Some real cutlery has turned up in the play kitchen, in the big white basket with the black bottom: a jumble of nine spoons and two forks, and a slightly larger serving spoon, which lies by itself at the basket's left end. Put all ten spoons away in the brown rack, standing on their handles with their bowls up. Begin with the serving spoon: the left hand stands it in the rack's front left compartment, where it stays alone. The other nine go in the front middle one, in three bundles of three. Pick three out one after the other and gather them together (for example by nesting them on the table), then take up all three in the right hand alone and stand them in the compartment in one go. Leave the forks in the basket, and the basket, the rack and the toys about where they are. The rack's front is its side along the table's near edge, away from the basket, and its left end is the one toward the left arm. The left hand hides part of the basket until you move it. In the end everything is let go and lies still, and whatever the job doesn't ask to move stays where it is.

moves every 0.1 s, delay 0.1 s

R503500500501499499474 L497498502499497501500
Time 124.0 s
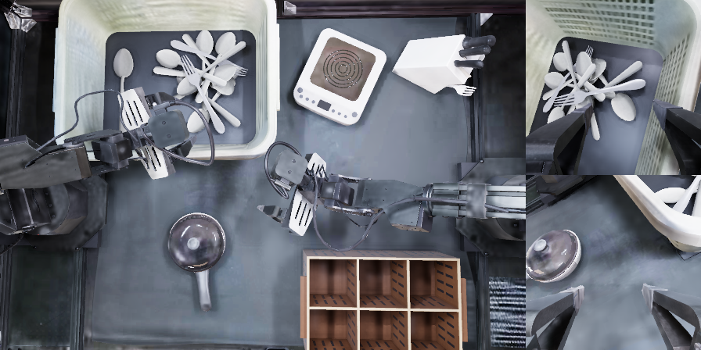C585 R493697258425566506466469411060 L458681291551575542530530409060

R506499499502497498474 L495496504499495502500
R511496499505493495485 L490490509498489504500
R516493499507490494500 L488483513497485505500
R522488498509488493500 L484479516497482506500
R526487498509487492500 L483478517496481506500
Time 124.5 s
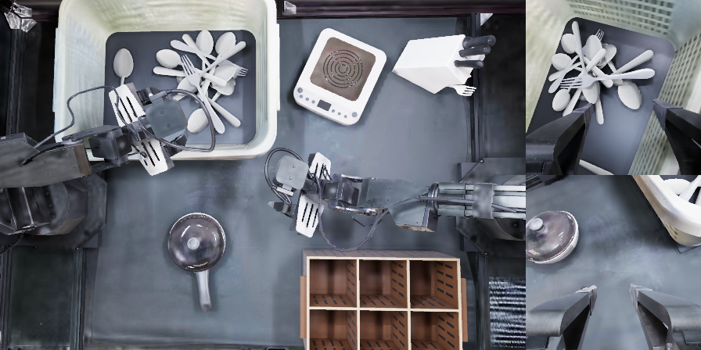C585 R498698257431572504472479406034 L453680294539580545540529413060

R529488498510485491500 L481479518496480507500
R530489499510485490500 L480481519495479507500
R532489499509485490500 L478486521494478506481
R533490499509484490500 L477489522494478505481
R534490500509484490500 L476492522494478505472
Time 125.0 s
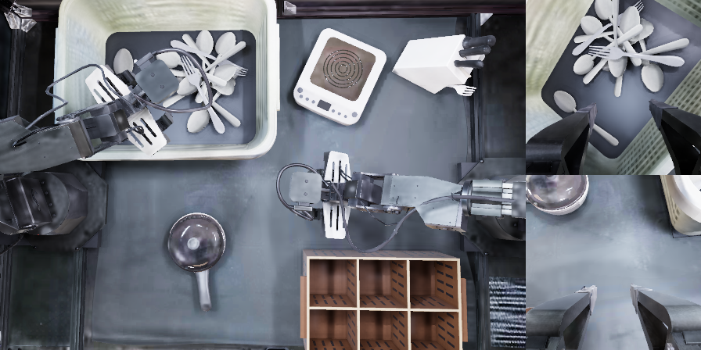C585 R511696256443582500494497400034 L444674300515587547561529426048

R535491500509484490500 L477494522494479505481
R536491500508484490500 L476495521493479505490
R537492500508484490500 L476495522493479504500
R538492501507484490500 L476495522493479504500
R539493500507483490500 L476495521493479504500
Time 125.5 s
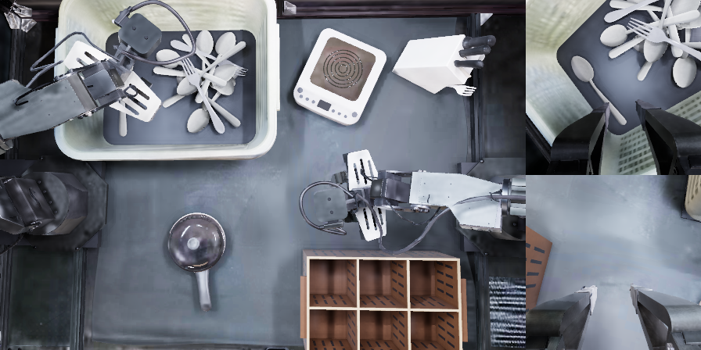C585 R527693256458591499522509403034 L433673308494592538579528445025

R540493500506483489500 L478499520493479503500
R541492500506483489500 L479502518493479502500
R542493501505484489500 L483509515493479502500
R542494501505483489500 L485515513492479502500
R528496501503490492500 L492510508495486501500
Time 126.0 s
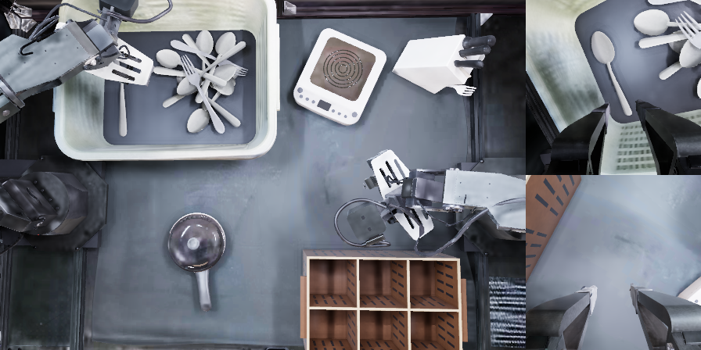C585 R545690256474597499550513414034 L424677315479595521591527469025

R528496501502490492500 L492511508495486500500
R534496501503487491500 L492515508494484500500
R526496501502490493500 L493511508496487500500
R528496500501490492500 L492514508496488500500
R533496500501488491500 L492518507496488499500
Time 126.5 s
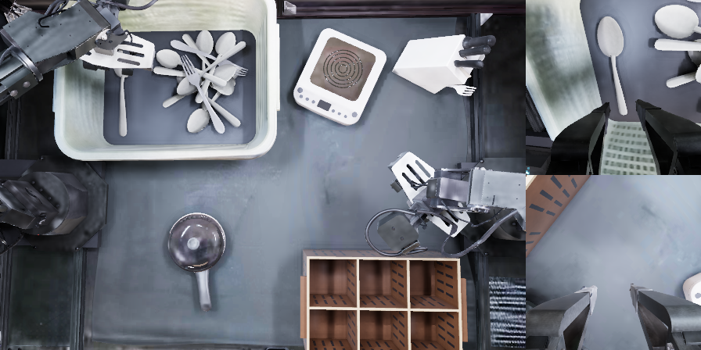C585 R558688257486599500567510426034 L421685316474596507595527486025

R529496501501490492500 L492515507497489499500
R523497500501493493500 L492516505499493499500
R518498500501494494500 L492518503499496500500
R516499499500494495500 L491519502499497500500
R514499499500495496500 L491516502500497500500
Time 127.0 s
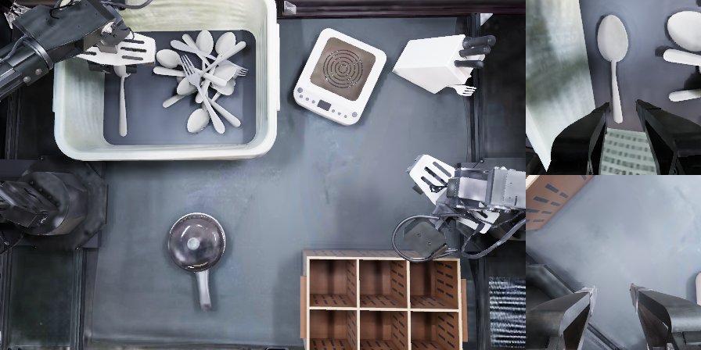C585 R568686257496600501577504436034 L419693318474597500597526495025

R511499499500496497500 L492512502500497500500
R507500500500498497500 L494507501
R506501499499499497500 L495505501
R505500499499499497500 L494505501
R506500499499498498500 L494506502
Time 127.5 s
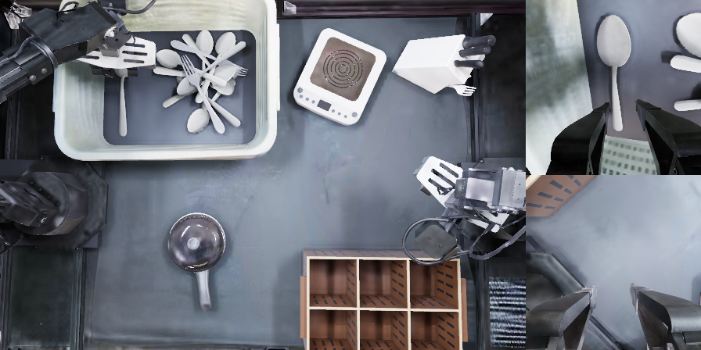C585 R572686257499600502580502440034 L418699318474597499597526497025

R506500499499498498500 L494506502
R506500499500498498500 L494507502
R505501499 L494504501
R503501499 L495501501
R502501498 L495499502
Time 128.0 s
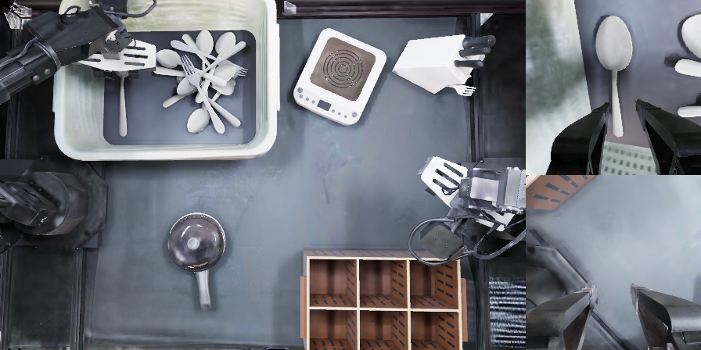C585 R574685258500600502581501442034 L417702318474597499597525497025

L495499501
R500501498 L495498502
R500501498 L497497502
R500501498 L499498501
hold
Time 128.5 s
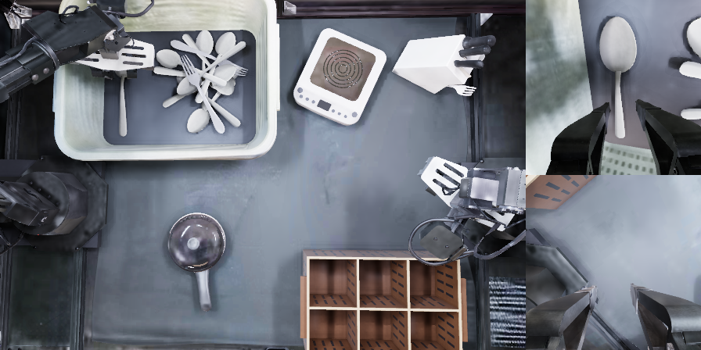C585 R574686258501600502582501442034 L416702318474597498597526498025

hold
hold
hold
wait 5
L498508499
L495515499
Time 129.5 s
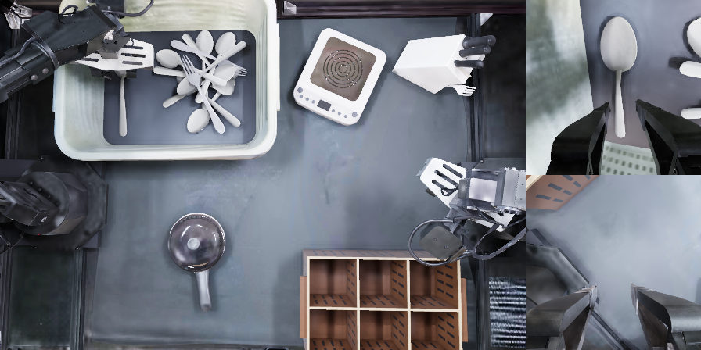C585 R574686257502600502582500442034 L416702318474597499597526498025

L492524498
L490530497
L491529497
L492526497
L494519497
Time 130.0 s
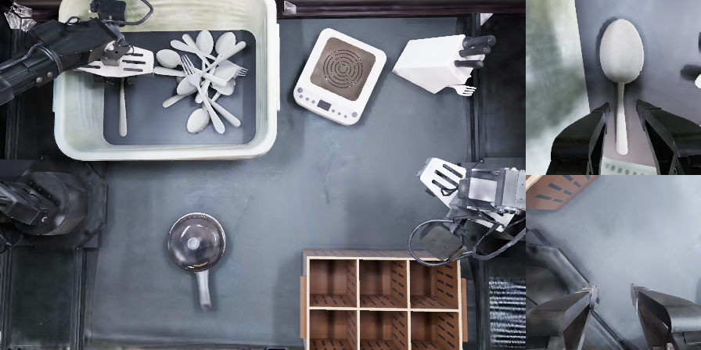C585 R574686257502600502582500442034 L413710318475597500597525498025

L495515498
L496510498
L497507497
L498506497
L498506497
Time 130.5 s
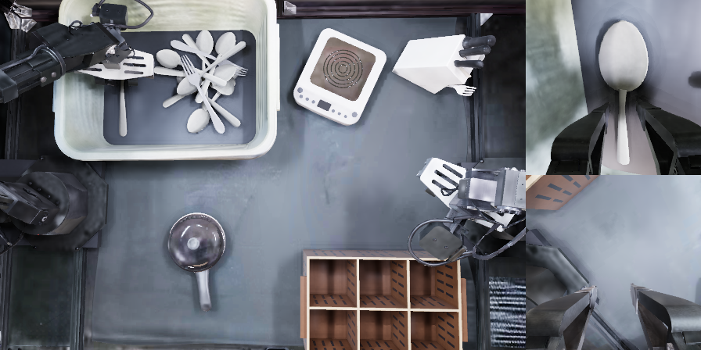C585 R574686257501600502582500442034 L412713318475597500597525498025

L498506497498500501476
L497505497498500501476
L498504498499500501489
L498503498499500501493
L498503498499500501493
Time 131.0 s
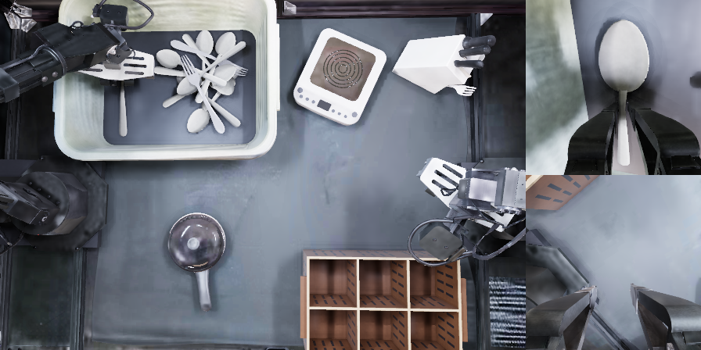C585 R574686257501600502582500442034 L412714318475597500597525498008

L498503498499500501493
L498501498
L498498498
L501488498
L503478499
L511462502
L517452503
L520446502502501498493
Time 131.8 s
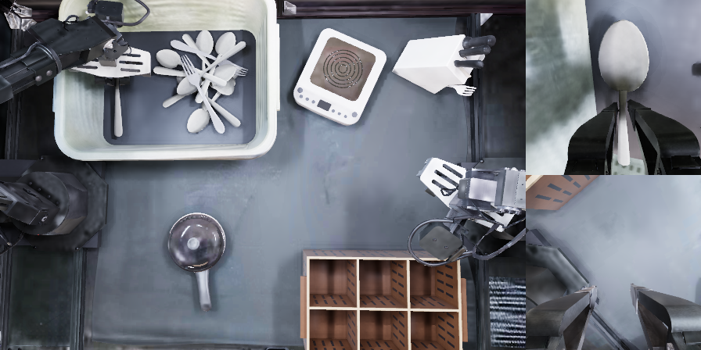C585 R574686257501600502582500442034 L412707317472596497596528499008

L521443502502501498493
L520441498502502498493
L520440494502503498493
L522448487503508497493
L523456482504512496493
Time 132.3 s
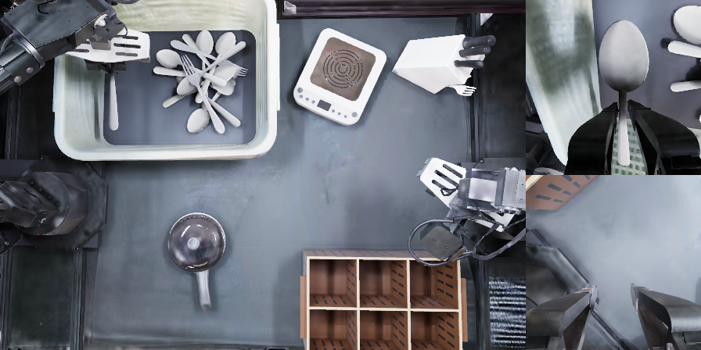C585 R574686257501600502582500442034 L419685316473596498596527498008

L525466477506517495493
L527474474507520495493
L526479472508522495493
L524482471508523496493
L524482472507523495493
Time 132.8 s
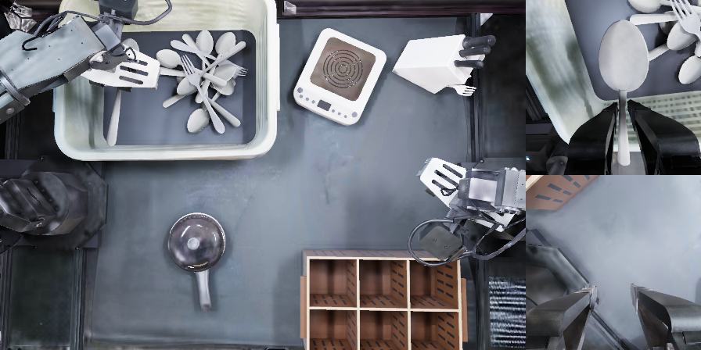C585 R574686257501600502582500442034 L429673305480597512594523475008

L524483472507523495493
L523484472507522496493
L521485474506520496493
L517488480505515497493
L513490485504512497493
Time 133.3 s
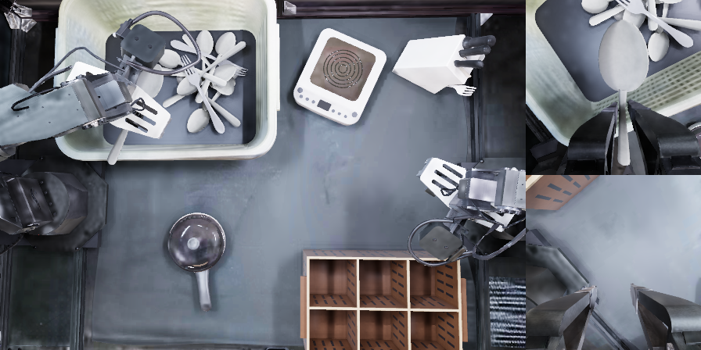C585 R574686257501600502582500442034 L439667293491596525584521449008

L511492487504511498493
L511492489504510498493
L510493490503509498493
L508494492502508498493
L506495494502506499493
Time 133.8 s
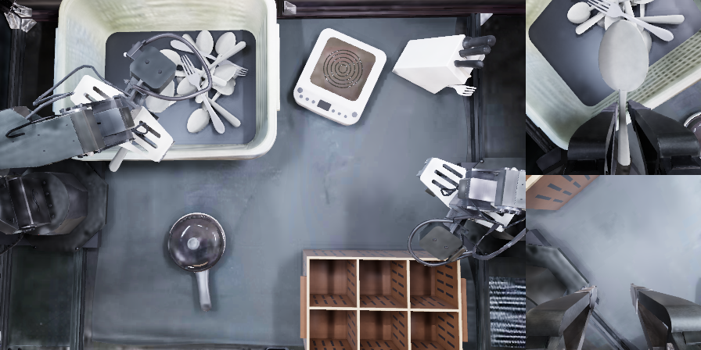C585 R574686257501600502582500442034 L443664288497595530577522440008

L506495494502505499493
L507495494502506499493
L507494493502506498493
L506495495502505498493
L505496497501504498493
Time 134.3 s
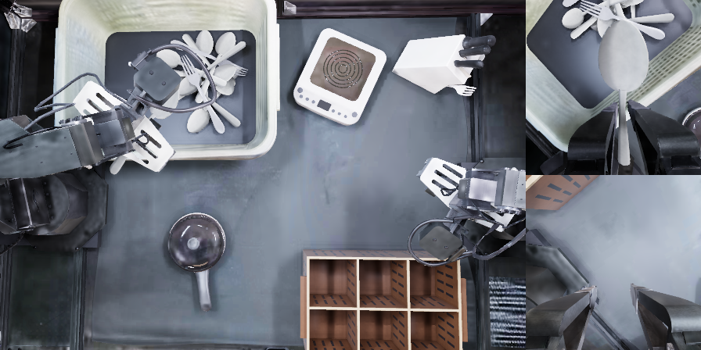C585 R574686257501600502582500442034 L445663286500595532573522436008

L503497499
L502497499
L502498499
L503498498
L502498499
L502498499
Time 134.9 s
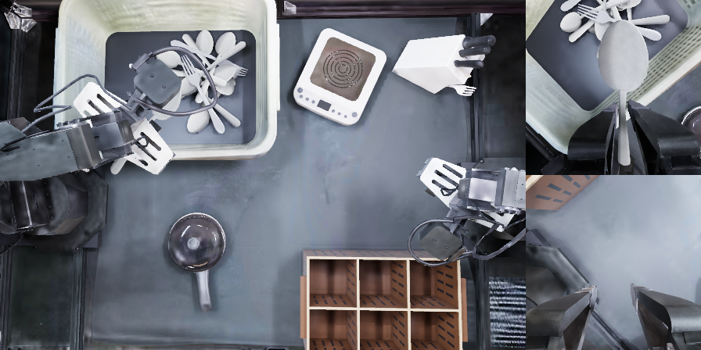C585 R574686257501600502582500442034 L445663286501595533572522434008

L501498499
L501498500
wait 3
L504499497501502500493
L507499493501504499493
L513499485502510497493
L518499479503514496493
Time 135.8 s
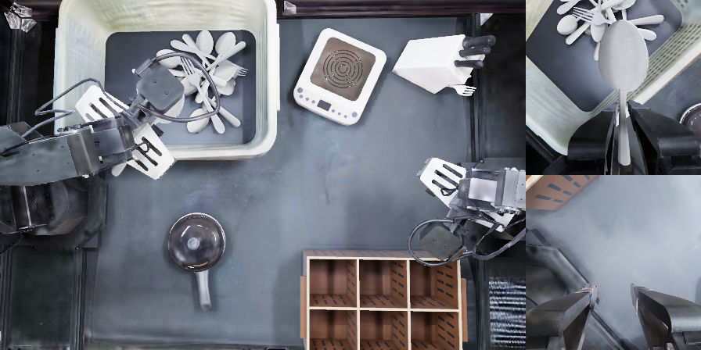C585 R574686257501600502582500442034 L447662284504594533569521431008

L521499473504518495493
L521501470504521495493
L522501469503521494493
L522501469503521494493
L523501469503521494493
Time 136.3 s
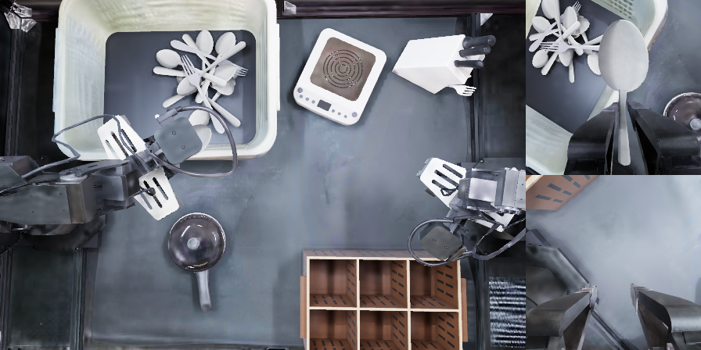C585 R574686257501600502582500442034 L458661271523591534548519415008

L523502469502521494493
L523502469502521493493
L523503469501521494493
L523502468501521494493
L524504468500521494493
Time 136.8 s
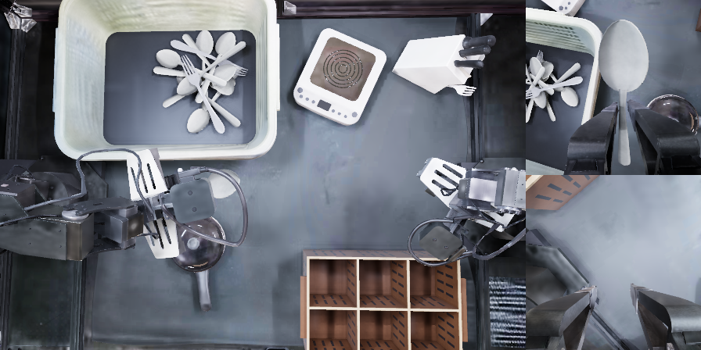C585 R574686257501600502582500442034 L469659257543587525520518404008

L524504467499521494493
L524505468499521494493
L524505467498521494493
L524504466497521494493
L524503466497520494493
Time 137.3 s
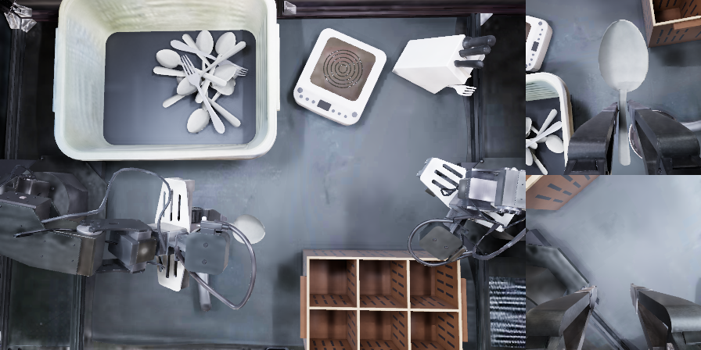C585 R574686257501600502582500442034 L480659243558581507488517402008

L525501466496520494493
L526499465495520493493
L527498465494520493493
L527498466494519494493
L526497467493519494493
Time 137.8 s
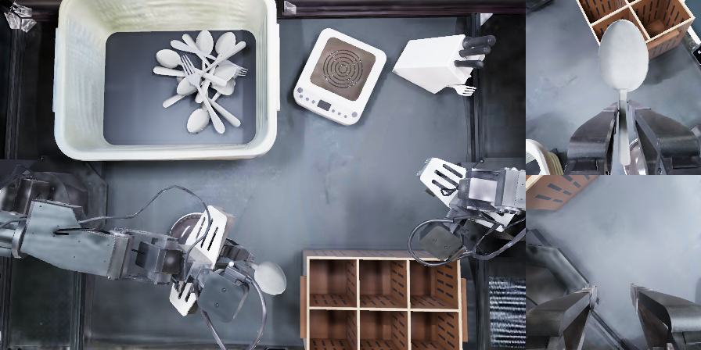C585 R574686257501600502582500442034 L490660227563575483456516411008

L526497469492518495493
L527497469492518495493
L527496469491518496493
L526495469491518496493
L525496469490518497493
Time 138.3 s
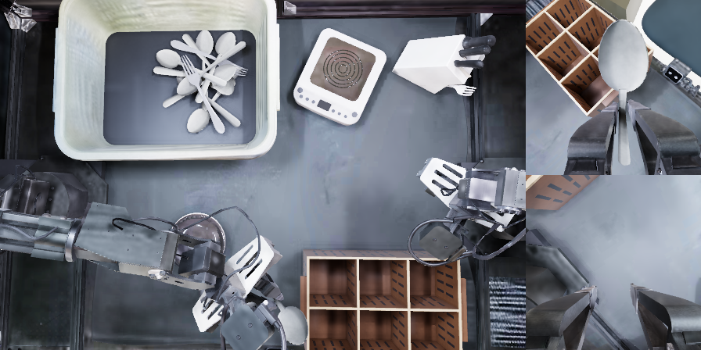C585 R574686257501600502582500442034 L501659212559568457431515429008

L526495469490518497493
L525495469490519498493
L525493469490519498493
L524493469490519499493
L523493469490520499493
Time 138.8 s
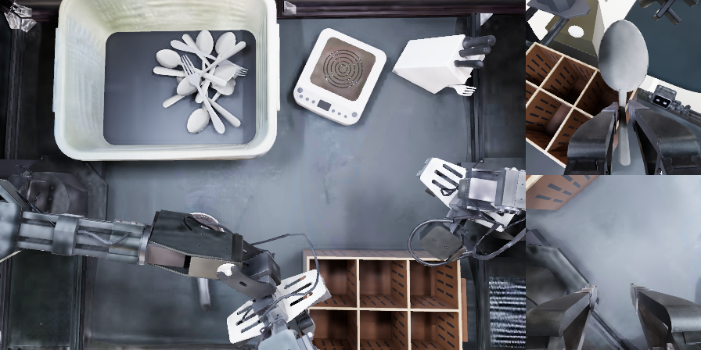C585 R574686257501600502582500442034 L512659197544560433412511453008

L523492469490520499493
L523492470491520499493
L519499476492517499493
L515506481492515499493
L509516489494510499493
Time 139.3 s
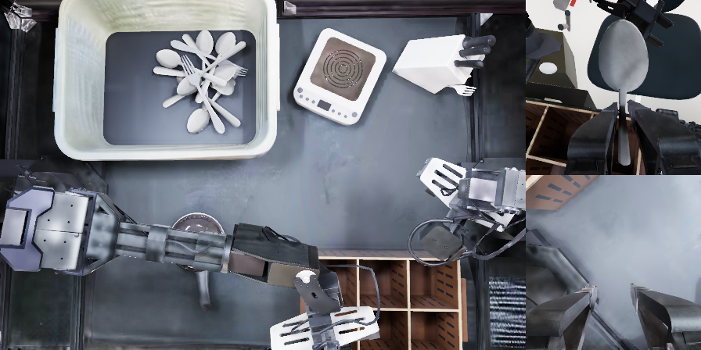C585 R574686257501600502582500442034 L522661184521552417402508480008

L505524498495505499493
L502516501497502499493
L501518505
L501525508497499501493
L501520508497498501493
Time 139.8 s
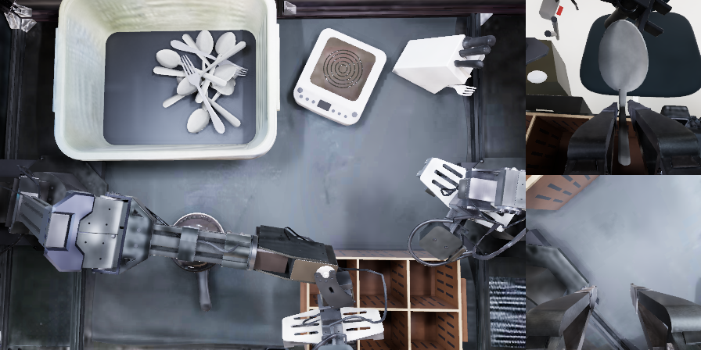C585 R574686257501600502582500442034 L524673182515550414401509488008

L501519509497498501493
L500521509
L500523508
L500519507
L500510505
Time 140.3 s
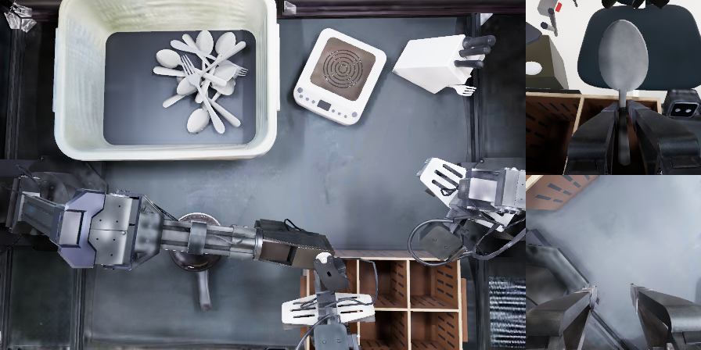C585 R574686257501600502582500442034 L524685184515549414401509488008

L500504504
L500498504
L501495504
L500495503
L501494504
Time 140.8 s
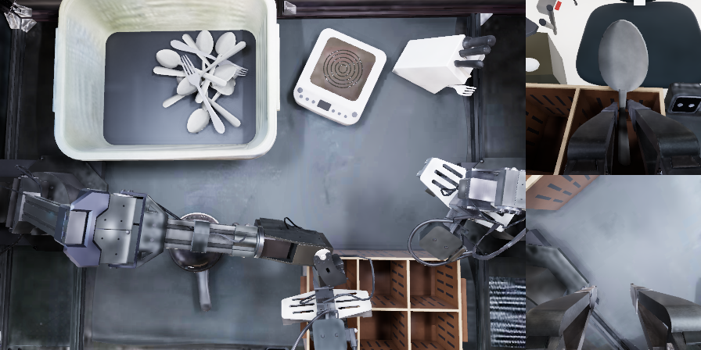C585 R574686257501600502582500442034 L524689184515549414401509488008

L500494503498499501523
L500494503498499501523
L501494502499499500517
L500495501
L499496501
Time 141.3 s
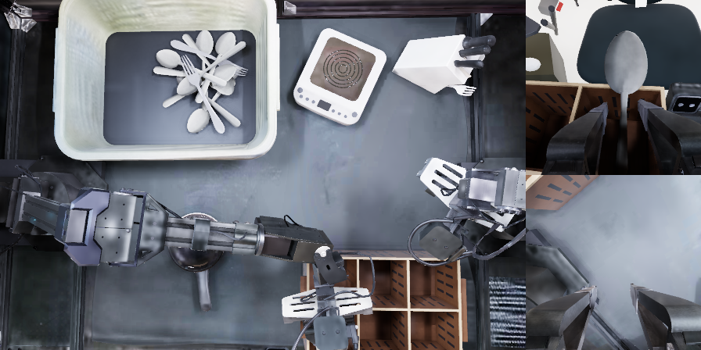C585 R574686257501600502582500442034 L524689185516548414401508487029

L500495500
L500494500
L499492504
L499489509
L497482516
L496477523
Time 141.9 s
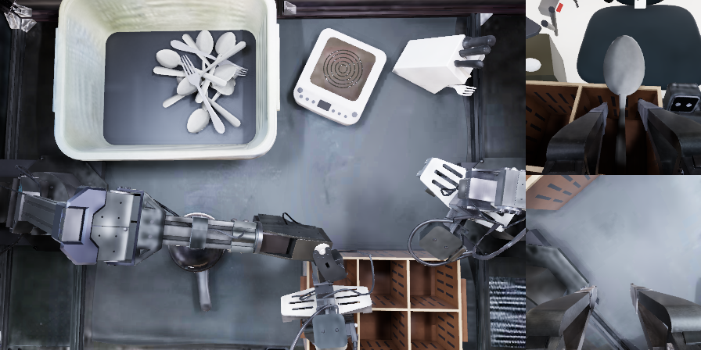C585 R574686257501600502582500442034 L523687187516548414401508487029

L497462524
L496451523
L497453517
L499458513
L500475506
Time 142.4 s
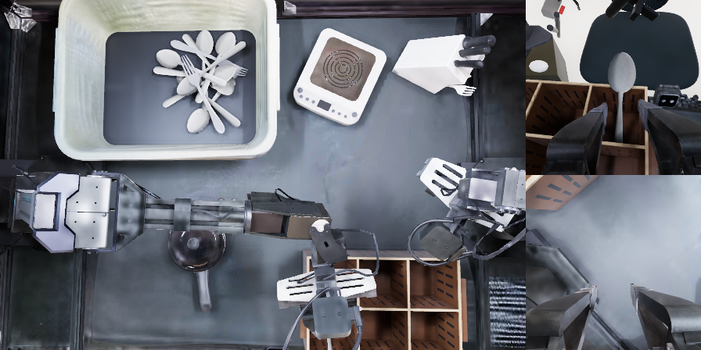C585 R574686257501600502582500442034 L522671196516548413401507486029

L500487502
L501494500
L502495500
L501496500
L501496500
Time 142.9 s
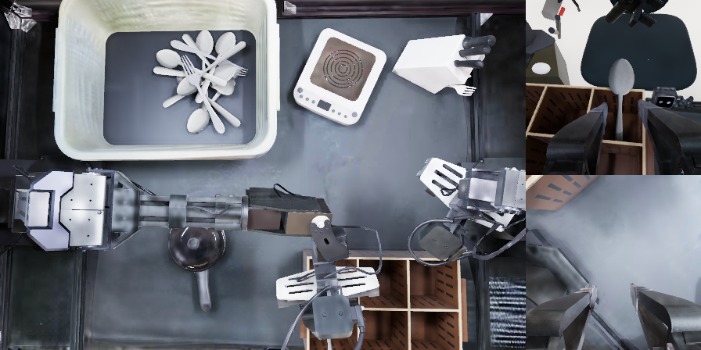C585 R574686257501600502582500442034 L522667197515548414401507486029

L501497500
L501497500
hold
hold
hold
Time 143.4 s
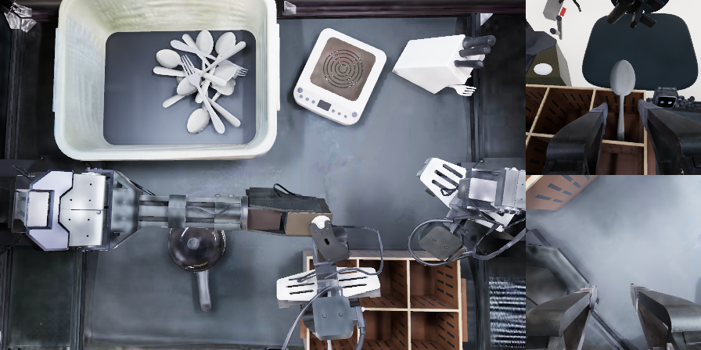C585 R574686257501600502582500442034 L522666197516548414401508486029

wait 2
L498500505501497501500
L496503512502494501500
L492507525505489503500
L490511536507484504500
L493510529506488503500
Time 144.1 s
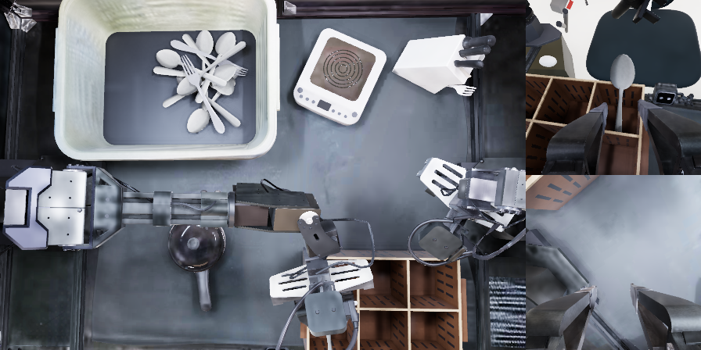C585 R574686257501600502582500442034 L520666202522551417403508479029

L492513530506487504500
L488515533507485505500
L489514529506487504500
L489514533506486505500
L488517536507484506500
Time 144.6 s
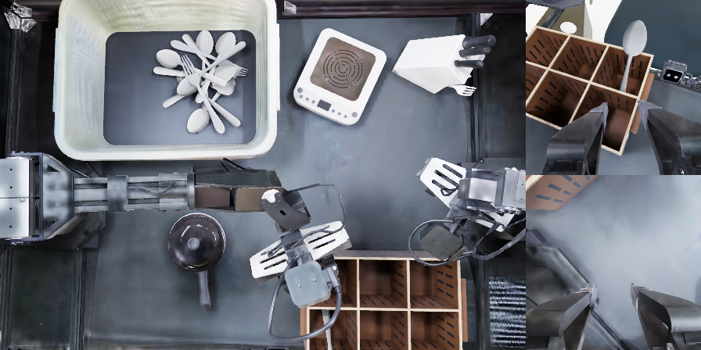C585 R574686257501600502582500442034 L516667216537560428409508460029

L489515531506487505500
L489515533506486506500
L487518536506485507500
L489517531505487506500
L489517534505486507500
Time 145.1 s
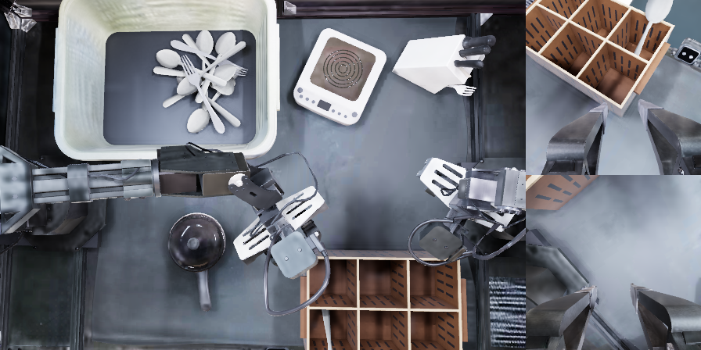C585 R574686257501600502582500442034 L512670230547568443419507441029

L487517537506484508500
L489515531506487507500
L488515533505487507500
L486516536505485509500
L488515532504487508500
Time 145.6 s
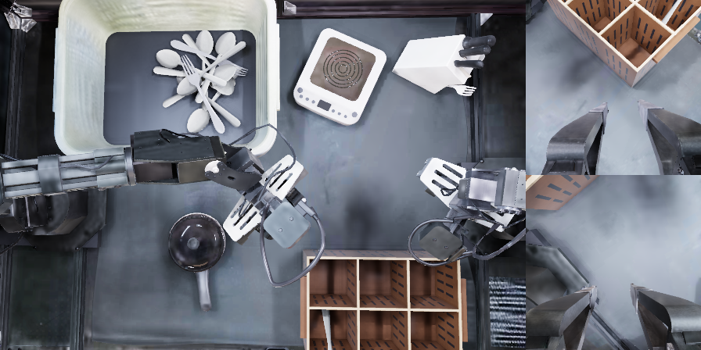C585 R574686257501600502582500442034 L507671244552575459433505426029

L488515534504487508500
L486516537504485509500
L488515532504487508500
L488515534504487509500
L486515536504485510500
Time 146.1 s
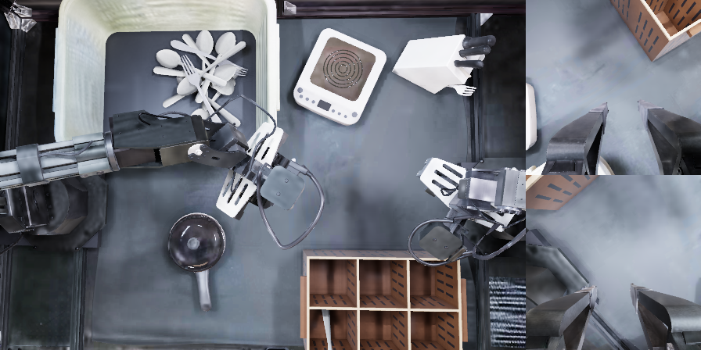C585 R574686257501600502582500442034 L502672258552582474451504413029

L488514532503487509500
L487513534503487509500
L486514537502486510500
L489512533502488508500
L489511535502487508500
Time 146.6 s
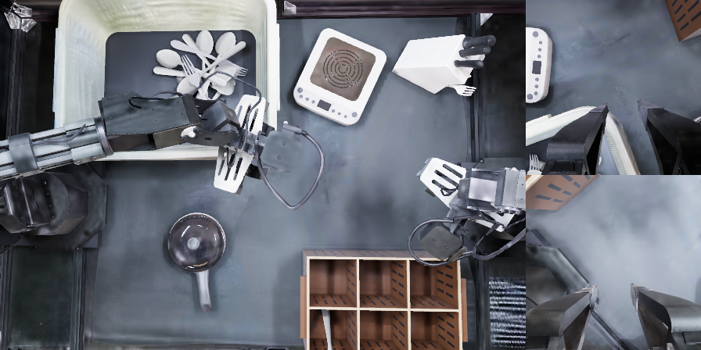C585 R574686257501600502582500442034 L497674272546588487471502404029

L488512537502485510500
L490512532502488509500
L490515535501487510500
L489517537500486511500
L490517532500488510500
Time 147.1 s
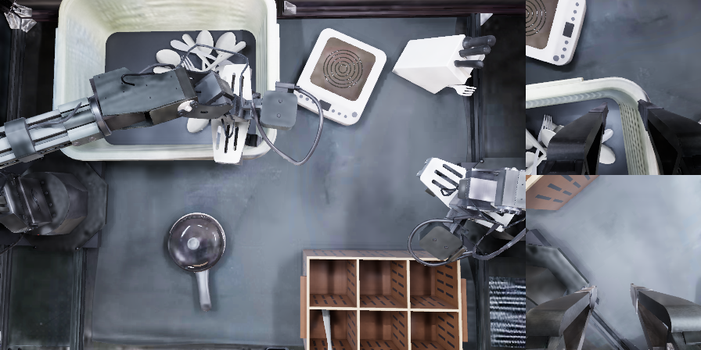C585 R574686257501600502582500442034 L492674286538592498491501400029

L489518534499487510500
L488519537498485511500
L489519532499487510500
L489519534498487510500
L488520536497486510500
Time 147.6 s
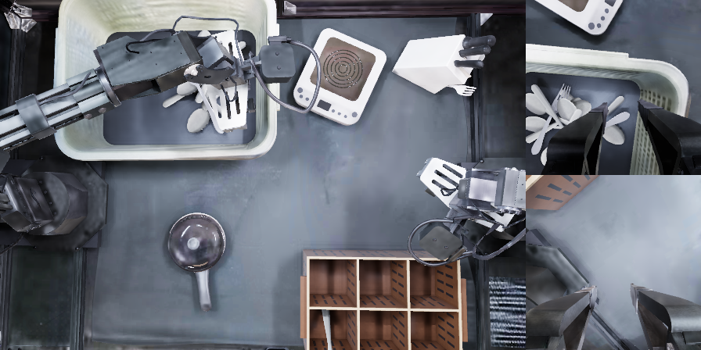C585 R574686257501600502582500442034 L487676300528596503513500401029

L489520532498488509500
L488520534497487509500
L488521536496485510500
L489520531497487510500
L487520534497487510500
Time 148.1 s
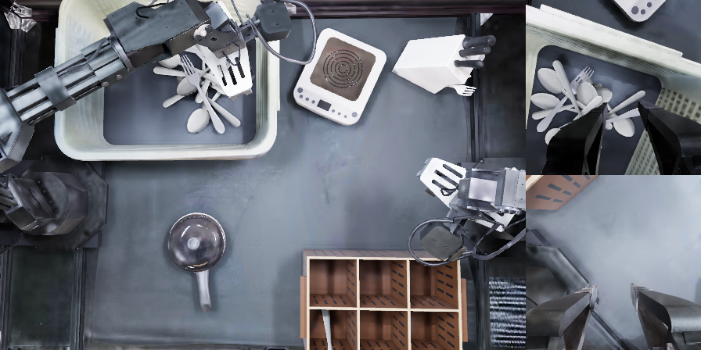C585 R574686257501600502582500442034 L482679314517598504534498406029

L487520535495486510500
L488519531496488508500
L486523533496487508500
L488526532495486508500
L490524525496490508500
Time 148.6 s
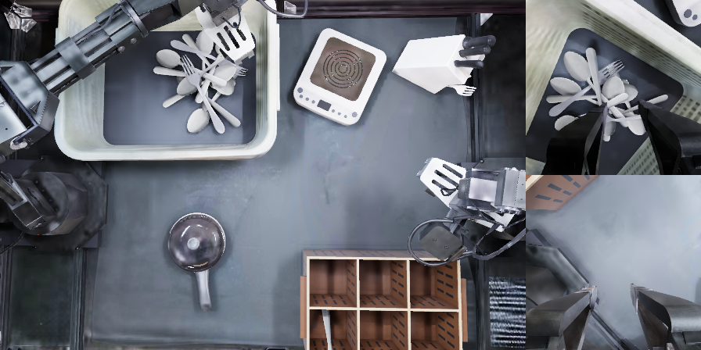C585 R574686257501600502582500442034 L477683327507600501553497415029

L492528517497494506500
L495531510498497505500
L497533508498497504500
L497531506498498504500
L495528505499498503500
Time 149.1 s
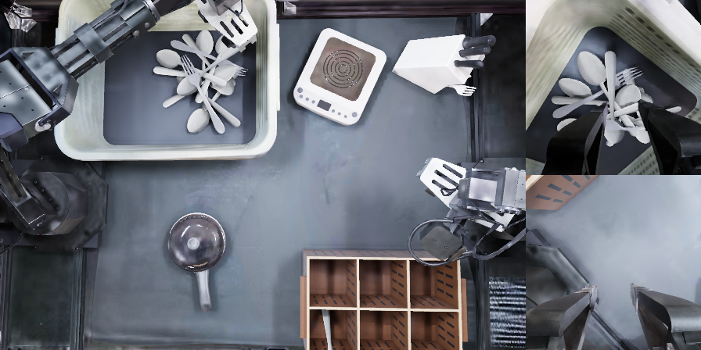C585 R574686257501600502582500442034 L475690333503600498561497421029

L495526503499499503500
L495525502499500503500
L495525501498500504500
L495525501498500504500
L495524500499500503500
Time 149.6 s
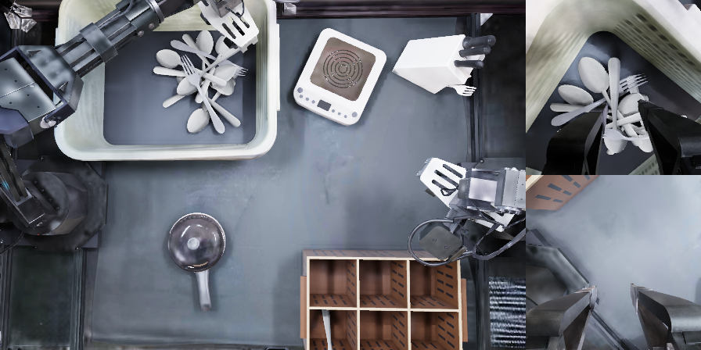C585 R574686257501600502582500442034 L476694334503600498562497421029

L495523500499500503500
L494520500499500503500
L495518499498500504500
L495517499498500504500
L495515500499500504500
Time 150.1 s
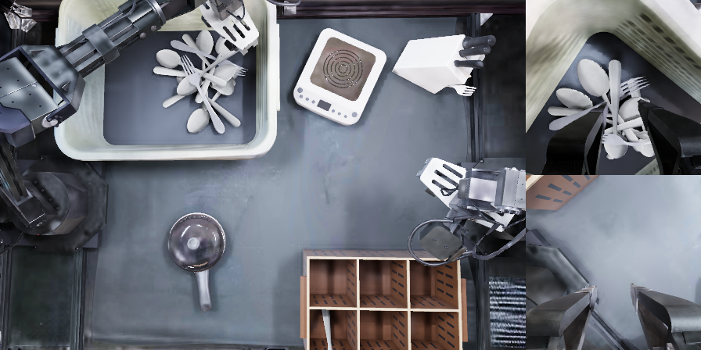C585 R574686257501600502582500442034 L476697334503600498562497422029

L495514500499500503500
L495514500499500503500
L496512500
L497508500
L499504500
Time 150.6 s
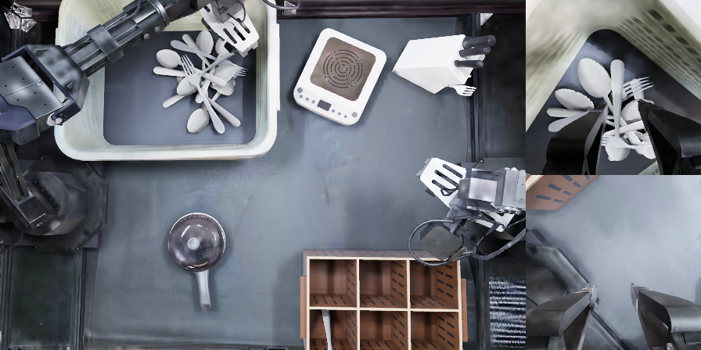C585 R574686257501600502582500442034 L475700334501600498562498422029

L499502500
hold
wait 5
L499506499
L497513499501501501500
L497518499
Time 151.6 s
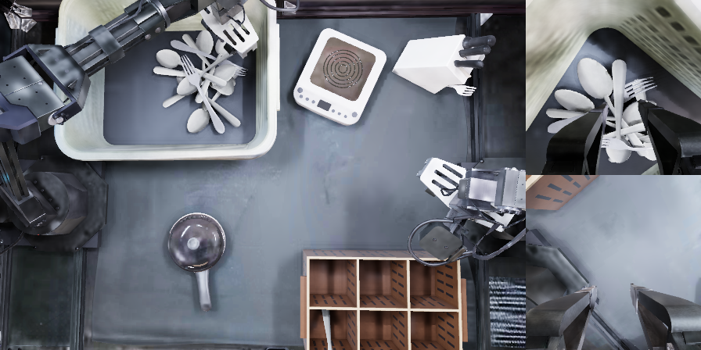C585 R574686257501600502582500442034 L474702334500600498562498422029

L498522498
L499520498
L500516498
L501512498
L501508499
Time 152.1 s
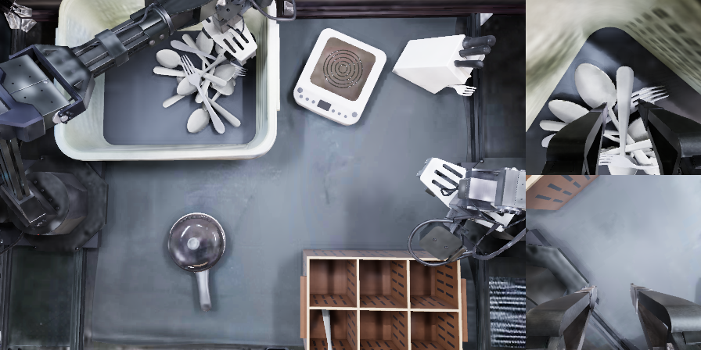C585 R574686257501600502582500442034 L473709334499600498562499422029

L501505498
L501502498
L501501498
hold
L501501499500501500471
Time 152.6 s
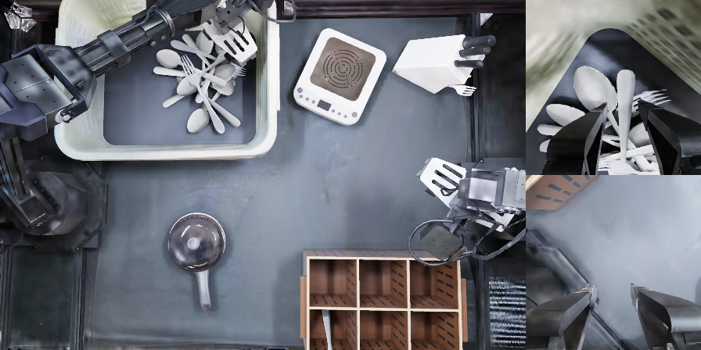C585 R574686257501600502582500442034 L473711334499600498562499422029

L501501499500501500471
L501500499501500500484
L500500499500500500489
L500500499500501500489
L500500499500500500490
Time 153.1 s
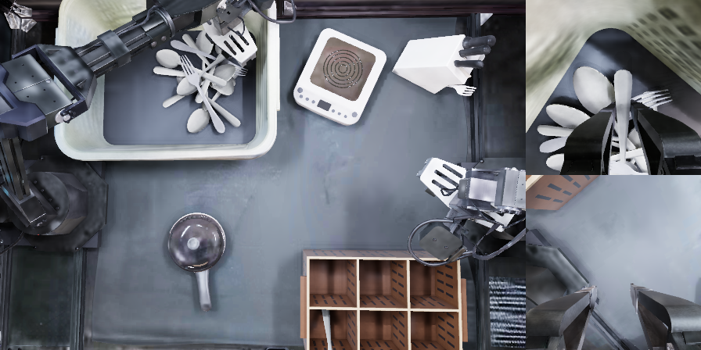C585 R574686257501600502582500442034 L473711334499600499562499422011

L501497499501500499490
L501493500503500497490
L502485501505500494490
L503478501507500491490
L504471502509500489490
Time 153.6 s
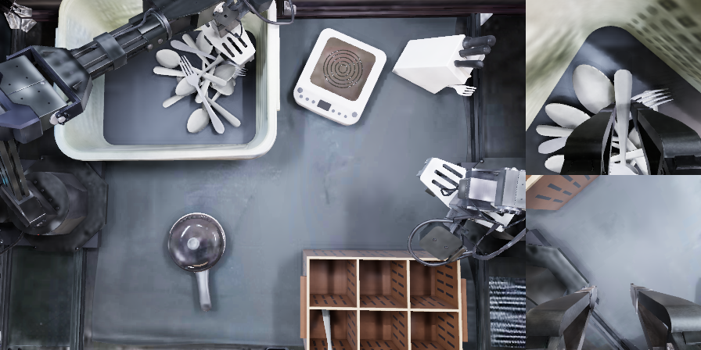C585 R574686257501600502582500442034 L472711333502600501562500421011

L504468503510500487490
L503466503512500485490
L503465502514501483490
L502464503515500482490
L501465503515500482490
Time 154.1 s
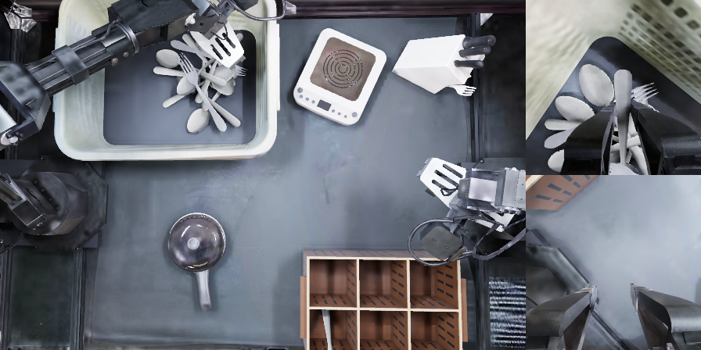C585 R574686257501600502582500442034 L474701333521596516561500421011

L500466502514500481490
L499468502514500481490
L497469503514499482490
L497470503514498482490
L502473506511499486490
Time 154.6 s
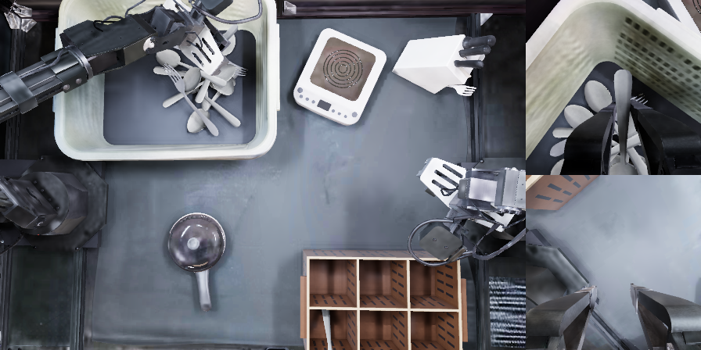C585 R574686257501600502582500442034 L474689332545582534561500420011

L507476510508499490490
L507469510504499494490
L505460508502499497490
L503455508502499498490
L502458507
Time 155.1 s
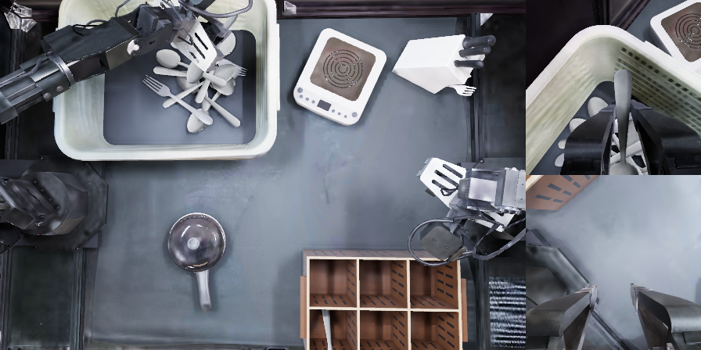C585 R574686257501600502582500442034 L475678334553575540561499421011

L501472506
L501482505
L501488505
L501489505
L501489505501499498490
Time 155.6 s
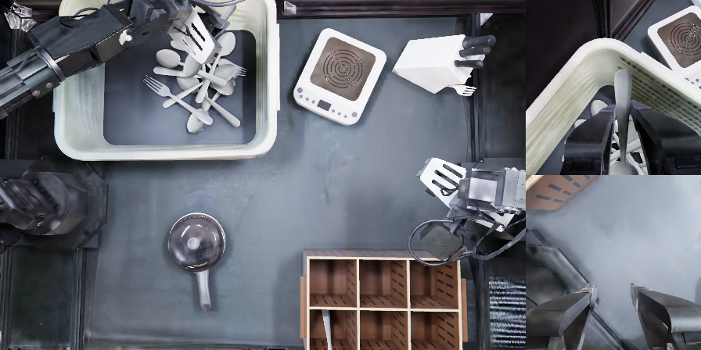C585 R574686257501600502582500442034 L476672334553575540561500420011

L501489505501499498490
L501492505
L500496503
L500498501
hold
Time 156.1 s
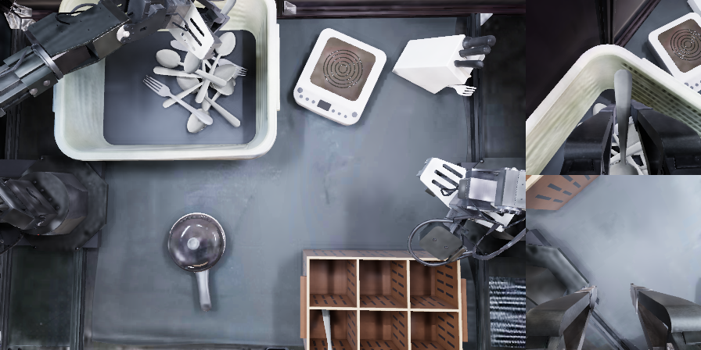C585 R574686257501600502582500442034 L476670336553574541561500421011

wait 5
L503501496499499502490
L504503492498499505490
L511508482495499511490
L516512474493498516490
L520517468491498520490
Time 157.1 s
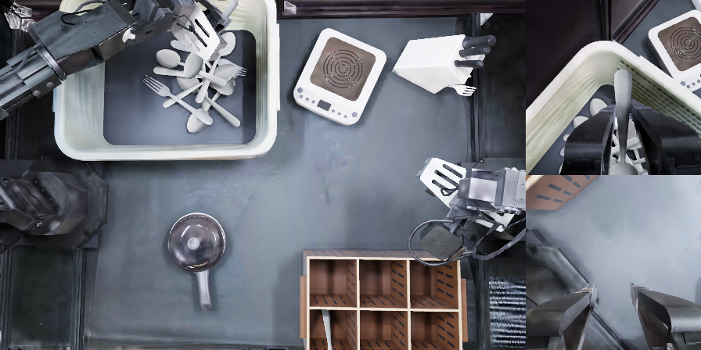C585 R574686257501600502582500442034 L477669332547579540565500424011

L519519467490498522490
L518518468489497522490
L518518468489497522490
L517515467489497522490
L518513466489496522490
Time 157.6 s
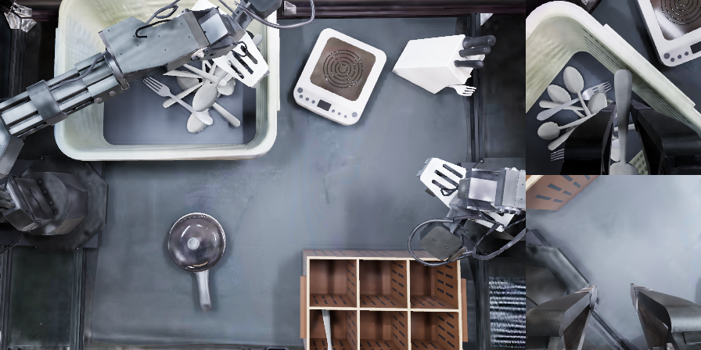C585 R574686257501600502582500442034 L486675318519594527568507427011

L519510464489496520490
L519508463490496519490
L513505474494498512490
L513504474496498507490
L516504471498497505490
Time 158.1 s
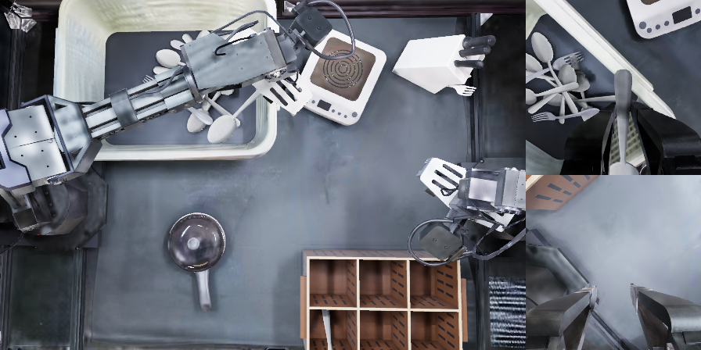C585 R574686257501600502582500442034 L494677304495599514569514429011

L518504468498497505490
L521504462499499504490
L522504462499498503490
L521505462500498502490
L514504474
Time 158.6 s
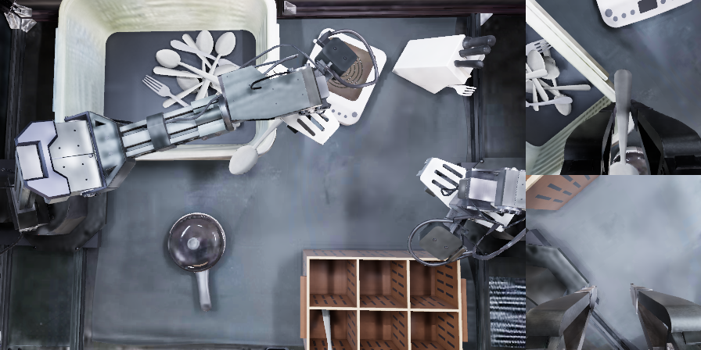C585 R574686257501600502582500442034 L503677290490599512572515433011

L514507475500498501490
L516510472500497502490
L518511469500497502490
L516520468500498502490
L514529471500498502490
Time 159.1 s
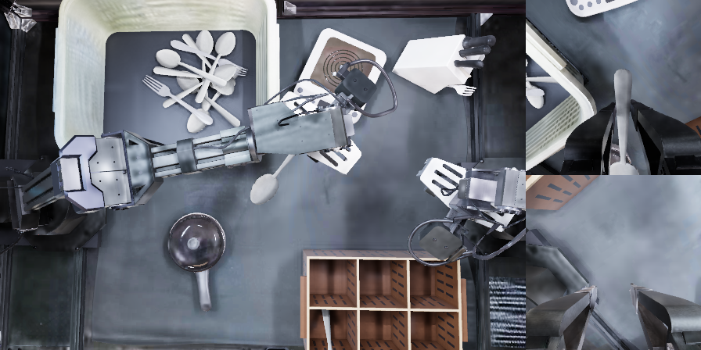C585 R574686257501600502582500442034 L511680278490599511575515436011

L512532477500497501490
L511535481501497501490
L509538483501497501490
L507543484500498502490
L503532488
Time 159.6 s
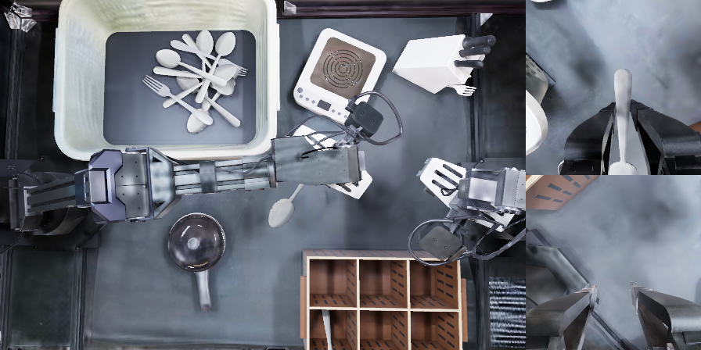C585 R574686257501600502582500442034 L517693269490599510579514440011

L501532492500499503490
L501537493
L501540493501499503490
L500540495
L499540496
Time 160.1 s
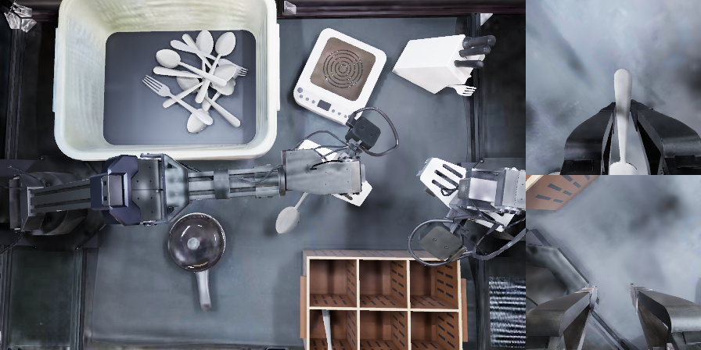C585 R574686257501600502582500442034 L519707266489599510580514442011

L497531498
L496522499
L495512500
L495508500
L495506500
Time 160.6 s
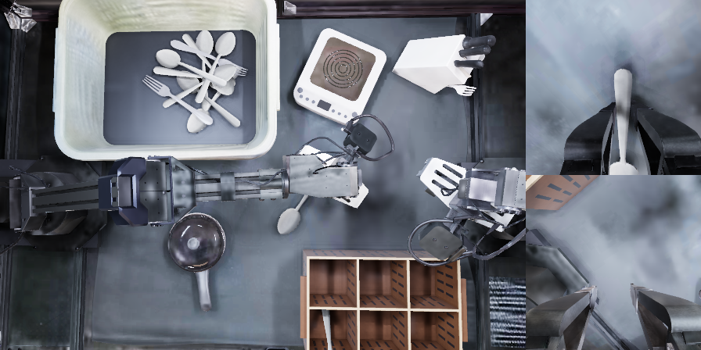C585 R574686257501600502582500442034 L520716265489599510580514441011

L495505499
L495505500
L496505500
L496504499
L497502499
L499501499500500500514
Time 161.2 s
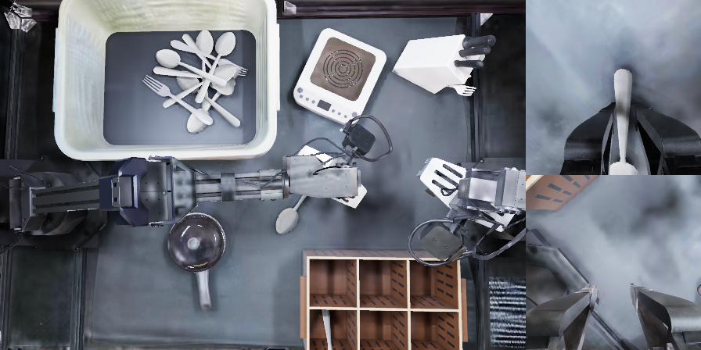C585 R574686257501600502582500442034 L519717265488599510579516441011

L500500500500500500514
L500499500500500500511
hold
hold
hold
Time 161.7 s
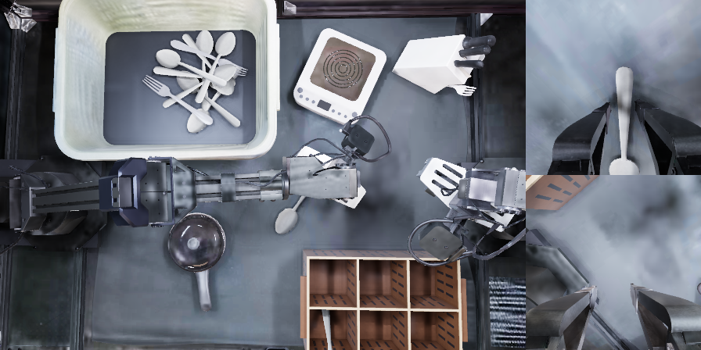C585 R574686257501600502582500442034 L519717266487599511579517441023

hold
L501496499
L501492499
L500476499
L499460499
L500452499
L502449499500500496500
L503462500500501496500
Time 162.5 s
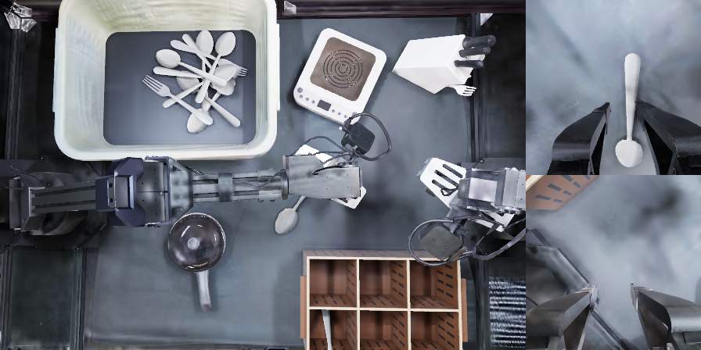C585 R574686257501600502582500442034 L517709265484598511579519442024

L504475500500501496500
L504483500500501497500
L504485500500501497500
L504486500500501497500
L504488500500501497500
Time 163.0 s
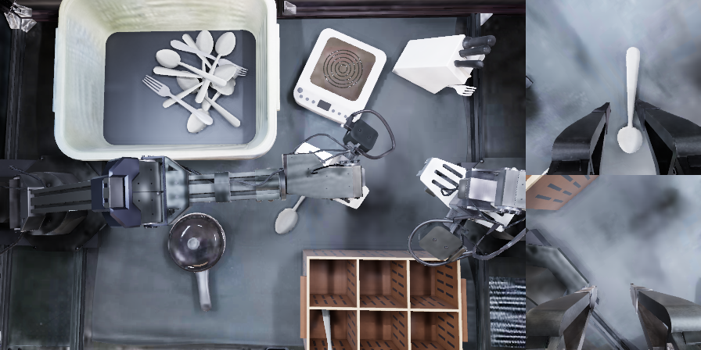C585 R574686257501600502582500442034 L517704265485598511579519442024

L503489500
L502492500
L501495500
hold
hold
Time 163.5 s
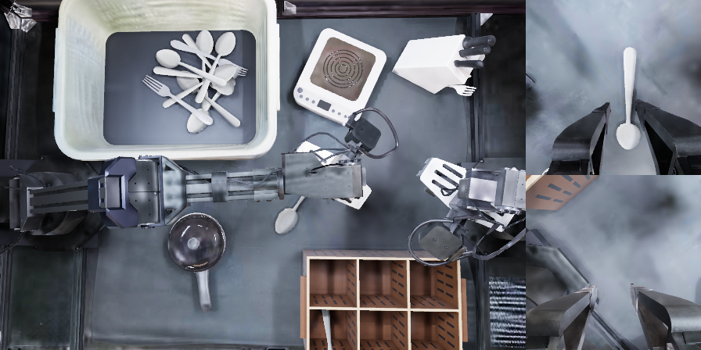C585 R574686257501600502582500442034 L517701265487599511579517442024

hold
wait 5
L497495502499503499500
L494488505499505499500
L488475512498511499500
L483466518498515499500
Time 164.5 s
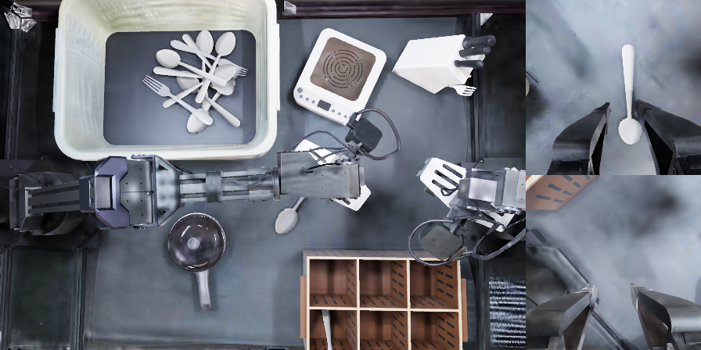C585 R574686257501600502582500442034 L517698265490599510576515436024

L478459525497518498500
L476458528496519498500
L473470530496517499500
L471481530497516499500
L476492525497512500500
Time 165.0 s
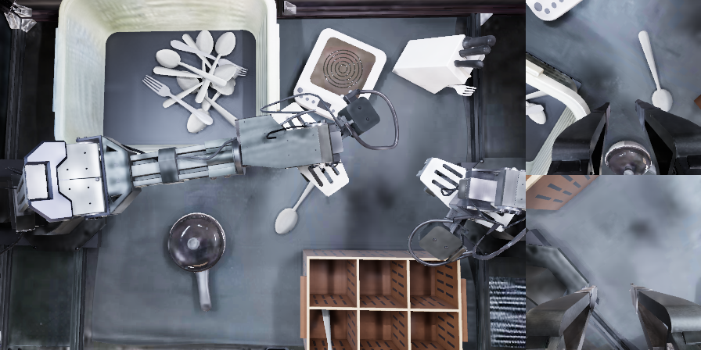C585 R574686257501600502582500442034 L508680275497600507553508416024

L475499525497512500494
L472504527497513501494
L472506528497512501500
L471507530496512501500
L470507530496513501500
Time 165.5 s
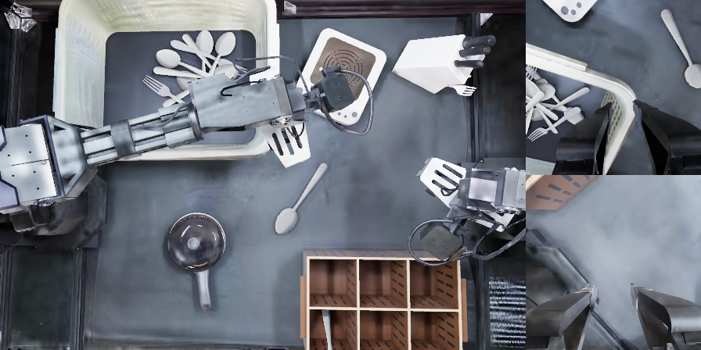C585 R574686257501600502582500442034 L497677286500600504533504406019

L471508528496512501500
L471507529496512501500
L470508529496513501500
L471508527496512501500
L471509528495512502500
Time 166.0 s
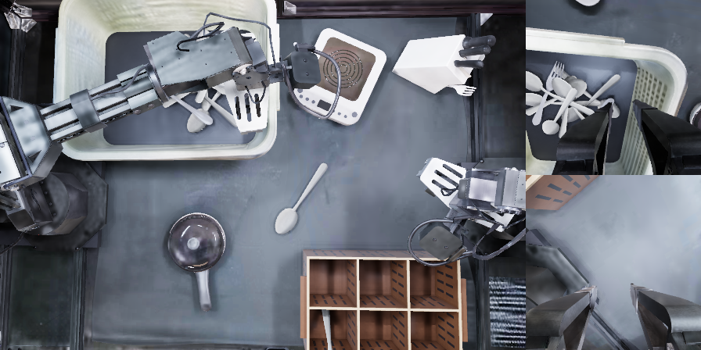C585 R574686257501600502582500442034 L485676299501600500510500401019

L470509528495513502500
L470510526495512502500
L470512526495512502500
L469515527495513503500
L471517525495513503500
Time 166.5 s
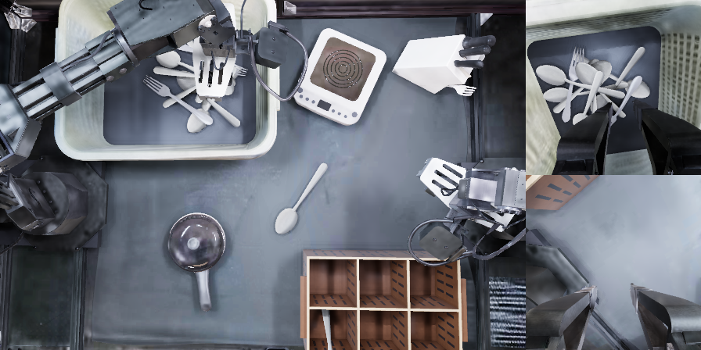C585 R574686257501600502582500442034 L473677311500600496488496401019

L471519525495512503500
L471521525494513503500
L472522524494512503500
L471528523494512504500
L471534522494512505500
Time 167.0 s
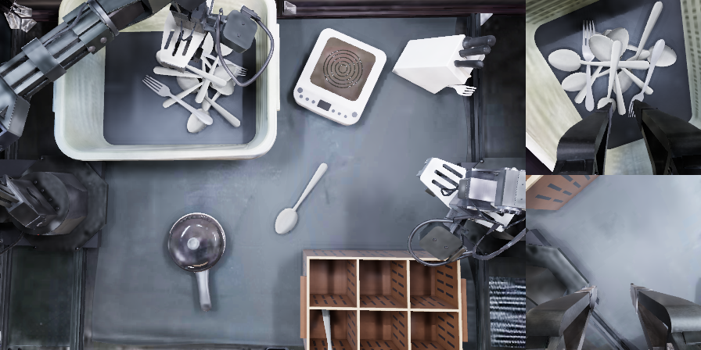C585 R574686257501600502582500442034 L461680322498600493465493406019

L476533518494510505500
L482536510494506504500
L488538504495503503500
L490538501496502503500
L492534500496501503500
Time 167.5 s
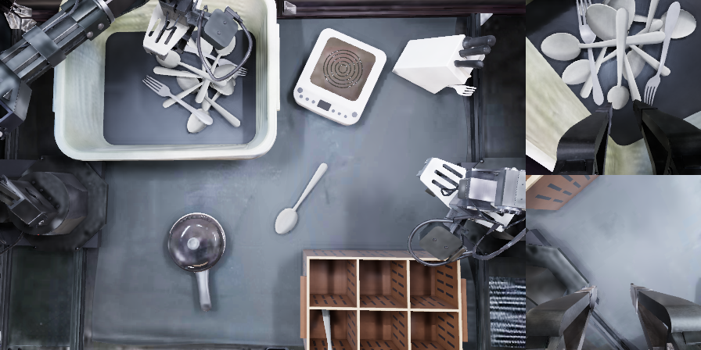C585 R574686257501600502582500442034 L454688329495599491454490412019

L492530499496501503500
L493524499496500503500
L494523498496500503500
L495524497496499503500
L494525496496499503500
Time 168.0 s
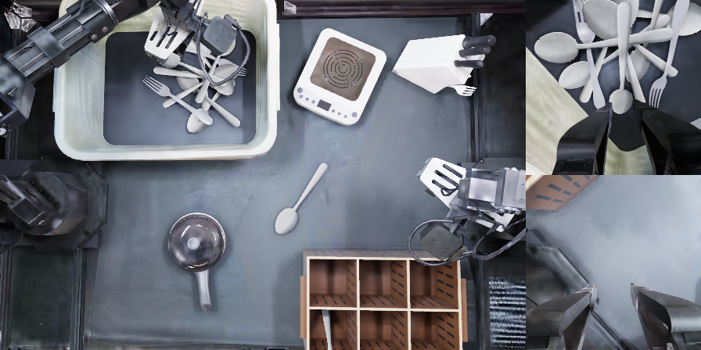C585 R574686257501600502582500442034 L453693329495599491452490413019

L495524496495499503500
L495524496496499503500
L495523496496499503500
L495520496496499502500
L495517496495499502500
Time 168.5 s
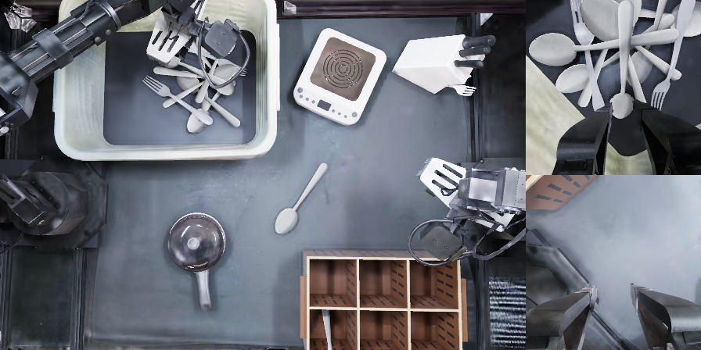C585 R574686257501600502582500442034 L453697329494599491452490413019

L495516496495499503500
L495516496496499503500
L496516497496499503500
L496511498497499502500
L497507499
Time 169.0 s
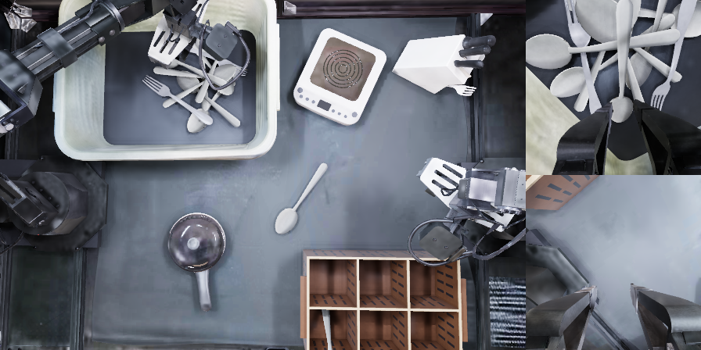C585 R574686257501600502582500442034 L452700328493599489453487413019

L498504499
L499502499
hold
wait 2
L499506498
L498513498
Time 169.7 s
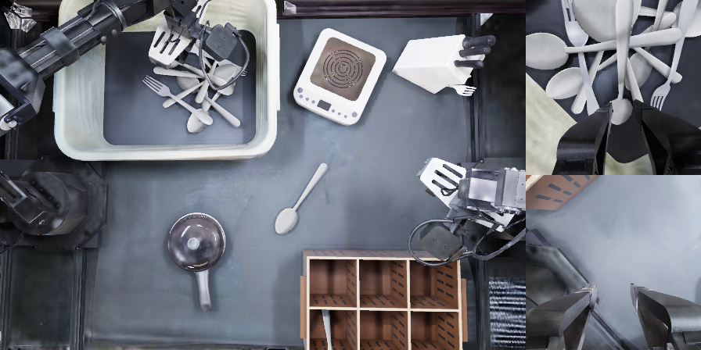C585 R574686257501600502582500442034 L451701328492599488453485413019

L497519498
L498522498
L499519498
L499516498
L500512499
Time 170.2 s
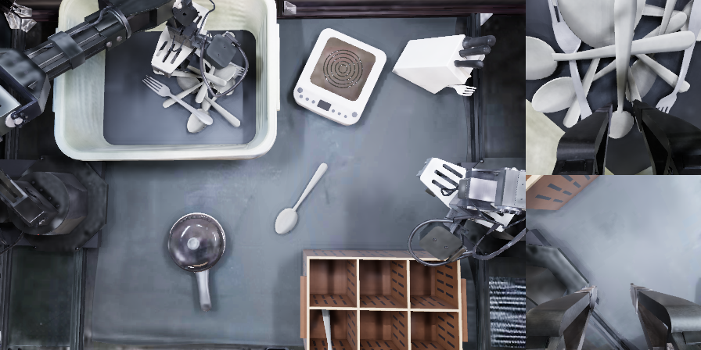C585 R574686257501600502582500442034 L450709327492599487454485413019

L500509499
L501504500
hold
hold
hold
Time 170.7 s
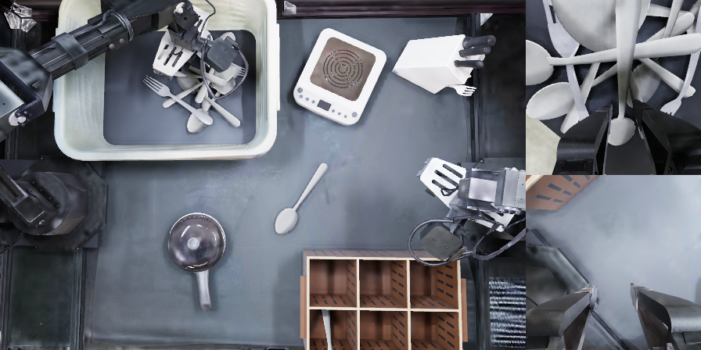C585 R574686257501600502582500442034 L450712326492599487454485413019

L500501500500501500481
L500501499500502500482
L500501500500501500493
L500501500500501500494
L500501500500500500494
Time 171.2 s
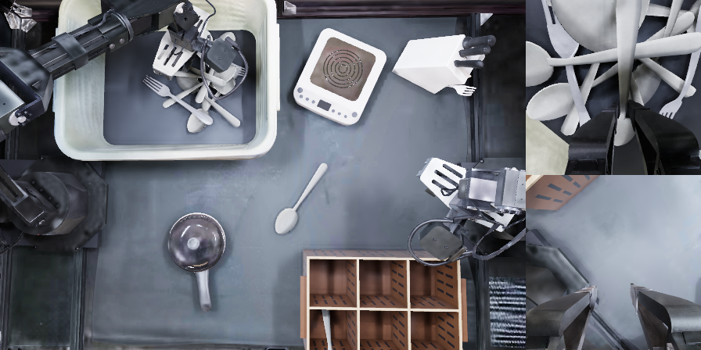C585 R574686257501600502582500442034 L450712326492599487453485413007

L500497500
L500494500
L501484501
L501474502
L504459506
L506447509502500498494
L507439510503500497494
L507435510503500497494
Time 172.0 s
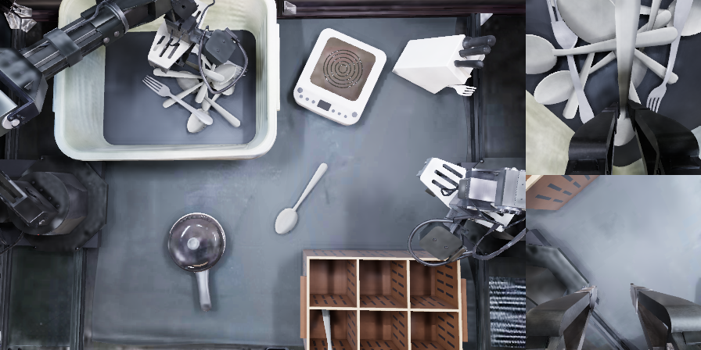C585 R574686257501600502582500442034 L450701327490598485453482414007

L505442510503500498494
L504451508502499498494
L502468506502499498494
L501479505503499498494
L501485504503499498494
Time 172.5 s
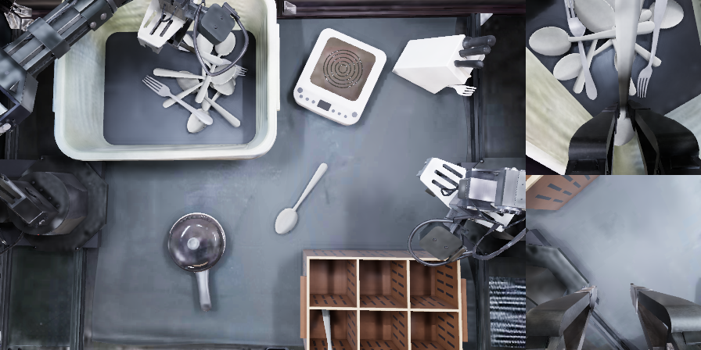C585 R574686257501600502582500442034 L452686329490598485452482414007

L501487504503499498494
L502487503503499498494
L502487503503499498494
L501490503
L500494502
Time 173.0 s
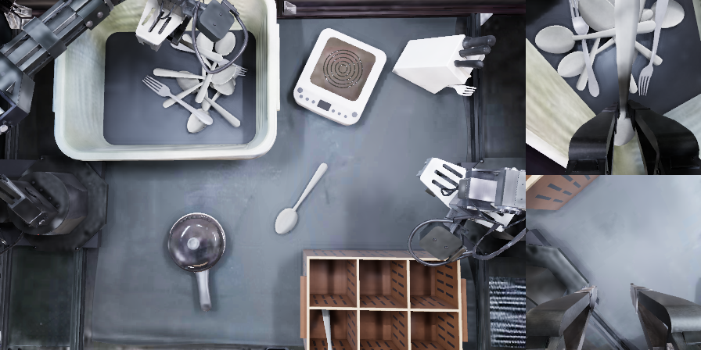C585 R574686257501600502582500442034 L452683330491599487452484414007

L500497501
hold
hold
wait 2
L504500494500497500494
L509499488500495501494
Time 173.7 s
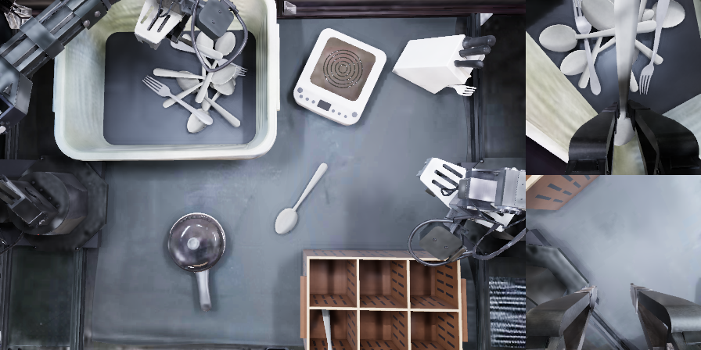C585 R574686257501600502582500442034 L452682330492599488453486413007

L518497477500491501494
L524496468500489502494
L523498468500491502494
L523498467500490502494
L523499466500488502494
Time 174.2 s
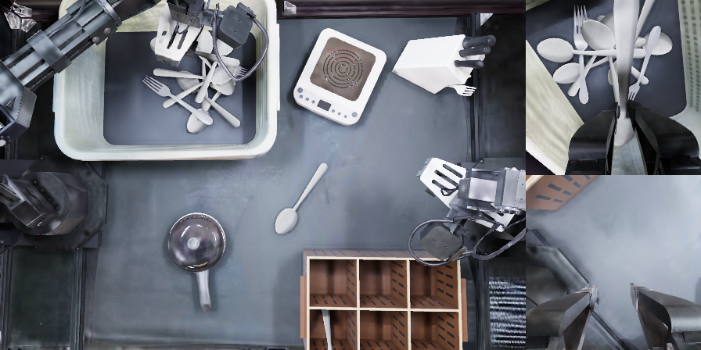C585 R574686257501600502582500442034 L460680321492599488469487406007

L522499467500488503494
L524499465500488503494
L525499465500487503494
L525499467500488502494
L526501467499488502494
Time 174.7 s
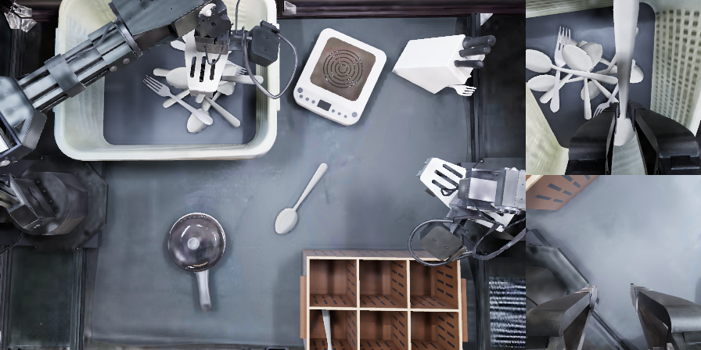C585 R574686257501600502582500442034 L469678308491599488493487401007

L526503466499488503494
L525506468499488504494
L526507466499488504494
L527508465499487504494
L525508467499488504494
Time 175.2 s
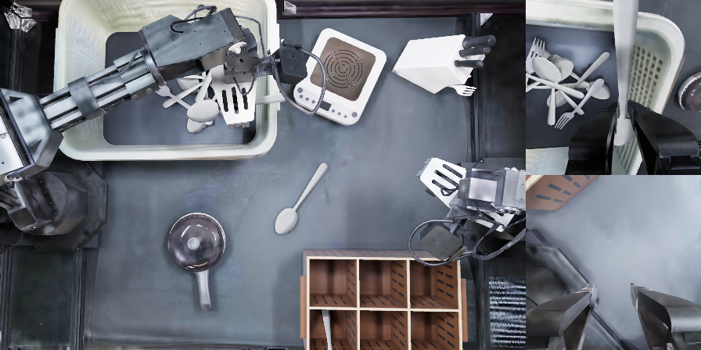C585 R574686257501600502582500442034 L480676294491599486516488402007

L525507467499489504494
L526507466499488504494
L525508467499488503494
L525508466498488503494
L526507466498487504494
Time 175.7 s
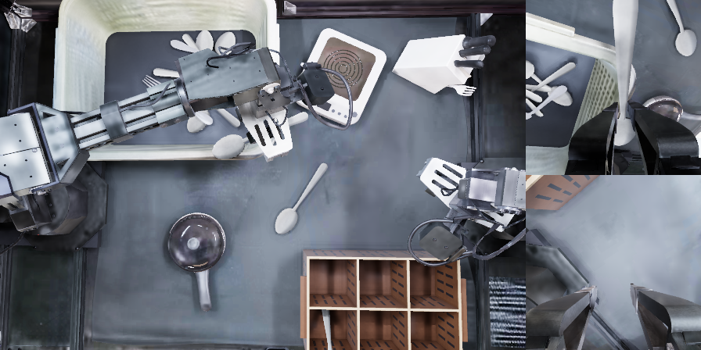C585 R574686257501600502582500442034 L490676281491598484538488408007

L525507467498488504494
L524512466499487504494
L524517466499486503494
L520518471498488503494
L519524474498489503494
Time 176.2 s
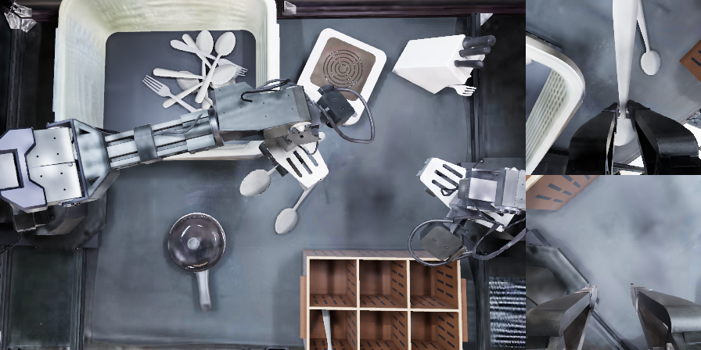C585 R574686257501600502582500442034 L500678267491598480559489420007

L518532477498487503494
L516533479499488503494
L514537479499488503494
L512542478498488504494
L510541480498489504494
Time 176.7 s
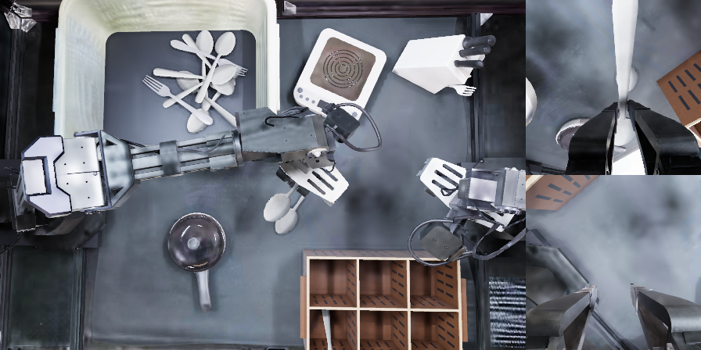C585 R574686257501600502582500442034 L508688259494597477575489434007

L507544484498492503494
L504547487499495503494
L502543491499496503494
L499540493500498503494
L497541494
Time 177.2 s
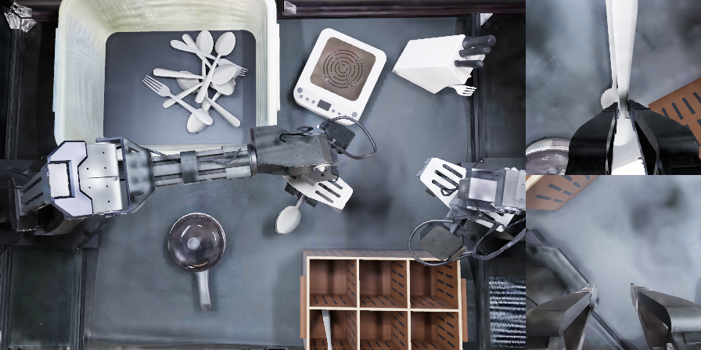C585 R574686257501600502582500442034 L511703254495596474582489444007

L496534495
L496527495
L495517495
L495513495
L495511495499502502494
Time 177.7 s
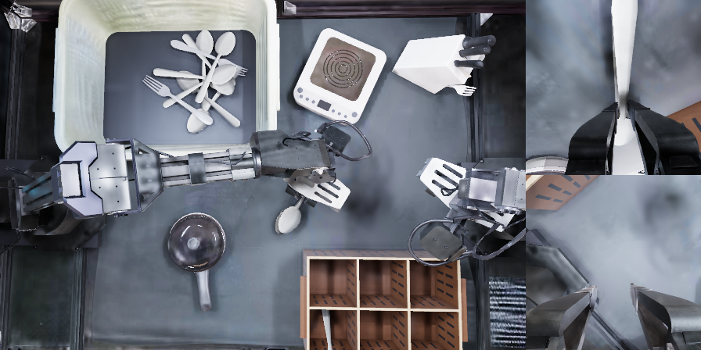C585 R574686257501600502582500442034 L512711254496597474583489446007

L495511495499502502494
L495510496
L495510496
L497507497
L498505498
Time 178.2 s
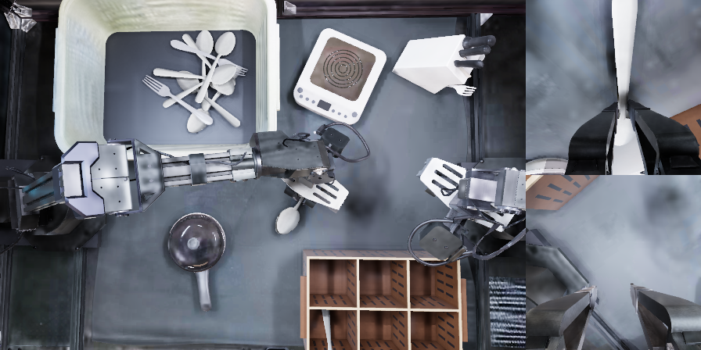C585 R574686257501600502582500442034 L511713253494596474583490445007

L499503499500501500514
L499502499500500500514
L500500500500500500511
hold
hold
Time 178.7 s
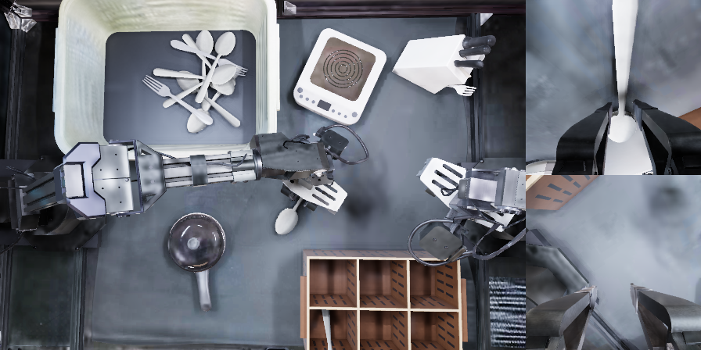C585 R574686257501600502582500442034 L510714253494596474582490444019

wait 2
L501495500
L500492500
L501476500
L503459501
L504451501
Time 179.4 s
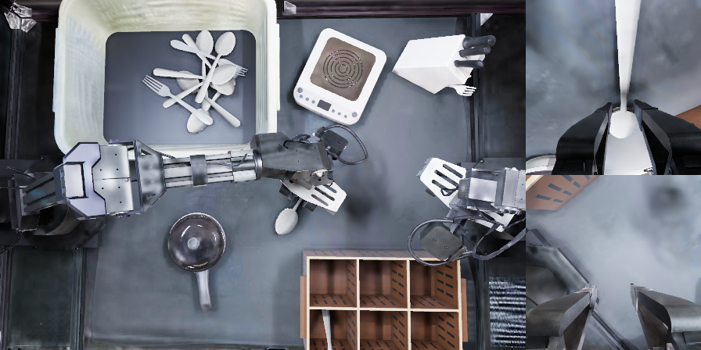C585 R574686257501600502582500442034 L509712253491596473582492444019

L504450501501499497500
L504464502501499497500
L504478501
L504486501
L503487501
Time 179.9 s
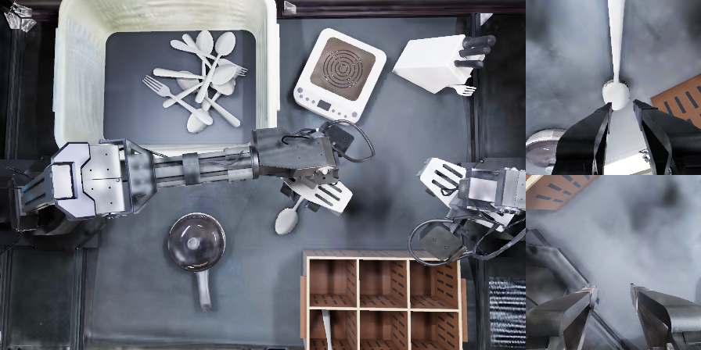C585 R574686257501600502582500442034 L510701252491596473582492444019

L503489501
L503489501
L503491501
L502494501
L501496501
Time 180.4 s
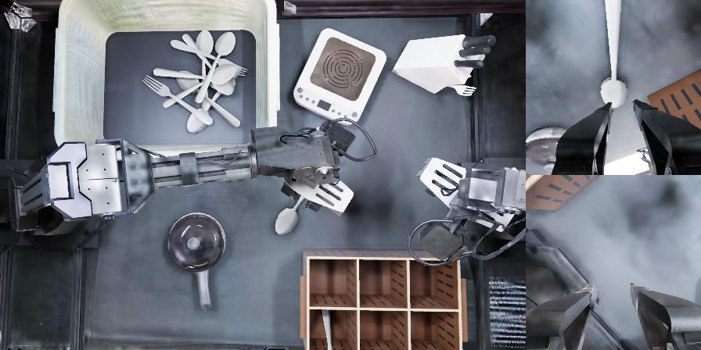C585 R574686257501600502582500442034 L510699253493596473582491444019

hold
hold
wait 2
L496495504
L491490510502499500500
L480479520503498500500
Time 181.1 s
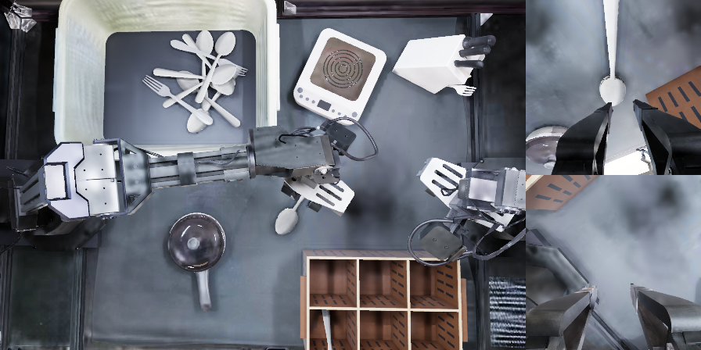C585 R574686257501600502582500442034 L510697253494596474582490444020

L471472530504496500500
L465467539505495501500
L462466543506495501500
L464477539505496501510
L466488535504497501510
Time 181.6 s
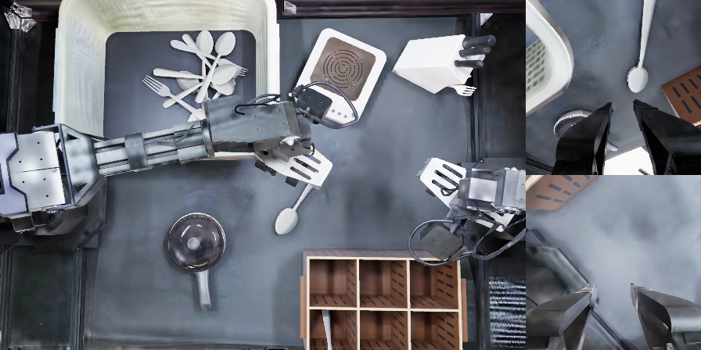C585 R574686257501600502582500442034 L499681266498598481585492448022

L469496532503497502506
L469501532503497502500
L468505533503497502500
L468507533503497502500
L477508524502498502500
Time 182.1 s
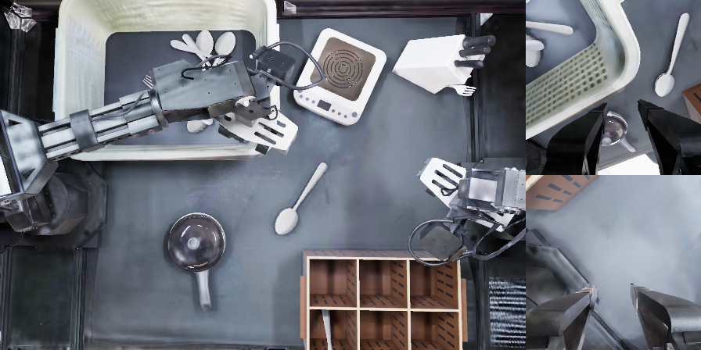C585 R574686257501600502582500442034 L486676280499599486587494452029

L477510524502498502500
L474512526503498502500
L469512531503497502500
L476511524502497502500
L477514523502497502500
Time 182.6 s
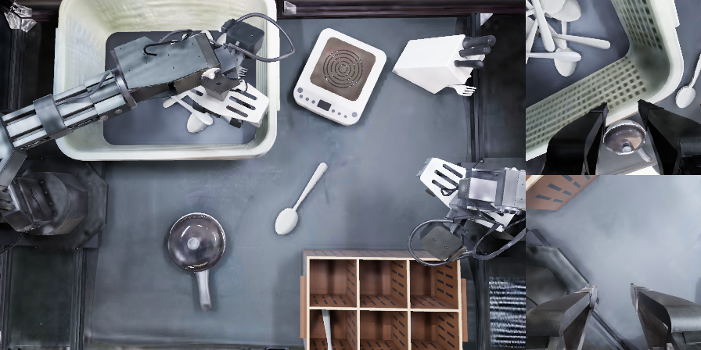C585 R574686257501600502582500442034 L476676291500600491589496455029

L475517524502498502500
L470520529502498502500
L477517523501498502500
L477520522501497502500
L476526523502498503500
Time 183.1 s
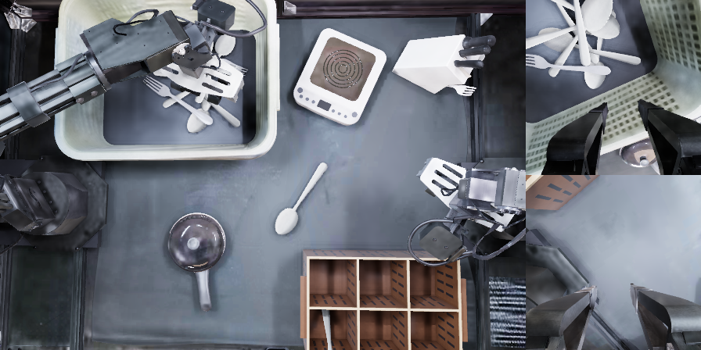C585 R574686257501600502582500442034 L466679301501600496591497458029

L474528525502498503500
L478532520501498503500
L485533512
L490532506
L491531504
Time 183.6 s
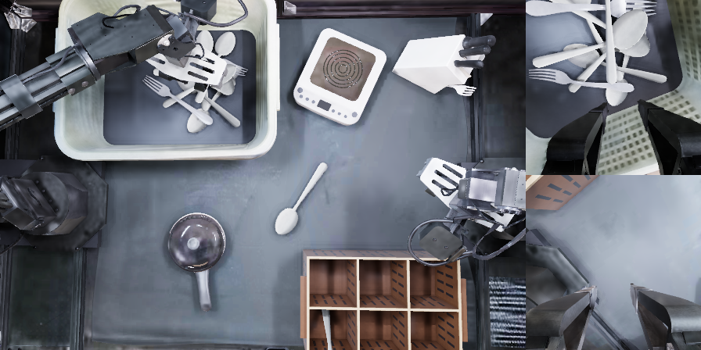C585 R574686257501600502582500442034 L459687309502600500592498461029

L492530503498500503500
L492525501498500503500
L493523500498500504500
L494524500498500504500
L494525500497500504500
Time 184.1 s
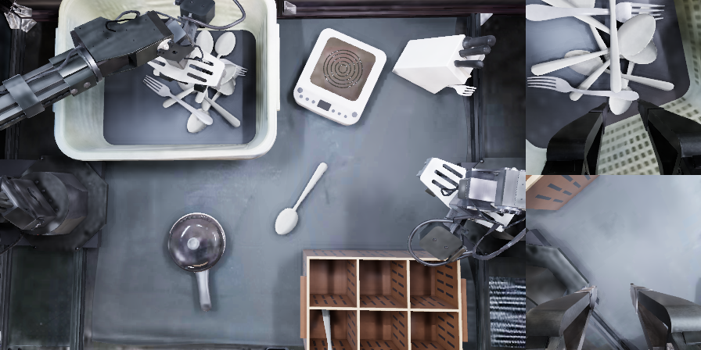C585 R574686257501600502582500442034 L458692311503600501592498461029

L494525499497500504500
L494525498497500504500
L494523499497500503500
L494520498497500504500
L494518498497500504500
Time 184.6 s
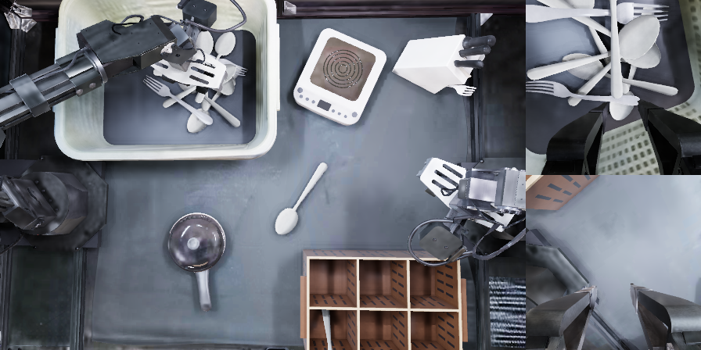C585 R574686257501600502582500442034 L459695311503600501592498461029

L494517498497500504500
L494516498498500504500
L494516498498500504500
L494516498497500504500
L495512498498500502500
L497507499
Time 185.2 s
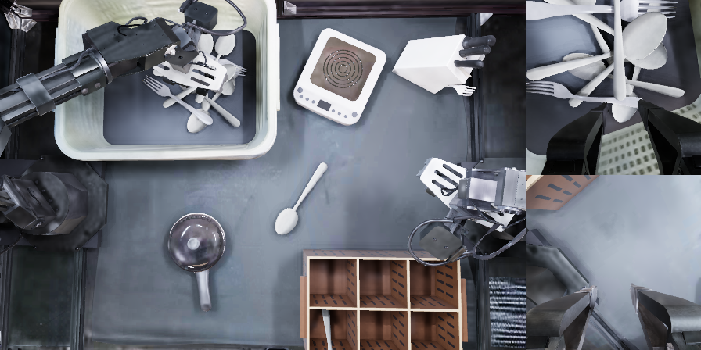C585 R574686257501600502582500442034 L458698310500600500592500461029

L498503501
hold
hold
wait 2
L502506501
L503513501
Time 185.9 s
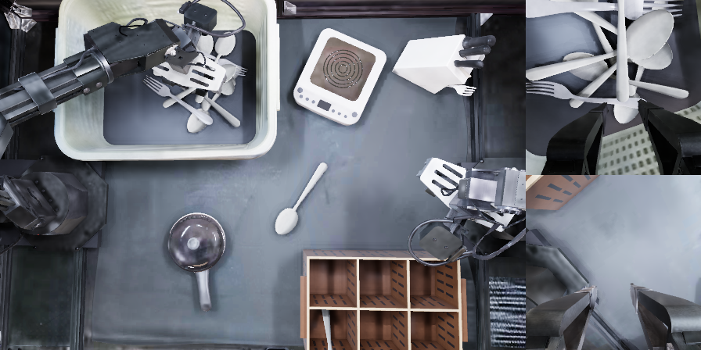C585 R574686257501600502582500442034 L457700310500600499592500461029

L503519501
L502521501
L502519500
L501516500
L501511499
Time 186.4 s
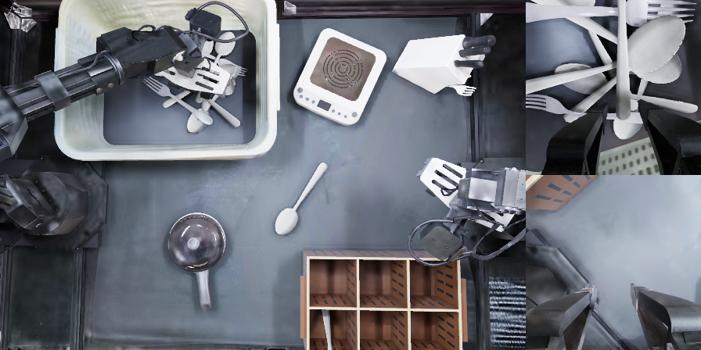C585 R574686257501600502582500442034 L458707311500600499592500461029

L500508499
L500504499
hold
hold
hold
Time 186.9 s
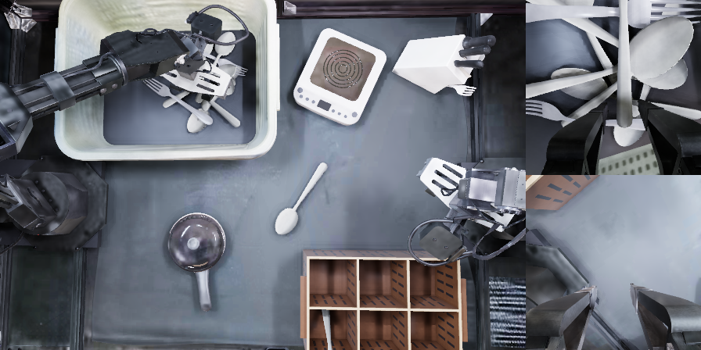C585 R574686257501600502582500442034 L458710311500600499592500461029

L501501499500500501471
L501500500500500500471
L501500499500500500484
L501499500500500500488
L501499499500500500488
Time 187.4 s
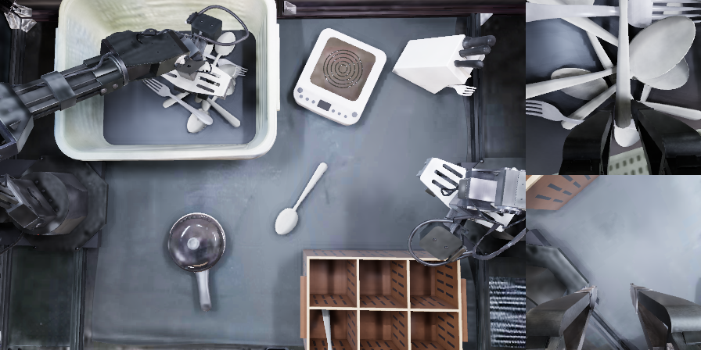C585 R574686257501600502582500442034 L457710311499600499592500461013

L501499500500500500488
L501496500
L501493500
L501484501
L502475501
L503462502
L504453503
L504445503
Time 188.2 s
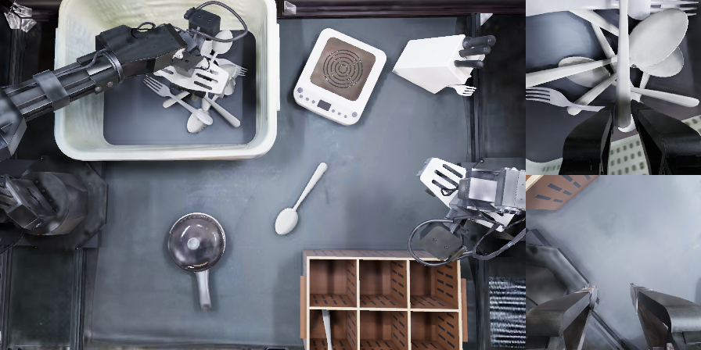C585 R574686257501600502582500442034 L457703310497600497592501461013

L503442502
L503448502
L503457502
L503470501502503498490
L504478500502505498490
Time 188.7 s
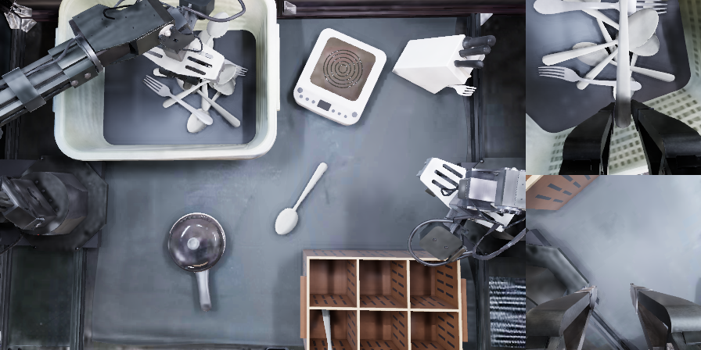C585 R574686257501600502582500442034 L457685311497600497592501461013

L506477499503512498490
L508473498503518498490
L507478498503513498490
L504485500502506498490
L502491501502502498490
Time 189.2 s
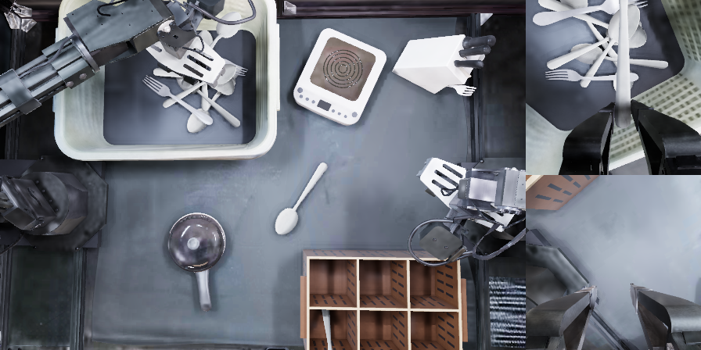C585 R574686257501600502582500442034 L459679310497600498584502446013

L502492502
L502492502
L502492502
L502493501
L501495501
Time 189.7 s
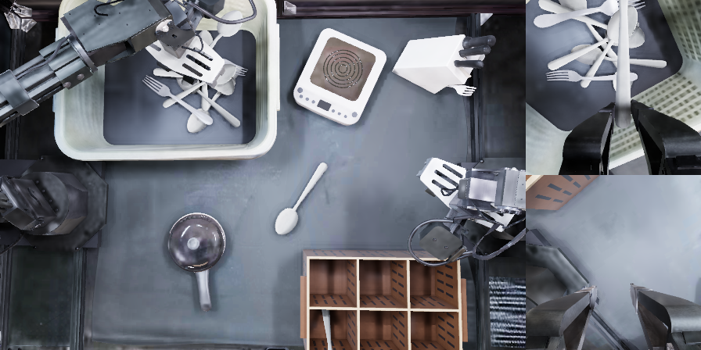C585 R574686257501600502582500442034 L459677310498600499584501445013

L501498501
hold
hold
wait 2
L502501499500503500490
L504500497500506500490
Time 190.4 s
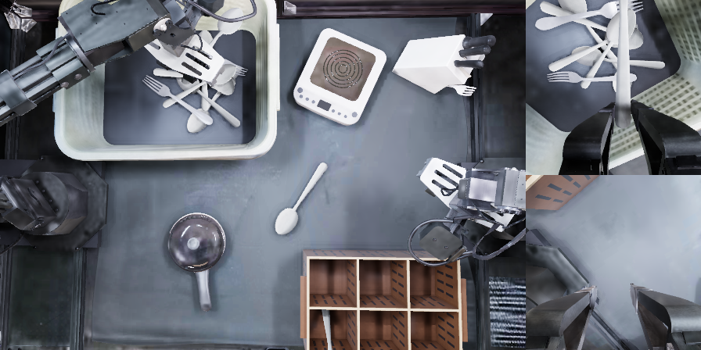C585 R574686257501600502582500442034 L460676310499600500583501445013

L509501493501512500490
L514502490501517500490
L518504487501520500490
L518505487501521501490
L518507488501522501490
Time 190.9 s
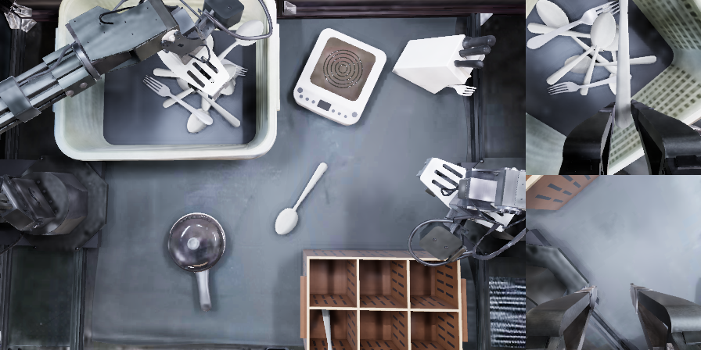C585 R574686257501600502582500442034 L464675307501600503569501427013

L518507488501522501490
L518507488501521500490
L519507487501521500490
L518508487500522500490
L518508487500522501490
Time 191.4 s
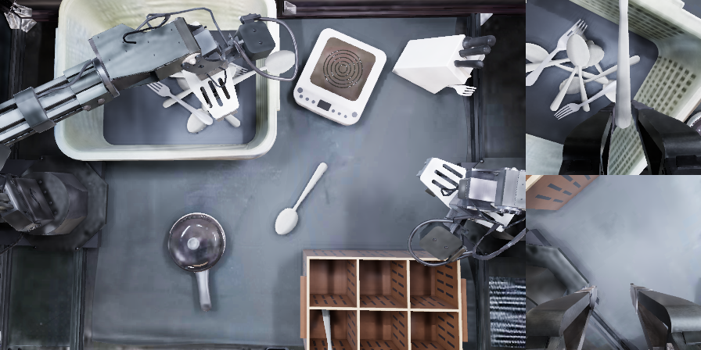C585 R574686257501600502582500442034 L472676302503600505539503408013

L518507487500522500490
L519507486500521500490
L520506487500521500490
L519506486500522500490
L519505486500522499490
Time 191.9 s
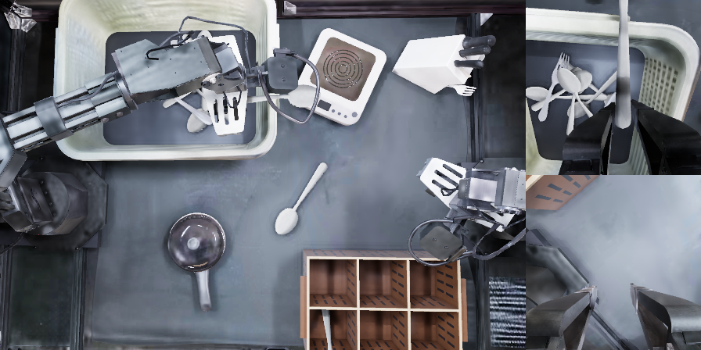C585 R574686257501600502582500442034 L480677297506600505505505400013

L519505486500521499490
L519505486499521499490
L519505485499522500490
L519505486499521500490
L518506485499521500490
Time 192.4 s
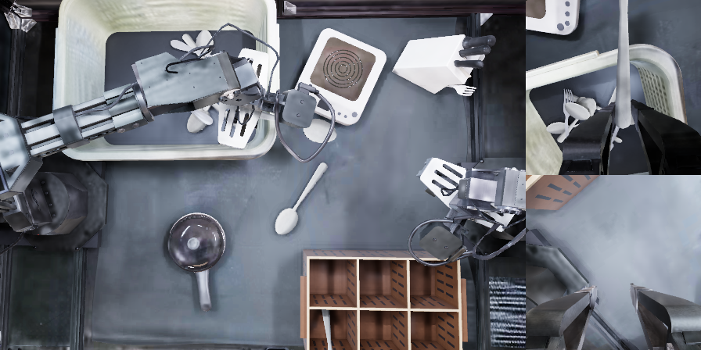C585 R574686257501600502582500442034 L488677292509599504470507405013

L518506484499522499490
L518505485499521499490
L519505484498521499490
L518505485498521500490
L517506485498522500490
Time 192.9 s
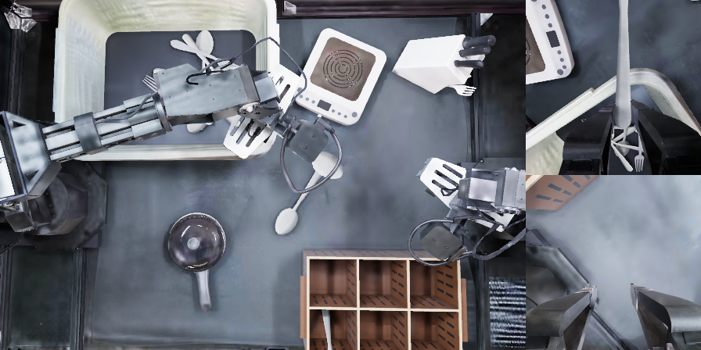C585 R574686257501600502582500442034 L496677287513599501439508421013

L518505485498522500490
L517506484498521500490
L516509484498521500490
L515513485497521500490
L514516486497521500490
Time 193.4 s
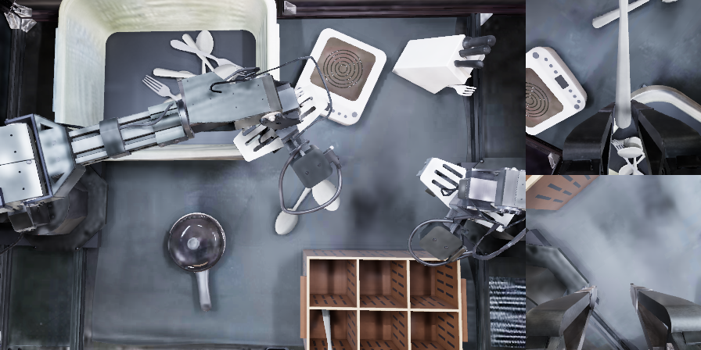C585 R574686257501600502582500442034 L504678281514599496416509447013

L513518487497521500490
L513518487498521500490
L513518487497522500490
L512518486497522500490
L512519487497521500490
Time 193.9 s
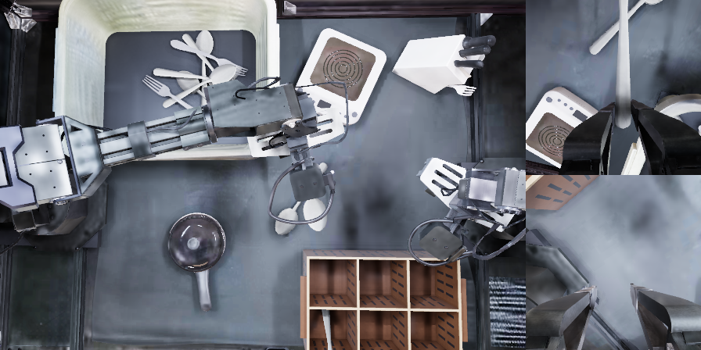C585 R574686257501600502582500442034 L510684277512599490403510480013

L511519487497521500490
L512518486496521500490
L511518486496521501490
L511518486497521501490
L511518485497522501490
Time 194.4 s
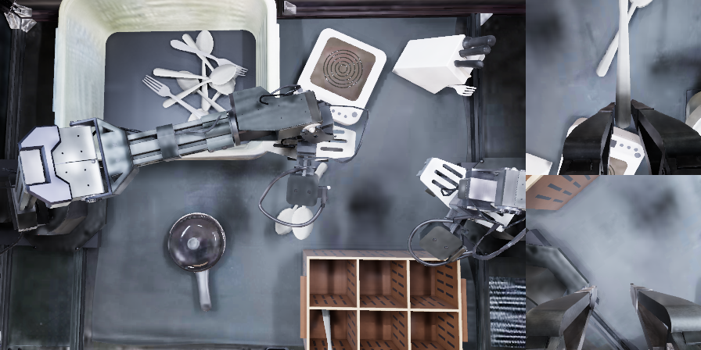C585 R574686257501600502582500442034 L515691273509598484402512514013

L511518486497522501490
L510518486496521501490
L509519487496520501490
L510521487497520501490
L508528489497515502490
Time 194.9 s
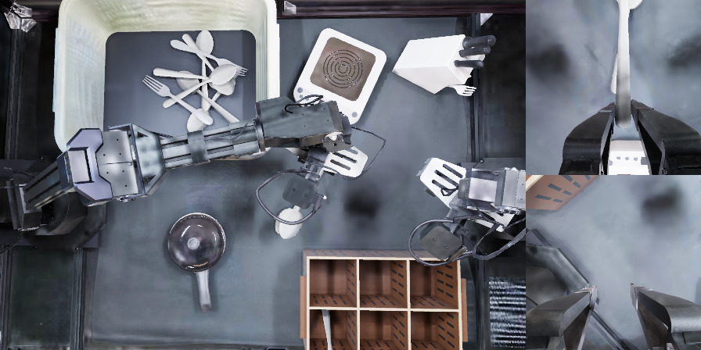C585 R574686257501600502582500442034 L521698269503598479412513546013

L505536490497511502490
L502539494498505502490
L501538495
L498530495
L496522496
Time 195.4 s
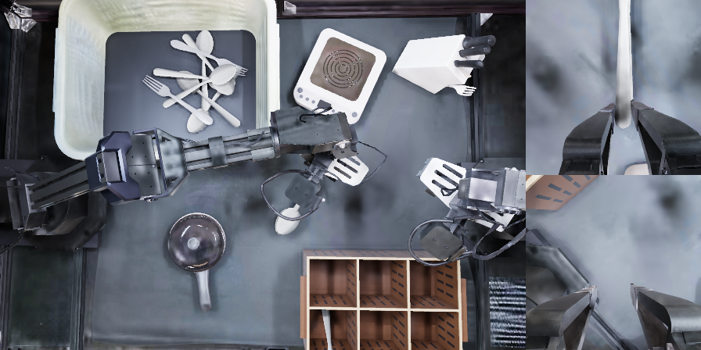C585 R574686257501600502582500442034 L524711268501598478419513557013

L495513495
L495508495
L495507495
L495506495
L495506495
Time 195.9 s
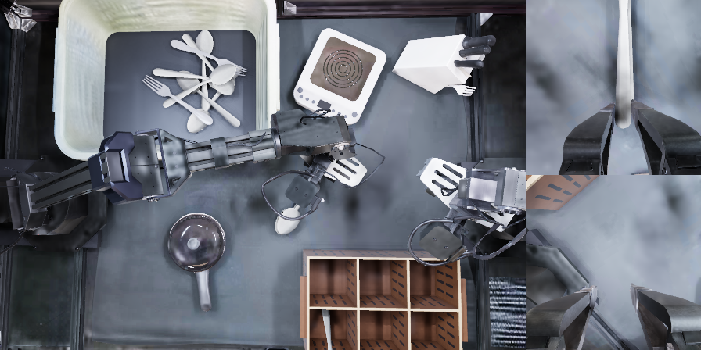C585 R574686257501600502582500442034 L523714268501598478419513557013

L497504496
L498503497
hold
L499500500499500500514
L500499500500500500514
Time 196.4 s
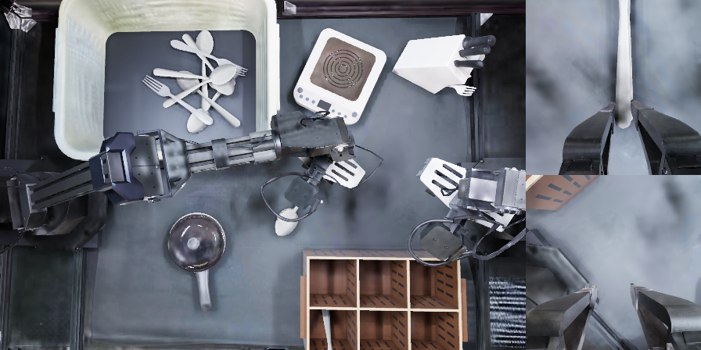C585 R574686257501600502582500442034 L523715266499597477418512557013

L500499501500500500511
hold
hold
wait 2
L501496500
L501492500
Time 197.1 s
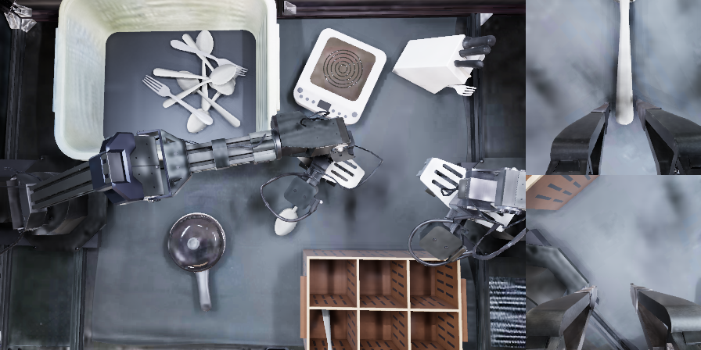C585 R574686257501600502582500442034 L522716266498597477419512557025

L500475500
L500461500
L500453500
L502450501501500497500
L503463501501500496500
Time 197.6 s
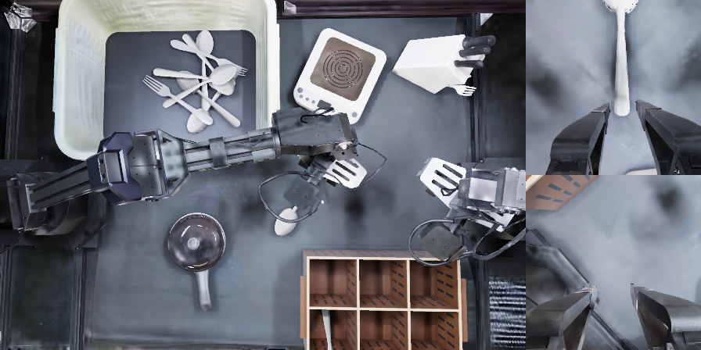C585 R574686257501600502582500442034 L521707266496597476419511557025

L503477500500499497500
L503486500
L503487501
L503489501
L502490500
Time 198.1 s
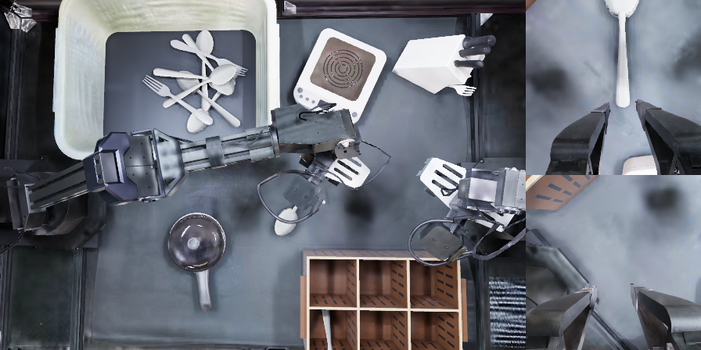C585 R574686257501600502582500442034 L521702266497597476419511557025

L502491500
L501493501
L501497500
hold
hold
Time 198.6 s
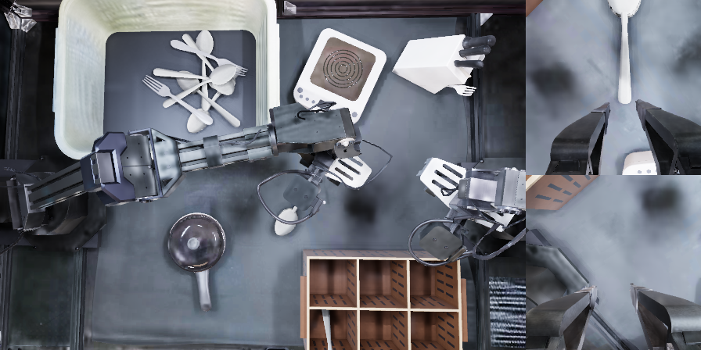C585 R574686257501600502582500442034 L522700266498597476419512557025

hold
L498496502501498500500
L497493503501495500500
L493487505501488500500
L489484507502483501500
L486480511502480501500
L485478513502479501500
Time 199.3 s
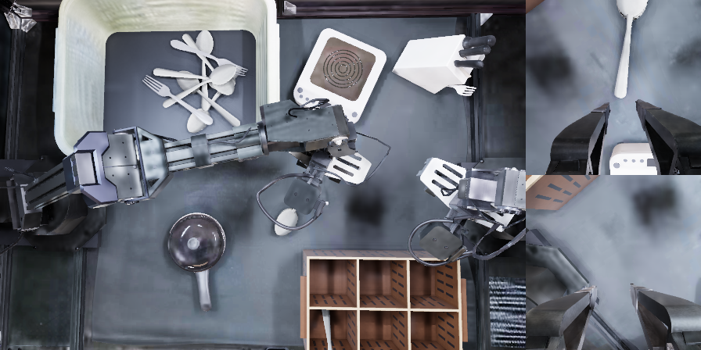C585 R574686257501600502582500442034 L520693267503598478411512543025

L485478512502478501500
L485479512502478502500
L485480512502478502500
L484481512502478502500
L482487514502478502500
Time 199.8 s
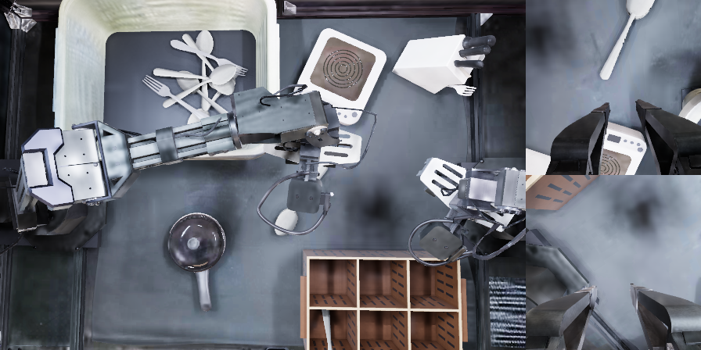C585 R574686257501600502582500442034 L515682271509598483401511510025

L480492515502478503500
L477499518502478503500
L475504520502478503500
R498500500 L474505520501478503500
R494500500 L473506520501478503500
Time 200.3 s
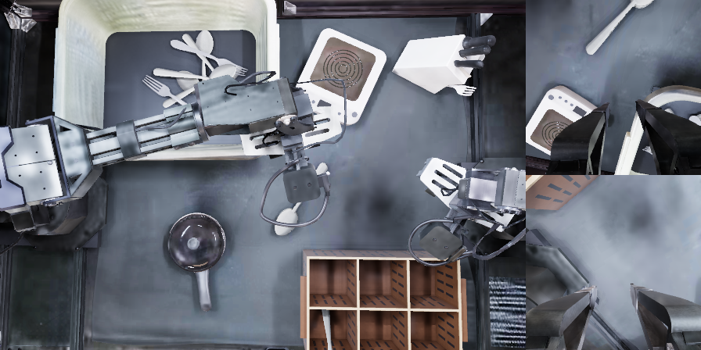C585 R574686257502600502582500442034 L506677278512599490403509476025

R486501499 L473507520501478503500
R478501499 L473507520501478503500
R470502498 L473508519501478503500
R464502498 L473508519501478504500
R460503497 L473508519501478504500
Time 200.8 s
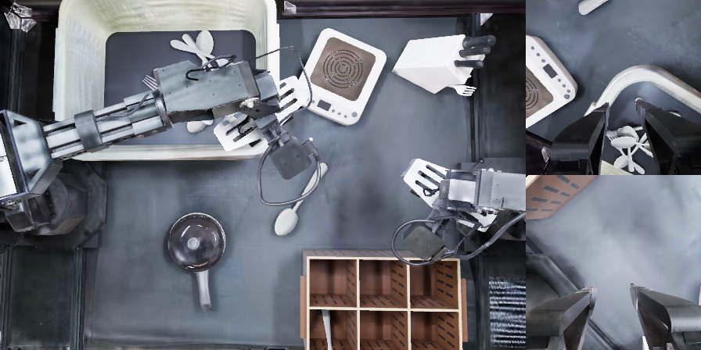C585 R567687257503600502582499442034 L495676286512599495418507444025

R459502497 L473508519501478504500
R459502497 L473509520500478504500
R460502498 L472510520500478504500
R459501498 L473509519500478504500
R460501498 L473509519500478504500
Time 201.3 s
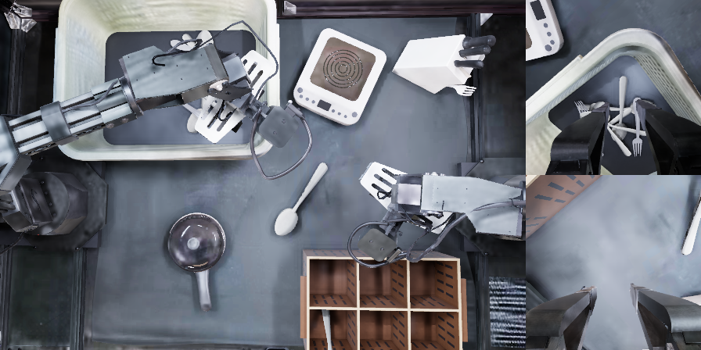C585 R550690256503600501582498442034 L483676293510600500442505419025

R460501497 L473510519499479504500
R459501497 L473511519499478504500
R459501497 L473515518499478505500
R459500497 L474518518499478505500
R459500497 L474520517499478505500
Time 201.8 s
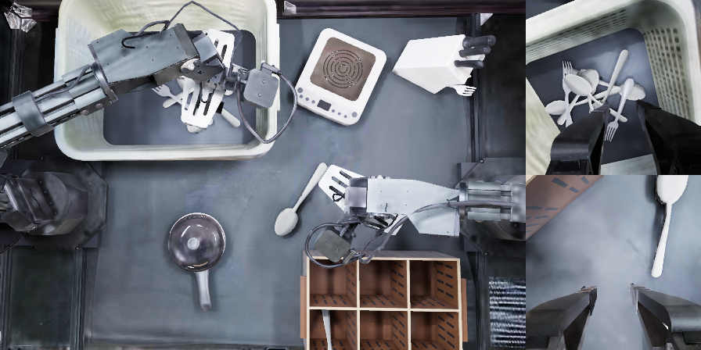C585 R534693255503600502582498442034 L472677301506600502474503404025

R459499497 L474521517499478504500
R460499497 L474522517498479504500
R461499497500499502500 L474522517498479504500
R465503497 L474522517498478504500
R470506497 L474522516498478504500
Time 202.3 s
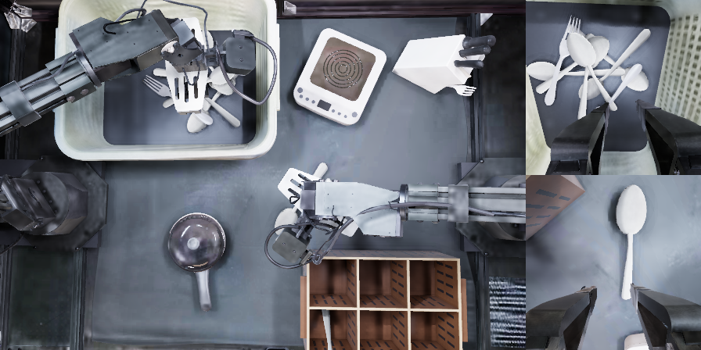C585 R517696254504600502582498443034 L462682308503600501509501400025

R479513497 L475525515497480504500
R485519497 L476528514497481504500
R490517498 L483533510498487503500
R494511498 L489535506498493503500
R498508499 L493535502498497504500
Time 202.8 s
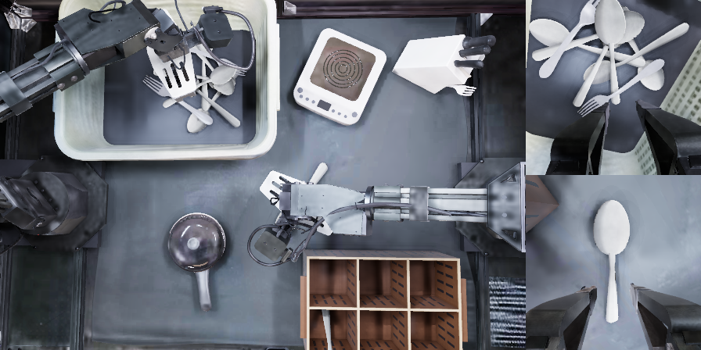C585 R511705254503600502582498443034 L454689313502600501536500407025

R500506498 L493532501498498504500
R500503498 L493529501498498504500
R499501498 L494527500498499504500
R500500498 L494525500498500504500
R500499498 L494524500498500503500
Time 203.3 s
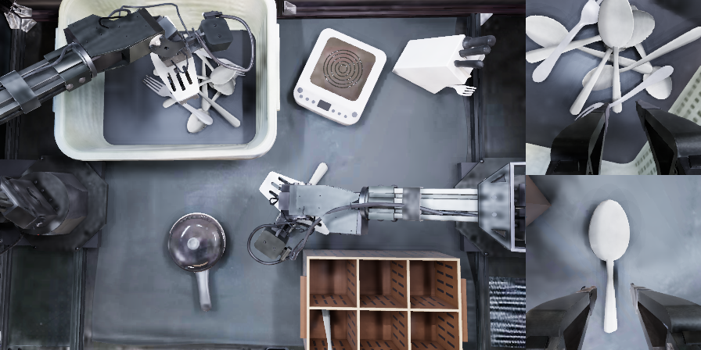C585 R510709254503600502582499443034 L453695314502600501538500408025

R500498498 L494524499497500504500
R500499498 L494524499497500504500
R500498498 L494522499497500504500
R500496498 L494519499498500503500
R500495498 L494517499498501504500
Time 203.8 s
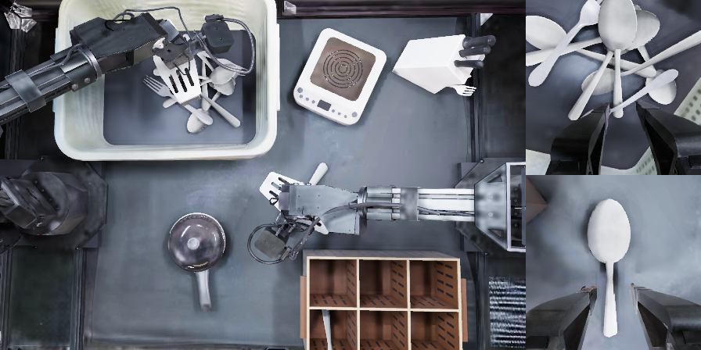C585 R510711254503600502582499443034 L453699314502600501539500408025

R500495498 L494516499498501504500
R500495498 L495515498498501504500
R500495498 L495514498498500503500
R499494499 L495512499498500503500
R499494500 L497507499
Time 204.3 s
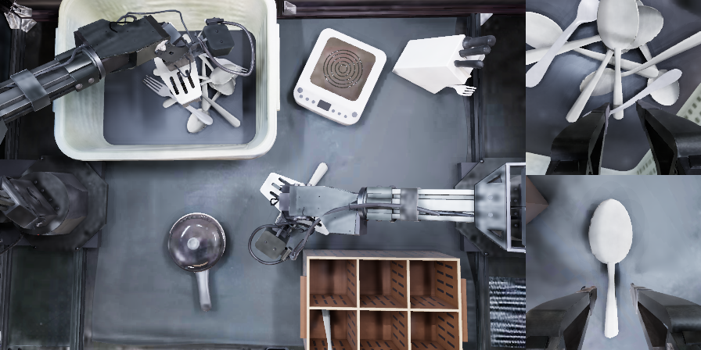C585 R511711254503600502582498443034 L452701314500600500539500408025

R499494500 L498503500
R499495500
R499496500
hold
hold
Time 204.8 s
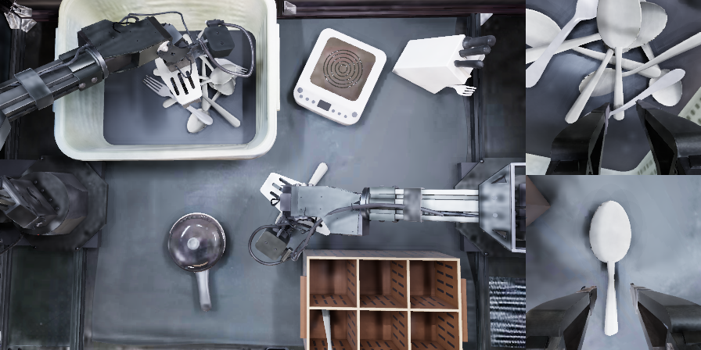C585 R510710254502600502582499443034 L452703314499600499539500408025

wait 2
R499505500 L500507501
R500510500 L499514501
R500517500 L500519501
R501522500 L499522501
R502522500 L500519501
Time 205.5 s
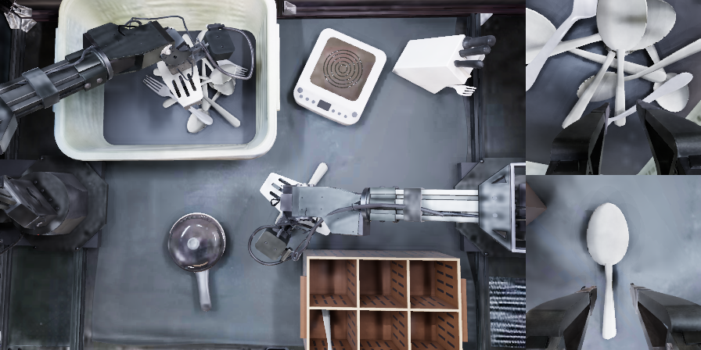C585 R510711254500600502582501443034 L451708314498600499539499408025

R503520500 L500516501
R503514500 L501511500
R503511500 L501508500
R503510500500500497495 L501504501
R503509500500500497495 L501502500
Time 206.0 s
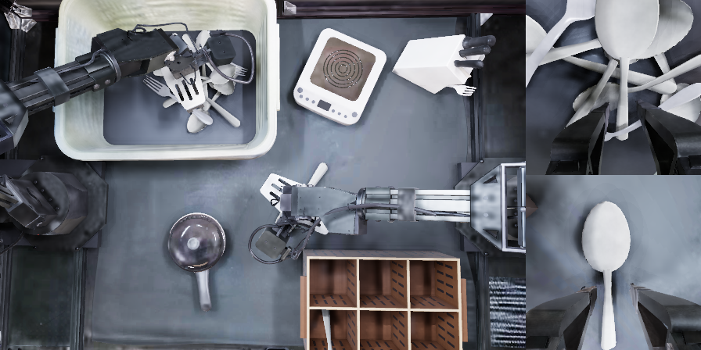C585 R509715254500600502582501443033 L451713314498600499539500408025

R503508500500500498492
R503508500500500498495
R502506500500500498492
R502505500500500499494
R501502500500500499478 L500500500500501499475
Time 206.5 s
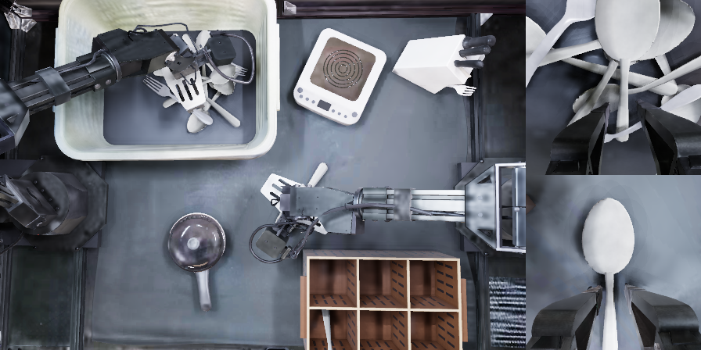C585 R510716254501600502582500443021 L451714314498600499539500408025

R500501500500500500480 L501500500500501499475
R500501500500500500493 L500500500500500500488
R500501500500500500494 L500499500500500500492
R500501500500500500494 L500500499500500500492
L501499500500500500492
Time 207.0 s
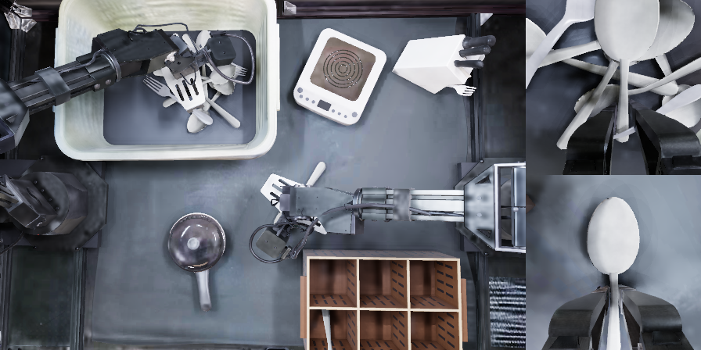C585 R510717254502600502582500443007 L451714314499600499538500408009

R501498500 L500496499501500497492
R500496500 L500493500503500494492
R500485500 L500486500505500488492
R500475500 L499481501507500483492
R497460500 L499480502508499481492
R494448500500499504494 L500481502508499481492
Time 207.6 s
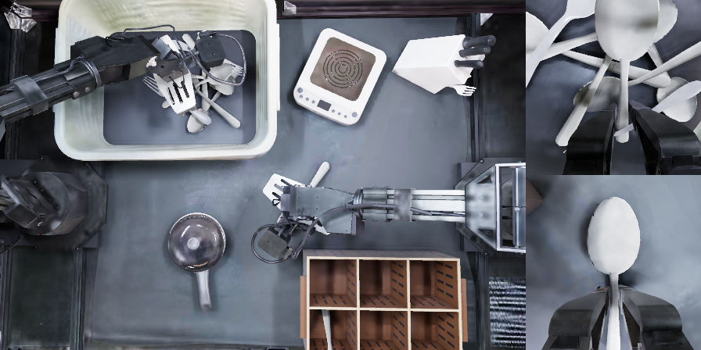C585 R512715254505600501582497443007 L451711313513599504537499407009

R493451501500500504494 L500486502507499485492
R494450500500500504494 L500488502507499486492
R496448500500500504494 L500488501506499486492
R497444500500500504494 L500488501506498485492
R502448491500499504494 L500488502507498484492
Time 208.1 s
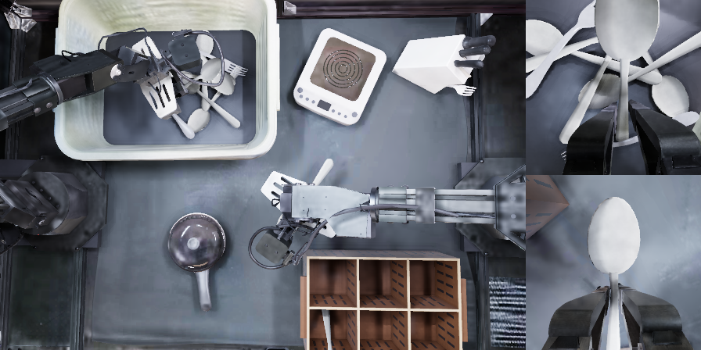C585 R512698253505600501582496443007 L450706313535593513536500407009

R506452483500498504494 L499488502507498483492
R507459480500498504494 L499489502505497485492
R509466475500497504494 L501487503503496489492
R512472471500497504494 L504483503502497492492
R515474466500496503494 L505481502502498494492
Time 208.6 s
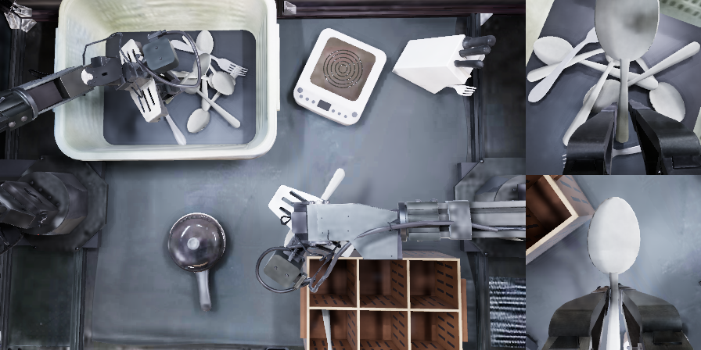C585 R516685246504600502583497445007 L450701313552583521538500407009

R512481476500497502494 L503486501501499496492
R513483478500498502494 L501481501
R513483479500498502494 L501475501
R513483477500498502494 L502472503
R512484479500498502494 L502474505
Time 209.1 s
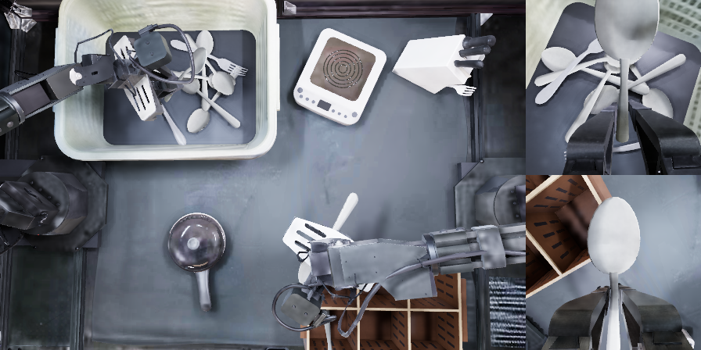C585 R521679234503600502585498448007 L451694313555581522539499408009

R509486484 L502478505
R507487489499499502494 L502480505
R505489492 L502482505
R505490493 L502484505
R504490494500499502494 L502485505
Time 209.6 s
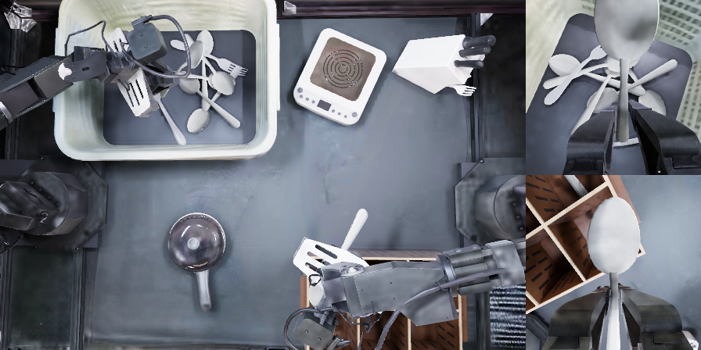C585 R525677227503600502586498450007 L451687313555581522538499408009

R504490494 L503486504
R504491494 L503485504
R504490495 L503485504
R503492497 L503489504
R501492499 L503492504
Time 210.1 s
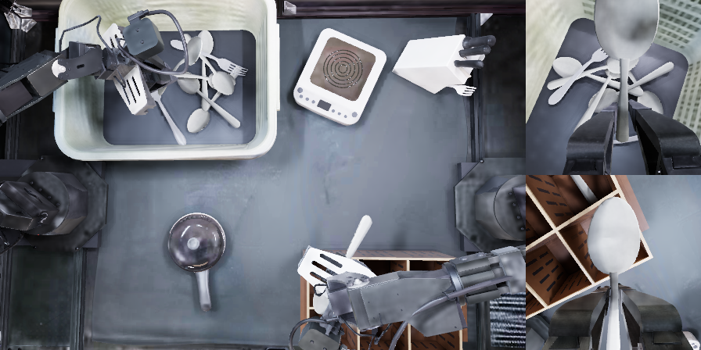C585 R526676225503600503587498450007 L451683313555581522538499408009

R500492500 L503493504
R500493500 L503493504
R500492500 L503494504
R500492500 L502496503
R499494501 L501498502
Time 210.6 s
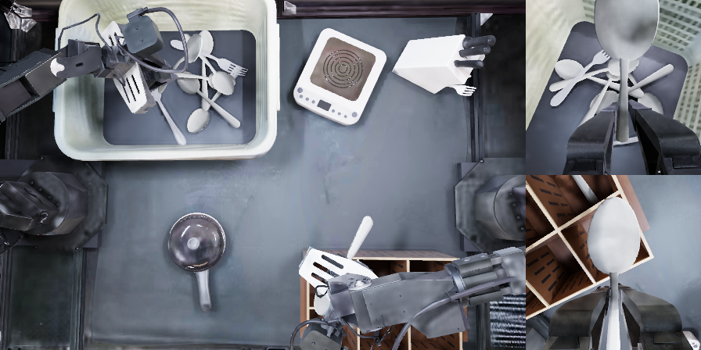C585 R527675224503600503587499450007 L451682314555580522538500408009

R499496500 L501499501
R499498500 L501498502
R499498500
hold
hold
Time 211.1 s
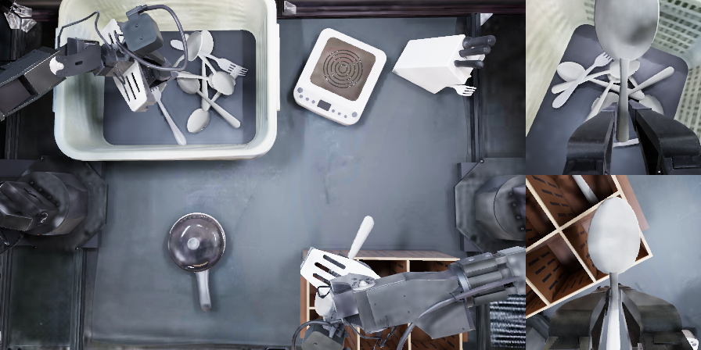C585 R527674224502600502587499450007 L451681314555580523538500408009

hold
R501497497 L501497499500503501492
R503495494 L502493497500506502492
R505491489498499502494 L505486494500512504492
R507489484496497503494 L507481492499517506492
R508488483493496504494 L512483488499520507492
R509490483491495504494 L516487484500522508492
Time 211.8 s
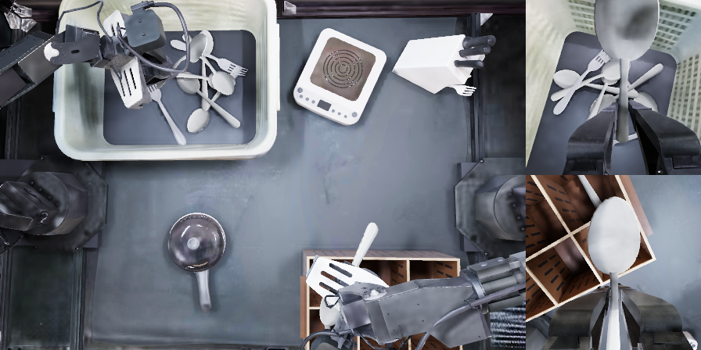C585 R528670221499600499588500452007 L453675313555582514525500403009

R510493485490495504494 L522494479500523508492
R509494486489494504494 L525499476501524508492
R509495485489494503494 L526502475501524507492
R509494486489495503494 L526502474501523507492
R508494487489495504494 L526501476502523507492
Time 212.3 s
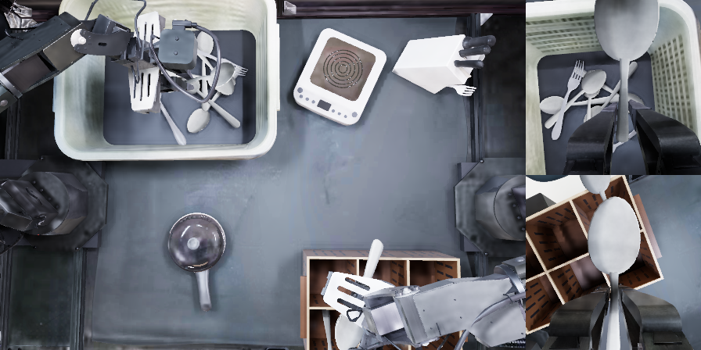C585 R532665213492598483592501460007 L463672304548588498491502400009

R508495487488495504494 L526501475503523507492
R508496488488495503494 L526502475503523507492
R507497488488496502494 L525502475503523507492
R508498487488496502494 L525501476504524506492
R508501487488496502494 L525501475505523505492
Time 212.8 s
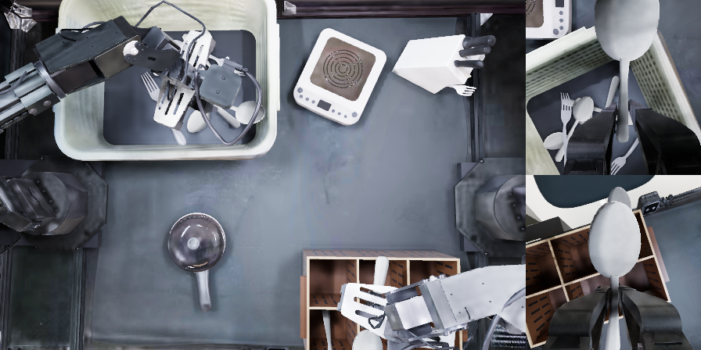C585 R536661207488593466595501469007 L474673295536592487458504409009

R508502486488496502494 L525502475505523505492
R508503485488496501494 L526501475505523505492
R508503485488496501494 L525501476505523505492
R508504485488496501494 L525501475506523505492
R508503485487496500494 L525500475506523504492
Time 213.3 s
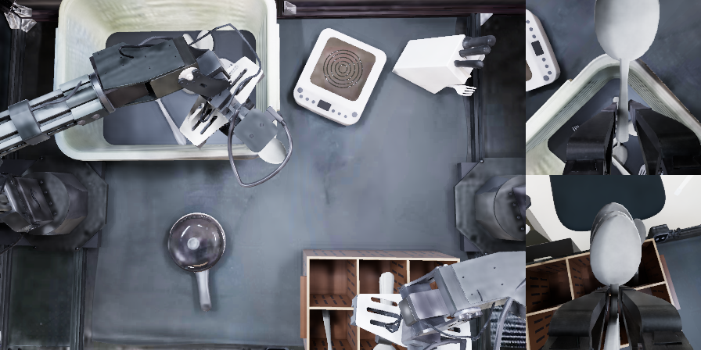C585 R540659200487585449597502477007 L486673285524596484430506429009

R508503485487496500494 L525499475506523503492
R507503485487496500494 L524499476506523503492
R508504485487496500494 L525499476507523503492
R507503485487496499494 L524499475507523502492
R508503485487496499494 L524499474507523502492
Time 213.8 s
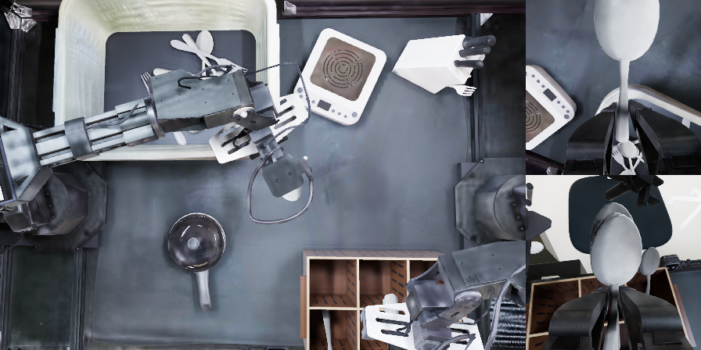C585 R544658193489573433599502487007 L497673275514598487410507458009

R508503485487496498494 L523501476507523501492
R507503485487496498494 L522503478507522500492
R507503485487497498494 L518511481507522500492
R508505485487496497494 L514517484507522499492
R506511488489497496494 L512523487507523499492
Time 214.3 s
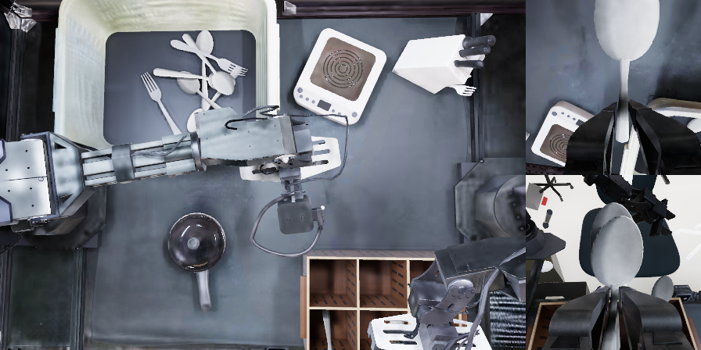C585 R548656186494559420600503495007 L507677267509599493401509492009

R505516490491498496494 L511526488507523498492
R503525496494499495494 L508530488507522498492
R501532500497500495494 L507531488507522498492
R499537503498501495494 L507531488507522498492
R498538505499502496494 L507531488507522498492
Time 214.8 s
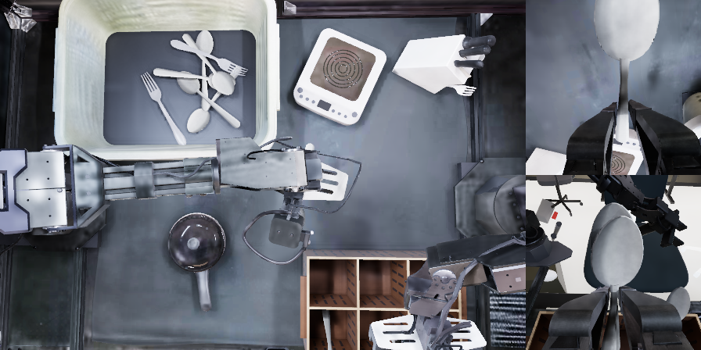C585 R551662183498551414600503500007 L512688262513599499404512527009

R498537507500502495494 L507532488506521498492
R498535507500502495494 L506533488505521497492
R498534506500502495494 L503537490504516498492
R499533506499502495494 L502540493503511499492
R500525505499502496494 L499529494502507500492
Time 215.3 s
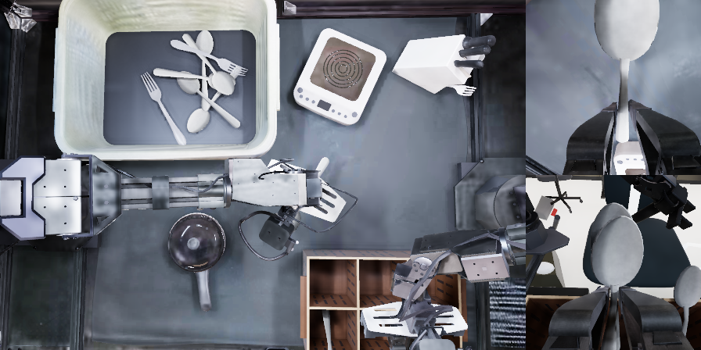C585 R550674185498551414600503500007 L516703259518598502417514553009

R501524505500502496494 L497527496502504500492
R500526506500502496494 L496530496
R501528506500502495494 L496525495
R500527506499502495494 L496516495
R501523504499502495494 L496508495
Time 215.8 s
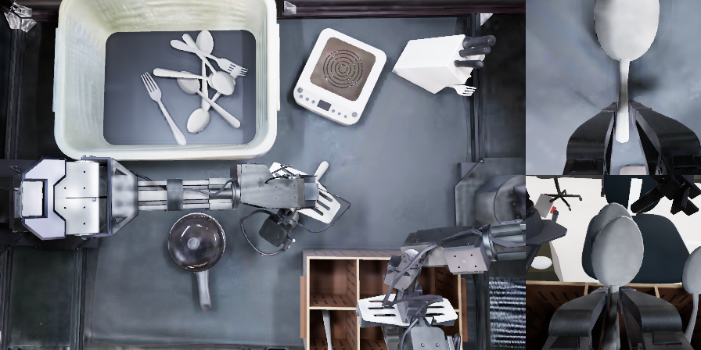C585 R550682186498551414600503500007 L517715259519598503419514557009

R502520504500502495494 L496504496
R502516503500501496494 L496502496
R502514503500501496494 L495501496
R502512503500502496494 L495500496
R503510503500502496494 L497500497
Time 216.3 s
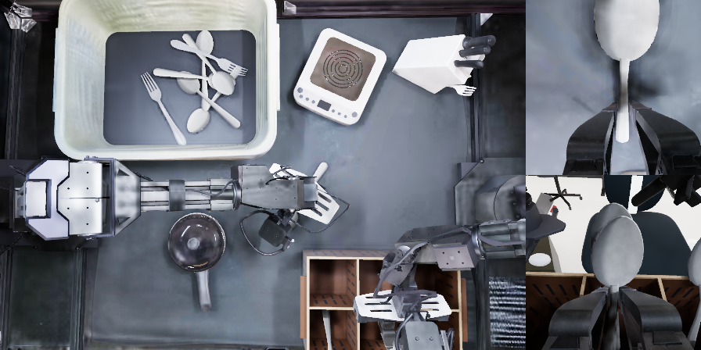C585 R550685186498551414600503500007 L516717258518598503419513557009

R502509503499501496494 L499498498
R502508503499501496494 L499497498
R502508502499501496524 L499497498500500500514
R502508502500501496524 L500498499500500500514
R503507502500501497517 L501497500499500500511
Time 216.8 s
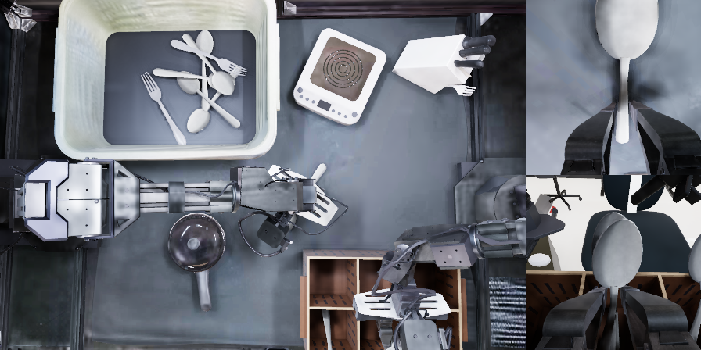C585 R550686187498550414600502499020 L516717258518598504419512558015

R502504501 L500499501
R501503501 L500499501
L501498502
L501498502
R500497505 L501495501
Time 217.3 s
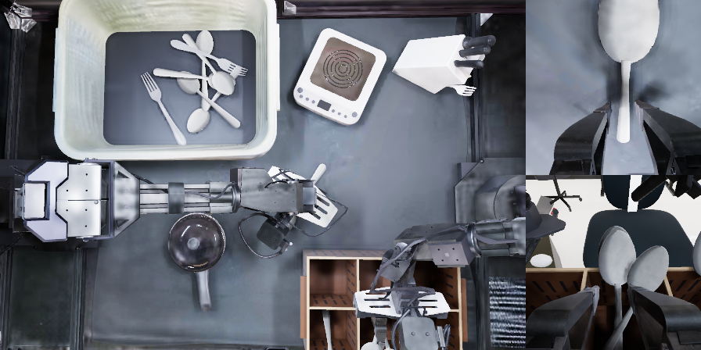C585 R550688187499550414600500498029 L515717257517598503419512558021

R500493509 L501491502
R500484516 L502475502
R500475521 L503458502
R500459521 L504453502
R498446519 L504458502
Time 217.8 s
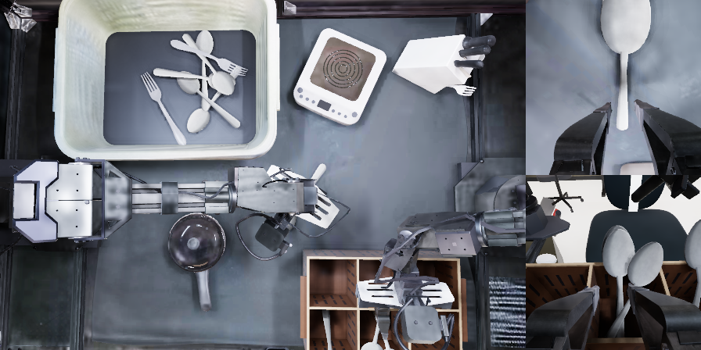C585 R551683193499550414600498498029 L515710257516599503419512558021

R498455512 L503474502
R498471507 L503486502
R498482503 L503493502
R497485502 L503494502
R497485502 L504494502
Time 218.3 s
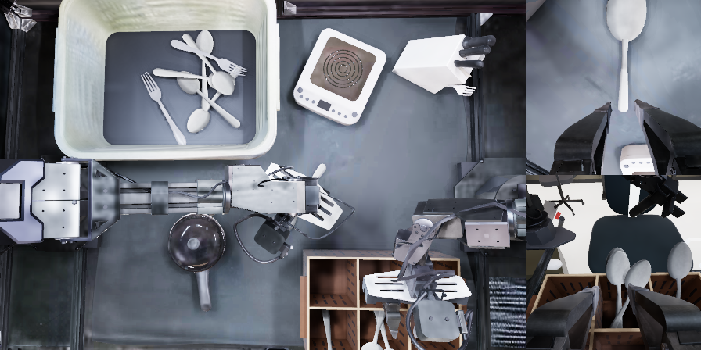C585 R551670197500550414600498499029 L515702257516599503419512558021

R497486502 L504495502
R497486502 L503496502
R497489501 L501498501
R496492500
R496493500
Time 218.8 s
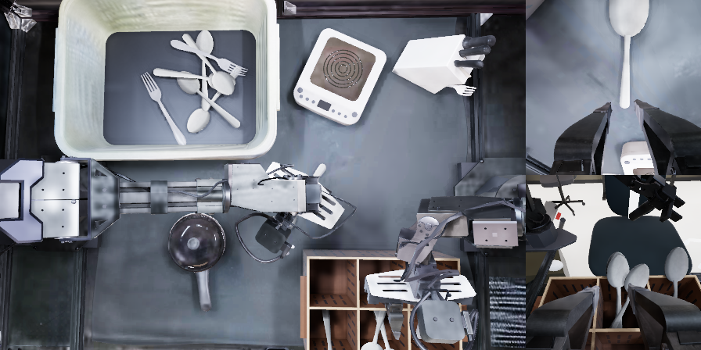C585 R551667198500550414600498499029 L516701257517598503419513558022

R496494500
R497494500
R497494500
R497495500
R498497500
hold
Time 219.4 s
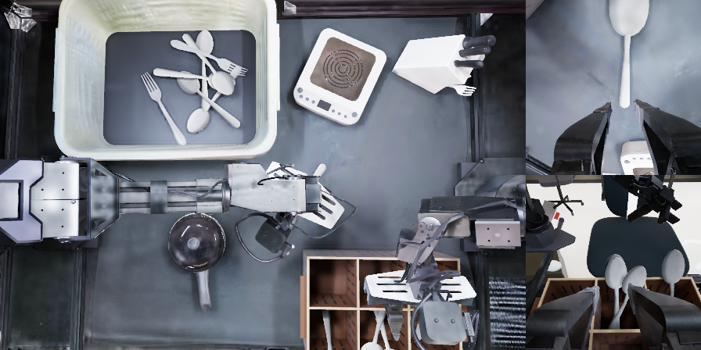C585 R550666198499550414600500498029 L516701257517598503419513558022

hold
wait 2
R502501503501501500500 L498495502500497500500
R503502506503502499500 L496490503499494501500
R505505513507504499500 L492477507498488502500
R508509518509505499500 L489467511498483503500
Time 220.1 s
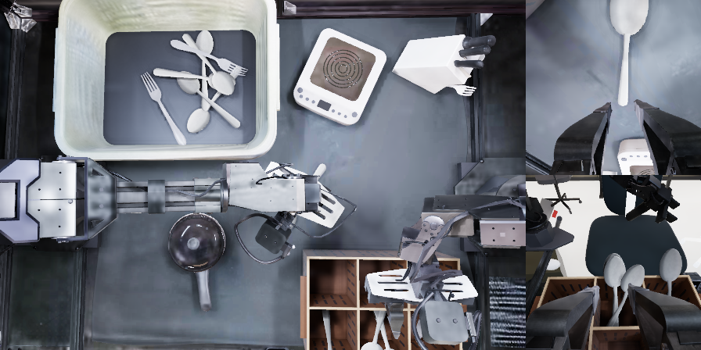C585 R550665199497552415600500497029 L515699258517599503417512554022

R507509514507504499500 L492475509498488502500
R509511516508504497500 L491475509498488502500
R511513521511506497500 L489471509497484503500
R510512518509505497500 L491473508498487502500
R511513521511506497500 L487476512497485502500
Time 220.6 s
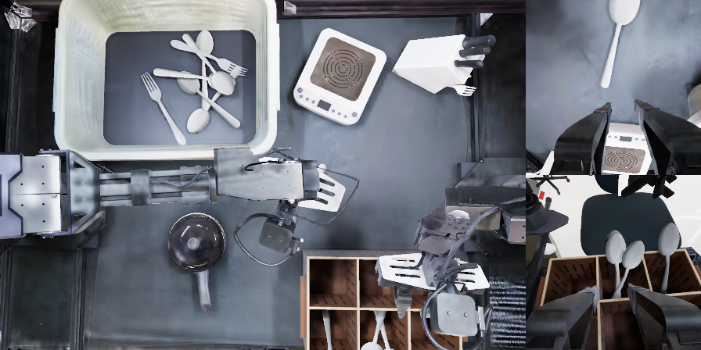C585 R553667207491563423599500489029 L511686262512599503407511534022

R512515525513507496500 L482478516496482502500
R513516529515508496500 L475483523495479502500
R513516529514508496500 L471491527495479503500
R510513520510505497500 L477500520497485503500
R510513520510505496505 L476503519496486503505
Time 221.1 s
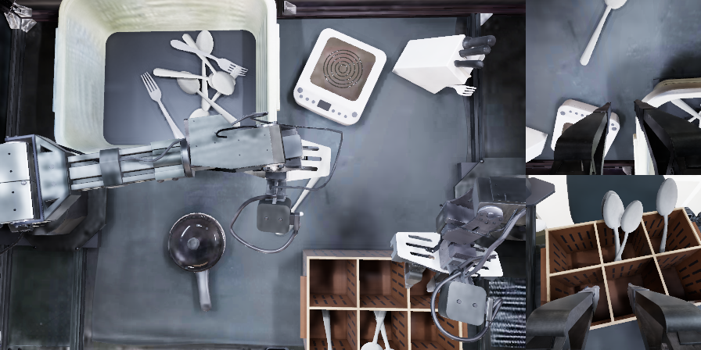C585 R557671218486577438598501478029 L503677271510599500401510507022

R512514523511506495505 L472505520495484503505
R510513519509505496500 L476505518496486502500
R510514520510506495500 L475505521496485502500
R512515523511507494500 L472506521496484502500
R510513520509505495500 L477506517496486502500
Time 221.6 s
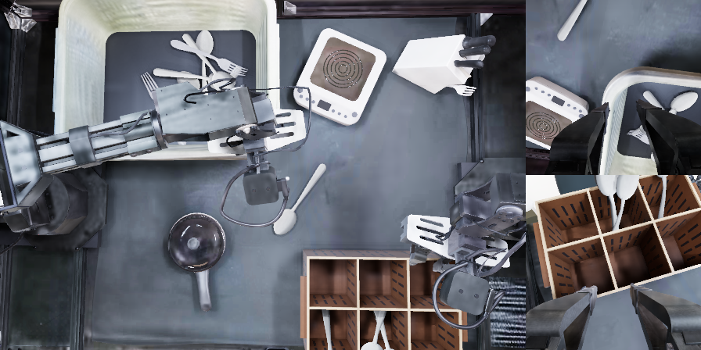C585 R561674227484586452595501470034 L492677280509600497402508485026

R510513521510505495500 L476507520496485501500
R512514523511507493500 L473509521495483501500
R511513519509505494500 L478508517496486501500
R511513520509505494500 L477513518495485502500
R513515524511506493500 L474519519495483502500
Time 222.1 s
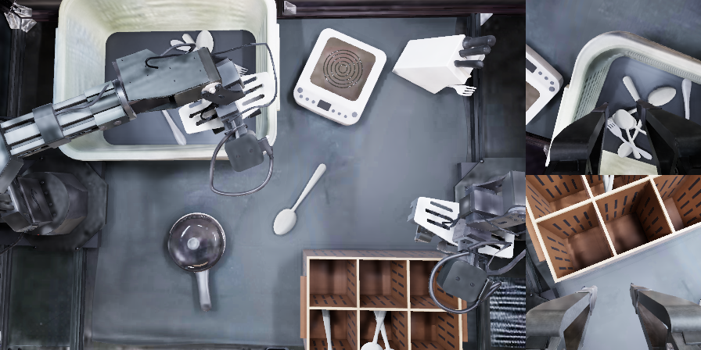C585 R564677236484593467592501461034 L482677290511599494408508462026

R511513519509505493500 L479518515495487501500
R511513520509505493500 L478521517495486501500
R512514523510506492500 L477524517495483501500
R511512519509505493500 L480522514496486501500
R512513521509505492500 L480526514496486500500
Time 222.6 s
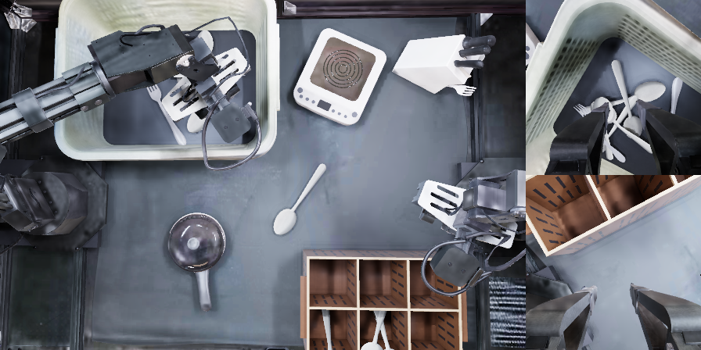C585 R567680245489598482588501453034 L473683298513599491419506442026

R513514524510506491500 L481530513495486500500
R512513520508505492500 L485526510496488500500
R510512515506504493500 L491528505497492501500
R509511512505503494500 L496530499497495502500
R508511511505502494500 L497531497497497502500
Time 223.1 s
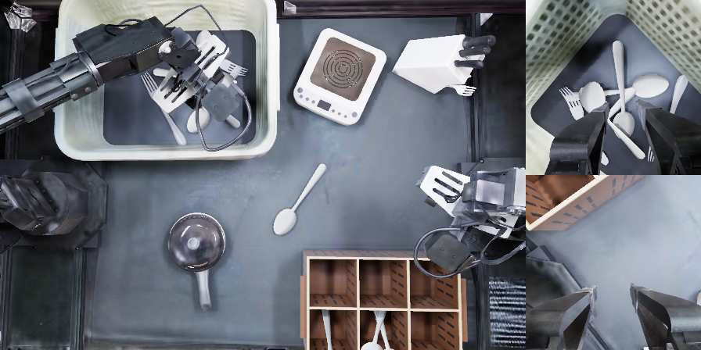C585 R571682253494600494584502446034 L467691304518598491429506430026

R508510509504502494500 L497530496497497503500
R508510508503502494500 L497529497497498503500
R505508505502501496500 L497522497497498503500
R505508504502500496500 L497521496497499503500
R505508504501500496500 L497521495497499503500
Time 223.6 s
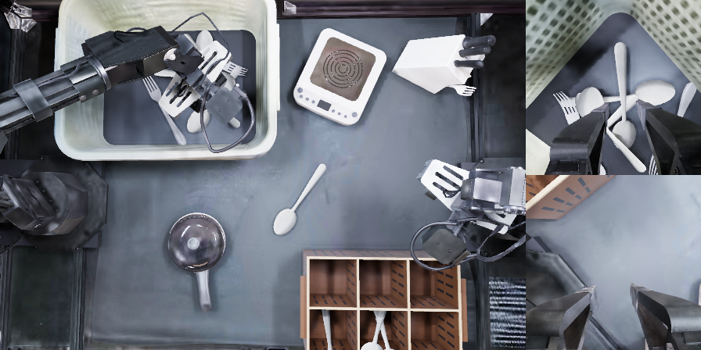C585 R572683256497600499582502443034 L468696304519598491431506428026

R505508504501500496500 L497522495497499503500
R505508504502501496500 L497521495497499503500
R505508504502500496500 L497522495497500503500
R505507503501500496500 L497520495497500503500
R505507501500500496500 L497517495497500503500
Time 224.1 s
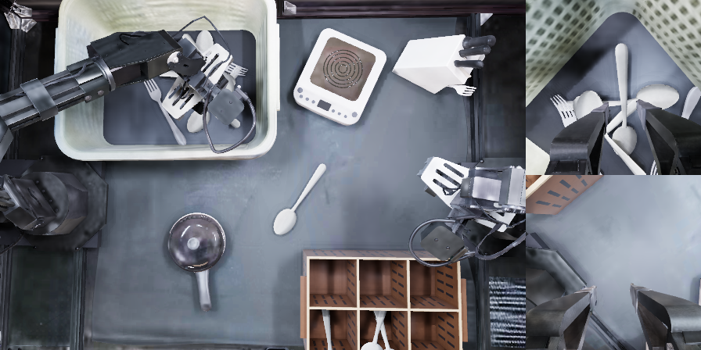C585 R573684257498600501581502442034 L468700304519598491432506427026

R505507501500499496500 L497515494497500503500
R504507501500499497500 L496514495498500503500
R504507501500500497500 L496513495498500503500
R504506501500500497500 L496513495498501504500
R503505501 L498510496498501503500
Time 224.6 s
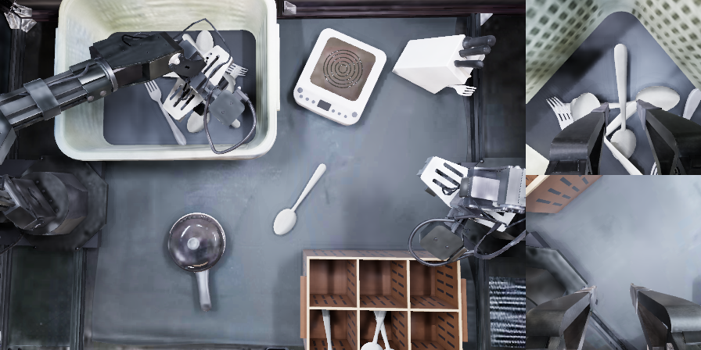C585 R573685257500600501581501442034 L468702304518598490432505427026

R502503500 L498506497
L499503497
hold
hold
hold
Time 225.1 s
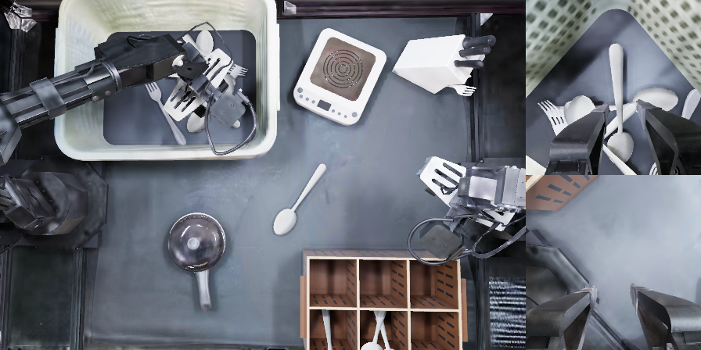C585 R574686257502600501581499442034 L467704303516598488431503427026

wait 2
L502507500
L503513500
L504519499501500499500
L505522498
L505519498
L504516498
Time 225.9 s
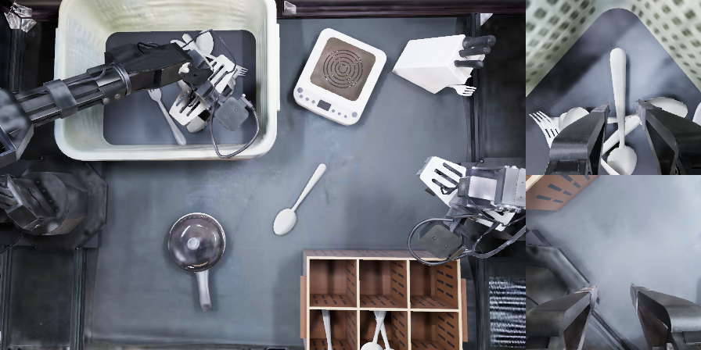C585 R574686257502600501581499442034 L468711302516598489432503427026

L503511499
L502508499
L501503499
hold
hold
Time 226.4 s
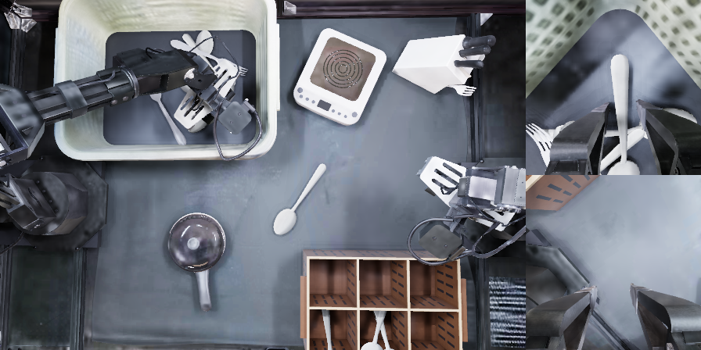C585 R574686257502600501581499442034 L469715302516598489432503427026

hold
L501500500500500500474
L501500501500500500474
L501500501500500500487
L500500500500500500491
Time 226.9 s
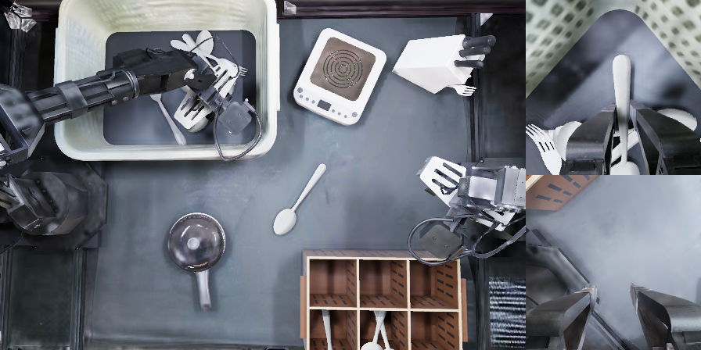C585 R574686257502600501581499442034 L469715302516598489432503427010

L500500500500500500491
L501500501500500500491
L501496501499500498491
L500493500497500497491
L500487501494499494491
L500481502493498492491
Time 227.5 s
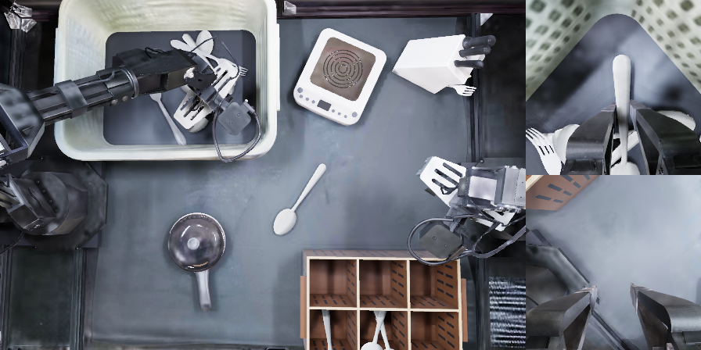C585 R574686257502600501581499442034 L469714301518597486431502428010

L500475504491498489491
L499471504490498487491
L499469505488498485491
L498468506487497484491
L497468506486497483491
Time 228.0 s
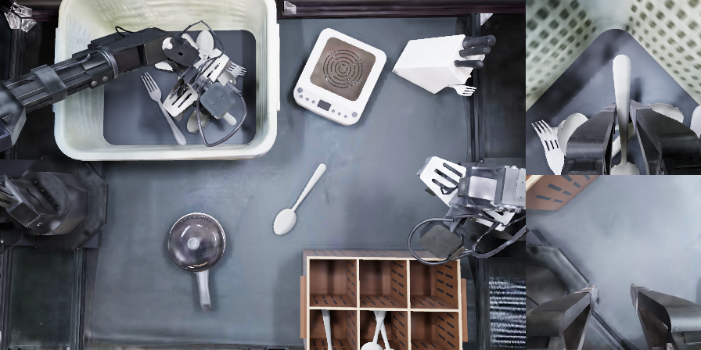C585 R574686257502600501581499442034 L469706301533590471431502428010

L497468507485498483491
L496469507485498483491
L496470508486498483491
L498472507487498485491
L500473504489498487491
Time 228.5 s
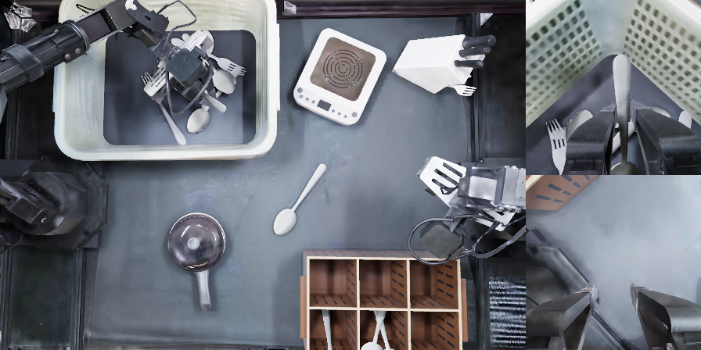C585 R574686257502600501581499442034 L467695303553571453433502426010

L502466502493499492491
L503458501497499495491
L503457502499499497491
L501460502
L500473502
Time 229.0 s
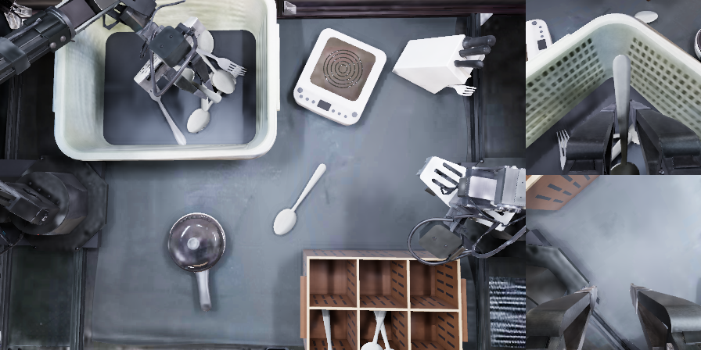C585 R574686257502600501581499442034 L468682303559562448433500425010

L500483503
L500490503
L499492503
L500491503
L500492503
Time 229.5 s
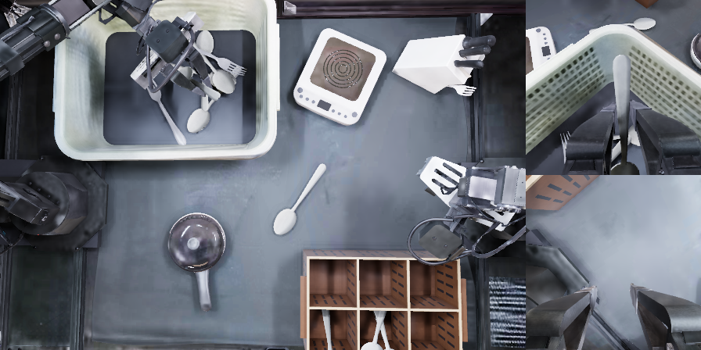C585 R574686257502600501581499442034 L468679303559562448433500426010

L499493503
L499495502
L500498501
hold
hold
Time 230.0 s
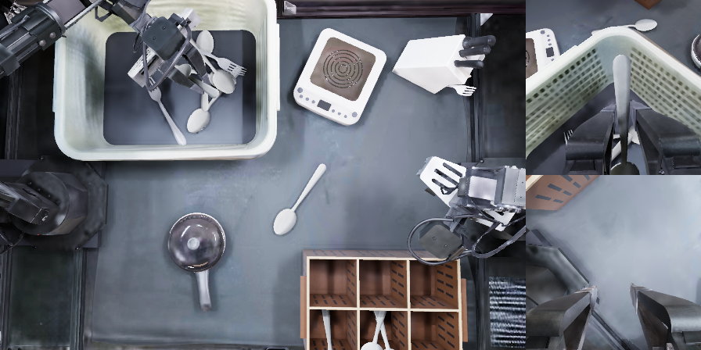C585 R574686257502600501581499442034 L468677304560561449434502425010

hold
L504498497501498501491
L507496495502495502491
L514493488503490505491
L520492481503486508491
L524494476503483509491
L525497475503482509491
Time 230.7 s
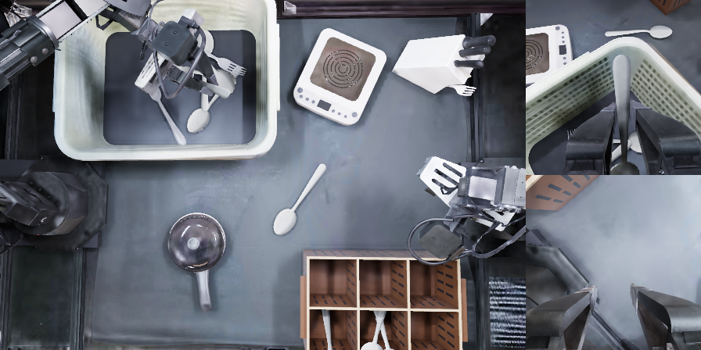C585 R574686257502600501581499442034 L473673301563567461447500415010

L526502476503481510491
L526504476503481511491
L527506477502481511491
L526506477502482511491
L527506478502482511491
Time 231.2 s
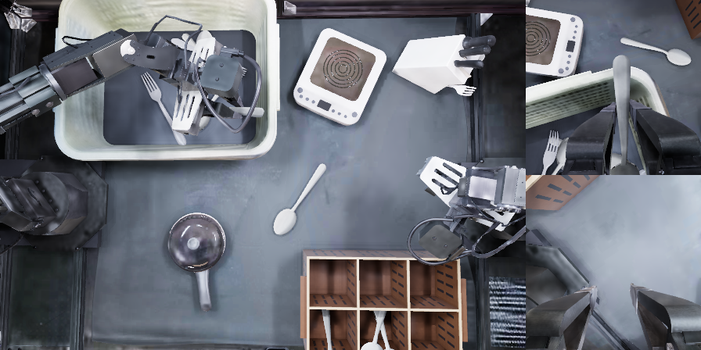C585 R574686257502600501581499442034 L485672291560578482477494403010

L529503479503482510491
L530503480503482510491
L530506480502482510491
L529507481501483510491
L528509481500483511491
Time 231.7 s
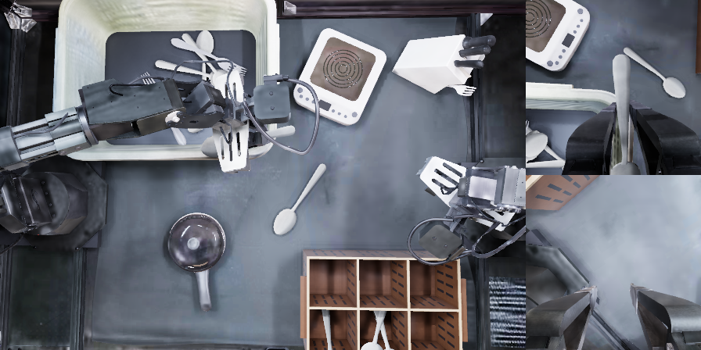C585 R574686257502600501581499442034 L497672280550586498511491401010

L526516484499483511491
L523523485499483511491
L521529486498482510491
L519532488497482509491
L518534488496482509491
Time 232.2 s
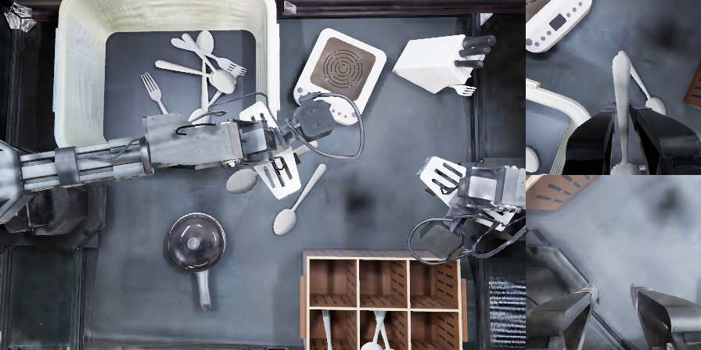C585 R574686257502600501581499442034 L506679272536593505543489410010

L518534488496482508491
L518533488495482508491
L518533487495483508491
L518533487495483506491
L517535488494483506491
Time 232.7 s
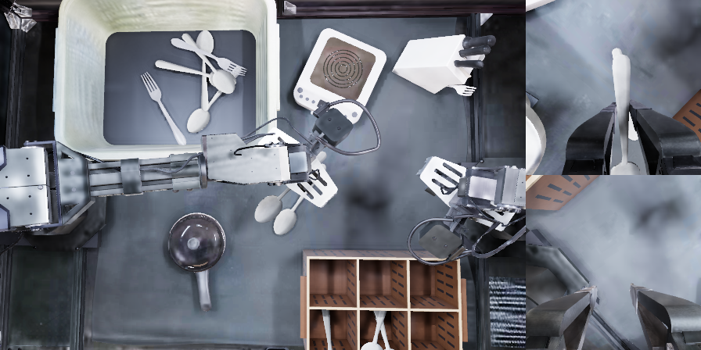C585 R574686257502600501581499442034 L513692266522597504570487430010

L513539490496488504491
L509542494498492503491
L506531496499496501491
L504531498
L502533499
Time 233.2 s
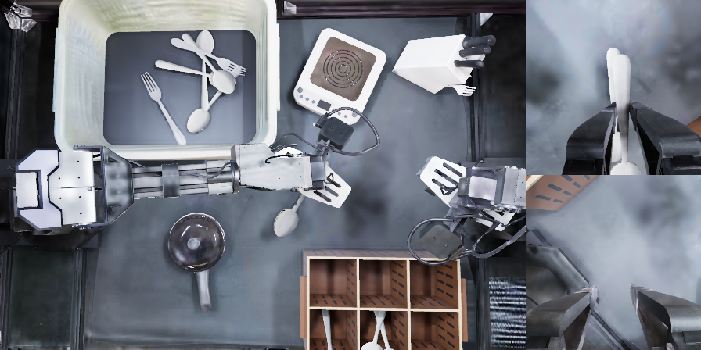C585 R574686257502600501581499442034 L517706263517598501582486444010

L499531500
L498523500
L497515500
L497510500
L497509500502501502491
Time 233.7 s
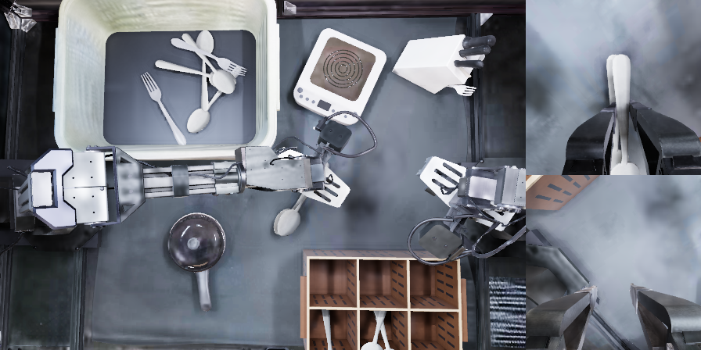C585 R574686257502600501581499442034 L518713262518598500582485444010

L497508500
L497507500502502501491
L498504500
L499503500
hold
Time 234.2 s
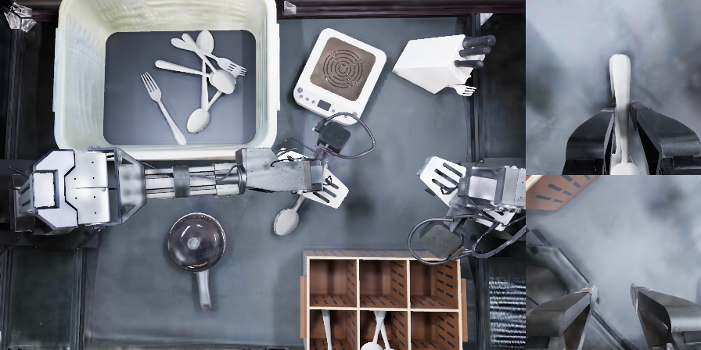C585 R574686257502600501581499442034 L518715262517598501582486444010

L499502500500500501514
L499501500500500501514
L500500500500500500511
hold
hold
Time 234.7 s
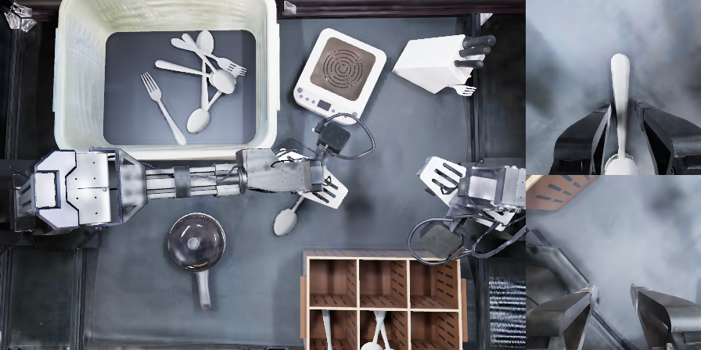C585 R574686257502600501581499442034 L517716263517599502582487444022

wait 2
L500495500
L500493500
L500475500
L501458500
L504449500
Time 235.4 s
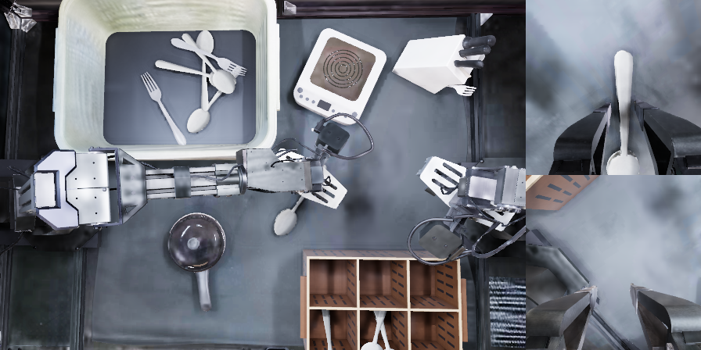C585 R574686257502600501581499442034 L516714262514599502582489444022

L505449500500500497500
L504464500
L504477500
L504485500
L504486500500500497500
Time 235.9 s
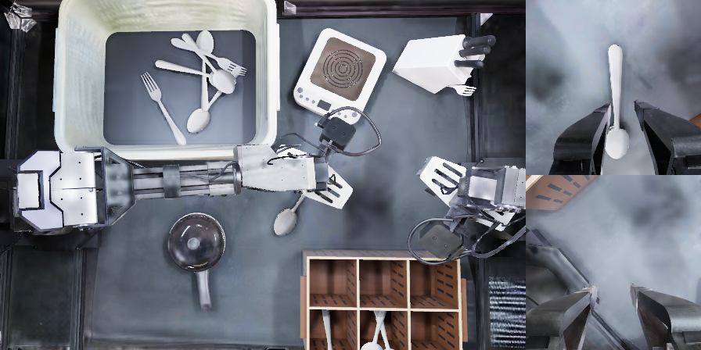C585 R574686257502600501581499442034 L516703262514599502582490444022

L504486500
L504486500
L503489500
L502494500
L501497500
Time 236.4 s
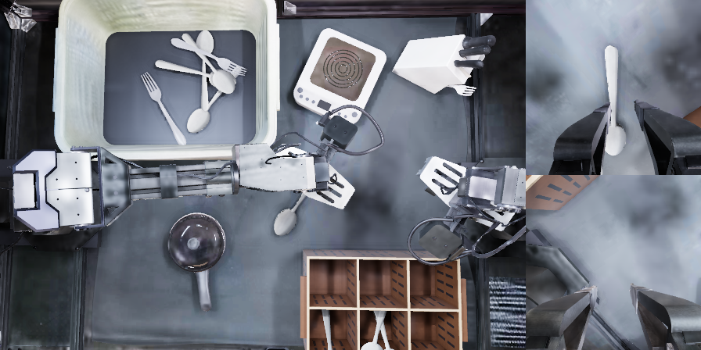C585 R574686257502600501581499442034 L517700262516599502582488444022

L501498500
hold
hold
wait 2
L497494503500503501500
L494487506500506501500
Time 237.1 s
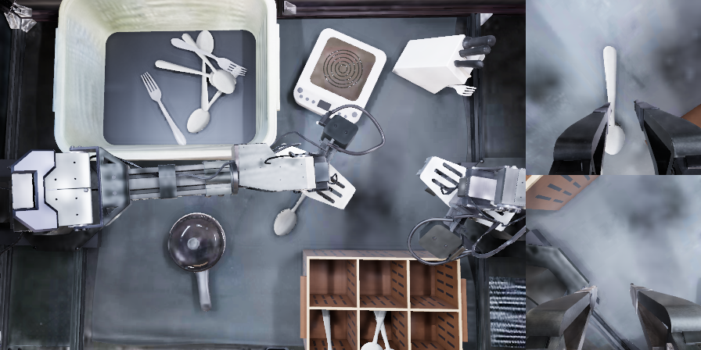C585 R574686257502600501581499442034 L517699262516599501581488443022

L487473512500511501500
L482461521500514502500
L477457528500517503500
L473459531500518503500
L471472531500516503500
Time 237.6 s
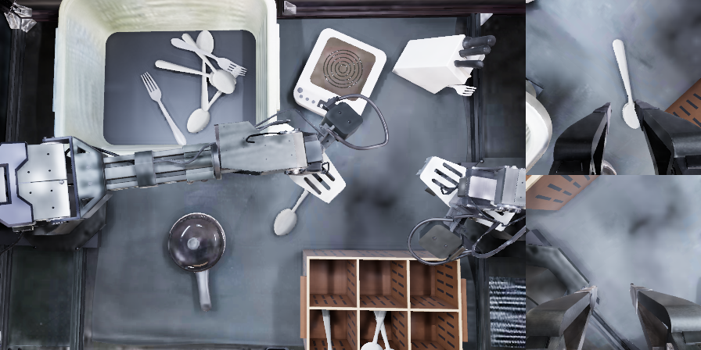C585 R574686257502600501581499442034 L511685268513599498566490425022

L470484530500514503500
L472494527500512504500
L471501527499512504500
L468505528499512504500
L468506529500511504500
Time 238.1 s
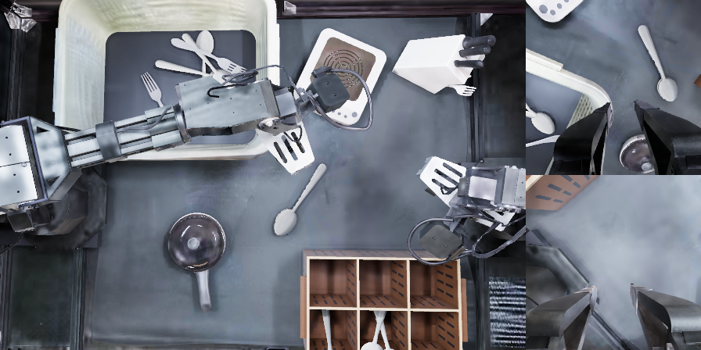C585 R574686257502600501581499442034 L500677280511599496545492411022

L467507530500511504500
L467507530500512504500
L467507529500512504500
L467508529500512504500
L467508530500512504500
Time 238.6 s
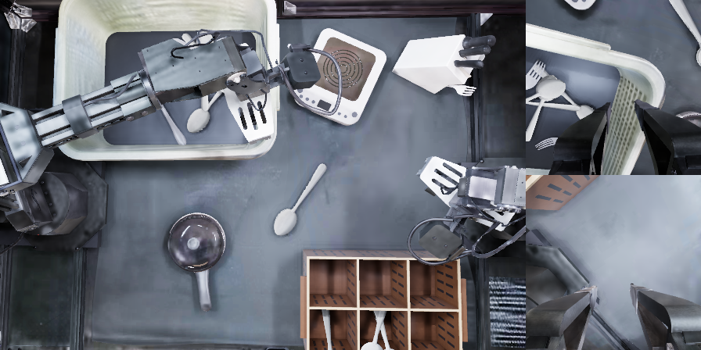C585 R574686257502600501581499442034 L487676293507600496525494403022

L466508529500512504500
L467510529500512504500
L467513528500512504500
L468515527500512504500
L468518527500512503500
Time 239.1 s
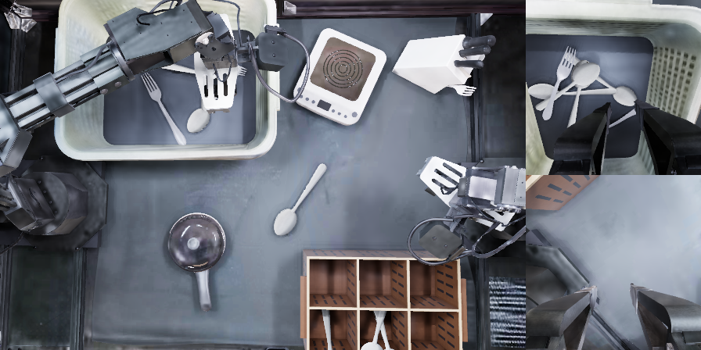C585 R574686257502600501581499442034 L474678306503600497503497400022

L469520527500512503500
L469522527500511503500
L470525525500511503500
L470528524500511503500
L475527520500509503500
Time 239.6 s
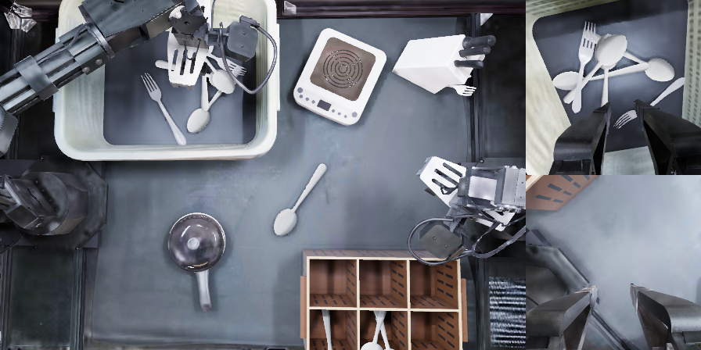C585 R574686257502600501581499442034 L462683318501600500481500402022

L481530513499505503500
L488532506498502502500
L491533502498501502500
L492532501497500503500
L492530500497500503500
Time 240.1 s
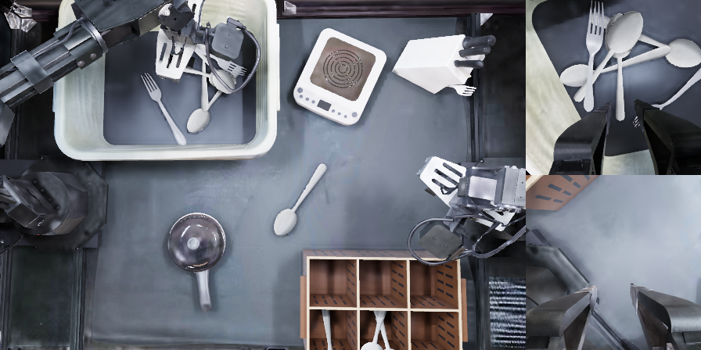C585 R574686257502600501581499442034 L457690324502600503473503404022

L493525499496500503500
L493523499496499503500
L494523498496499503500
L495525497496499503500
L495525496496498503500
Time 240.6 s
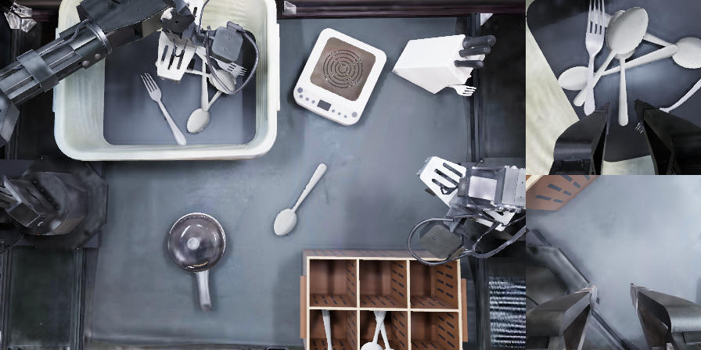C585 R574686257502600501581499442034 L456695325501600503472503404022

L494525496496498503500
L495522496497499503500
L495519496497499503500
L494517496496499503500
L495516496496498503500
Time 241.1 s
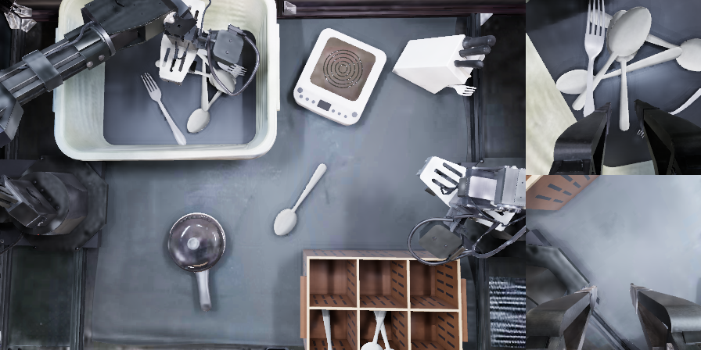C585 R574686257502600501581499442034 L456697325501600503472503404022

L495516496496498503500
L495511497497499502500
L497506498
L498503499
hold
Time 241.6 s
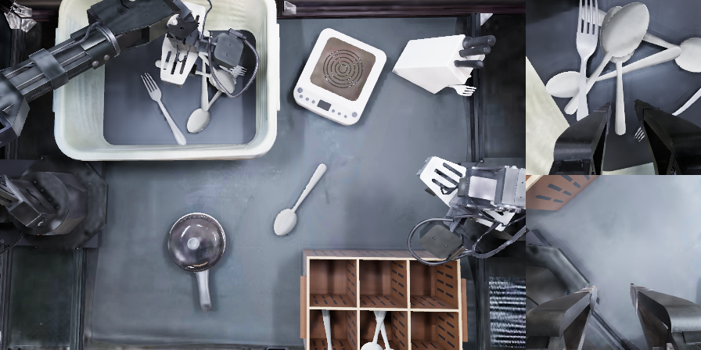C585 R574686257502600501581499442034 L455701324499600500472500404022

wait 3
L499508500
L498514501
L497521501500499500500
L498523502
L499520502
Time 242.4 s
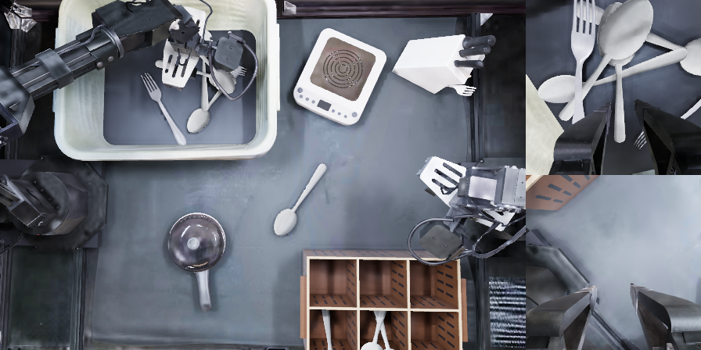C585 R574686257502600501581499442034 L454706324499600499473499404022

L500517501
L500512500
L500509500
L500504501
hold
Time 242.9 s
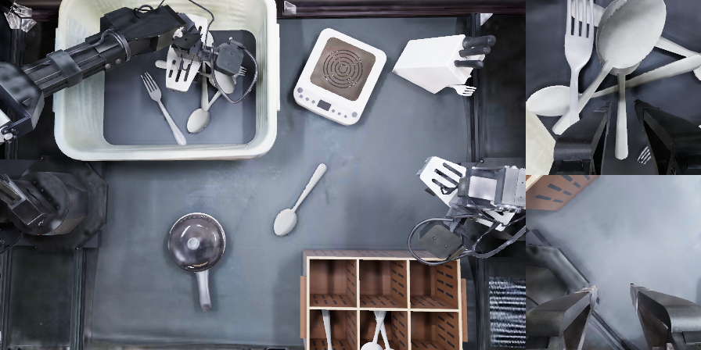C585 R574686257502600501581499442034 L454713324499600499473499404022

hold
L500500501
L500500501501500500478
L500500501501500500478
L500500500501500500490
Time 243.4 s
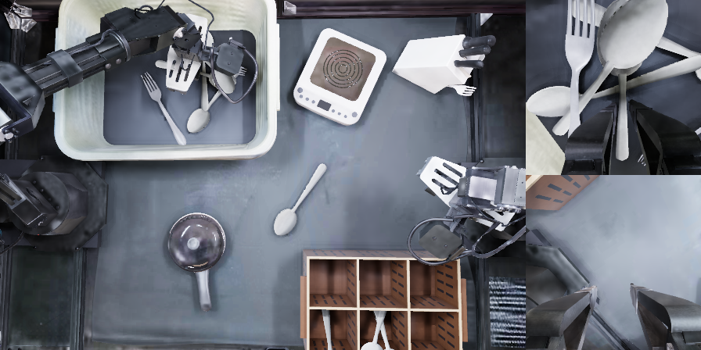C585 R574686257502600501581499442034 L454713324499600499473499404008

L500500500500500500495
L500500499500500500495
L500500499500500500495
L499496500501500502495
L498492500501500504495
L495486501502501510495
L494479504504501514495
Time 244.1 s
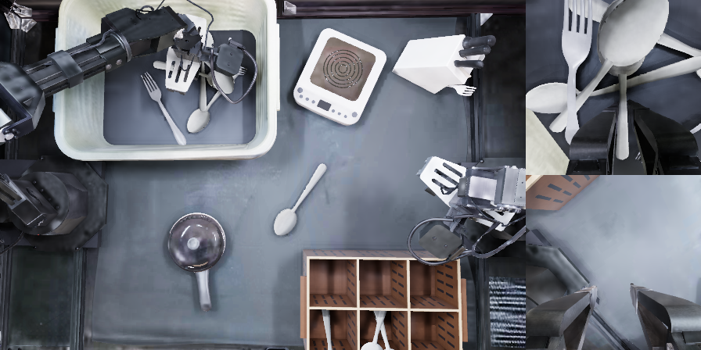C585 R574686257502600501581499442034 L452712324494600500475498403006

L491476505506501517495
L486477506507502520495
L480480508506502518495
L477482510505501516495
L479480510503501509495
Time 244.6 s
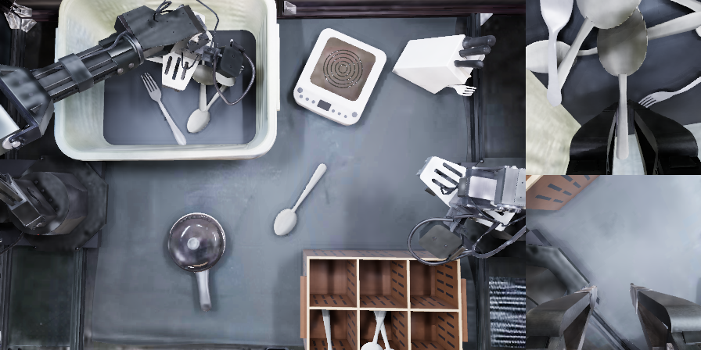C585 R574686257502600501581499442034 L445704325468595507474498404006

L482476509502500504495
L489460507
L495445505
L500445504
L502453503
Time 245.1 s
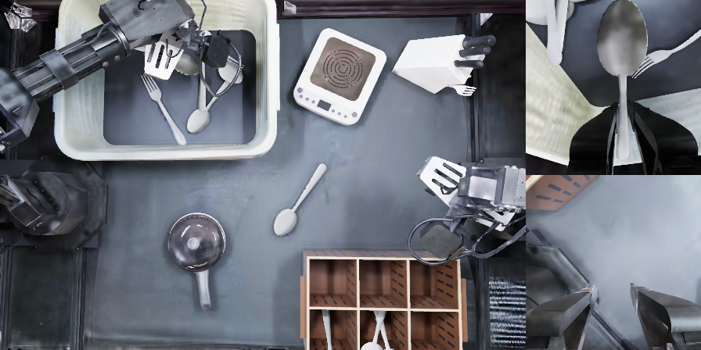C585 R574686257502600501581499442034 L438692327461592508474497403006

L502469503
L502481503
L502489503
L502491503
L502491503
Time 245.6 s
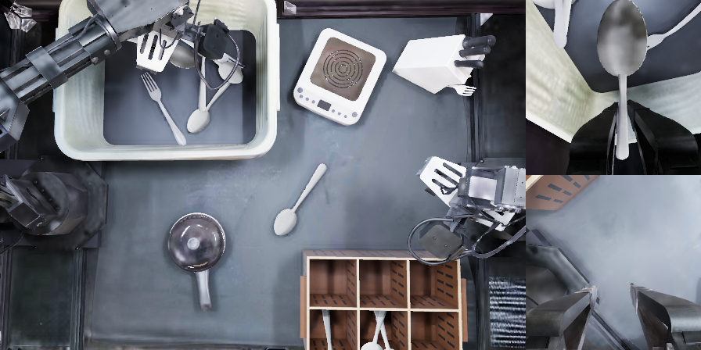C585 R574686257502600501581499442034 L439684328461592508474497403006

L502491503
L501493502
L500495501
L500498500
hold
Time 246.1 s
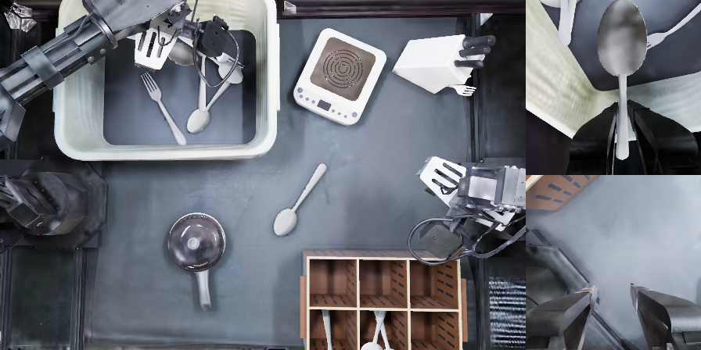C585 R574686257502600501581499442034 L439682328463592509474499404006

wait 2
L505499496500503499495
L508497493499506499495
L518494483499512497495
L526492474498517496495
L531491469498520496495
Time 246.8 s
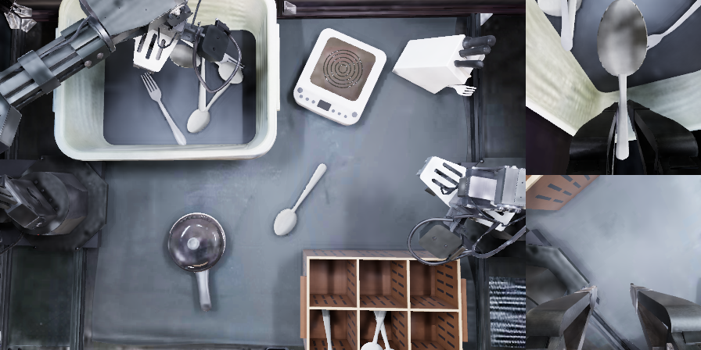C585 R574686257502600501581499442034 L442680326466593512466499406006

L531492467497520497495
L521496476498514498495
L520496476497514498495
L523494474497516497495
L520496478498513498495
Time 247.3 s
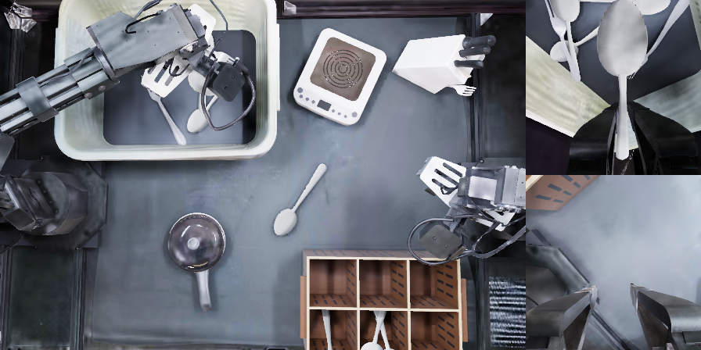C585 R574686257502600501581499442034 L453675315475595516443499418006

L524496475497515497495
L527496473497517497495
L522496479498513497495
L525498476497514497495
L528500473496517497495
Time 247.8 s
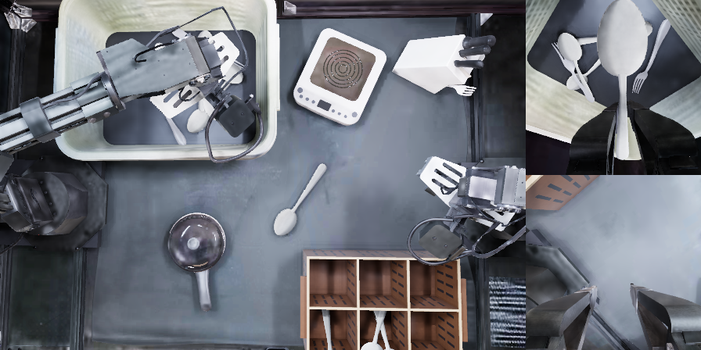C585 R574686257502600501581499442034 L463673305482597517426498433006

L522501478497513498495
L525503475497514498495
L528504473496516499495
L523506478497513500495
L525508474496515500495
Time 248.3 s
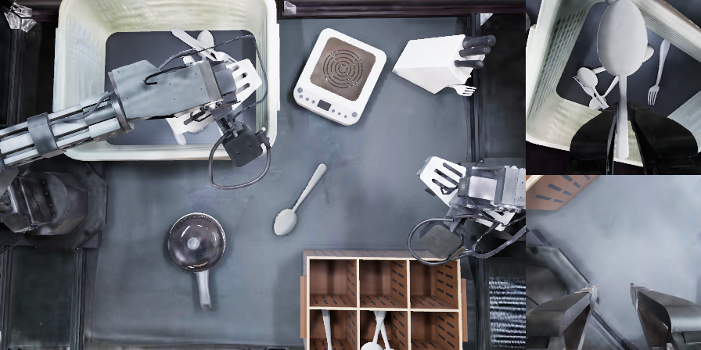C585 R574686257502600501581499442034 L473671296491598516413500451006

L528507472495517500495
L522507477496513500495
L524508474496514500495
L527508472495517500495
L522508477496513501495
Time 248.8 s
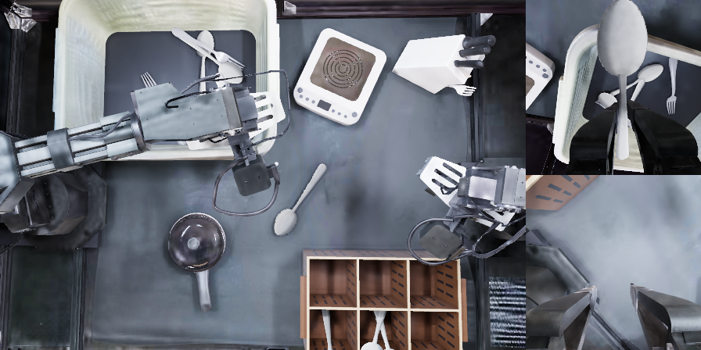C585 R574686257502600501581499442034 L483671286496599513404500472006

L524507473496514501495
L527507471495516501495
L521507476496513501495
L522508473496514502495
L526508471495517502495
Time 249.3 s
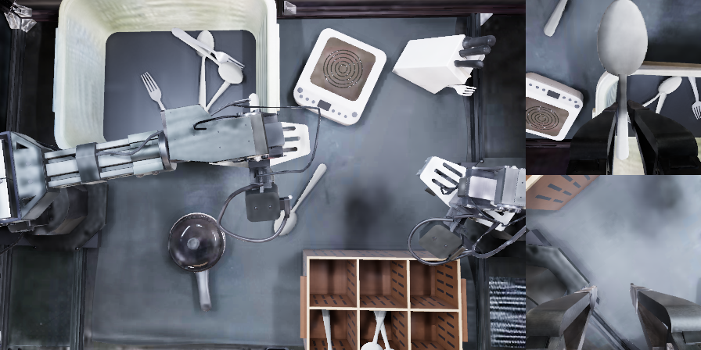C585 R574686257502600501581499442034 L493671276499600508400500493006

L521508476496513502495
L521514474496514502495
L523519473495518502495
L522530473494520503495
L520536474494520503495
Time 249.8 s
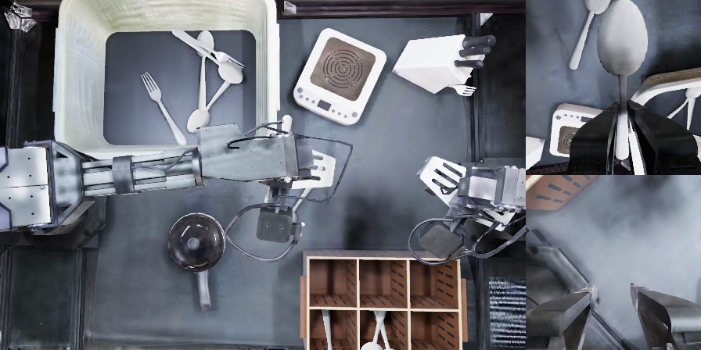C585 R574686257502600501581499442034 L502675267499600502402499518006

L513529482496514502495
L512530484496513502495
L514534482495516503495
L511531483496513503495
L510533482496513503495
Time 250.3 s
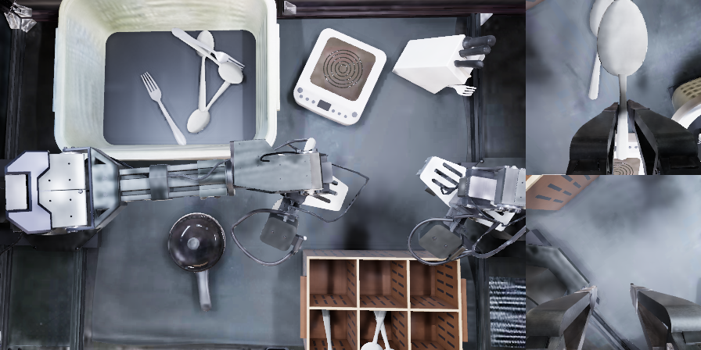C585 R574686257502600501581499442034 L508687260496600496409498542006

L512536482496515503495
L509531485497512503495
L506533487498508502495
L505538489498506501495
L502535491498505502495
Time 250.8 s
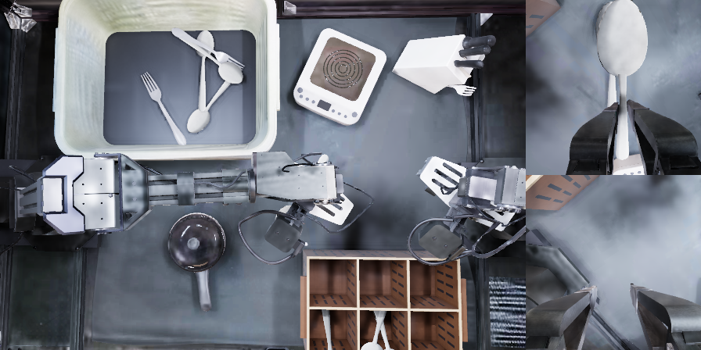C585 R574686257502600501581499442034 L512698256494600494417499556006

L499536492499503503495
L496538493499501503495
L496533493
L496525494
L496516494
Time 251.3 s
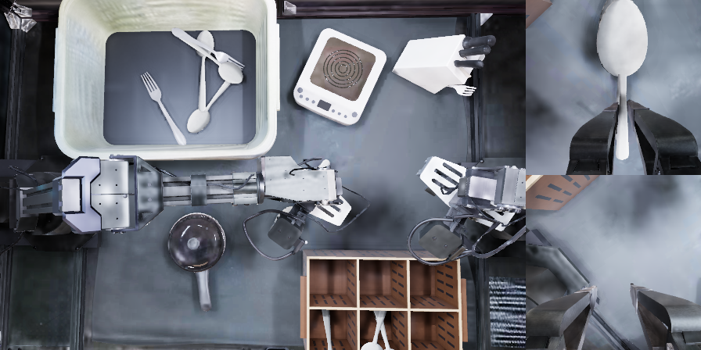C585 R574686257502600501581499442034 L514710255494600493419499558006

L495513494
L495510494
L494510494
L495509494
L496508495
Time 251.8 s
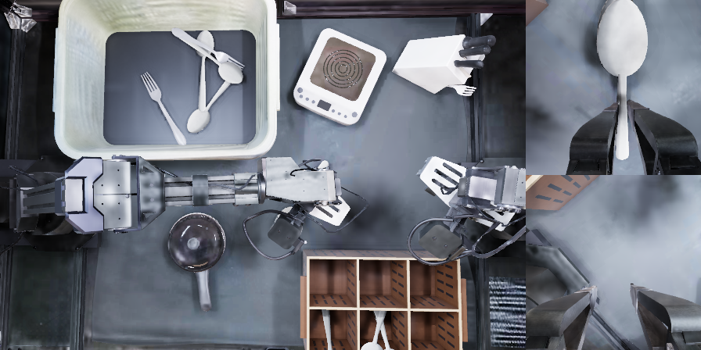C585 R574686257502600501581499442034 L513712255493599493419499558006

L497504497
hold
L500501500500500500514
L500501501500500500514
L500500501500500500511
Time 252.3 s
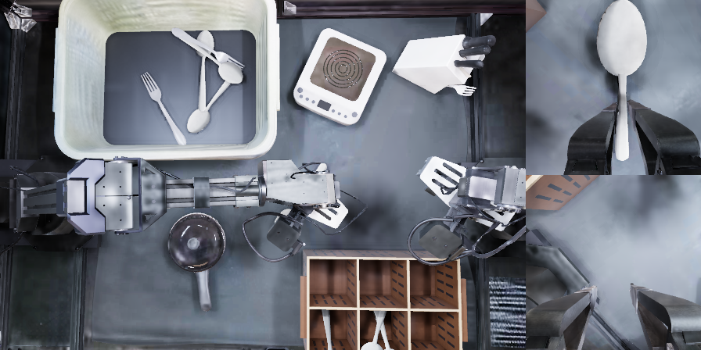C585 R574686257502600501581499442034 L512713254492599492419498559012

hold
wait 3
L500496501
L500493500
L501476500
L502459500
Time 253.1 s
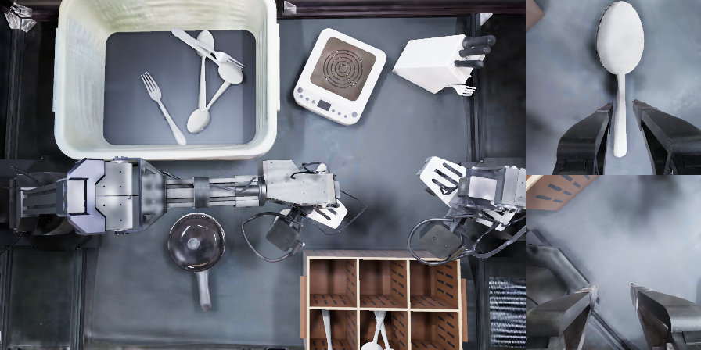C585 R574686257502600501581499442034 L512713254490599492419497559019

L504452500
L505449500500499496500
L505463500500499496500
L504476501500499496500
L504484500500499497500
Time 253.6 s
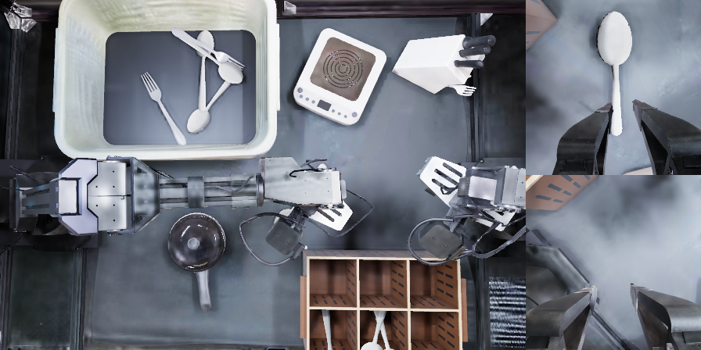C585 R574686257502600501581499442034 L511701253489599492420496560019

L504485500501499497500
L504486500501499497500
L504487501501499497500
L503489500
L502493501
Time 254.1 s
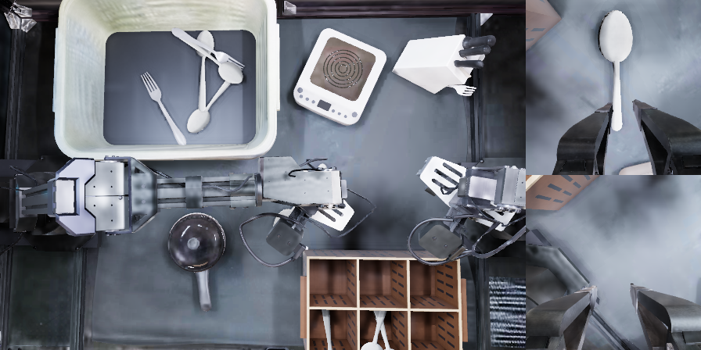C585 R574686257502600501581499442034 L512699254490599492419497559019

L501497500
hold
hold
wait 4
L498495503500498500500
L496489506500495499500
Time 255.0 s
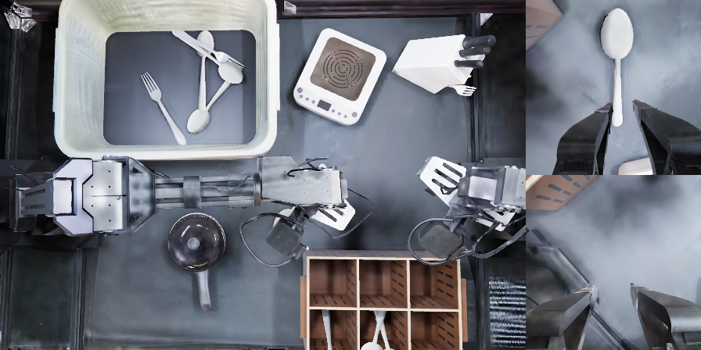C585 R574686257502600501581499442034 L512697254492599493419497558019

L492479513500489499500
L487473519500485499500
L488481518500488500500
L488481519500487500500
L486479520500484500500
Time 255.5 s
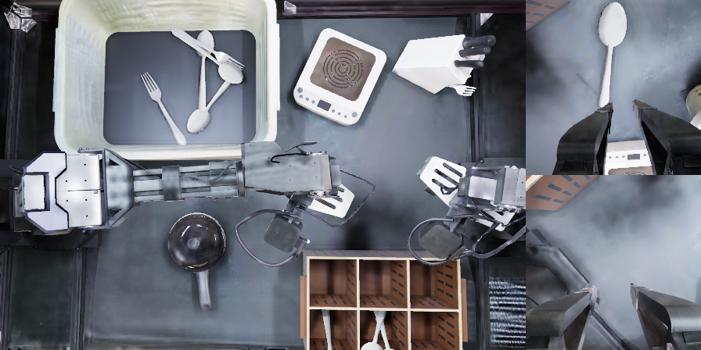C585 R574686257502600501581499442034 L510687258496600493411500545019

L487482517500487500500
L484486524500485500500
L479490530500482501500
L484495524500486501500
R498500500 L482501527500487501500
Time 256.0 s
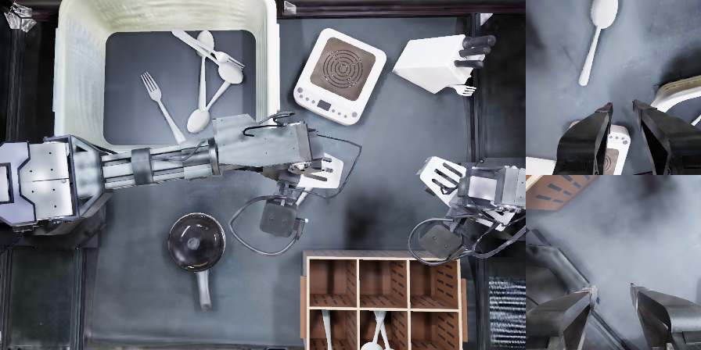C585 R574686257502600501581499442034 L504678267499600493403501523019

R496500500 L479505530500485500500
R496501500 L481506528501486500500
R488501499 L480506532501485500500
R479501499 L478507532501484501500
R479500499 L481507528500486501500
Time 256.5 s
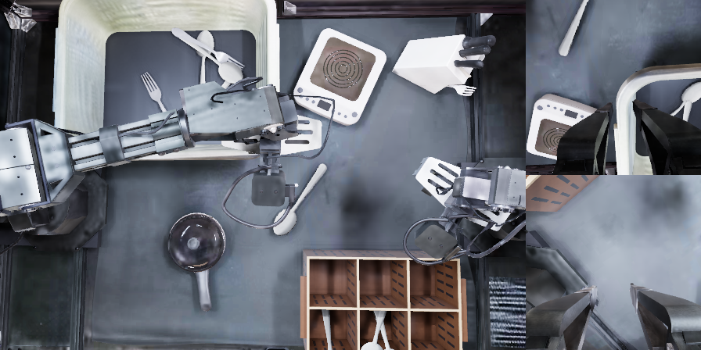C585 R572687257503600501581498442034 L497677279503600495400503502019

R472501499 L481507529500486501500
R464502498 L479508530500485501500
R463502498 L480507528501486501500
R461502497 L480507529501486501500
R458502498 L479508529500485501500
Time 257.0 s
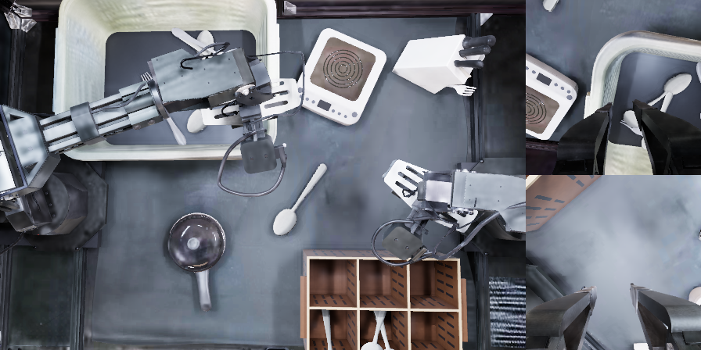C585 R560688256503600501582498442034 L489676291505600497402504480019

R458502498 L480508529500485501500
R458502497 L479509530500485501500
R457502497 L479511530501485501500
R458502497 L479512529500486502500
R458501498 L480514529500485501500
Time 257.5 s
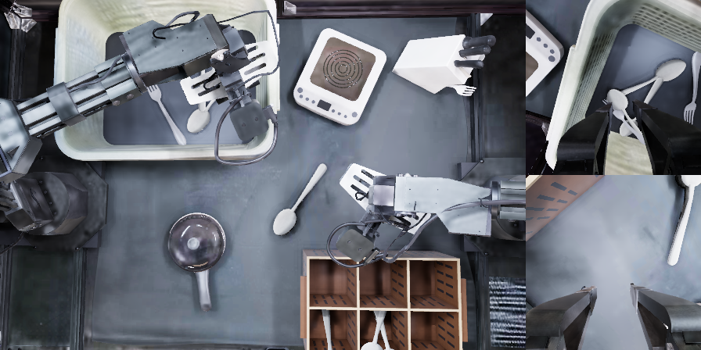C585 R542691255503600501582498442034 L481677304506600500409505459019

R456501498 L479516529500485501500
R457500497 L480517528501485501500
R458501497 L479519528501485502500
R458502497 L479520528500485502500
R461501497 L480519527500486502500
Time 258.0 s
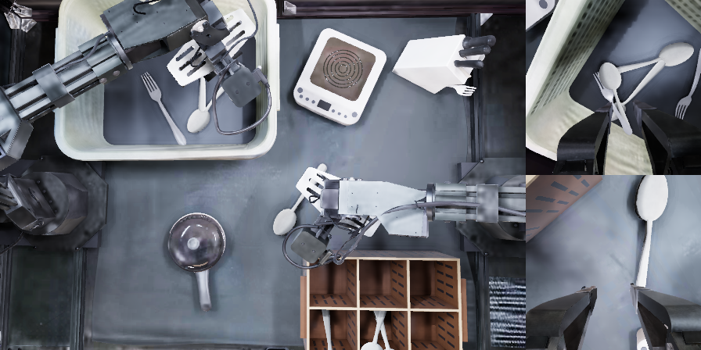C585 R524694254503600501582498442034 L474680316506600504421507440019

R465508497 L479525528500485502500
R468514498 L480531527499485502500
R476512498 L484530521499489503500
R484510499 L488534513498493503500
R489509499 L492537507498496503500
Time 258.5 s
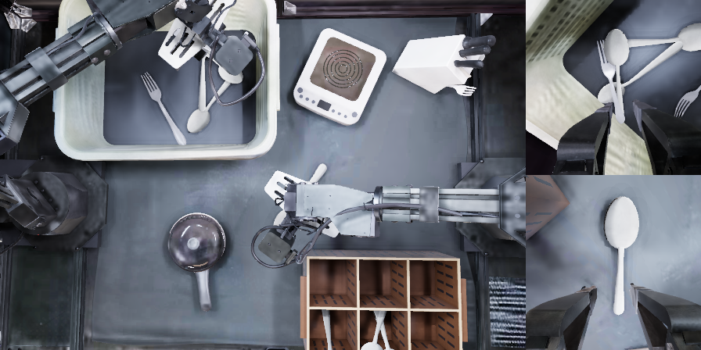C585 R513702253504600501582497442034 L467685327506600507434509425019

R491509500 L494537505498497503500
R493506500 L494534504498497503500
R494504500 L494530504497498503500
R496500500 L494525503497498503500
R497499499 L494523501497499503500
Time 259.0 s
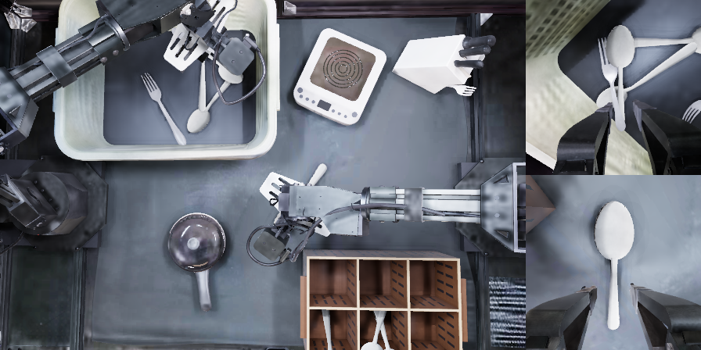C585 R510708253503600501582498442034 L466693329506600508437510423019

R498499499 L495523500498499502500
R499501499 L495525500498499502500
R500502500 L495525500497499503500
R500502500 L495525499497499503500
L495522499497499503500
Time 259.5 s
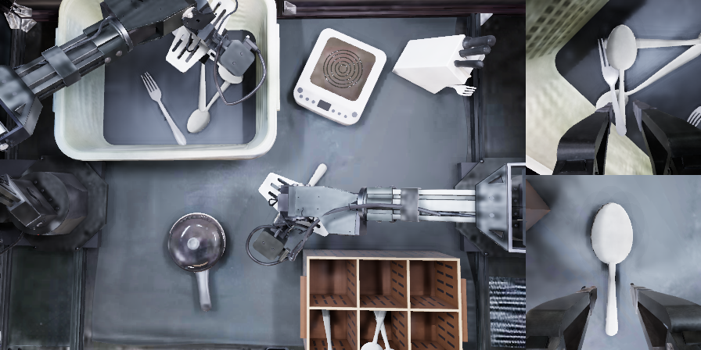C585 R510710253503600501582498442034 L466696329506600508437510423019

R500497500 L495518499498499503500
R500496500 L495517499498499503500
R500496500 L495516499497500502500
R499495500 L495516498497500502500
R499495500 L494516499497500503500
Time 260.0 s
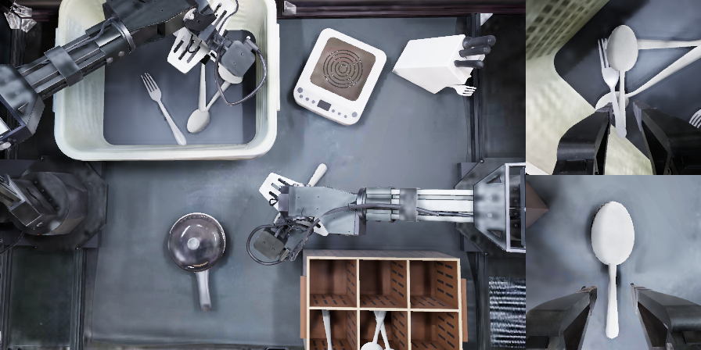C585 R510711253503600501582498442034 L466698329505600508437509423019

R499495500 L495512499498500502500
R499495500 L497507500
R499496500 L499503500
R499497499
hold
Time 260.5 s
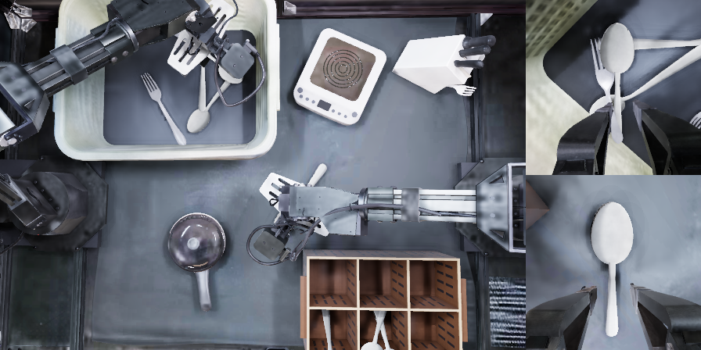C585 R510710253502600501581499442034 L465701329503600506437507422019

hold
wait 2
R500505500 L501505499504500497500
R500510500 L501509498508500494500
R500516500 L502513498511501491500
R501521500 L505512499514502489500
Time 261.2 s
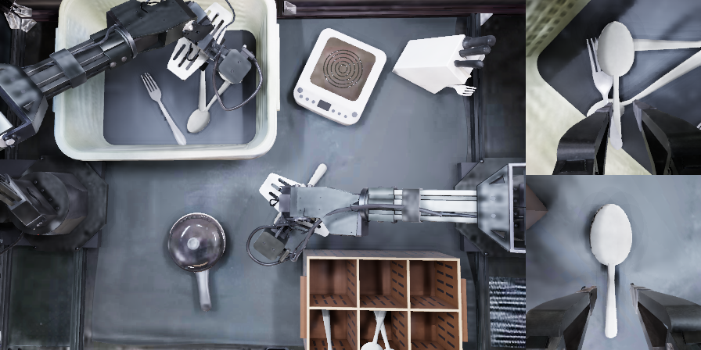C585 R509710253500600501582500442034 L464705329507599510438512423019

R502522500 L507513500510501492500
R503520500 L507513501505501495500
R503515500 L505506501
R503512500 L503503500
R503510500500500498495 L501502498
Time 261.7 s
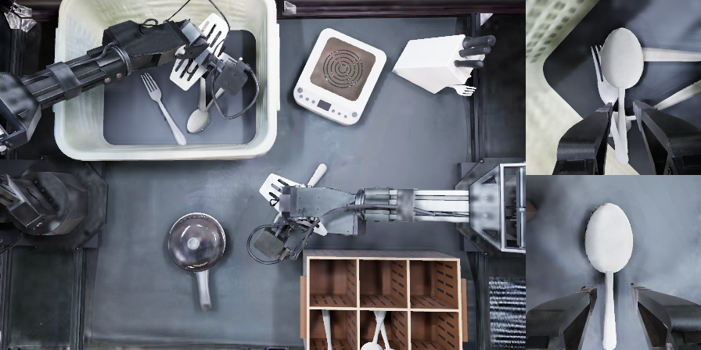C585 R509714253500600501581501442034 L466710330516597520439525425019

R504510500500500497495 L501501498
R503507500500500498492 L502504499
R501503500500500499494 L503507500
R500501500500500500492 L502509501
R501501500501500499494 L503508501
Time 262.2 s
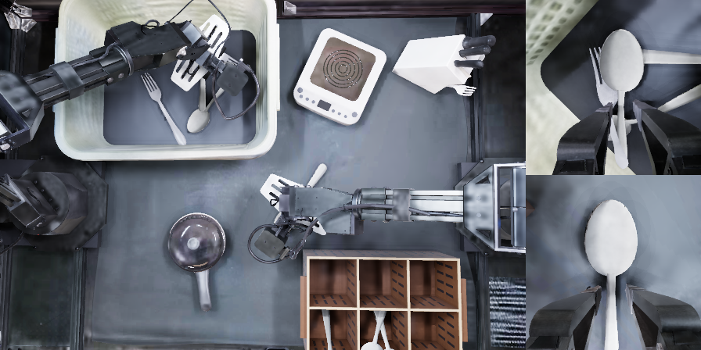C585 R510717253501600501581500442023 L466712330516597520438525425019

L503505500
L502502500
R500501500500500500481 L501500500501500500481
R499500500500500500481 L501500499500500500481
R500501499500500500493 L501500499500500500493
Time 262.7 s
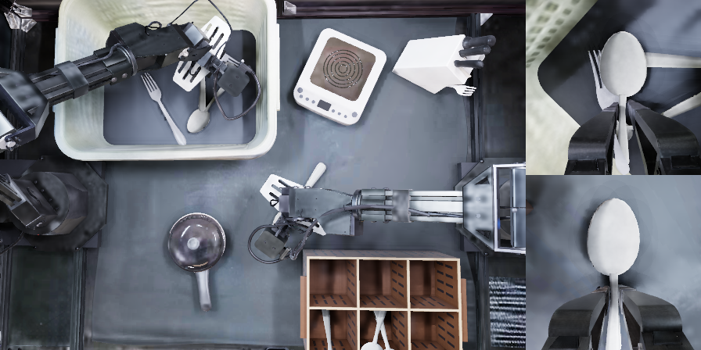C585 R510717253502600502582500442007 L466714330516597520438525426007

R500501499500500500494 L501500499500500500495
R500501500500500500494 L501500499500500500495
L501500499500500500495
R500498499 L501496499498500498495
R500496499 L500493500497500496495
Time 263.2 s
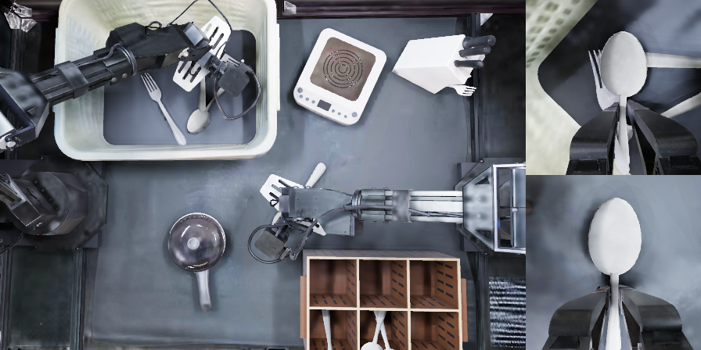C585 R510717253502600502582500442007 L466714330516597520438525425006

R500486499 L500486501495500493495
R499476500 L499479502493499490495
R497462501 L499475503491498488495
R493449501500500504494 L498474505491498486495
R493452501500500505494 L499477506493498488495
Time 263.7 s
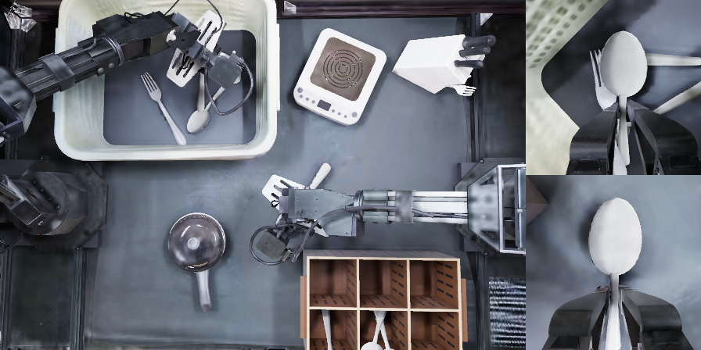C585 R512712253506600502582496442007 L466710329526596508440523423006

R494452501500500504494 L500476508493498488495
R496450501500500504494 L500477507493499487495
R496446501500500504494 L500476508493499486495
R500447494500499505494 L500474509492498485495
R504450486500499505494 L499473509491498485495
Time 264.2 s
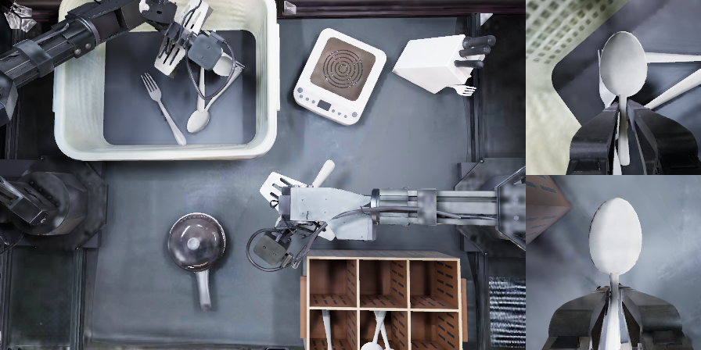C585 R512696253506600502581496442007 L465705329541591495445521419006

R503457484500498505494 L499475509492498487495
R506464477500497504494 L498477509493499487495
R509469472500497504494 L498479509493499487495
R511471466500497504494 L497481509492499487495
R514474464500496504494 L498482508492499488495
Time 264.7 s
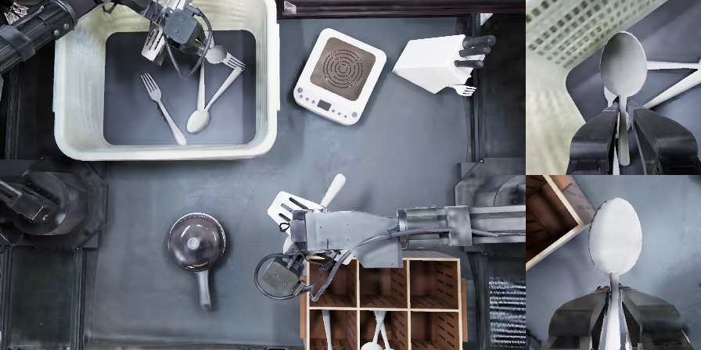C585 R516684243505600502583497445007 L464697331557581484449519416006

R515476465500496503494 L499483507493499489495
R516478468500497503494 L500483505494499490495
R510483480499498503494 L501487505497499493495
R507485487499498503494 L502482504499500496495
R505488491 L503477503
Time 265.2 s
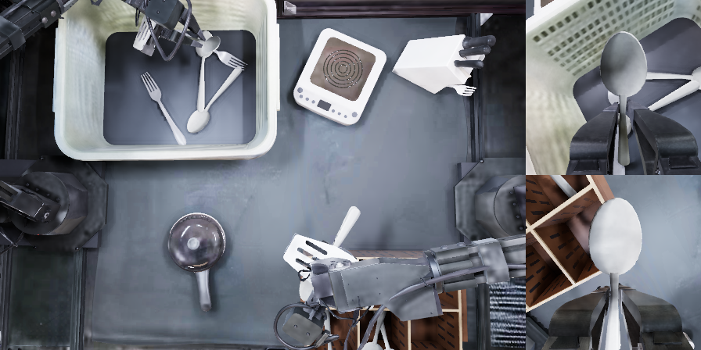C585 R521677229503600502586498449007 L463692332566572477453517414006

R506488492 L502473503
R505488491 L502472503
R503489495 L502476503502500497495
R501491498 L501479503502500498495
R501492500 L501480503
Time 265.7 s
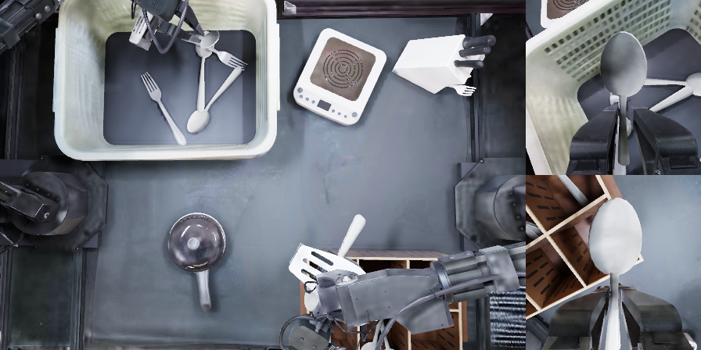C585 R523676225504600502586498449007 L464686332566571476452515414006

R500492501 L501480504502500498495
R500491501 L501480503502500498495
R500492501 L501481503502499498495
R500494501 L501481504502499498495
R499496501 L501483503503500498495
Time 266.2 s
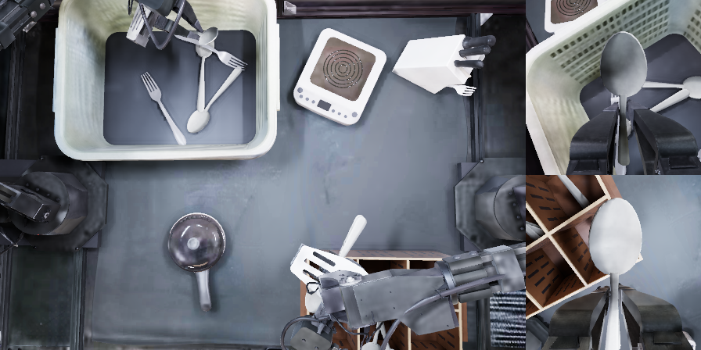C585 R523674225502600502586499449007 L464682332567571476453515413006

R499498501 L501485503502500498495
L501487503502500498495
L501488503502500498495
L501489503503500498495
L501489503502500498495
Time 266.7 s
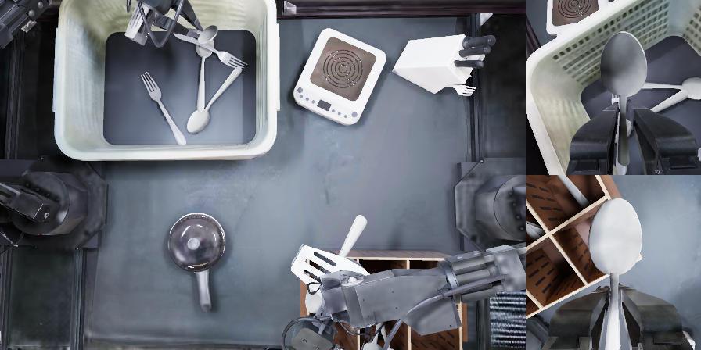C585 R523674225502600502586500449007 L464681332567571476452515413006

L500492503
L500495503
L500497502
L499498501
hold
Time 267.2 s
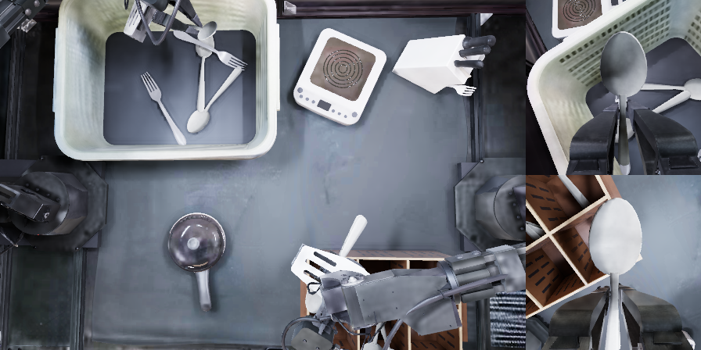C585 R523674225502600502586500449007 L464678333568570477453517414006

hold
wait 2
R502497496500499500494 L502496496501502501495
R503494493 L504491493501505502495
R506489486496497502494 L510485482503511504495
R508485480493496504494 L516483472505516506495
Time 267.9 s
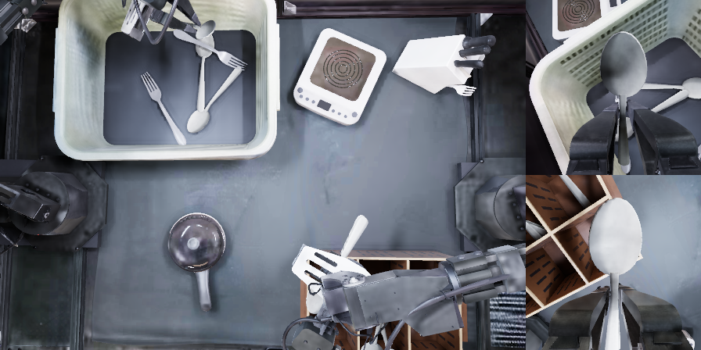C585 R524673225501600501586500449007 L464676332566571476450518415006

R509485478490494506494 L522488464506518507495
R510490479488493505494 L523494461506518507495
R509495484490494503494 L518498469505514505495
R508495486490495503494 L517500470505513505495
R508495486489494504494 L518501468506514505495
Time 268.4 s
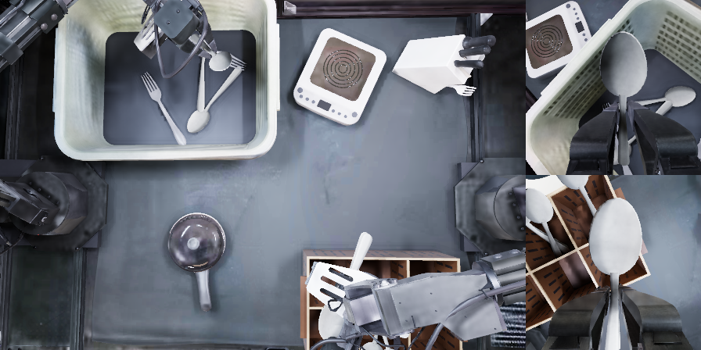C585 R526666217493599487590501457007 L472673317553578467430518431006

R507496488490495503494 L517500471505513504495
R507496488489496503494 L519499468506514504495
R507496487488495503494 L519500466506514505495
R507496488489495503494 L517501471506512504495
R507498488489496502494 L519501468506514503495
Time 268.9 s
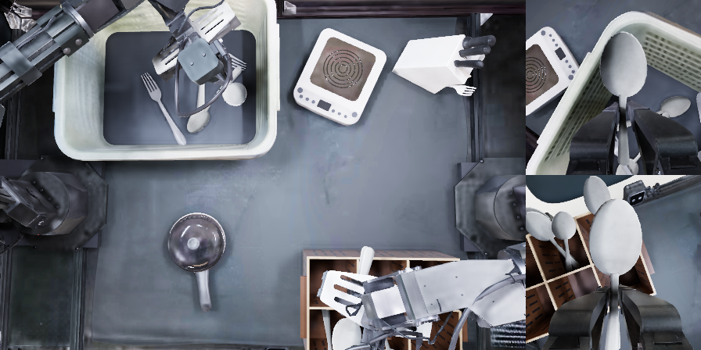C585 R529662212487594470594501465007 L479673304541584464416518449006

R508499485488495502494 L519500468507515503495
R507500487489496501494 L517501471506513503495
R507502486488496501494 L518502469507514503495
R508503484487495501494 L519504468507514503495
R507503486488496501494 L517506471506513503495
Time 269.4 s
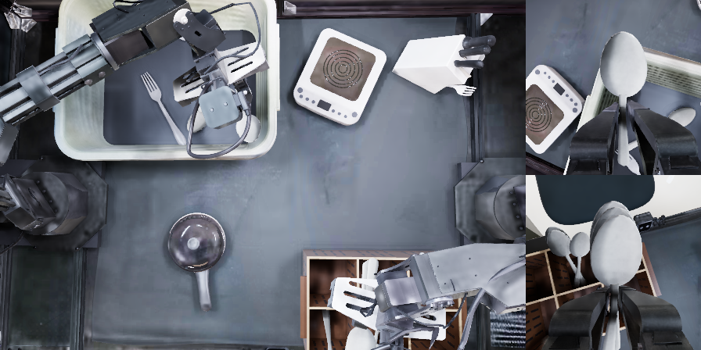C585 R532659206485587453596502472007 L487671290531589465407520469006

R508503485488496500494 L518507469506513503495
R508502483487495500494 L520507468507514503495
R508503485488495500494 L518507472506513503495
R508503485488496500494 L519507469507514502495
R508503484487496500494 L520507468508514502495
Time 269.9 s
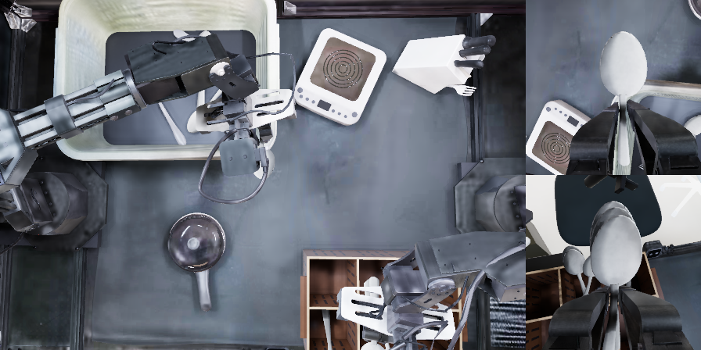C585 R535658200486577438598502480007 L494671276522592468402520491006

R507503485488496499494 L518507472507513501495
R507503484486495498494 L518512470507514501495
R509502482485494498494 L519516469508516500495
R507504486488496498494 L515515477507513501495
R507505485488496497494 L513523479507513500495
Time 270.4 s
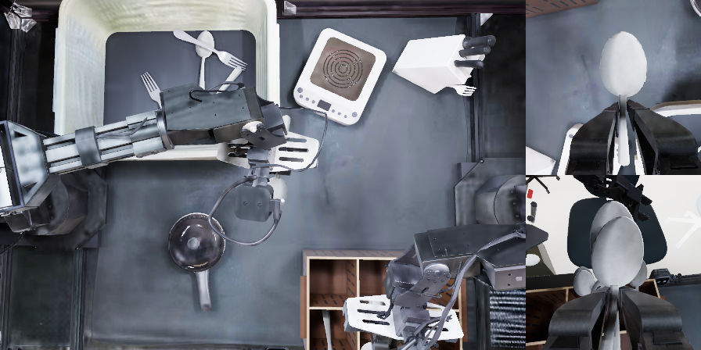C585 R538657193489564424599504489007 L501673263516595474403520514006

R508505484486495497494 L513532482508515499495
R507506486488496496494 L510531486507512499495
R506511488490497495494 L508537484506513500495
R506515489490496495494 L508541484507514500495
R505516490491496495494 L507539487507513500495
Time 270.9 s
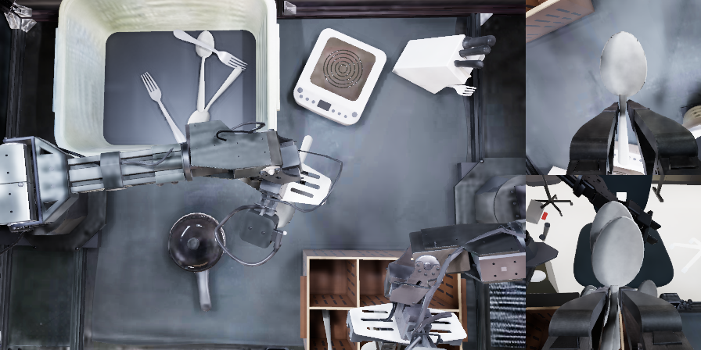C585 R541656188493550414600504495007 L506683256516597481409522535006

R504523494493498495494 L506541485507513499495
R503530497495499495494 L506544485506513499495
R502530500496500495494 L504541488506511500495
R501532502498500495494 L502542489504509500495
R501537504499500495494 L501546492504507500495
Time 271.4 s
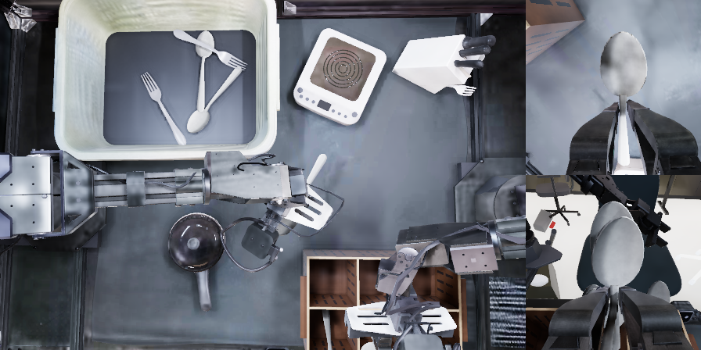C585 R542664186497544410600504499007 L509697251516598486417521552006

R501533504499501495494 L500541495503505501495
R501534504499501495494 L498539497502503502495
R501538505499501495494 L497540497501502502495
R502539505499501495494 L497534498
R502537506499501495494 L497525498
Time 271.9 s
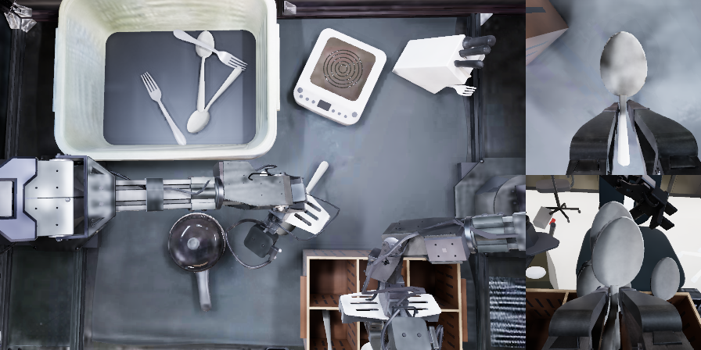C585 R542676188498544410600504499007 L510711250517598487420521556006

R503532504499501495494 L496517498
R503527503499501495494 L495512498
R504520501499501495494 L496510498
R504516501498501495494 L496509498
R504512501499501495494 L496509498
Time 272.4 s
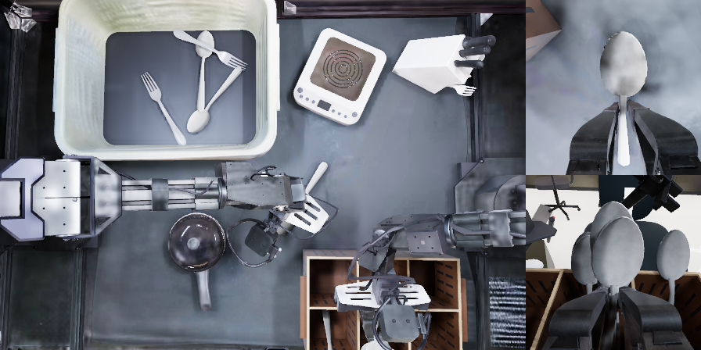C585 R542685189498544410600504499007 L510713250517598487420521556006

R504509500499500495494 L496509498
R505508500499500495494 L497507498
R504508500499500496494 L498505499
R504507500499500496524 L499503499501501500514
R504507500499500496524 L499501500500500500514
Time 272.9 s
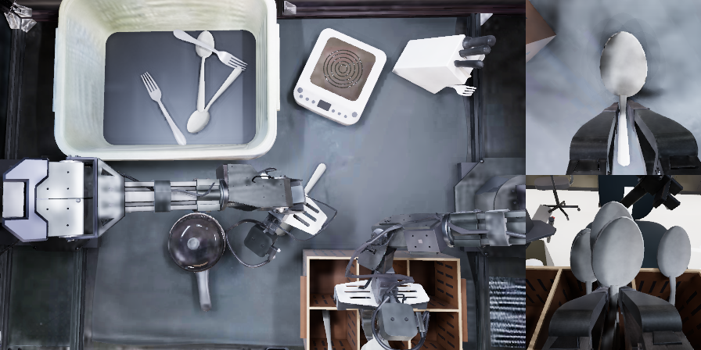C585 R542686190498544410600503499009 L509716249515598488420520557007

R504505500499500497518 L499500500500500500511
R503504500
R502503500
hold
hold
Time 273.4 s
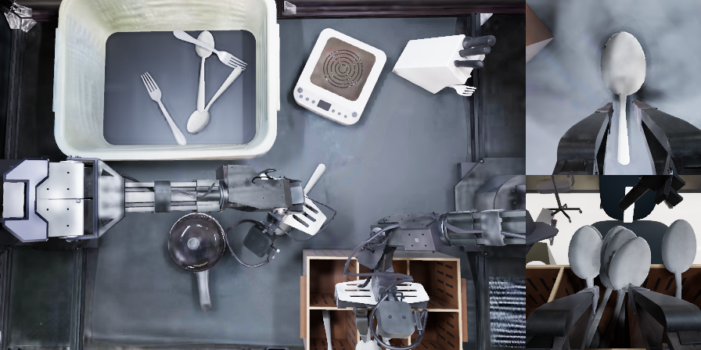C585 R543687190499543410600500499030 L509716249515598488420519557018

R501498505 L501495501
R501494509 L501492500
R500486517 L501476500
R500477521 L502459500
R499461522 L505449500
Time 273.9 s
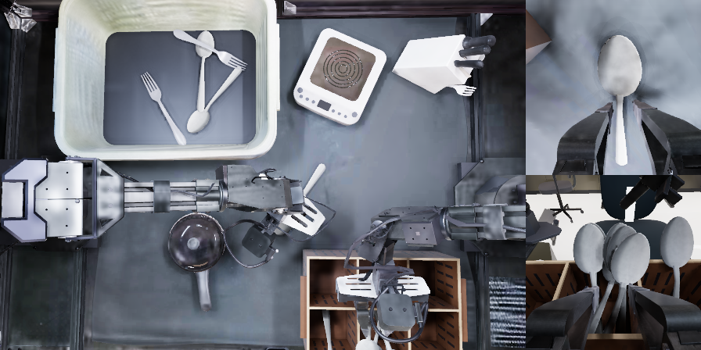C585 R543686194500543410600498499030 L508714249513598488420518558018

R498448520 L505451500
R498455513 L505466501
R498470507 L505479501
R497482503 L504487501
R496485502 L504488500
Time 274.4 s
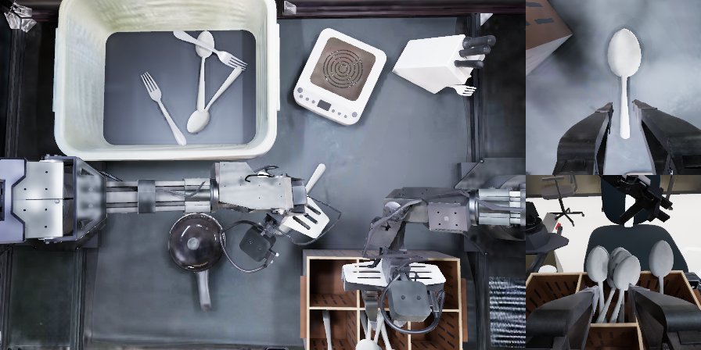C585 R544672200500543410600498499030 L508703249513598488421518558018

R496485503 L505489500
R497485503 L505489500
R496485503 L504491501
R497488501 L502495500
R496491501 L501497499
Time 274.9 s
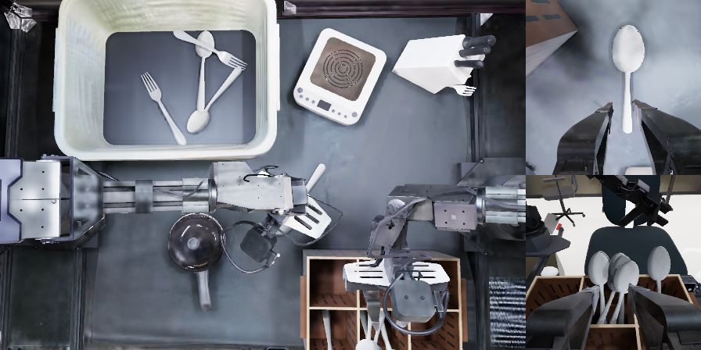C585 R544668201500543410600498499030 L509700249515598488421519558018

R496493501
R496493500
R496494500
R496494500
R498495500
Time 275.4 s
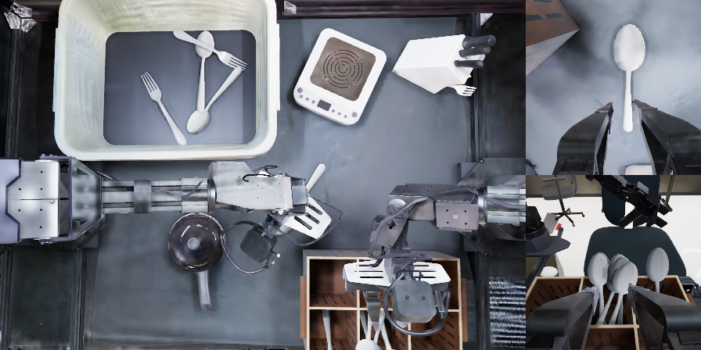C585 R543667201500543410600499499030 L509700249515598488421520558018

R498497500
R499498500
hold
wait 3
R502501503502501499500 L496495505
R504503507504502499500 L492489510501500501500
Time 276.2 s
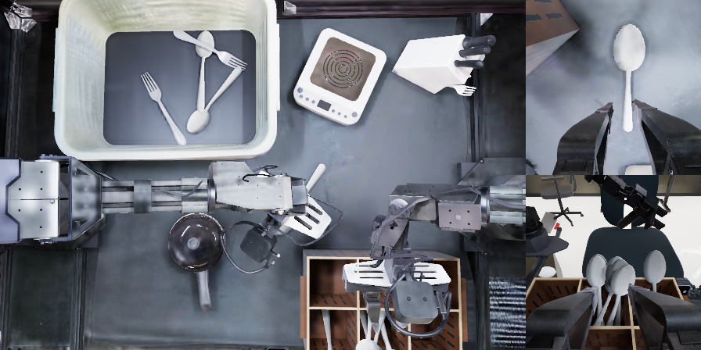C585 R543666201499543410600500499030 L509700249515598488421520557018

R506505513507504499500 L487480518501500502500
R509508516509505499500 L482476525502501503500
R511510517509505498500 L482475527502501503500
R513511518511506498500 L481476527502500503500
R514513521512507497500 L480475527502500503500
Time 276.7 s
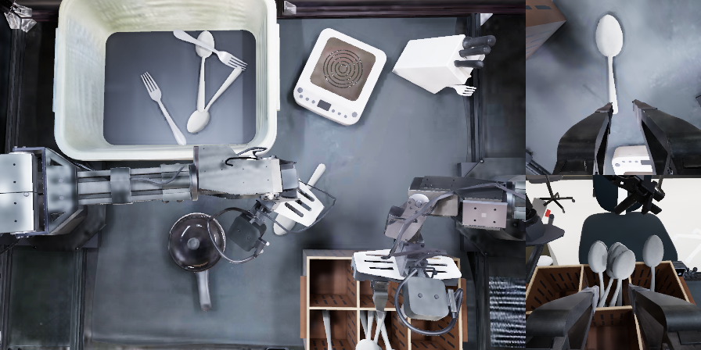C585 R545667207493553416600500492030 L504690256513599490421517558018

R515514522513507497500 L480474528502501503500
R511511516509505497500 L486482520
R511512516509504497500 L485487523
R513513519511505496500 L482489527502501502500
R514514523513507496500 L478489533502500503500
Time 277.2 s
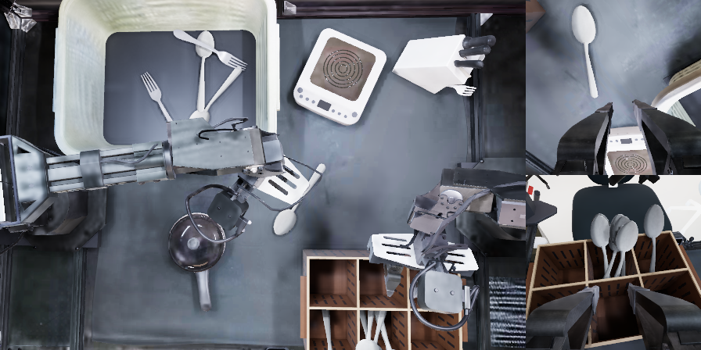C585 R550670215487566426599501484030 L497680265511599492421513560018

R515514523513507496500 L474495535502500503500
R515515523513507495500 L473501536502500503500
R515515523513507495500 L472503536502500504500
R511513517509504496500 L480504526501500503500
R511512517509504495500 L480506525501500503500
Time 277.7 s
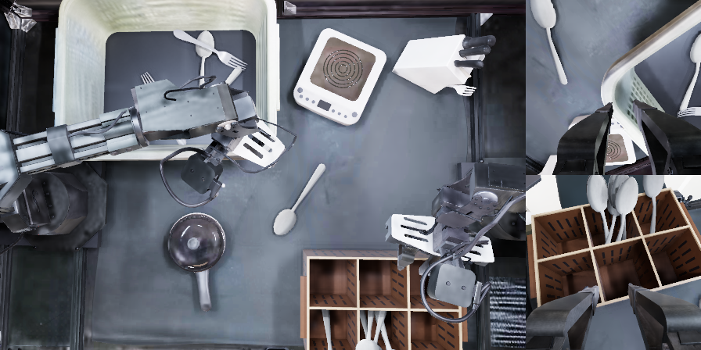C585 R555673224483580442596501473030 L487677280508600495421509560018

R513514519510506494500 L477509528501501503500
R515515522512507494500 L473510534501501504500
R511512516508504495500 L481508526501500503500
R511512517509504495500 L481513524501500503500
R513514519510506493500 L479518526501501503500
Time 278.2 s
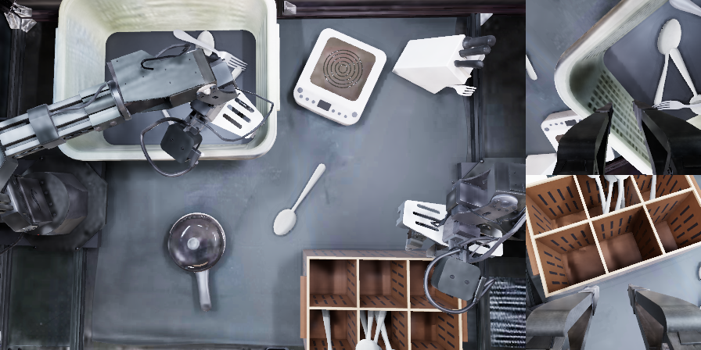C585 R559675232482588456594502466030 L479678291506600497421506561018

R515515522512507492500 L475522531501501504500
R511512515508504494500 L481516524501500503500
R512512516508504494500 L482520522501500503500
R514513520510505493500 L481526522501501503500
R516515522512506492500 L479529525501501503500
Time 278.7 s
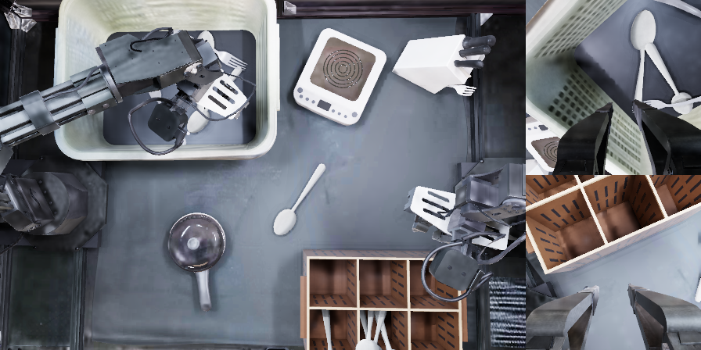C585 R563678240484594470590502457030 L471684301504600499422503562018

R516515524512506491500 L481536522500500504500
R516515523512505490500 L487539514500500504500
R515513520510505491500 L490539508499500504500
R513512515508503493500 L492533505499501503500
R511511513507502493500 L493528503498501503500
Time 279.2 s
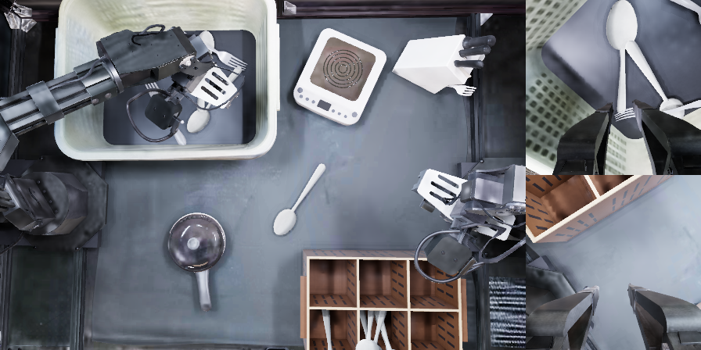C585 R568681250491599488585502448030 L467695308503600501421501562018

R511511512506502493500 L494525501498501503500
R510510510506502493500 L494522501498500503500
R509510509505502494500 L494520500499500503500
R508510508504501494500 L494519500498500503500
R507509505503500495500 L494517500498501503500
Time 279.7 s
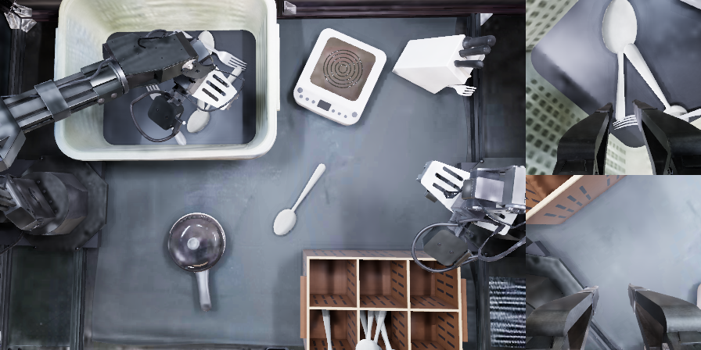C585 R571683255495600497583502444030 L466700309503600502422501562018

R507509505503501495500 L495515500498500503500
R507509506503501494500 L495513499498500503500
R507509506503500494500 L494513499498500504500
R506508504502500495500 L495511499498500503500
R504507502501499496500 L495511499499501503500
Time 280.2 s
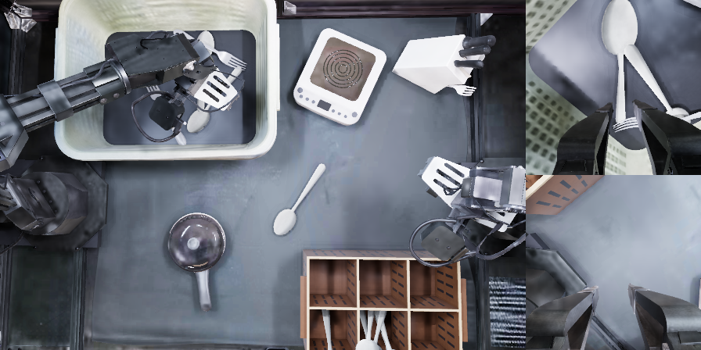C585 R573684257498600501581502442030 L466701309503600501422501562018

R504507501500499496500 L496508500
R504507500500499496500 L497506500
R504507500500499497500 L498503500
R503507500500499497500
R503505500
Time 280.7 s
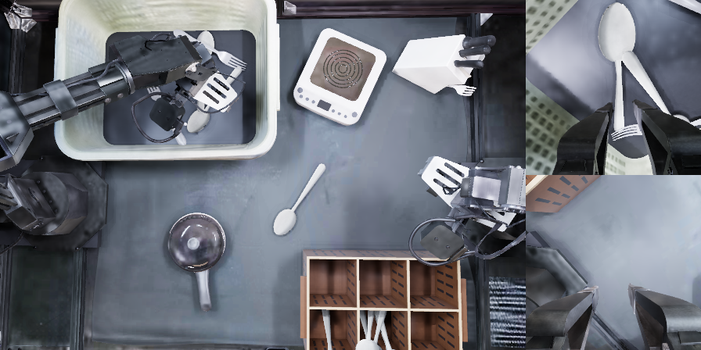C585 R573685257500600501581501442030 L465704309500600500422500562018

R501503500
hold
hold
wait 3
L501508500499499500500
L501515500
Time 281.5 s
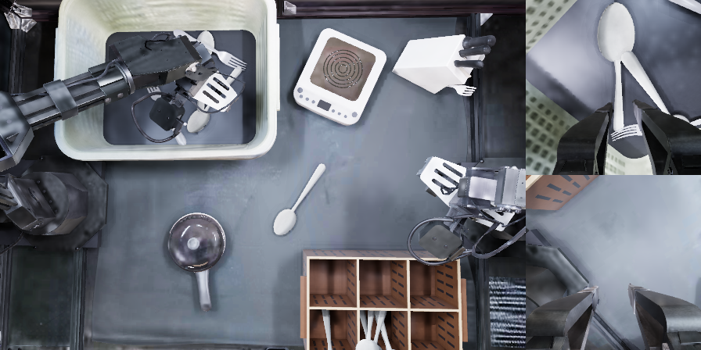C585 R574686257501600501581500442030 L465704309500600500422500562018

L501521501
L502523500500498500500
L501520500
L501517499
L501512499
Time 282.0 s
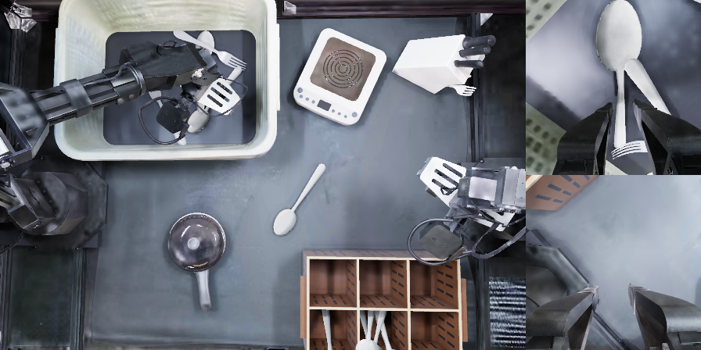C585 R574686257501600501581500442030 L465712309500600500421500562018

L501509499
L500504499
hold
hold
hold
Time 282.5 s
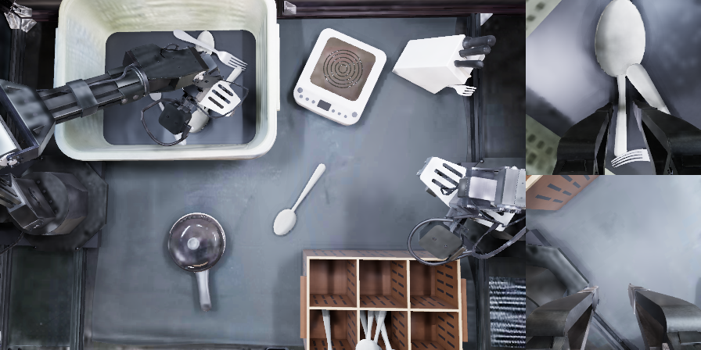C585 R574686257501600501581500442030 L465715309500600500421500562018

L501501499500500500481
L501501499500500500481
L501500499500500500493
L501500499500500500494
L500500500500500500494
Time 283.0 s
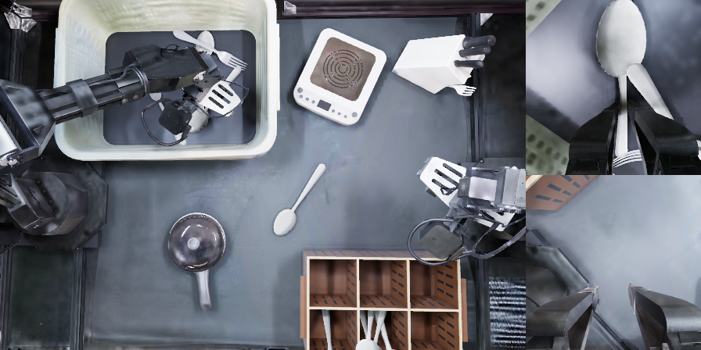C585 R574686257501600501581500442030 L465715309500600500421500561007

L500500500500500500494
L498498498
L496497497
L491493495
L488489493
L491476494
L495464497
L499453499
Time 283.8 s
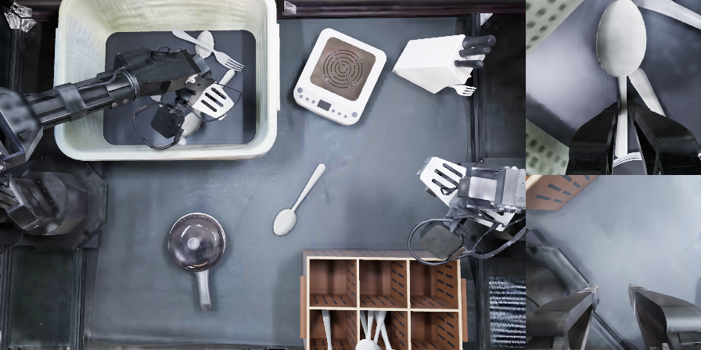C585 R574686257501600501581500442030 L461712306499600499421499561006

L502446502
L503440503
L503436503
L502445503
L503455502
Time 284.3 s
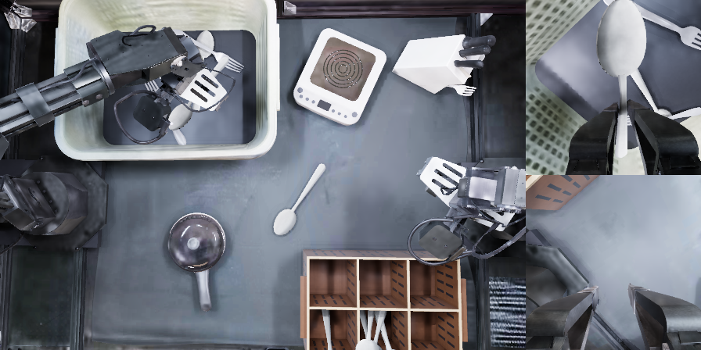C585 R574686257501600501581500442030 L461691306498600499421499561006

L503471502
L502483502
L502489503
L503490502
L503490502
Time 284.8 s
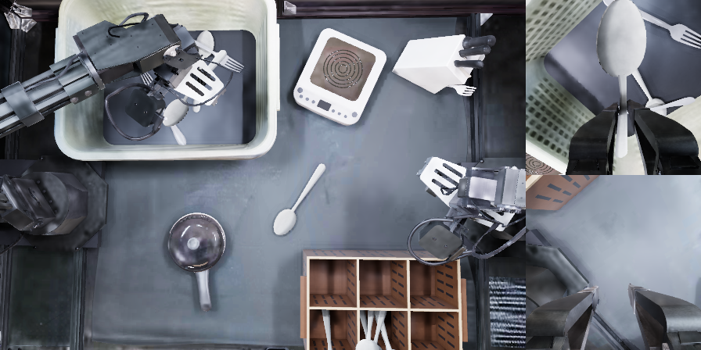C585 R574686257501600501581500442030 L461684306498600499421499561006

L503490503
L502493502
L501497501
L501498501
hold
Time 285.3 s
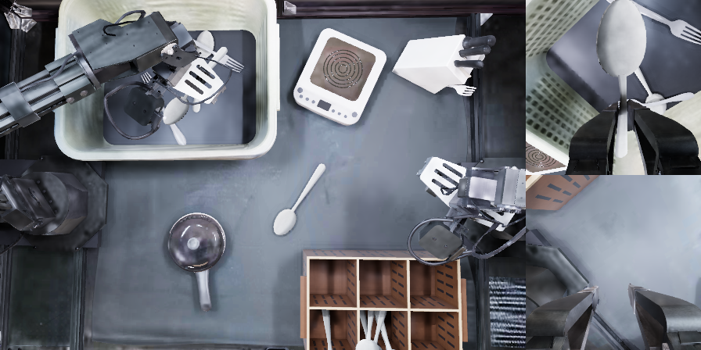C585 R574686257501600501581500442030 L462682307500600500421500561006

hold
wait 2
L505499494
L510498488
L520496479500500502494
L527494471
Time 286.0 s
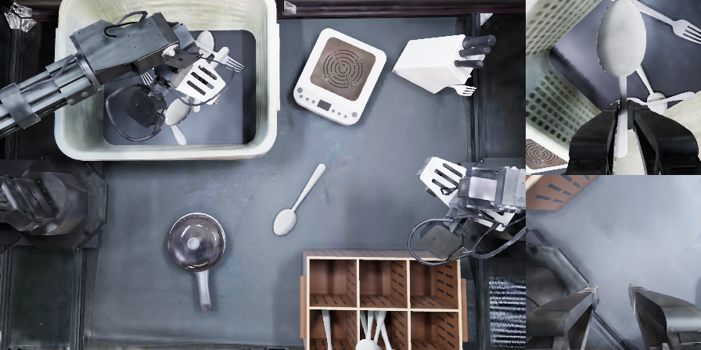C585 R574686257501600501581500442030 L464681305500600500420500560006

L527497470500501503495
L527500470500501504495
L527501470500500504494
L529500468500500504495
L520502478500501503495
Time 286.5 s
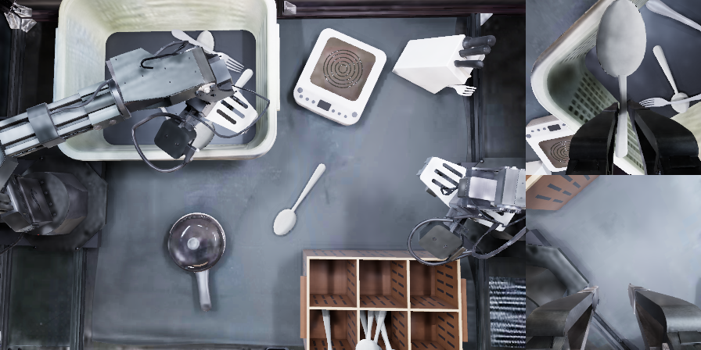C585 R574686257501600501581500442030 L476678293497600501420497560006

L520503478500501503495
L523504476500500503495
L528505470500500504495
L520505476500501503495
L520504476500501503495
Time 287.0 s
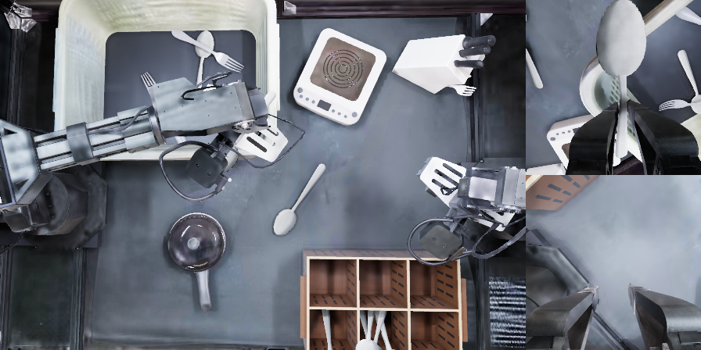C585 R574686257501600501581500442030 L486677282494600502420494560006

L523503475
L527504470501500503495
L520504476
L520506476500501503495
L523507475500500503495
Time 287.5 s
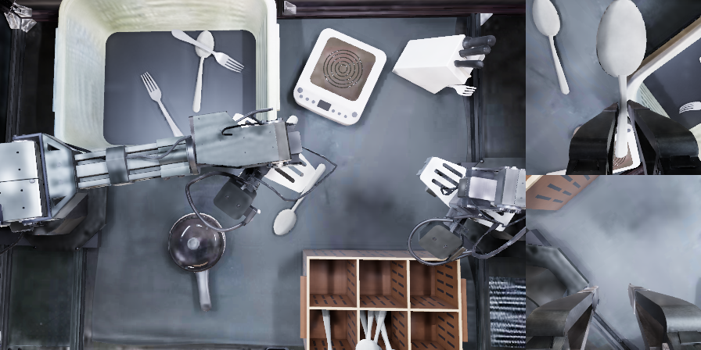C585 R574686257501600501581500442030 L495677272492600503420492560006

L526508471500499504495
L525517469500500503495
L522525472500501503495
L519527477500500503495
L515531481500500503495
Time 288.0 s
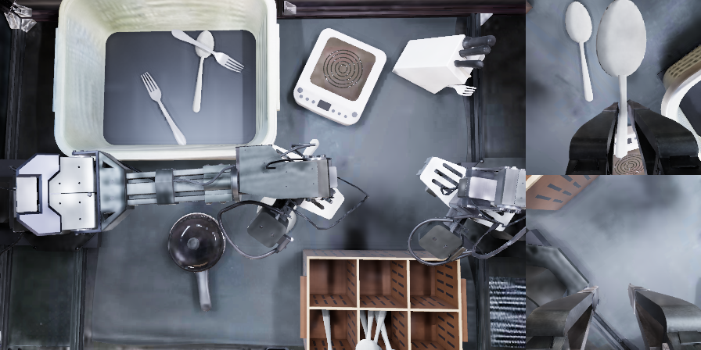C585 R574686257501600501581500442030 L506683261488599503420488559006

L513535483500500503495
L513539485
L509527488
L506527490500500501495
L506532492
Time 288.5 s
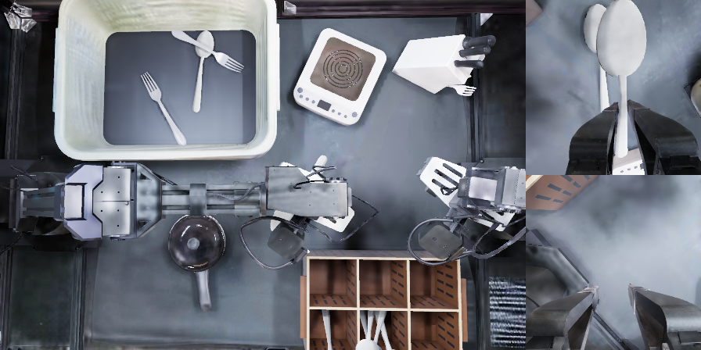C585 R574686257501600501581500442030 L511697256484599503420485558006

L505536492
L501537493
L498538495
L497530496
L497521497
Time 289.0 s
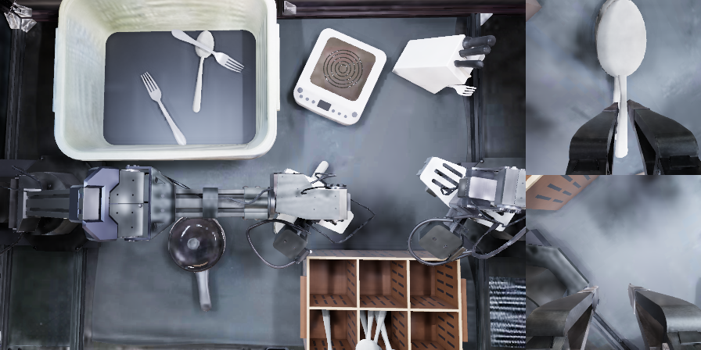C585 R574686257501600501582500442030 L513710255485599503420486558006

L497512497
L497507497
L496505497
L496504497
L497505497
L497504497
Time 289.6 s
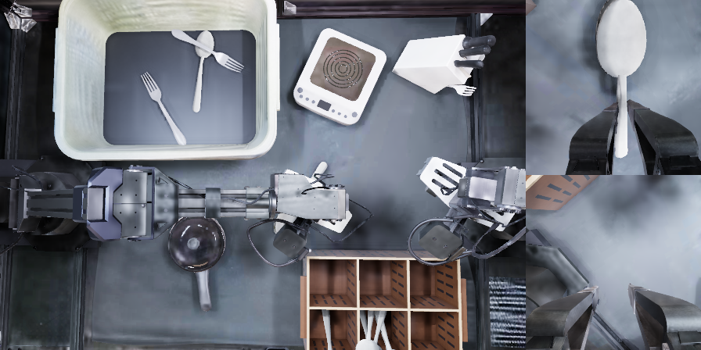C585 R574686257501600501582500442030 L512713255485599503420486558006

L497503497
L498502498
L499501499500500501514
L500500500500500501514
L501500500500500500511
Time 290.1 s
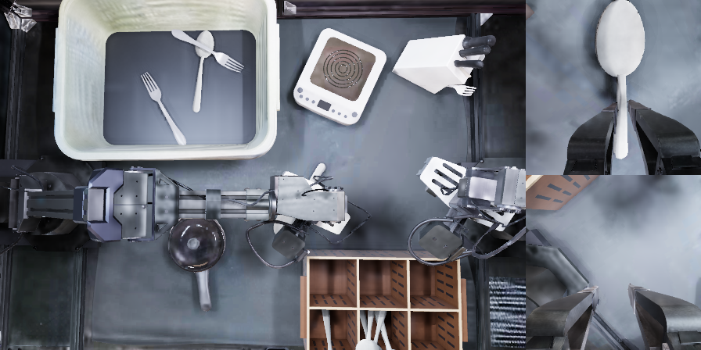C585 R574686257501600501582500442030 L511715254483598503420484558013

L502498500
L502498500
L502498500
hold
L501496501
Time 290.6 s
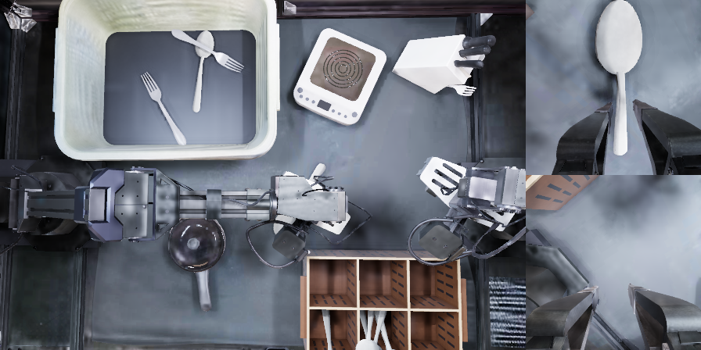C585 R574686257501600501582500442030 L512714254483599503420484558019

L499493500
L500477500
L500461500
L501454500
L502452501
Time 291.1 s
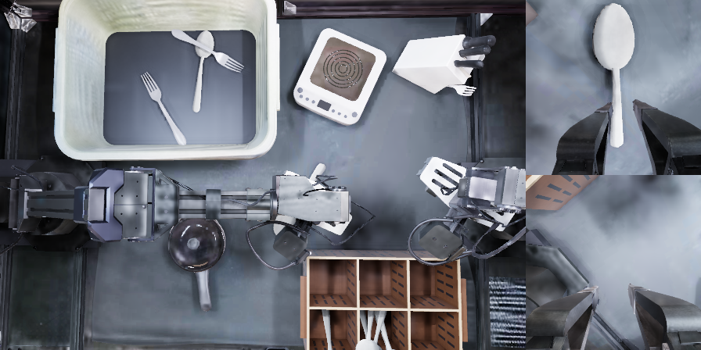C585 R574686257501600501582500442030 L511709254481598503420483558019

L502466500
L501480500
L501487500
L501488500
L502488500
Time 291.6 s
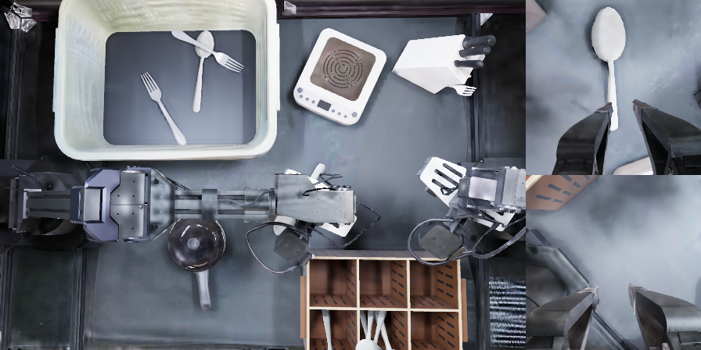C585 R574686257501600501582500442030 L512701254481598503420483558019

L502489500
L501492500
L500495500
L500498500
hold
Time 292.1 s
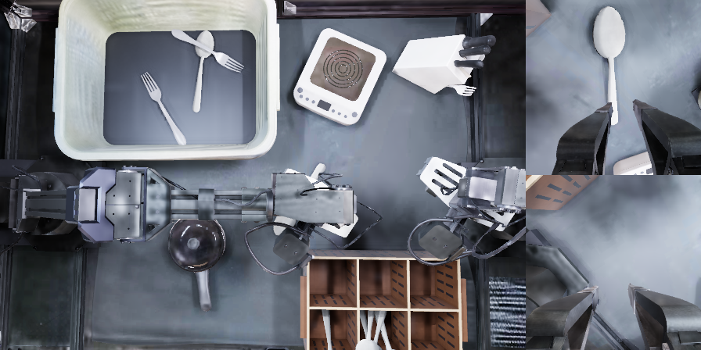C585 R574686257501600501582500442030 L512698254483599503420484558019

hold
hold
L495496507500499500500
L491491511500498500500
L482480524500495499500
L475472537500492498500
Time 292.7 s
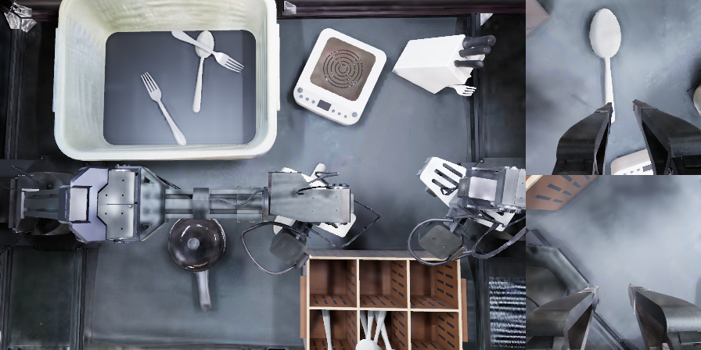C585 R574686257501600501582500442030 L510696255484599503419485557019

L470466545500491497500
L467465548500490497500
L469473543500491498500
L472483537500492499500
L474490534500494499500
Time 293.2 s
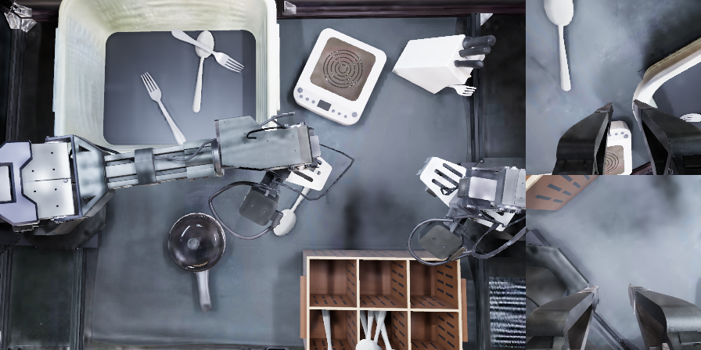C585 R574686257501600501582500442030 L498681273489599501412490547019

L483497522500496500500
L482501523500495500500
L479504528500495500500
L474504534500494500500
L480505529500495500500
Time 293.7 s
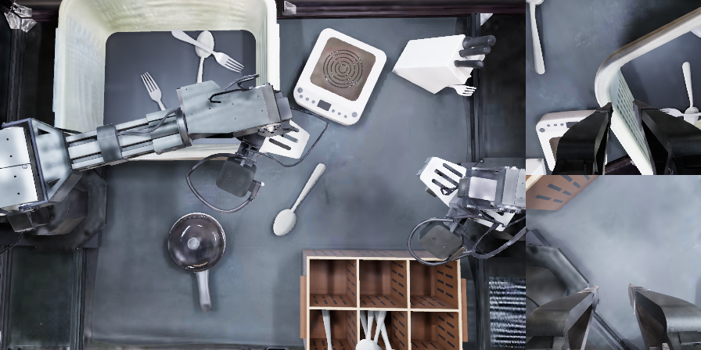C585 R574686257501600501582500442030 L490677284492600501409492541019

L480505527500495500500
L478506528499495500500
L474507534499494500500
L479507527500494501500
L480510527500494500500
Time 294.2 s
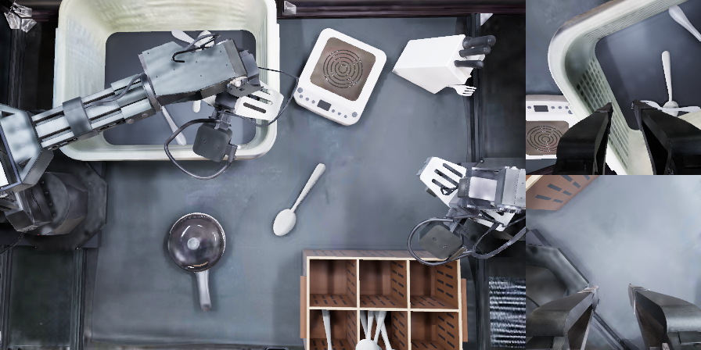C585 R574686257501600501582500442030 L481677297494600500406495534019

L478513527499495500500
L474514533499494500500
L480512526499494500500
L481516524500495500500
L480520525500495500500
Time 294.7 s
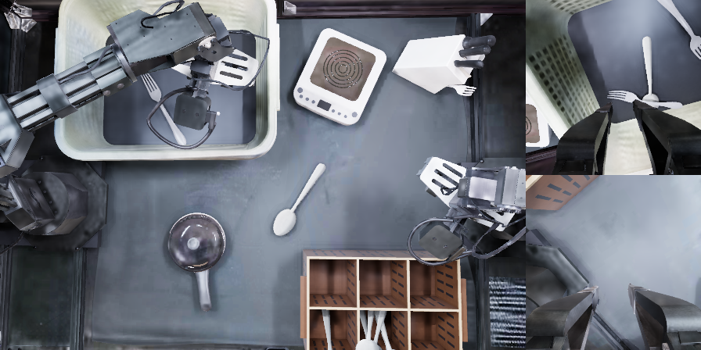C585 R574686257501600501582500442030 L472679308497600500404497527019

L476523530499494500500
L480519524499494501500
L481522523499495500500
L481527523499495500500
L479529526499494500500
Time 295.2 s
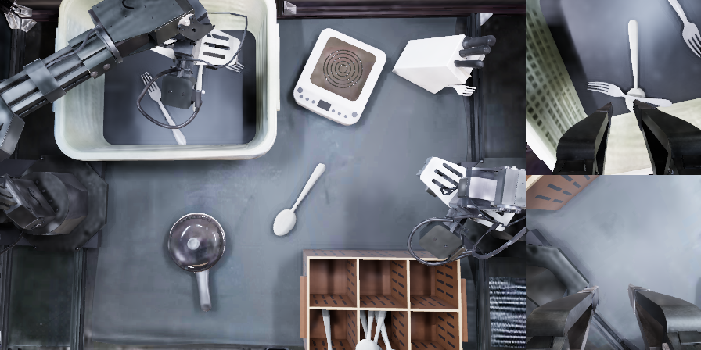C585 R574686257501600501582500442030 L465685318499600501402499521019

L483524519499495501500
L488529510498497502500
L492535505497499503500
L493537504497499503500
L492533505498498502500
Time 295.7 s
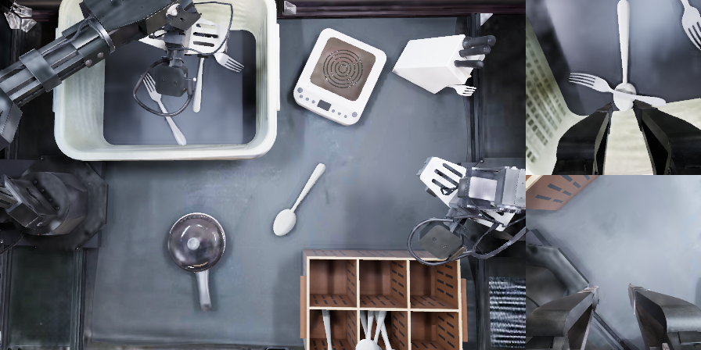C585 R574686257501600501582500442030 L460691325502600503401501517019

L492530504498498502500
L493524502497499503500
L495522501497499503500
L495523500497499503500
L496524499497499503500
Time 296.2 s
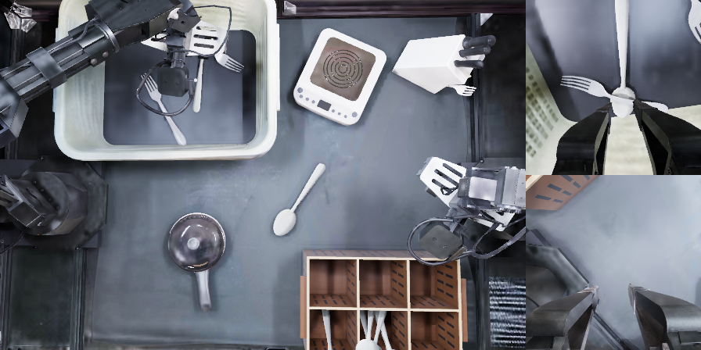C585 R574686257501600501582500442030 L459697327502600503401502516019

L495523498497499503500
L495523498497499503500
L495521499497499503500
L495519498497499503500
L495516498497499503500
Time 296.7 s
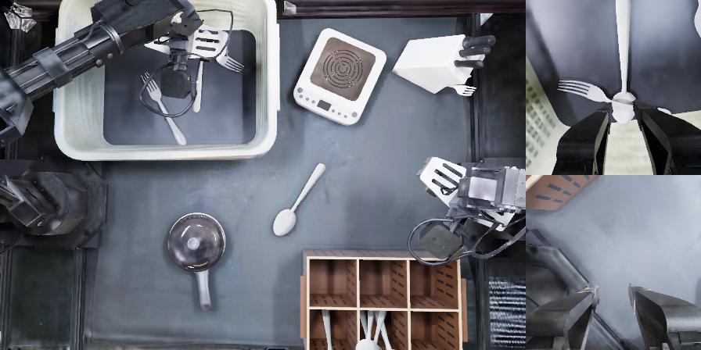C585 R574686257501600501582500442030 L459700327502600503401501516019

L495515498497499503500
L495515498497499503500
L495515499498499502500
L496511499
L497506500
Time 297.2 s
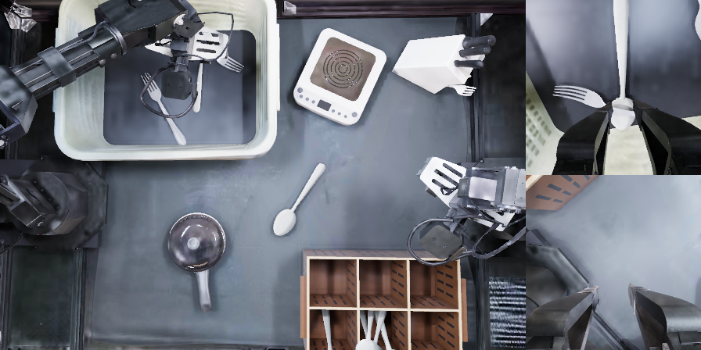C585 R574686257501600501582500442030 L459703326500600501401500515019

L498503500
L499502500
hold
hold
hold
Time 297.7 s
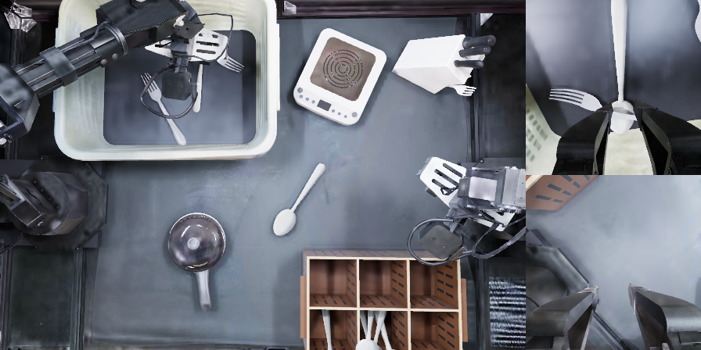C585 R574686257501600501582500442030 L458704326500600501401500515019

hold
L500507500
L499513500
L499519500
L499522500
L499520500
L499516500
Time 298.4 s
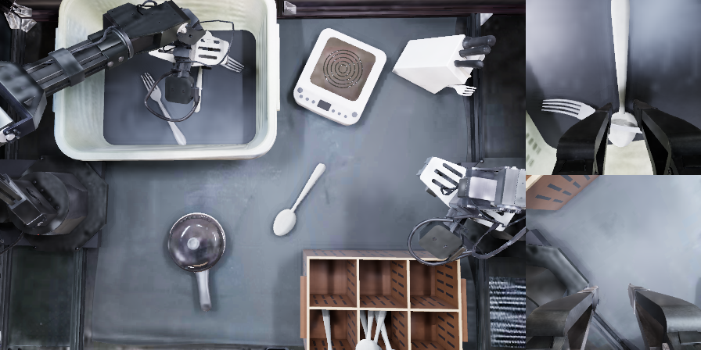C585 R574686257501600501582500442030 L458711326500600501401500515019

L499511501
L499508501
L499504500
hold
hold
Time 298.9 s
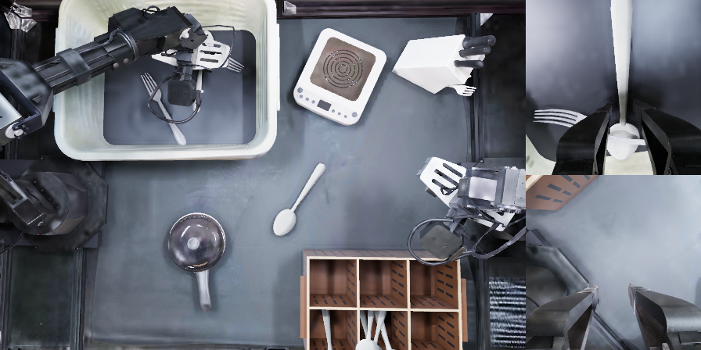C585 R574686257501600501582500442030 L458715326500600501401500515019

hold
L499500500500500501481
L500500500499500500481
L500500500500500500493
L500500500500500500495
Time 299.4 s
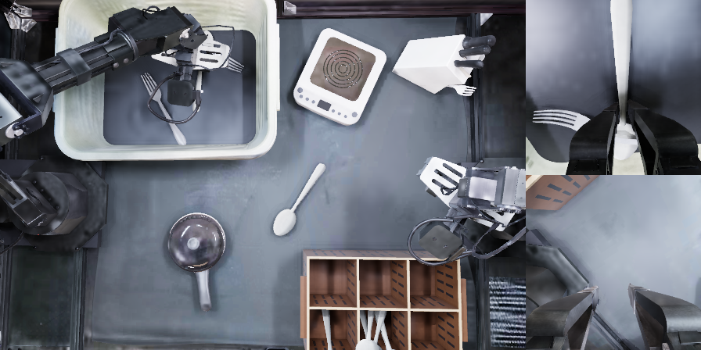C585 R574686257501600501582500442030 L458715326500600501401500515006

L500500500500500500495
L500500500500500500495
L500496500497500501495
L500493499493500501495
L501486499488500502495
L502481499484499502495
L502478499481500502495
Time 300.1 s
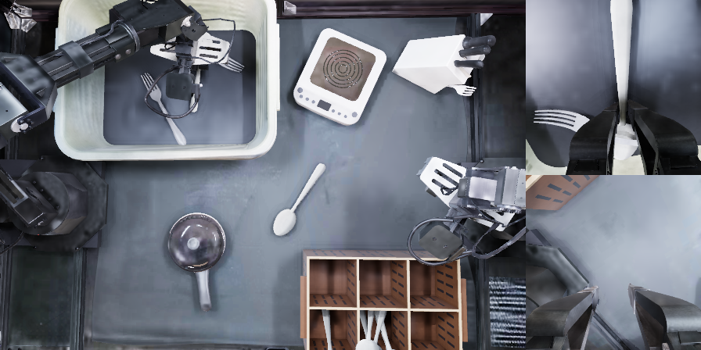C585 R574686257501600501582500442030 L457713325497599490401498515006

L502479499479500502495
L502479499478499502495
L502479499478499502495
L503479499478500502495
L503479498477501502495
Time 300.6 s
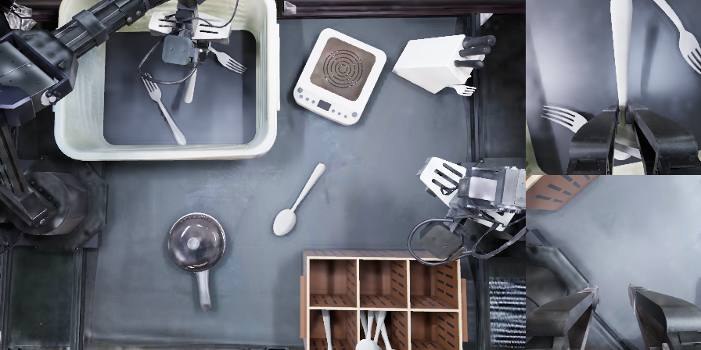C585 R574686257501600501582500442030 L457705325492590458401498514006

L502479498478501502495
L502479498478500501495
L501479493483500501495
L500479488489500500495
L501466489495500499495
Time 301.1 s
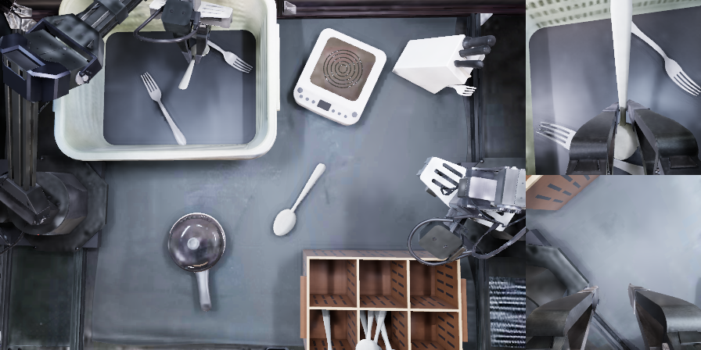C585 R574686257501600501582500442030 L457699323489572432401499515006

L503454492
L503449496
L503450498502501498495
L504465499503501497495
L503477499503501497495
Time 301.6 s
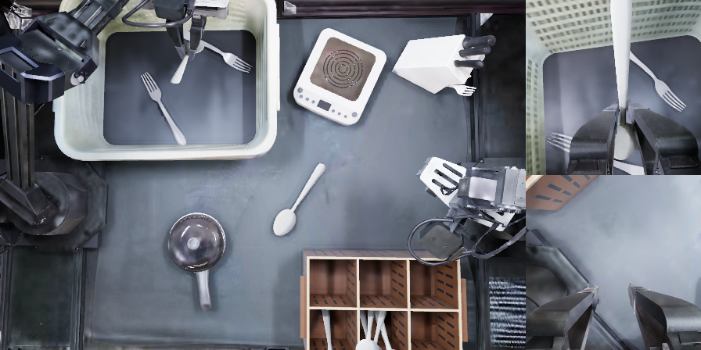C585 R574686257501600501582500442030 L456686321488568428401498514006

L503484499503500497495
L503486498502500498495
L503485499502500498495
L503486499503501498495
L503489499502501498495
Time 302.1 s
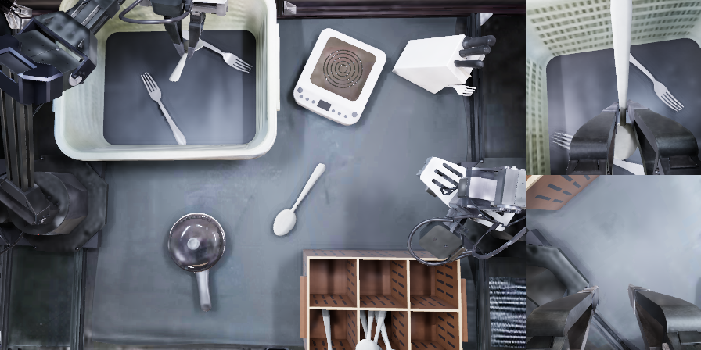C585 R574686257501600501582500442030 L457683321489569428401499514006

L502493499
L501497499
hold
hold
hold
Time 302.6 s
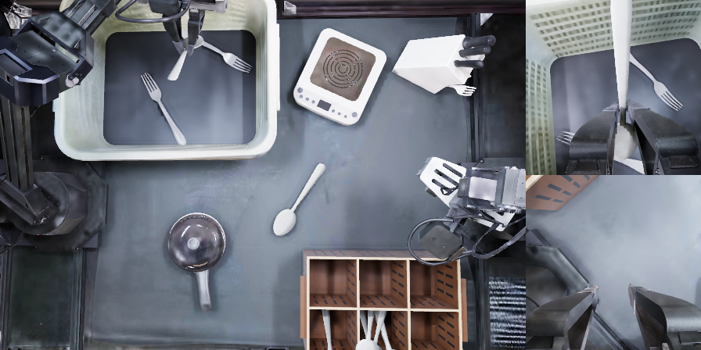C585 R574686257501600501582500442030 L457681321489570430401500515006

hold
L503500497501497500495
L505499494502494500495
L510496487503488501495
L514495482504484501495
L517494479506481500495
L518493477506480500495
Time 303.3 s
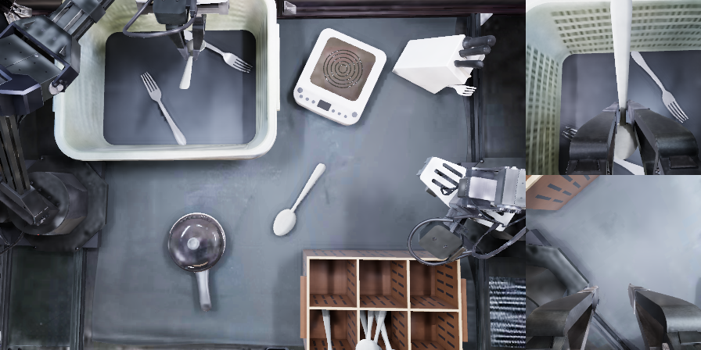C585 R574686257501600501582500442030 L461679317500574433400498499006

L519494477506479501495
L519495477506479502495
L519495477506479502495
L518495477505479502495
L518496477505479502495
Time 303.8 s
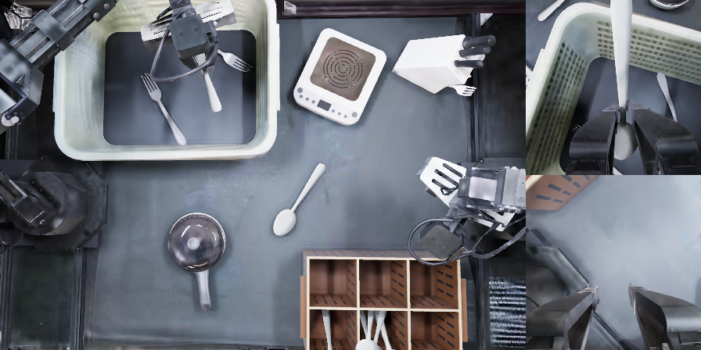C585 R574686257501600501582500442030 L469674307518581445406498466006

L519498478505478503495
L520501477505479503495
L519503478504479504495
L519506478504479505495
L519507478504479505495
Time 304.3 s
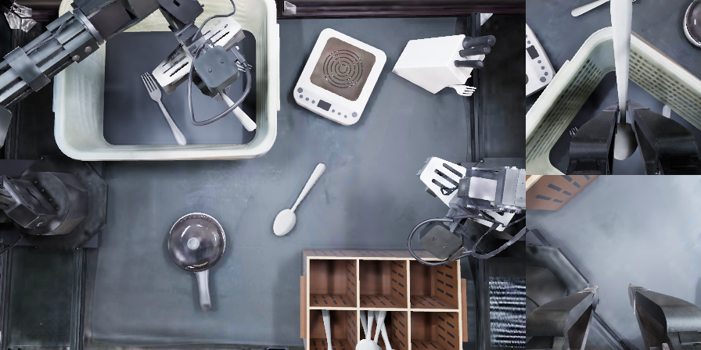C585 R574686257501600501582500442030 L477671297530587460423497436006

L519507478504479505495
L519508478504479506495
L518508479504479506495
L518508479504480507495
L519507479503480507495
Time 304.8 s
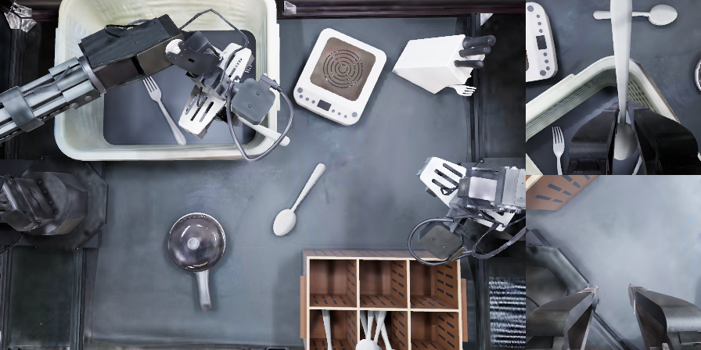C585 R574686257501600501582500442030 L485671287533591476449496414006

L519507479503480507495
L520506481503480506495
L522505482503480506495
L523507482502480507495
L523510481502480508495
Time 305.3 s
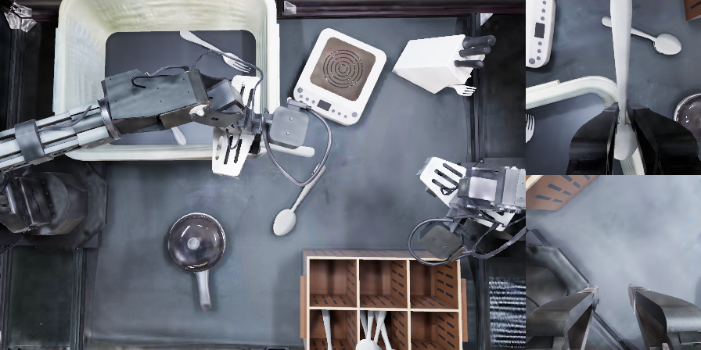C585 R574686257501600501582500442030 L492671276529595489481495402006

L522510481501480508495
L522510480501480508495
L521512482500480508495
L520514483500480508495
L518520486500480508495
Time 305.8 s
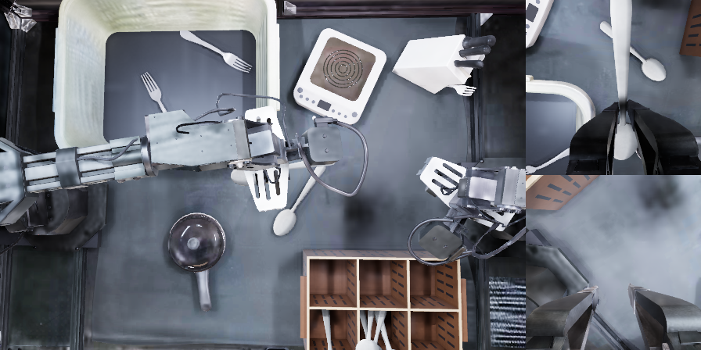C585 R574686257501600501582500442030 L500671266520598497515494401006

L516525488499480508495
L514532490498480508495
L513534492498480507495
L512535493498479507495
L512535492498479507495
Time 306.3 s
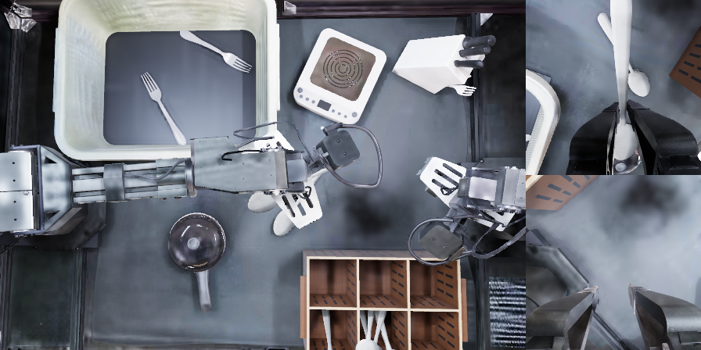C585 R574686257501600501582500442030 L505680259511599498548493412006

L511536492497480507495
L511537491496480506495
L511537492496480505495
L511538492496481505495
L509542494497486504495
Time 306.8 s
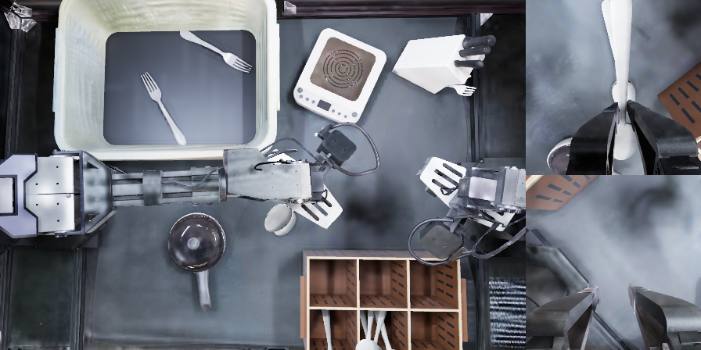C585 R574686257501600501582500442030 L508692254503600494574494433006

L507547496499491503495
L504536499500495502495
L500538501
L499542502
L499538503
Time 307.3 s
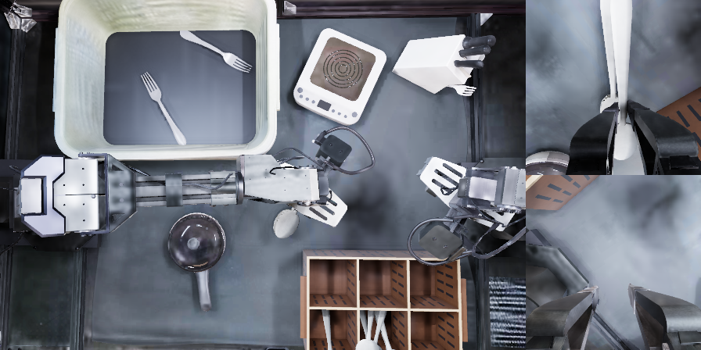C585 R574686257501600501582500442030 L511704252502600491581493442006

L498529503
L497520503
L497516502
L497513502
L497514502
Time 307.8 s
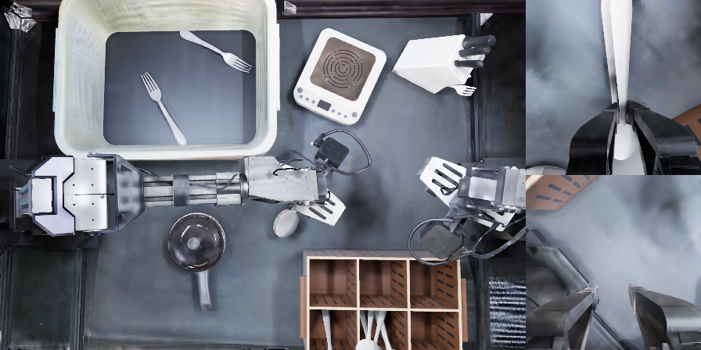C585 R574686257501600501582500442030 L511710252502600491582493443006

L497513502
L498513502
L498510502
L499506502
L499502501500500500514
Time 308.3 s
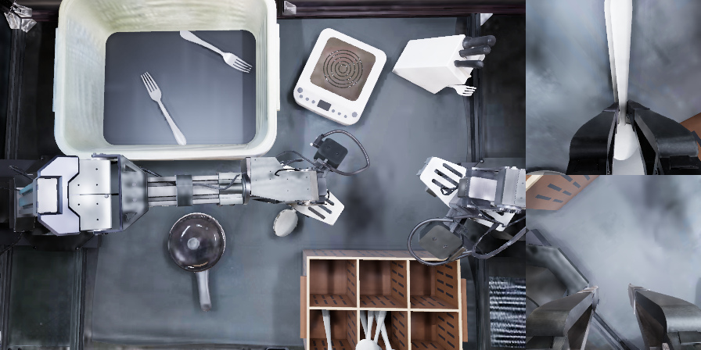C585 R574686257501600501582500442030 L510713252501600492582495443006

L500501501500500500514
L500501501500500500511
hold
hold
hold
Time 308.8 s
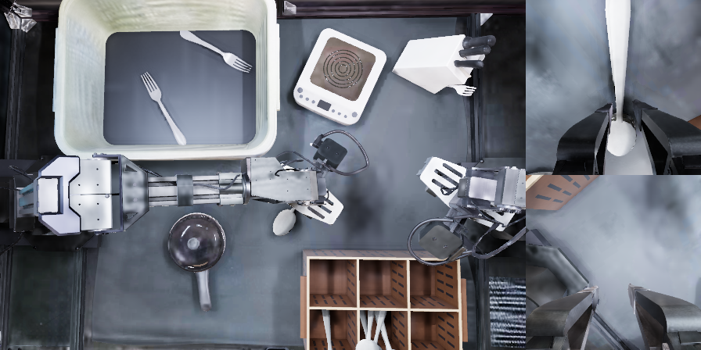C585 R574686257501600501582500442030 L510713253500600492582495443019

hold
L500496500
L500492500
L500476500
L501459500
L503451501
L505450501500500496500
L504464501500500497500
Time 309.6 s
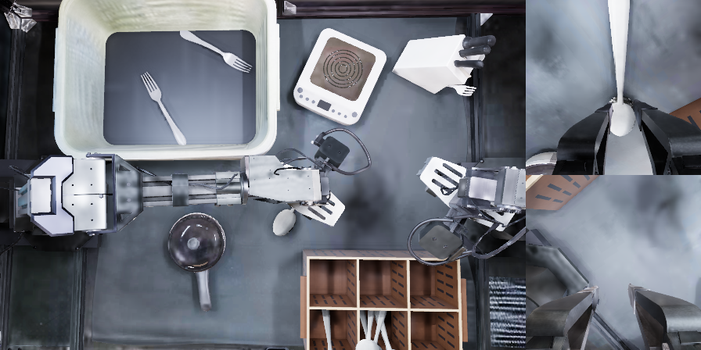C585 R574686257501600501582500442030 L509705252497600492581497442019

L504476501500499497500
L504484501500499497500
L504486501500499497500
L504486501500499497500
L504487501500499497500
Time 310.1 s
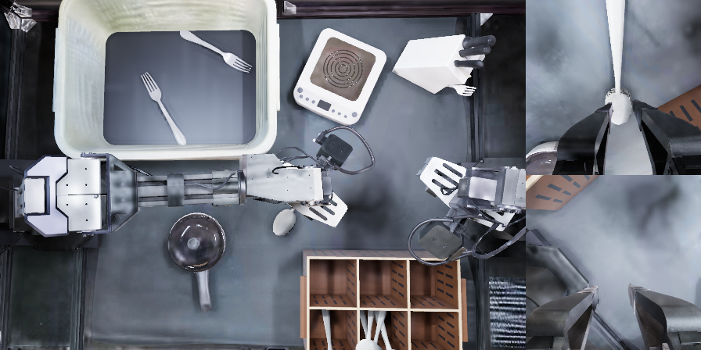C585 R574686257501600501582500442030 L509700252498600492581497442019

L503489501
L502494501
L502497500
hold
hold
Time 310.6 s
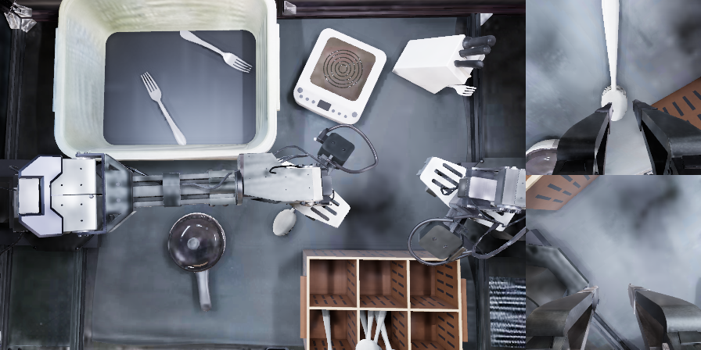C585 R574686257501600501582500442030 L510697252500600492581495442019

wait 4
L497494501
L495488500
L490476501
L485468501
L488476501
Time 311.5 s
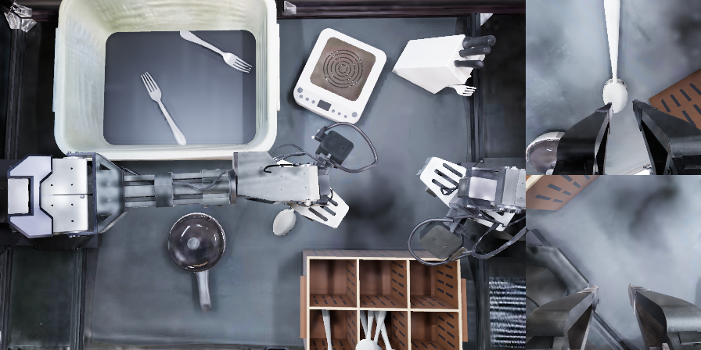C585 R574686257501600501582500442030 L509691252501600492581494442019

L480480501
R499500500 L473481502
L472481502
R493501499 L466487503
R487502499 L461494502
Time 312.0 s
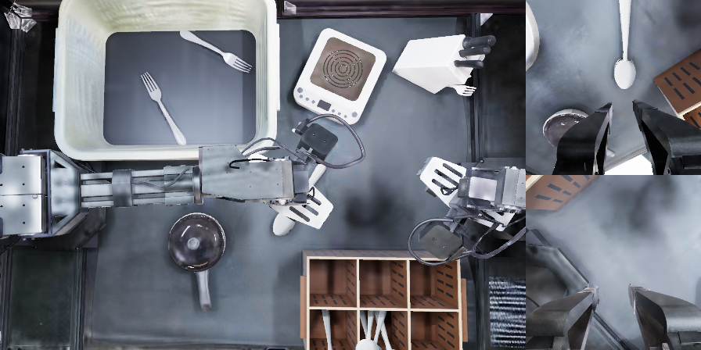C585 R574686257502600501582499442030 L500679253502600492582493442019

R482501499 L459497503
R475502499 L458500503
R469503498 L457502503
R466503498 L456503503
R476501498 L470505502
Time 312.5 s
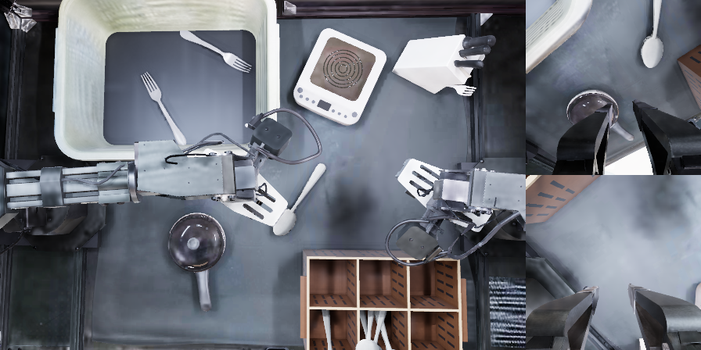C585 R565687257502600501582499442030 L483675254503600492582493443019

R473501498 L470506502
R466502498 L464507502
R460504497 L458505503
R472502498 L470507502
R470501498 L473507502500501503500
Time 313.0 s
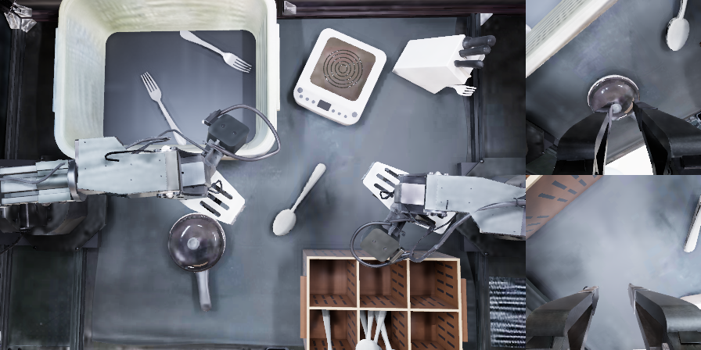C585 R552689256503600501582498443030 L468672255503600492582492443019

R464501497 L471508502500501503500
R459502497 L468508502500501503500
R457502497500499501500 L474508502500501504500
R457503497 L481509502500501504500
R457502497 L484510501500501504500
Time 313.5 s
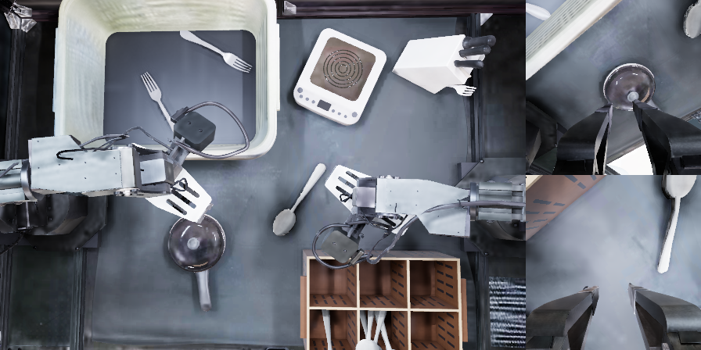C585 R536692255503600501582498443030 L458671256504600492582492443019

R457502496 L489511501500500504500
R457503497 L493511501500501504500
R460502497 L496512500500501504500
R464508497 L497512500500501505500
R469513497 L498511501500501504500
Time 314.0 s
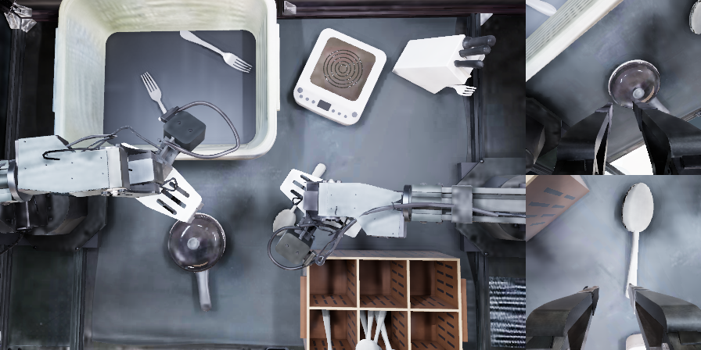C585 R518696254504600501582497443030 L455671256505600492582492443019

R475513497 L498511500500501504500
R483513498 L498510500500500504500
R489512499 L499507500
R491509500501500503500 L499504499
R493506499501500503500
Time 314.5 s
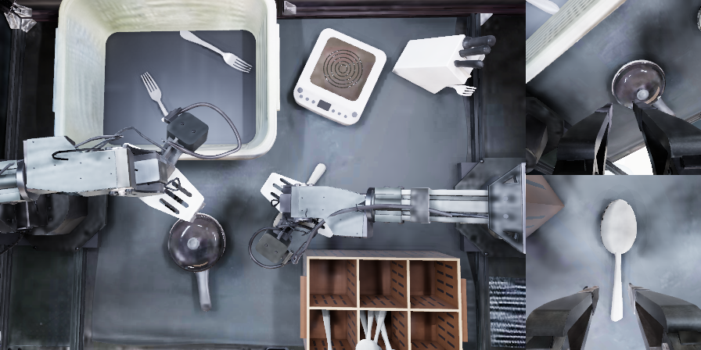C585 R511704253504600501583497444030 L454673256501600492582494442019

R495505499
R497502499
R498501500
R500502500
R500504500
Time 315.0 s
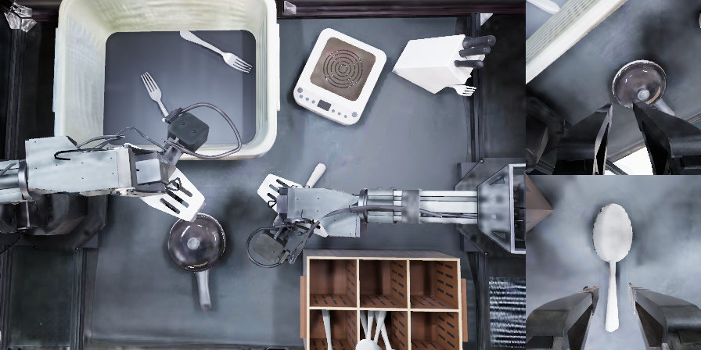C585 R509708253503600502583499444030 L454673256501600492582495442019

R501505500
R501502499
R501499499
R501496500
R501496500
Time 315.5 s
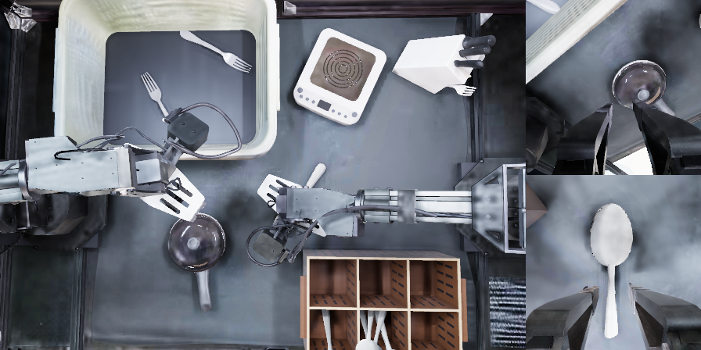C585 R509711253503600502583499444030 L454673256501600492582495442019

R501496500
R501496499
R501496499
R500495499
R499494500
R498494500
R499497500
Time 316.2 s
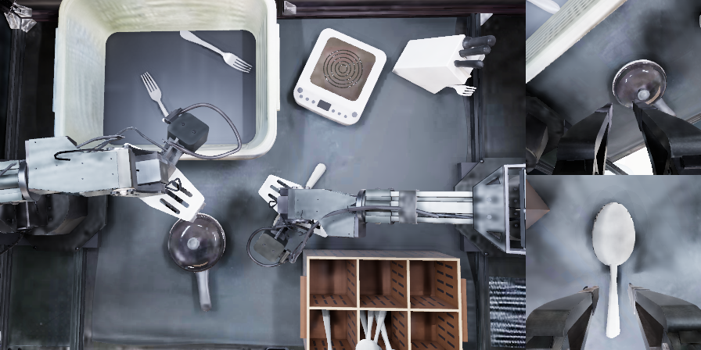C585 R510710253503600502583499444030 L454673256501600492582495442019

hold
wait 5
R500504500
R501510500
R500515500
R501520500
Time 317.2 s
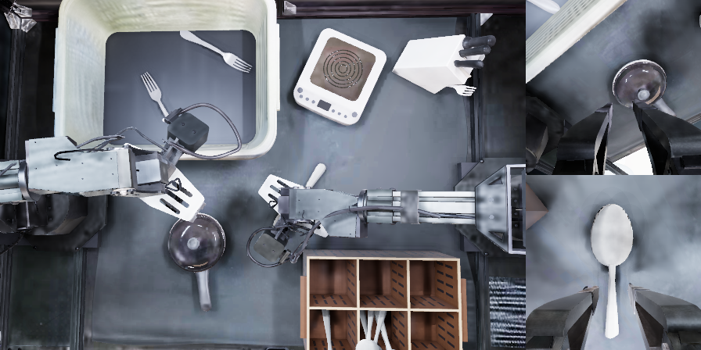C585 R509710253501600502582501443030 L454673256501600492582495442019

R502521500
R503520500
R503515500
R503511500
R503510500
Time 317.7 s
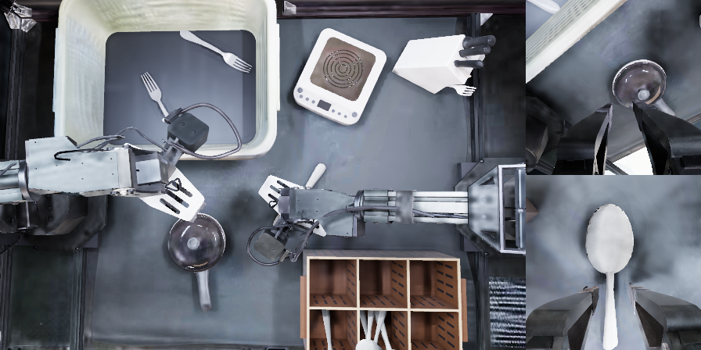C585 R509714253500600502582501443030 L454673256501600492582495442019

R503510500
R502507500500500498494
R501504500500500499494
R500501500500500500491
R500501500500500500494
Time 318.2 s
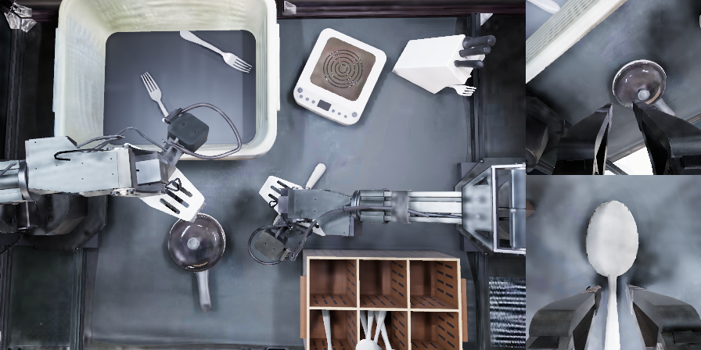C585 R509717253502600502582500443023 L454673256501600492582495442019

R500501500500500500478
R501501500500500500481
R501501500499500500493
R501501500499500500494
R501501500500500500494
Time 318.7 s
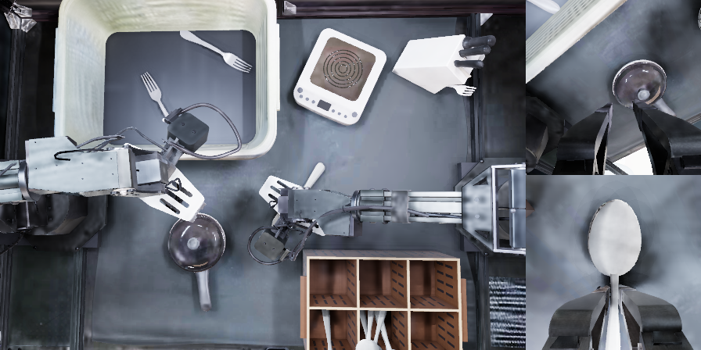C585 R509717253501600502583500444007 L454673256501600492582495442019

hold
R501498499
R501496500
R501485500
R500475500
R498457500
R494443500499500503494
R494432500500500504494
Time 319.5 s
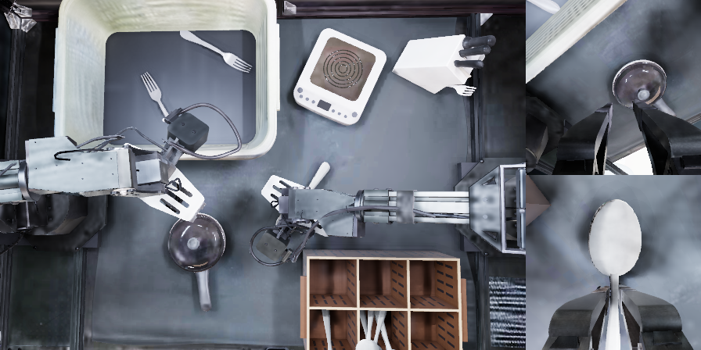C585 R511711253505600502582497443007 L454673256501600492582495442019

R496428500500500504494
R503432491500499504494
R509439482500498504494
R513454471500497504494
R515465466500496504494
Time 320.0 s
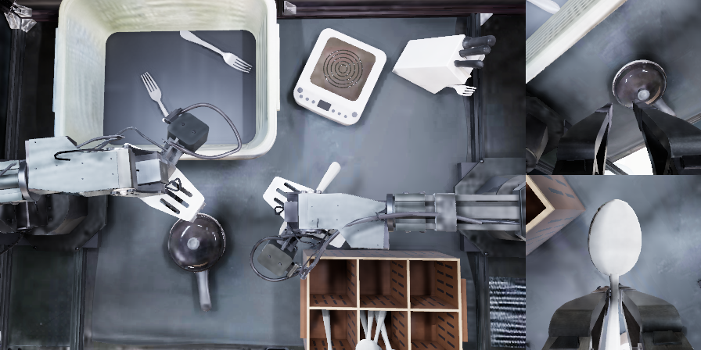C585 R514687249505600502583497444007 L454673256501600492582495442019

R517473465500496503494
R513482477500497502494
R512484480
R512485480500499502494
R513484479500498502494
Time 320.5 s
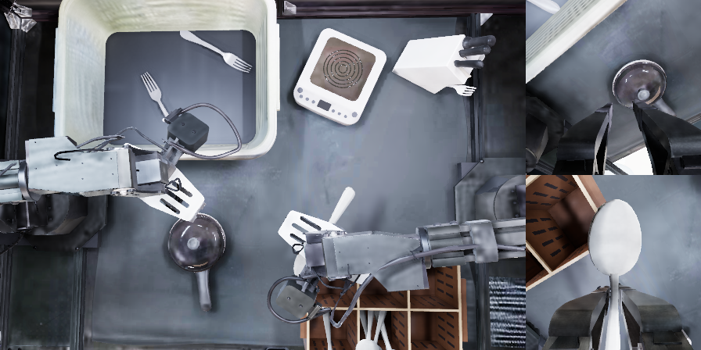C585 R520680237503600502585498447007 L454673256501600492582495442019

R512485480500497502494
R510488485
R506490491
R505491493
R504490494500499502494
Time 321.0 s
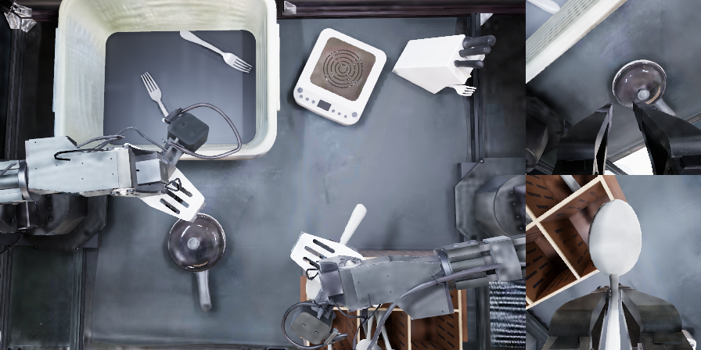C585 R524677229503600502586499449007 L454673256501600492582495442019

R505490493
R505491493
R504491493
R504491493499499502494
R503492495
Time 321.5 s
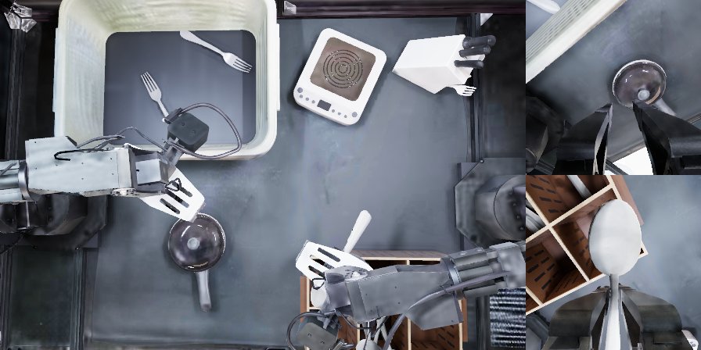C585 R526676226503600503587499450007 L454673256501600492582495442019

R501492498
R501494499
R501494499
R501494500
R500493499
R500495499
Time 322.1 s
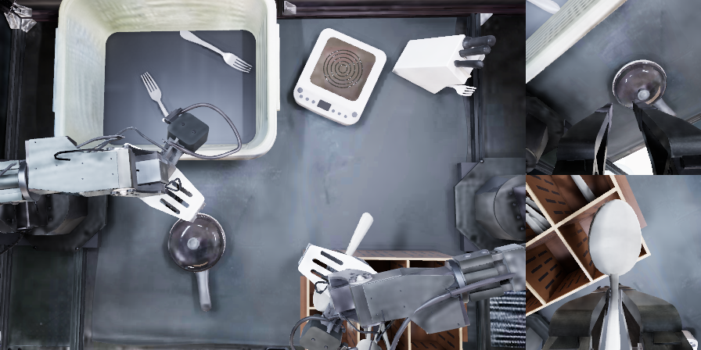C585 R526675226502600502587499451007 L454673256501600492582495442019

R500497499
R500498499
hold
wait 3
R501496497
R504492493499499501494
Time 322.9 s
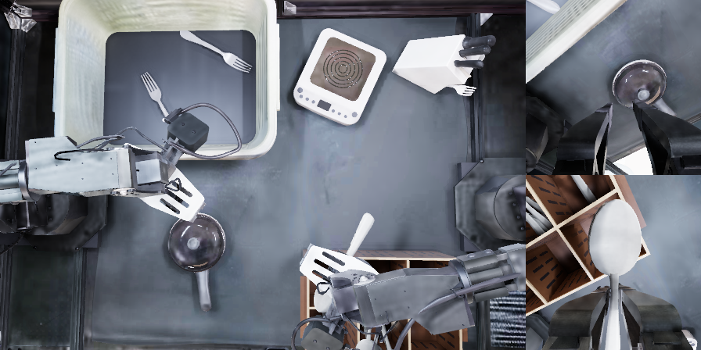C585 R526674225502600502587500450007 L454673256501600492582495442019

R507486485494497503494
R510482480491495505494
R512481478486493507494
R513483478483491508494
R512483479481491508494
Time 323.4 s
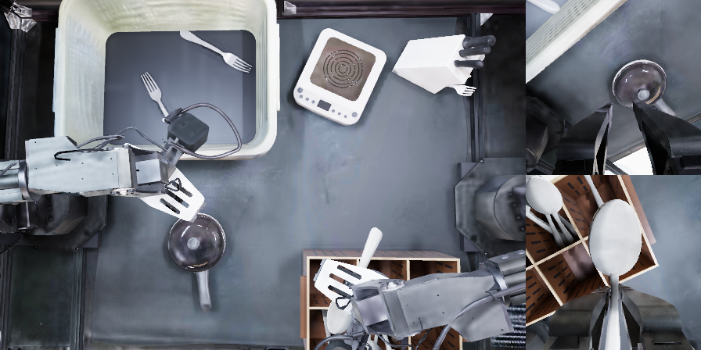C585 R530667218495599489590500456007 L454673256501600492582495442019

R511485480480491508494
R511487481480492507494
R511489479479492506494
R512492478479492505494
R512496476479492505494
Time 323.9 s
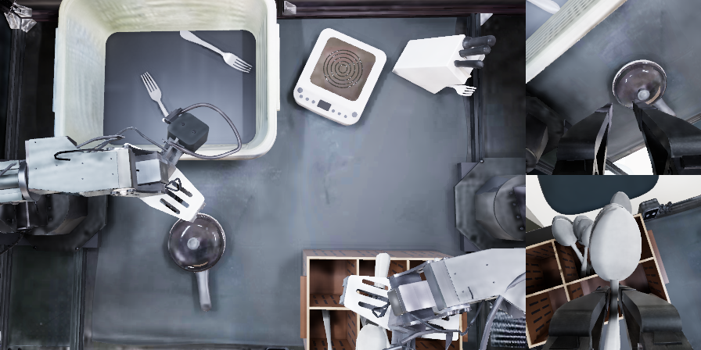C585 R536659208487590458596501471007 L454673256501600492582495442019

R513498476479493504494
R513499475478493503494
R513500475478492502494
R513499475478492501494
R513499475477493500494
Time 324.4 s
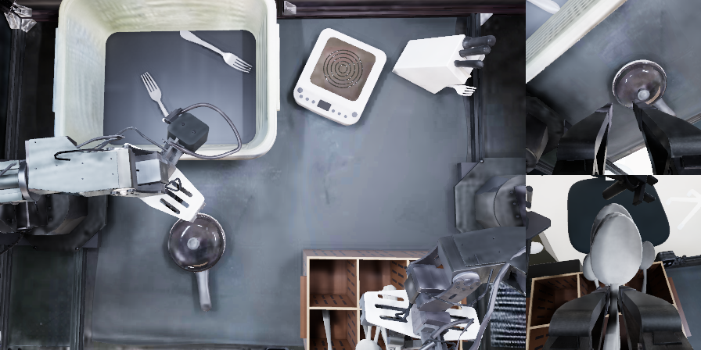C585 R543657197489571431599502486007 L454673256501600492582495442019

R513498476477493500494
R511505480479494499494
R509512483482495498494
R505528492488497497494
R502540499492499496494
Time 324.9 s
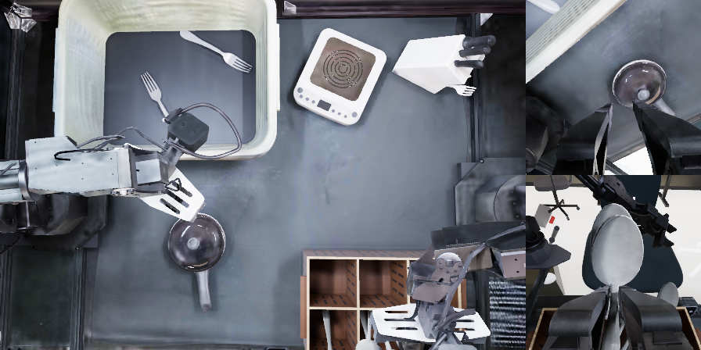C585 R550657187496548412600503498007 L454673256501600492582495442019

R499532502496500496494
R497533505498501495494
R497539507499501496494
R497534507499502496494
R498534507499502497494
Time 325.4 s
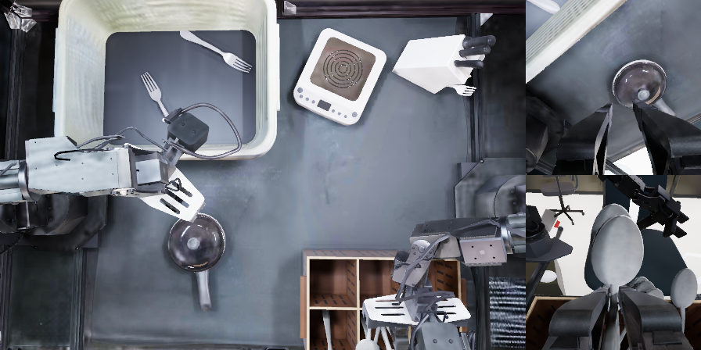C585 R551670188499544410600503500007 L454673256501600492582495442019

R498537507499502497494
R498536507499502496494
R499532506499502496494
R500523505499501497494
R500517504499501496494
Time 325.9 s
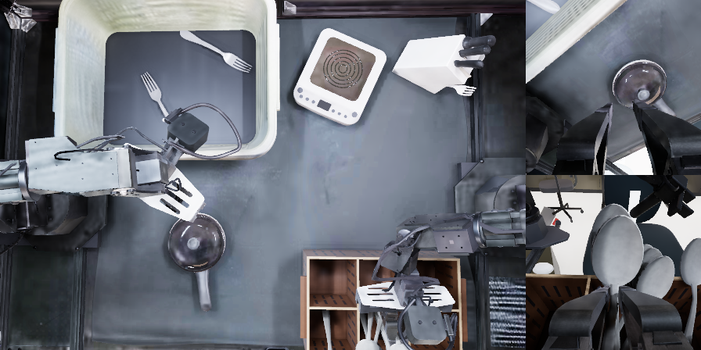C585 R550682190498543410600503499007 L454673256501600492582495442019

R500511503499501496494
R500508503499501497494
R500507502499501497494
R501507502499501497494
R501507502499501497524
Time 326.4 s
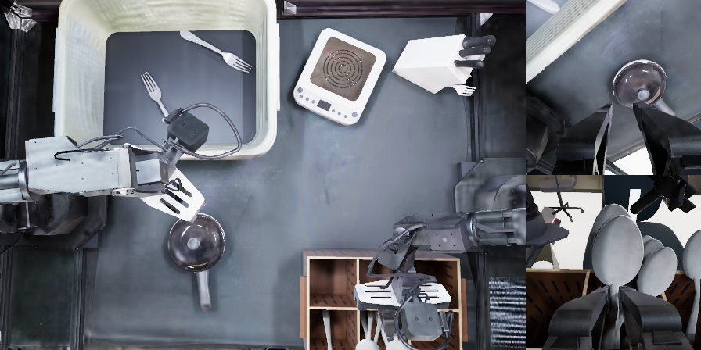C585 R550684190498543410600502499007 L454673256501600492582495442019

R501507502500501497524
R501504502500501498517
R501503501
R501502500
hold
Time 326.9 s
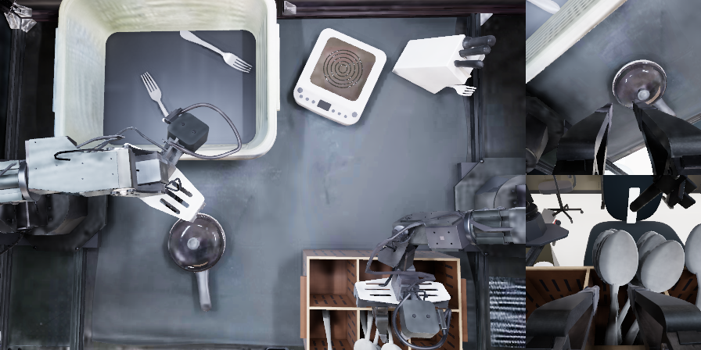C585 R550686190498543410600500498029 L454673256501600492582495442019

hold
R500498505
R500495510
R501485517
R500477522
R500461522
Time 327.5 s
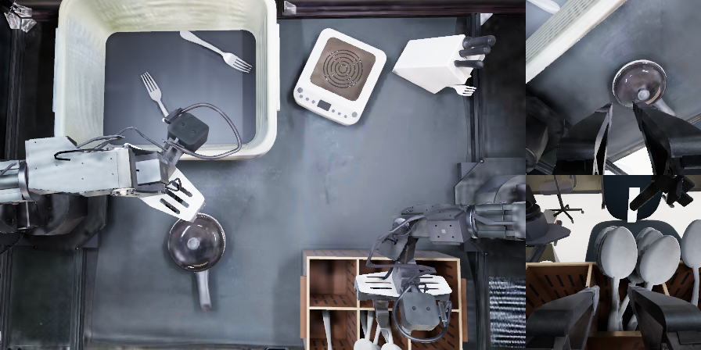C585 R551684194499543410600498498029 L454673256501600492582495442019

R498448519
R498450515
R499458511
R502471515
R504479520
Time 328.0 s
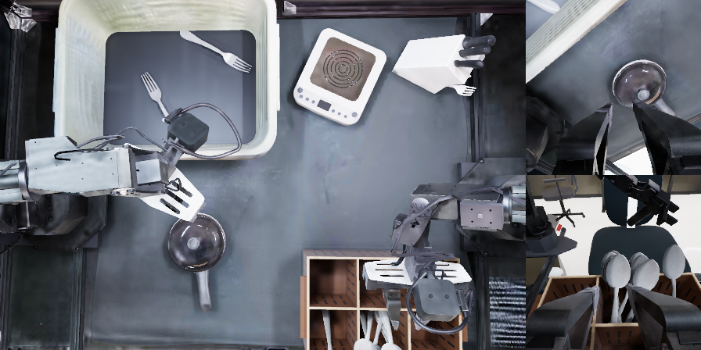C585 R551667202499543409600498498029 L454673256501600492582495442019

R506484526
R506485526
R506486523
R505488519
R504489515
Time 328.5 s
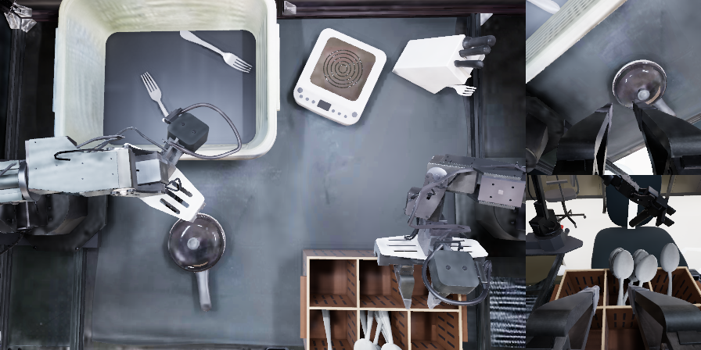C585 R555662212499542409600498498029 L454673256501600492582495442019

R502491513
R502492511
R501493509
R501493508
R500493509
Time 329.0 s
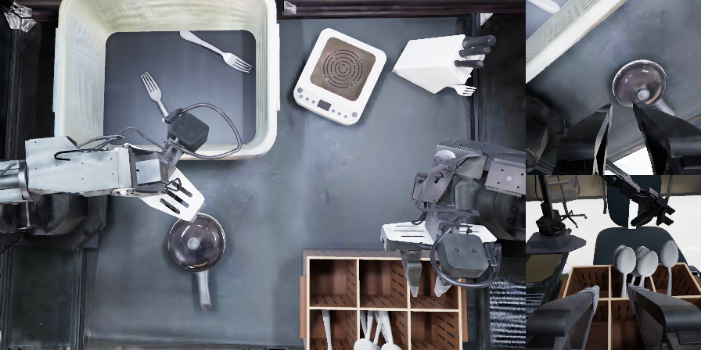C585 R557660217499542409600497498029 L454673256501600492582495442019

R500493509
R499494507
R498495504
R498496502
R498496501
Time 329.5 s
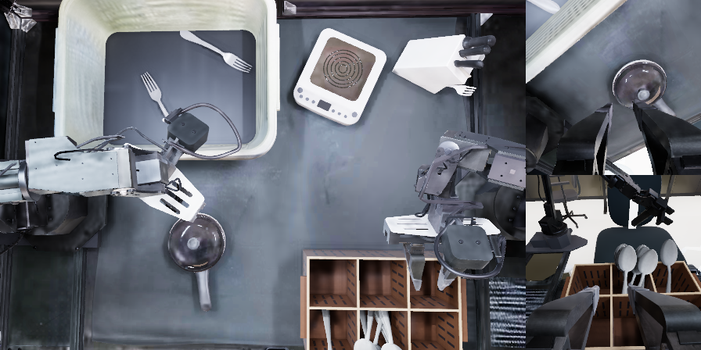C585 R557659219499542409600497498029 L454673256501600492582495442019

R498496501
R498496501
R498497501
hold
hold
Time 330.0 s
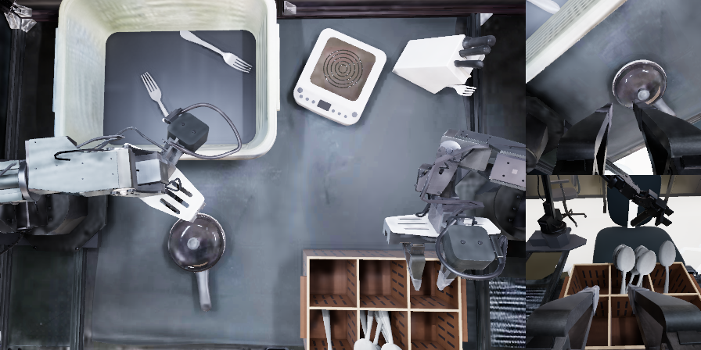C585 R557658219498542409600499498029 L454673256501600492582495442019

hold
hold
hold
hold
hold
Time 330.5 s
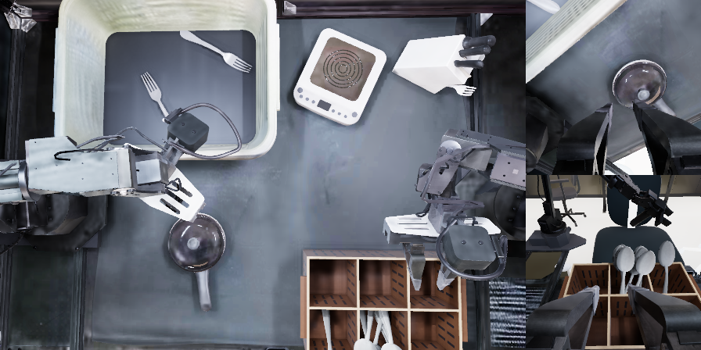C585 R557658219498543410600499498029 L454673256501600492582495442019

hold
hold
hold
hold
hold
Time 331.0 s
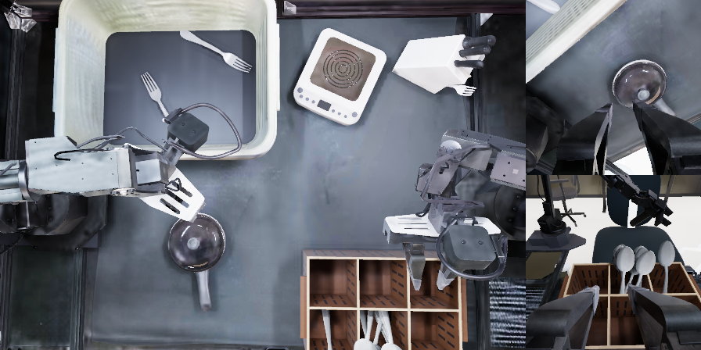C585 R557658219498543410600499498029 L454673256501600492582495442019

hold
hold
hold
hold
hold
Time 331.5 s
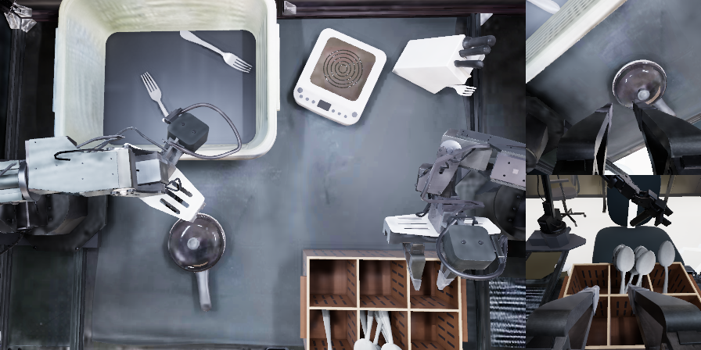C585 R557658219498543410600499498029 L454673256501600492582495442019

done
